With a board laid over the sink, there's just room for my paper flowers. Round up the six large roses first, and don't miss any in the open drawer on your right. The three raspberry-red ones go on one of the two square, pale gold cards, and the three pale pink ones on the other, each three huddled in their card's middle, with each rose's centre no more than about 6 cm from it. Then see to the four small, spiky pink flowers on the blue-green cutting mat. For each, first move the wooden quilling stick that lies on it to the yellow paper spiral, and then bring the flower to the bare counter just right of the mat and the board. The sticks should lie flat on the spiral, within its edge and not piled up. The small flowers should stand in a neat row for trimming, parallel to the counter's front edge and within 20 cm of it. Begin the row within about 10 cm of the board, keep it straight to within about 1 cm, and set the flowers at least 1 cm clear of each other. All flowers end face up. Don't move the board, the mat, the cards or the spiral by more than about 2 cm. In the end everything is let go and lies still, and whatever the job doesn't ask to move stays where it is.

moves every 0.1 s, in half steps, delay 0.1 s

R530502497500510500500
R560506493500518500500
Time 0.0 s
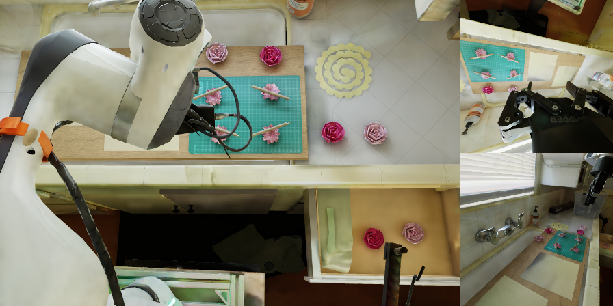C576 R453673322472595514405473486089e438597198

R587508493499528498500
R604510492499532498500
R609512492500534496500
R610512494500534496500
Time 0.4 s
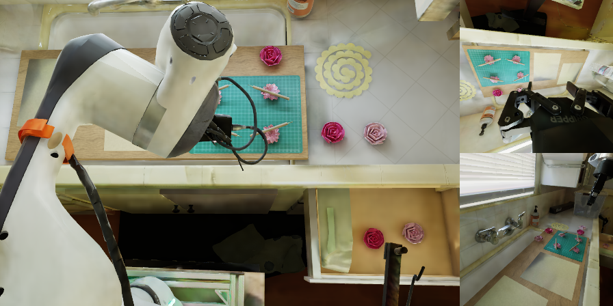C576 R465674320472594517404472499089e438597198

R610510494497534495500
R611510496497534495500
R612508497497534495500
R614506498497534495500
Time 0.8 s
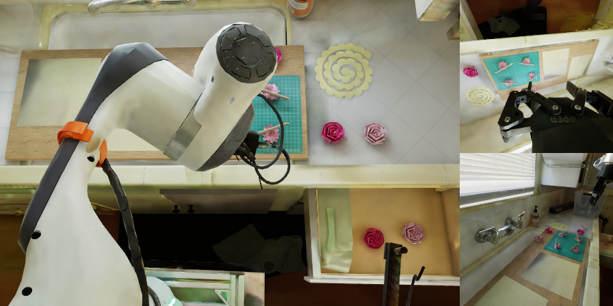C576 R479676319475595521405472514089e438597200

R616506497497534495500
R616506497497534495500
R616506497495534496500
R616506497495534496500
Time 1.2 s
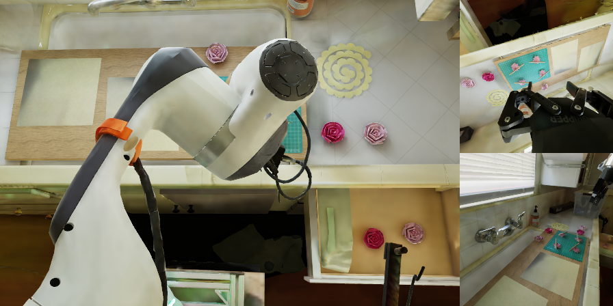C576 R494678317479595525408472529089e439597203

R616504497495534496500
R615504500495534496500
R615504500496534497500
R614506501498534496500
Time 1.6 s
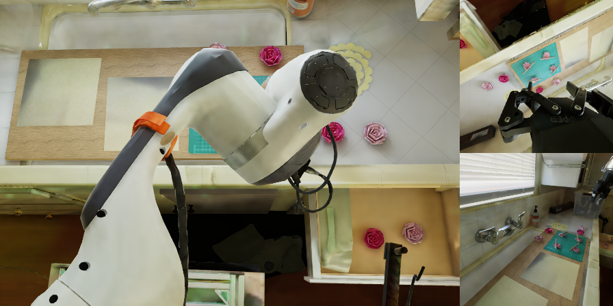C576 R509679315484595526414474544089e441596209

R615506503499534498500
R615506503499536498500
R615504503499536498500
R616504502497536499500
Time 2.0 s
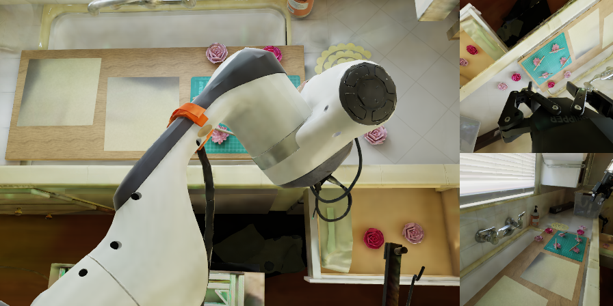C576 R524681313489596527422475557089e444596215

R616504502497534499500
R616506502497534499500
R617506503499534498500
R619506502499536498500
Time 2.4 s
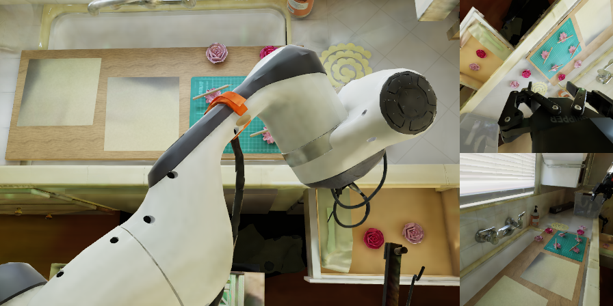C576 R538682312493596528432475569089e447597223

R619506502499536498500
R619506502497536499500
R621506502497534499500
R616506502497534499500
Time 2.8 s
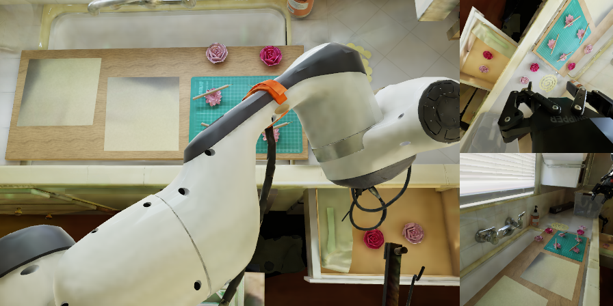C576 R553684311498596529444475579089e451600232

R590504502497524499500
R579502503497522499500
R570500504498520501500
R564496502498520501500
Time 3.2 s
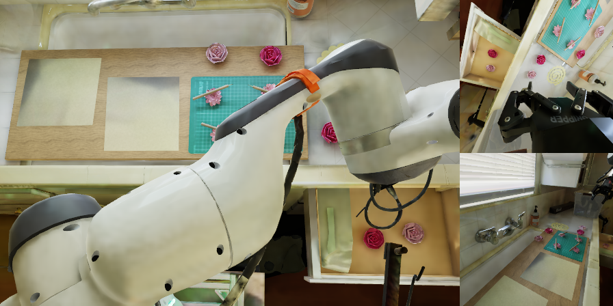C576 R564685310502596528453476585089e456603239

R559496500498518501500
R549496499497514504500
R541496501497512504500
R537494501499510503500
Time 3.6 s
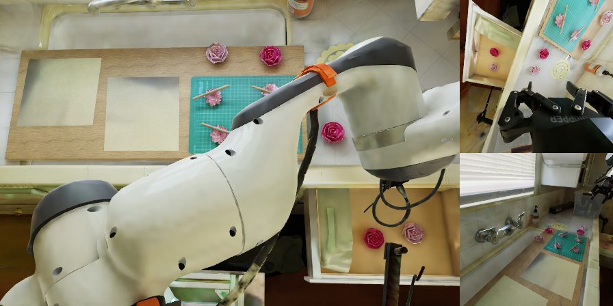C576 R570686310504596528459476588089e458605243

R534494500499510503500
R525494500499508503500
R523494501499508503500
R523494501500508504500
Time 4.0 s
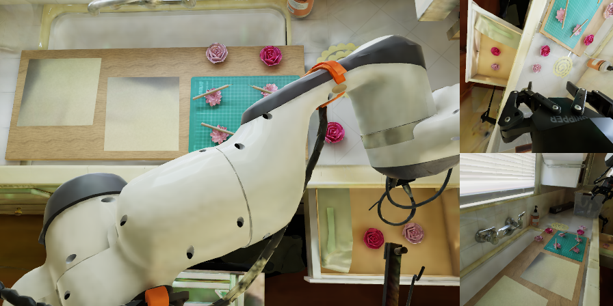C576 R574686310506596527462477590089e460607245

R523492501500508504500
R518492500500506504500
R513492500
R510492502
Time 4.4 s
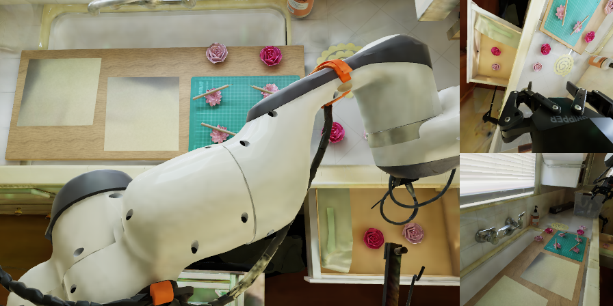C576 R576686310506596527464477590089e461608246

R508492502
R508492502
R507494501
R507496501
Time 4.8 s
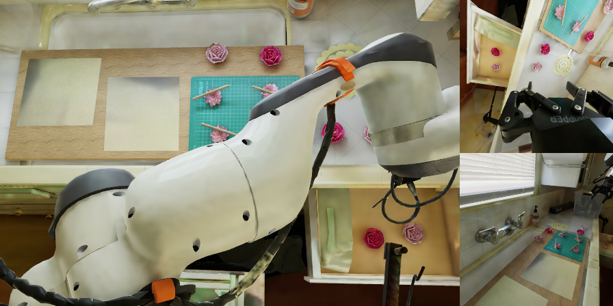C576 R576686310505596527465476591089e462608247

hold
hold
hold
hold
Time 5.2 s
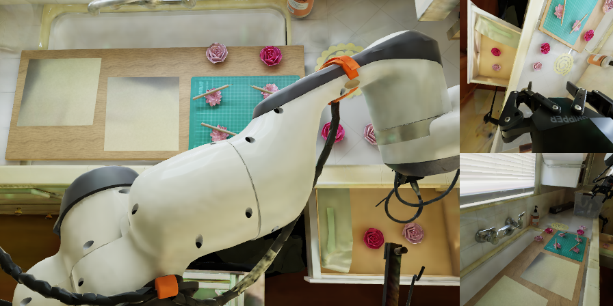C576 R577686310505596527466476591089e463609248

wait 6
R518520495496506500494
R538542491493510499494
R559562487488516499495
R574576486486518499500
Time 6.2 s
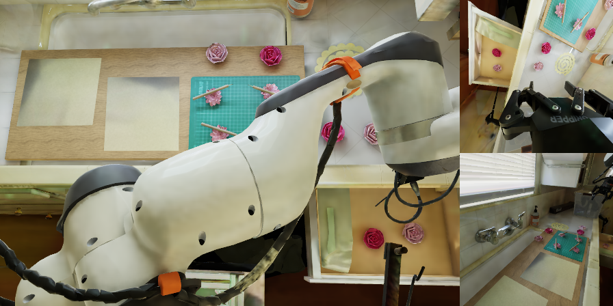C576 R579689308505597525469478592082e465611250

R582582488483520498500
R583580490482518496500
R585576489482518496500
R584574487484520495500
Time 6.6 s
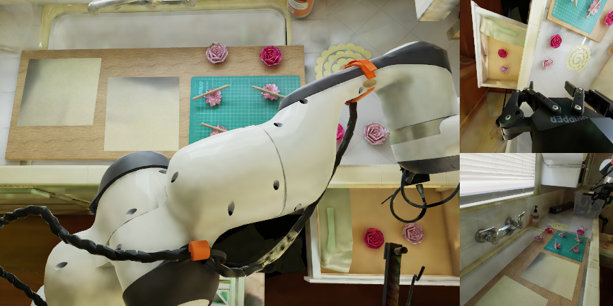C576 R589701305506598516478485597082e472619256

R583572485485520497500
R583570481483520498500
R581570477483520498500
R579568474483520498500
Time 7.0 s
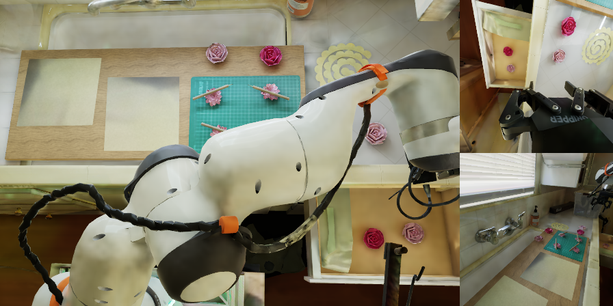C576 R599711301508599508489493599082e479629260

R575568467482520496500
R572564462480520497500
R570562456479520495500
R563556444477520494500
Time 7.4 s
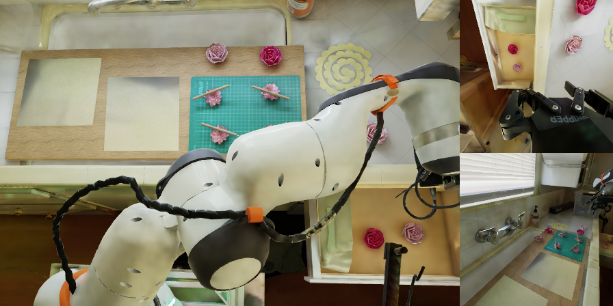C576 R607721296509600501498500600082e486639262

R559552432474520493500
R553546424473520492500
R549544422476518493500
R545542419477516494500
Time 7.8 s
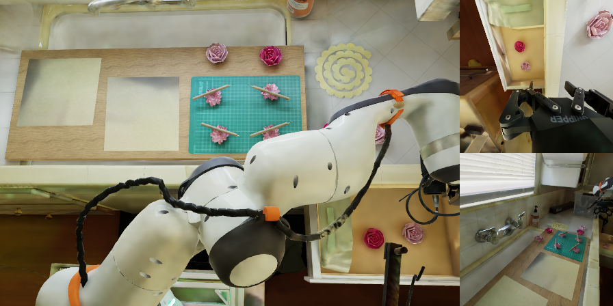C576 R614731285509599489511510599082e493649261

R543542418478516493500
R541542415481516494500
R536544415484514495500
R535544416486512494500
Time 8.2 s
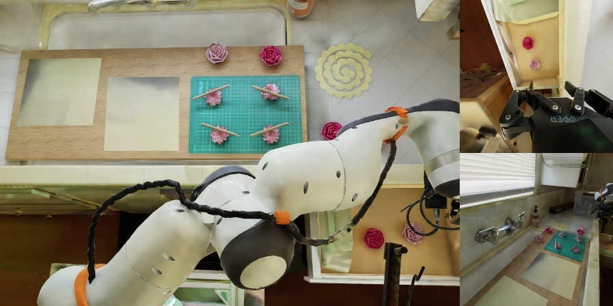C576 R618739273508598482520516597082e496655259

R532546420490510494500
R533548421492508493500
R528558433500504491500
R523570445506502490500
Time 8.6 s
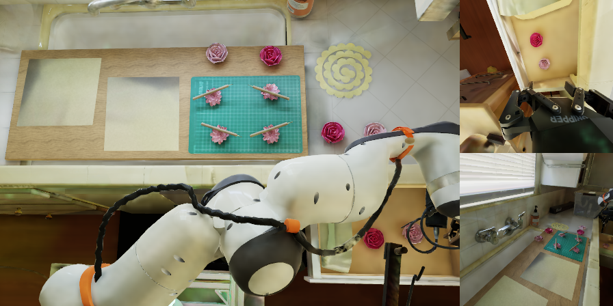C576 R620746262506597478524519595082e499658257

R511584465512498489500
R501590481519492490500
R495592491521488489500
R494562497516490492500
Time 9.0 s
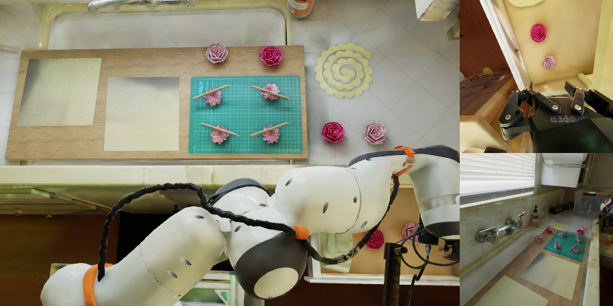C576 R621761256510598485526512596082e500661255

R492552502516490492500
R493542508516488492500
R494542510516488492500
R493538508514488493500
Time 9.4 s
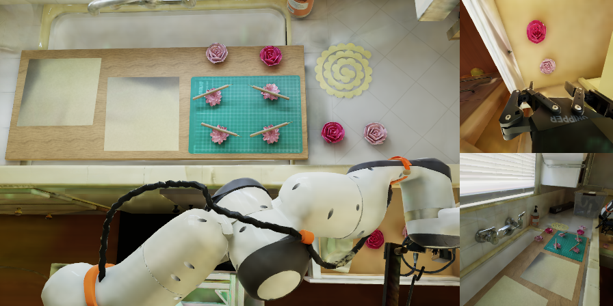C576 R620770257512599493524504597082e501662255

R494530506511490492500
R496522505510490493500
R497516504508492494500
R497508504506492494500
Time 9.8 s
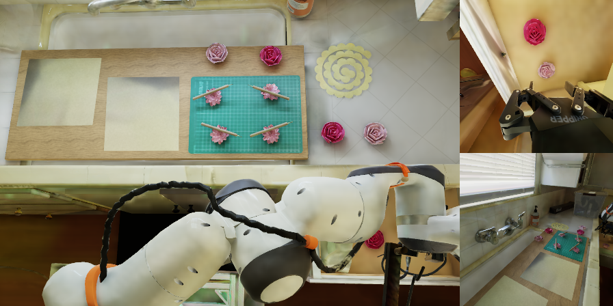C576 R619775257513599498522499598082e501663254

R500508504505492493500
R500508504505492493500
R498512505507492492500
R497510504505492493500
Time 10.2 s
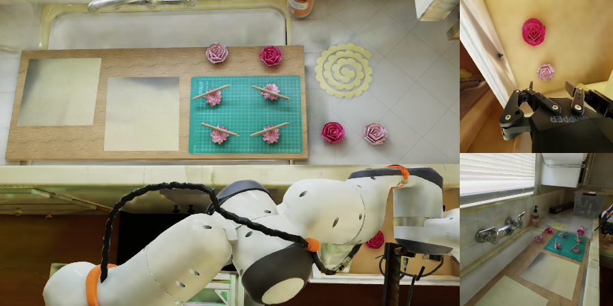C576 R619777258514599500520497598082e502663254

R498506501503494494500
R499500498502494495500
R502496499502494495500
R502496499502494495500
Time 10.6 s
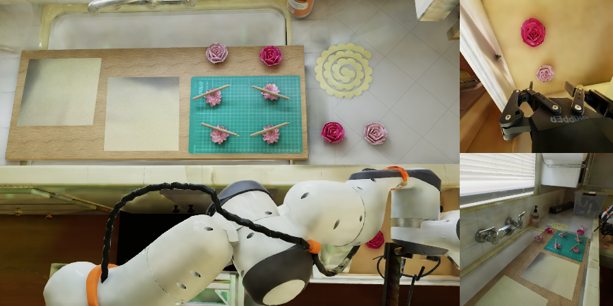C576 R618779258514599502520496598082e502663253

R502494499502494495500
R500494500502496495500
R497494499
R494492501
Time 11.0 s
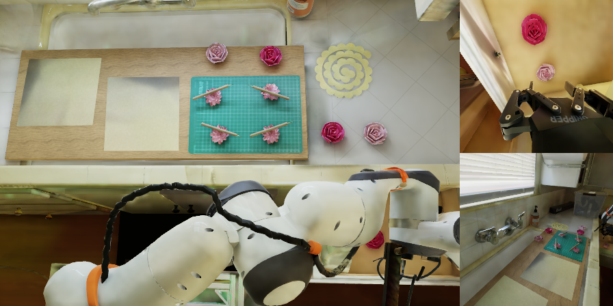C576 R619779258517599502518495598082e502663253

R494492501
R496492502
R498496501
hold
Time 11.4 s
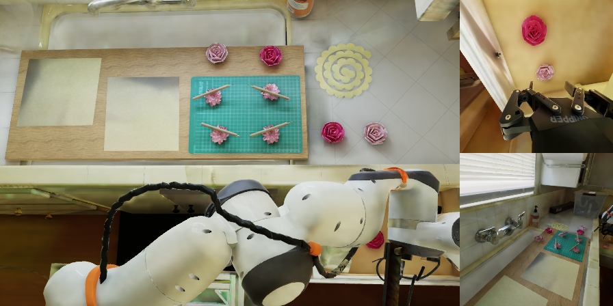C576 R619778258517598503517494598082e502661253

hold
R500504500
hold
hold
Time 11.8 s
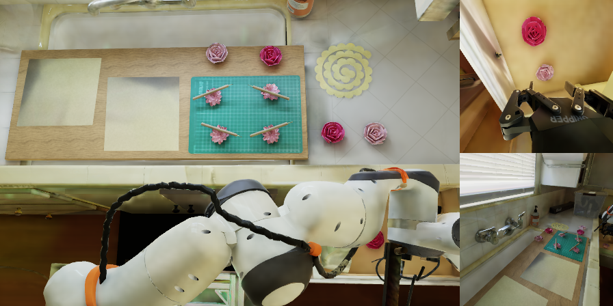C576 R618778258517599503517494598082e502662253

hold
R500532500
R499560503500500496500
R499580503
R502592499
R506578494
R514558497
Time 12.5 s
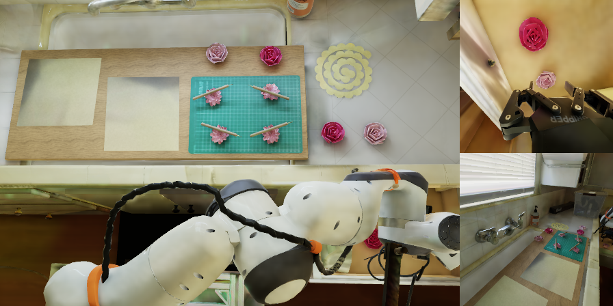C576 R615789259517598503518494598082e502665254

R522536499
R526524502
R524518503
R522516504
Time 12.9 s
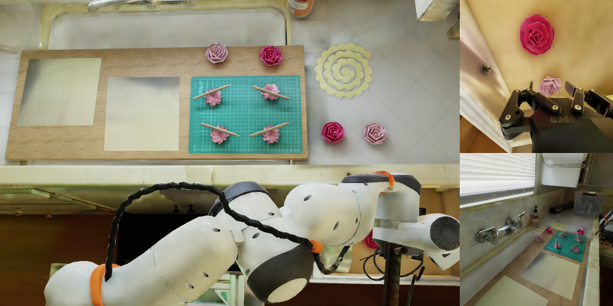C576 R615792258517598503518494598082e503669254

R520516503
R520514503
R520514503
R519512501
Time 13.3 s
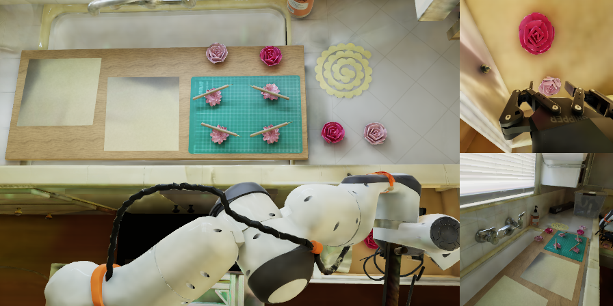C576 R616793258517598503517494598082e503670253

R519512501501500497460
R517512502501500497460
R513508502501500497460
R508504502501500497460
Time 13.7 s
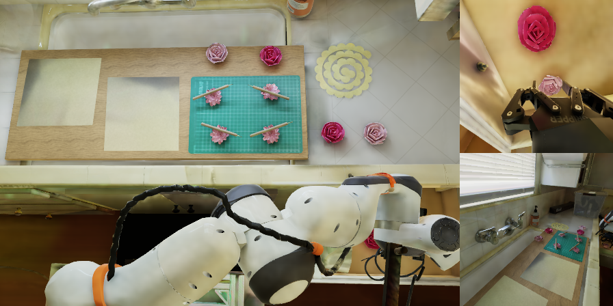C576 R617794258518598503517494598060e503671253

R504500503500500500460
R499500503500500500460
R496500502500500500460
R496502500
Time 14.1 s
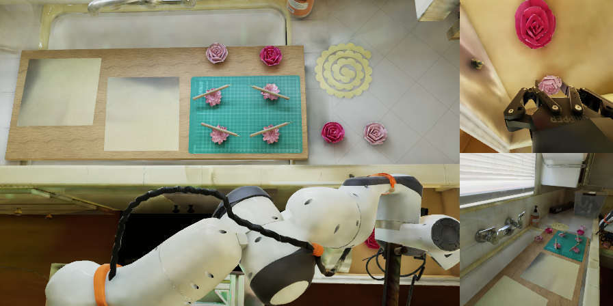C576 R618794259519598503517493598059e504672252

R496500500
R496500500
R496500500
R496452500
R495402498498502501490
R495390498496502502490
R487390493494504506490
R476422490493504508490
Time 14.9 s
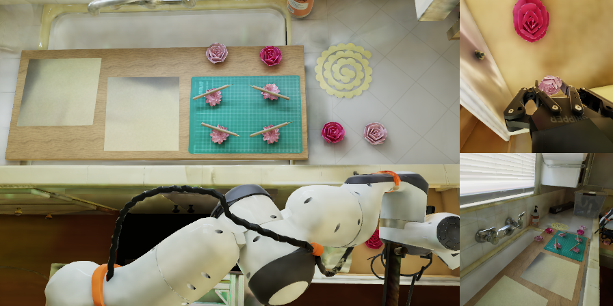C576 R622784260522597504517492598059e503668253

R469454485492504511490
R468476483492504511490
R469486480491502509490
R473484483493502508490
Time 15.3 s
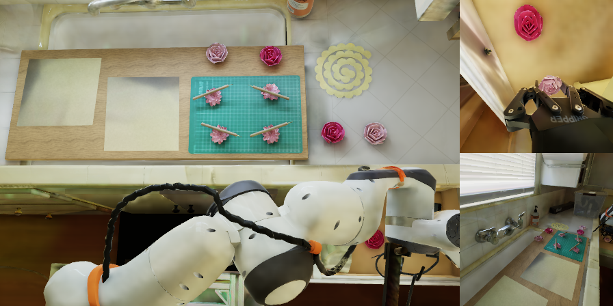C576 R621781260521598504517492598059e502664254

R475482484492502506490
R480480488494502506490
R486482494
R490488498
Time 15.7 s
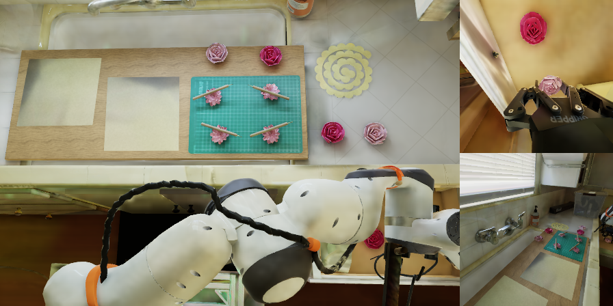C576 R619779258519598501518496598059e501663254

R496496500
hold
R502506499
R504506500
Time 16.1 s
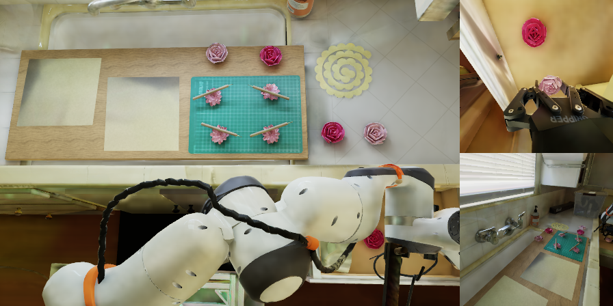C576 R617778258517598500519497598059e501660255

R505504502
R505502502
R505502502
R505502502
R505502502
R505502502
R509454495488506507490
R511406487475512513490
R510380485467514520490
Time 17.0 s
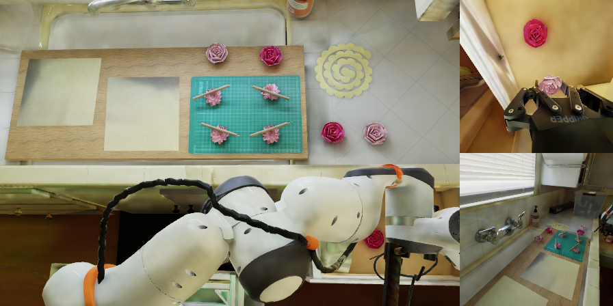C576 R617775256515599495520502598059e500660255

R510374490467516520490
R500386500469514519490
R492400506471512518490
R479416520474508516490
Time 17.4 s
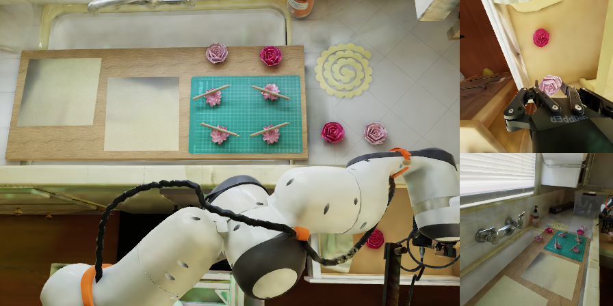C576 R618758255505598481525517595059e499659256

R470426534478504514490
R453432557484500513490
R437432577488496511490
R429440583493494508490
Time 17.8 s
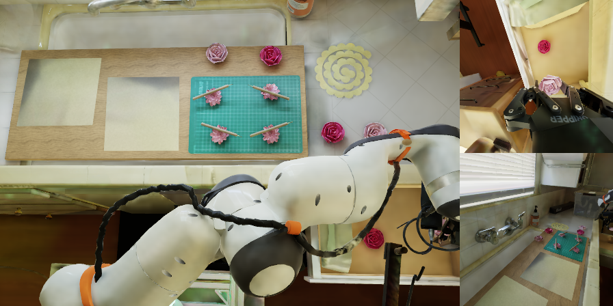C576 R612745262497595470525530592059e497657258

R426444582497494506490
R421452573501496506490
R417460562502496508490
R413464558504496507490
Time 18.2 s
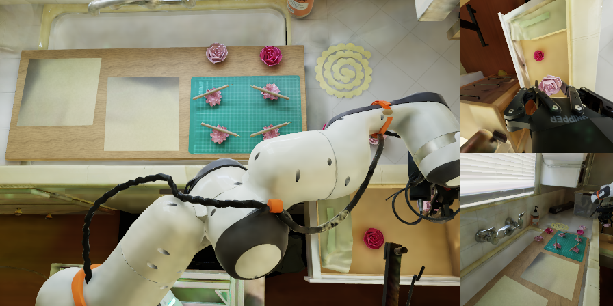C576 R603738275497595468521532593059e491652264

R413466558506496506490
R409468559506496506490
R408472560507494505490
R409474559509494504490
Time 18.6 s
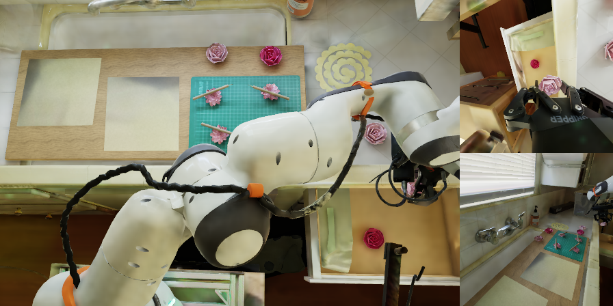C576 R594734283496595469517531593059e485645268

R408478558509494504490
R410480557510492502490
R412480556510492502490
R409482555512492501490
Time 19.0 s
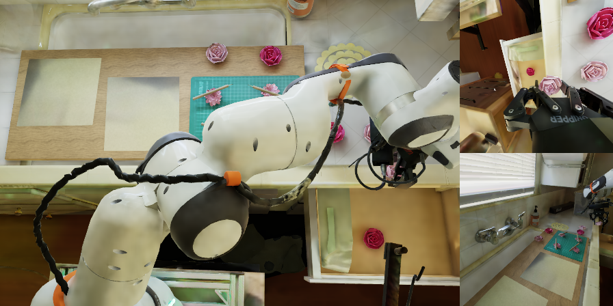C576 R581731294495596471512529595059e475637271

R408484553512492501490
R408486553512492501490
R407488551512492501490
R406488550512492501490
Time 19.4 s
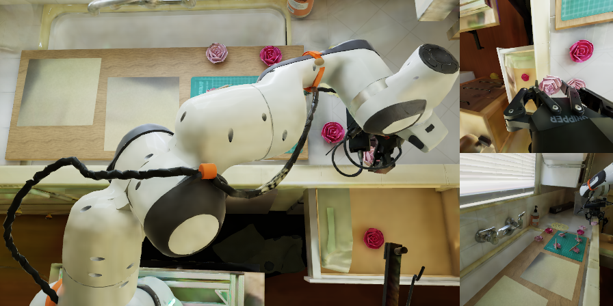C576 R569729303495597475508526596059e467630272

R406488550512492501490
R405490548513492502490
R404490546514490501490
R406490545513490500490
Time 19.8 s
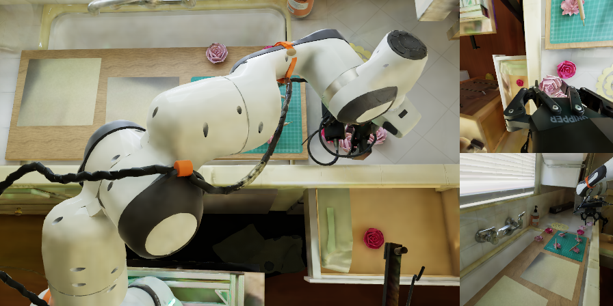C576 R558728310495597477503523597059e460625271

R403492543513492500490
R400492542512492501490
R398492543512492501490
R399492540512490501490
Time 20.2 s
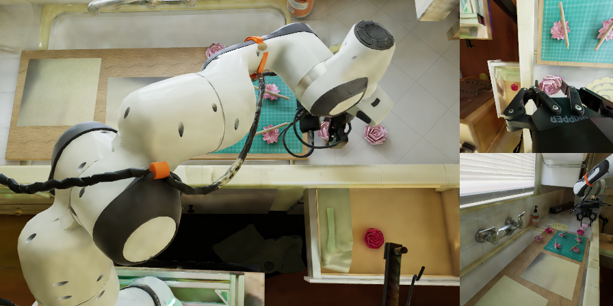C576 R544728318496598481497519598059e453619268

R399492540512490501490
R400494537512490501490
R397494536512492501490
R396494535512492501490
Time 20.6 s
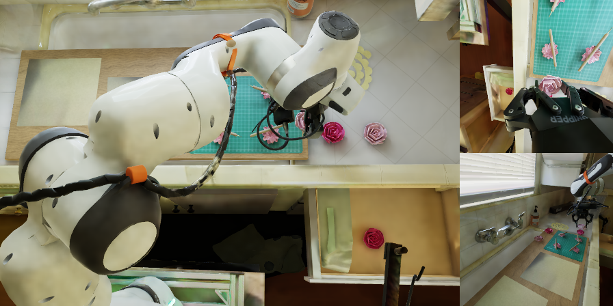C576 R531727324497599484492516598059e447614265

R396494535512490501490
R397494532512490501490
R396494530511490499490
R398496529509492500490
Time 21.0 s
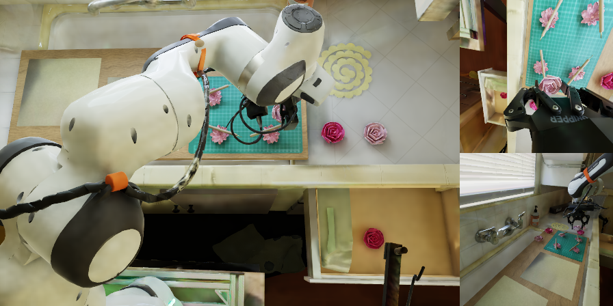C576 R519727330498599486487514598059e442611262

R395496528509492500490
R397496528509490500490
R398496525511490499490
R397496523511490499490
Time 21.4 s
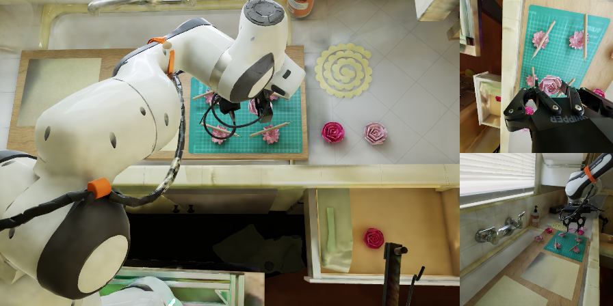C576 R503727335500599487481512597059e438608257

R396496521510492502490
R396496521510492502490
R398494520509492500490
R397496519509490500490
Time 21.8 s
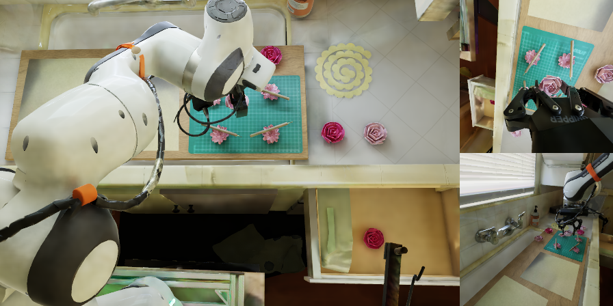C576 R490727339501599489476510597059e435605254

R397496519509490500490
R397496516509490500490
R398496513509492500490
R398496513509492500490
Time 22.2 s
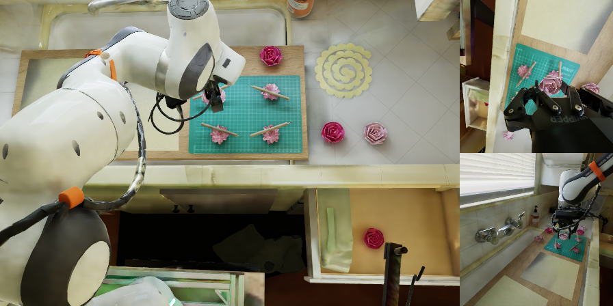C576 R473728343503600492470509595059e433604251

R397496511509492500490
R396496510509490500490
R398496509509490500490
R399494506509492500490
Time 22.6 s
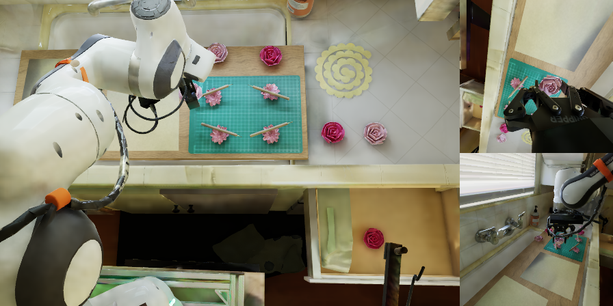C576 R458728345505600494465507593059e430602248

R399494506509492500490
R400494503507492501490
R400496503506492499490
R400496503506492499490
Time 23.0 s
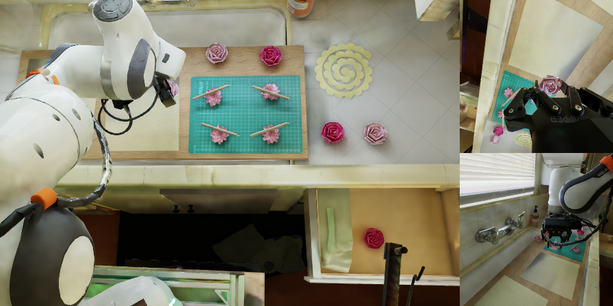C576 R444727347506600496460506591059e428602247

R400496503508492498490
R399496502509490500490
R400496499509490500490
R402496498507492501490
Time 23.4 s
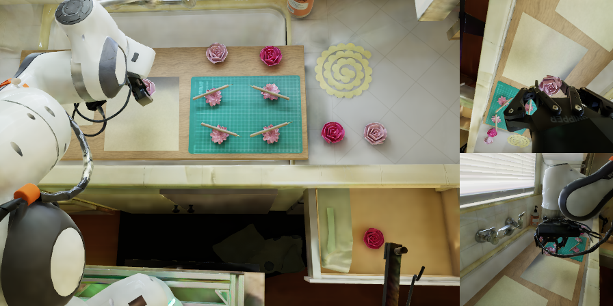C576 R430727348508600499456505589059e426602246

R402496495507492501490
R402496495507492501490
R403496497508492498490
R402496498508492498490
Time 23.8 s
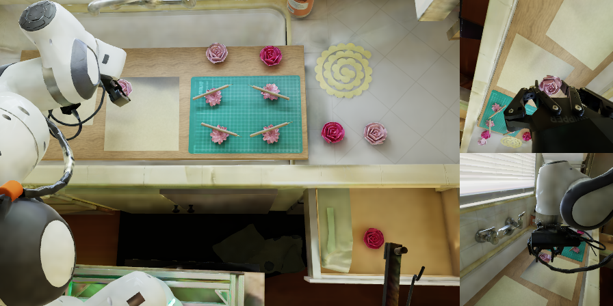C576 R416727348509600501451503587059e423601245

R402496498508492498490
R402496500506492499490
R402498502506490499490
R402500507506490499490
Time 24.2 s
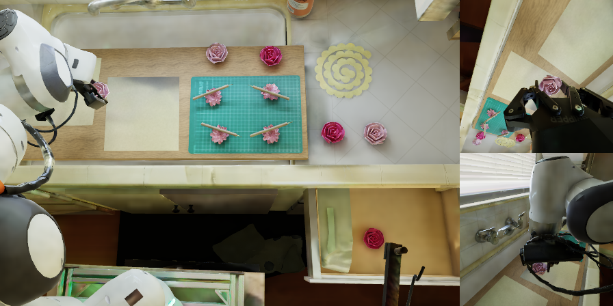C576 R399727347510599504446502584059e420602244

R402502511508492498490
R401508514508492498490
R402512516507492496490
R400516517507492496490
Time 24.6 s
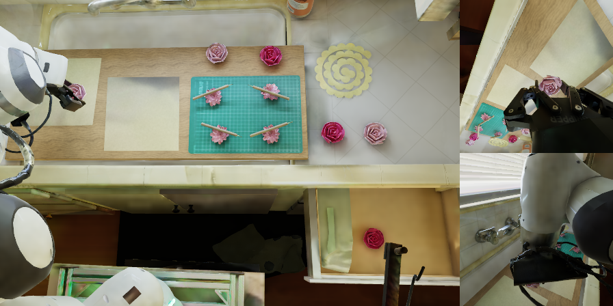C576 R386726346510599507442500581059e417602244

R401520518507492496490
R403524518505492497490
R430522517504494498490
R449538518
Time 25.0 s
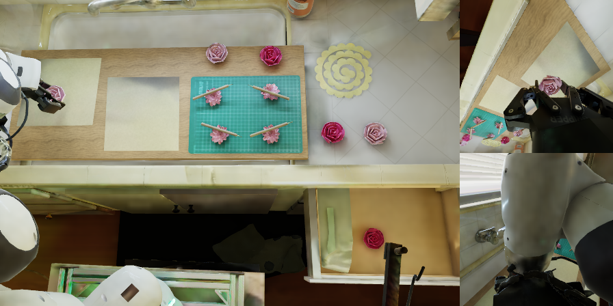C576 R371728346511599510437499578059e411604246

R465548519504498500490
R471554518
R474548516
R480542513
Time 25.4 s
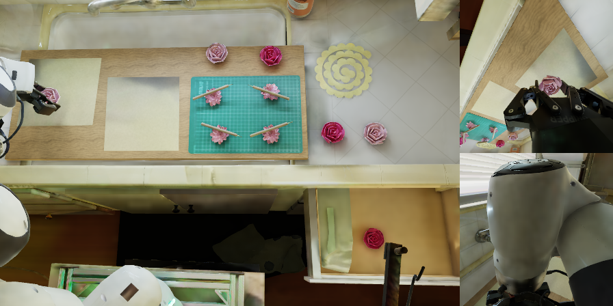C576 R367734347512599511436499577059e407607249

R484536513
R486530512
R488528511
R488526511
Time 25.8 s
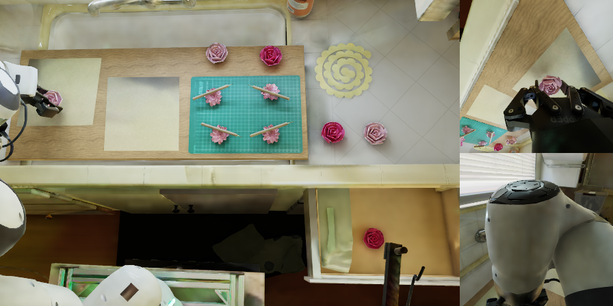C576 R367738347512599512435499576059e405609251

R487526509
R487524509
R489524508
R489518508
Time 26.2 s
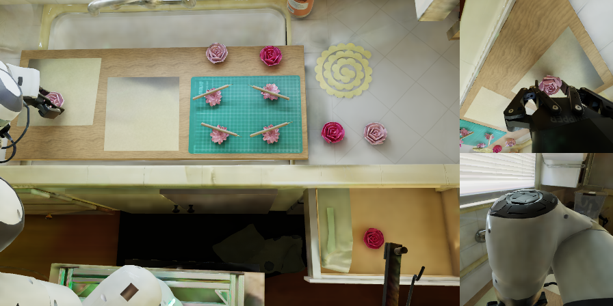C576 R367740347513598512435499576059e404609252

R489514508
R489510508
R489510508
R489508508501502502514
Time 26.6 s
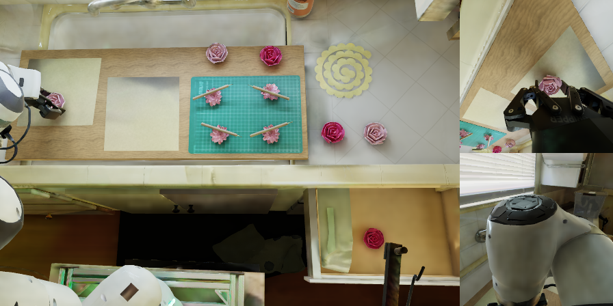C576 R367741347513598512435499576059e403610252

R490508507501502502514
R492506506499502503514
R495504503499502503508
hold
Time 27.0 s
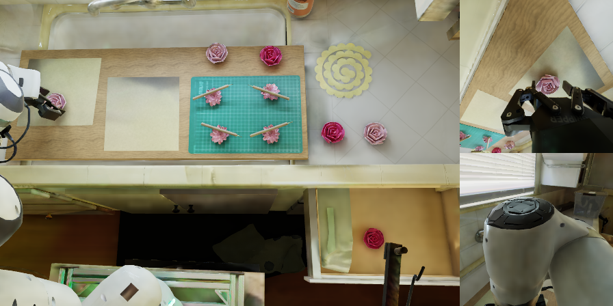C576 R365742348512598513436498577073e402611253

hold
hold
hold
hold
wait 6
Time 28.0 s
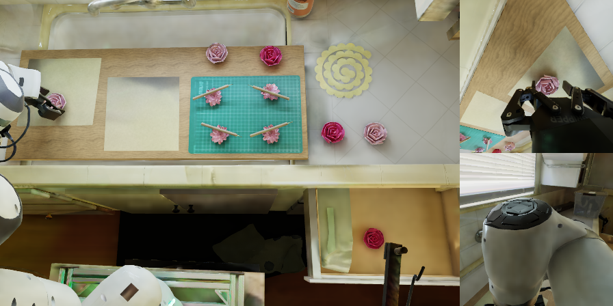C576 R365742348512599512436498577073e402611253

hold
hold
hold
R502454499
R504410498
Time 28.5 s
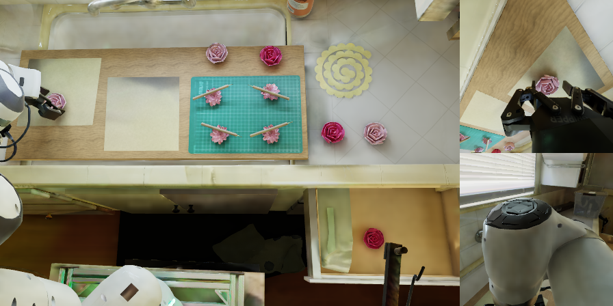C576 R365742348511599512436498577073e403611253

R531400495498498501510
R561408490494496501510
R593438487492496502508
R611466482489496501500
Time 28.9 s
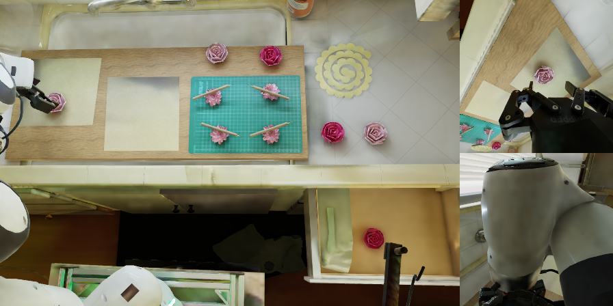C576 R369729350509599513435496576083e409606249

R616486475488496502500
R611494470488496504500
R606496469488494504500
R602496471488494504500
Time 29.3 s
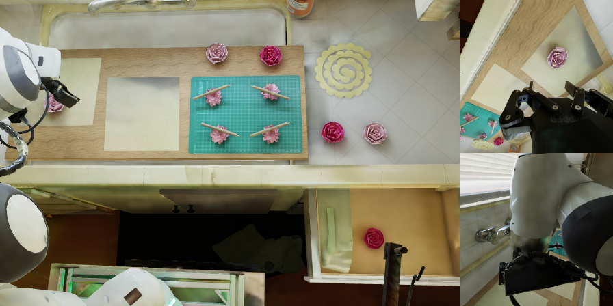C576 R385727350506599509433498574083e416603247

R600496472489494506500
R601498473489494506500
R600498472489496506500
R602498471489496506500
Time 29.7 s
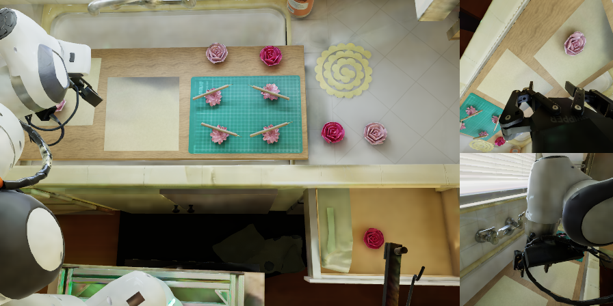C576 R400727349503600506431498572083e421602245

R601498469487494505500
R599498468487494505500
R599498468488494507500
R596498467488494507500
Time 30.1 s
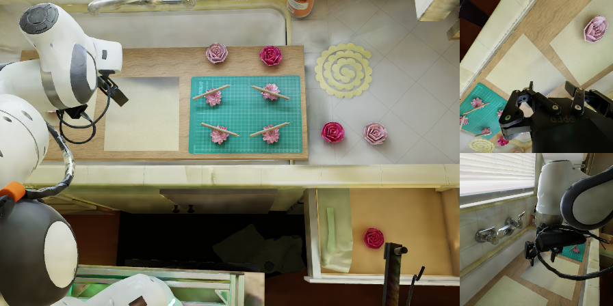C576 R415727348500600502429499570083e425601245

R596498467488494507500
R597498465488494507500
R596498463488494507500
R593498462488494507500
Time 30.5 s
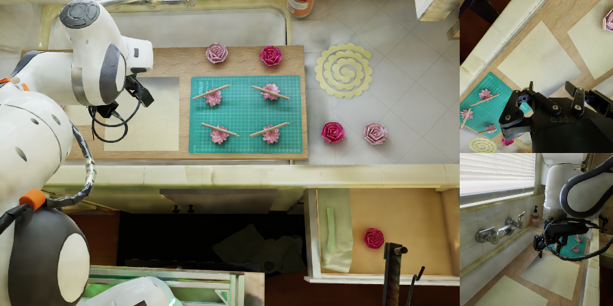C576 R430727346498600498426500568083e429601244

R592496460489496506500
R592496460489496506500
R590494461488494507500
R591494458488494507500
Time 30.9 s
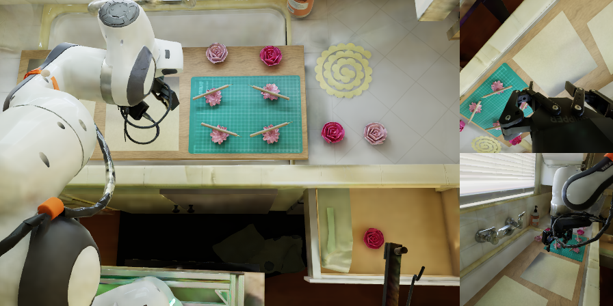C576 R445727342495600494424500565083e432601244

R591492458488494507500
R590492461489494506500
R590490461489496506500
R590490461489496506500
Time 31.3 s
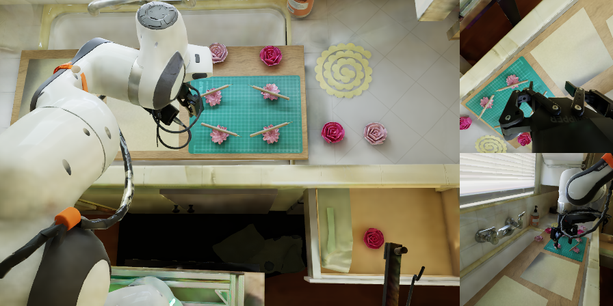C576 R457727337493599490422501563083e434601244

R589490459487496505500
R589492459487494505500
R591494458487494505500
R592498460487494505500
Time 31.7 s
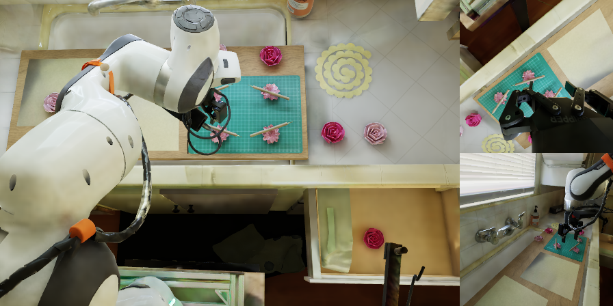C576 R472726330490599487420500560083e438601244

R593500457486494503500
R595502457486496503500
R595504457486496503500
R594504455486496503500
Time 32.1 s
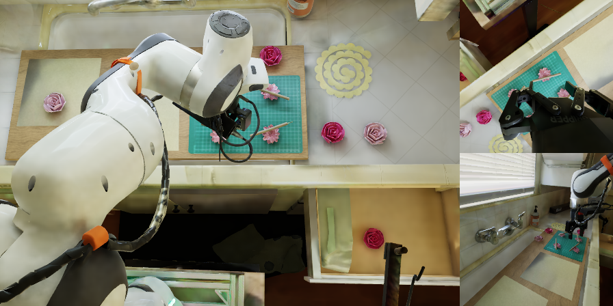C576 R485725324488598483418500558083e440601245

R594506455486494503500
R593506453486494503500
R592506451486496503500
R592506451486496503500
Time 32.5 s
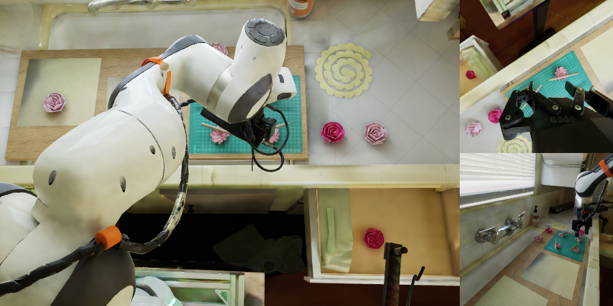C576 R498726317486597479416500555083e443603247

R591506449486496503500
R590508448486496503500
R589510446486496503500
R589510446486496503500
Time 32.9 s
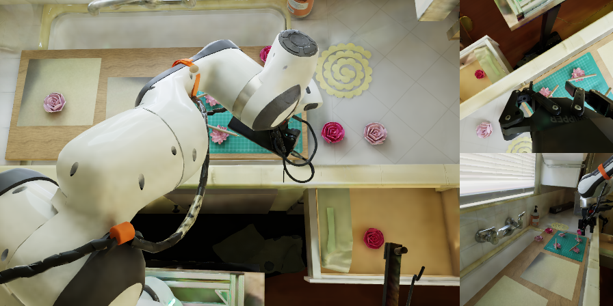C576 R510727309485596475415500552083e446605251

R588510444483496502500
R589510441483496502500
R589510441483496502500
R588512440485496501500
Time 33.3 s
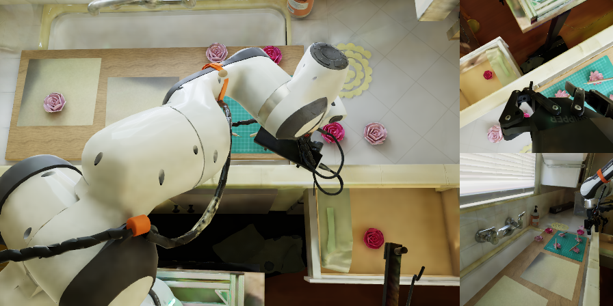C576 R522729300484594471413501550083e450608254

R590514439485496501500
R588514440485496501500
R587514438486496503500
R587516438486496503500
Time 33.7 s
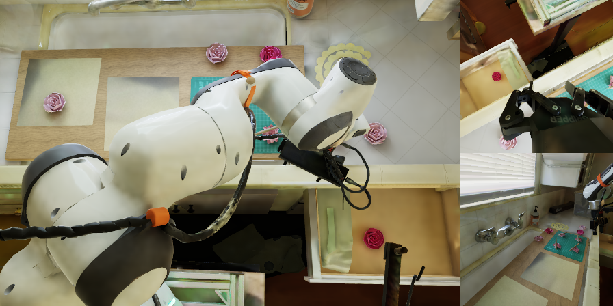C576 R533732291484593468412501547083e454612258

R588518440486496503500
R586520441485498501500
R585524443487498500500
R584524444488498502500
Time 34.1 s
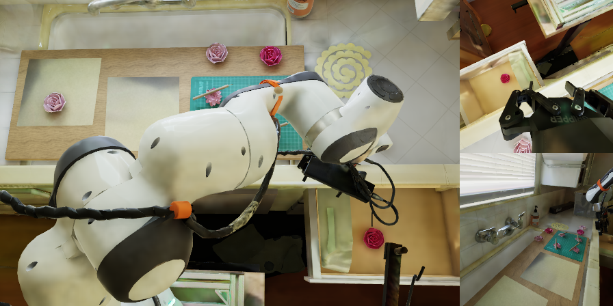C576 R544735282483592464411501545083e460616261

R585528446488498502500
R585532446489500501500
R584534449489500501500
R582542450492500502500
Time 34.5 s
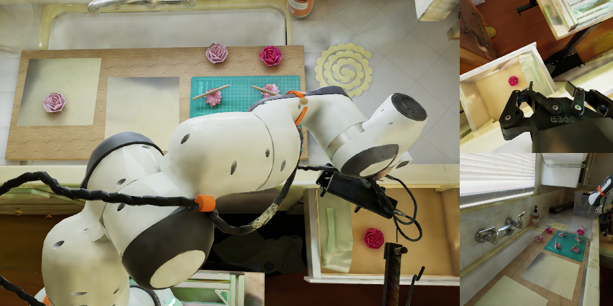C576 R555740273482591462410501544083e467622264

R582546454492500502500
R581548457494502501500
R583554460
R583560465497506499500
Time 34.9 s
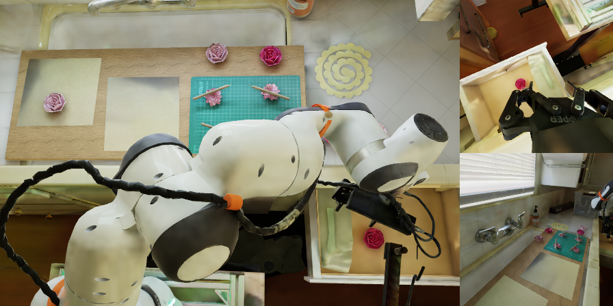C576 R564746266481590461411500545083e474629265

R583562469499506498500
R584568476503510496500
R585572480504512495500
R585576485506512494500
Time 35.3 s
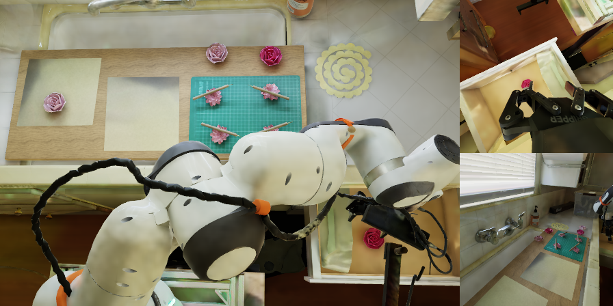C576 R573755260478591464413498549083e483638264

R582578493508514494500
R576574498510514493500
R567568503507514492500
R559556505505512493500
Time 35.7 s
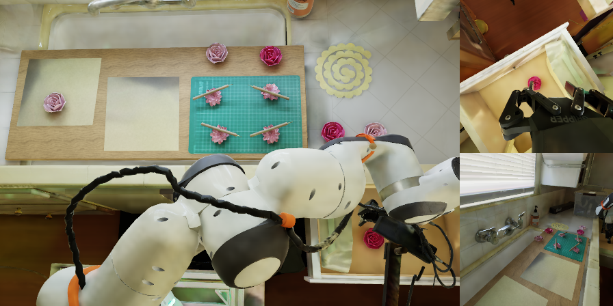C576 R581766258476593472417496555083e492647261

R549544508503510494500
R544536511502510492500
R538530512501508493500
R533526512501508493500
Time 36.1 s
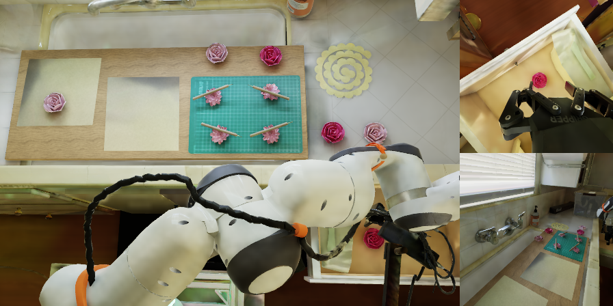C576 R586773257476595478419494559083e496654258

R531524511499508494500
R530524509499510494500
R529524507499510494500
R526524507499510494500
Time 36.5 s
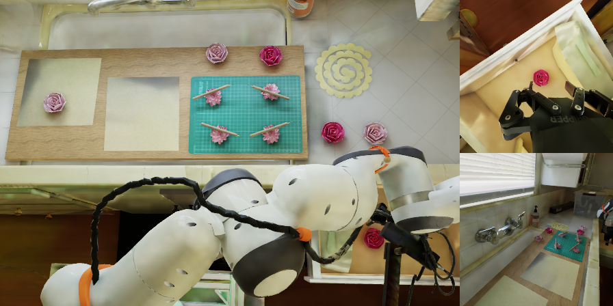C576 R588775258476595480421493560083e498657257

R523518506497508495500
R521512505496506493500
R517508507494504494500
R515506508494504494500
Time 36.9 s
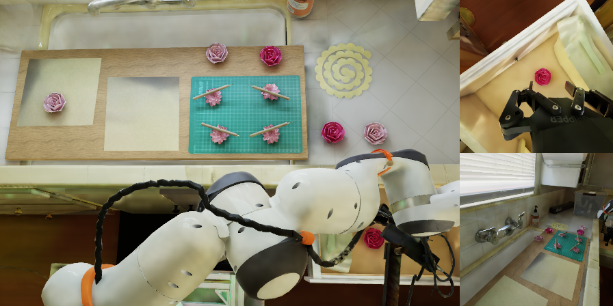C576 R590777258477596482422493562083e499658256

R514506506495504496500
R514506506495504496500
R511506503495504496500
R509504500
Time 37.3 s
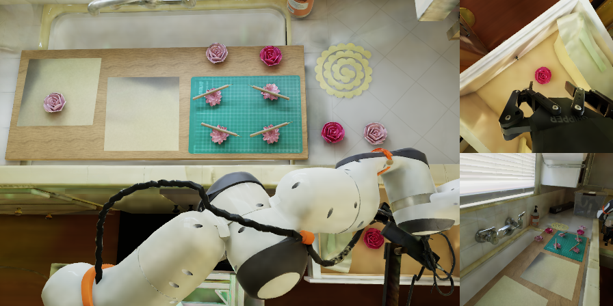C576 R591777259478596482422494563083e499659256

R505502497
R503500496
R502498495
R502496495
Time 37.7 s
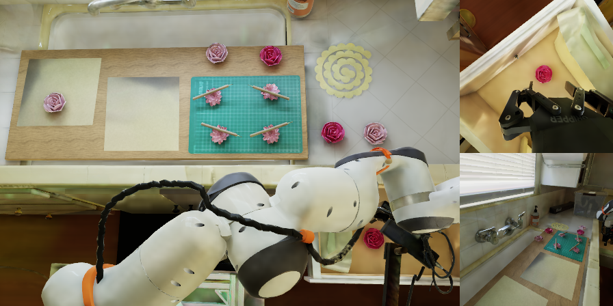C576 R591778260478596481423495564083e499660257

R499496494
R499496494
R500498496
R498498496
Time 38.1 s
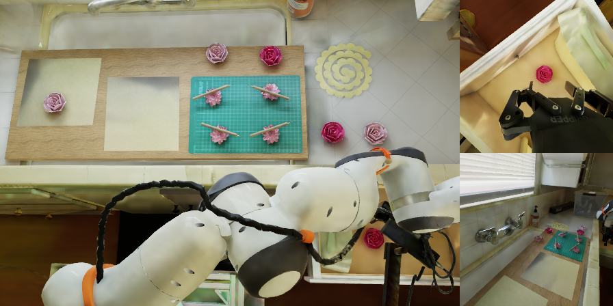C576 R592778259479596480423496563083e499660257

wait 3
R489524488
R481550476
R473574467498502501500
R474580473
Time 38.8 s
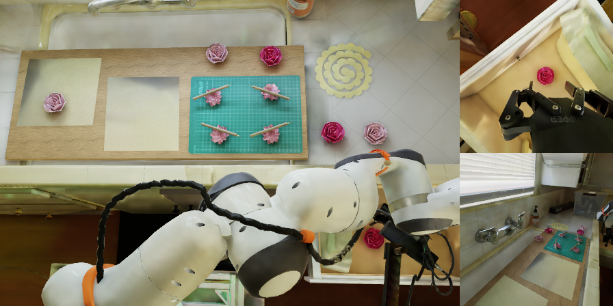C576 R591782256479595479423497564083e500662257

R478576484
R486558499
R492540506507502501500
R497526511507502501500
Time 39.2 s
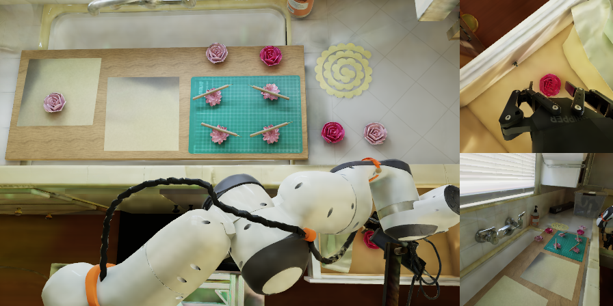C576 R588791253478595477423498564083e500665257

R499520512507502501500
R500514513507502501500
R503512514506502499500
R503512514508502498500
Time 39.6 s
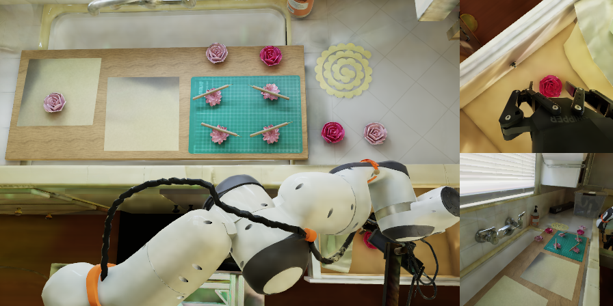C576 R587793252478595477423498564083e500666257

R503510514506502499500
R500510513507502501460
R500510513507502501460
R501508511507502501460
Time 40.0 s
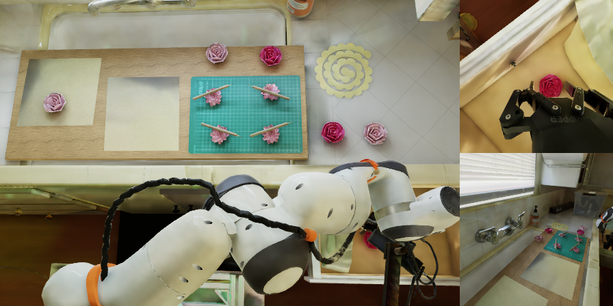C576 R587793253478595478423497564071e501667257

R502506508504502500460
R502504504503500501460
R501504502503498501460
R501502502500498500460
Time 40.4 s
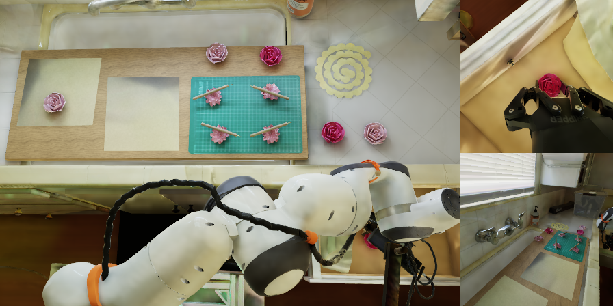C576 R588794254478595480424496565058e501667256

R499502503500498500460
R498502501
hold
hold
hold
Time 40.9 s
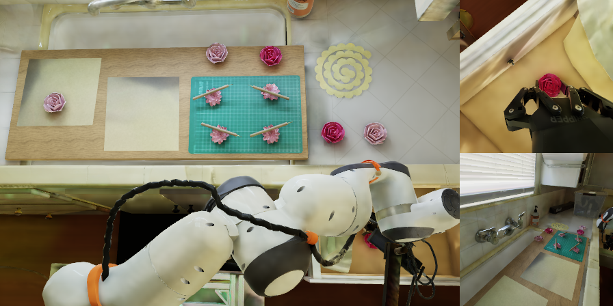C576 R588794254478595480424496564058e501666256

R498454501
R498404501
R496392502
R493386499497500504490
R477412492495500507490
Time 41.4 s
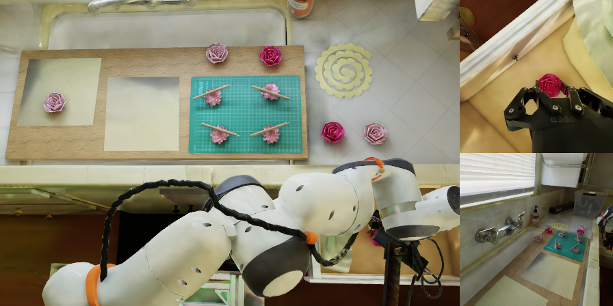C576 R591787256481596481423497564058e501664256

R472440485493500508490
R469462480493500508490
R470472477492500506490
R470474477492500506490
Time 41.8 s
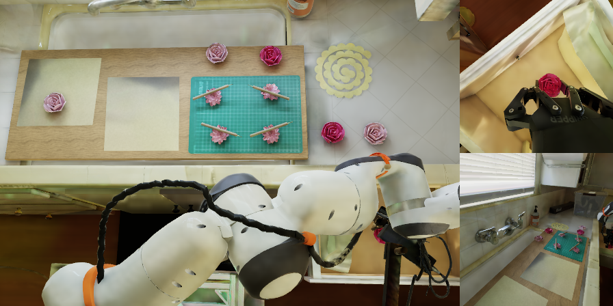C576 R591782257480596482423496564058e500660256

R473472478492500506490
R475472484494500506490
R481476490
R488486495
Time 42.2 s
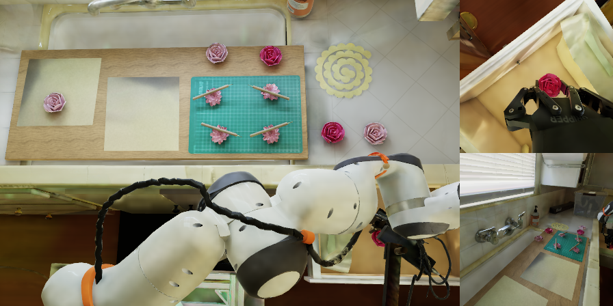C576 R589779255478595479423496563058e499658257

R494496497
R498502496
R502506499
R504506500
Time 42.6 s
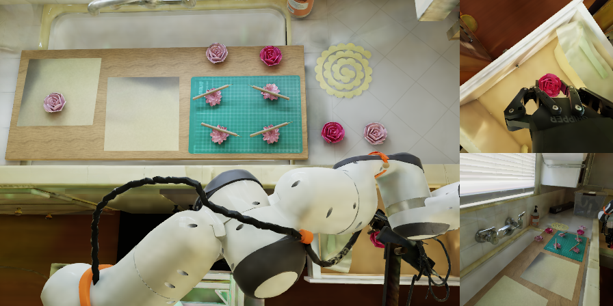C576 R587778254476595479423495564058e498656257

R507504501
R508504502
R508504502
R508504502
R508504502
R508504502
R507456510493498504490
R508408516488494511490
R502366533483492516490
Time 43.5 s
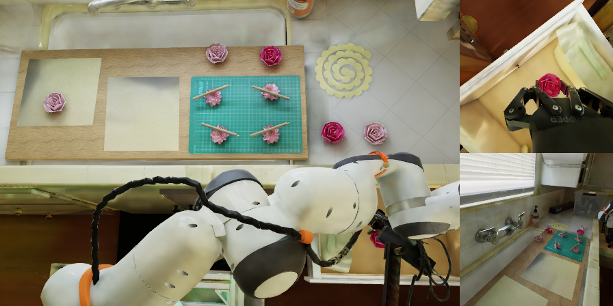C576 R587774255475594476422495563058e498655257

R494342548482492517490
R479342568484492513490
R467350579488494511490
R448374586492494506490
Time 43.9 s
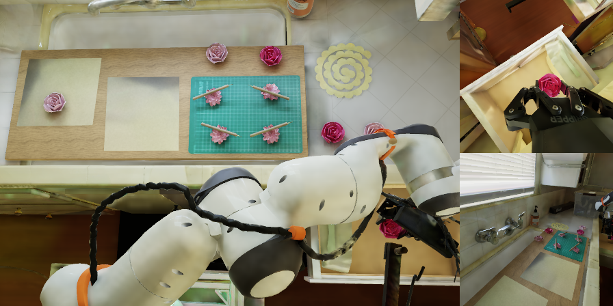C576 R587754262471590469420495560058e496653258

R436392588495494503490
R429418580
R424436570500496500490
R418450559
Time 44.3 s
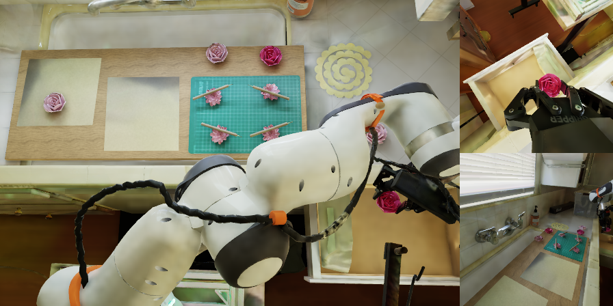C576 R580738278472590465418497556058e490646262

R414460550503498501490
R411464550504498500490
R411468550506498499490
R409474551507498496490
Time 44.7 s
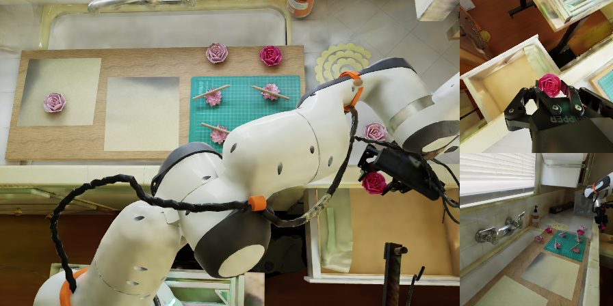C576 R571733286473590465417497555058e483639265

R405478548509498495490
R404482546509498495490
R400484542507498496490
R395484537507498496490
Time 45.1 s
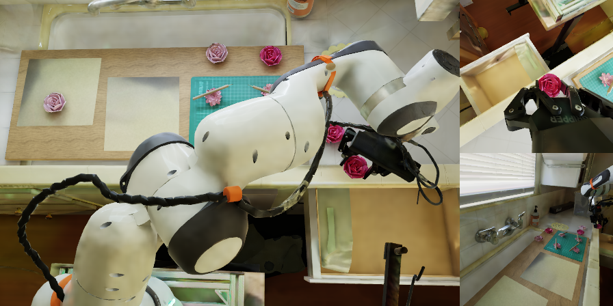C576 R558729296476591466416497553058e473630267

R396486535507498496490
R393488532507498496490
R391490529508498498490
R391490526508498498490
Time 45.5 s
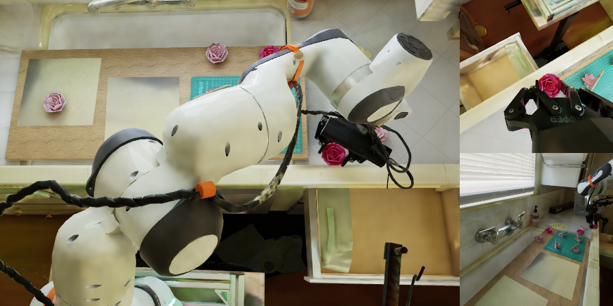C576 R547728303478592467415498552058e466624266

R390492522508498498490
R390494522508498498490
R389494521508498498490
R388496519508498498490
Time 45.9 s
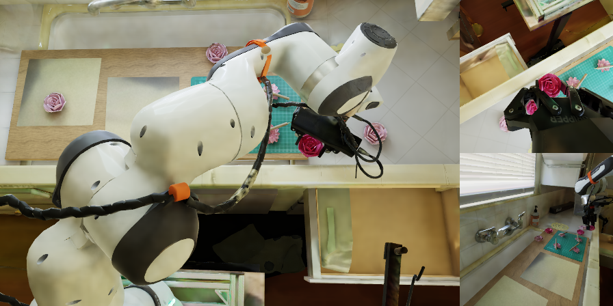C576 R531726308479592468414498551058e457616263

R387496517508496498490
R387496517508496498490
R386498515508496498490
R385498514506498499490
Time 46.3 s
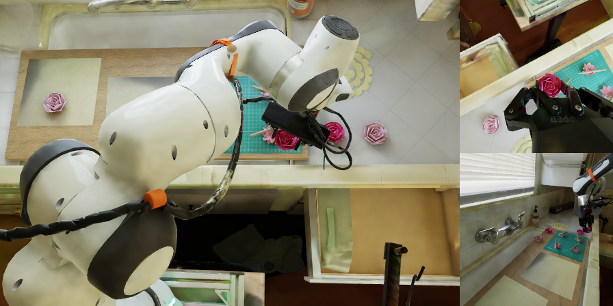C576 R517726313481593469413499549058e451611259

R387498513506498499490
R387498513506498499490
R388498512506498499490
R390498511506498499490
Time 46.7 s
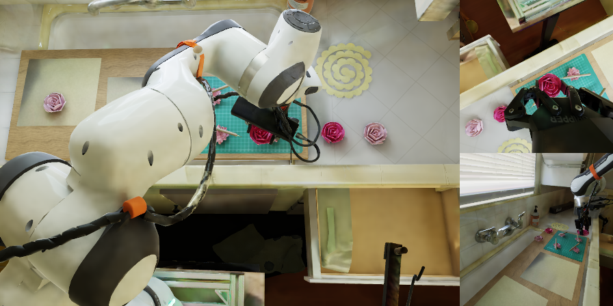C576 R502726317482593469412499548058e446607255

R389498509506498499490
R391498508506496499490
R391498508506496499490
R390498506506498499490
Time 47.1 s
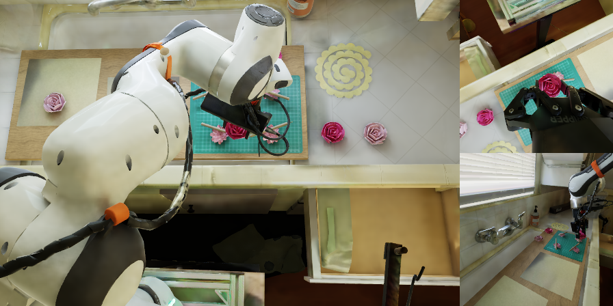C576 R487726320483594470411499546058e443605251

R392498505506498499490
R394500504506498499490
R394500504506498499490
R394500504506498499490
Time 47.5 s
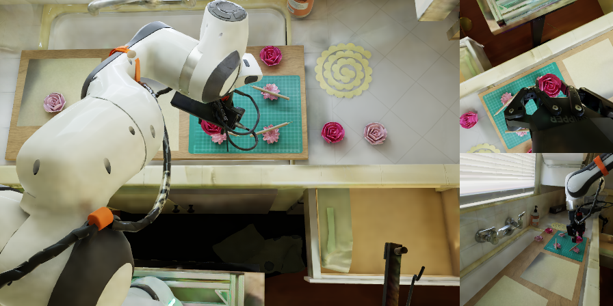C576 R473726323484594471410499545058e439603248

R395500503506498499490
R394500502506498499490
R394500502504498500490
R394500502504498500490
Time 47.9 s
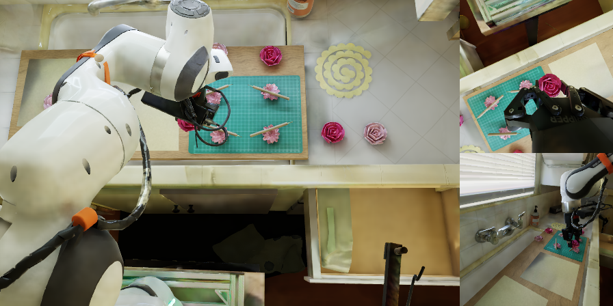C576 R460726325486595471410499543058e437601246

R394502502
R393504503505498502490
R393506503
R393510503505500502490
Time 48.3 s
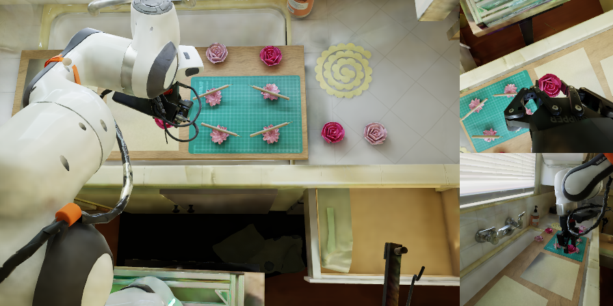C576 R446726327488595471409501541058e434601245

R391512504505500504490
R392514505505500504490
R400528503505500504490
R412540504
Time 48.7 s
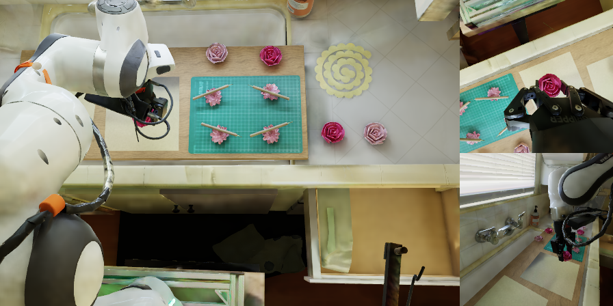C576 R429727330489596473408501538058e431601245

R433544502
R458552497
R478554496
R486552496
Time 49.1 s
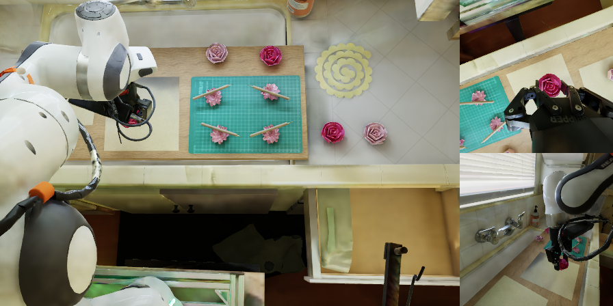C576 R422732330490596473407501538058e429602247

R488548495
R488536495
R488530495
R488528495
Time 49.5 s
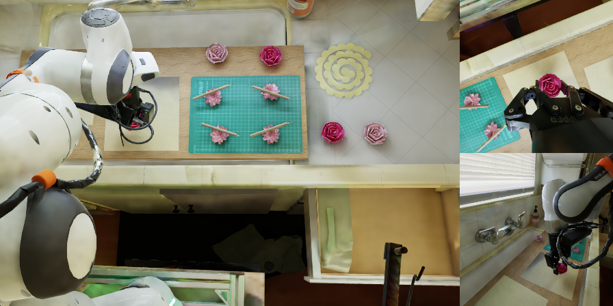C576 R423737330490596473408501539058e428603250

R488528495
R487524493
R487524493501500506490
R487522493501500506490
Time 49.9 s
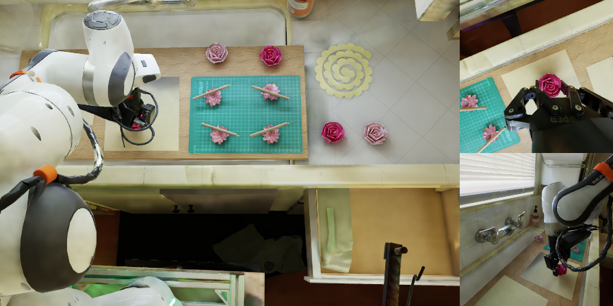C576 R423739330490596473408501539058e428604251

R488520495501500506490
R488520495501500506490
R488518495501500506490
R488516495501498506490
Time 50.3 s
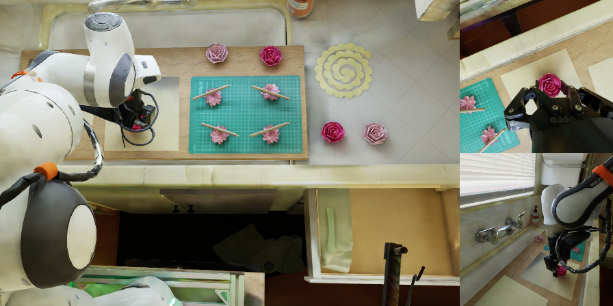C576 R423740330490596473408502540058e428604252

R488514495503498505490
R486512496503498505490
R488510495503500505490
R488510495501500506490
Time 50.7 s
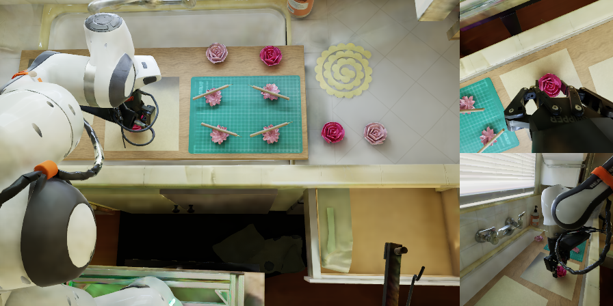C576 R422741331490596473408501539058e427605253

R490510494501500506514
R495508496500500504514
R498504496501500502514
R499500498500500500508
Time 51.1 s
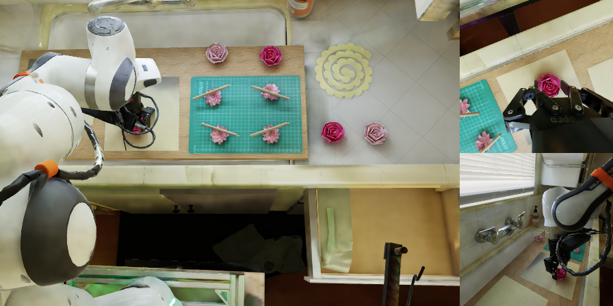C576 R421742330488596473408499539072e427605253

hold
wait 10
R503454501
R503408501
R529398498502500499511
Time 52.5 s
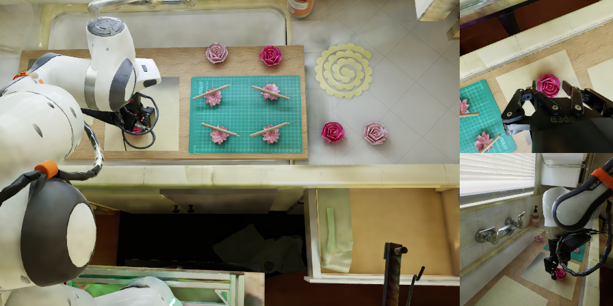C576 R420740330487596474408498539071e428604251

R559404496502500499511
R590434491503500496510
R608464486
R611484484500498496500
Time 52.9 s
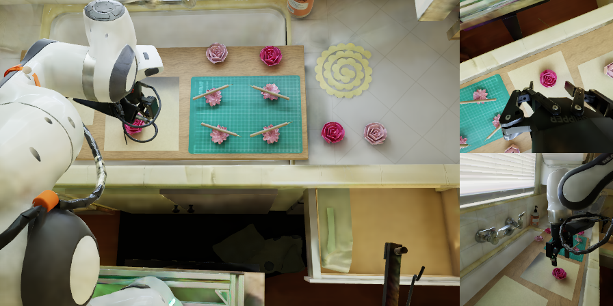C576 R429727332487597478408497540083e431601244

R611496482501496497500
R608500481501494497500
R606500482503494496500
R605500485503494496500
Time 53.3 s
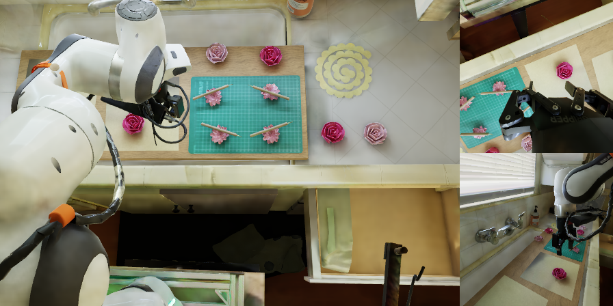C576 R442727331487597479408497540083e434600243

R604502488504494495500
R606502491505496497500
R608504495507496496500
R611504496506494494500
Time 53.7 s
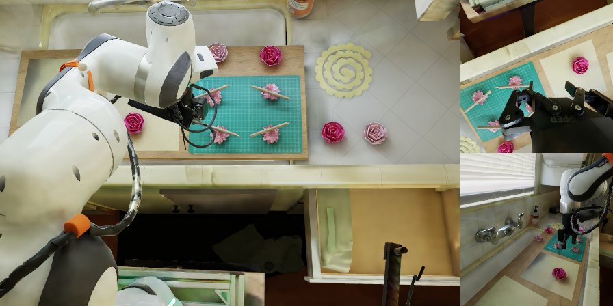C576 R459726330488598482408496539083e437600243

R610506498506494494500
R610506498504494495500
R612508502504494495500
R615510503503494494500
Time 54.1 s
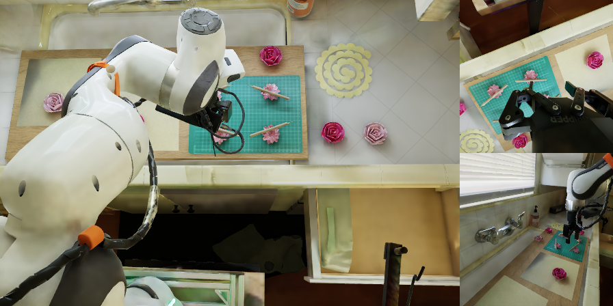C576 R473726328488598485408495538083e439600243

R616512504503494494500
R616512504502496495500
R614512505502496495500
R614512505503496496500
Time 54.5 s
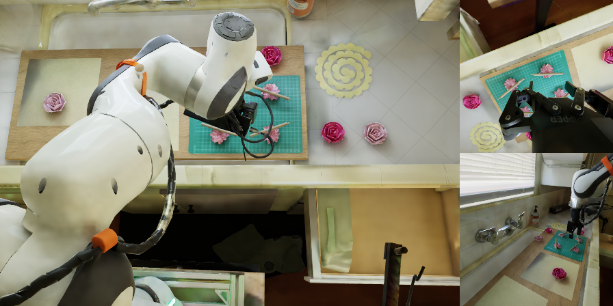C576 R488726327490599488407495537083e442602245

R614514505503496496500
R612514506504496498500
R614514505504496498500
R615514507505496497500
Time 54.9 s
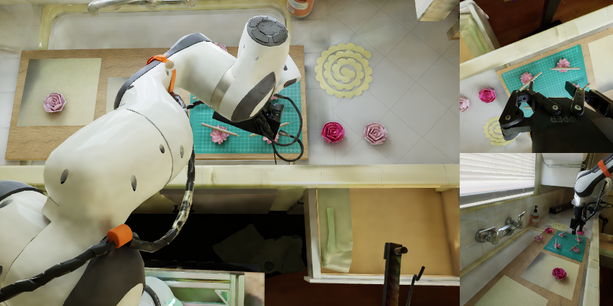C576 R503726326491599490407495536083e445604248

R615512507504496495500
R615512507504496495500
R615512507504496495500
R613514508503496494500
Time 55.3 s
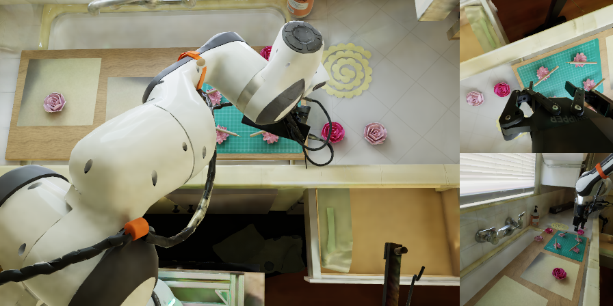C576 R517726325492599493407495536083e449606252

R615514507503496494500
R616514506503498494500
R616514506503498494500
R614514505503498494500
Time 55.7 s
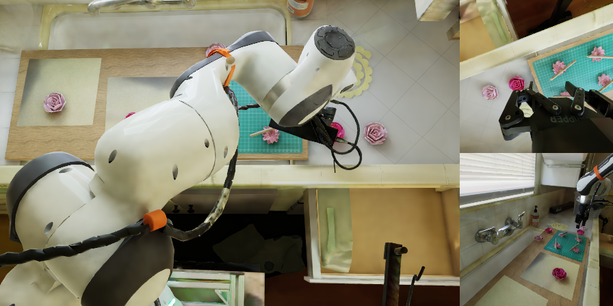C576 R532726324495600496407496535083e453610256

R606514507502496492500
R594514507502496492500
R580514510502496495500
R566512510502498495500
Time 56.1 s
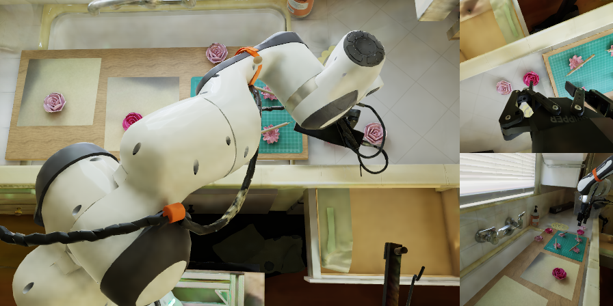C576 R544727324497600497406498535083e458613259

R558512510
R549512508
R543510509
R540510506501496497500
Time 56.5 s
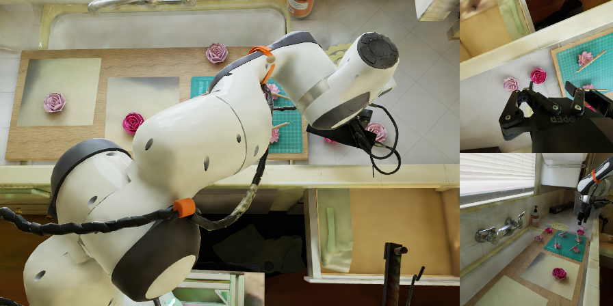C576 R550727324499600498407499536083e460615260

R537510505
R535510506
R535510506
R529510507
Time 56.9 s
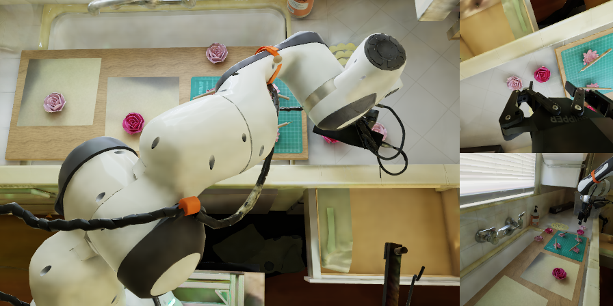C576 R553727324500600499406500535083e461617261

R522510507
R514510506
R513510507
R510508506
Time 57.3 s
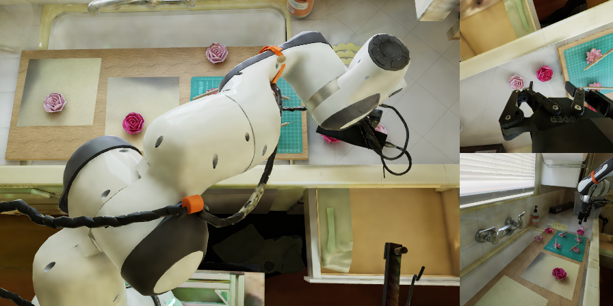C576 R555727324500600499406500535083e462618262

R510508506
R509508504
R507506501
R504504500
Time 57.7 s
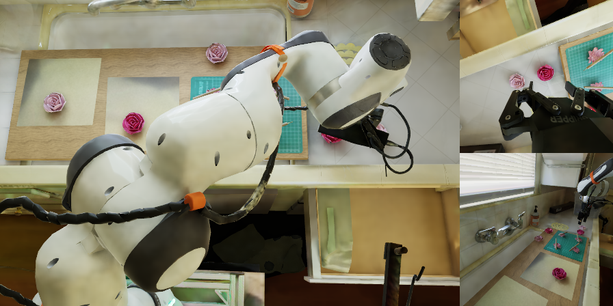C576 R556728325500600499406501534083e463619263

hold
hold
R497496499
R497496499
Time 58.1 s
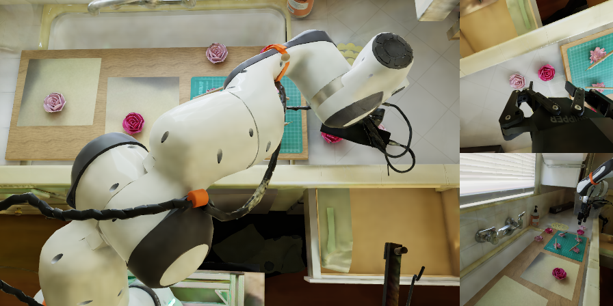C576 R556729325500600498406500534083e463620263

R497498499
R496498497
R496498497
R496498497
R496498497
R494528492
R491556487
R489584483
R493596488
R499598494
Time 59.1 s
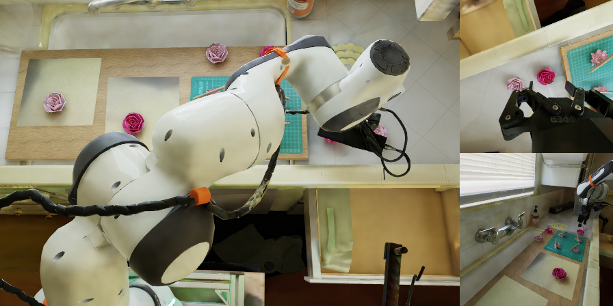C576 R554736323498600498406499534083e464621265

R504580498503500494500
R505560502503500494500
R506538503504500495500
R506524503504498495500
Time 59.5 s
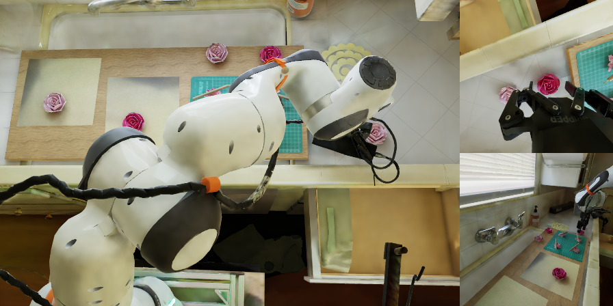C576 R554745322498600497406499535083e465624267

R506516503504498495500
R506514503504498495500
R506514503
R505514504
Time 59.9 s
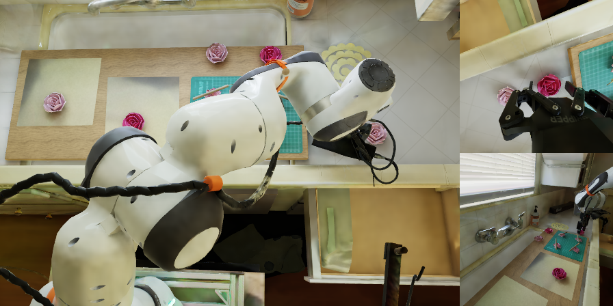C576 R554747322498600498406499534083e466625267

R505514502503500496460
R505512502503500496460
R506512503503500496460
R505510504503500496460
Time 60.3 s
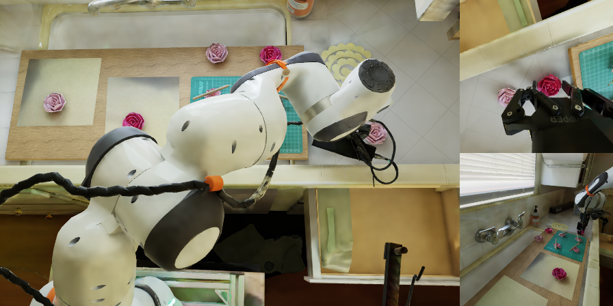C576 R554747322498600498406499534066e466625267

R504510503503500496460
R501510502503500496460
R500510500501500497460
R499510498501500497460
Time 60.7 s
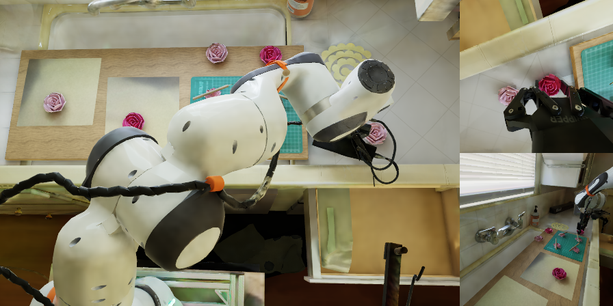C576 R555747323499600499406500534059e466625267

R496510497
R496510497
R496510497
R496510497
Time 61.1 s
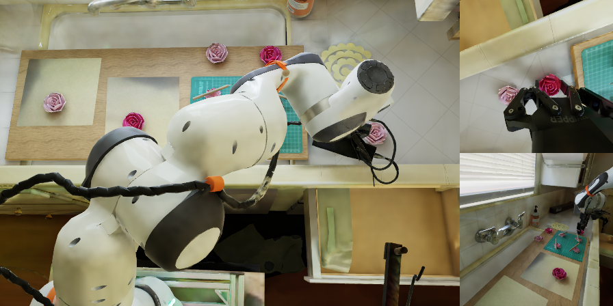C576 R555747323500600499406500534059e466625267

R496462497
R496412497
R492400498
R487396493
R484422486
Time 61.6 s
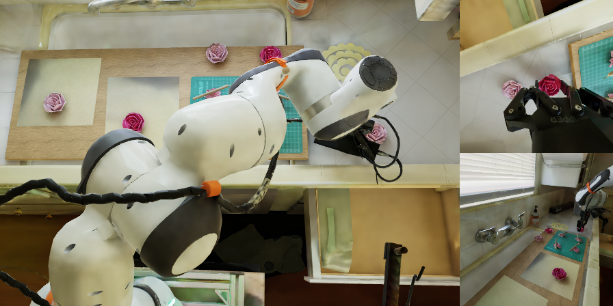C576 R556739325501600502406501533059e465622265

R482452483493502504490
R483474480490502503490
R483486480490502503490
R485486481490502503490
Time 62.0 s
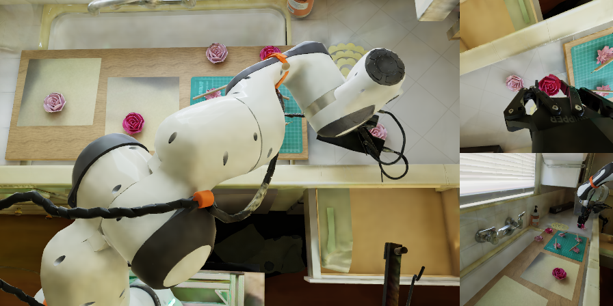C576 R556735325501600503406500533059e464619263

R485484481492502502490
R488484486494502501490
R491484491
R494490494
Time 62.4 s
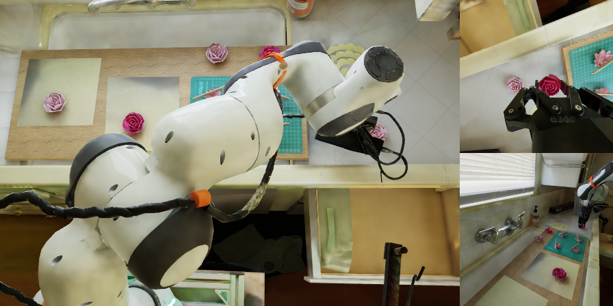C576 R555734323500600500406500533059e463619263

R495494496
hold
hold
hold
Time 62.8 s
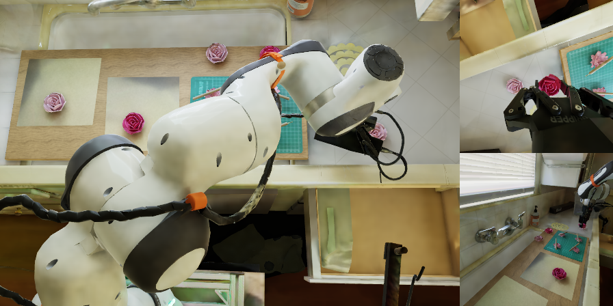C576 R554732322500600499406500534059e462618262

R504502503
R504502503
R504502503
R504502503
R504502503
R504502503
R504502503
R479484507
R456468510
R428464513
R405464512
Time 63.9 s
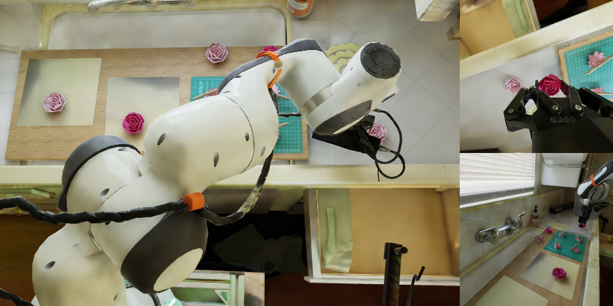C576 R551731323500600499406500533059e461617261

R396470508
R393480503500500500490
R394488502
R398494500
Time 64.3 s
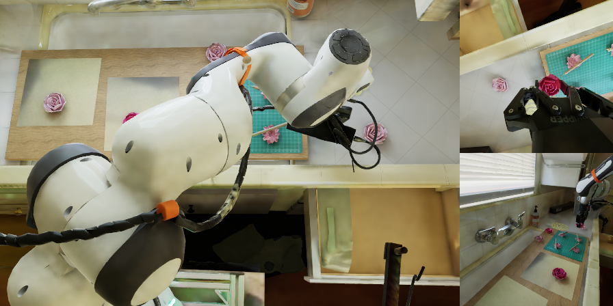C576 R537727326499600498405500533059e454611257

R399496502
R400496503504500498490
R400494503
R401494505
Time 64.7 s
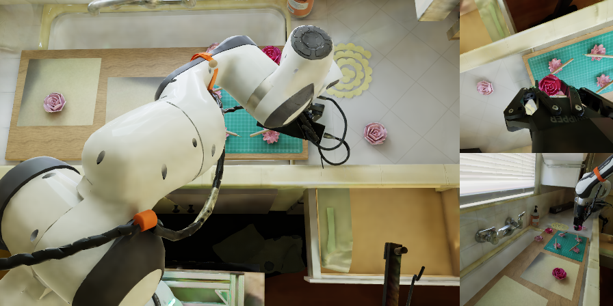C576 R520727328499600497405500532059e448606252

R399494506504500498490
R400494508
R398494509
R398494509504500498490
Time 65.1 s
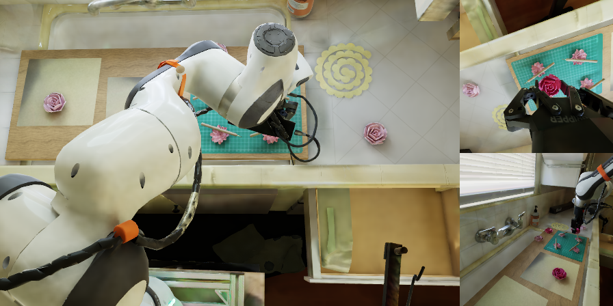C576 R506727330500600497405501531059e444603248

R401494510
R401494510504498500490
R403494509
R404494510
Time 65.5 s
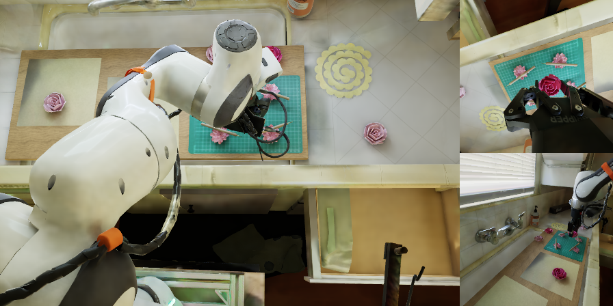C576 R490727332500600497405500530059e441601244

R404494510
R404494510
R404494510
R404496510504500498490
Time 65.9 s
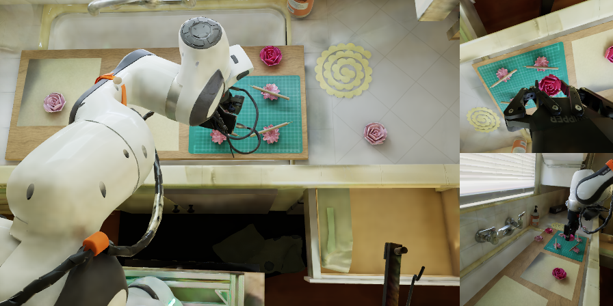C576 R475727334499600497404500529059e439600241

R406496511
R406496511
R406498511
R407498513504500498490
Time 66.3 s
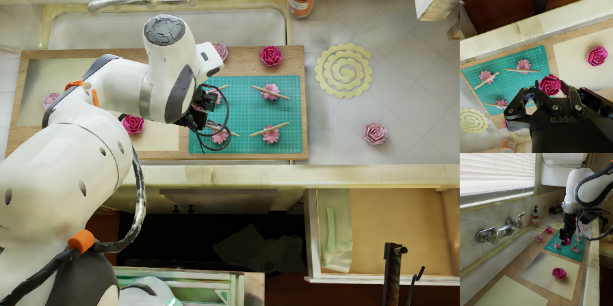C576 R461727336500600497404501528059e437599239

R407500513
R407504513
R409510512
R421528513
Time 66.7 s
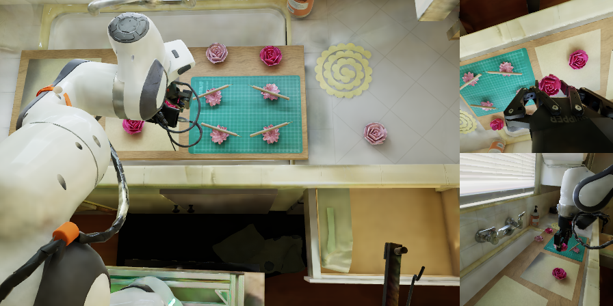C576 R446727338500600498404501528059e434599239

R436542511504500500490
R457546509
R478554509
R491554509
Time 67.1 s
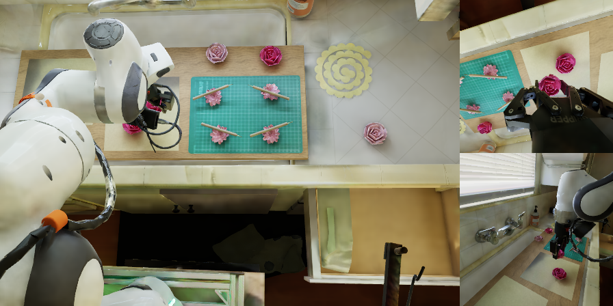C576 R438731338501600499404501526059e432599240

R498550508
R498546508
R496534509
R496528509
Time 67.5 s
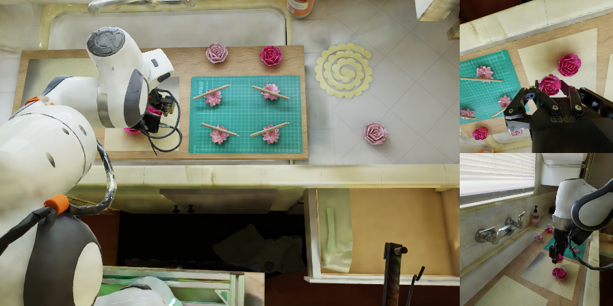C576 R438737338502600499404502526059e431601244

R494526510
R494526510
R496526509
R495524507
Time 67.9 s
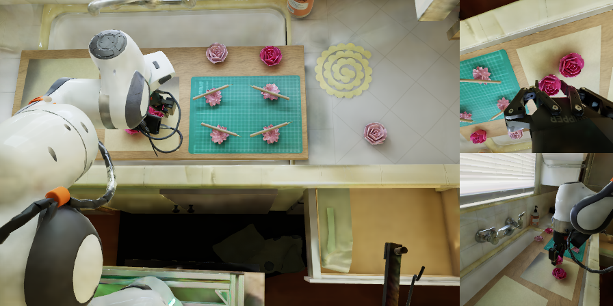C576 R438740339502600499404502527059e431601246

R495522507
R495520507
R495516507
R496514509
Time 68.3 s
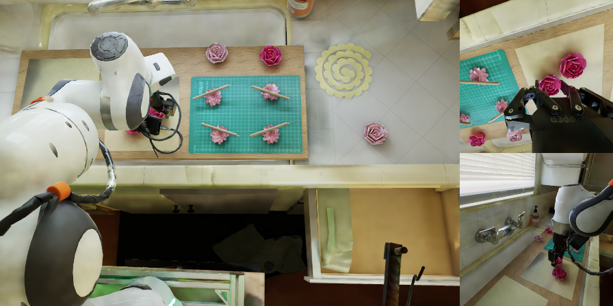C576 R437741339502600499404502527059e431602247

R498512508
R498512508
R498510508
R498510508
R498510505501500502514
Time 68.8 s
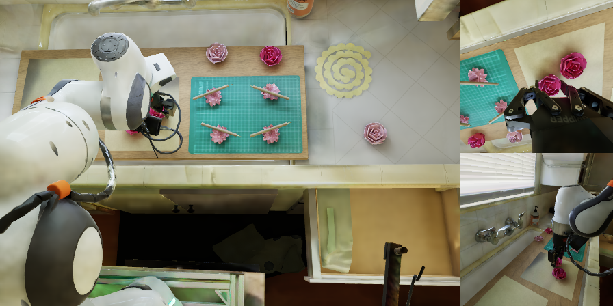C576 R437742339501600499404501528059e431602248

R500508504501500502514
R500504504500500500514
R501502502498500501509
hold
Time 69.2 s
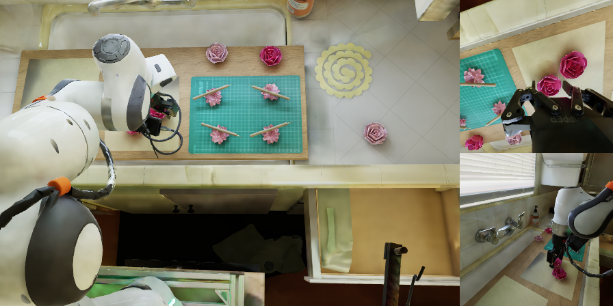C576 R437743339500600499404501528073e430603249

R502498504
R502496504
R502496504
hold
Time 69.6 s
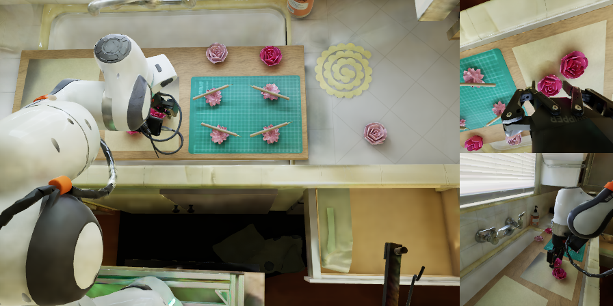C576 R437743339500600500404500528073e430603249

hold
hold
hold
hold
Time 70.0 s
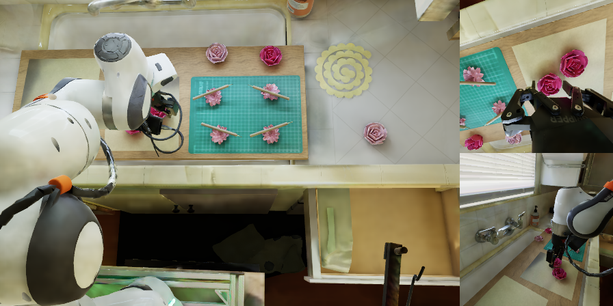C576 R437743340500600499404500528073e430603249

hold
hold
hold
hold
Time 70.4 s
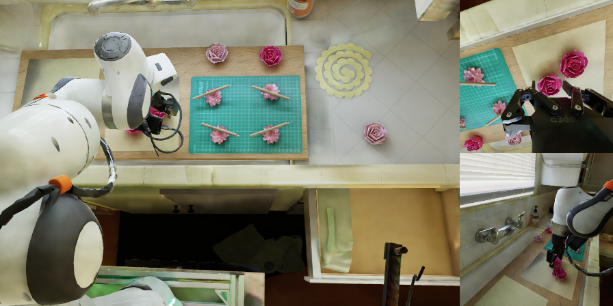C576 R437743340500600499404500528073e430603249

R500456500
R502410499
R528400497503500501510
R555402489507502501510
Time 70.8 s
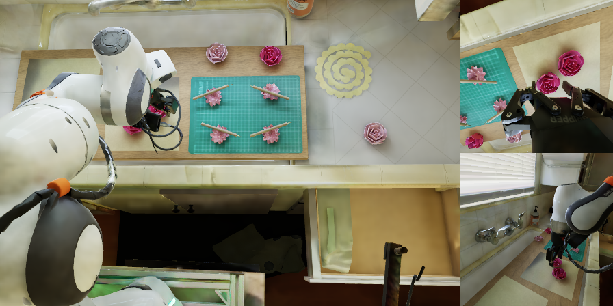C576 R437737341499600498404500528075e431602246

R585430477508502502508
R602456471508502502500
R604476465506502503500
R597490465506502503500
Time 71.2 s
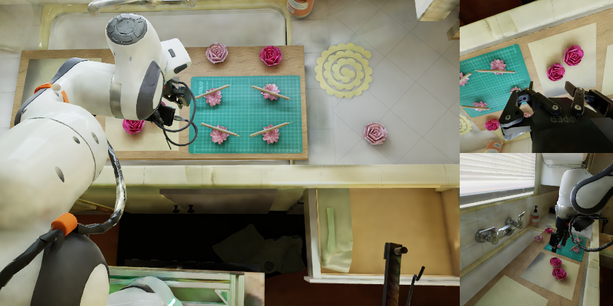C576 R451728340498600502404497529083e435599240

R590494468507502505500
R586496470508502507500
R588496474510502506500
R589496475510502506500
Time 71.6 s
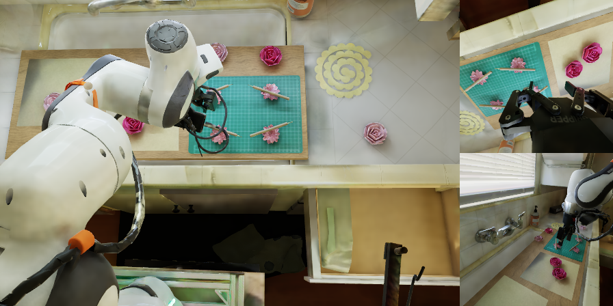C576 R464727337495600503405494530083e437599239

R591496479511502503500
R593496483511502503500
R595498486511504503500
R597498491512504501500
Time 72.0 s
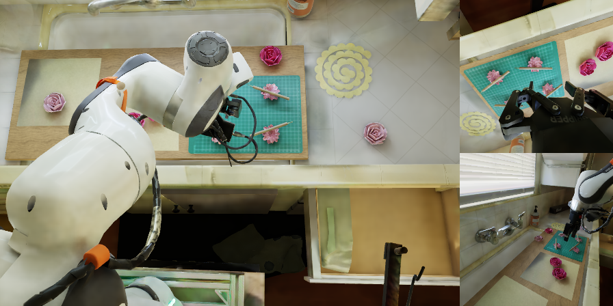C576 R479727333491599507406489531083e440599238

R600502492509504500500
R603504493509504500500
R604506495507504501500
R604508495506504499500
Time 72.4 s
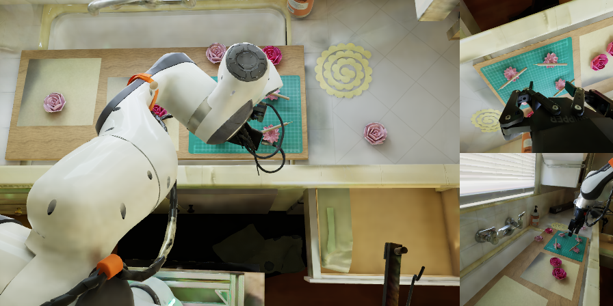C576 R493726331489599512406486532083e443600239

R605508494506504499500
R603508493504504500500
R604506490504506500500
R604504492504506498500
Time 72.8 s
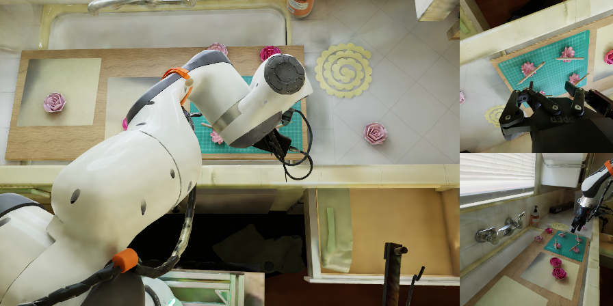C576 R506726330489598516407485534083e446601243

R604504492504506498500
R604504492504506498500
R606506491503506496500
R608506490503508496500
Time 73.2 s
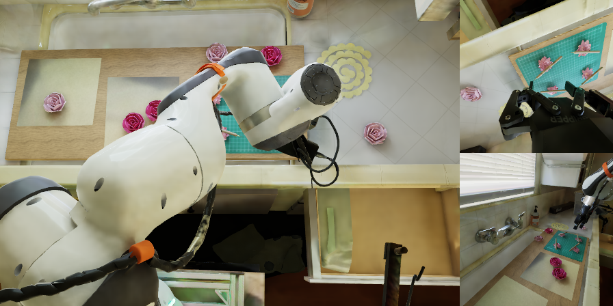C576 R522726328490598519408483536083e450604247

R608506490502508495500
R610506489501510493500
R611506491501510493500
R609506492500512491500
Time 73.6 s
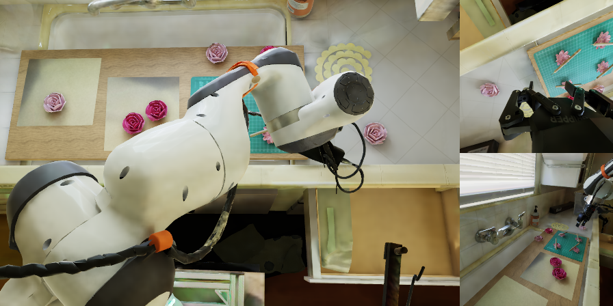C576 R536727326493597521410485540083e455608252

R611506491502512490500
R611506491501512488500
R612506490500514487500
R614504489500516487500
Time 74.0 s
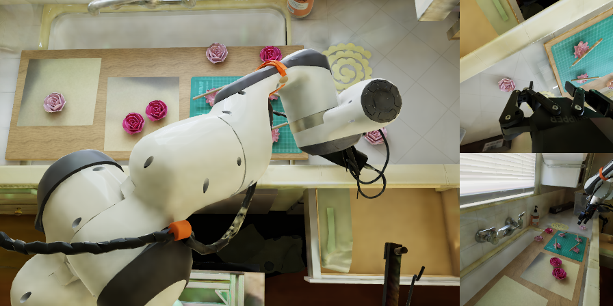C576 R551727325498597523412488545083e459612256

R615504491501516484500
R613504492500516482500
R607504493500516482500
R597504496498516483500
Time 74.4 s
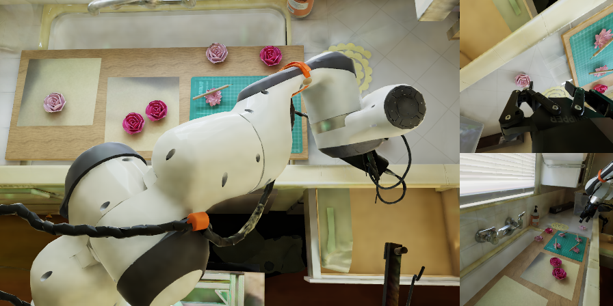C576 R563728323503597523414491550083e464616258

R585502498498514483500
R572500500499514485500
R555498500500512487500
R549498499498512488500
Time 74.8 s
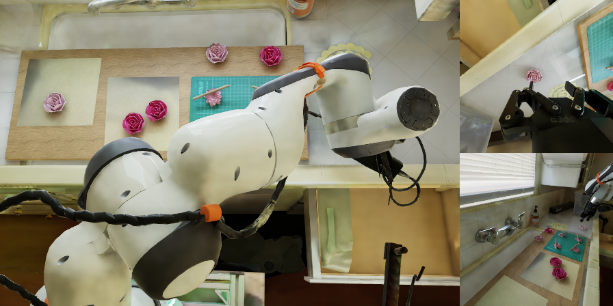C576 R573728322509597523416495553083e467620261

R545496499498512488500
R544496497499512489500
R544496497499512489500
R546496496499512489500
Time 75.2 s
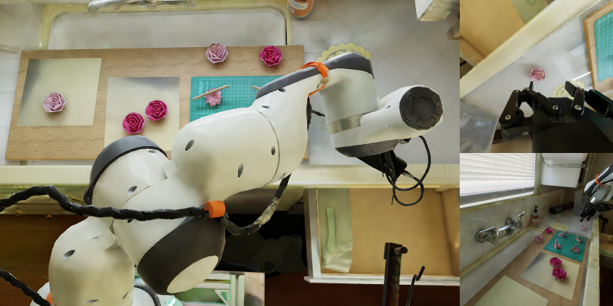C576 R576729322511597522417496555083e468621262

R546494496498512488500
R541494496499512489500
R533494498499510489500
R529494498500508491500
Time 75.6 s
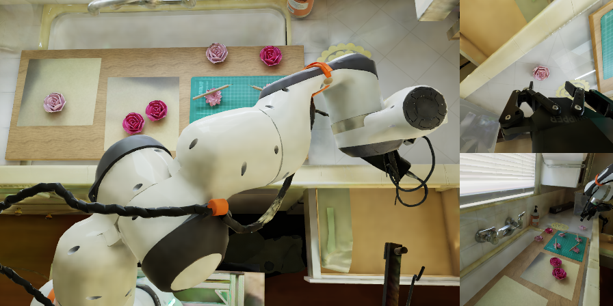C576 R578729322512597522418498557083e469622263

R524494499500508491500
R524494499500508491500
R524494499500508491500
R518496500499506494500
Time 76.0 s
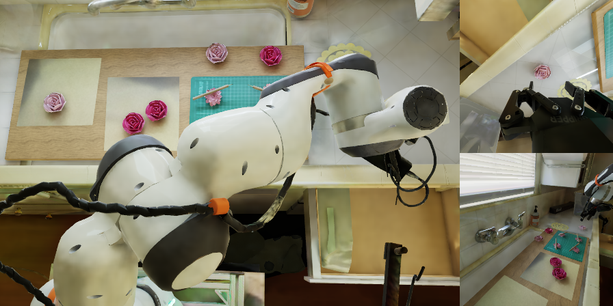C576 R580728322515596522419499558083e469623263

R511498499500504496500
R504498500
hold
hold
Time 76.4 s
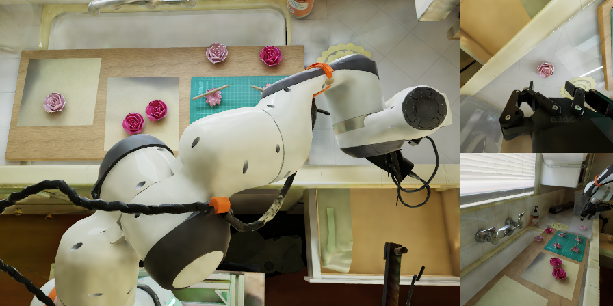C576 R582728322517596522420501560083e469623263

R496500502
hold
hold
hold
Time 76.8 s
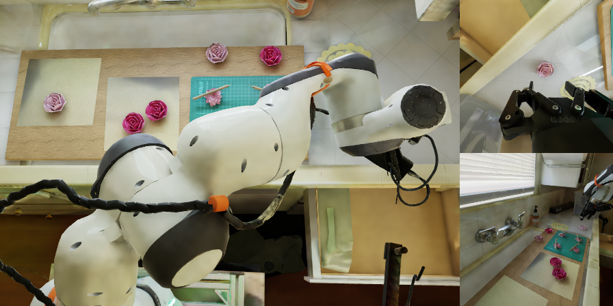C576 R582728322517596522420501560083e469624264

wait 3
R499530498
R500560500
R503586501502500499500
R502594504
R501590502
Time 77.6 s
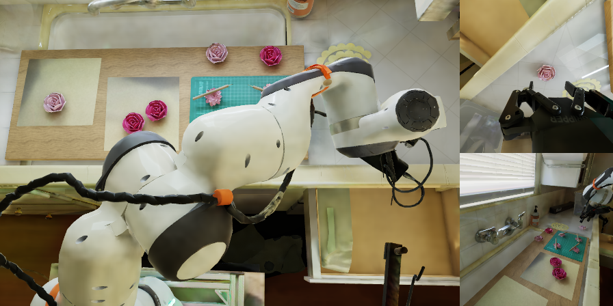C576 R582737322518596521421501561083e471627266

R503568501
R504544503504496498500
R505524504504494500500
R504512507504494500500
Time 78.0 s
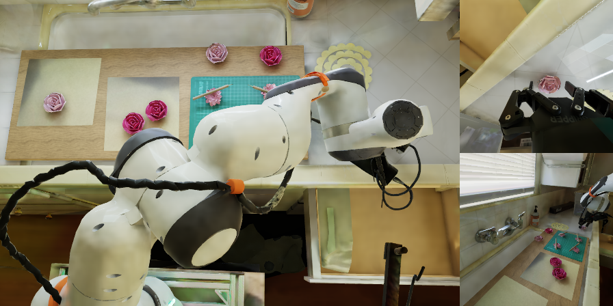C576 R582747321518596520421502562083e473631268

R504506507504494500500
R504504507504496500500
R504502507504496500500
R502502508504496500500
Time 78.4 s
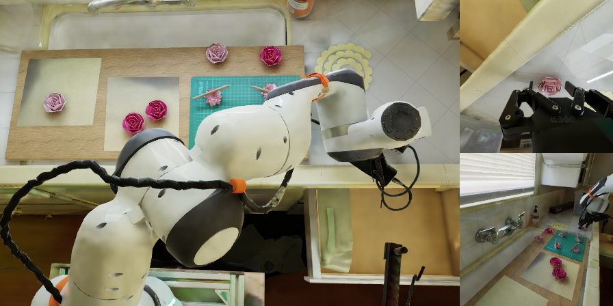C576 R582748321519596520421502561083e473632269

R502502508504494500460
R502502508504494500460
R503500505504496500460
R504498503503498501460
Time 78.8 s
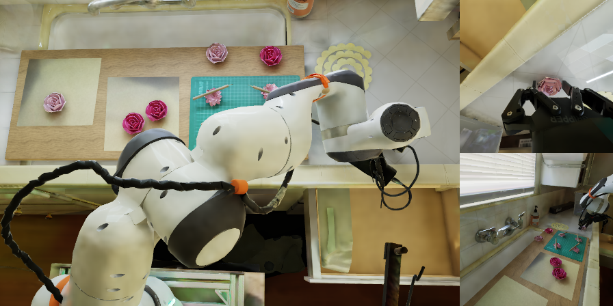C576 R582748322519596521420502560065e474632268

R501496502503498501460
R498498501501498502460
R496498502501500502460
R496496502
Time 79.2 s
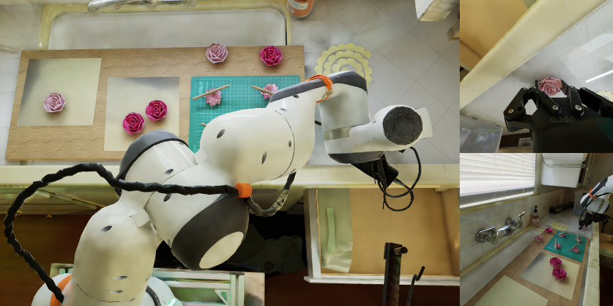C576 R583748322518596522420501560060e474632268

R496496502
R496498500
R496498500
R496450500
R495400498
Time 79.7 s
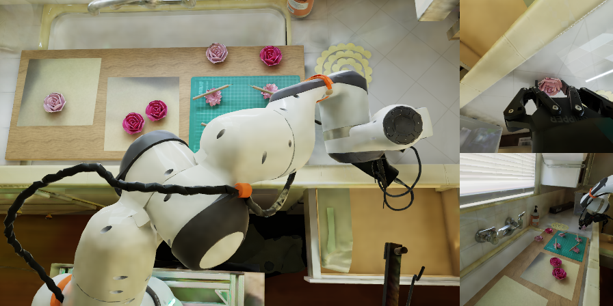C576 R583748322518596523420501560060e474631267

R488390499
R478400496496500502490
R476438493
R475478486493500504490
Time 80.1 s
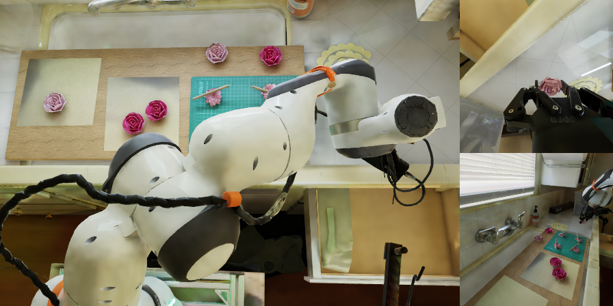C576 R583732325519595526419500559060e472626265

R478502480493502504490
R482510478492502502490
R484508479492502502490
R486506482492502502490
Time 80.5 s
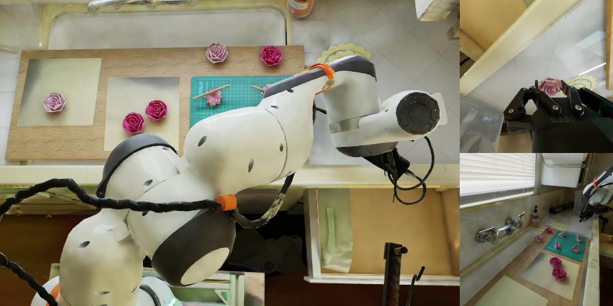C576 R582732324518595526419500558060e471625264

R488502486494502501490
R490498490
R493496495
R496496497
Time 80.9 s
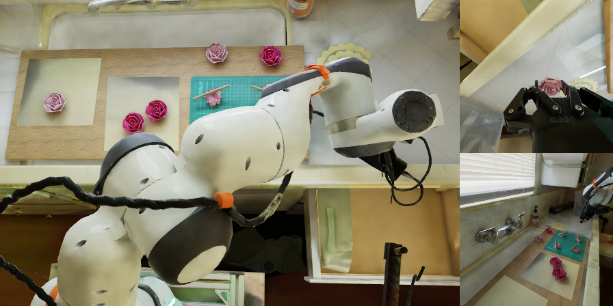C576 R581732323518596523419501559060e470624264

hold
hold
hold
hold
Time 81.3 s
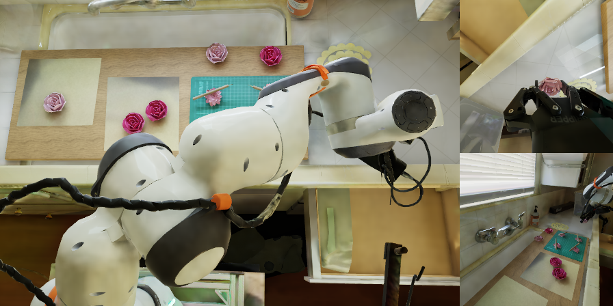C576 R580732323517596523419501559060e468623264

hold
R476490510501498502490
R451476519502494504490
R425472529502492504490
R407470534505490504490
R401474532505490504490
R400480528505490504490
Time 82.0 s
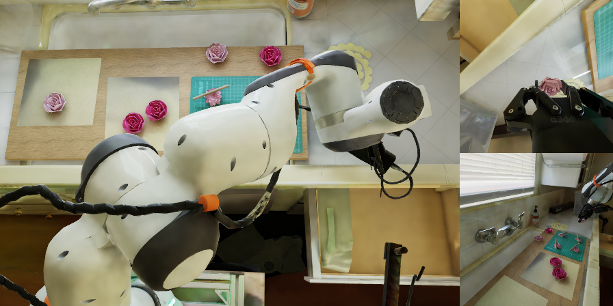C576 R569729328514596524416498555060e464619262

R402486525505490504490
R407488525504490503490
R408490526504490503490
R409492530505490502490
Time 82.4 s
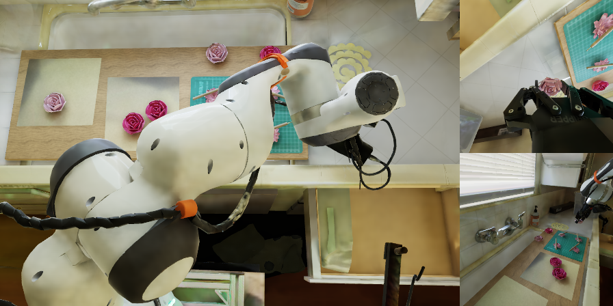C576 R556727332509596526414494550060e459614259

R410492532505490502490
R410494532504492500490
R412494531506492499490
R412492531505494497490
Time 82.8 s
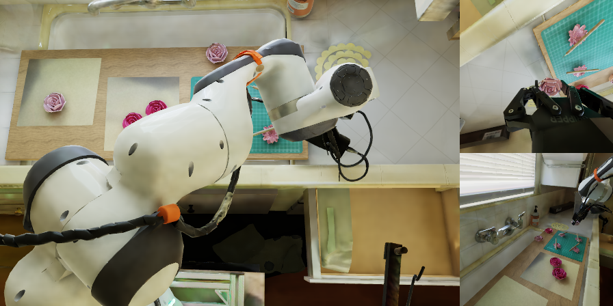C576 R539727337503596527411491545060e454610256

R412492531505494497490
R412492531504494498490
R412492531504494498490
R414492530505496497490
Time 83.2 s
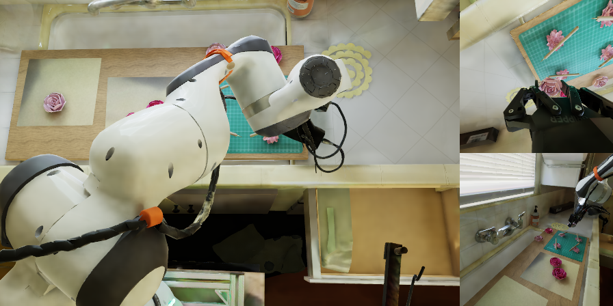C576 R527727341501596527410489541060e450608254

R413492528505496497490
R415492527505496497490
R414490525
R415490527504498495490
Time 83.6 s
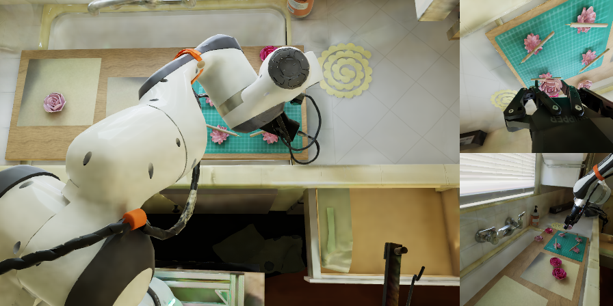C576 R510727346498596527408488538060e445605251

R415490527
R414490525503500496490
R414492525
R416492524504500495490
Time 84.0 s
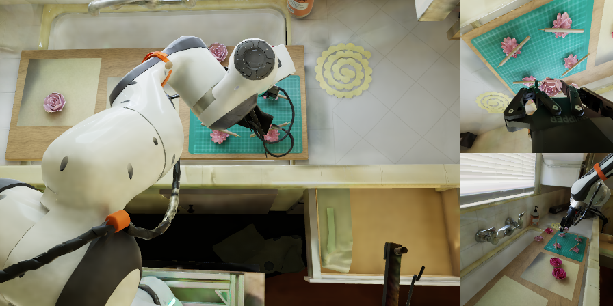C576 R496726349498596526408488536060e442603248

R416492524503500494490
R416492524503502494490
R414490525503502494490
R414490525503504494490
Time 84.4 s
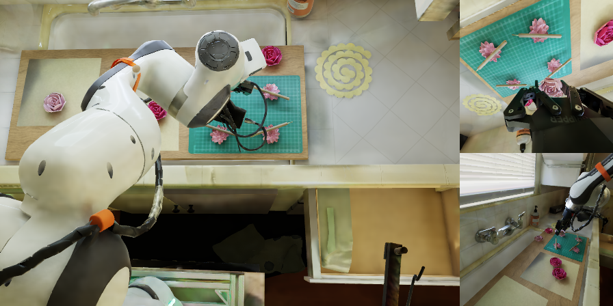C576 R482726352499597525407490536060e439602246

R413490524503504494490
R413492524504504495490
R413492524504504495490
R413492524504504495490
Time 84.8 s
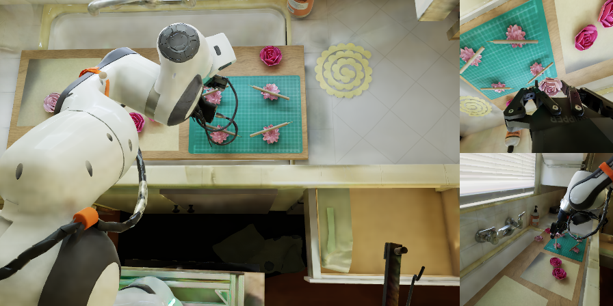C576 R467726354501597523407492536060e436601245

R413492524504504495490
R412492522504504495490
R410492523505502497490
R410494523507502496490
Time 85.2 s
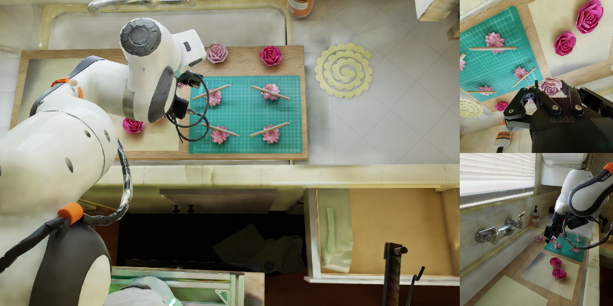C576 R453726356503597522407494537060e433601244

R409494521507504496490
R408494519507504496490
R407494520505504497490
R407494520505504497490
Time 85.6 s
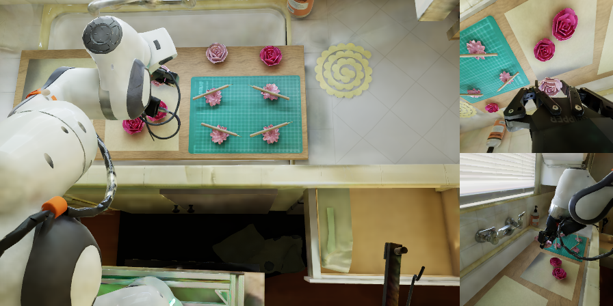C576 R438726357505597522407496538060e431600244

R407494520505504497490
R407496520505504497490
R407496520504504498490
R405496521504504498490
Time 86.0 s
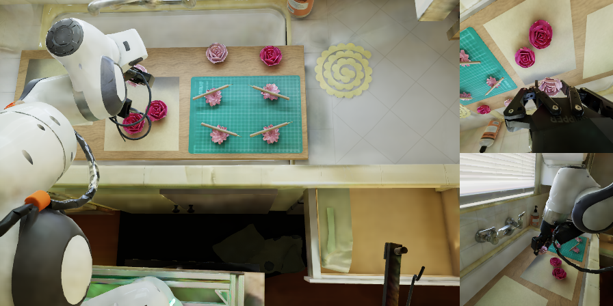C576 R424726357507597523408497539060e428600243

R406498523503504496490
R405500526502504495490
R405502526502506495490
R404506528500506496490
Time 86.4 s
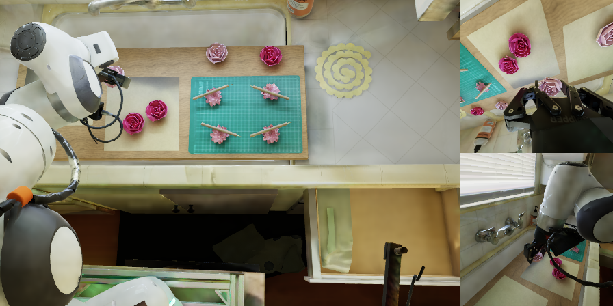C576 R409725357508597525408498540060e425601244

R403510531500506496490
R403512531500506496490
R401514532501504493490
R401520530501504493490
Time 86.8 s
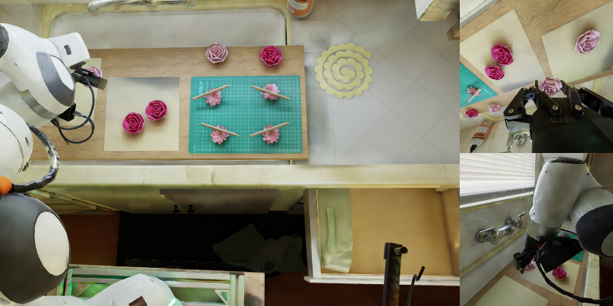C576 R395725357510596525409499541060e420602246

R399524531499504494490
R401526530500506496490
R417542531500504496490
R437554531
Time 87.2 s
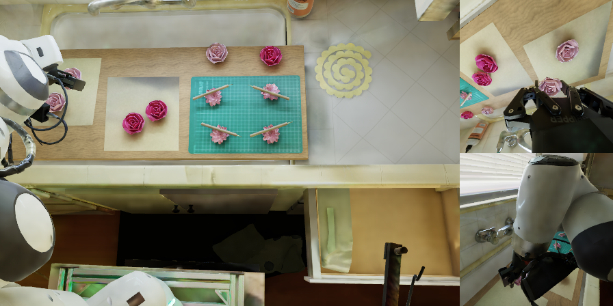C576 R381727358512596524410500543060e415605249

R454560529
R470548529
R477544530
R482538530
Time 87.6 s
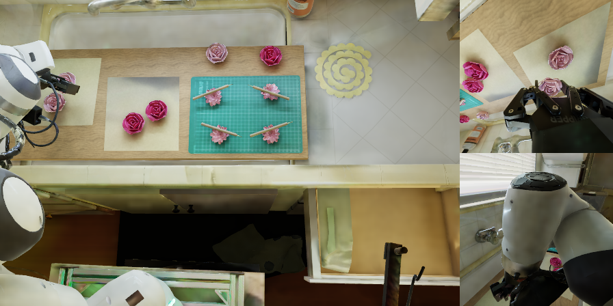C576 R378734358514596523410503544060e410608253

R481536528
R483534527
R483528527
R483526527
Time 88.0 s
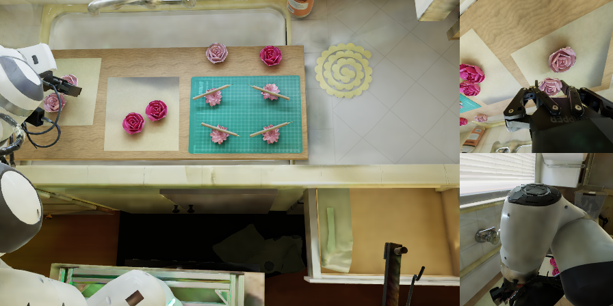C576 R378738358515596522410504544060e409609255

R484526529
R484522529
R485524528
R485524528
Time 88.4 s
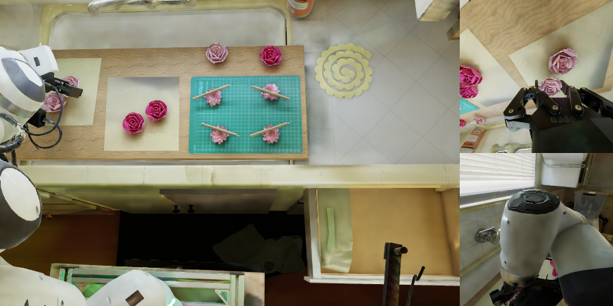C576 R377739358515596522410504544060e408610255

R485520528
R485518528
R485514528
R487512527
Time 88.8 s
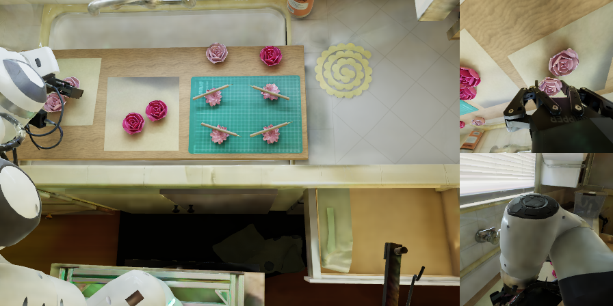C576 R377741358515596522410504544060e408610256

R487512527
R487512527
R490512524504502500514
R493510517503502501514
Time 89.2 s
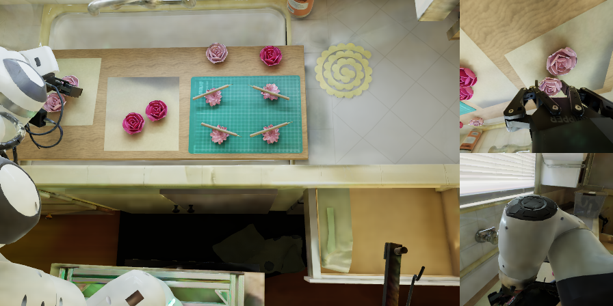C576 R376741360514596524410502544060e407611257

R497506511502500499514
R500502504500500500508
hold
R504496498
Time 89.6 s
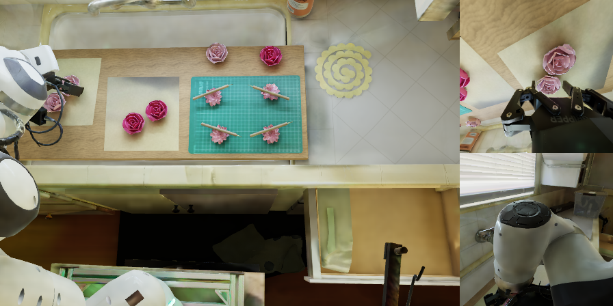C576 R375743362514596524410502544074e406613259

R503496496
R503496496
R502496495
R502496495
R502496495
R502496495
R502496495
R502496495
R502496495
R502498495
R502500495
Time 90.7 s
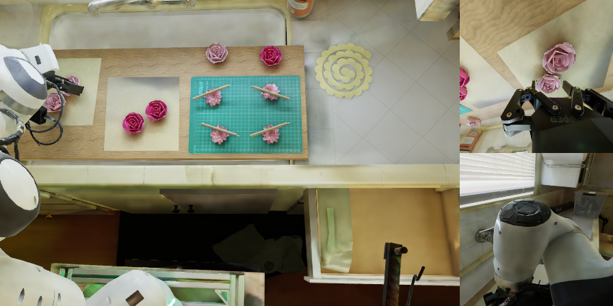C576 R375742362514596525410502544074e406613259

R501500493
R501502493
R501500493
R502500495
R500500496
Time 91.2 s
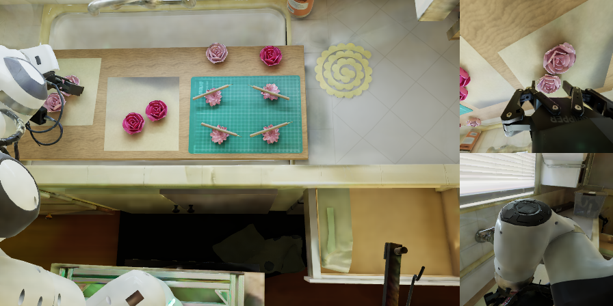C576 R376742361514596524410502544074e406612258

hold
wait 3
R498456501
R500410500
R522398507498496501509
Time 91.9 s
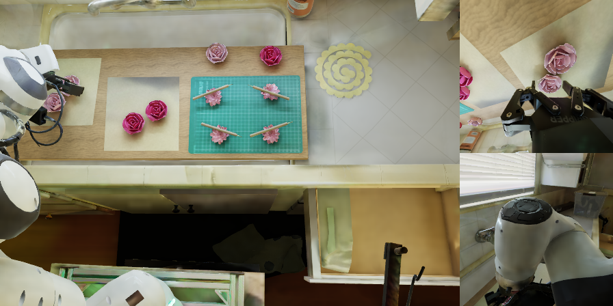C576 R376739361515596524410503544074e408611257

R545402512499494503509
R569436520497490504508
R591468522496490502500
R598490523494488501500
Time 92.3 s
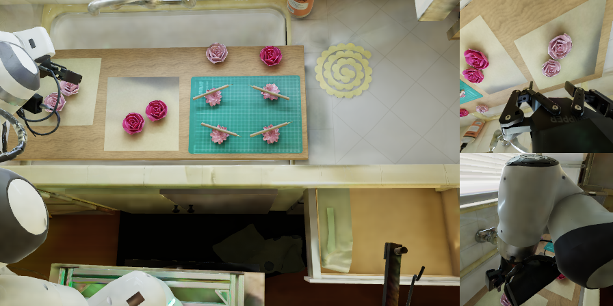C576 R384726363513596524409502541083e414606252

R598500523494488501500
R592502524495488503500
R590502525496488502500
R591502526497488504500
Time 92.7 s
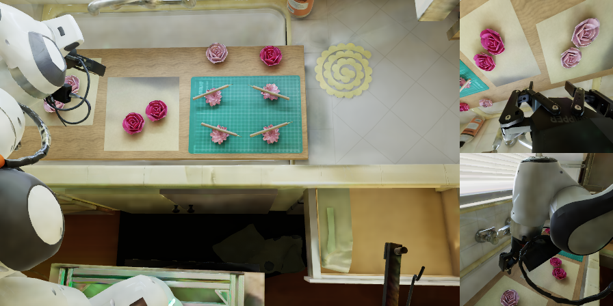C576 R399726366511597520406503535083e418606253

R591500526497486504500
R590500529497486504500
R591500531499488503500
R590500534498488501500
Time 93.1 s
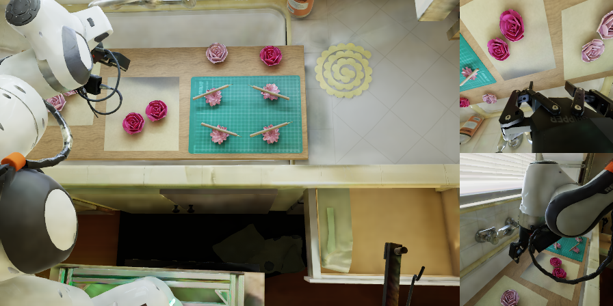C576 R412726368509598518405503530083e422606254

R590498538498488501500
R590498543498488501500
R591500544496488502500
R592504546496488500500
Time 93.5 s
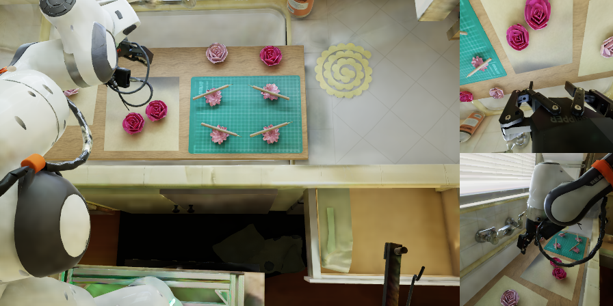C576 R427725370506598517403502523083e426606255

R593508548496488500500
R594512550496486500500
R595514551496486500500
R595516551496486500500
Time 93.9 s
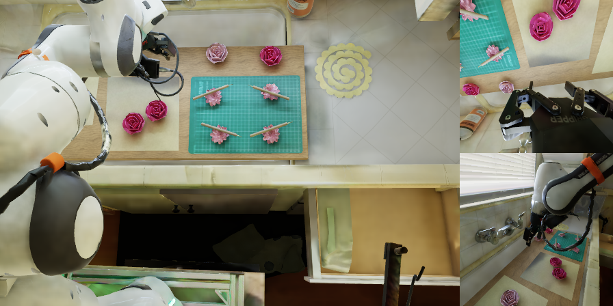C576 R442724373504599515401502516083e430607257

R597518550496488500500
R595518551496488500500
R597520550496486500500
R596520549496486502500
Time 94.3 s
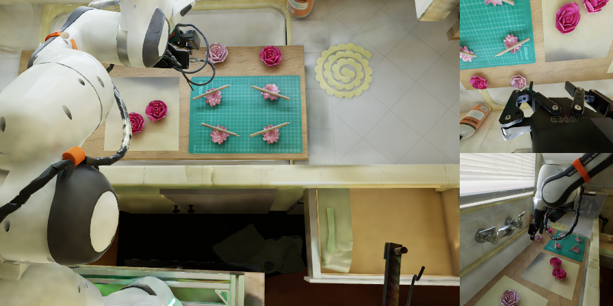C576 R456725376503599512400502510083e433610261

R591520547496486502500
R571520544498490501500
R561520542498492501500
R550520539498492501500
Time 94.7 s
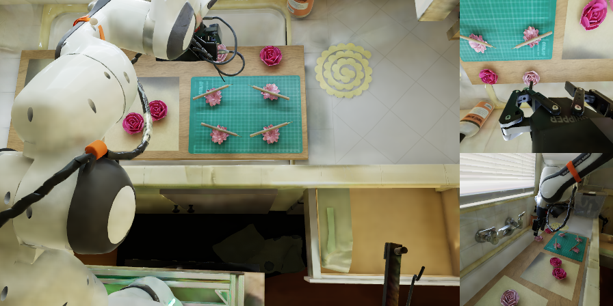C576 R467725378501599511400501504083e437613265

R545518537498494501500
R544516536
R538516534500496500500
R535516531
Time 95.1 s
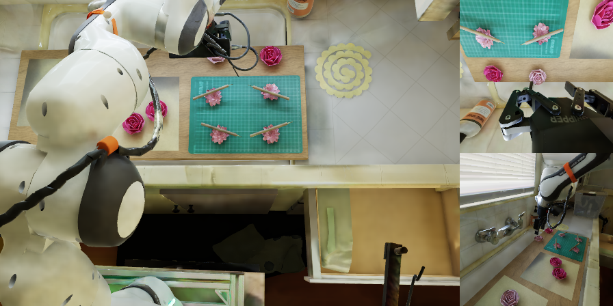C576 R472726379500600510400500501083e439615267

R530516531500496500500
R529516530
R529516530
R528516528500498500500
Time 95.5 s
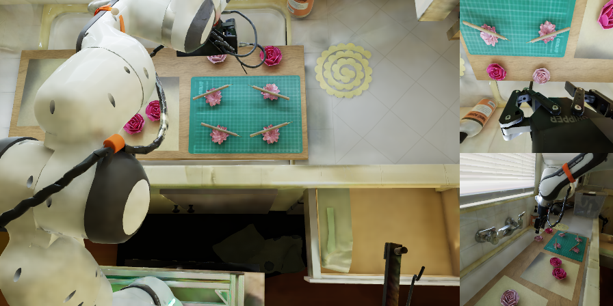C576 R475726380500600509400500499083e440616269

R521516527
R516514526
R513514525
R510514524
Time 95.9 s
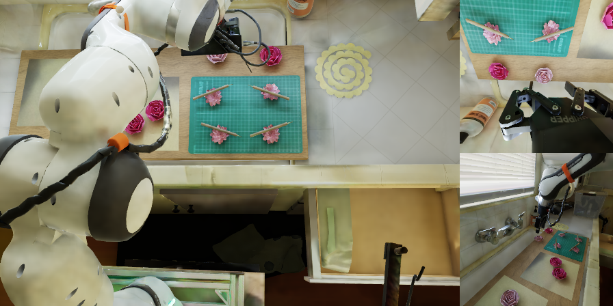C576 R477726381499600509400500498083e441617270

R512514523
R511514521
R508510516
R506506511
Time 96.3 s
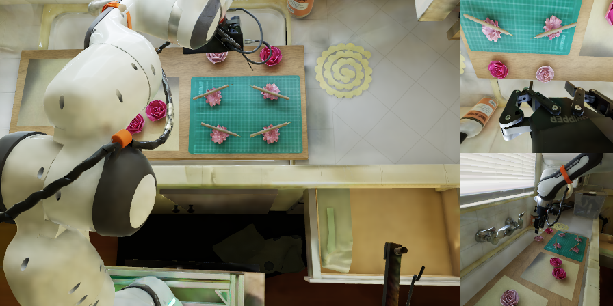C576 R478728383500600509400500498083e442619271

R500500504
R498496501
R498494496
R498496496
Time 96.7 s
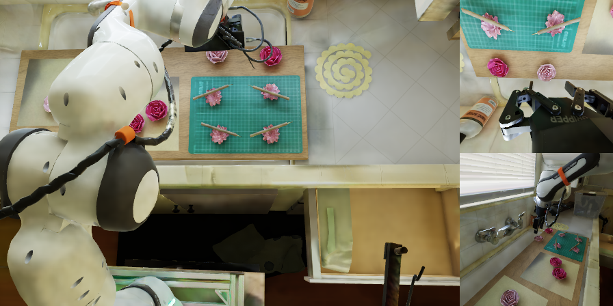C576 R478729384500600509400500498083e442620272

R499496494
R499498494
R499498494
R499498494
R499498494
R499498494
R498526488
R497554481
R497574481
R502584490
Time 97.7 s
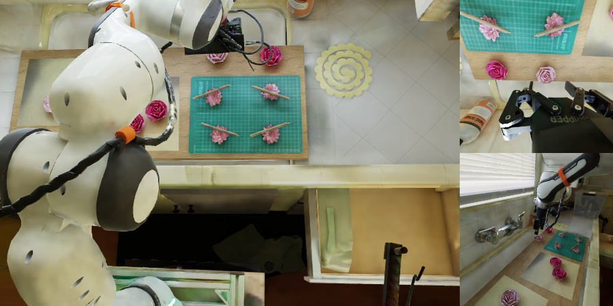C576 R478732382499600508400499498083e442620273

R503574501
R505560509
R505542513
R505528513
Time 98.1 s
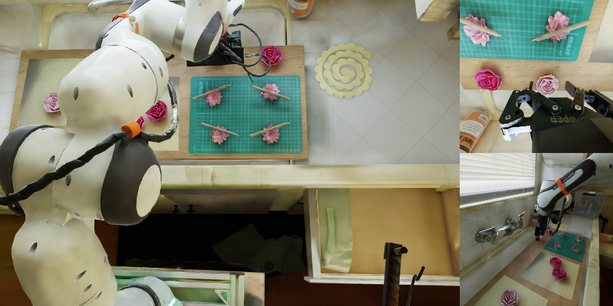C576 R477741380499600507400499498083e442622274

R505520513
R505518513
R507516512
R507516512
R507516512505498497460
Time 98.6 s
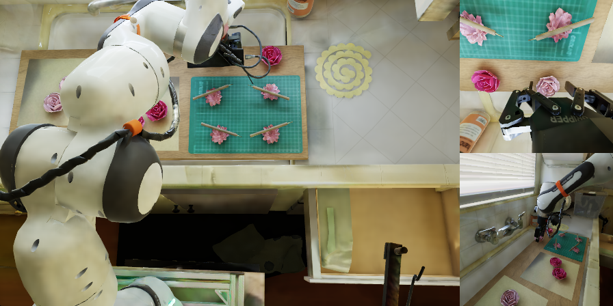C576 R477742380499600507400499498083e442623275

R505516513505498497460
R505514513505498497460
R503514510503500496460
R503510505501500497460
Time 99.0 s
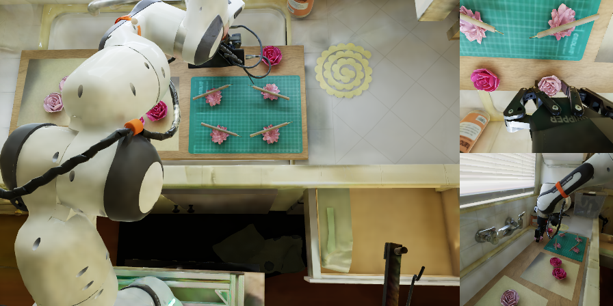C576 R478743381499600509400500498060e442623276

R502510504499500498460
R501510502499500498460
R501510502499500498460
R501510502
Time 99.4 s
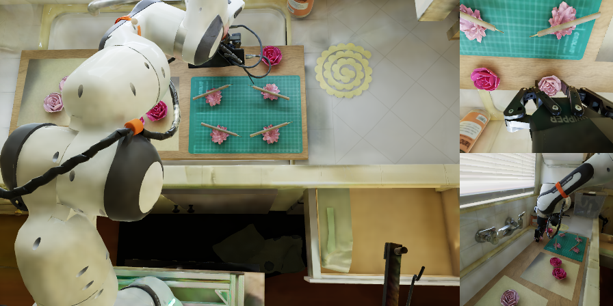C576 R478743381499600509400500498060e442623275

R501510502
R501510502
R501510502
R501460502
R498412501
R484400499499498498490
R466394491497496499490
R468418483495496498490
R477446478493498499490
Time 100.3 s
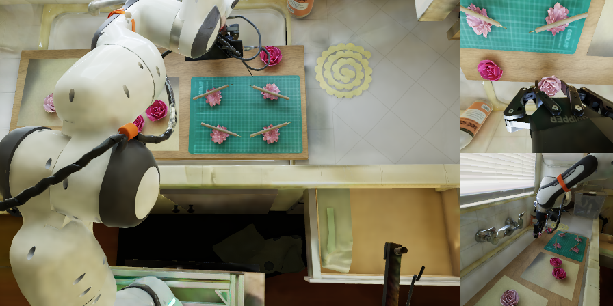C576 R475733384499599512400499496060e442621273

R489468474492500498490
R497480472492502498490
R498482471492502498490
R498480474492502498490
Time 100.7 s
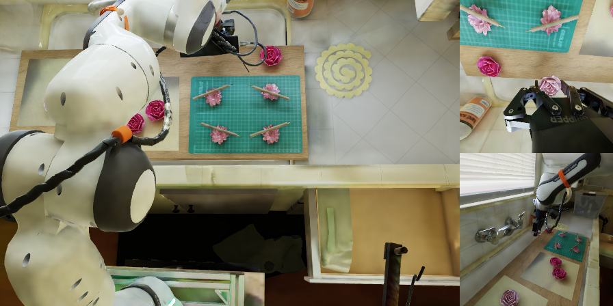C576 R474732384499599511400499495060e441619272

R498478479495502498490
R498480483
R499486489
R501496493
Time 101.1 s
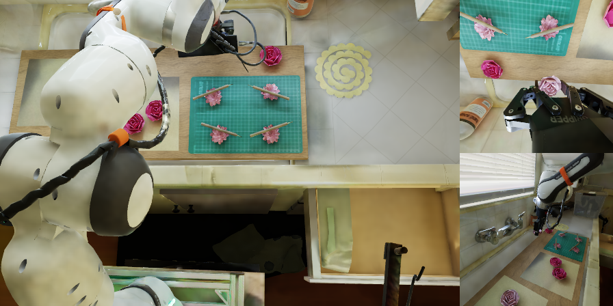C576 R474729381499600509400500495060e440618270

hold
R501506502
R502506504
R501502506
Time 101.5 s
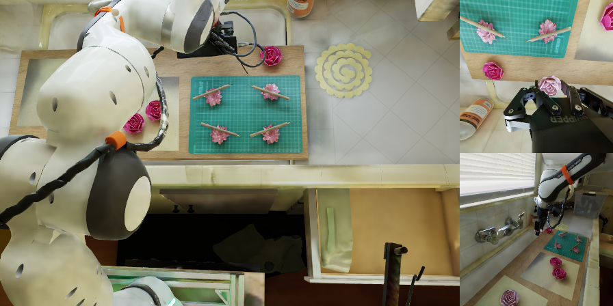C576 R473729380499600508400500496060e440617269

R502502508
R502502508
R502502508
R502502508
R502502508
R472496503502496499490
R443490499502494499490
R418486494500490500490
R402486486500488500490
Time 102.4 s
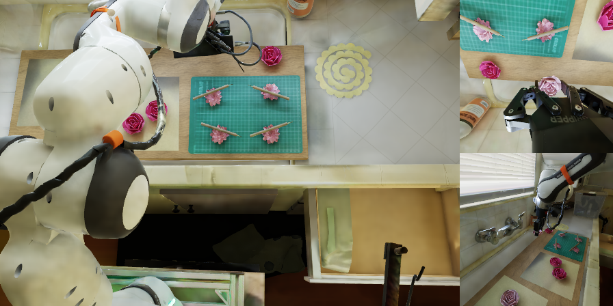C576 R468728381500600508400500493060e438616269

R397486477500488500490
R399488472500488500490
R402488468503488501490
R403490470503488501490
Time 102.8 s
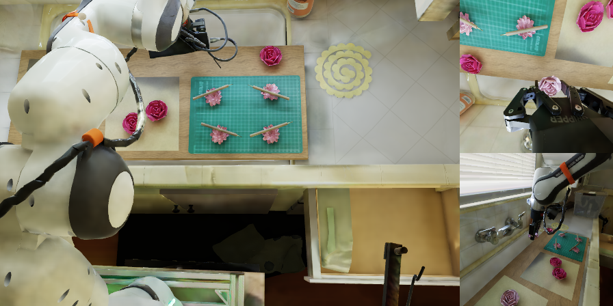C576 R453728380499600507401500486060e434614267

R404490469503488501490
R403492470503488501490
R401492471503488501490
R403492470503488501490
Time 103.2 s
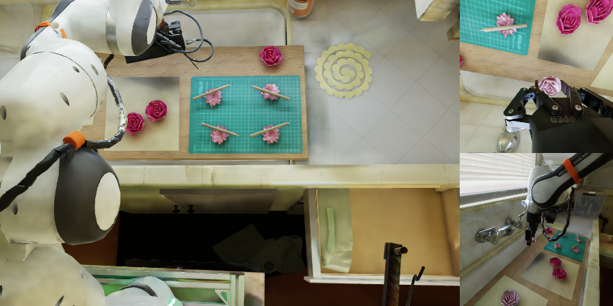C576 R438727378499600507402500480060e430612265

R404492472503488501490
R404492472503488501490
R405492474503490501490
R405492474503490501490
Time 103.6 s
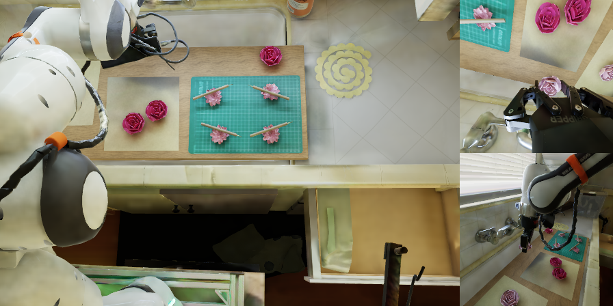C576 R423727375498600507404500474060e427611263

R405492474503488501490
R407492475503488501490
R407494475503488501490
R407494475503488501490
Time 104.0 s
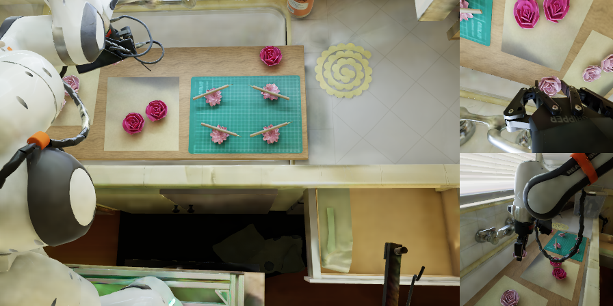C576 R410727373498600507405500468060e424610262

R405494475503488501490
R405494475503488501490
R406494477503488501490
R407494479503488501490
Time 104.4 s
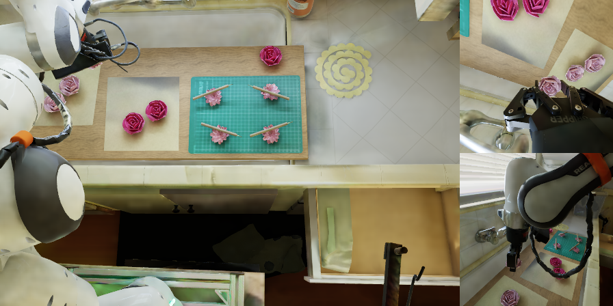C576 R395727371497600507407500462060e420610261

R407494482503488501490
R406496484503488501490
R406496489503488501490
R403500492503488501490
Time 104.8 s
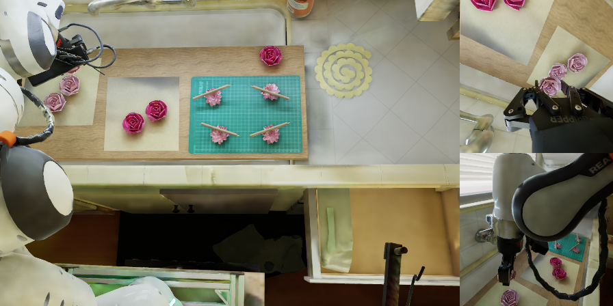C576 R379727366497600507410500455060e416610260

R402506495503488501490
R402512498501488502490
R411532502501490502490
R423546505500492500490
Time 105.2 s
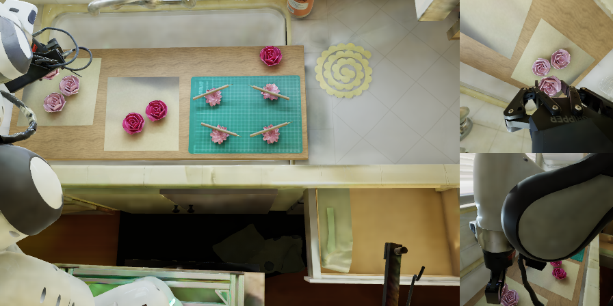C576 R365727364496600507414500450060e413612260

R444546509
R465550512
R481548515
R490544515
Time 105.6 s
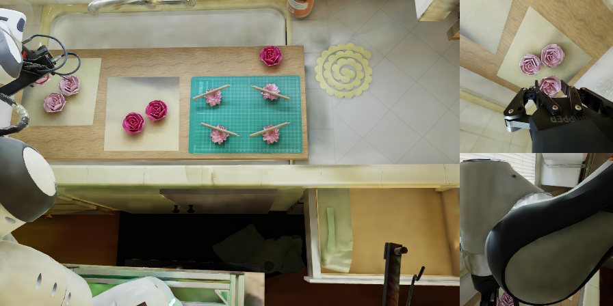C576 R359734363497600506415500448060e409615263

R492538515
R494524514
R494520514
R493518513
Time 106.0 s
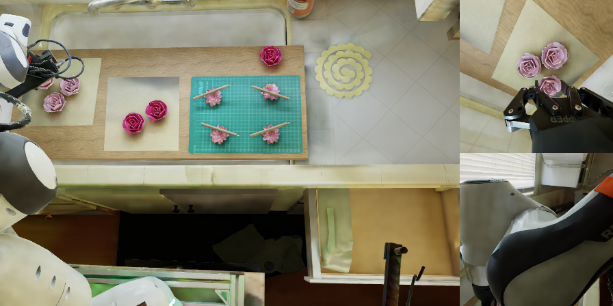C576 R359739363497600506415500448060e408617265

R495518512
R495516512
R495514512
R495514512
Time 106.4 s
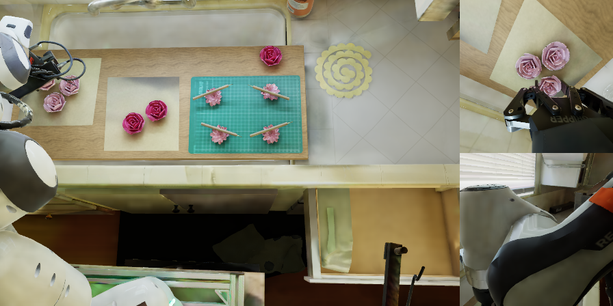C576 R359741363497600506415500448060e408618266

R495512512
R495512512
R495510512
R495508512
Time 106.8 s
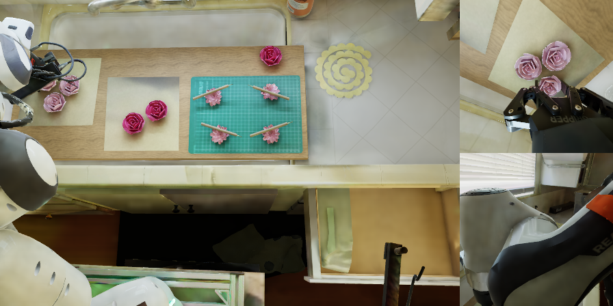C576 R359742363497600506415500448060e408618267

R495506512
R495504512
R497504511
R497504506
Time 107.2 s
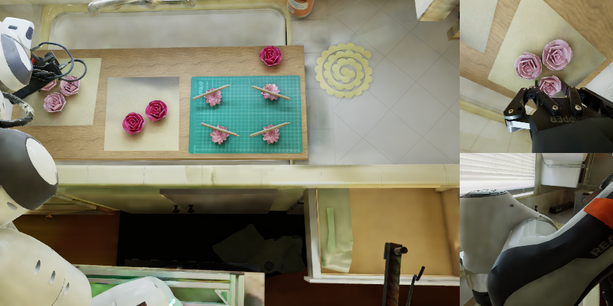C576 R359742364497600507415501448060e408619267

R499504503501500502514
R500504500501500502514
R500504500500500500514
R501502497500498500508
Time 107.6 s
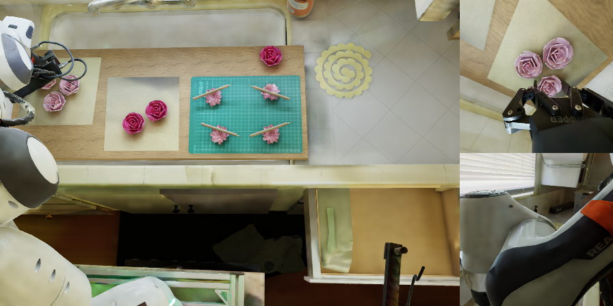C576 R358743365496600508415501448074e408619268

hold
R499494498
R501494497
R502494499
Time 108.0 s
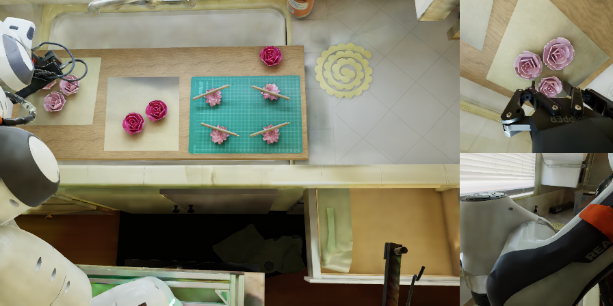C576 R358743365496600508415501448074e408619268

R502494499
R502494499
R501496497
R503496496
R503496496
R503496496
R503498496
R503500496
R502500495
R502500495
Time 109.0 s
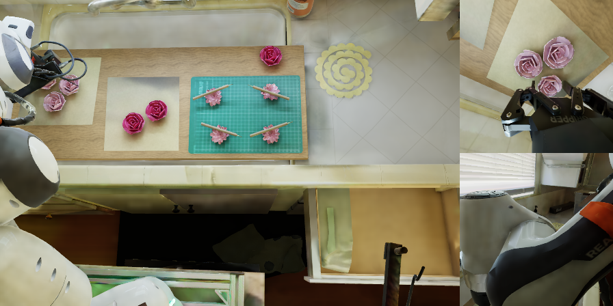C576 R358743365496600508415501447074e408619268

R502500495
R502500495
R502502495
R502500495
R503500496
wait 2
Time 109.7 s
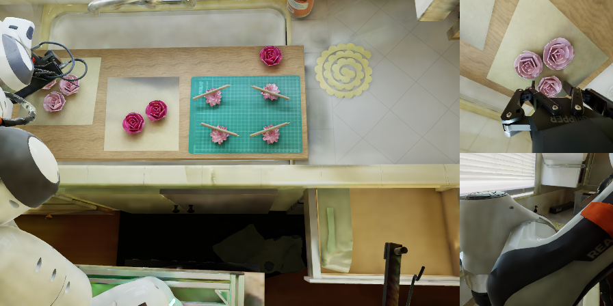C576 R358743365496600508415501447074e408619267

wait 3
R502456499
R503412501
R528402506498502501509
R553408510498502501509
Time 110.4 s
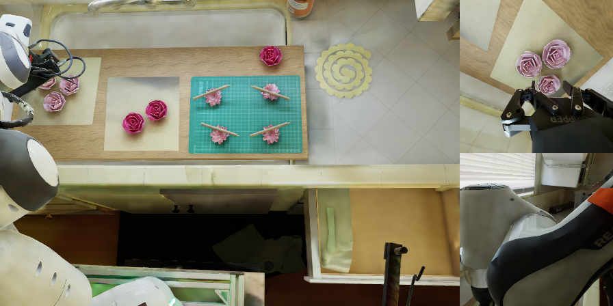C576 R359736365496600508415501447075e410616265

R576440516497504504507
R591470517497504504500
R593490514496504505500
R592498512496504505500
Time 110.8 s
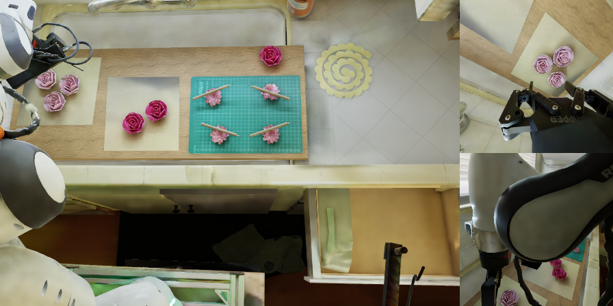C576 R372727368496600508414501448083e415612262

R588498512496504505500
R586496513497504504500
R586496513497504504500
R586496513498504505500
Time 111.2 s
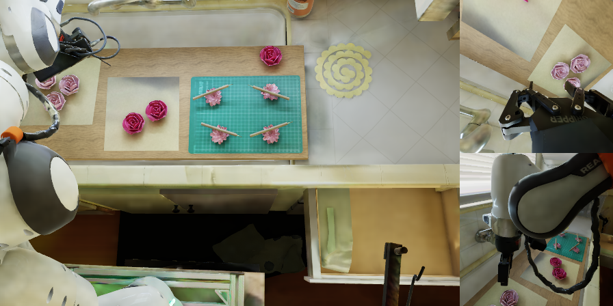C576 R387727370496600507414500450083e419611262

R586496513497504506500
R587498515497504506500
R587498515498504505500
R585498516498504505500
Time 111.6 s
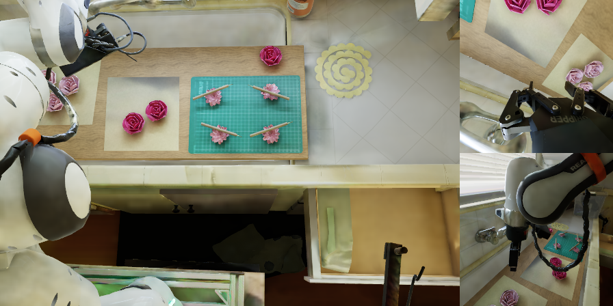C576 R402727373495600506413499451083e423611262

R585498516498506505500
R585498516498506505500
R585496519498504505500
R585496520498504505500
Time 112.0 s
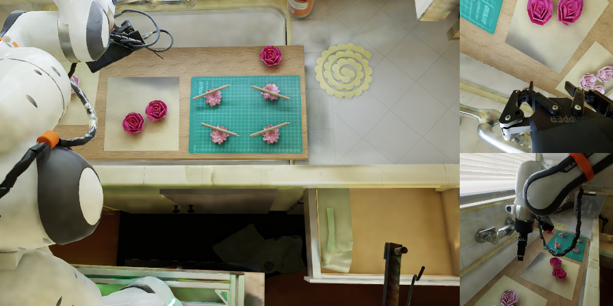C576 R416727374494600505412498453083e427611263

R586496522498504505500
R586496525498504505500
R586496529498504505500
R587498531
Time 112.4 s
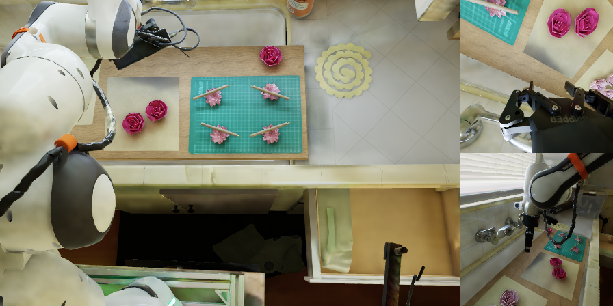C576 R431726375494600505411496454083e431611263

R586500534
R588506537500504504500
R589508539500504504500
R589510539500504504500
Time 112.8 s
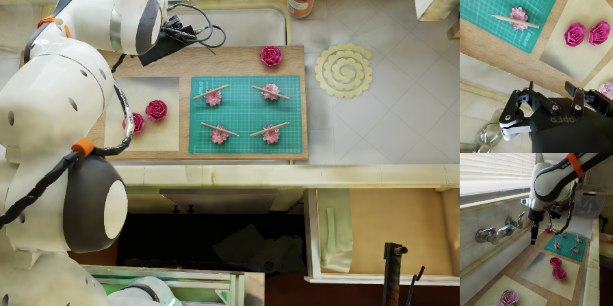C576 R445725376493600505410496456083e435611264

R590510538500504504500
R590510538500504504500
R590510538
R592512537499506503500
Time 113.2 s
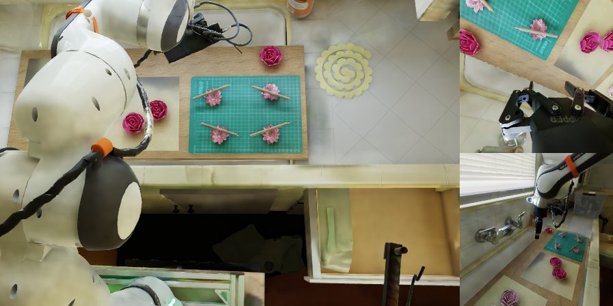C576 R460725377493600505410495457083e439613266

R591512535
R591512535501506502500
R593514534
R595514534503506501500
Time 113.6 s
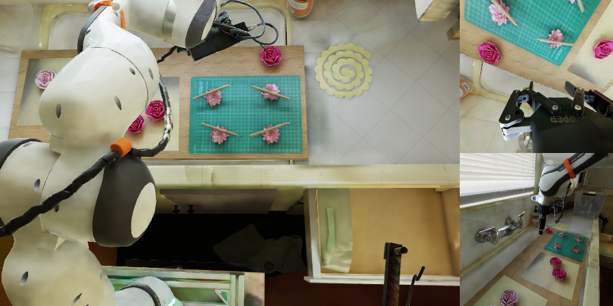C576 R474725377493600505409496460083e443616268

R594514532503506501500
R596514531503506501500
R595514529503506501500
R596514528504506500500
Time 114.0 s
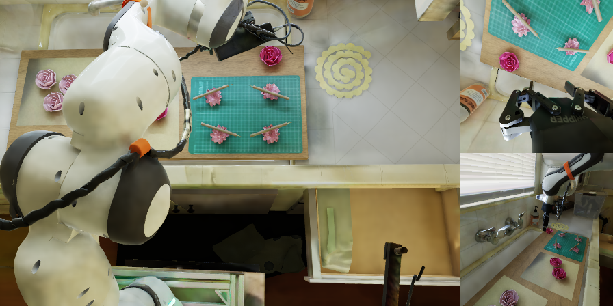C576 R489726377494600506407497463083e448619270

R594514527504506498500
R587514527504506498500
R576514528
R562514528502504499500
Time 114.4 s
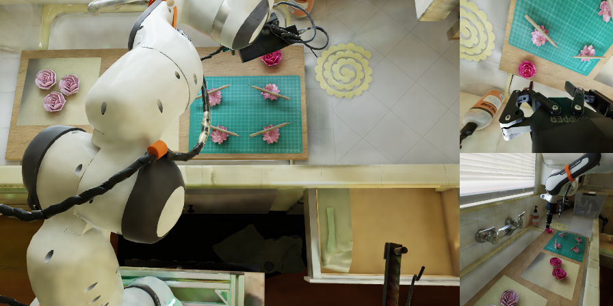C576 R501726377496600507406499465083e451621271

R547514529
R538514529503502501500
R531512529
R527512526503502501500
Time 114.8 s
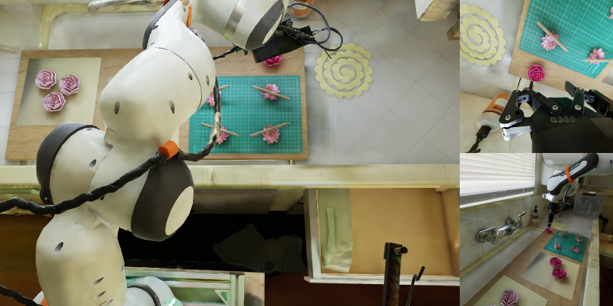C576 R509727377497600507406500467083e454624273

R527512524
R525512525
R525512525503502501500
R525510525
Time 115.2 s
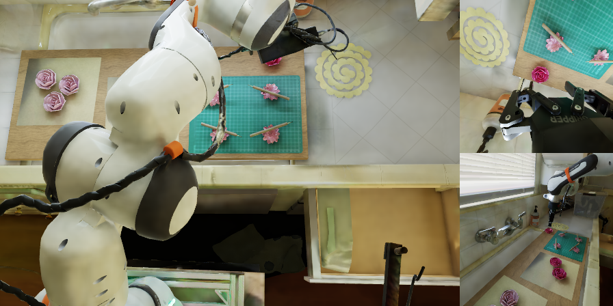C576 R512727377498600508405500468083e455625273

R519510524
R513510525
R507510526
R504510525
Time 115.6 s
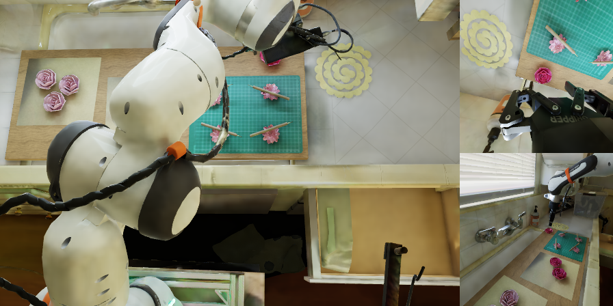C576 R514727377498600508405501468083e456625273

R504510525
R504510525
R505510522
R506506520
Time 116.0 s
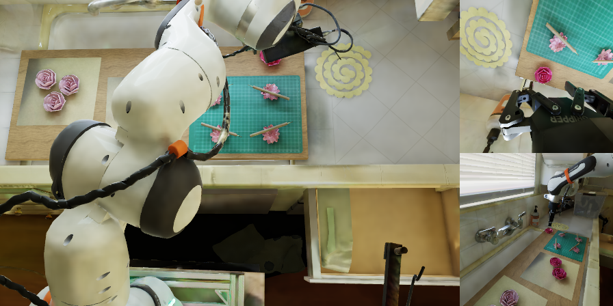C576 R514728378497600508405500468083e456627274

R503500514
R499496507
R499494503
R497494499
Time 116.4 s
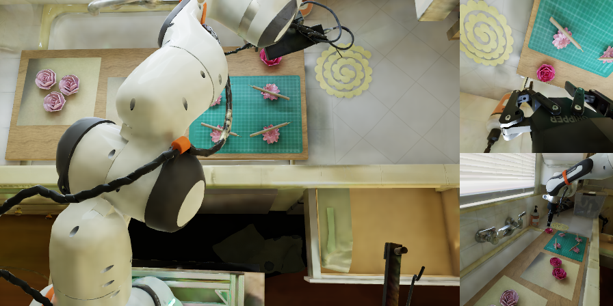C576 R515729380497600509405500468083e457629276

R498496496
R497498495
R497500495
R497500495
R497500495
R497500495
R497500495
R497500495
R501528488
R505556484497502499500
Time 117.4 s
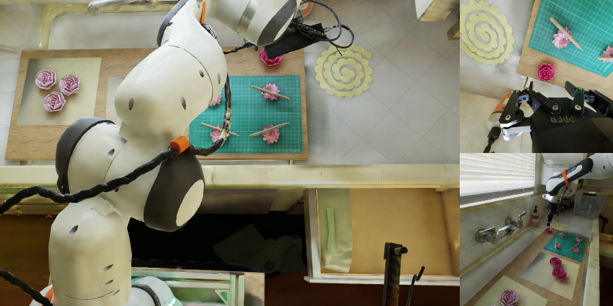C576 R515729380497600509405500468083e457629276

R506574486
R511582494
R511572503
R509556509
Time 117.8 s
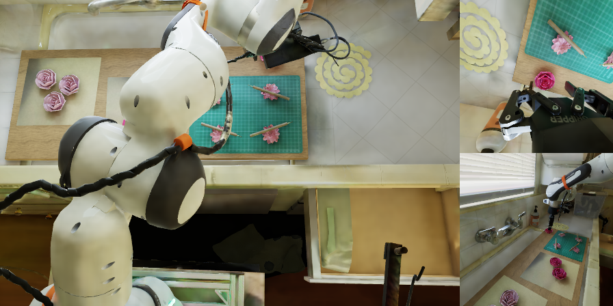C576 R514737377496600506405498469083e457630277

R509536513505498497500
R507522514505498497500
R507514514505498497500
R508512516507498496500
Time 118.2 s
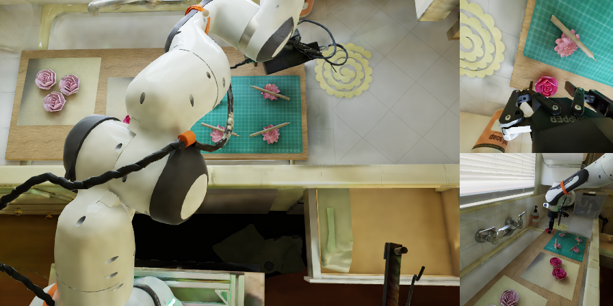C576 R514743376496600505405498469083e458633278

R508512516507498496500
R507512514505498497500
R505512513505500497460
R505510513505500497460
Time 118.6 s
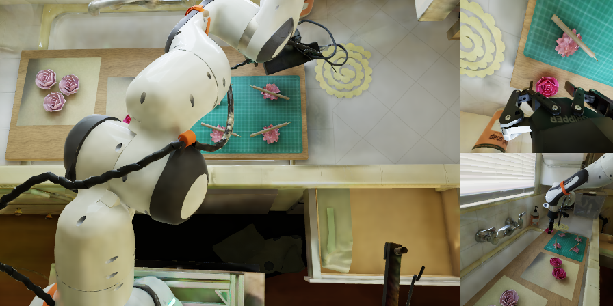C576 R515743376497600506405499469080e458633279

R504510512504500500460
R502506508503498501460
R501502506503498501460
R500502504503500501460
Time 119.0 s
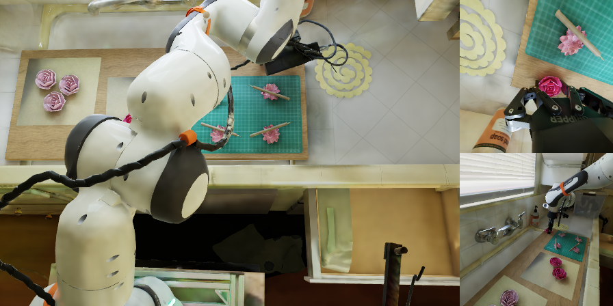C576 R515744378498600507405500468058e458633279

R501502502501500502460
R500504500500500500460
hold
hold
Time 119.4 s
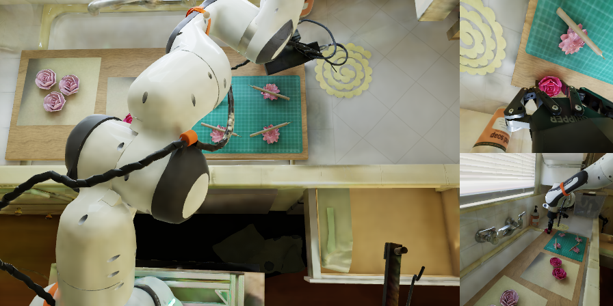C576 R515744378498600508405500468058e458633278

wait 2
R499454498
R499406498
R488394495
R475394486
R475422479
R478454475494502501490
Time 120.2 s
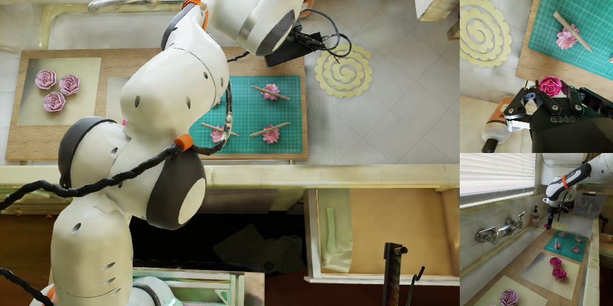C576 R514732380497599512405501468058e457630276

R483478473491502500490
R488488473491502500490
R489486474491502500490
R491484478493502499490
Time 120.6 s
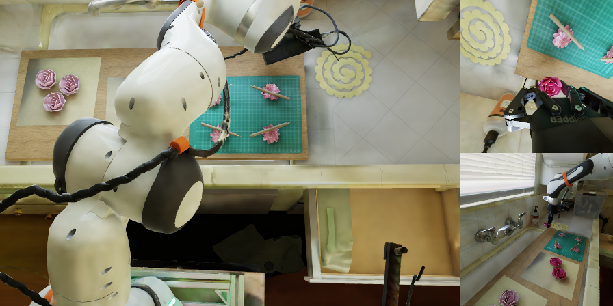C576 R513731380497599511405500468058e456628275

R492482481493502499490
R494484485495502498490
R499488489
R501496493
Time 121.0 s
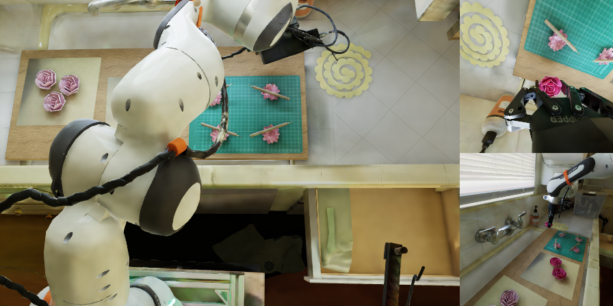C576 R512729378497600508405500468058e456626274

R504502495
R504504498
R503504501
R502502504
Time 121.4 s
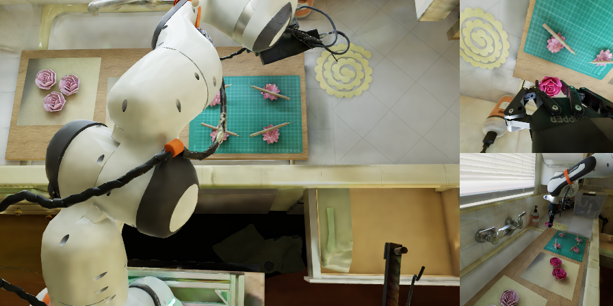C576 R512729376497600507405500469058e455625274

R503502505
R503502505
R503502505
R503502505
R503502505
R503502505
R475496495
R446490488
R421484479502502499490
R404482469
R399482459
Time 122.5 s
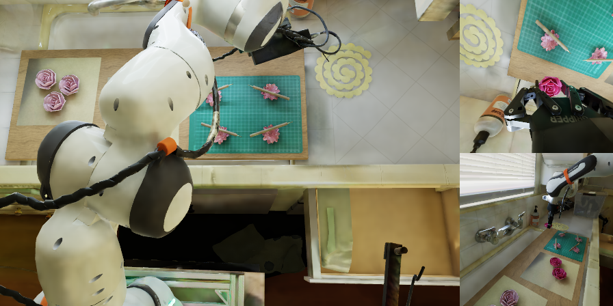C576 R504729376497600507405499468058e452623272

R400486453
R402488448502504499490
R404490447
R405492449
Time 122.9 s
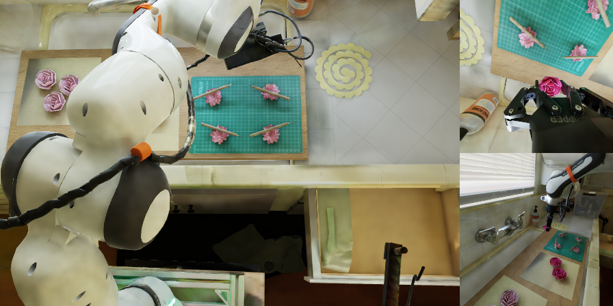C576 R489728372497600507405499469058e446616267

R404492451
R402492452
R403492454504504498490
R403492454
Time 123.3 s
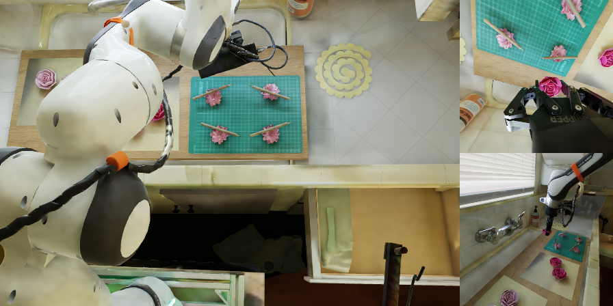C576 R477728368497600506405500470058e441611262

R403492454
R403490454
R402490457
R402490457503504501490
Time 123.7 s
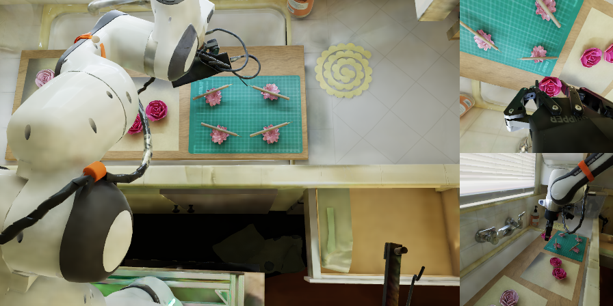C576 R461728362498600506404500471058e437607256

R403490458
R403492458
R406492459
R406492459
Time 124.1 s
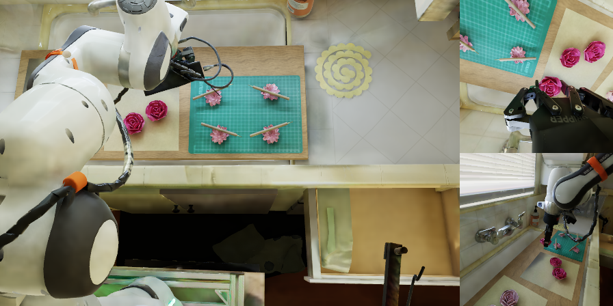C576 R446727358498600506404500472058e434604251

R407494461
R407496461504502500490
R407498461504504500490
R412514463504504500490
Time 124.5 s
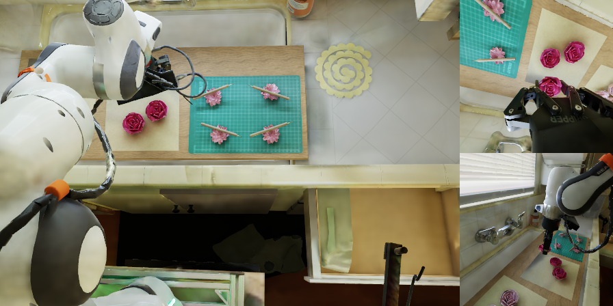C576 R432728353498600506404500472058e431602248

R423526466
R447526474
R473534483
R492538493
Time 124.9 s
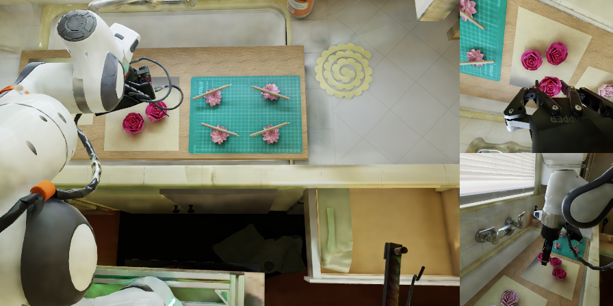C576 R422732349498600506404500473058e429602247

R500542500
R499542503
R500534504
R498530505
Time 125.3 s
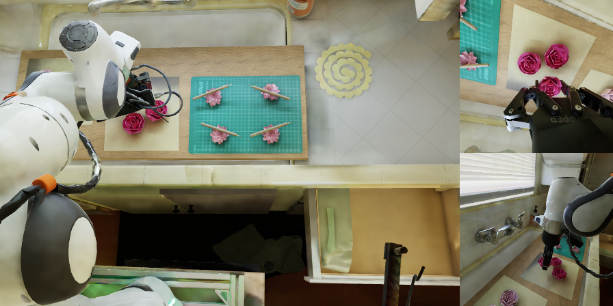C576 R422737348498600507404500473058e429602248

R498524505
R497524506
R497520506
R496518505
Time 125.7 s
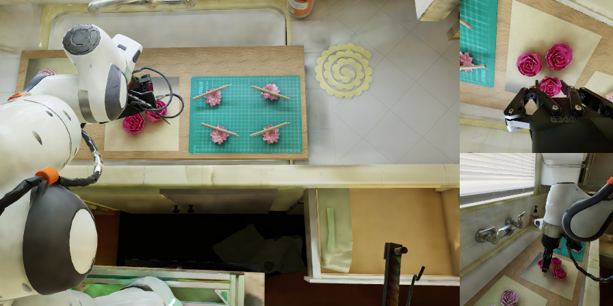C576 R422739348499600507404501473058e428603250

R496518505
R496516505
R496516505
R496512505
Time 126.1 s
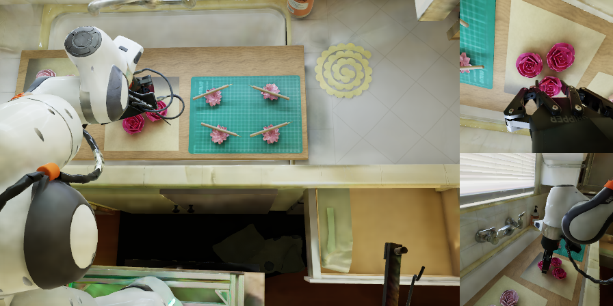C576 R422741348499600507404501473058e428604252

R496510505
R496508505
R496506505
R496506505
R496506505
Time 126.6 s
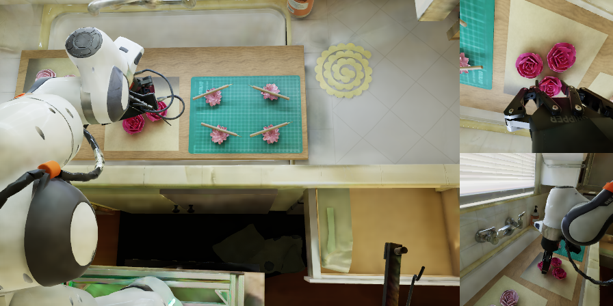C576 R422742349499600507404501473058e428604252

R495506503503500501514
R498504501501502502514
R500502500501502502514
R502500499501502502508
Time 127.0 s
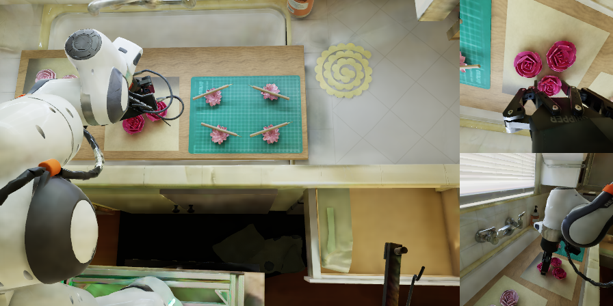C576 R422743349499600508404501473072e428605253

hold
hold
hold
hold
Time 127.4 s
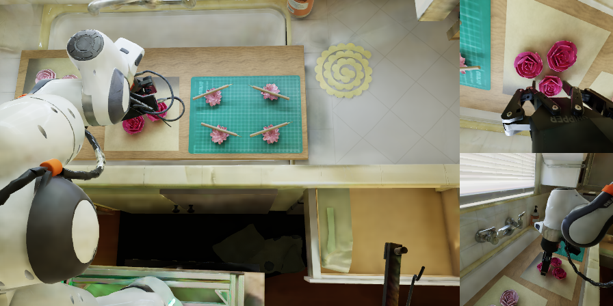C576 R422743349498600508403500474071e428604252

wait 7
R502448499
R502400499500502500500
R516390492500518500478
R531396481500536500478
R547428473499548498481
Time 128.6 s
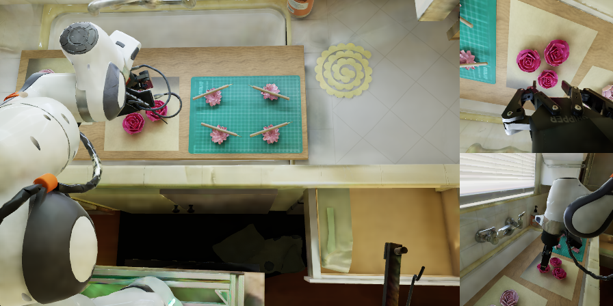C576 R422731350497599511402499480059e429601246

R556460466498554496491
R559484462498556496500
R558494465498558496500
R557496467500558496500
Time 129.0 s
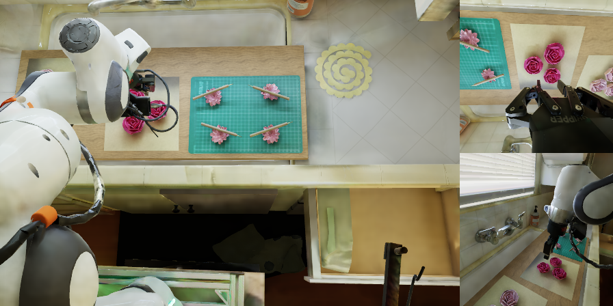C576 R429726347499599512400498507050e431599239

R556494473502558495500
R555492475502558495500
R555492475504560495500
R556492477504560495500
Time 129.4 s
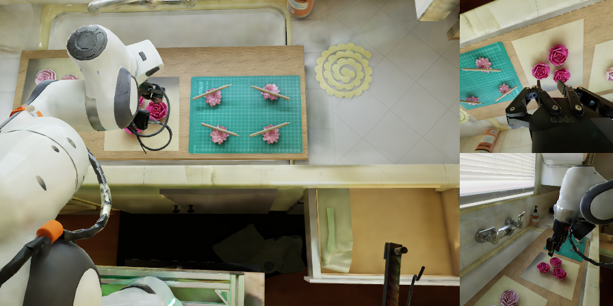C576 R436726343503599512406499535050e433598236

R558492476503560494500
R558492476503558494500
R558492476503558494500
R558492476503558494500
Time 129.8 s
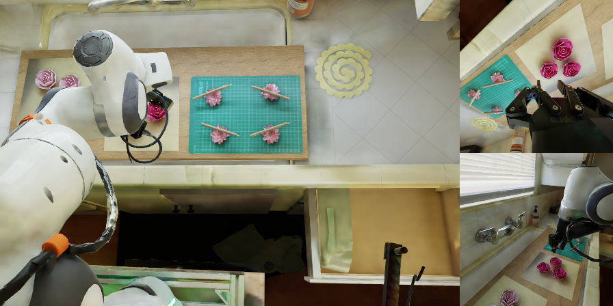C576 R442726341507599512418499558050e434598234

R559492475503560494500
R558492474502560492500
R558492474501560493500
R559492471500560491500
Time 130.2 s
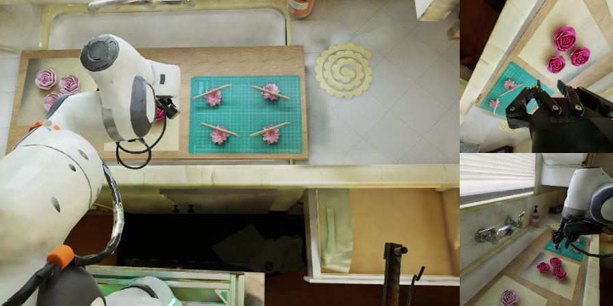C576 R449725338512599512438498579050e435597232

R559490471498560492500
R561490470498560492500
R561490470498560492500
R563490469497560490500
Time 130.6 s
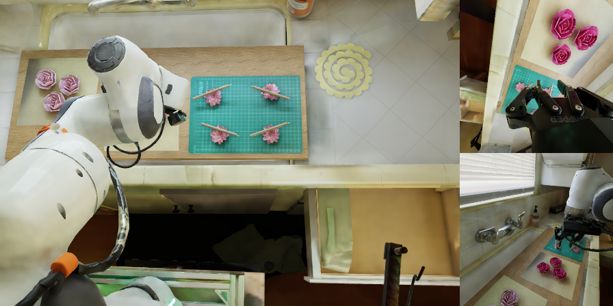C576 R457725335516598508467498594050e435597231

R564490471495560491500
R563490473494560489500
R564490475494560489500
R562488481494558489500
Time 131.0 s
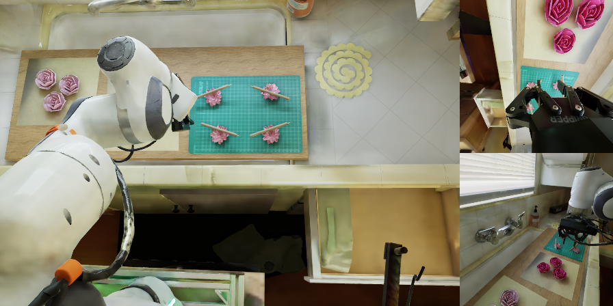C576 R463725331519598503495498600050e436597230

R560490484494552489500
R552490488494544489500
R550492492494536489500
R544494493493532490500
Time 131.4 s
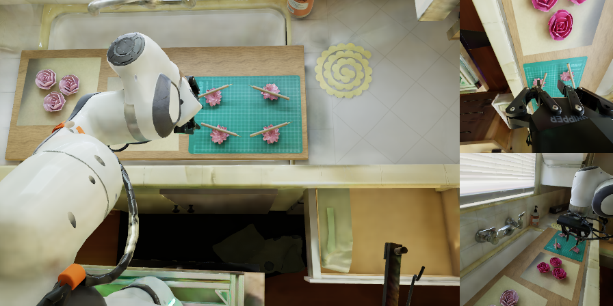C576 R468724328520598498518498598050e437597230

R543496495494530492500
R543498495494528492500
R541498496494526492500
R538500498492522493500
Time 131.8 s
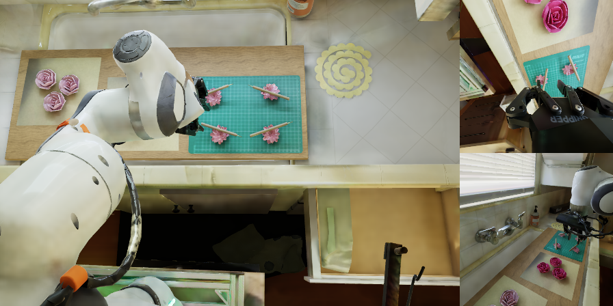C576 R471724327521598496528498596050e437597231

R533500498492520493500
R528498501492514493500
R524498503492510493500
R521498505492508493500
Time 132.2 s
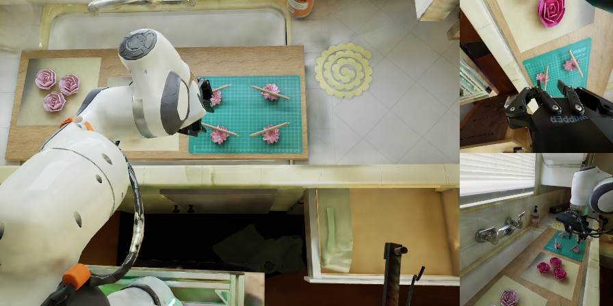C576 R473724326521598494535499594050e437597231

R520498503494506494500
R520498503494506494500
R520498503494506494500
R518498504494504494500
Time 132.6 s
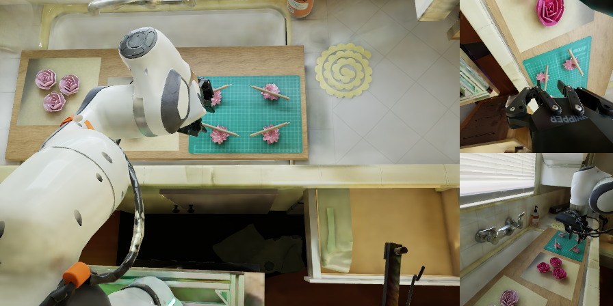C576 R474724326522597492537499593050e437597232

R514500504495502496500
R506502503
hold
hold
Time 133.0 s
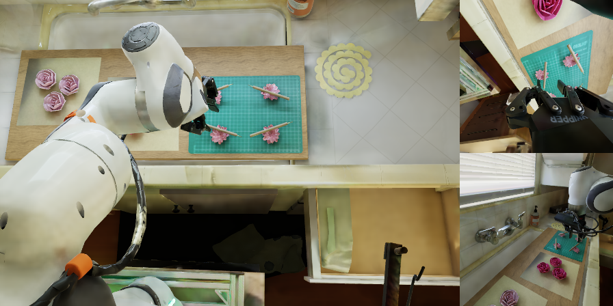C576 R476724327523597490538500593050e437598234

R496498500
R495498498
R496498497
R498498496
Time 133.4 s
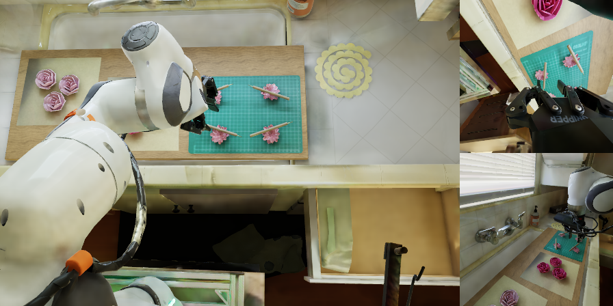C576 R476724327524597490537500593050e437598234

R499498498
R499498498
hold
R498498496
R486524503500500500478
R472548508500500500478
R468572508500500500481
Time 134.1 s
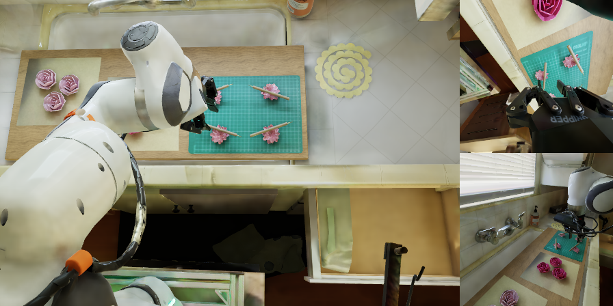C576 R475725327524597490538501593037e437598236

R470590511503498501491
R482584512
R490570510
R496548509
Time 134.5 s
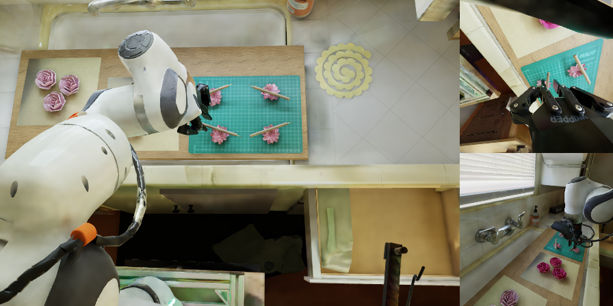C576 R471735327524597489537502593028e437600241

R498534508
R498524508
R498520508
R499518507
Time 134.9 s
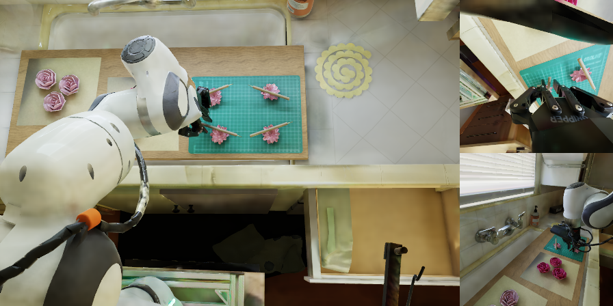C576 R471738327524596489537502593028e437601244

R499516507
R498516505
R498516505
R498514505503500501472
R499514503503500501472
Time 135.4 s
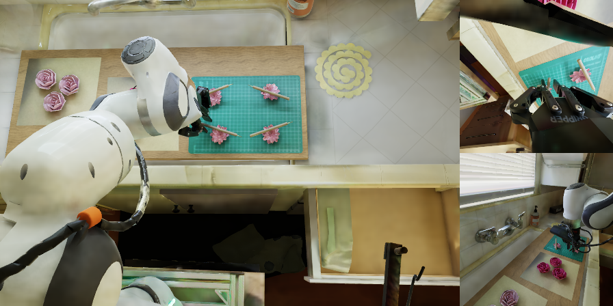C576 R471739328524597490537501593025e437601244

R501510502503500501475
R501506502502500499485
R502500499500500500493
R500498500500500500493
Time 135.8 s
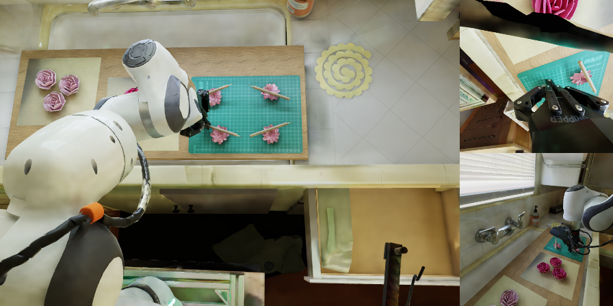C576 R471740328524597491537500593007e437601245

R500498500500500500493
hold
hold
hold
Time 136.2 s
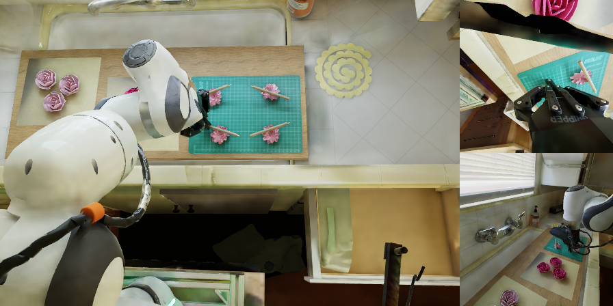C576 R471741328524597491537500593007e437601245

hold
R503448501
R503398501
R507396501498498501493
R510410497498494501493
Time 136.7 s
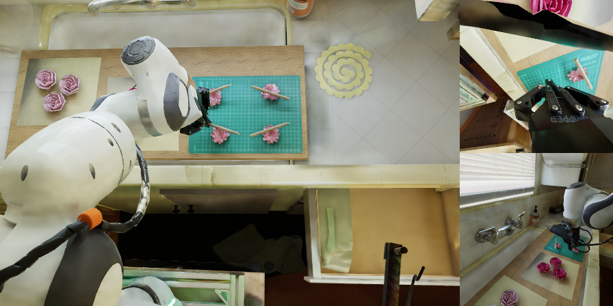C576 R472734330525597492538498593007e437600242

R503446494497494504493
R500476491496496505493
R496492488493498504493
R496498488493498504493
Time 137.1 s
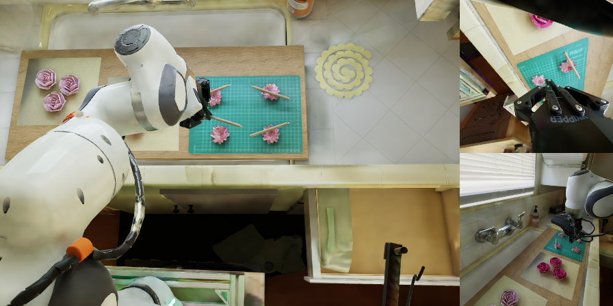C576 R473727330525597494536497593007e437598237

R494498489493498504493
R494496489493498504493
R494496494496498505493
R495494498
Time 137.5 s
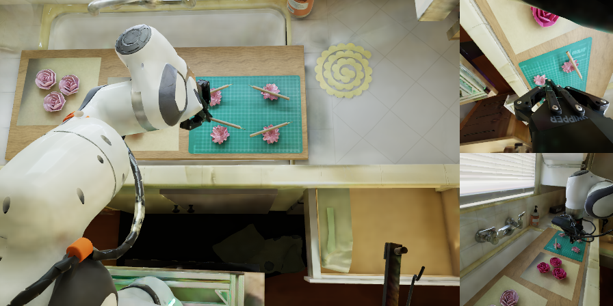C576 R473727329525597492536499593007e437598237

R496494502
R498494501
R498496501
hold
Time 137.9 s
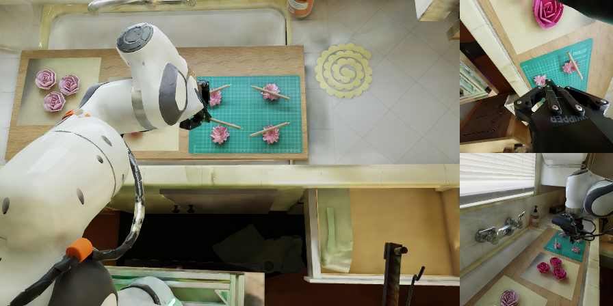C576 R473727329523597491535500594007e437598237

hold
hold
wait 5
R529492507500492500493
R556484516501482502493
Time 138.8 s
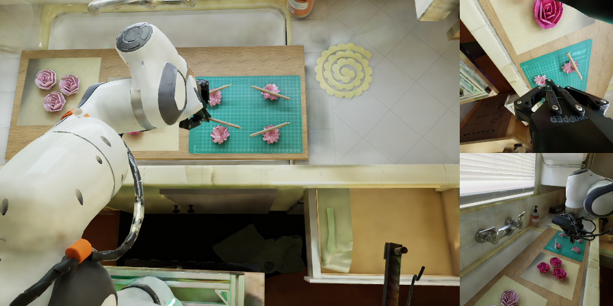C576 R473727329523597491535500594007e437598236

R581484525501472502493
R597490530502468504493
R603498536504466503493
R604510542504466503493
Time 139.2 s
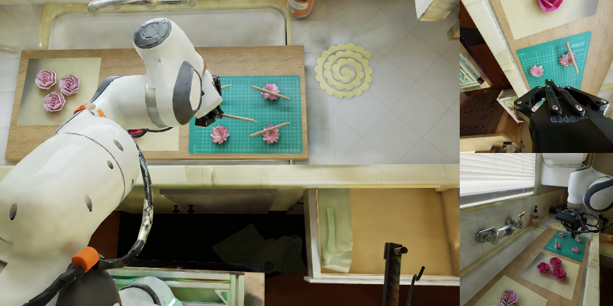C576 R484723330523597494521501598007e439599237

R605518544503464501493
R604522547503464501493
R606522550501464502493
R608522549501464502493
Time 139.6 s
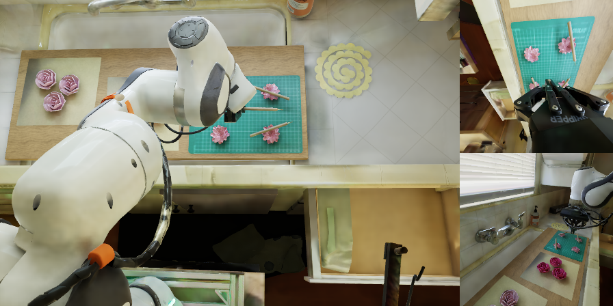C576 R498723334521598498504501600007e442600241

R610520550503464501493
R612520549502464499493
R612522549502464499493
R612522549502466499493
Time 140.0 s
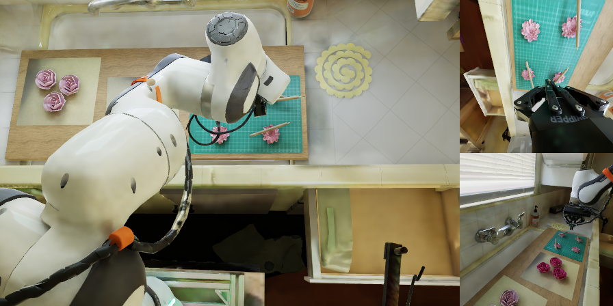C576 R512723338519598502486501599007e446603247

R612522549502466499493
R613522551502464499493
R610522550500464500493
R610522550500464500493
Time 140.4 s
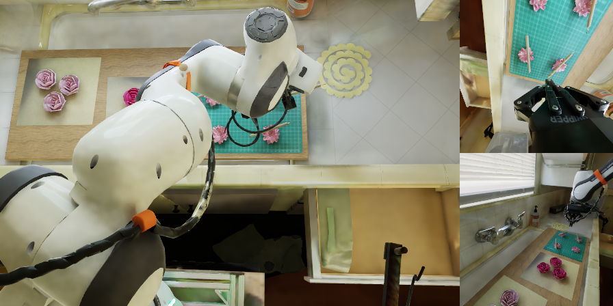C576 R526723342517598505470500595007e451607253

R611524547498464501493
R610524546499466503493
R610524546497466504493
R610524546497466504493
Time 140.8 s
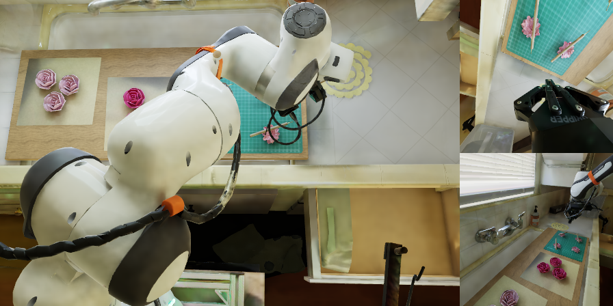C576 R539724346516598508455500589007e457612258

R610524546497466504493
R608534547497466504493
R609542544497466504493
R596566540499472503493
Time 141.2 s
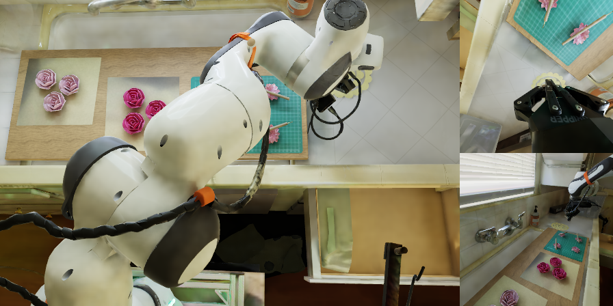C576 R554724351513599509439501579007e466621263

R582582536499478503493
R558578528501486502493
R539578522501492502493
R525568518
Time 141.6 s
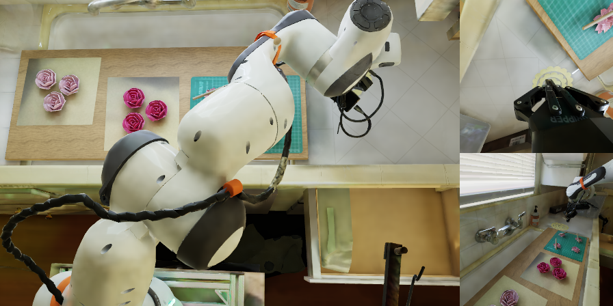C576 R562733353511599509432501573007e473630268

R519560515
R520554512
R522542511
R522540511
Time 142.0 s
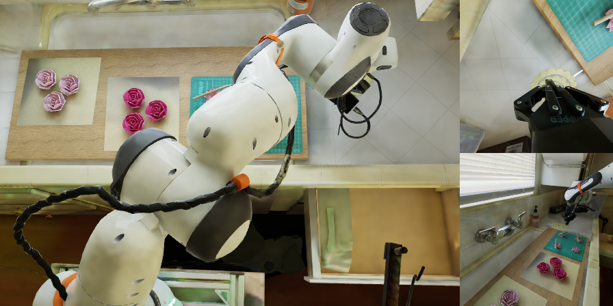C576 R561739354510599507431501572007e474634269

R522538511
R522538511
R522536511
R522534511
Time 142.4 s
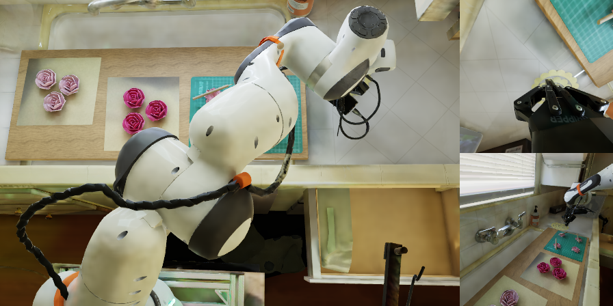C576 R562742354510599507431502572007e475635270

R522532511
R521532509
R521532509
R521528509
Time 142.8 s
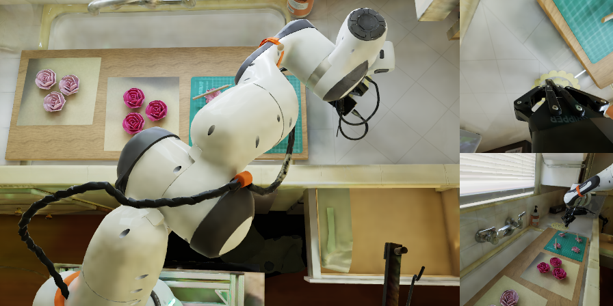C576 R562743354510599507431502572007e475636270

R521526509
R521524509
R521522509
R521522509
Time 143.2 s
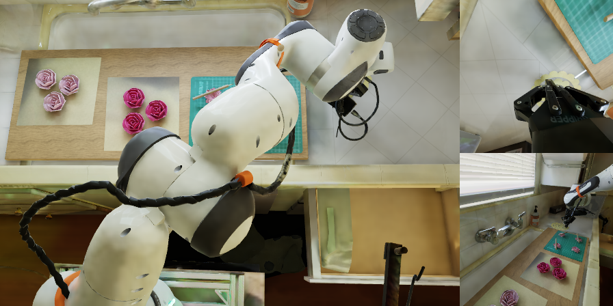C576 R562744354510599508431501572007e476637271

R519520506
R514516504502500499514
R506508503502500499507
R500500504500500500506
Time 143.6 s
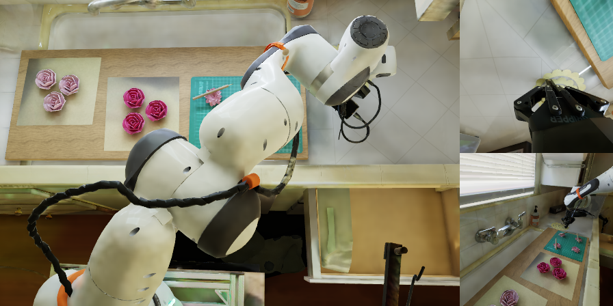C576 R564747355511599510431500573011e477639270

R497496504
R497496499
R498498496
R497500495
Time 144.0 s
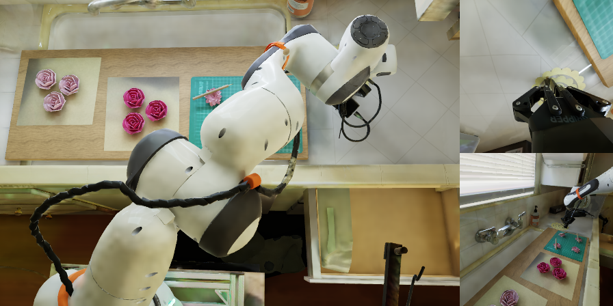C576 R565747356511599511431500572013e478639271

R497500495
R497500495
R497500495
R497500495
R497500495
R498498496
R498498496
hold
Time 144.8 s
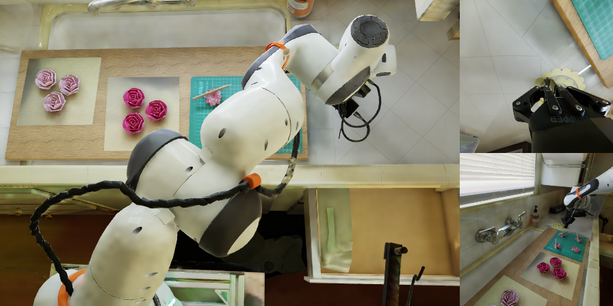C576 R564747355510599510431500572013e478639271

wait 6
R499448498
R499400498
R480382492499498498540
R459384486500496500540
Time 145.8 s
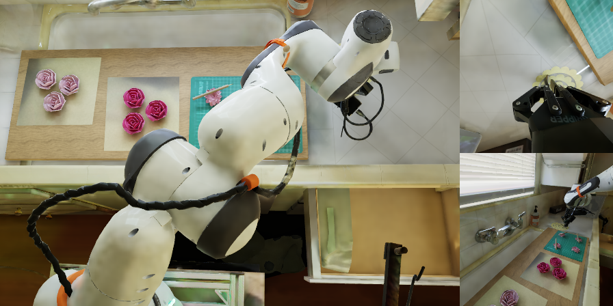C576 R565738356511599510431500572016e476636269

R431420476498494501540
R408458463496492502540
R394484454495490503537
R390496450496490502528
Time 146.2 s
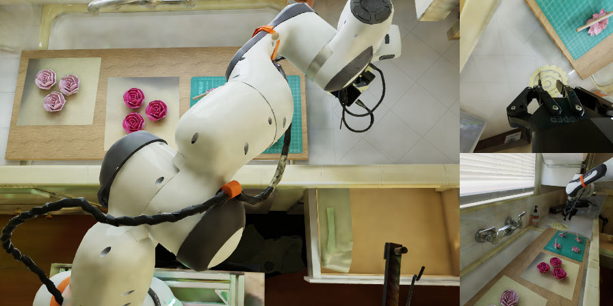C576 R556727354510599509428501570053e470626265

R390500450498490501518
R394500450500488500509
R394498450500488500500
R395496452502488499500
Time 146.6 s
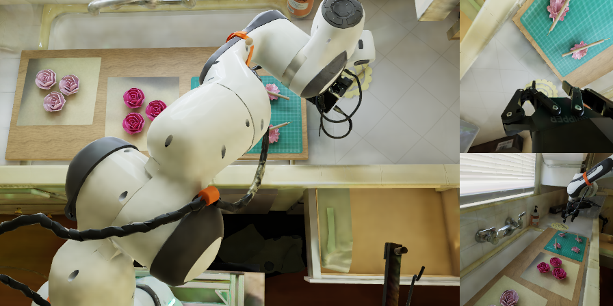C576 R541727349507600506425501566071e463618261

R396496453502488499500
R396494453502488499500
R396494453502488499500
R397494455504488498500
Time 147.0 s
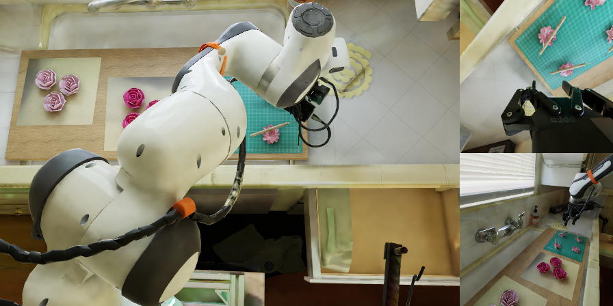C576 R527727343505600504421502561071e457611255

R397494455504488498500
R395494456502488499500
R395494456502488499500
R396496458502486499500
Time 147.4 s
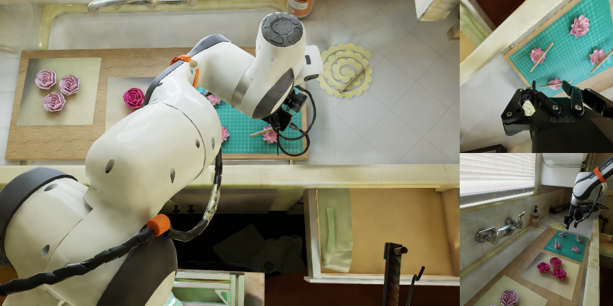C576 R513727337504600502417502556071e451606249

R397498460503486501500
R399500459503486501500
R404502460504488500500
R413502465504488500500
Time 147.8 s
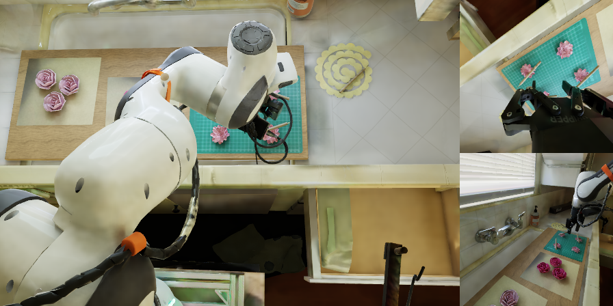C576 R499727332501600500414501550071e446602243

R425502470504490500500
R439500474504492498500
R451500481505494497500
R464498487505496497500
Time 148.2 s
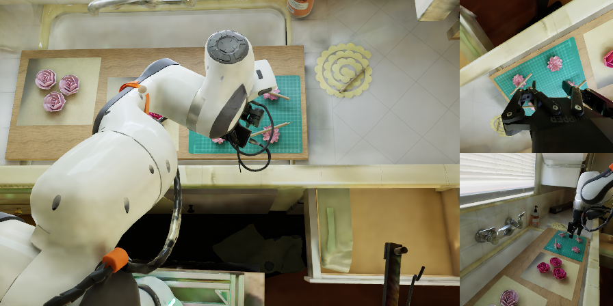C576 R490728328500600499411501547071e443600239

R470500491505496497500
R474500493505498497500
R474500493505498497500
R474500493505498497500
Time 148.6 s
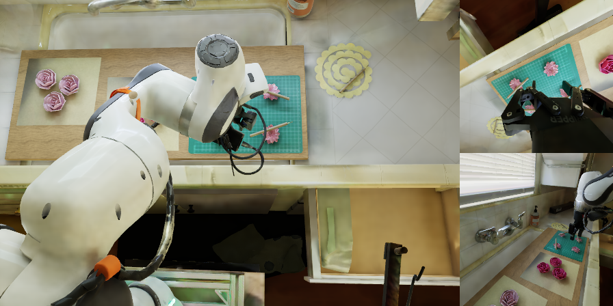C576 R486728326500600498411501545071e442599237

R475500495505496497500
R475500495506496499500
R480500497508498498500
R486498499508498498500
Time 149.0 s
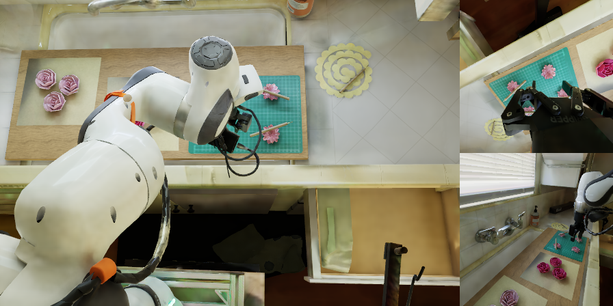C576 R483728325499600497410501544071e441599236

R489498501508498498500
R492498502507500496500
R493498504507500496500
R493498504507500496500
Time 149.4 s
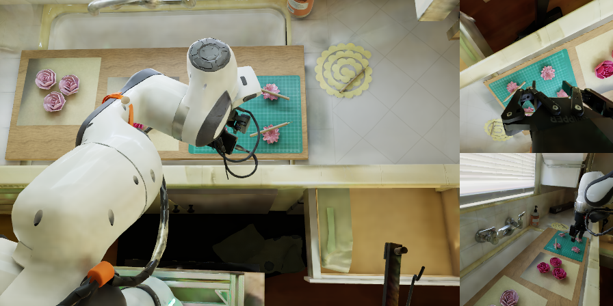C576 R483728325500600498410501544071e441598235

R495498503
hold
hold
hold
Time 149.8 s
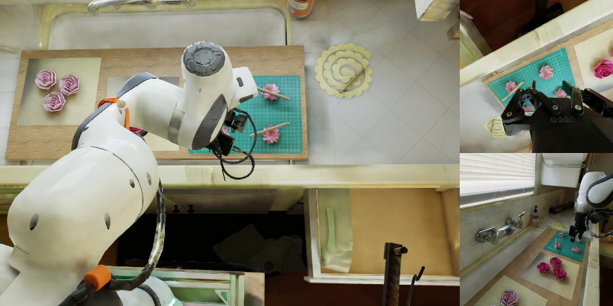C576 R481728325501600501410501543071e440598234

hold
R504502500
R504502500
hold
hold
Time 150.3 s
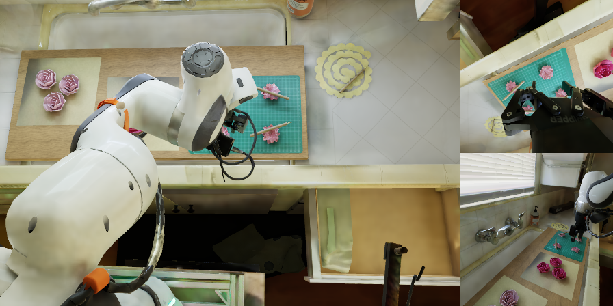C576 R482728325501600501410501544071e440598233

hold
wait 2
R493530495498498501500
R486558487
R486580487
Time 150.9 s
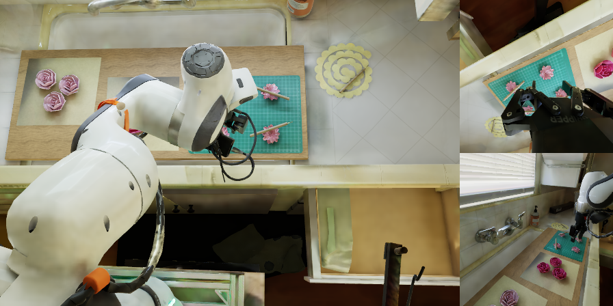C576 R482729325501600501410501544071e440598234

R489590488
R493576495
R496558502
R498538505
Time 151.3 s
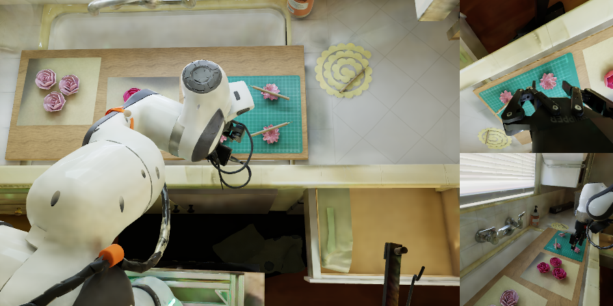C576 R480740322501600500410501543071e442600239

R499524507
R499516507
R499512507
R498510505
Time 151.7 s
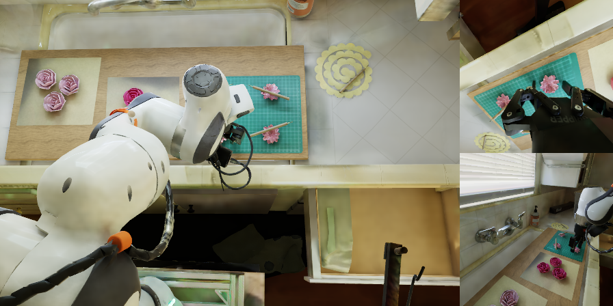C576 R480743322501600500410501543071e443601242

R498508505
R498508505
R498508505
R498508505501498502460
R498506505501498502460
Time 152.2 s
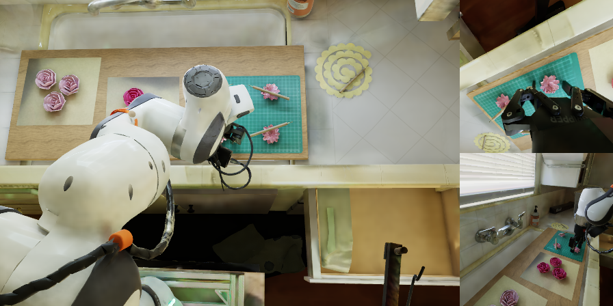C576 R480744322501600500410501543070e443601242

R498504505501498502460
R499504503501498502460
R501506497501500502460
R503508496499500503460
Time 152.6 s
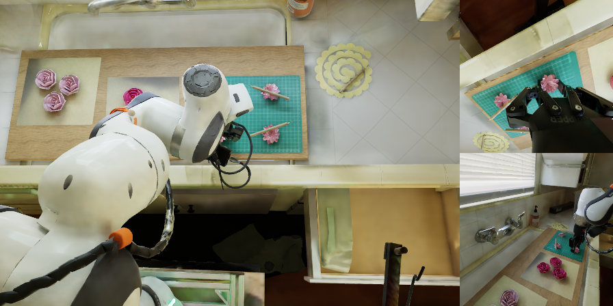C576 R480744323501600501410501543047e443601242

R503506496498500501460
R503506496498500501460
R503506496
R503506496
R503506496
R503506496
R503458496
R503408496
R509398495
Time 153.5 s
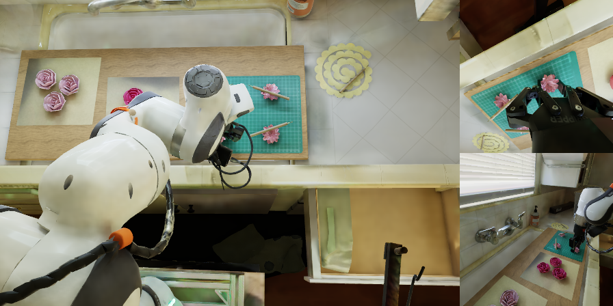C576 R480743323501600501410500543047e443601241

R513394495
R510420490
R504450486
R501470486
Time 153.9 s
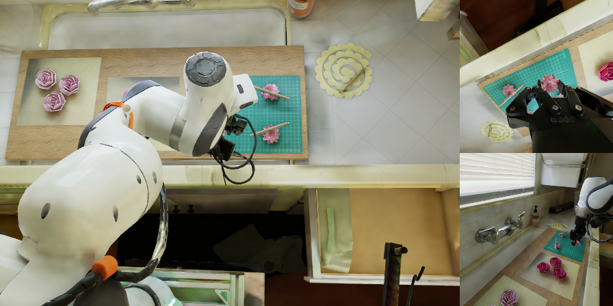C576 R482732324500600502410499543047e441599236

R500480487
R500480487
R500480487
R500480491
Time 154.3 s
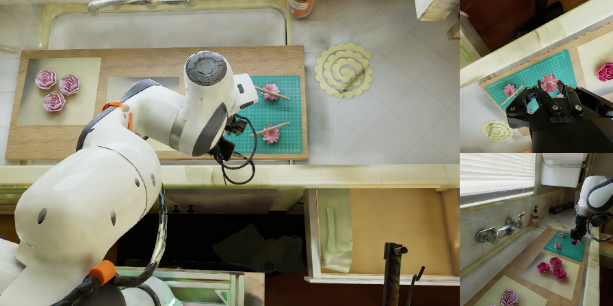C576 R481732323500600501410499543047e440598234

R502482495
R501488497
R502494499
hold
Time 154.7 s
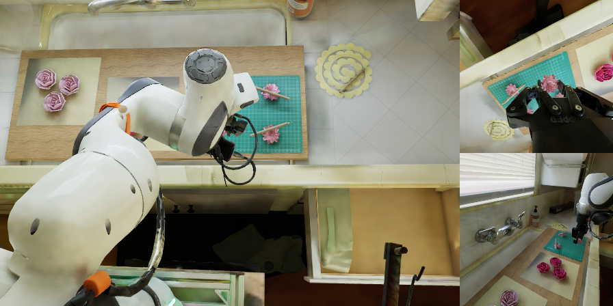C576 R482729323500600500409500543047e440598233

R500504500
R498504501
R498504501
R500504500
R501504502
R501504502
R501504502
R501504502
R529494498
R555484498
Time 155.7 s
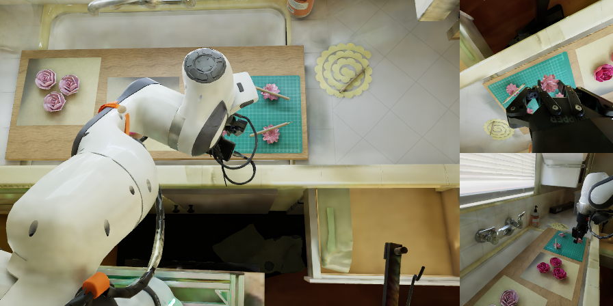C576 R482729322500600500409500542047e440598232

R584484496
R600488497500500500490
R606494496
R607500497
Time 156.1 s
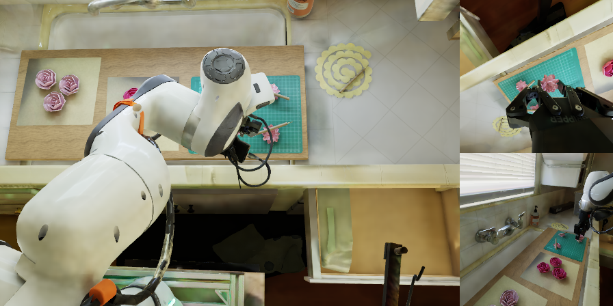C576 R494726321501600501411501545047e442598233

R606504498
R603504502501498502490
R603504502
R602504505
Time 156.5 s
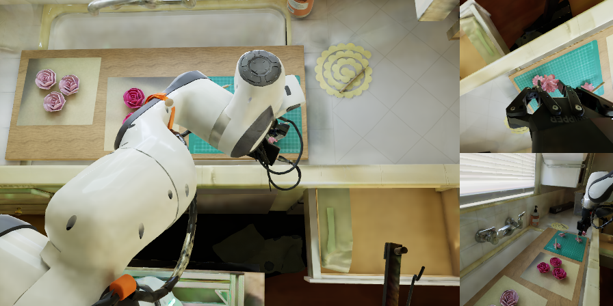C576 R509727319503600500411502545047e446600237

R600502506
R601502507503498505490
R601502507
R601502507503500505490
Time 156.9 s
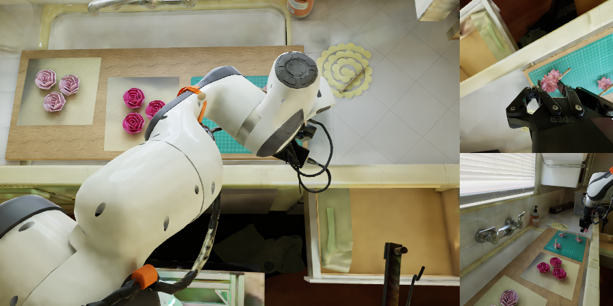C576 R524726317503600500411503546047e451602242

R602504509
R602506509
R603508511
R599524511
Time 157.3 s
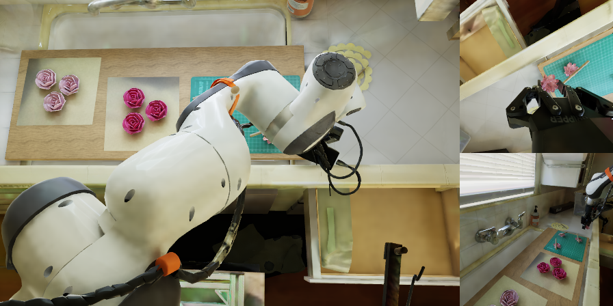C576 R536726316503600499412503547047e456606246

R594540511
R567562512
R544574515
R527570517
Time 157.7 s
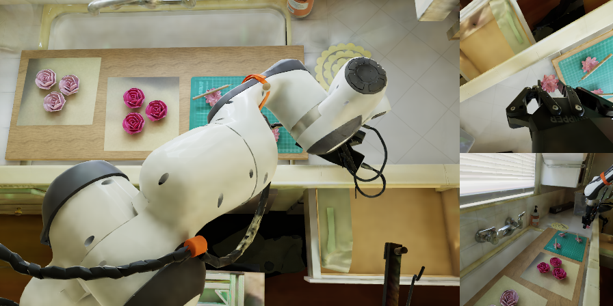C576 R548732315502600498412502547047e462611251

R518560522505498502490
R516548521507498501490
R513538520509498500490
R511530521511498499490
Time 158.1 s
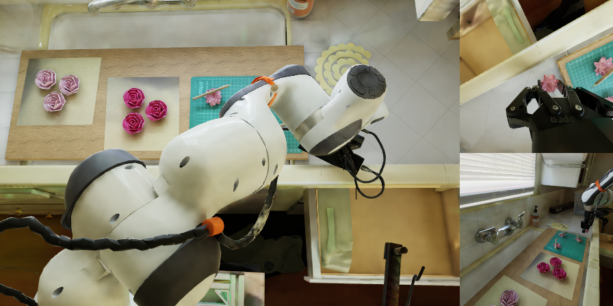C576 R549741315500600496412502547047e466615256

R511520521511498499490
R509518520509498500490
R508520519510498502490
R509518520510498502490
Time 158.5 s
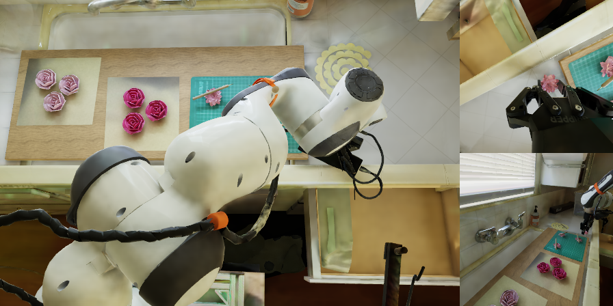C576 R549744315501600496412502547047e466617257

R509518520511498499490
R510516519511498499490
R510514519511498499490
R508514519510498502490
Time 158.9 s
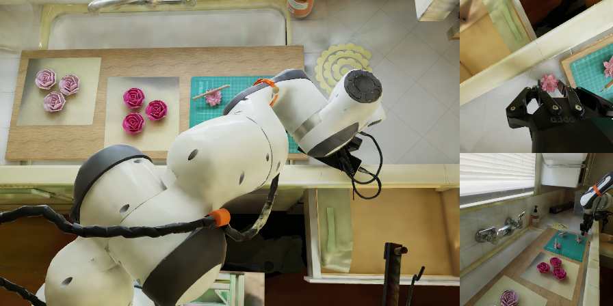C576 R550746315501600496412503548047e467617258

R508510519510496502490
R508508519510496502490
R509506518509498500490
R509504518509498500490
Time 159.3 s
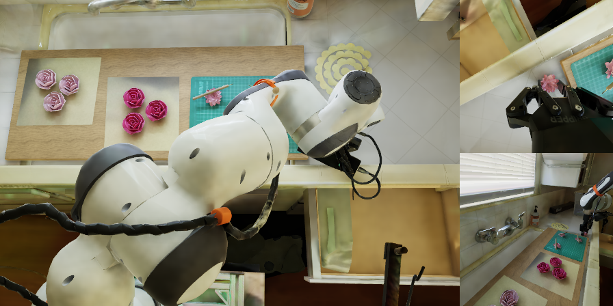C576 R549747315501600496412502547047e467618258

R509504518509498500490
R507504514509498500490
R506504508507498501514
R505504504503500501513
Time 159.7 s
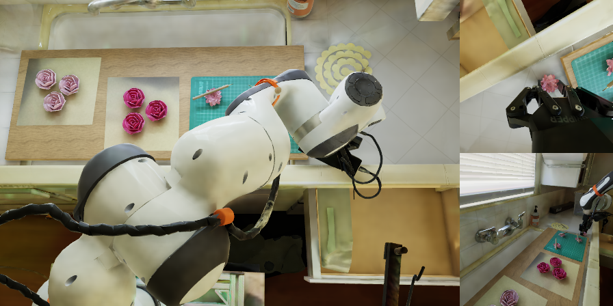C576 R550747317501600500411500547047e468618258

R501502502500500500513
R499500503500500500508
hold
hold
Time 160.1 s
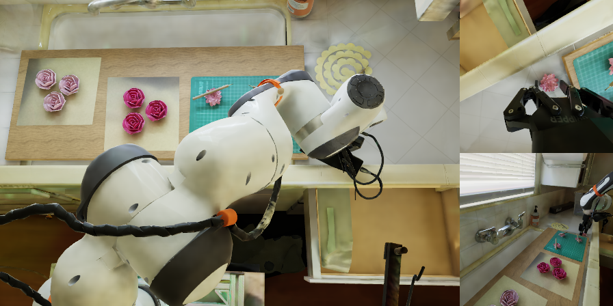C576 R551747317500600501411500546061e469618258

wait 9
R499450498
R499402498
R488376504500488500489
R476366506500476500489
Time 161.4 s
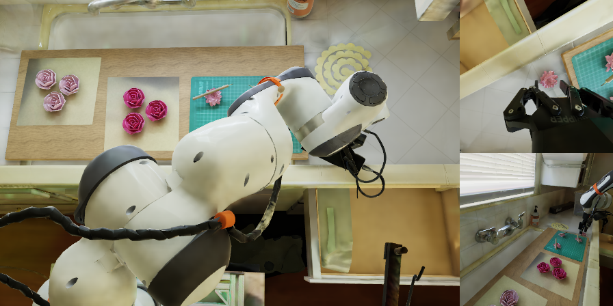C576 R552743319501600502411500546060e468617257

R461396512500460500491
R453432514499450498500
R448468514497444499500
R446490513497442499500
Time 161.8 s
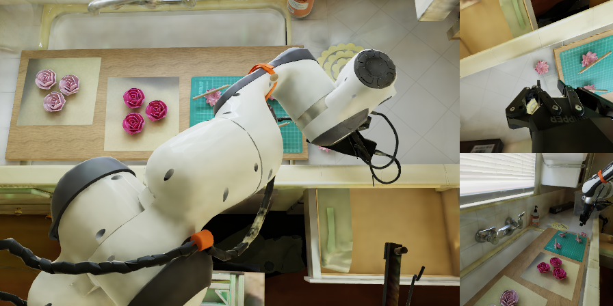C576 R549727324502600506404500527050e463612252

R444496514497440499500
R446494513500440500500
R448490514502440499500
R449486516502440499500
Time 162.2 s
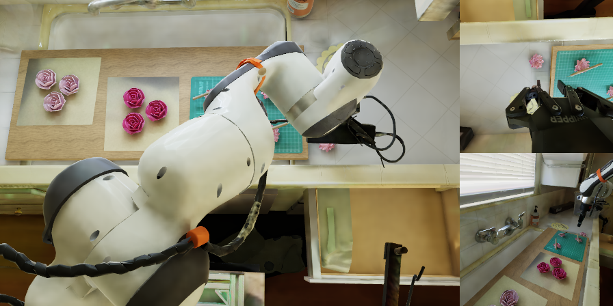C576 R542727329500600507400500498050e462611252

R449486516504442500500
R450486517504442500500
R449486516505442502500
R449486516505442504500
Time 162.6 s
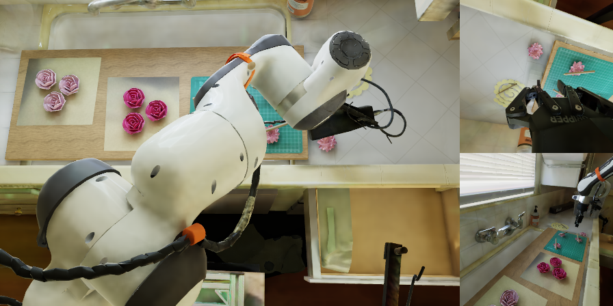C576 R536726334498600509405501470050e461611252

R449488516505442504500
R450488517505442504500
R449486518504442507500
R449486520504442507500
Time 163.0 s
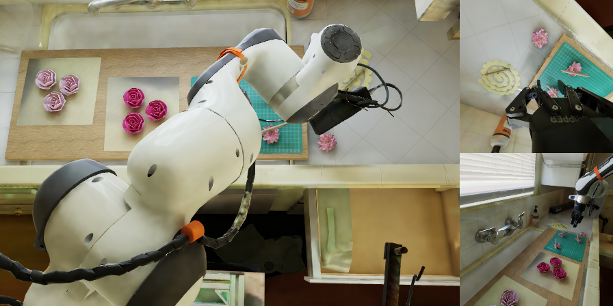C576 R530726339495599511417502444050e461611252

R451484524502442508500
R454484524502442508500
R458488527502444508500
R464492526502448508500
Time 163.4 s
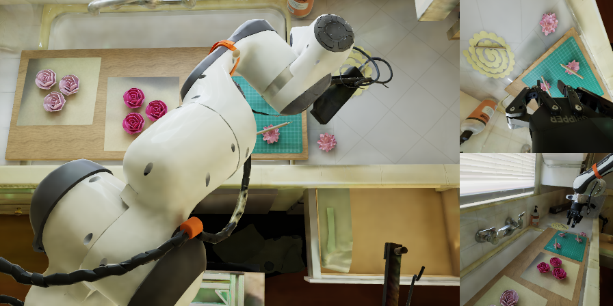C576 R524725343490599510436501423050e460611253

R473496521502456508500
R478500518499464507500
R482500514499470507500
R484500513499472507500
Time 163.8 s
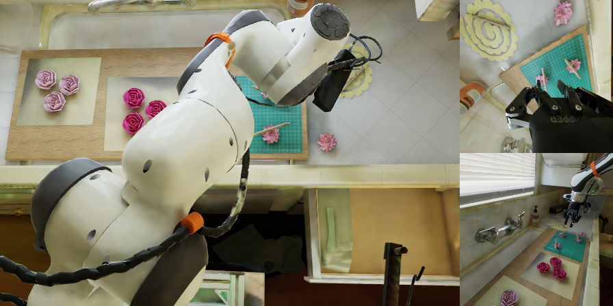C576 R520724346486599509452501412050e461611254

R484500513498474505500
R486500512498476505500
R488500511498480505500
R490500507498482505500
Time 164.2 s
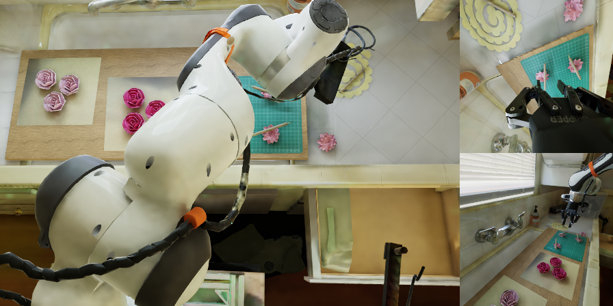C576 R518724348484598508461501408050e461612255

R495500503497488504500
R497498499497492504500
R499498498497494504500
R498498496
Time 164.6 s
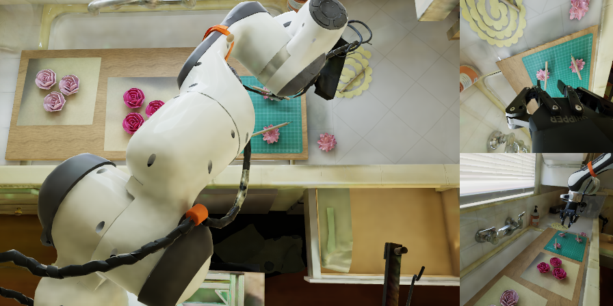C576 R517724349483598508466502406050e462613256

R498498496
hold
hold
hold
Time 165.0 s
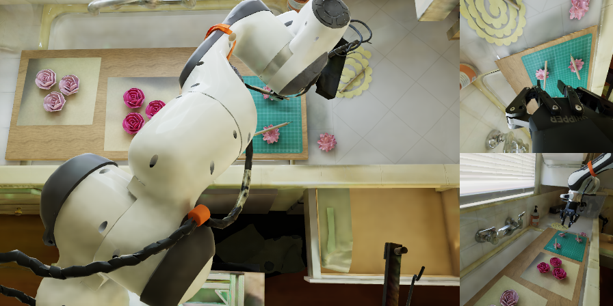C576 R517724349481598507467500405050e462613256

hold
hold
hold
hold
R519526492499502498478
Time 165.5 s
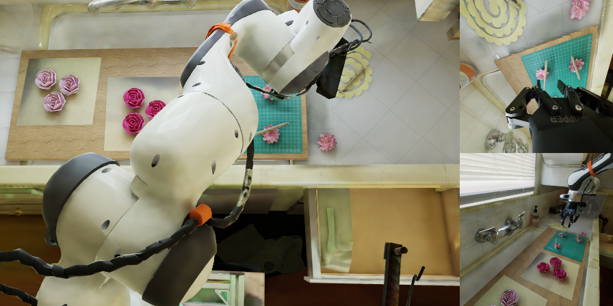C576 R517724349481598506468500405050e463614256

R534550487499502498478
R548572484499502498481
R544578490501502497491
R536574499
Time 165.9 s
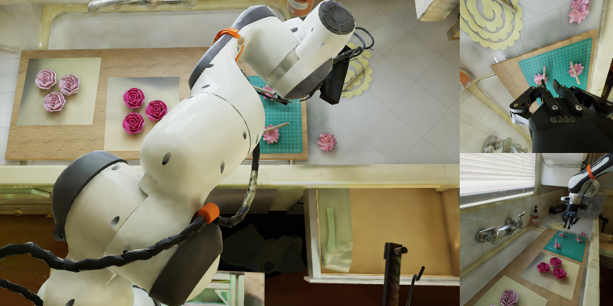C576 R519730346480598505467498405028e465615257

R523556506
R515538510504502495500
R512524510504502495500
R509516509504502495500
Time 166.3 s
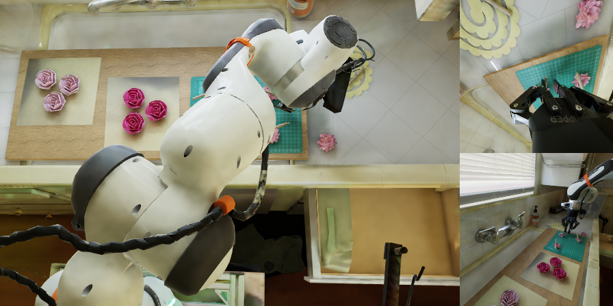C576 R522739345480598504467497406028e468619259

R509510509504502495500
R509506509504502495500
R509504509504502495500
R506504508504502495500
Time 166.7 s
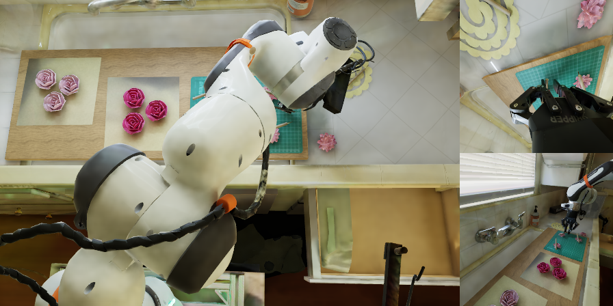C576 R522740345480598504467498406028e469620260

R506504508504500495472
R505504504503500496472
R501504502502500499475
R498504501502500499485
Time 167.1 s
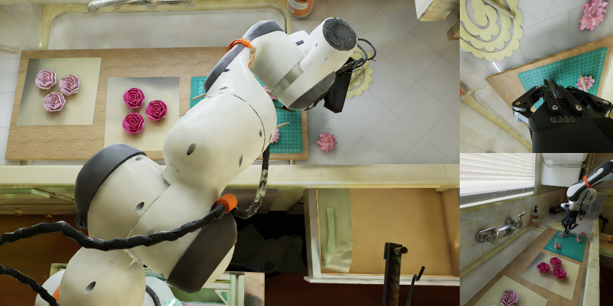C576 R524740346482598506467499406007e469620260

R497502499500500500493
R496500500500502500493
R495500498500502500493
R495500498
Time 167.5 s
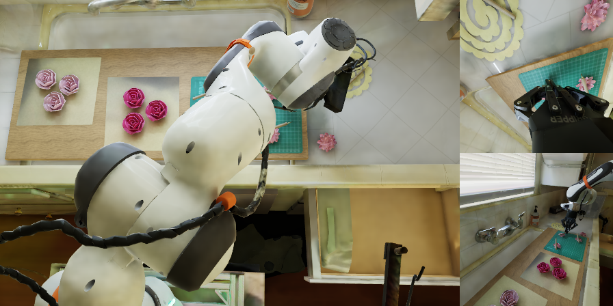C576 R524740347482598506467500406007e468620261

R496500497
R498498496
R498498496
R498448496
R499398498500504500493
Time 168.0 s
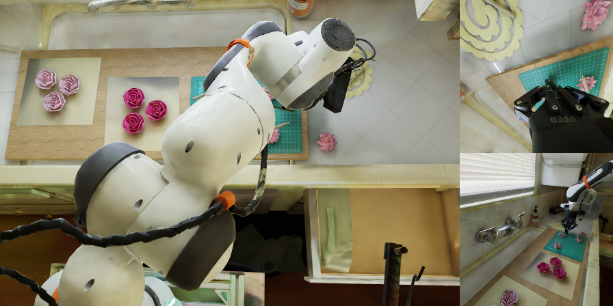C576 R524740347482598506467500406007e468619260

R499398498
R497412495499508503493
R496446493497506504493
R494476492496506505493
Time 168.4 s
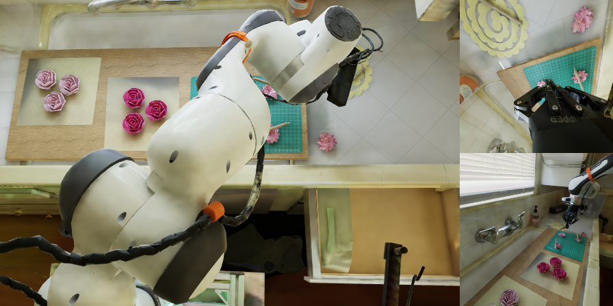C576 R525728348484598509465503406007e465616257

R494492492495504503493
R492496493495502503493
R493496495495502503493
R494496494495502503493
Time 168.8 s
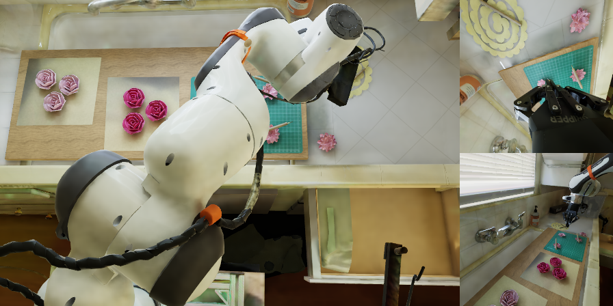C576 R524728347483598509464502407007e465615257

R497494495
R501494497
R502494499
R504494500
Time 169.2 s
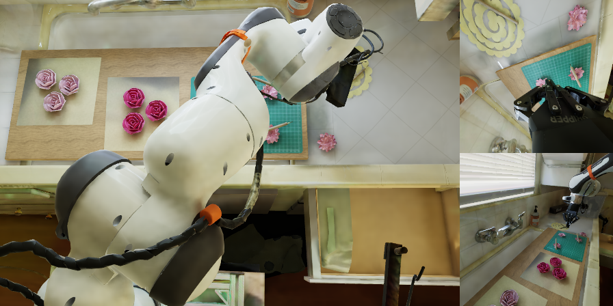C576 R523728346482598507463500407007e465615257

R505494502
R504496500
hold
hold
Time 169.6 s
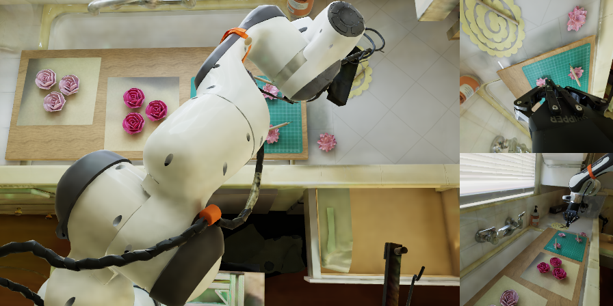C576 R524727347482598507463500407007e465615257

hold
hold
hold
hold
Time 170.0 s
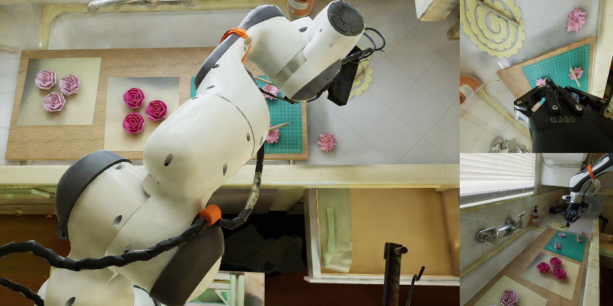C576 R524727346483598507464500407007e465615257

R507494505500518500493
R516486509500534500493
R524486512502546499493
R529488516504552498493
R529494521505556497493
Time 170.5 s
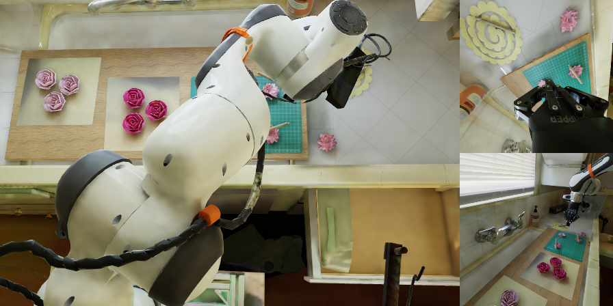C576 R527725346485599507447498415007e465615257

R528500523507558496493
R527504526508558498493
R527508526508558498493
R528514523508560498493
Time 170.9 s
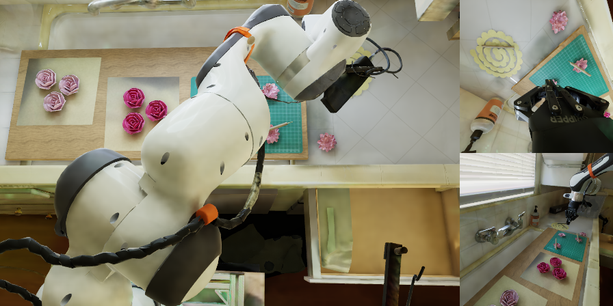C576 R531724348489599511426499433007e464615257

R530518523507560496493
R530520523505560497493
R530522523505560497493
R531520524505560497493
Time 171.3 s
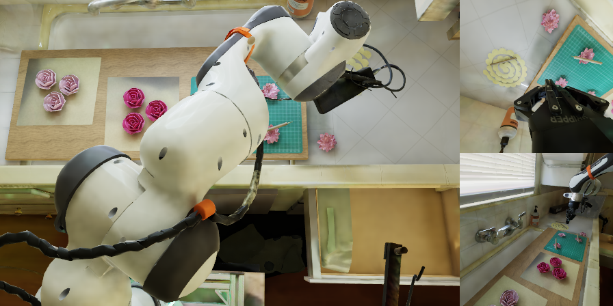C576 R535725350495599513409501458007e464616259

R534520525505558497493
R536518526505558497493
R539518527505558497493
R543516529505560497493
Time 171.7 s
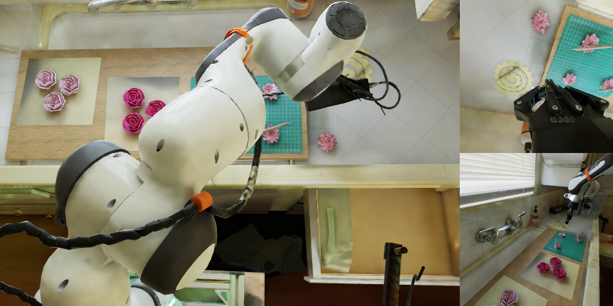C576 R538726351500599514401502485007e463617261

R545516530504560498493
R548514531504558498493
R551514532502558499493
R554512530500558500493
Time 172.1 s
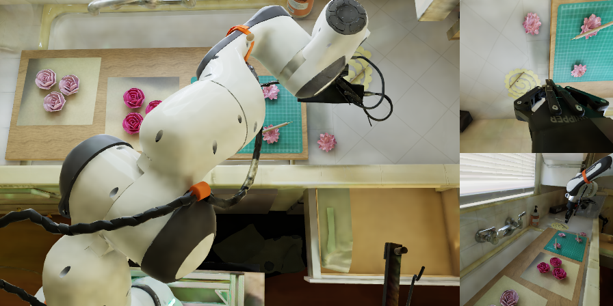C576 R544727353505599513401503515007e463620264

R553512528498558501493
R554510526497558504493
R554510526498558505493
R557514526498558505493
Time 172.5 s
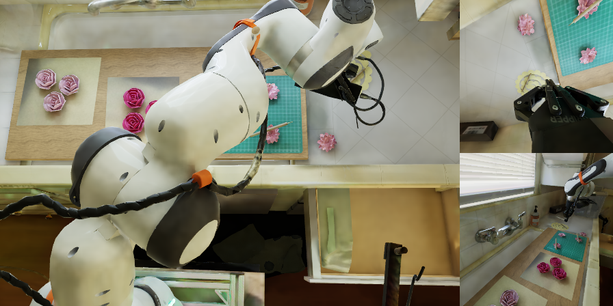C576 R550726355508599509410503543007e464625268

R557520526499556507493
R553548528499554507493
R549570528501548506493
R538570525500534504493
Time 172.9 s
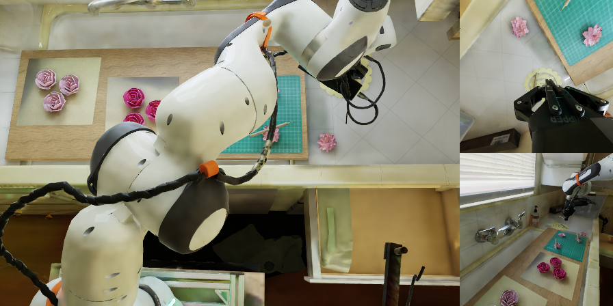C576 R557728357507600505425502566007e467632273

R526574520502520504493
R520566517504510503493
R516556512505506504493
R516548512505504502493
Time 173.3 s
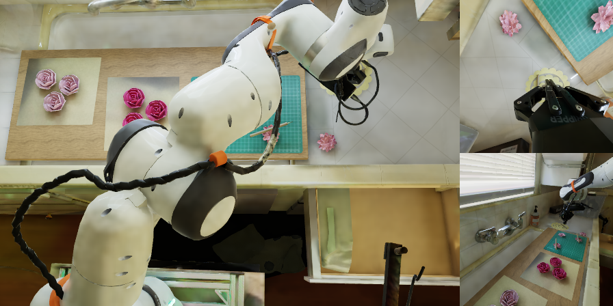C576 R558738358507600503430503571007e469639276

R517536511507504501493
R516532514507502501493
R516532514507502501493
R516532514509502500493
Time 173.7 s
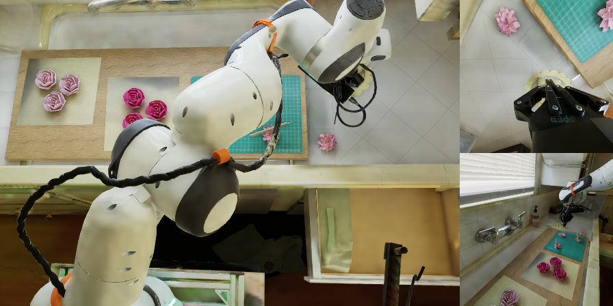C576 R558741358507600502430503572007e470641277

R516530514509502500493
R516530512509502500493
R515528510507502501493
R513526511508502502493
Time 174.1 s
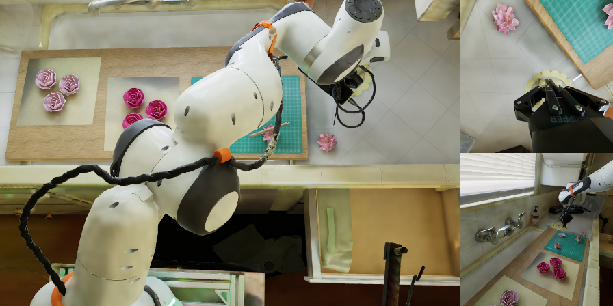C576 R558743358507600502430504572007e470642278

R514526513508502502493
R514522513510502502493
R514520513509502500493
R514518513509502500493
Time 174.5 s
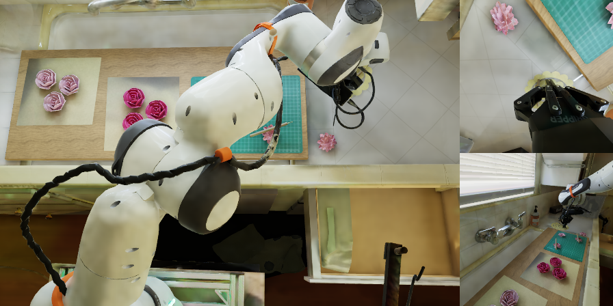C576 R558744358507600502431503572007e470643278

R513516511509502500493
R513516511508502502493
R511518512508502502493
R510516510507500501514
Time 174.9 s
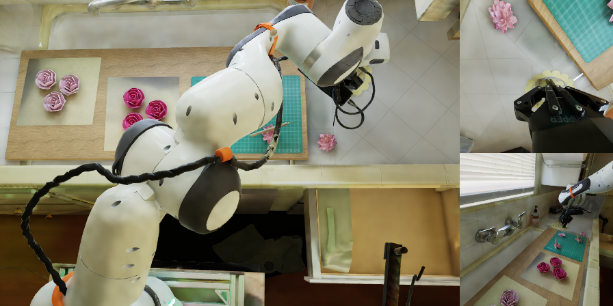C576 R559745358507600503431502573007e471643278

R509512509504498500506
R504506507503498501506
R500500504
R499496503
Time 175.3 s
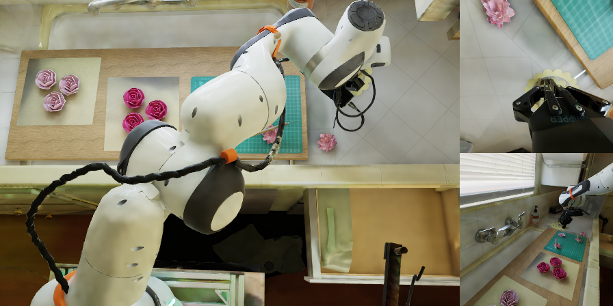C576 R560747359507600505432501573012e472645278

hold
hold
R496500497
R496500497
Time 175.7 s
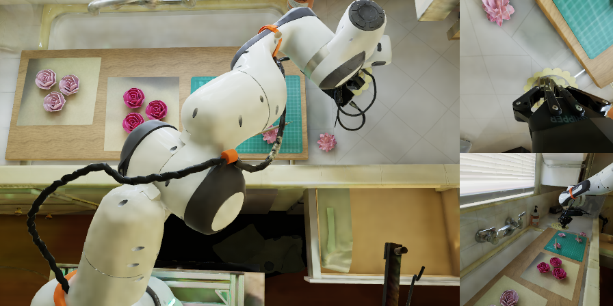C576 R560747360507600506431500572012e472645278

R496500497
R498500496
R498500496
R498500496
R498500496
R498500496
R498500496
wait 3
R499450498
R499400498
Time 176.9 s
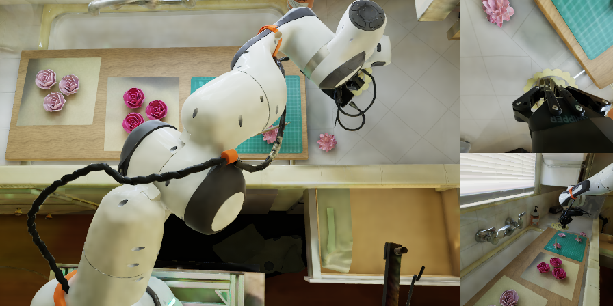C576 R560747360506600505431500572012e472644278

R482380496500496500540
R464374492499494498540
R435412485496488497540
R408452476494484497540
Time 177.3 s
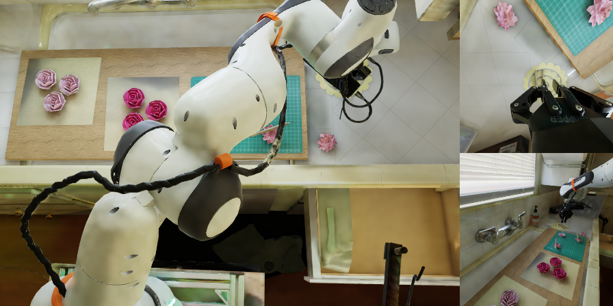C576 R558730362505600508429498571034e469638275

R391486470491482496538
R386498465491480496529
R390498463493478495519
R393494461495476496510
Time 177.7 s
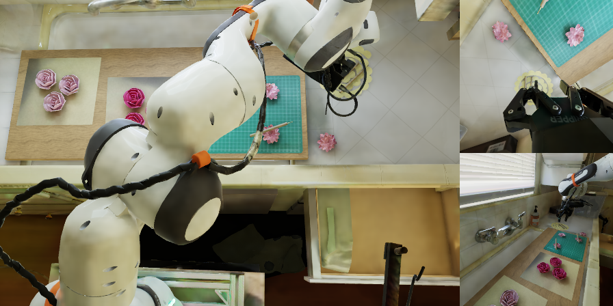C576 R543729361504600505423500564071e462629273

R395490460496476497500
R402488459496476497500
R412488463497478499500
R423490466497480499500
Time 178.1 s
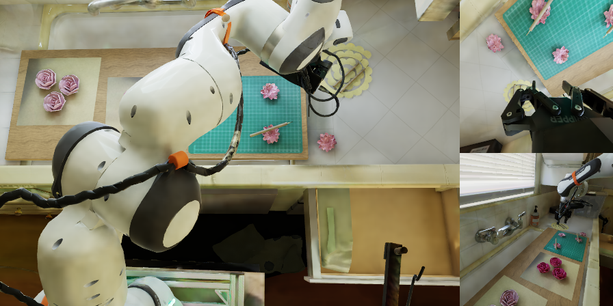C576 R529729359501600502416500554072e456623270

R447492472499486498500
R457496475500488496500
R464498479500488496500
R466500479500488496500
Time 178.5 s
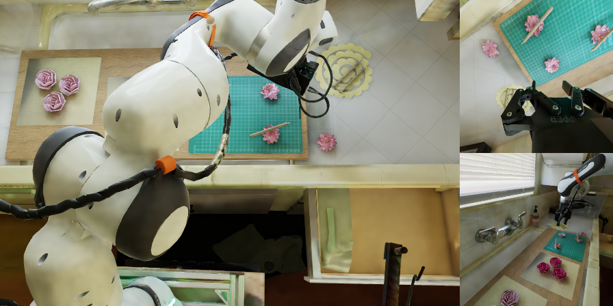C576 R523728357500600501413499550072e454619268

R468498483500490496500
R471498484502492495500
R474496485502492495500
R474496485502492495500
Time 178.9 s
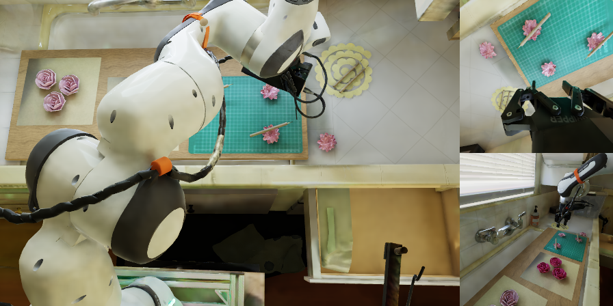C576 R519729356499600500411499546072e453618267

R474496485500492496500
R479496486502494495500
R486496487502496495500
R491496487502496495500
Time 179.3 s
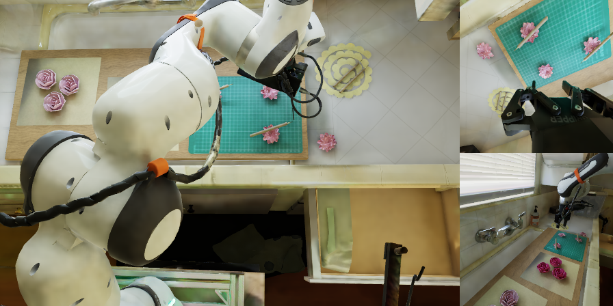C576 R516729356498600500410498544072e452617266

R495496487502498495500
R496496488502498495500
R496496488502498495500
R494496489
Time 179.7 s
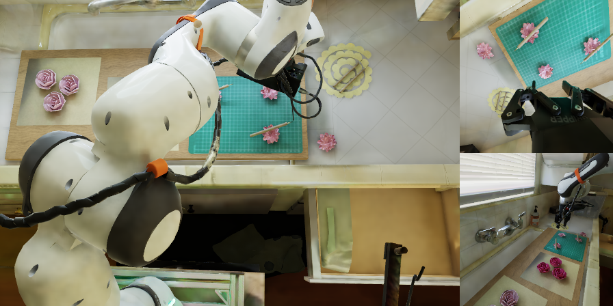C576 R516729356499600500410499543072e451616266

R493498490
R494498494
hold
hold
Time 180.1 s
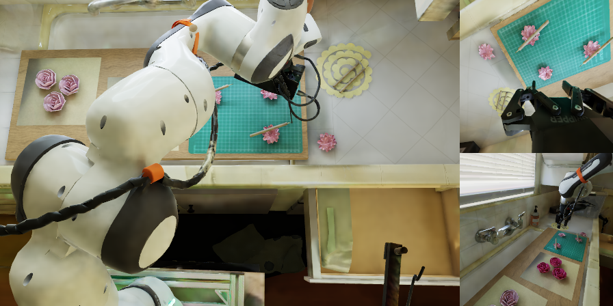C576 R515728354500600501409500542072e451615264

R504502503
R504502503
R504502503
R504502503
R504502503
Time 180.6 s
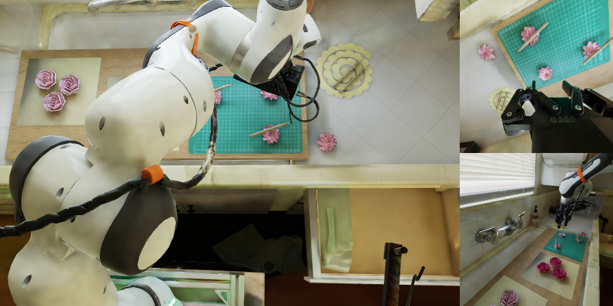C576 R515728354500600501409500542072e450614264

R504502503
R504502503
R502502504
R500530496
R496560488499498498500
R495580487
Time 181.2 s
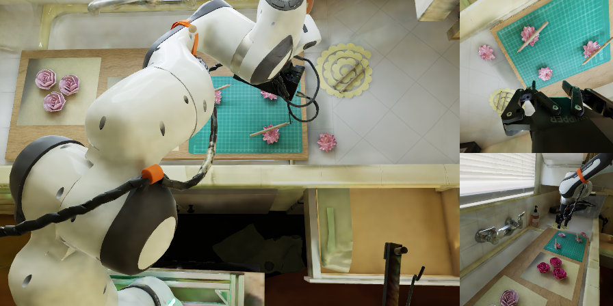C576 R515729354500600501410500543072e451615264

R493590488
R494574494
R497554499
R496534502
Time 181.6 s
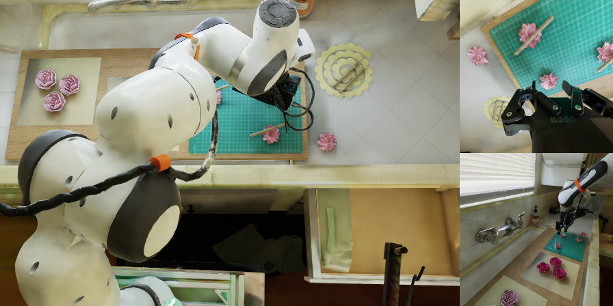C576 R514741352502600499409503542072e451618268

R497520504
R497514504503498505500
R497512504503498505500
R497510504505498504500
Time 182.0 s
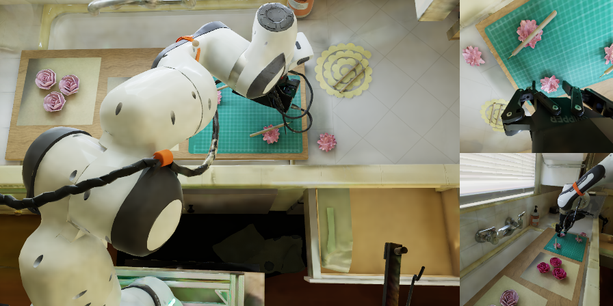C576 R514743352503600499409503542072e451619269

R497508504505498504500
R497508504505498504500
R496508502503498505500
R496508502503498505460
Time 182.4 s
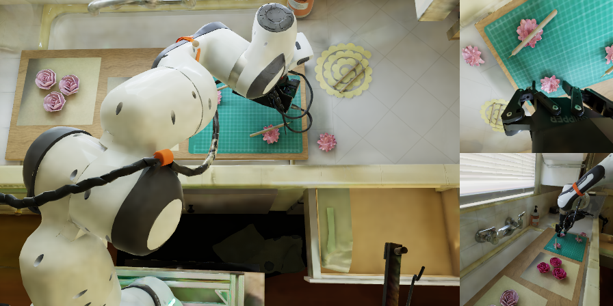C576 R514744352503600499409503542072e451619269

R496506502503498505460
R498504501502498504460
R500498500501498502460
R501502497501498502460
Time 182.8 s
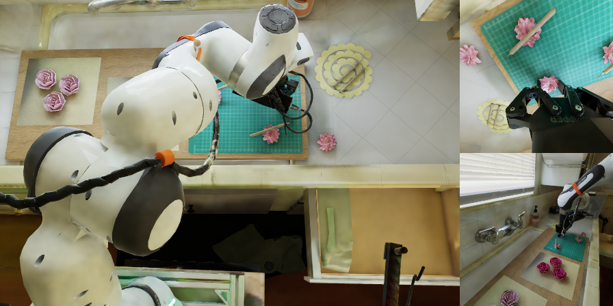C576 R514744353501600500409501542047e452619269

R501502497500500500460
R500502496500500500460
R500502496500500500460
R500502496
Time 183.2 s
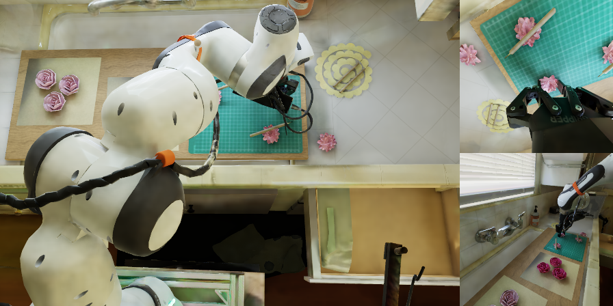C576 R514744353501600501409500542047e452618268

R500502496
R500502496
R500502496
R500452496
R502404495
R505394493
R508396485
R507424483
R502456483493500499490
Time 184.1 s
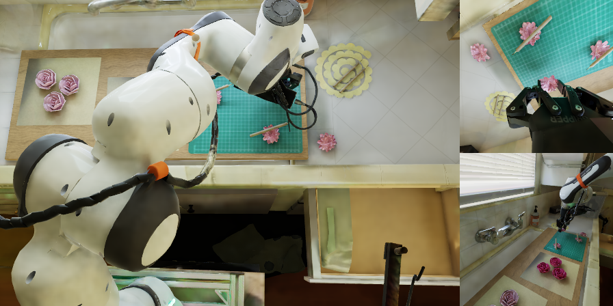C576 R515732353501600504409499542047e451615264

R501478484491500500490
R498488488491500500490
R498488488491500500490
R501486488493500499490
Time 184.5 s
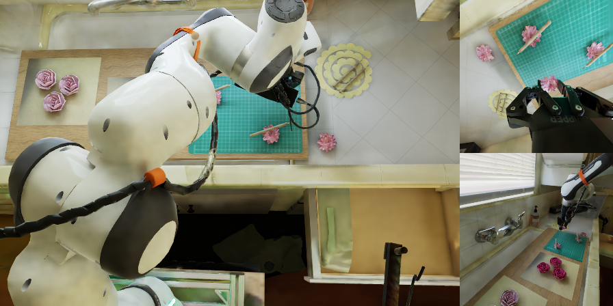C576 R515731352500600503409499542047e451614263

R501486493495500498490
R501484497
R499486503
R497492504
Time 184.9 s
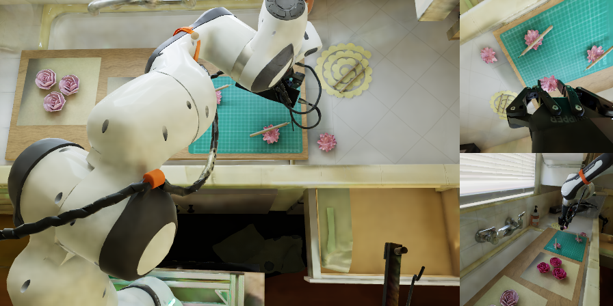C576 R515729351501600501409500541047e451613263

R497498504
hold
hold
hold
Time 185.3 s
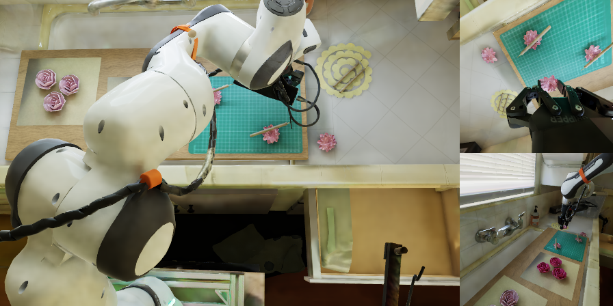C576 R515728351501600500409501542047e450613262

R502504499
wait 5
R524494485500504500490
R548484470500508500490
R569484455500510500490
R580486446501512502490
R582488445501510502490
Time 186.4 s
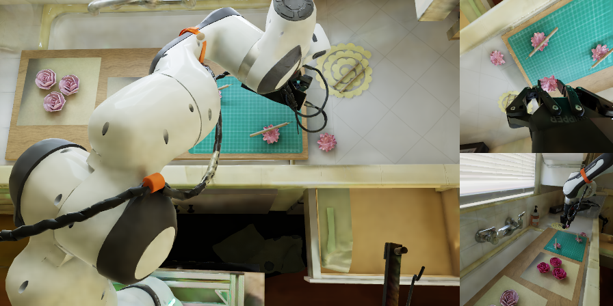C576 R521728347502600500411502546047e451613262

R583490447502508504490
R580492451502508504490
R579492456503508505490
R580494458505508504490
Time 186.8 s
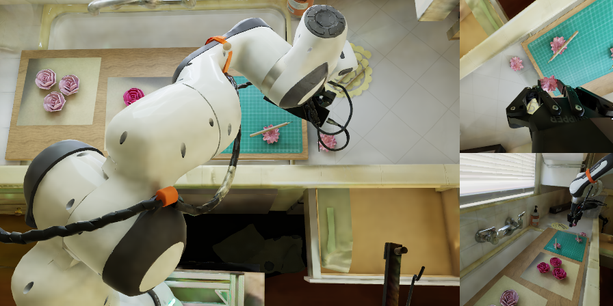C576 R536727336503600498415503552047e455613260

R581498461505508504490
R582500463505508504490
R582502463505508504490
R585502464505508504490
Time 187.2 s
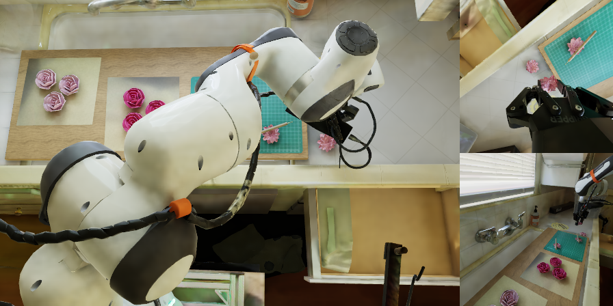C576 R547726327502600498418503557047e460614259

R585502464505508504490
R585506464505508504490
R586510466505508504490
R576536473505506504490
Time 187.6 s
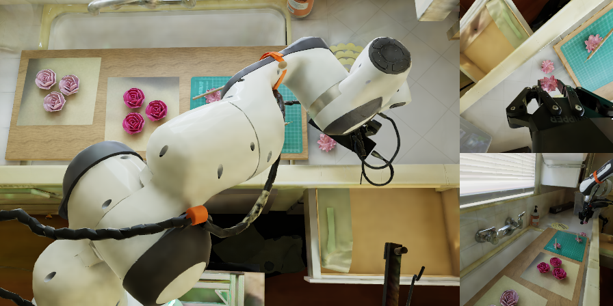C576 R559727319502600498422503562047e464617259

R565556481505504504490
R545552494
R529558507
R519554519507498501490
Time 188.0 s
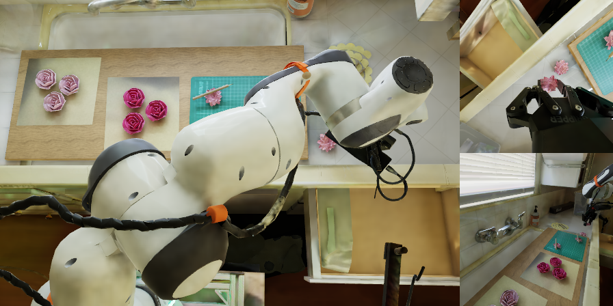C576 R566734314500600497424502565047e469621261

R515552524508498498490
R515546524508498498490
R516540521508496498490
R515532519509496500490
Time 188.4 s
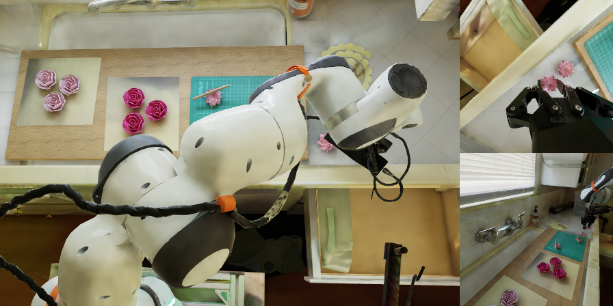C576 R566740314500600496424503565047e470624263

R515526519511496499490
R516522521511498499490
R515520519511498499490
R515520519511498499490
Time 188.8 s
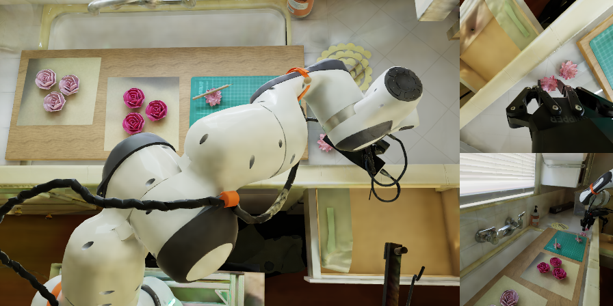C576 R566744314500600496424503565047e471626265

R515518519511498499490
R514518518511498499490
R514514518509498500490
R514510518509498500490
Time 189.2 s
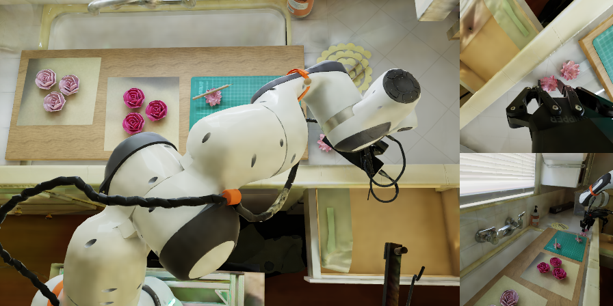C576 R566746314500600496424503565047e472627265

R514506518511496499490
R515504519511498499490
R515504519511498499490
R512504514507498501490
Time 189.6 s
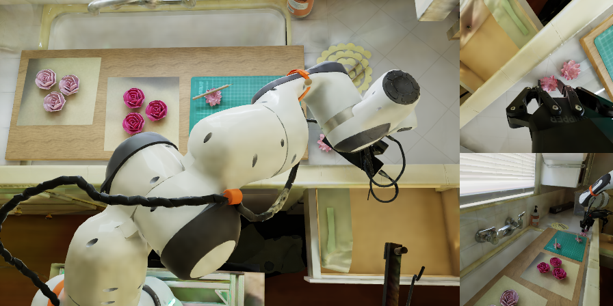C576 R566746315500600498424502564047e472627265

R509504509504498500514
R506504506502498499513
R502502504502500499513
R499500503500500500507
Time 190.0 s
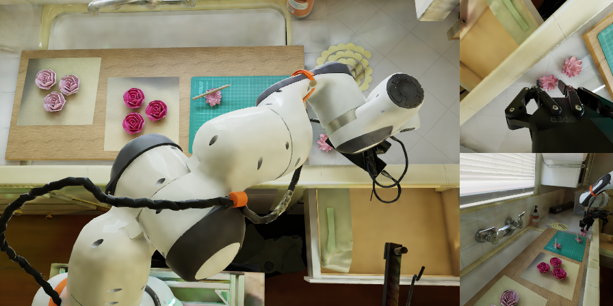C576 R568747316501600500423500564056e473628265

hold
hold
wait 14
R499450498
R499402498
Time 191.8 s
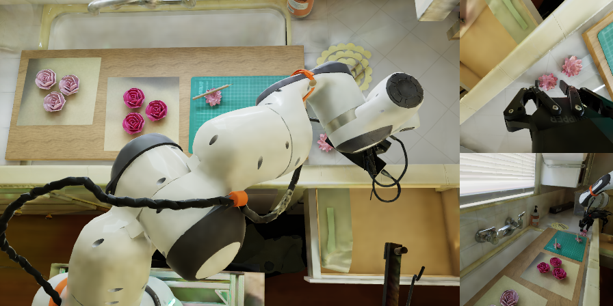C576 R568746317500600500423500564060e473627264

R484378499500504500490
R467372502501508497490
R436402502503516496493
R410436500503524496500
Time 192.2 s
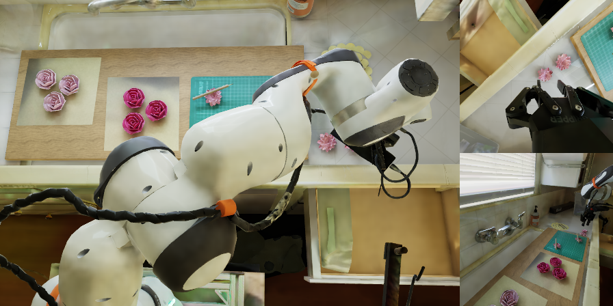C576 R568732318501600501424500565049e470622262

R387470496501528497500
R380488496502530495500
R382494495502530492500
R384494494504530491500
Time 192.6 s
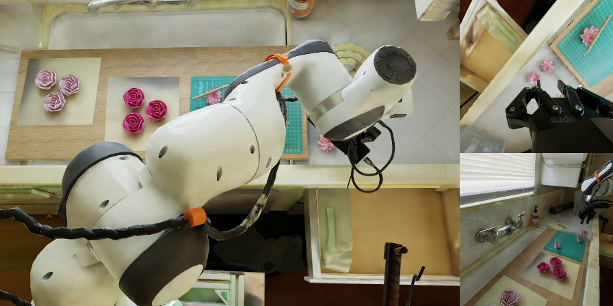C576 R553726320502600501434500575050e461614257

R384490494506532490500
R385486493507532492500
R386484495509530491500
R386484495509530491500
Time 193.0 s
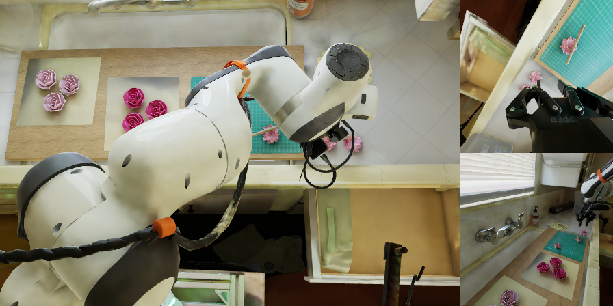C576 R538726322505600501447502585050e453608252

R387486496509530491500
R392488496507528492500
R403490497508524494500
R418492496508520494500
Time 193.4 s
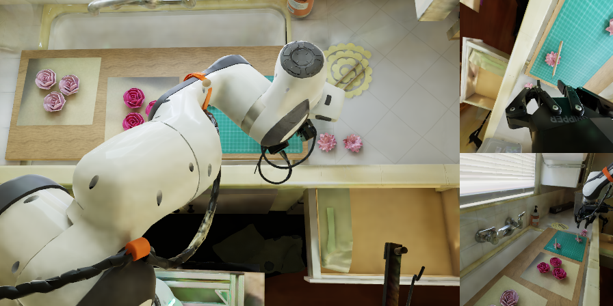C576 R524725323508600501459503591050e447603246

R435494496508518494500
R447494494508514494500
R455494497506512494500
R464496496507508496500
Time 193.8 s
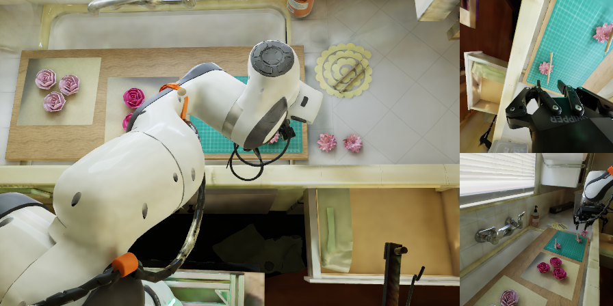C576 R516724323510599501466503594050e445601242

R467496497507508496500
R470496498507506496500
R470496498507506496500
R466496500507506496500
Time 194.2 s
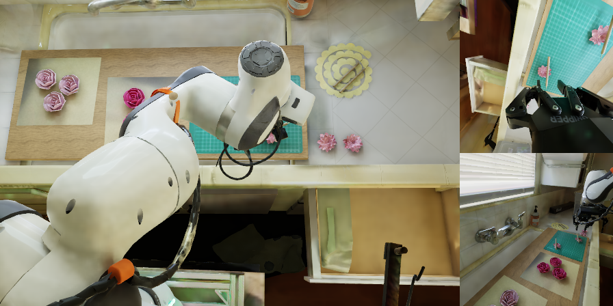C576 R514724323511599501470502595050e444600240

R469496501505504497500
R475496500505502497500
R479496500505502497500
R484496499505500497500
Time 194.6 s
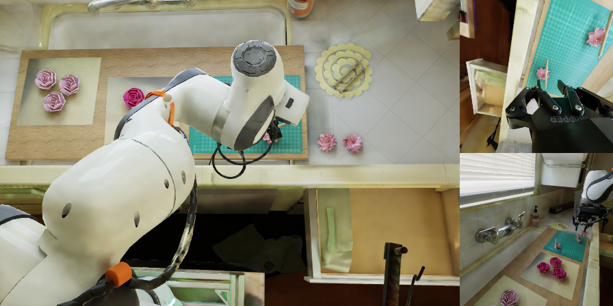C576 R512724323511599501472502596050e444600239

R486498499505500497500
R486498499505500497500
R486498499
R487498498
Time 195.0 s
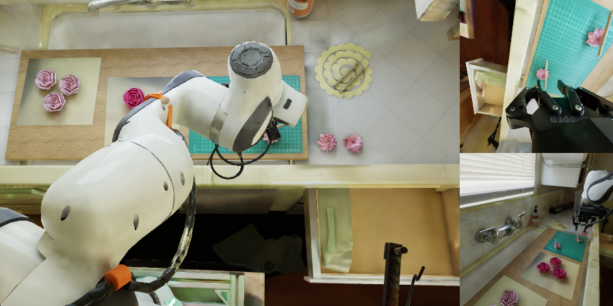C576 R511724323512599502472502596050e444599238

R493498499
hold
hold
R505500502
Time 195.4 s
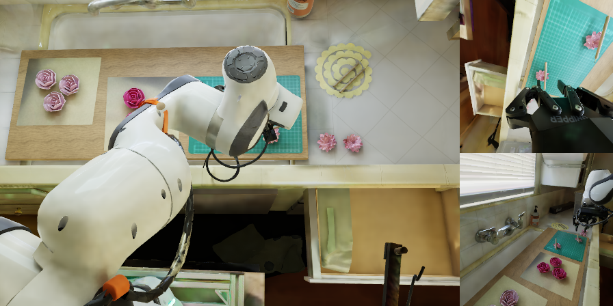C576 R509723323512599504472500596050e444599236

R505502502
R505502502
R505502502
R505502502
R505502502
R505502502
R505502502
R489526497500500500478
R471550493500500500478
R457572487500498500481
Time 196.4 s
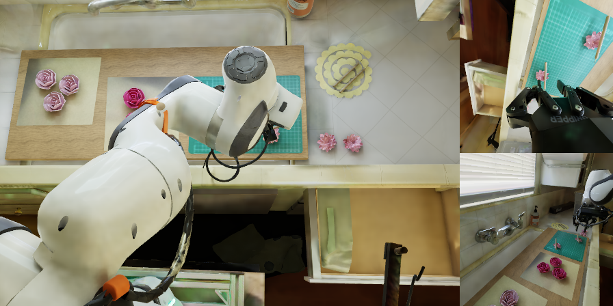C576 R509725323513599504472500596037e444599237

R457580487500498500491
R466576491
R478558496
R487542500
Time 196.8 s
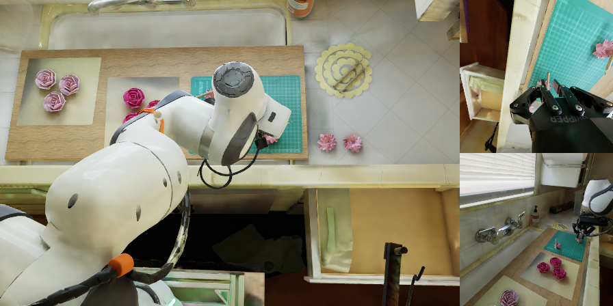C576 R504736321514599503470501595028e443600241

R490528503
R490522503
R490514503
R490510503
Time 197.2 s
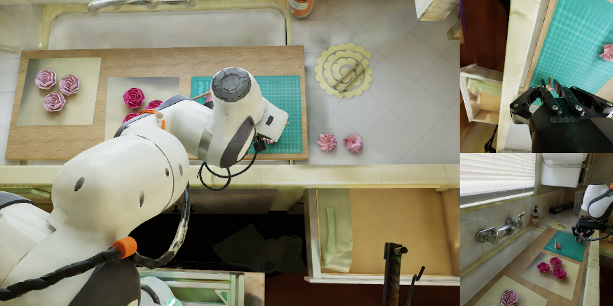C576 R504739321514599503471501596028e443601244

R490508503
R490506503
R490506503502500504472
R489506501502500504472
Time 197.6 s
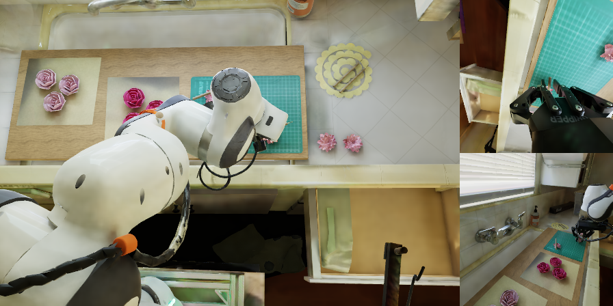C576 R504739321514599503471501596025e443602244

R491504500501500502475
R496504500501500502485
R497502499500498500493
R497500499500498500493
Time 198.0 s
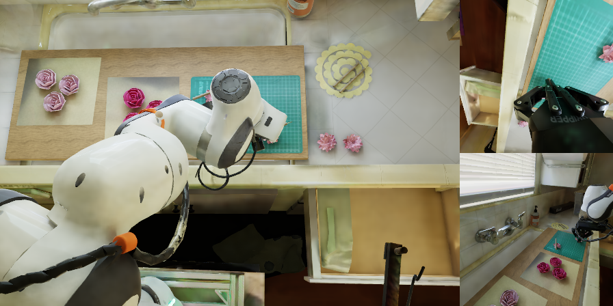C576 R503740321513599504472500596007e443602244

R500500500500500500493
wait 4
R503450501
R503400501
R505398502498498501494
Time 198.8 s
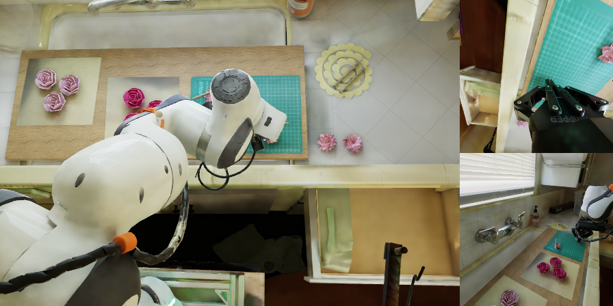C576 R503739322513599504471500596006e443601243

R505412497
R504444491
R502472487
R502486487495502498494
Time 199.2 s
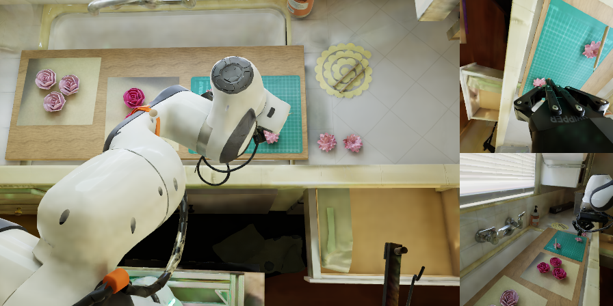C576 R503728323512599506470498595006e443599236

R502490487495502498494
R502488492
R502488495
R502490499
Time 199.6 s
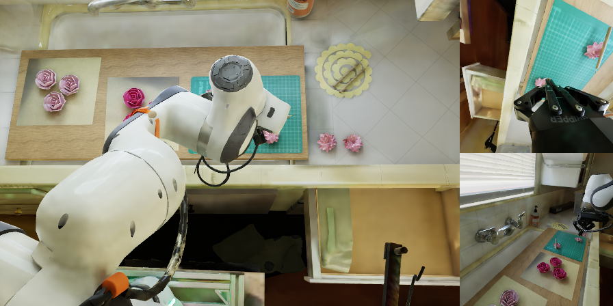C576 R504728322513599504470500596006e443599235

R500494500
hold
hold
hold
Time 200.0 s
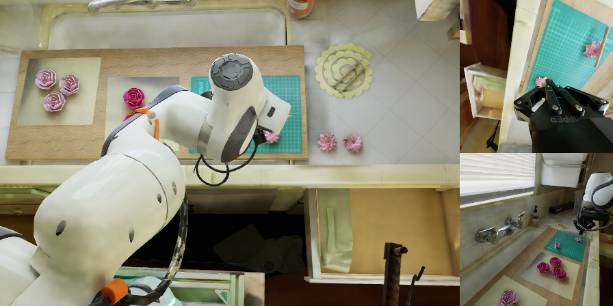C576 R504726322513599504471500596006e443598234

hold
R523494517498494501494
R544484536498488501494
R568488555497482504494
R581500568497480504494
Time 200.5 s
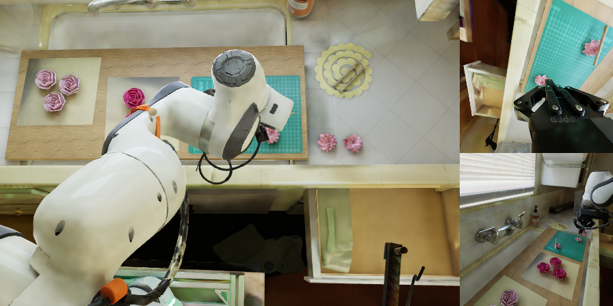C576 R507723324512599504468500595006e443599237

R589516573496478505494
R591528574495476503494
R592534576493476504494
R590534579495476503494
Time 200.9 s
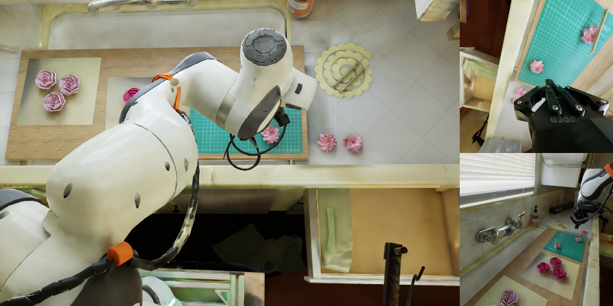C576 R518723332510599504459501591006e445603247

R589532582496476505494
R589530582497476506494
R589528582497476506494
R589528582498476508494
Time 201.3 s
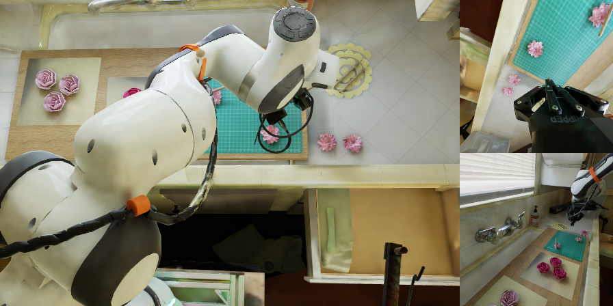C576 R529724341509600502450503587006e449611259

R590528584498476508494
R590528584500476509494
R591530585500476509494
R591534585500476509494
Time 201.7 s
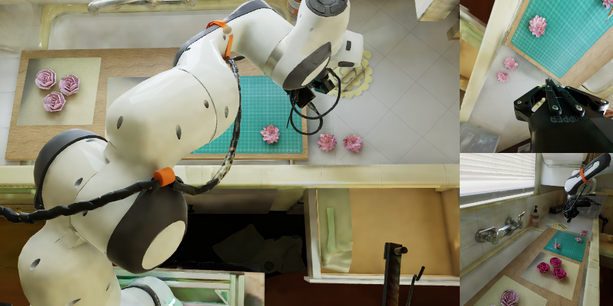C576 R541723350507600501442504581006e457620268

R591536585500476509494
R583560580501478511494
R573580574503480510494
R554578560505484509494
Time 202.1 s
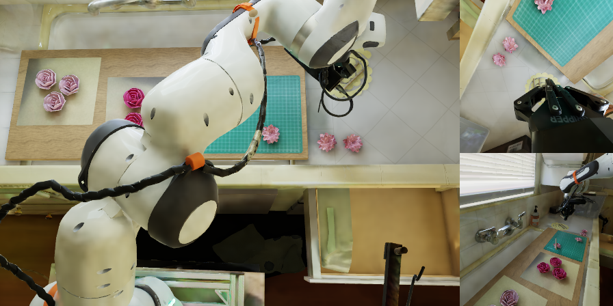C576 R551726358505600499435504575006e465633274

R537584544506488506494
R520580533506492506494
R511572526506494508494
R508564523508496507494
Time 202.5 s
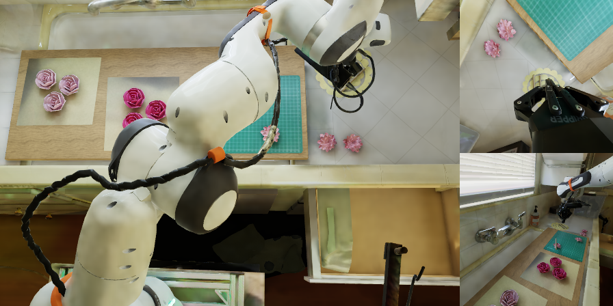C576 R555734361505600497432505574006e470642278

R509558520510496506494
R509552518510496506494
R510548519509496504494
R513542520511496503494
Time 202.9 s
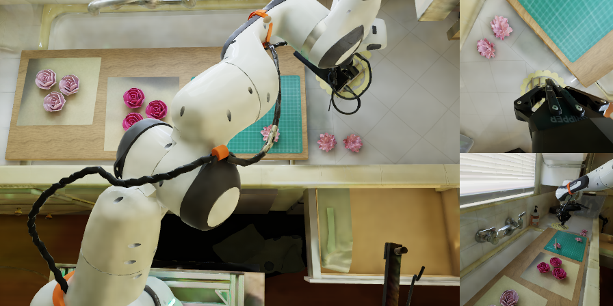C576 R554739361504600496432505573006e471645279

R513542520511496503494
R513542520511496503494
R511542521511496503494
R511540521512496505494
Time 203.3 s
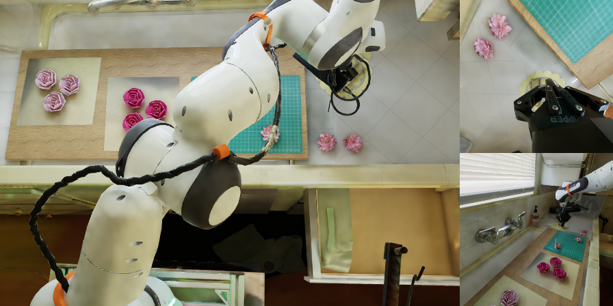C576 R555742361504600496432506573006e471646280

R511536521514496504494
R513532520514496504494
R512530518513496502494
R511528517511496503494
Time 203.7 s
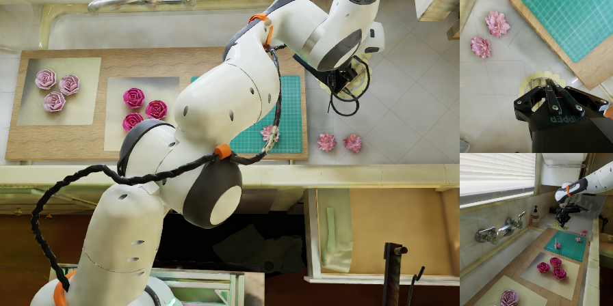C576 R555743361504600496432505573006e471647280

R509528518511496503494
R509526513509498504494
R509518509505498502514
R506508506503500501507
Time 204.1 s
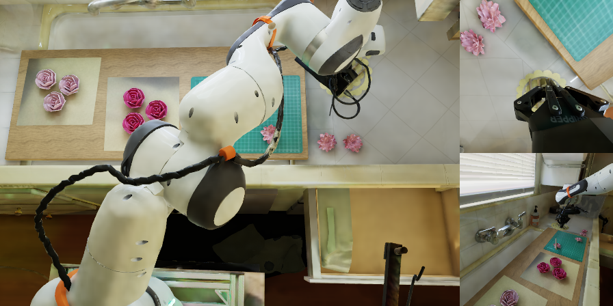C576 R556747363502600501431501572007e473649280

R501500506502500499506
R498496505
R496496502
R497498499
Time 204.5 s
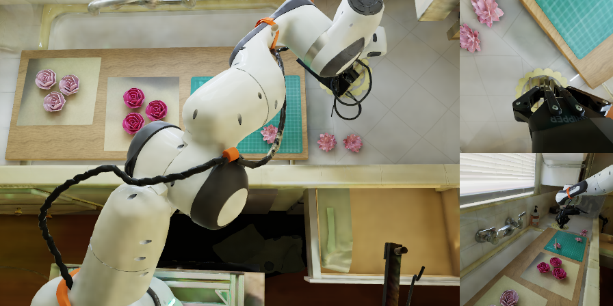C576 R556747364502600502431500572013e473650280

R498500496
R498500496
R498500496
R498500496
R498500496
R498500496
R498500496
R498500496
R498500496
R498500496
R498500496
R498500496
R500498496
R500498496
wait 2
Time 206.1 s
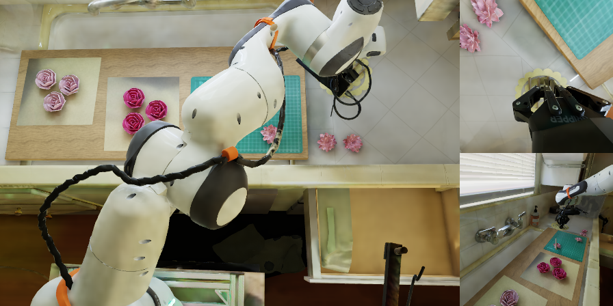C576 R556747364502600501431501572013e473649280

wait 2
R498448501
R498400501
R483380489498492501540
R465380473496484502540
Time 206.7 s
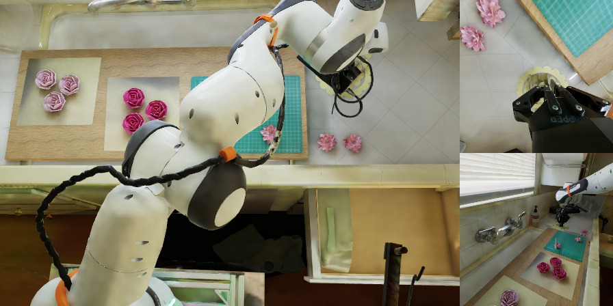C576 R557741364503600503431500572014e472647279

R442418451496472502540
R426458433494464501540
R415488421494456501538
R411502418495454498528
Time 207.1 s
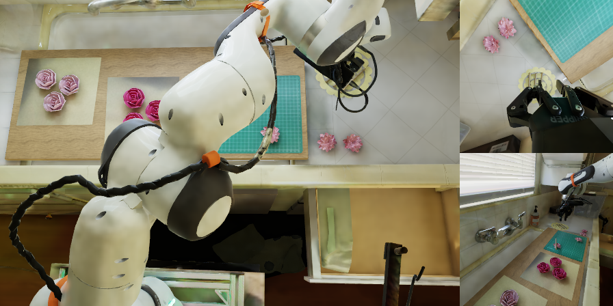C576 R549728360503600502423501563053e466633274

R410502416497450499519
R410498416497448499510
R414490414500446500500
R417484415500444500500
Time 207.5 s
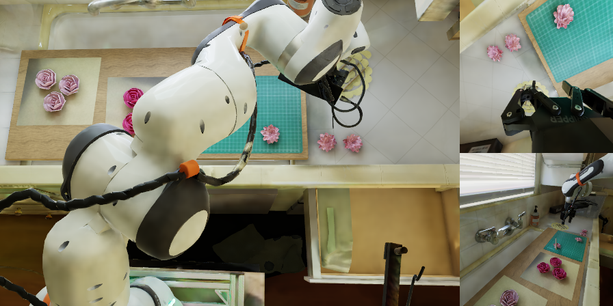C576 R539729351502600501412502547072e460622268

R417482417500444500500
R419482421500442500500
R424486425500444500500
R431488435500448500500
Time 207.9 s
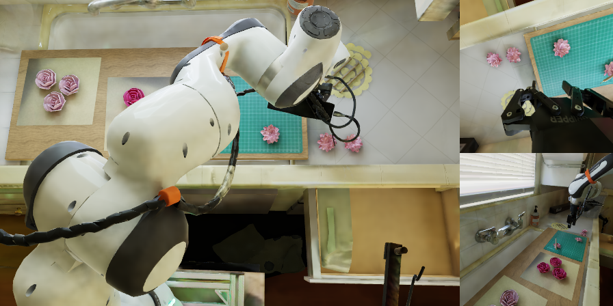C576 R526729338500600500402500521072e454611258

R447490447500456500500
R458490459501462497500
R469490467501466497500
R475490475503470496500
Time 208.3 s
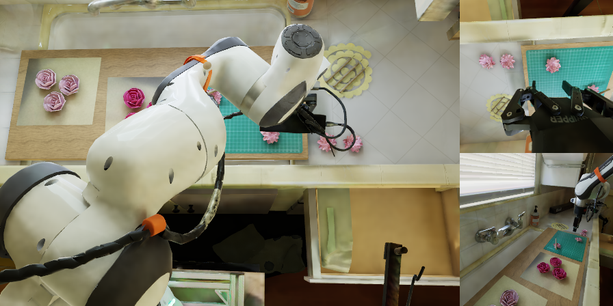C576 R518729330499600499400499504072e451606251

R483490482503474496500
R488490486503478496500
R493490490502480495500
R494490494502482495500
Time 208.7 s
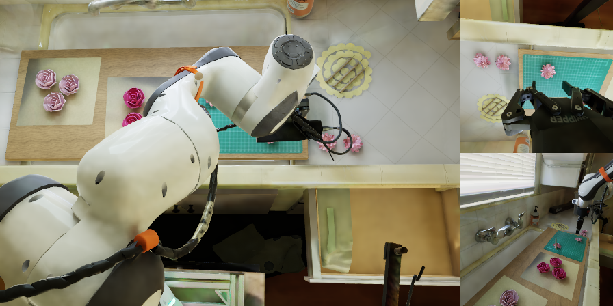C576 R514729326498600499400498495072e449604247

R495488496500482496500
R495488496501484497500
R502488499503486496500
R505488502503488496500
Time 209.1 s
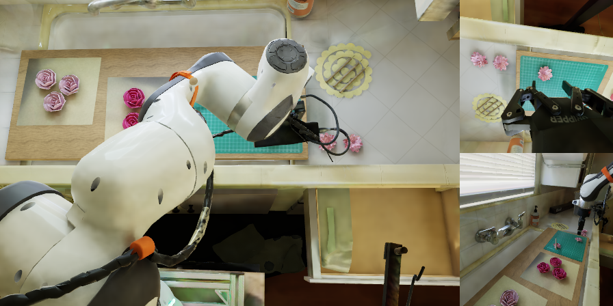C576 R512729324498600499400498491072e449603246

R509488504502490495500
R511488508502492495500
R514488509502492495500
R512488510502492495500
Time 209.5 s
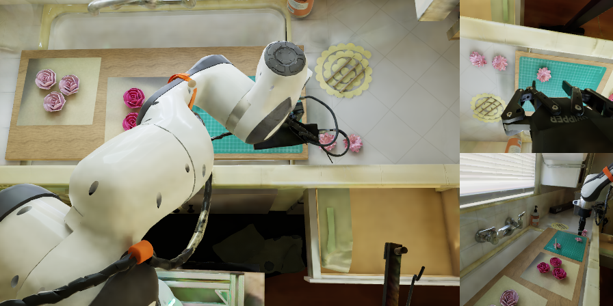C576 R512729324498600499401498489072e448603245

R511490508501494497500
R510492506
R508494502
R510498502
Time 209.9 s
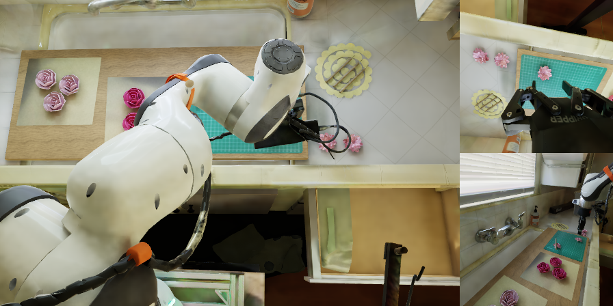C576 R512728325500600500401500486072e448603244

R508498502
R504500503
hold
hold
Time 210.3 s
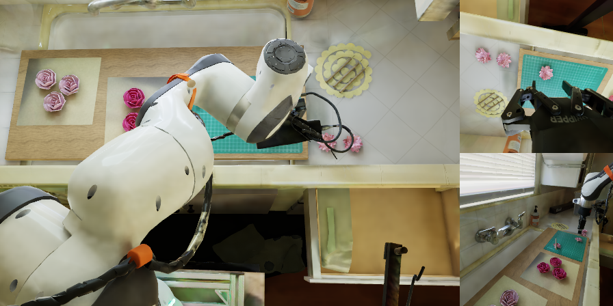C576 R513727325500600500401500486072e448603244

R500504500
R500504500
R500504500
hold
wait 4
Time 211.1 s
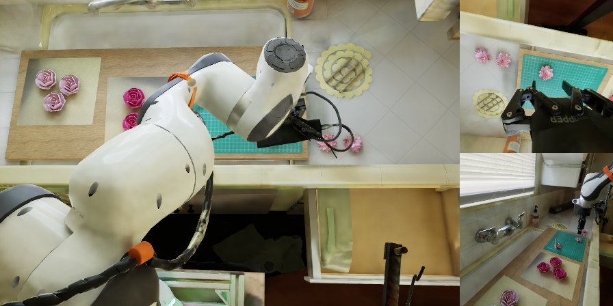C576 R513728325500600499401500486072e449603245

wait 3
R500528491
R498556483502498499500
R497576481
R499588485
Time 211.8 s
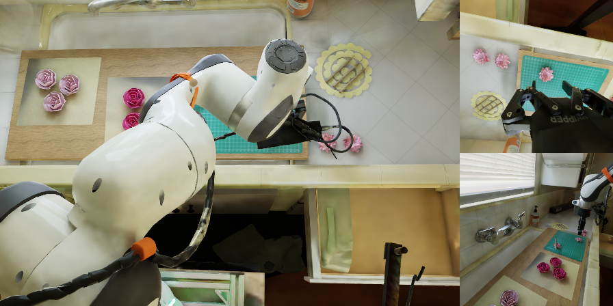C576 R513731324500600498401499486072e449604246

R498574492
R496558497506496499500
R496536502506498499500
R497522504506498499500
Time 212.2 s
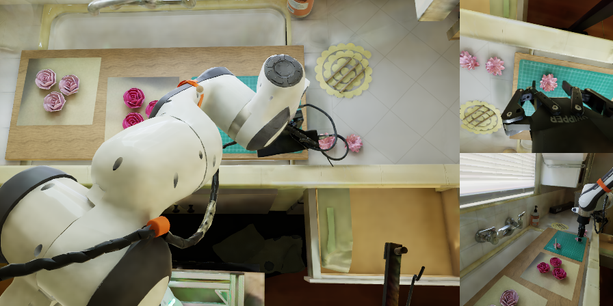C576 R513742322500600497401499485072e451606251

R497514504506498499500
R497510504508498498500
R498508505508498498500
R497508504508500498500
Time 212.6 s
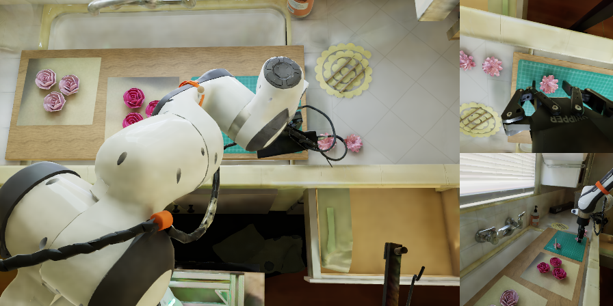C576 R513743322500600497401499484072e452607252

R497506504506500499500
R498506501506500499500
R498506501506500499460
R499504503506500499460
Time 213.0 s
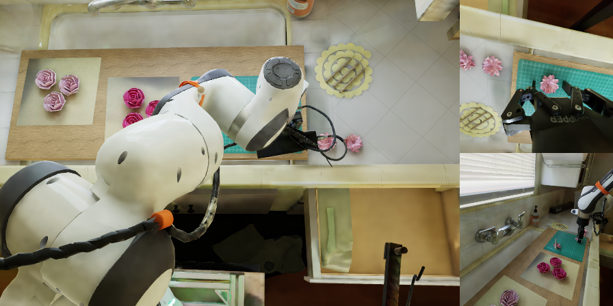C576 R513744322500600497401499485069e452607252

R496504502506498499460
R497504499504498500460
R494504497503498501460
R493504495500500500460
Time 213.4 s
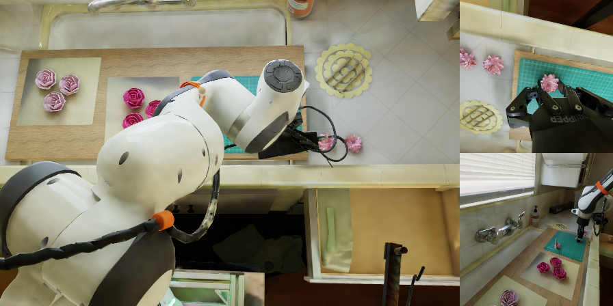C576 R514744323500600499401500484047e452607252

R493504495500500500460
R493504495500500500460
R493504495
R493504495
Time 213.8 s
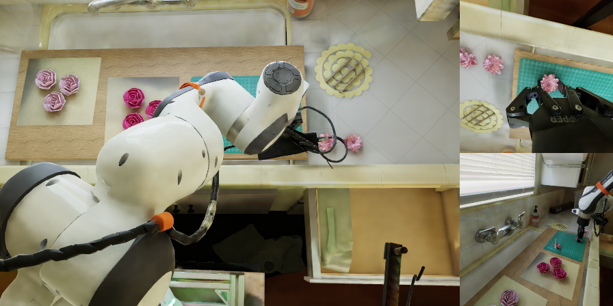C576 R514744323501600500401501484047e452607252

R493504495
R493504495
R493456495
R493406495
R502396495496502502490
R511394494498504501490
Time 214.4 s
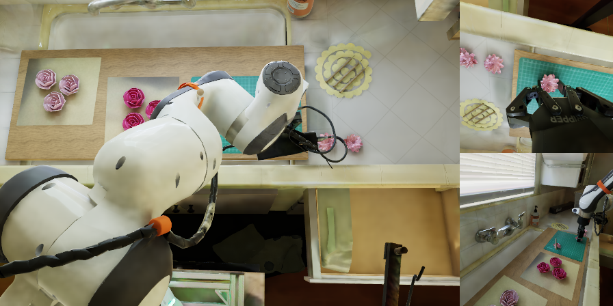C576 R513739323500600501401500483047e451605249

R514420493497506499490
R518450491495506498490
R515470490493506499490
R513480491492504498490
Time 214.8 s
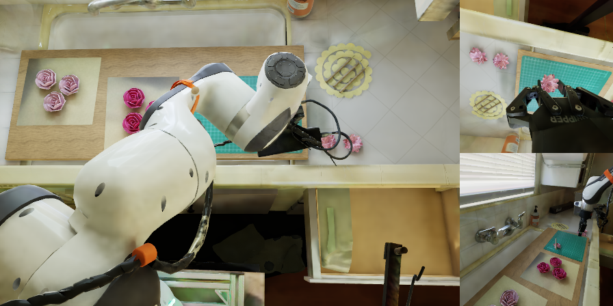C576 R513731323499600503401500484047e449603244

R514480493492504498490
R515480494492504498490
R512480498495504498490
R510484502
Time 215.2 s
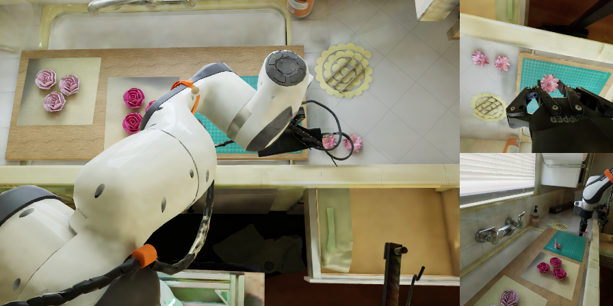C576 R514731322500600501401500485047e449603244

R504490503
R499496503
R496500502
hold
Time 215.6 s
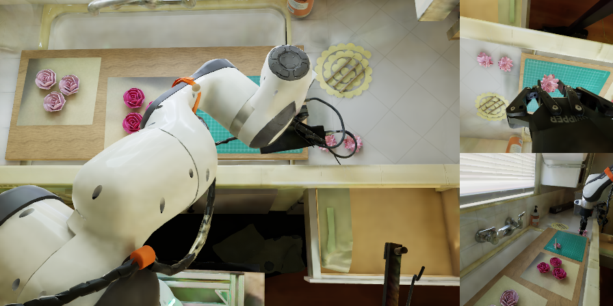C576 R515729322500600500401500486047e449603244

hold
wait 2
R527492495500508500490
R554482494500516500490
R582482493500522500490
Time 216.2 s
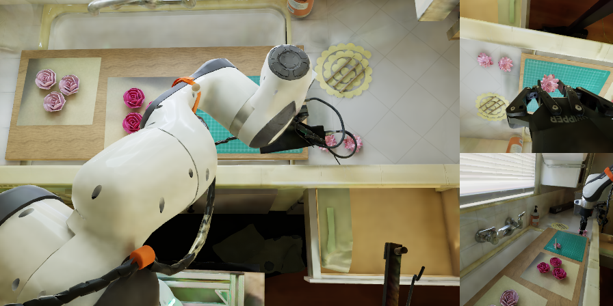C576 R517728321501600499401500489047e449603244

R599488495501526502490
R606500498501528502490
R607512505501530502490
R607518509499532503490
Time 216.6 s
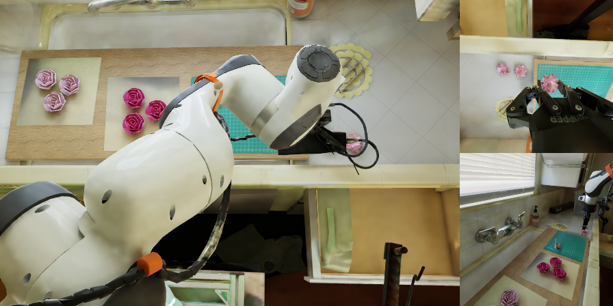C576 R531724318502600500400502502047e452604246

R606520512500532504490
R607520514502532504490
R610518512502530504490
R610518512502530504490
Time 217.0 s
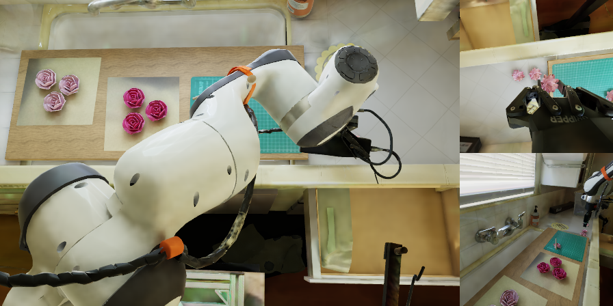C576 R545724317501600499402502517047e458609251

R610518512502530504490
R610518512502530504490
R611518513502530504490
R611520513502530504490
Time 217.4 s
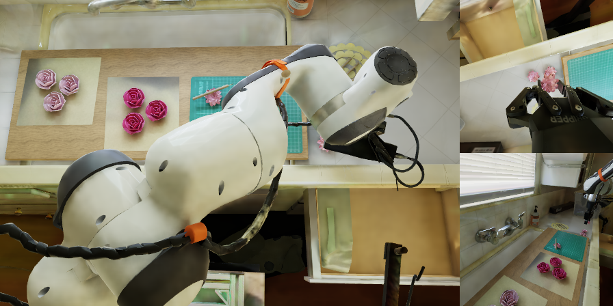C576 R558724316501600499405501530047e464614256

R612522515504530503490
R612524515504530503490
R609538514504530503490
R607552514504528503490
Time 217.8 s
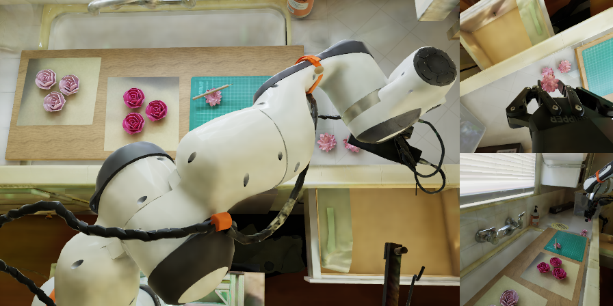C576 R574724315501600498411502546047e473623260

R583576515504520503490
R559590518504514503490
R538586521504508503490
R525578521504504503490
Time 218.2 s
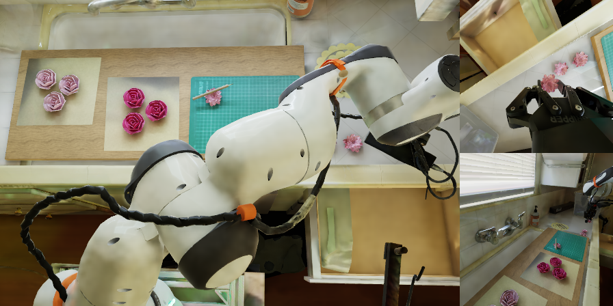C576 R583733314500600497415502553047e479632263

R520564521505502502490
R517556520507502501490
R519550519509502500490
R519540519511502499490
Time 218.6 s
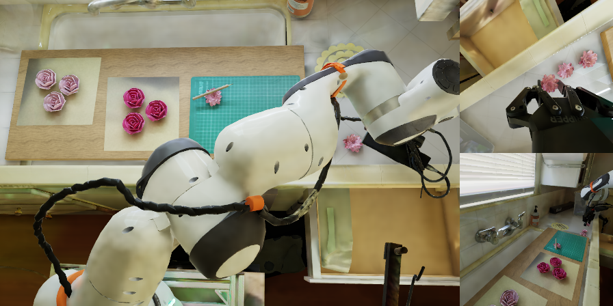C576 R583739314499600495415502553047e481636265

R519538519511502499490
R517538518511502499490
R517538518511502499490
R517538518511502499490
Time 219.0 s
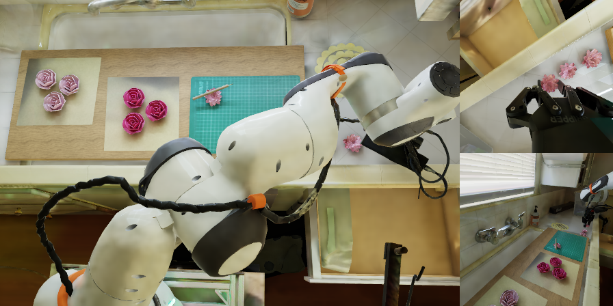C576 R583741314500600495415502553047e482637266

R516536517511502499490
R516534517509502500490
R514532518509502500490
R514530518509502500490
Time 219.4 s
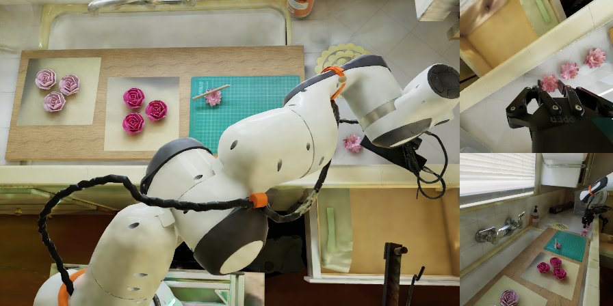C576 R583743314500600495415502553047e482638266

R514526518511502499490
R516524517511502499490
R516524517511502499490
R514522513509500500490
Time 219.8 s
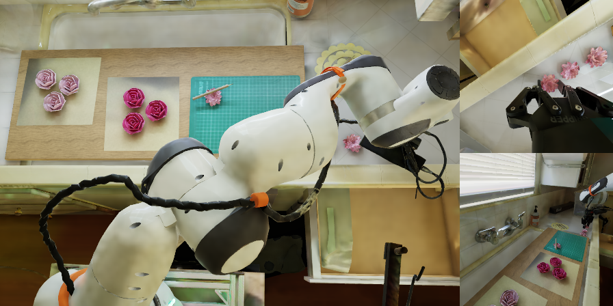C576 R584745315500600497416502554047e482639266

R511516508
R506508506503498501514
R502502504500498500513
R499496503500498500513
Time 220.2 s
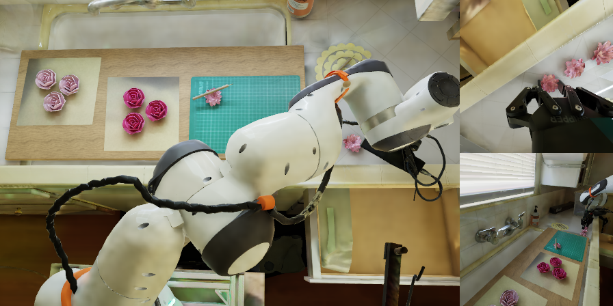C576 R585748316500600500416500555053e484641266

R496496502500498500507
R497496499
R496498497
R496498497
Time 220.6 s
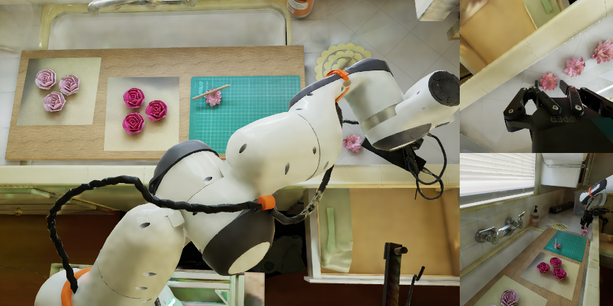C576 R586747317500600500416500554060e484641266

R496498497
R496498497
R496498497
R495498496
R496498497
R496498497
R496498497
R495500496
R496498497
R496498497
R496500497
R496500497
R496498497
R496498497
R496498497
R496500497
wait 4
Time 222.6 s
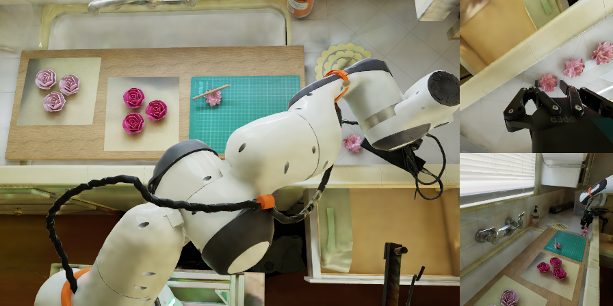C576 R585747317500600499416500554060e484641266

hold
hold
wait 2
R501452502
R503402501
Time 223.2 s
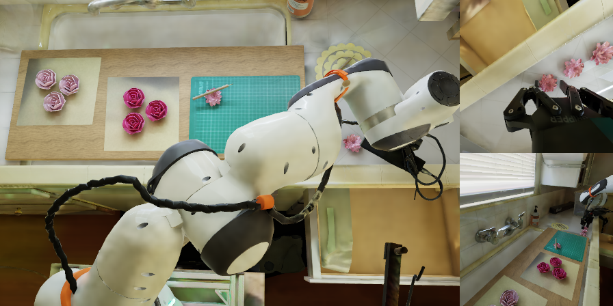C576 R585747317500600500416500554060e483639265

R483384507500502500490
R464384513500506500490
R437416518498510501492
R417452519496514502500
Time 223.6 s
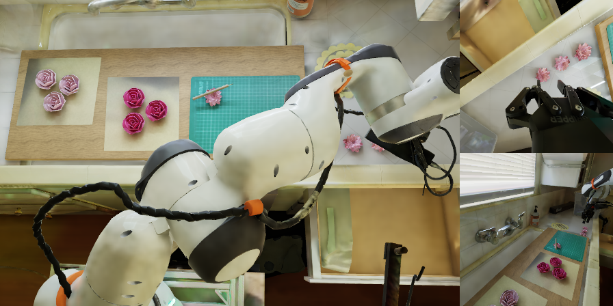C576 R582730319500600503417498555050e479633264

R406476518495516503500
R403492518494516501500
R405496517495518498500
R411496516496518497500
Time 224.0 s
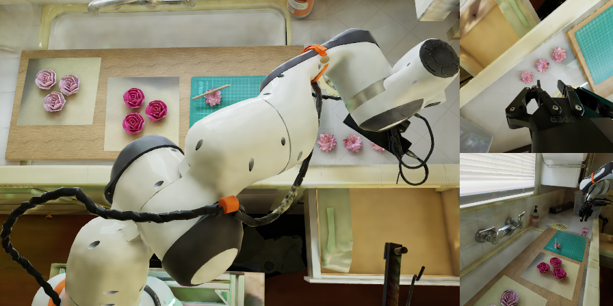C576 R567727324496600502421496561050e471625263

R412496517497518495500
R415494518499518494500
R415492518499518494500
R415492518499518494500
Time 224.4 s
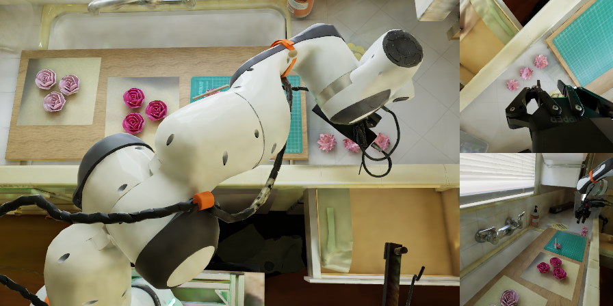C576 R554727328495600502425495566050e464620263

R415492520499518494500
R417492519499518494500
R418492521500518491500
R420490520500518491500
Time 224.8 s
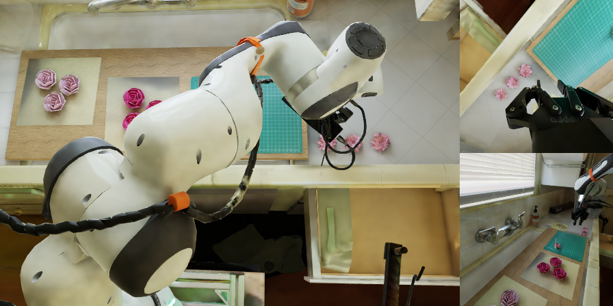C576 R538727333495600502431495572050e457614260

R420490520500518491500
R419488523502518490500
R421488522502518490500
R422488523502518490500
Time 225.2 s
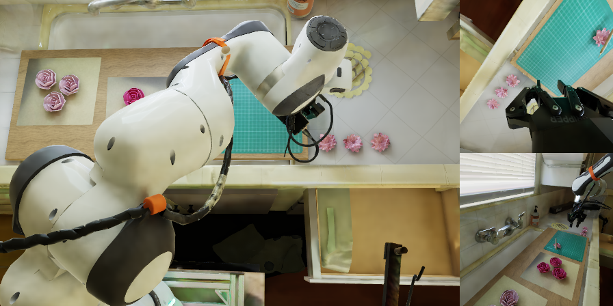C576 R525726336496600502436495577050e451610258

R422488523502520490500
R422488523503520489500
R423488525503520489500
R423488525503520489500
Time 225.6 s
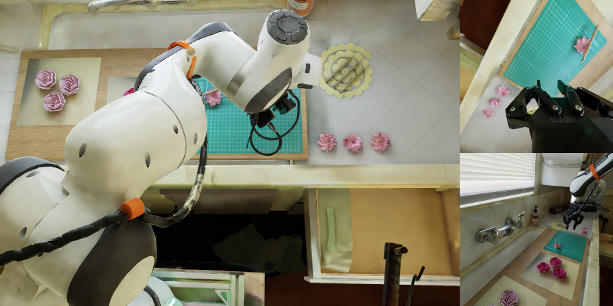C576 R511726340497600503443496582050e446607254

R423488525502520487500
R424488527502520487500
R422488528502520487500
R423488530502522487500
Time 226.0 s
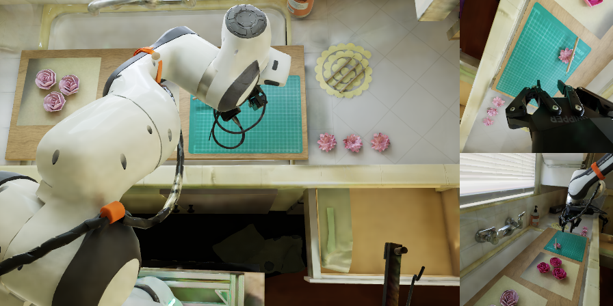C576 R497726343500600503450498587050e442604251

R426488530504522486500
R451488524503516489500
R458488522503514489500
R467488522503514489500
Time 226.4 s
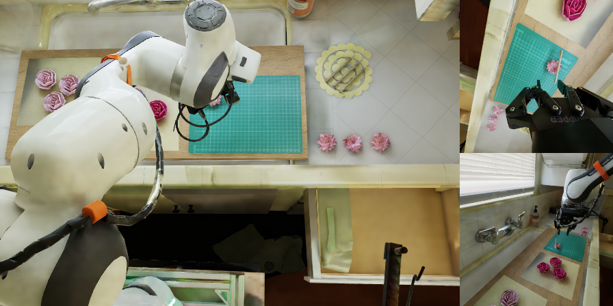C576 R483726346503600502459500591050e438603249

R467488524503514489500
R468488526504512491500
R472490524504510491500
R482490521504508491500
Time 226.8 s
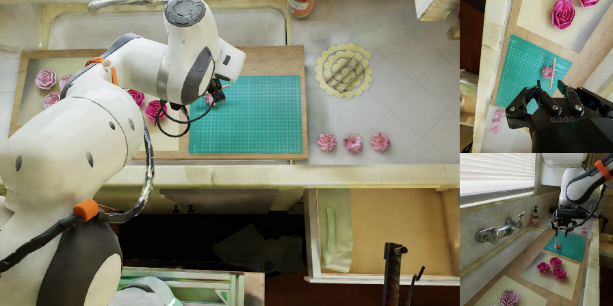C576 R476725347505600501464501593050e437603248

R488490520504508491500
R494488519504506491500
R494488519505506493500
R492490520505506493500
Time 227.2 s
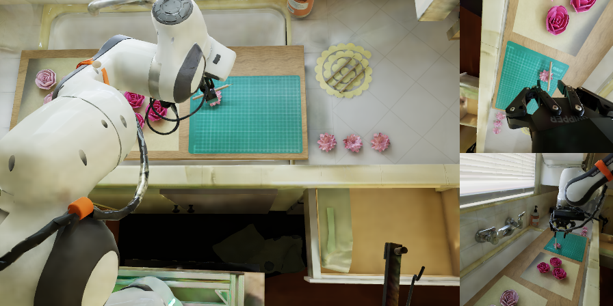C576 R473725348506600501466501594050e436602248

R491490521505506493500
R495490521505504493500
R500490518505502493500
R507490517505502493500
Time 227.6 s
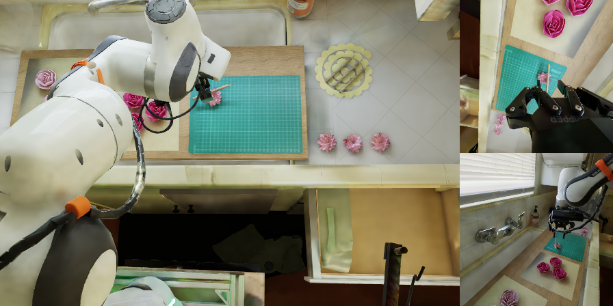C576 R471725348507600501468501595050e435602248

R508490516505502493500
R508490516505502493500
R508490516505502493500
R507492514503502494500
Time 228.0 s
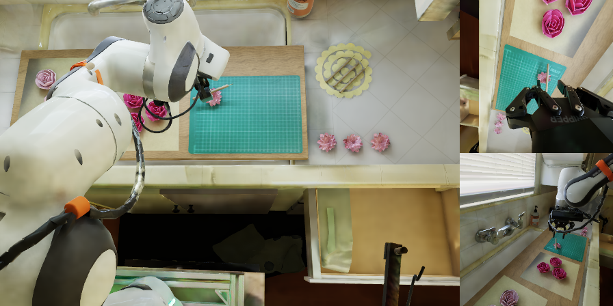C576 R472725349508600502468501595050e435602248

R505494509
R506496506
R505498504
R505500502
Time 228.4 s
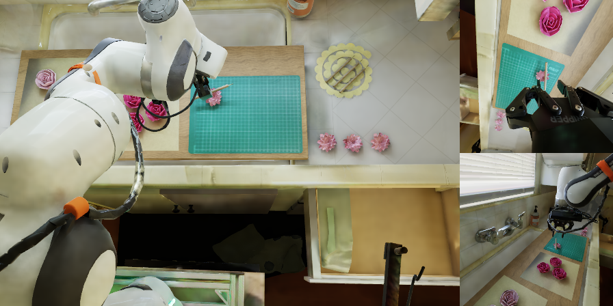C576 R472724350510599503469500595050e435602248

R505500502
R504500503
hold
hold
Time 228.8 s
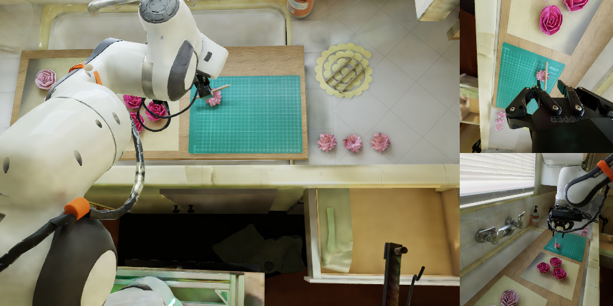C576 R472724350510599503469500595050e435602247

hold
hold
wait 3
R484526495498500501478
R467550488498500501478
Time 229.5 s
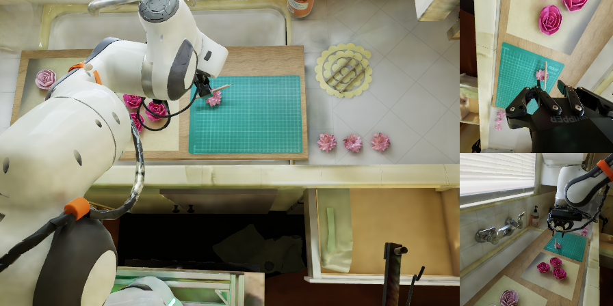C576 R472724350510599503469500595047e435602248

R450572483498500501481
R456582485500502500491
R466582487
R479564491
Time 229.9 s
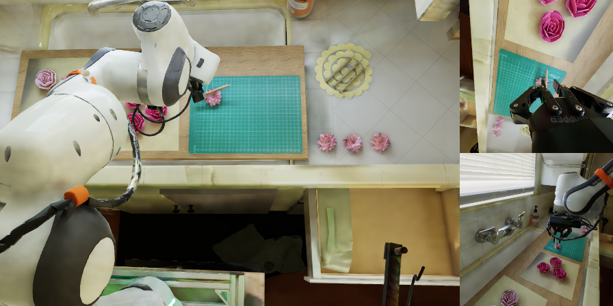C576 R467732349510599502468501595028e434603250

R488548495
R490532498
R490524498
R490516498
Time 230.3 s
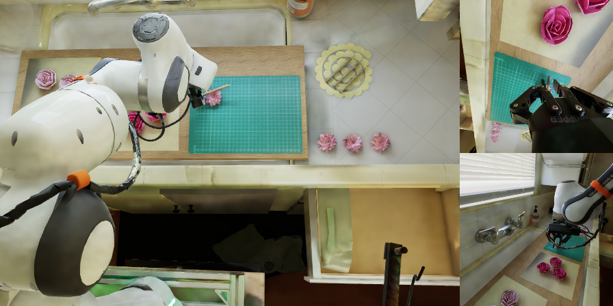C576 R466739348512599502468502595028e433605254

R489512497
R489510497
R489510497
R489510497502502504472
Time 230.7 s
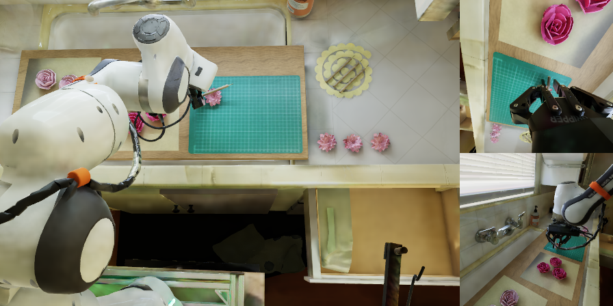C576 R466739349512599502468502595028e433606255

R489510497502502504472
R491508496502500504475
R494506497501500502485
R497502499501498502493
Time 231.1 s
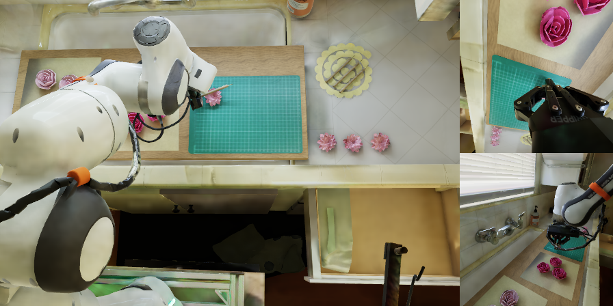C576 R465740348510599502470501595006e433606255

R500500500500498500493
R502498499500498500493
R504498498
R504498498
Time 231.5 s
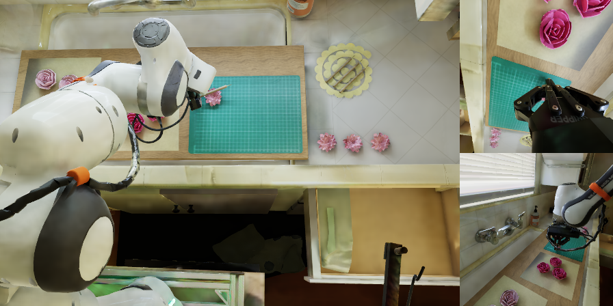C576 R464740348510599503469501595006e433606255

hold
hold
R503450501
R504402500
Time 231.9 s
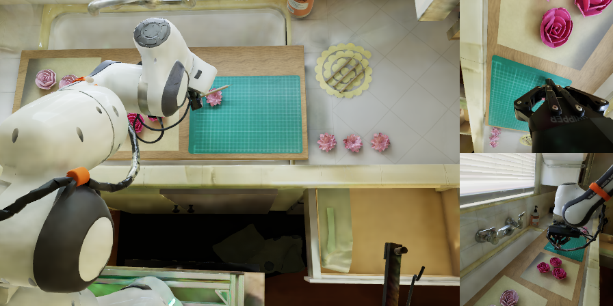C576 R465740348510599503469501595006e433605253

R507400501
R510410497
R510442493
R509470491
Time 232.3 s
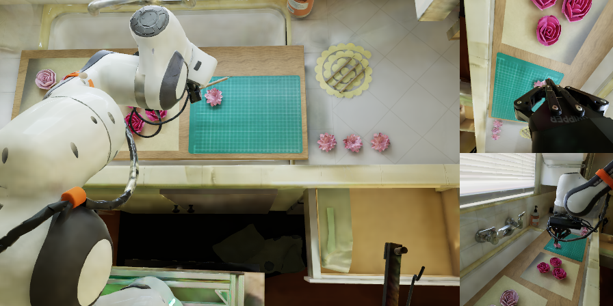C576 R465730350509599505469498595006e434603249

R507486492494498497493
R507490492494498497493
R507490492494498497493
R506490494
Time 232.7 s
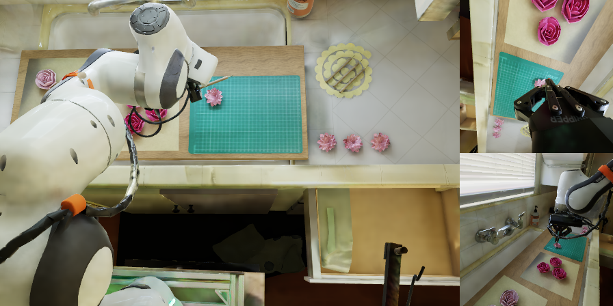C576 R466728349509600504468499595006e434602247

R504490498
R503492501
R502494499
hold
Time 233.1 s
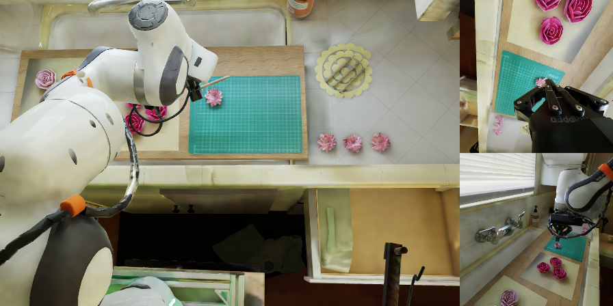C576 R466727349510599503467501595006e434602247

hold
hold
hold
hold
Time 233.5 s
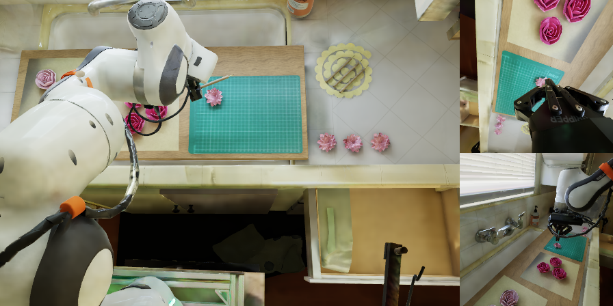C576 R466727349510599503468501595006e435602247

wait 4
R524494507500494500494
R552486513499490503494
R578486520499486503494
R595490526498484505494
R597500533498484505494
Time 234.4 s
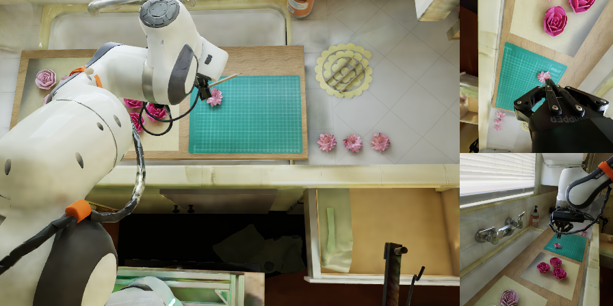C576 R476724349510599503465500594006e436602248

R598510539498484505494
R595516542497482504494
R596520544496482505494
R597520546496482505494
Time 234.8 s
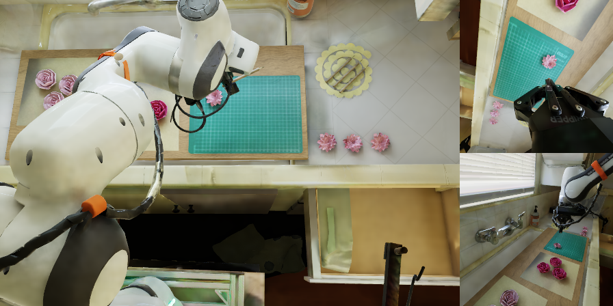C576 R490723351508600503459500591006e439605252

R598518548497482506494
R599518550498480505494
R597518550498480505494
R595518551498480505494
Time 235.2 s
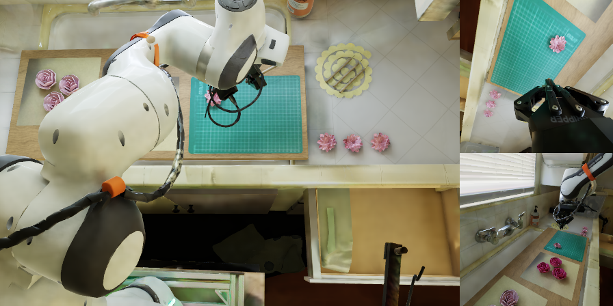C576 R505724353506600502452501588006e443609259

R595518551498480505494
R596518553498480505494
R597518555498480505494
R597518555498480505494
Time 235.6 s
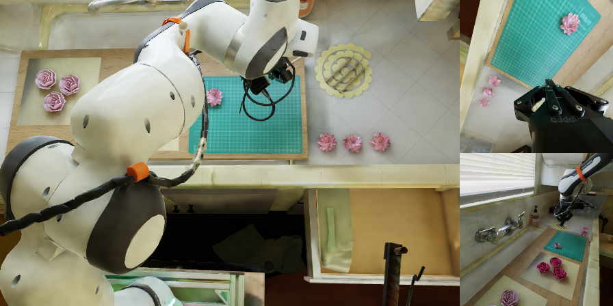C576 R517724356505600501447502585006e448615265

R597518555500480504494
R598520557501480506494
R598520557501480506494
R598524557501480506494
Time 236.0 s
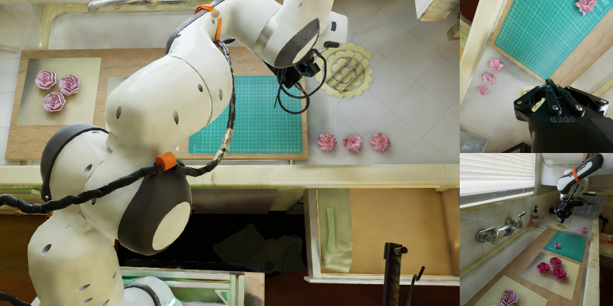C576 R533724359503600499440502580006e457624271

R597526559501478506494
R590544559503478505494
R586560559502480504494
R558556553502484504494
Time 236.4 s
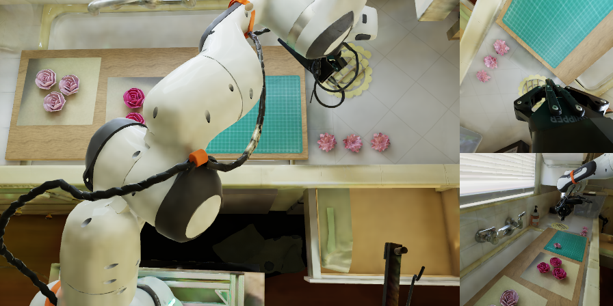C576 R546726361501600498436502577006e465633275

R532568548504486503494
R513572545504488503494
R501572540504490503494
R497556538505490502494
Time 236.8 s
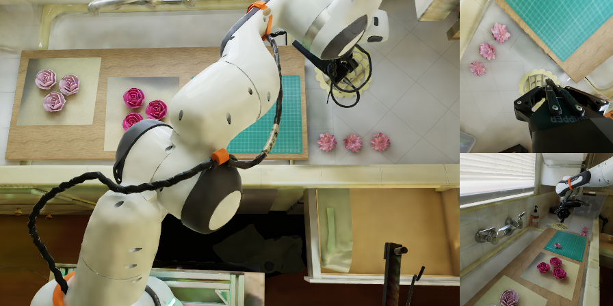C576 R552734363501600497434503575006e471644278

R498550535505492502494
R500544534507492501494
R500542534509492500494
R500540534509492500494
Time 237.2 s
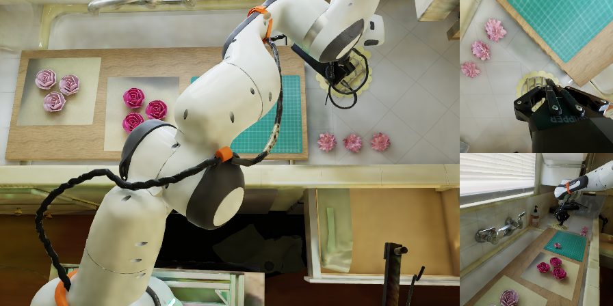C576 R552739364500600496433503574006e472648279

R500534534509492500494
R501534531509492500494
R501534531509492500494
R501532531509492500494
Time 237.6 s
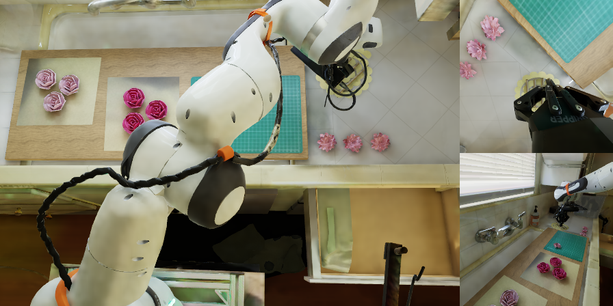C576 R552742364500600496433503574006e472649280

R501532531509494500494
R499532532509494500494
R499530532509494500494
R499526532509492500494
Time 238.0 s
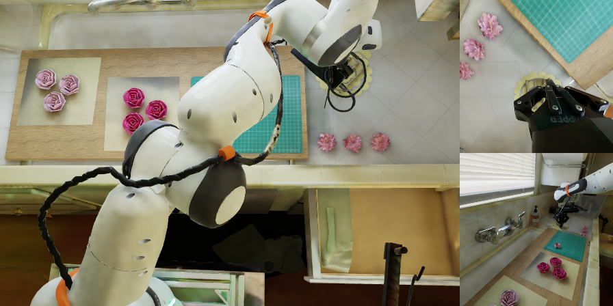C576 R552744364500600496433503574006e472650280

R499522532509492500494
R499520532509492500494
R501520531509494500494
R501520531509494500494
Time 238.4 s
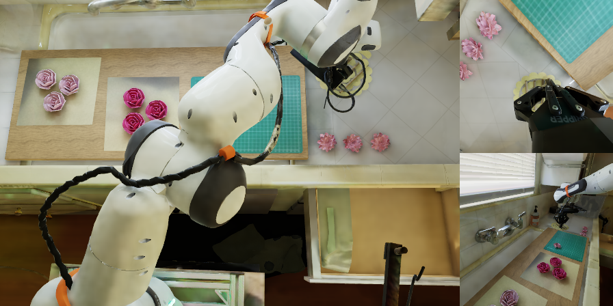C576 R552744364500600497433502574006e473651280

R501518527506494499514
R500514518504496500506
R501508511502498499506
R502500504
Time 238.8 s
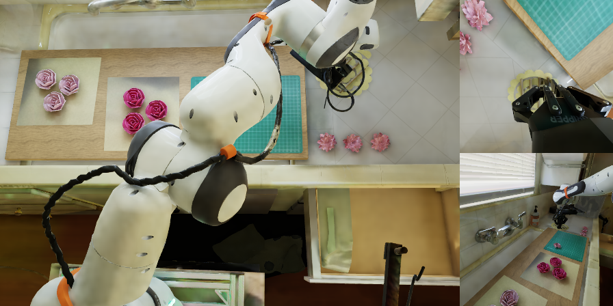C576 R552747368500600500431500572012e473653281

R503496501
R501496497
R500498496
R500500496
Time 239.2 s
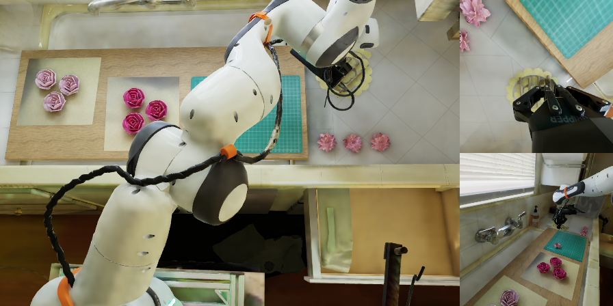C576 R552747368500600500431500572012e473653281

R498500496
R498500496
R498500496
R498500496
R498500496
R498500496
R498500496
R498500496
R498500496
R498500496
R498500496
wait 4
R497450499
R497400499
R480380497500494500540
R462374493500488500540
R433408486500476500540
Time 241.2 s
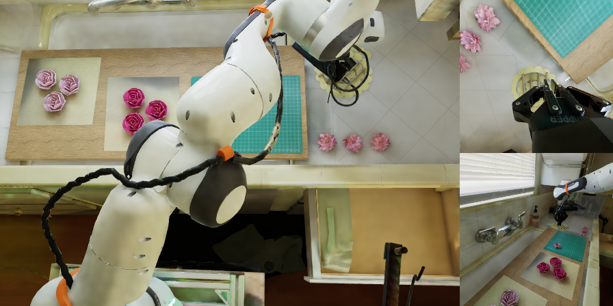C576 R551734369500600501430499572024e471648280

R412444474497468499540
R397472464497464499538
R393488460498462496529
R392492458501460497520
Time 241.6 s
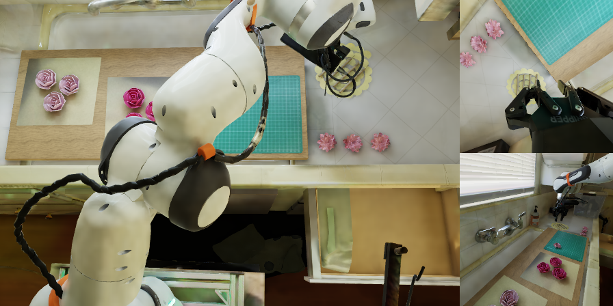C576 R540728368499600500421499561061e465637277

R391492456501460497511
R388490455503458496500
R387490458504458495500
R385490459505458497500
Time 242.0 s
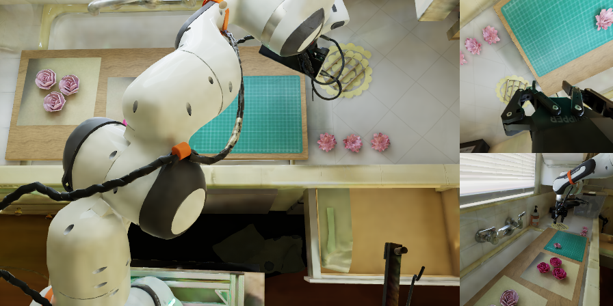C576 R526728364499600499411500546072e457626273

R385490459505458497500
R386488461505456497500
R389488462507456496500
R390490463507456496500
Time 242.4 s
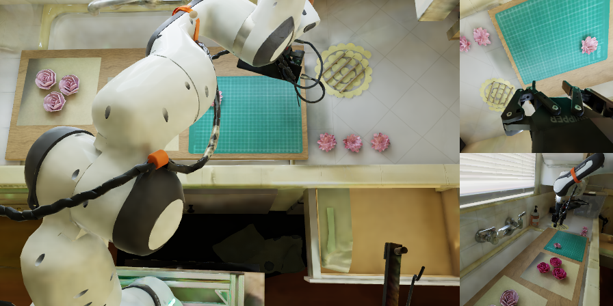C576 R511728361499600500404499528072e450618267

R390492463507456496500
R393494464506456494500
R393494464506456494500
R401494467507458496500
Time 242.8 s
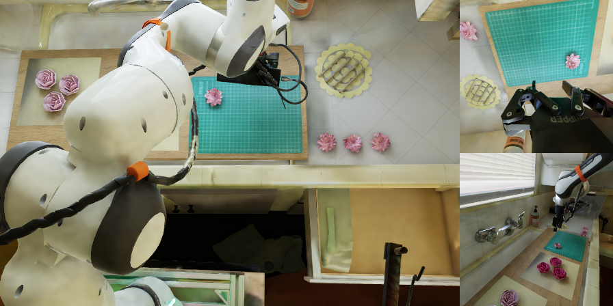C576 R497728358498600500401498512072e446612262

R412494470507462496500
R427494473509468495500
R451492481508476494500
R459492483506478494500
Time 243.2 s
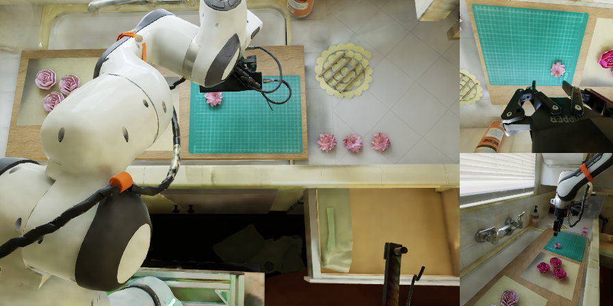C576 R484729354497600501400498496072e443608257

R466492487506480494500
R467492488506480494500
R468494492506482494500
R470494491506484494500
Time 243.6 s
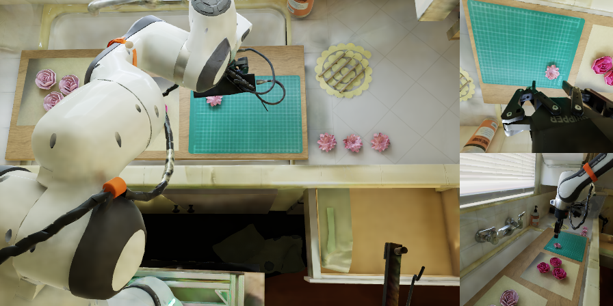C576 R481729353497600501400497491072e442607255

R473492492506484494500
R474492493507484496500
R474492493507484496500
R479490495507488496500
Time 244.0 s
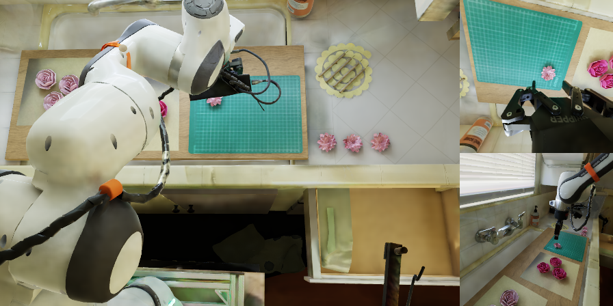C576 R478729352497600501401497486072e441606254

R485490497506490494500
R489490497506492494500
R490490498506492494500
R493492499506492494500
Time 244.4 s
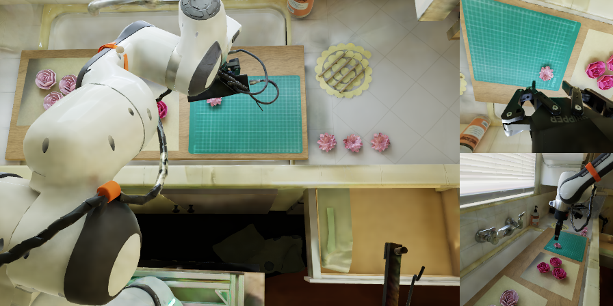C576 R476729352497600501401497485072e441606253

R493492499506492494500
R492492498507494496500
R494494497504496498500
R498496496
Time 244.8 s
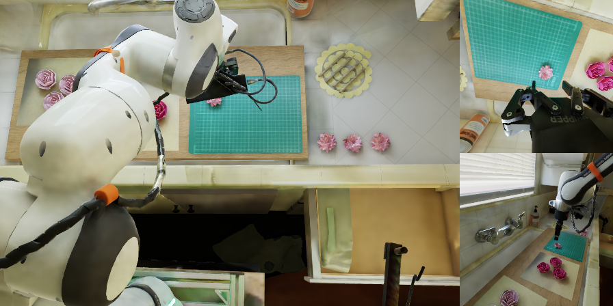C576 R475728352499600504402500482072e440605252

hold
R504500500
R504502503
R504502503
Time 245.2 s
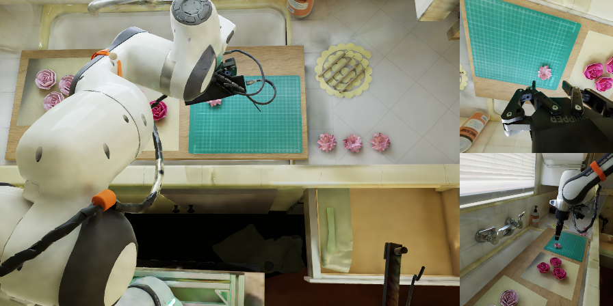C576 R475728351499600504402500481072e440604251

R504502503
R504502503
R504502503
R504502503
R502502504
R500502504
R500502504
R500502504
R501532497
R502560492500496500500
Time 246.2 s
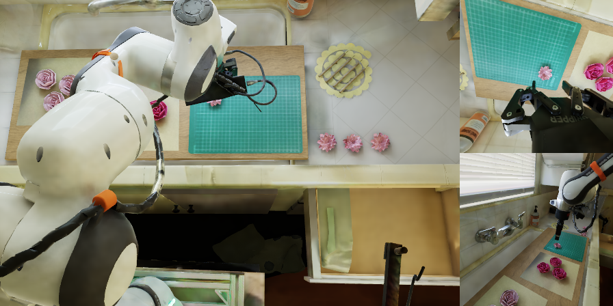C576 R475728351499600504402500481072e441605252

R504580491
R502590490
R499574494
R496554497
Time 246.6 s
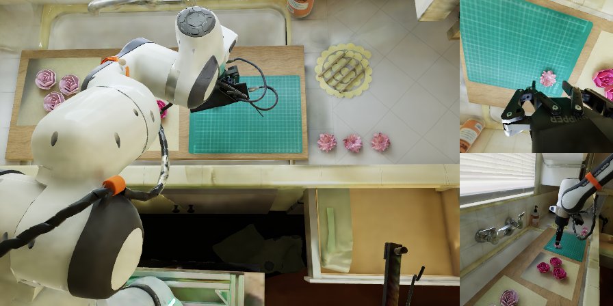C576 R476740350500600503402501479072e441607256

R496532500
R494516501
R494508501
R494506501
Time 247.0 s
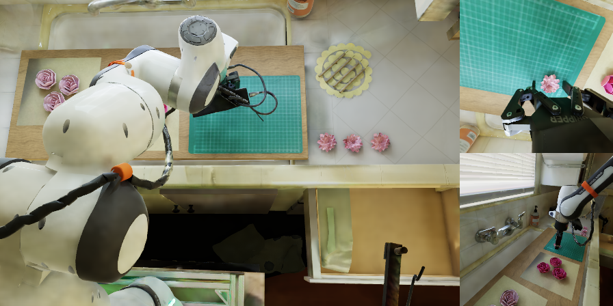C576 R476744350500600503402501479072e442609259

R496506500
R495506498
R495506498
R495504498
R493504499504502503460
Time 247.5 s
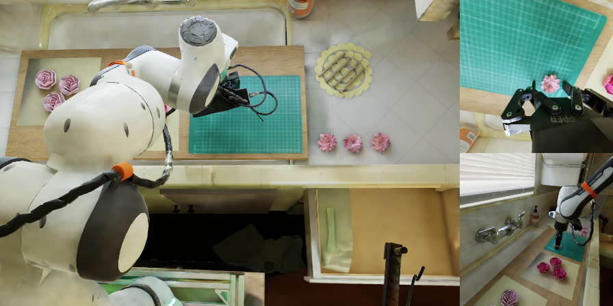C576 R476744350500600503402501479072e442609259

R495504498504502503460
R495502498501502502460
R498504496501502502460
R500500500500500500460
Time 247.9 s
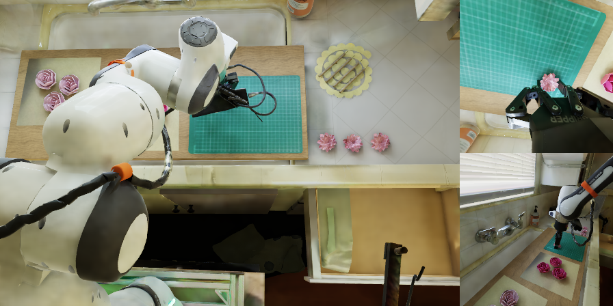C576 R476744351499600504402500479048e442609259

R500500500500500500460
R500500500500500500460
R500500500500500500460
R500452500
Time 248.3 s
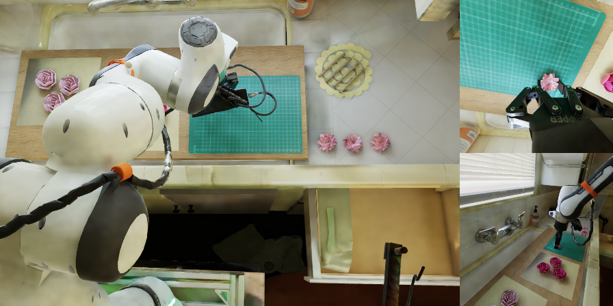C576 R476743351499600504402500479048e442608258

R502402499
R516392496500504500490
R529394487497506499490
R530426480495506498490
R523458479493504499490
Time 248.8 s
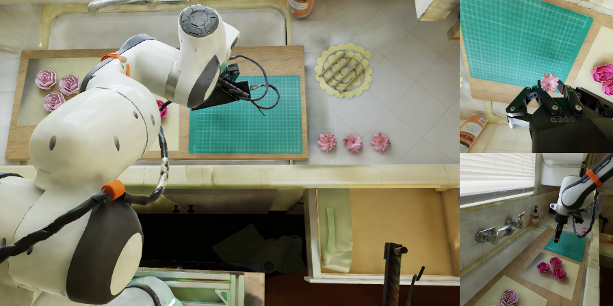C576 R478731352499600507402500481048e441605253

R513480482493504499490
R507490487492502498490
R503490489492502498490
R503490489492502498490
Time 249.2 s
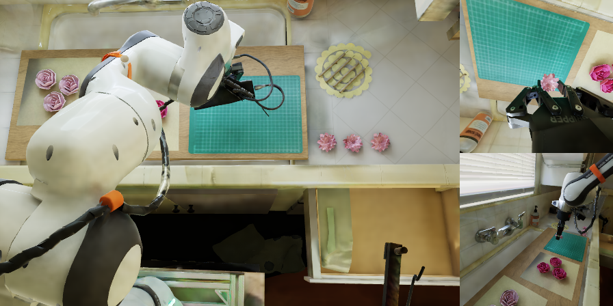C576 R479730351498600506402500481048e442604251

R503488494495502498490
R504488498
R502490499
R497494499
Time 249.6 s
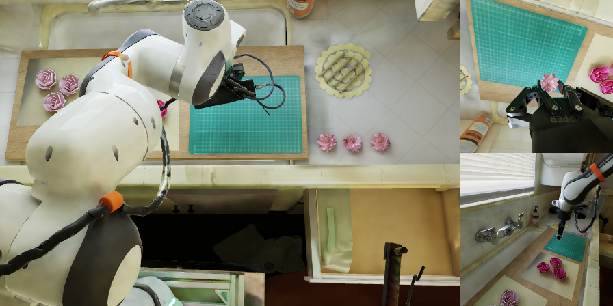C576 R480729350499600504402500482048e441604251

R496498500
hold
hold
hold
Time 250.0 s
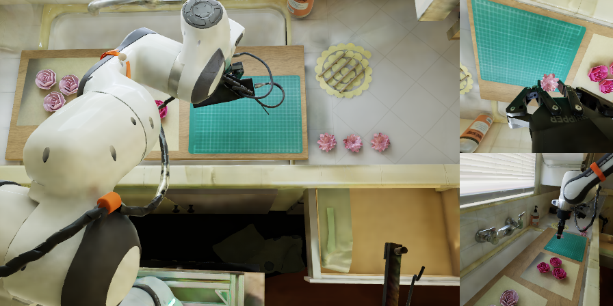C576 R479728350499600504402500482048e441604251

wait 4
R529496491500506500490
R557490483500512500490
R582484479500516500490
R594484477500520500490
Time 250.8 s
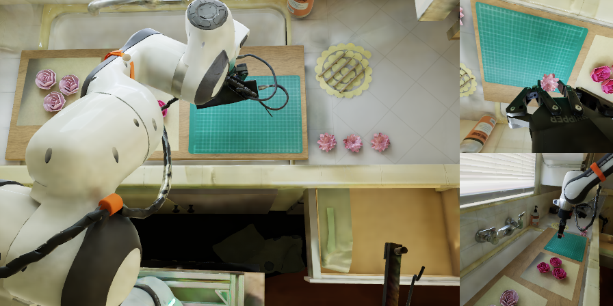C576 R485728348500600504401501486048e442604250

R598486480499520503490
R596490481499520503490
R594494484500520504490
R594500489500520504490
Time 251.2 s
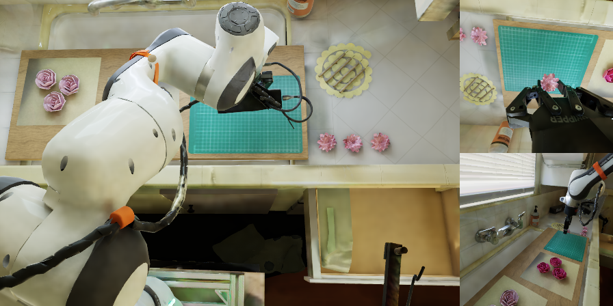C576 R500725343501600503400501496048e445604250

R594506493500520504490
R596512494500520504490
R597514496500520504490
R599514495500520504490
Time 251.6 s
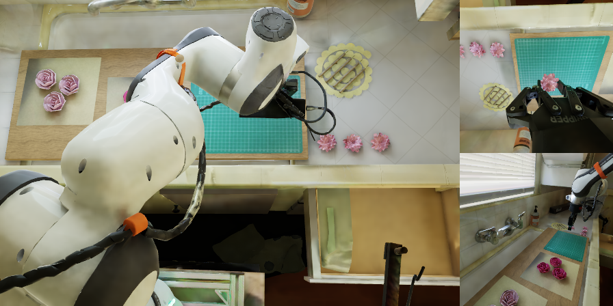C576 R512724339501600503400501506048e448605251

R600514497502520504490
R602512496502520504490
R600512497503518505490
R602512496503518505490
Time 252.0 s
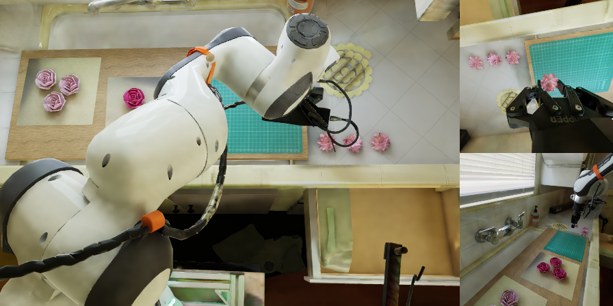C576 R526724335502600502402501517048e452608253

R603514498503518505490
R603514498502518504490
R605516497502518504490
R605516497502518504490
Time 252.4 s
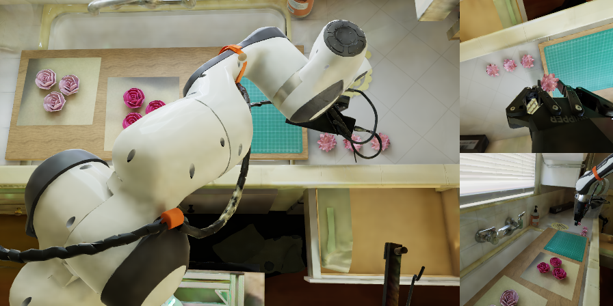C576 R542724331501600502404501529048e458612257

R605516497502518504490
R605516497502520504490
R606516498502520504490
R606516498504520503490
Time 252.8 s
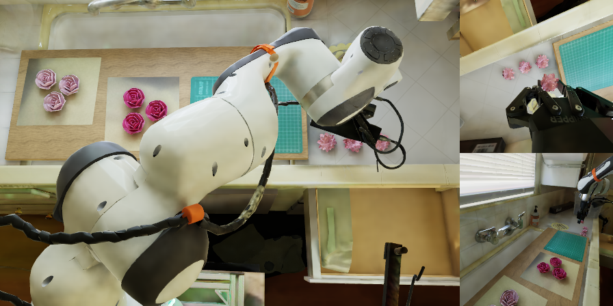C576 R554724327502600502407501537048e463616259

R607518497504522503490
R607518497504522503490
R608518495504524503490
R609518496504524503490
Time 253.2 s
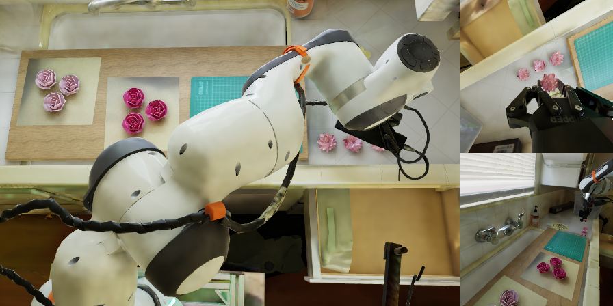C576 R570724323502600502412501548048e471623261

R609520496504524503490
R609520496505524502490
R611526496504524500490
R611530496504524500490
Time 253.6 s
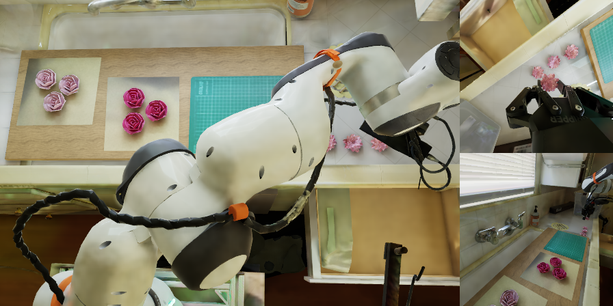C576 R584724319503600502419501559048e479631262

R608534495504522500490
R603552498504520500490
R595566500504518500490
R570562508505514502490
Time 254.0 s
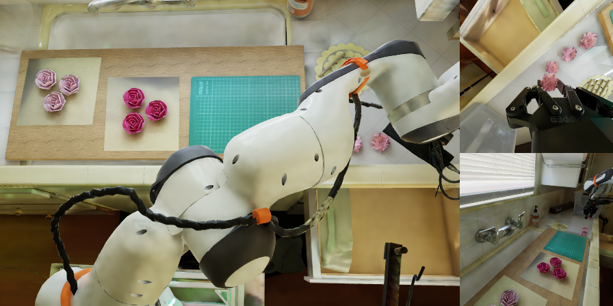C576 R595727315504600501425502566048e486639262

R546570514505508502490
R527572522505504502490
R515568524505502502490
R512558523508500502490
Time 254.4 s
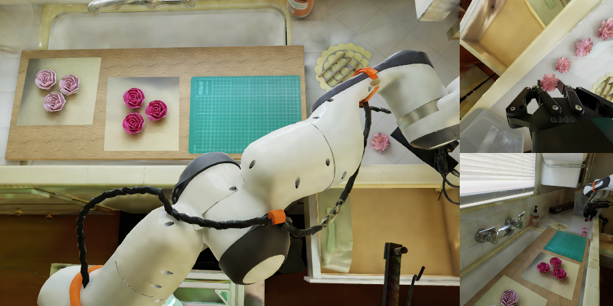C576 R601736314504600499428503570048e491649263

R513550520510500502490
R515544519509502500490
R517542518511502499490
R518540517511502499490
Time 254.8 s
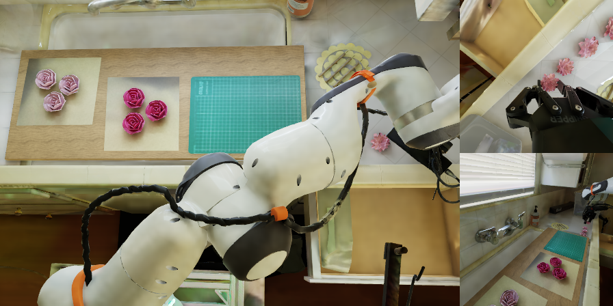C576 R600741314503600499428503569048e492652263

R518538517511500499490
R517538518511500499490
R517536518511500499490
R517536518511500499490
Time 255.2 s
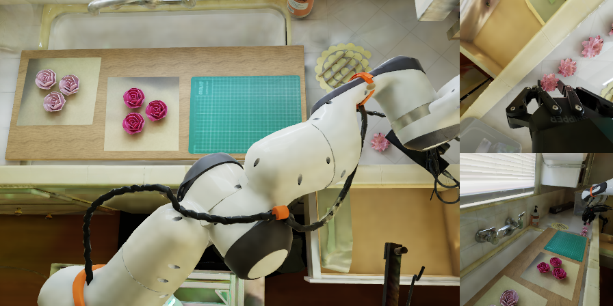C576 R600743314503600498428503569048e493654264

R517530518511500499490
R518526517511500499490
R518522517512500498490
R518520517512502498490
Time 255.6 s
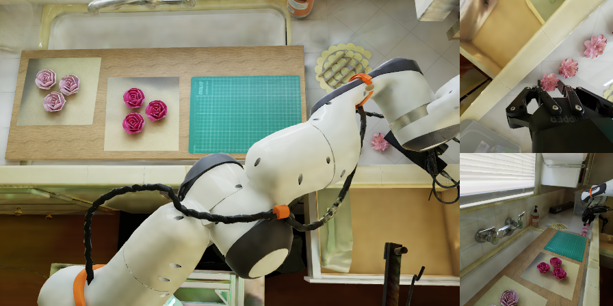C576 R601745314503600498428503569048e493654264

R517520518511500499490
R514522518511500499490
R514520513509500500514
R511514508506500499513
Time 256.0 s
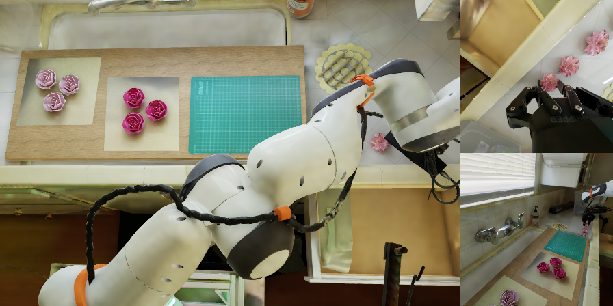C576 R602747316503600502429501570048e494656263

R507506505504498500513
R502500504502498499508
R499496503
R496496502
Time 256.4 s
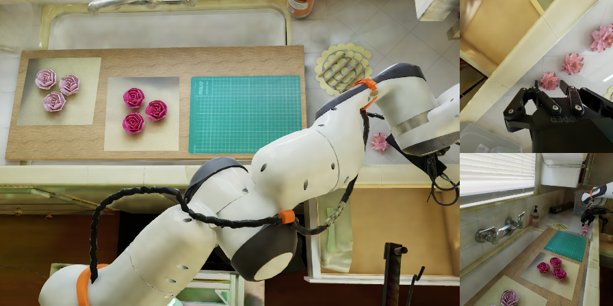C576 R603748317504600504429500570061e495657263

R496498500
R496500497
R496500497
R496500497
R496500497
R496500497
R496500497
R496500497
R496500497
R496500497
R498500496
R498500496
R498498496
R498498496
R498496496
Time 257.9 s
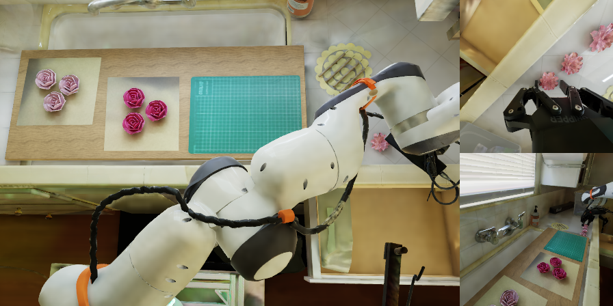C576 R603748317503600504428500570061e494657263

R499496498
R499496498
R499496498
hold
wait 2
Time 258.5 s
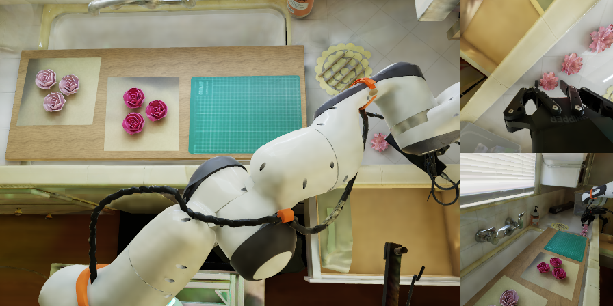C576 R603747316503600503429500570061e494657263

hold
hold
hold
R501452502
R501402502
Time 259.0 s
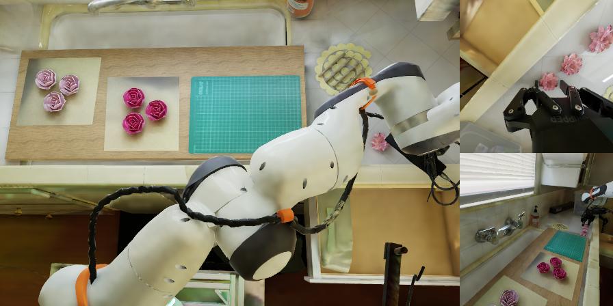C576 R603747316504600503429500570061e494655263

R494378501500496500528
R483372498501494502528
R452372496505478502525
R424378493510464502515
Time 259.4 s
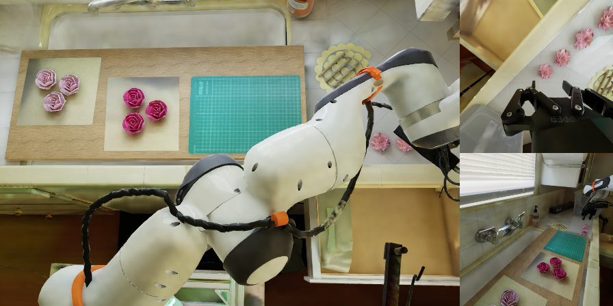C576 R603729318506600507427500568082e490646261

R398378491512452501506
R384374494513448500500
R377372502511448499500
R376370509508450498500
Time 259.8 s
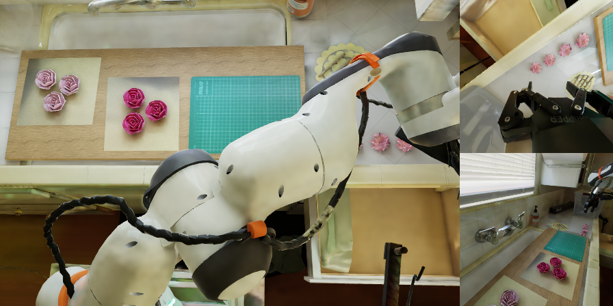C576 R591710319504599514413497549088e481629258

R382372522503454496500
R387374530497456495500
R409402525495464496500
R431428519494474497500
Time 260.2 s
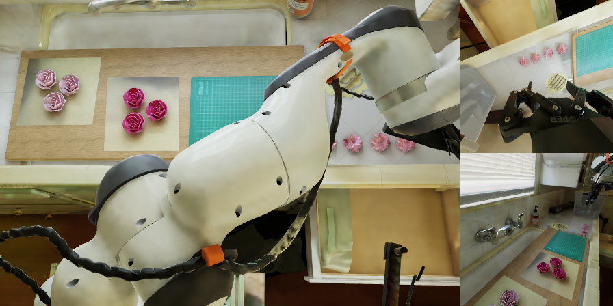C576 R576690324505598517405499530088e470616253

R462464505495484498500
R484488495494490501500
R497500490494494501500
R502502490494496501500
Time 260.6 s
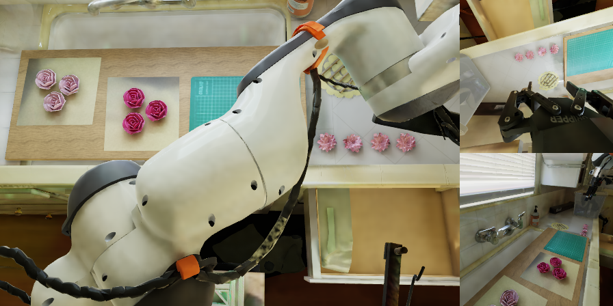C576 R571686326504599517403500524088e466612251

R502498492
R503496494
R503494496
R504492500
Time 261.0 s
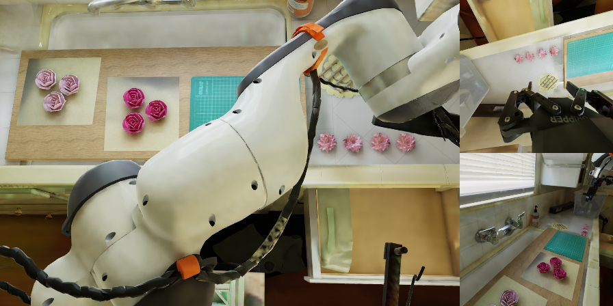C576 R570687324504599515403501523088e466612250

R505492502
R505492502
R505496502
R505500502
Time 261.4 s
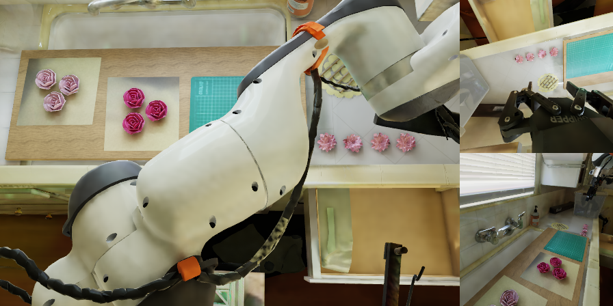C576 R570685324504599514403501523088e466612250

R504504503
R504506503
R504506503
R504506503
R504504503
R504502503
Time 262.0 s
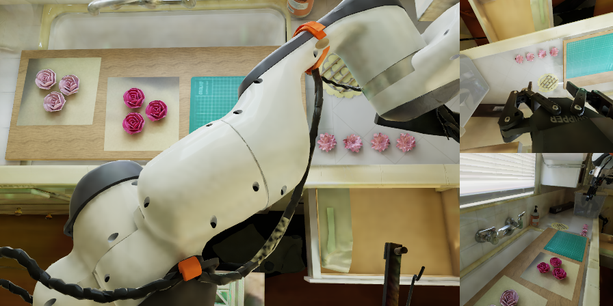C576 R571686324504599514403500523088e467612250

hold
hold
hold
hold
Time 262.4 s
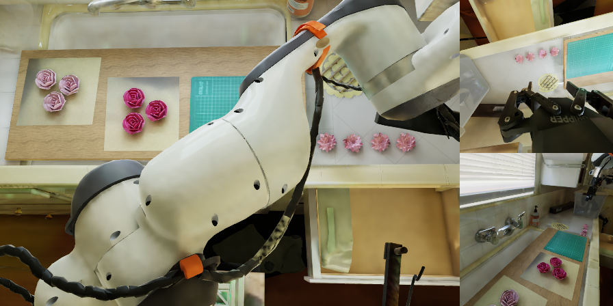C576 R571686325504599514403501522088e467613251

hold
hold
hold
hold
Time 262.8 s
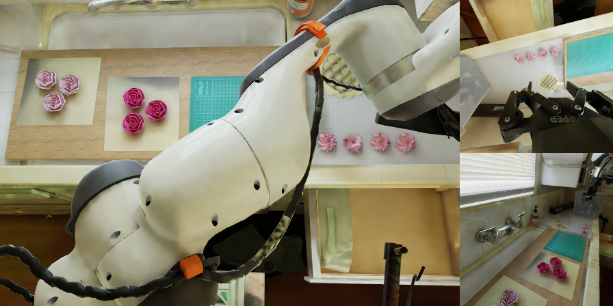C576 R571686325504599514403501523088e467613251

done
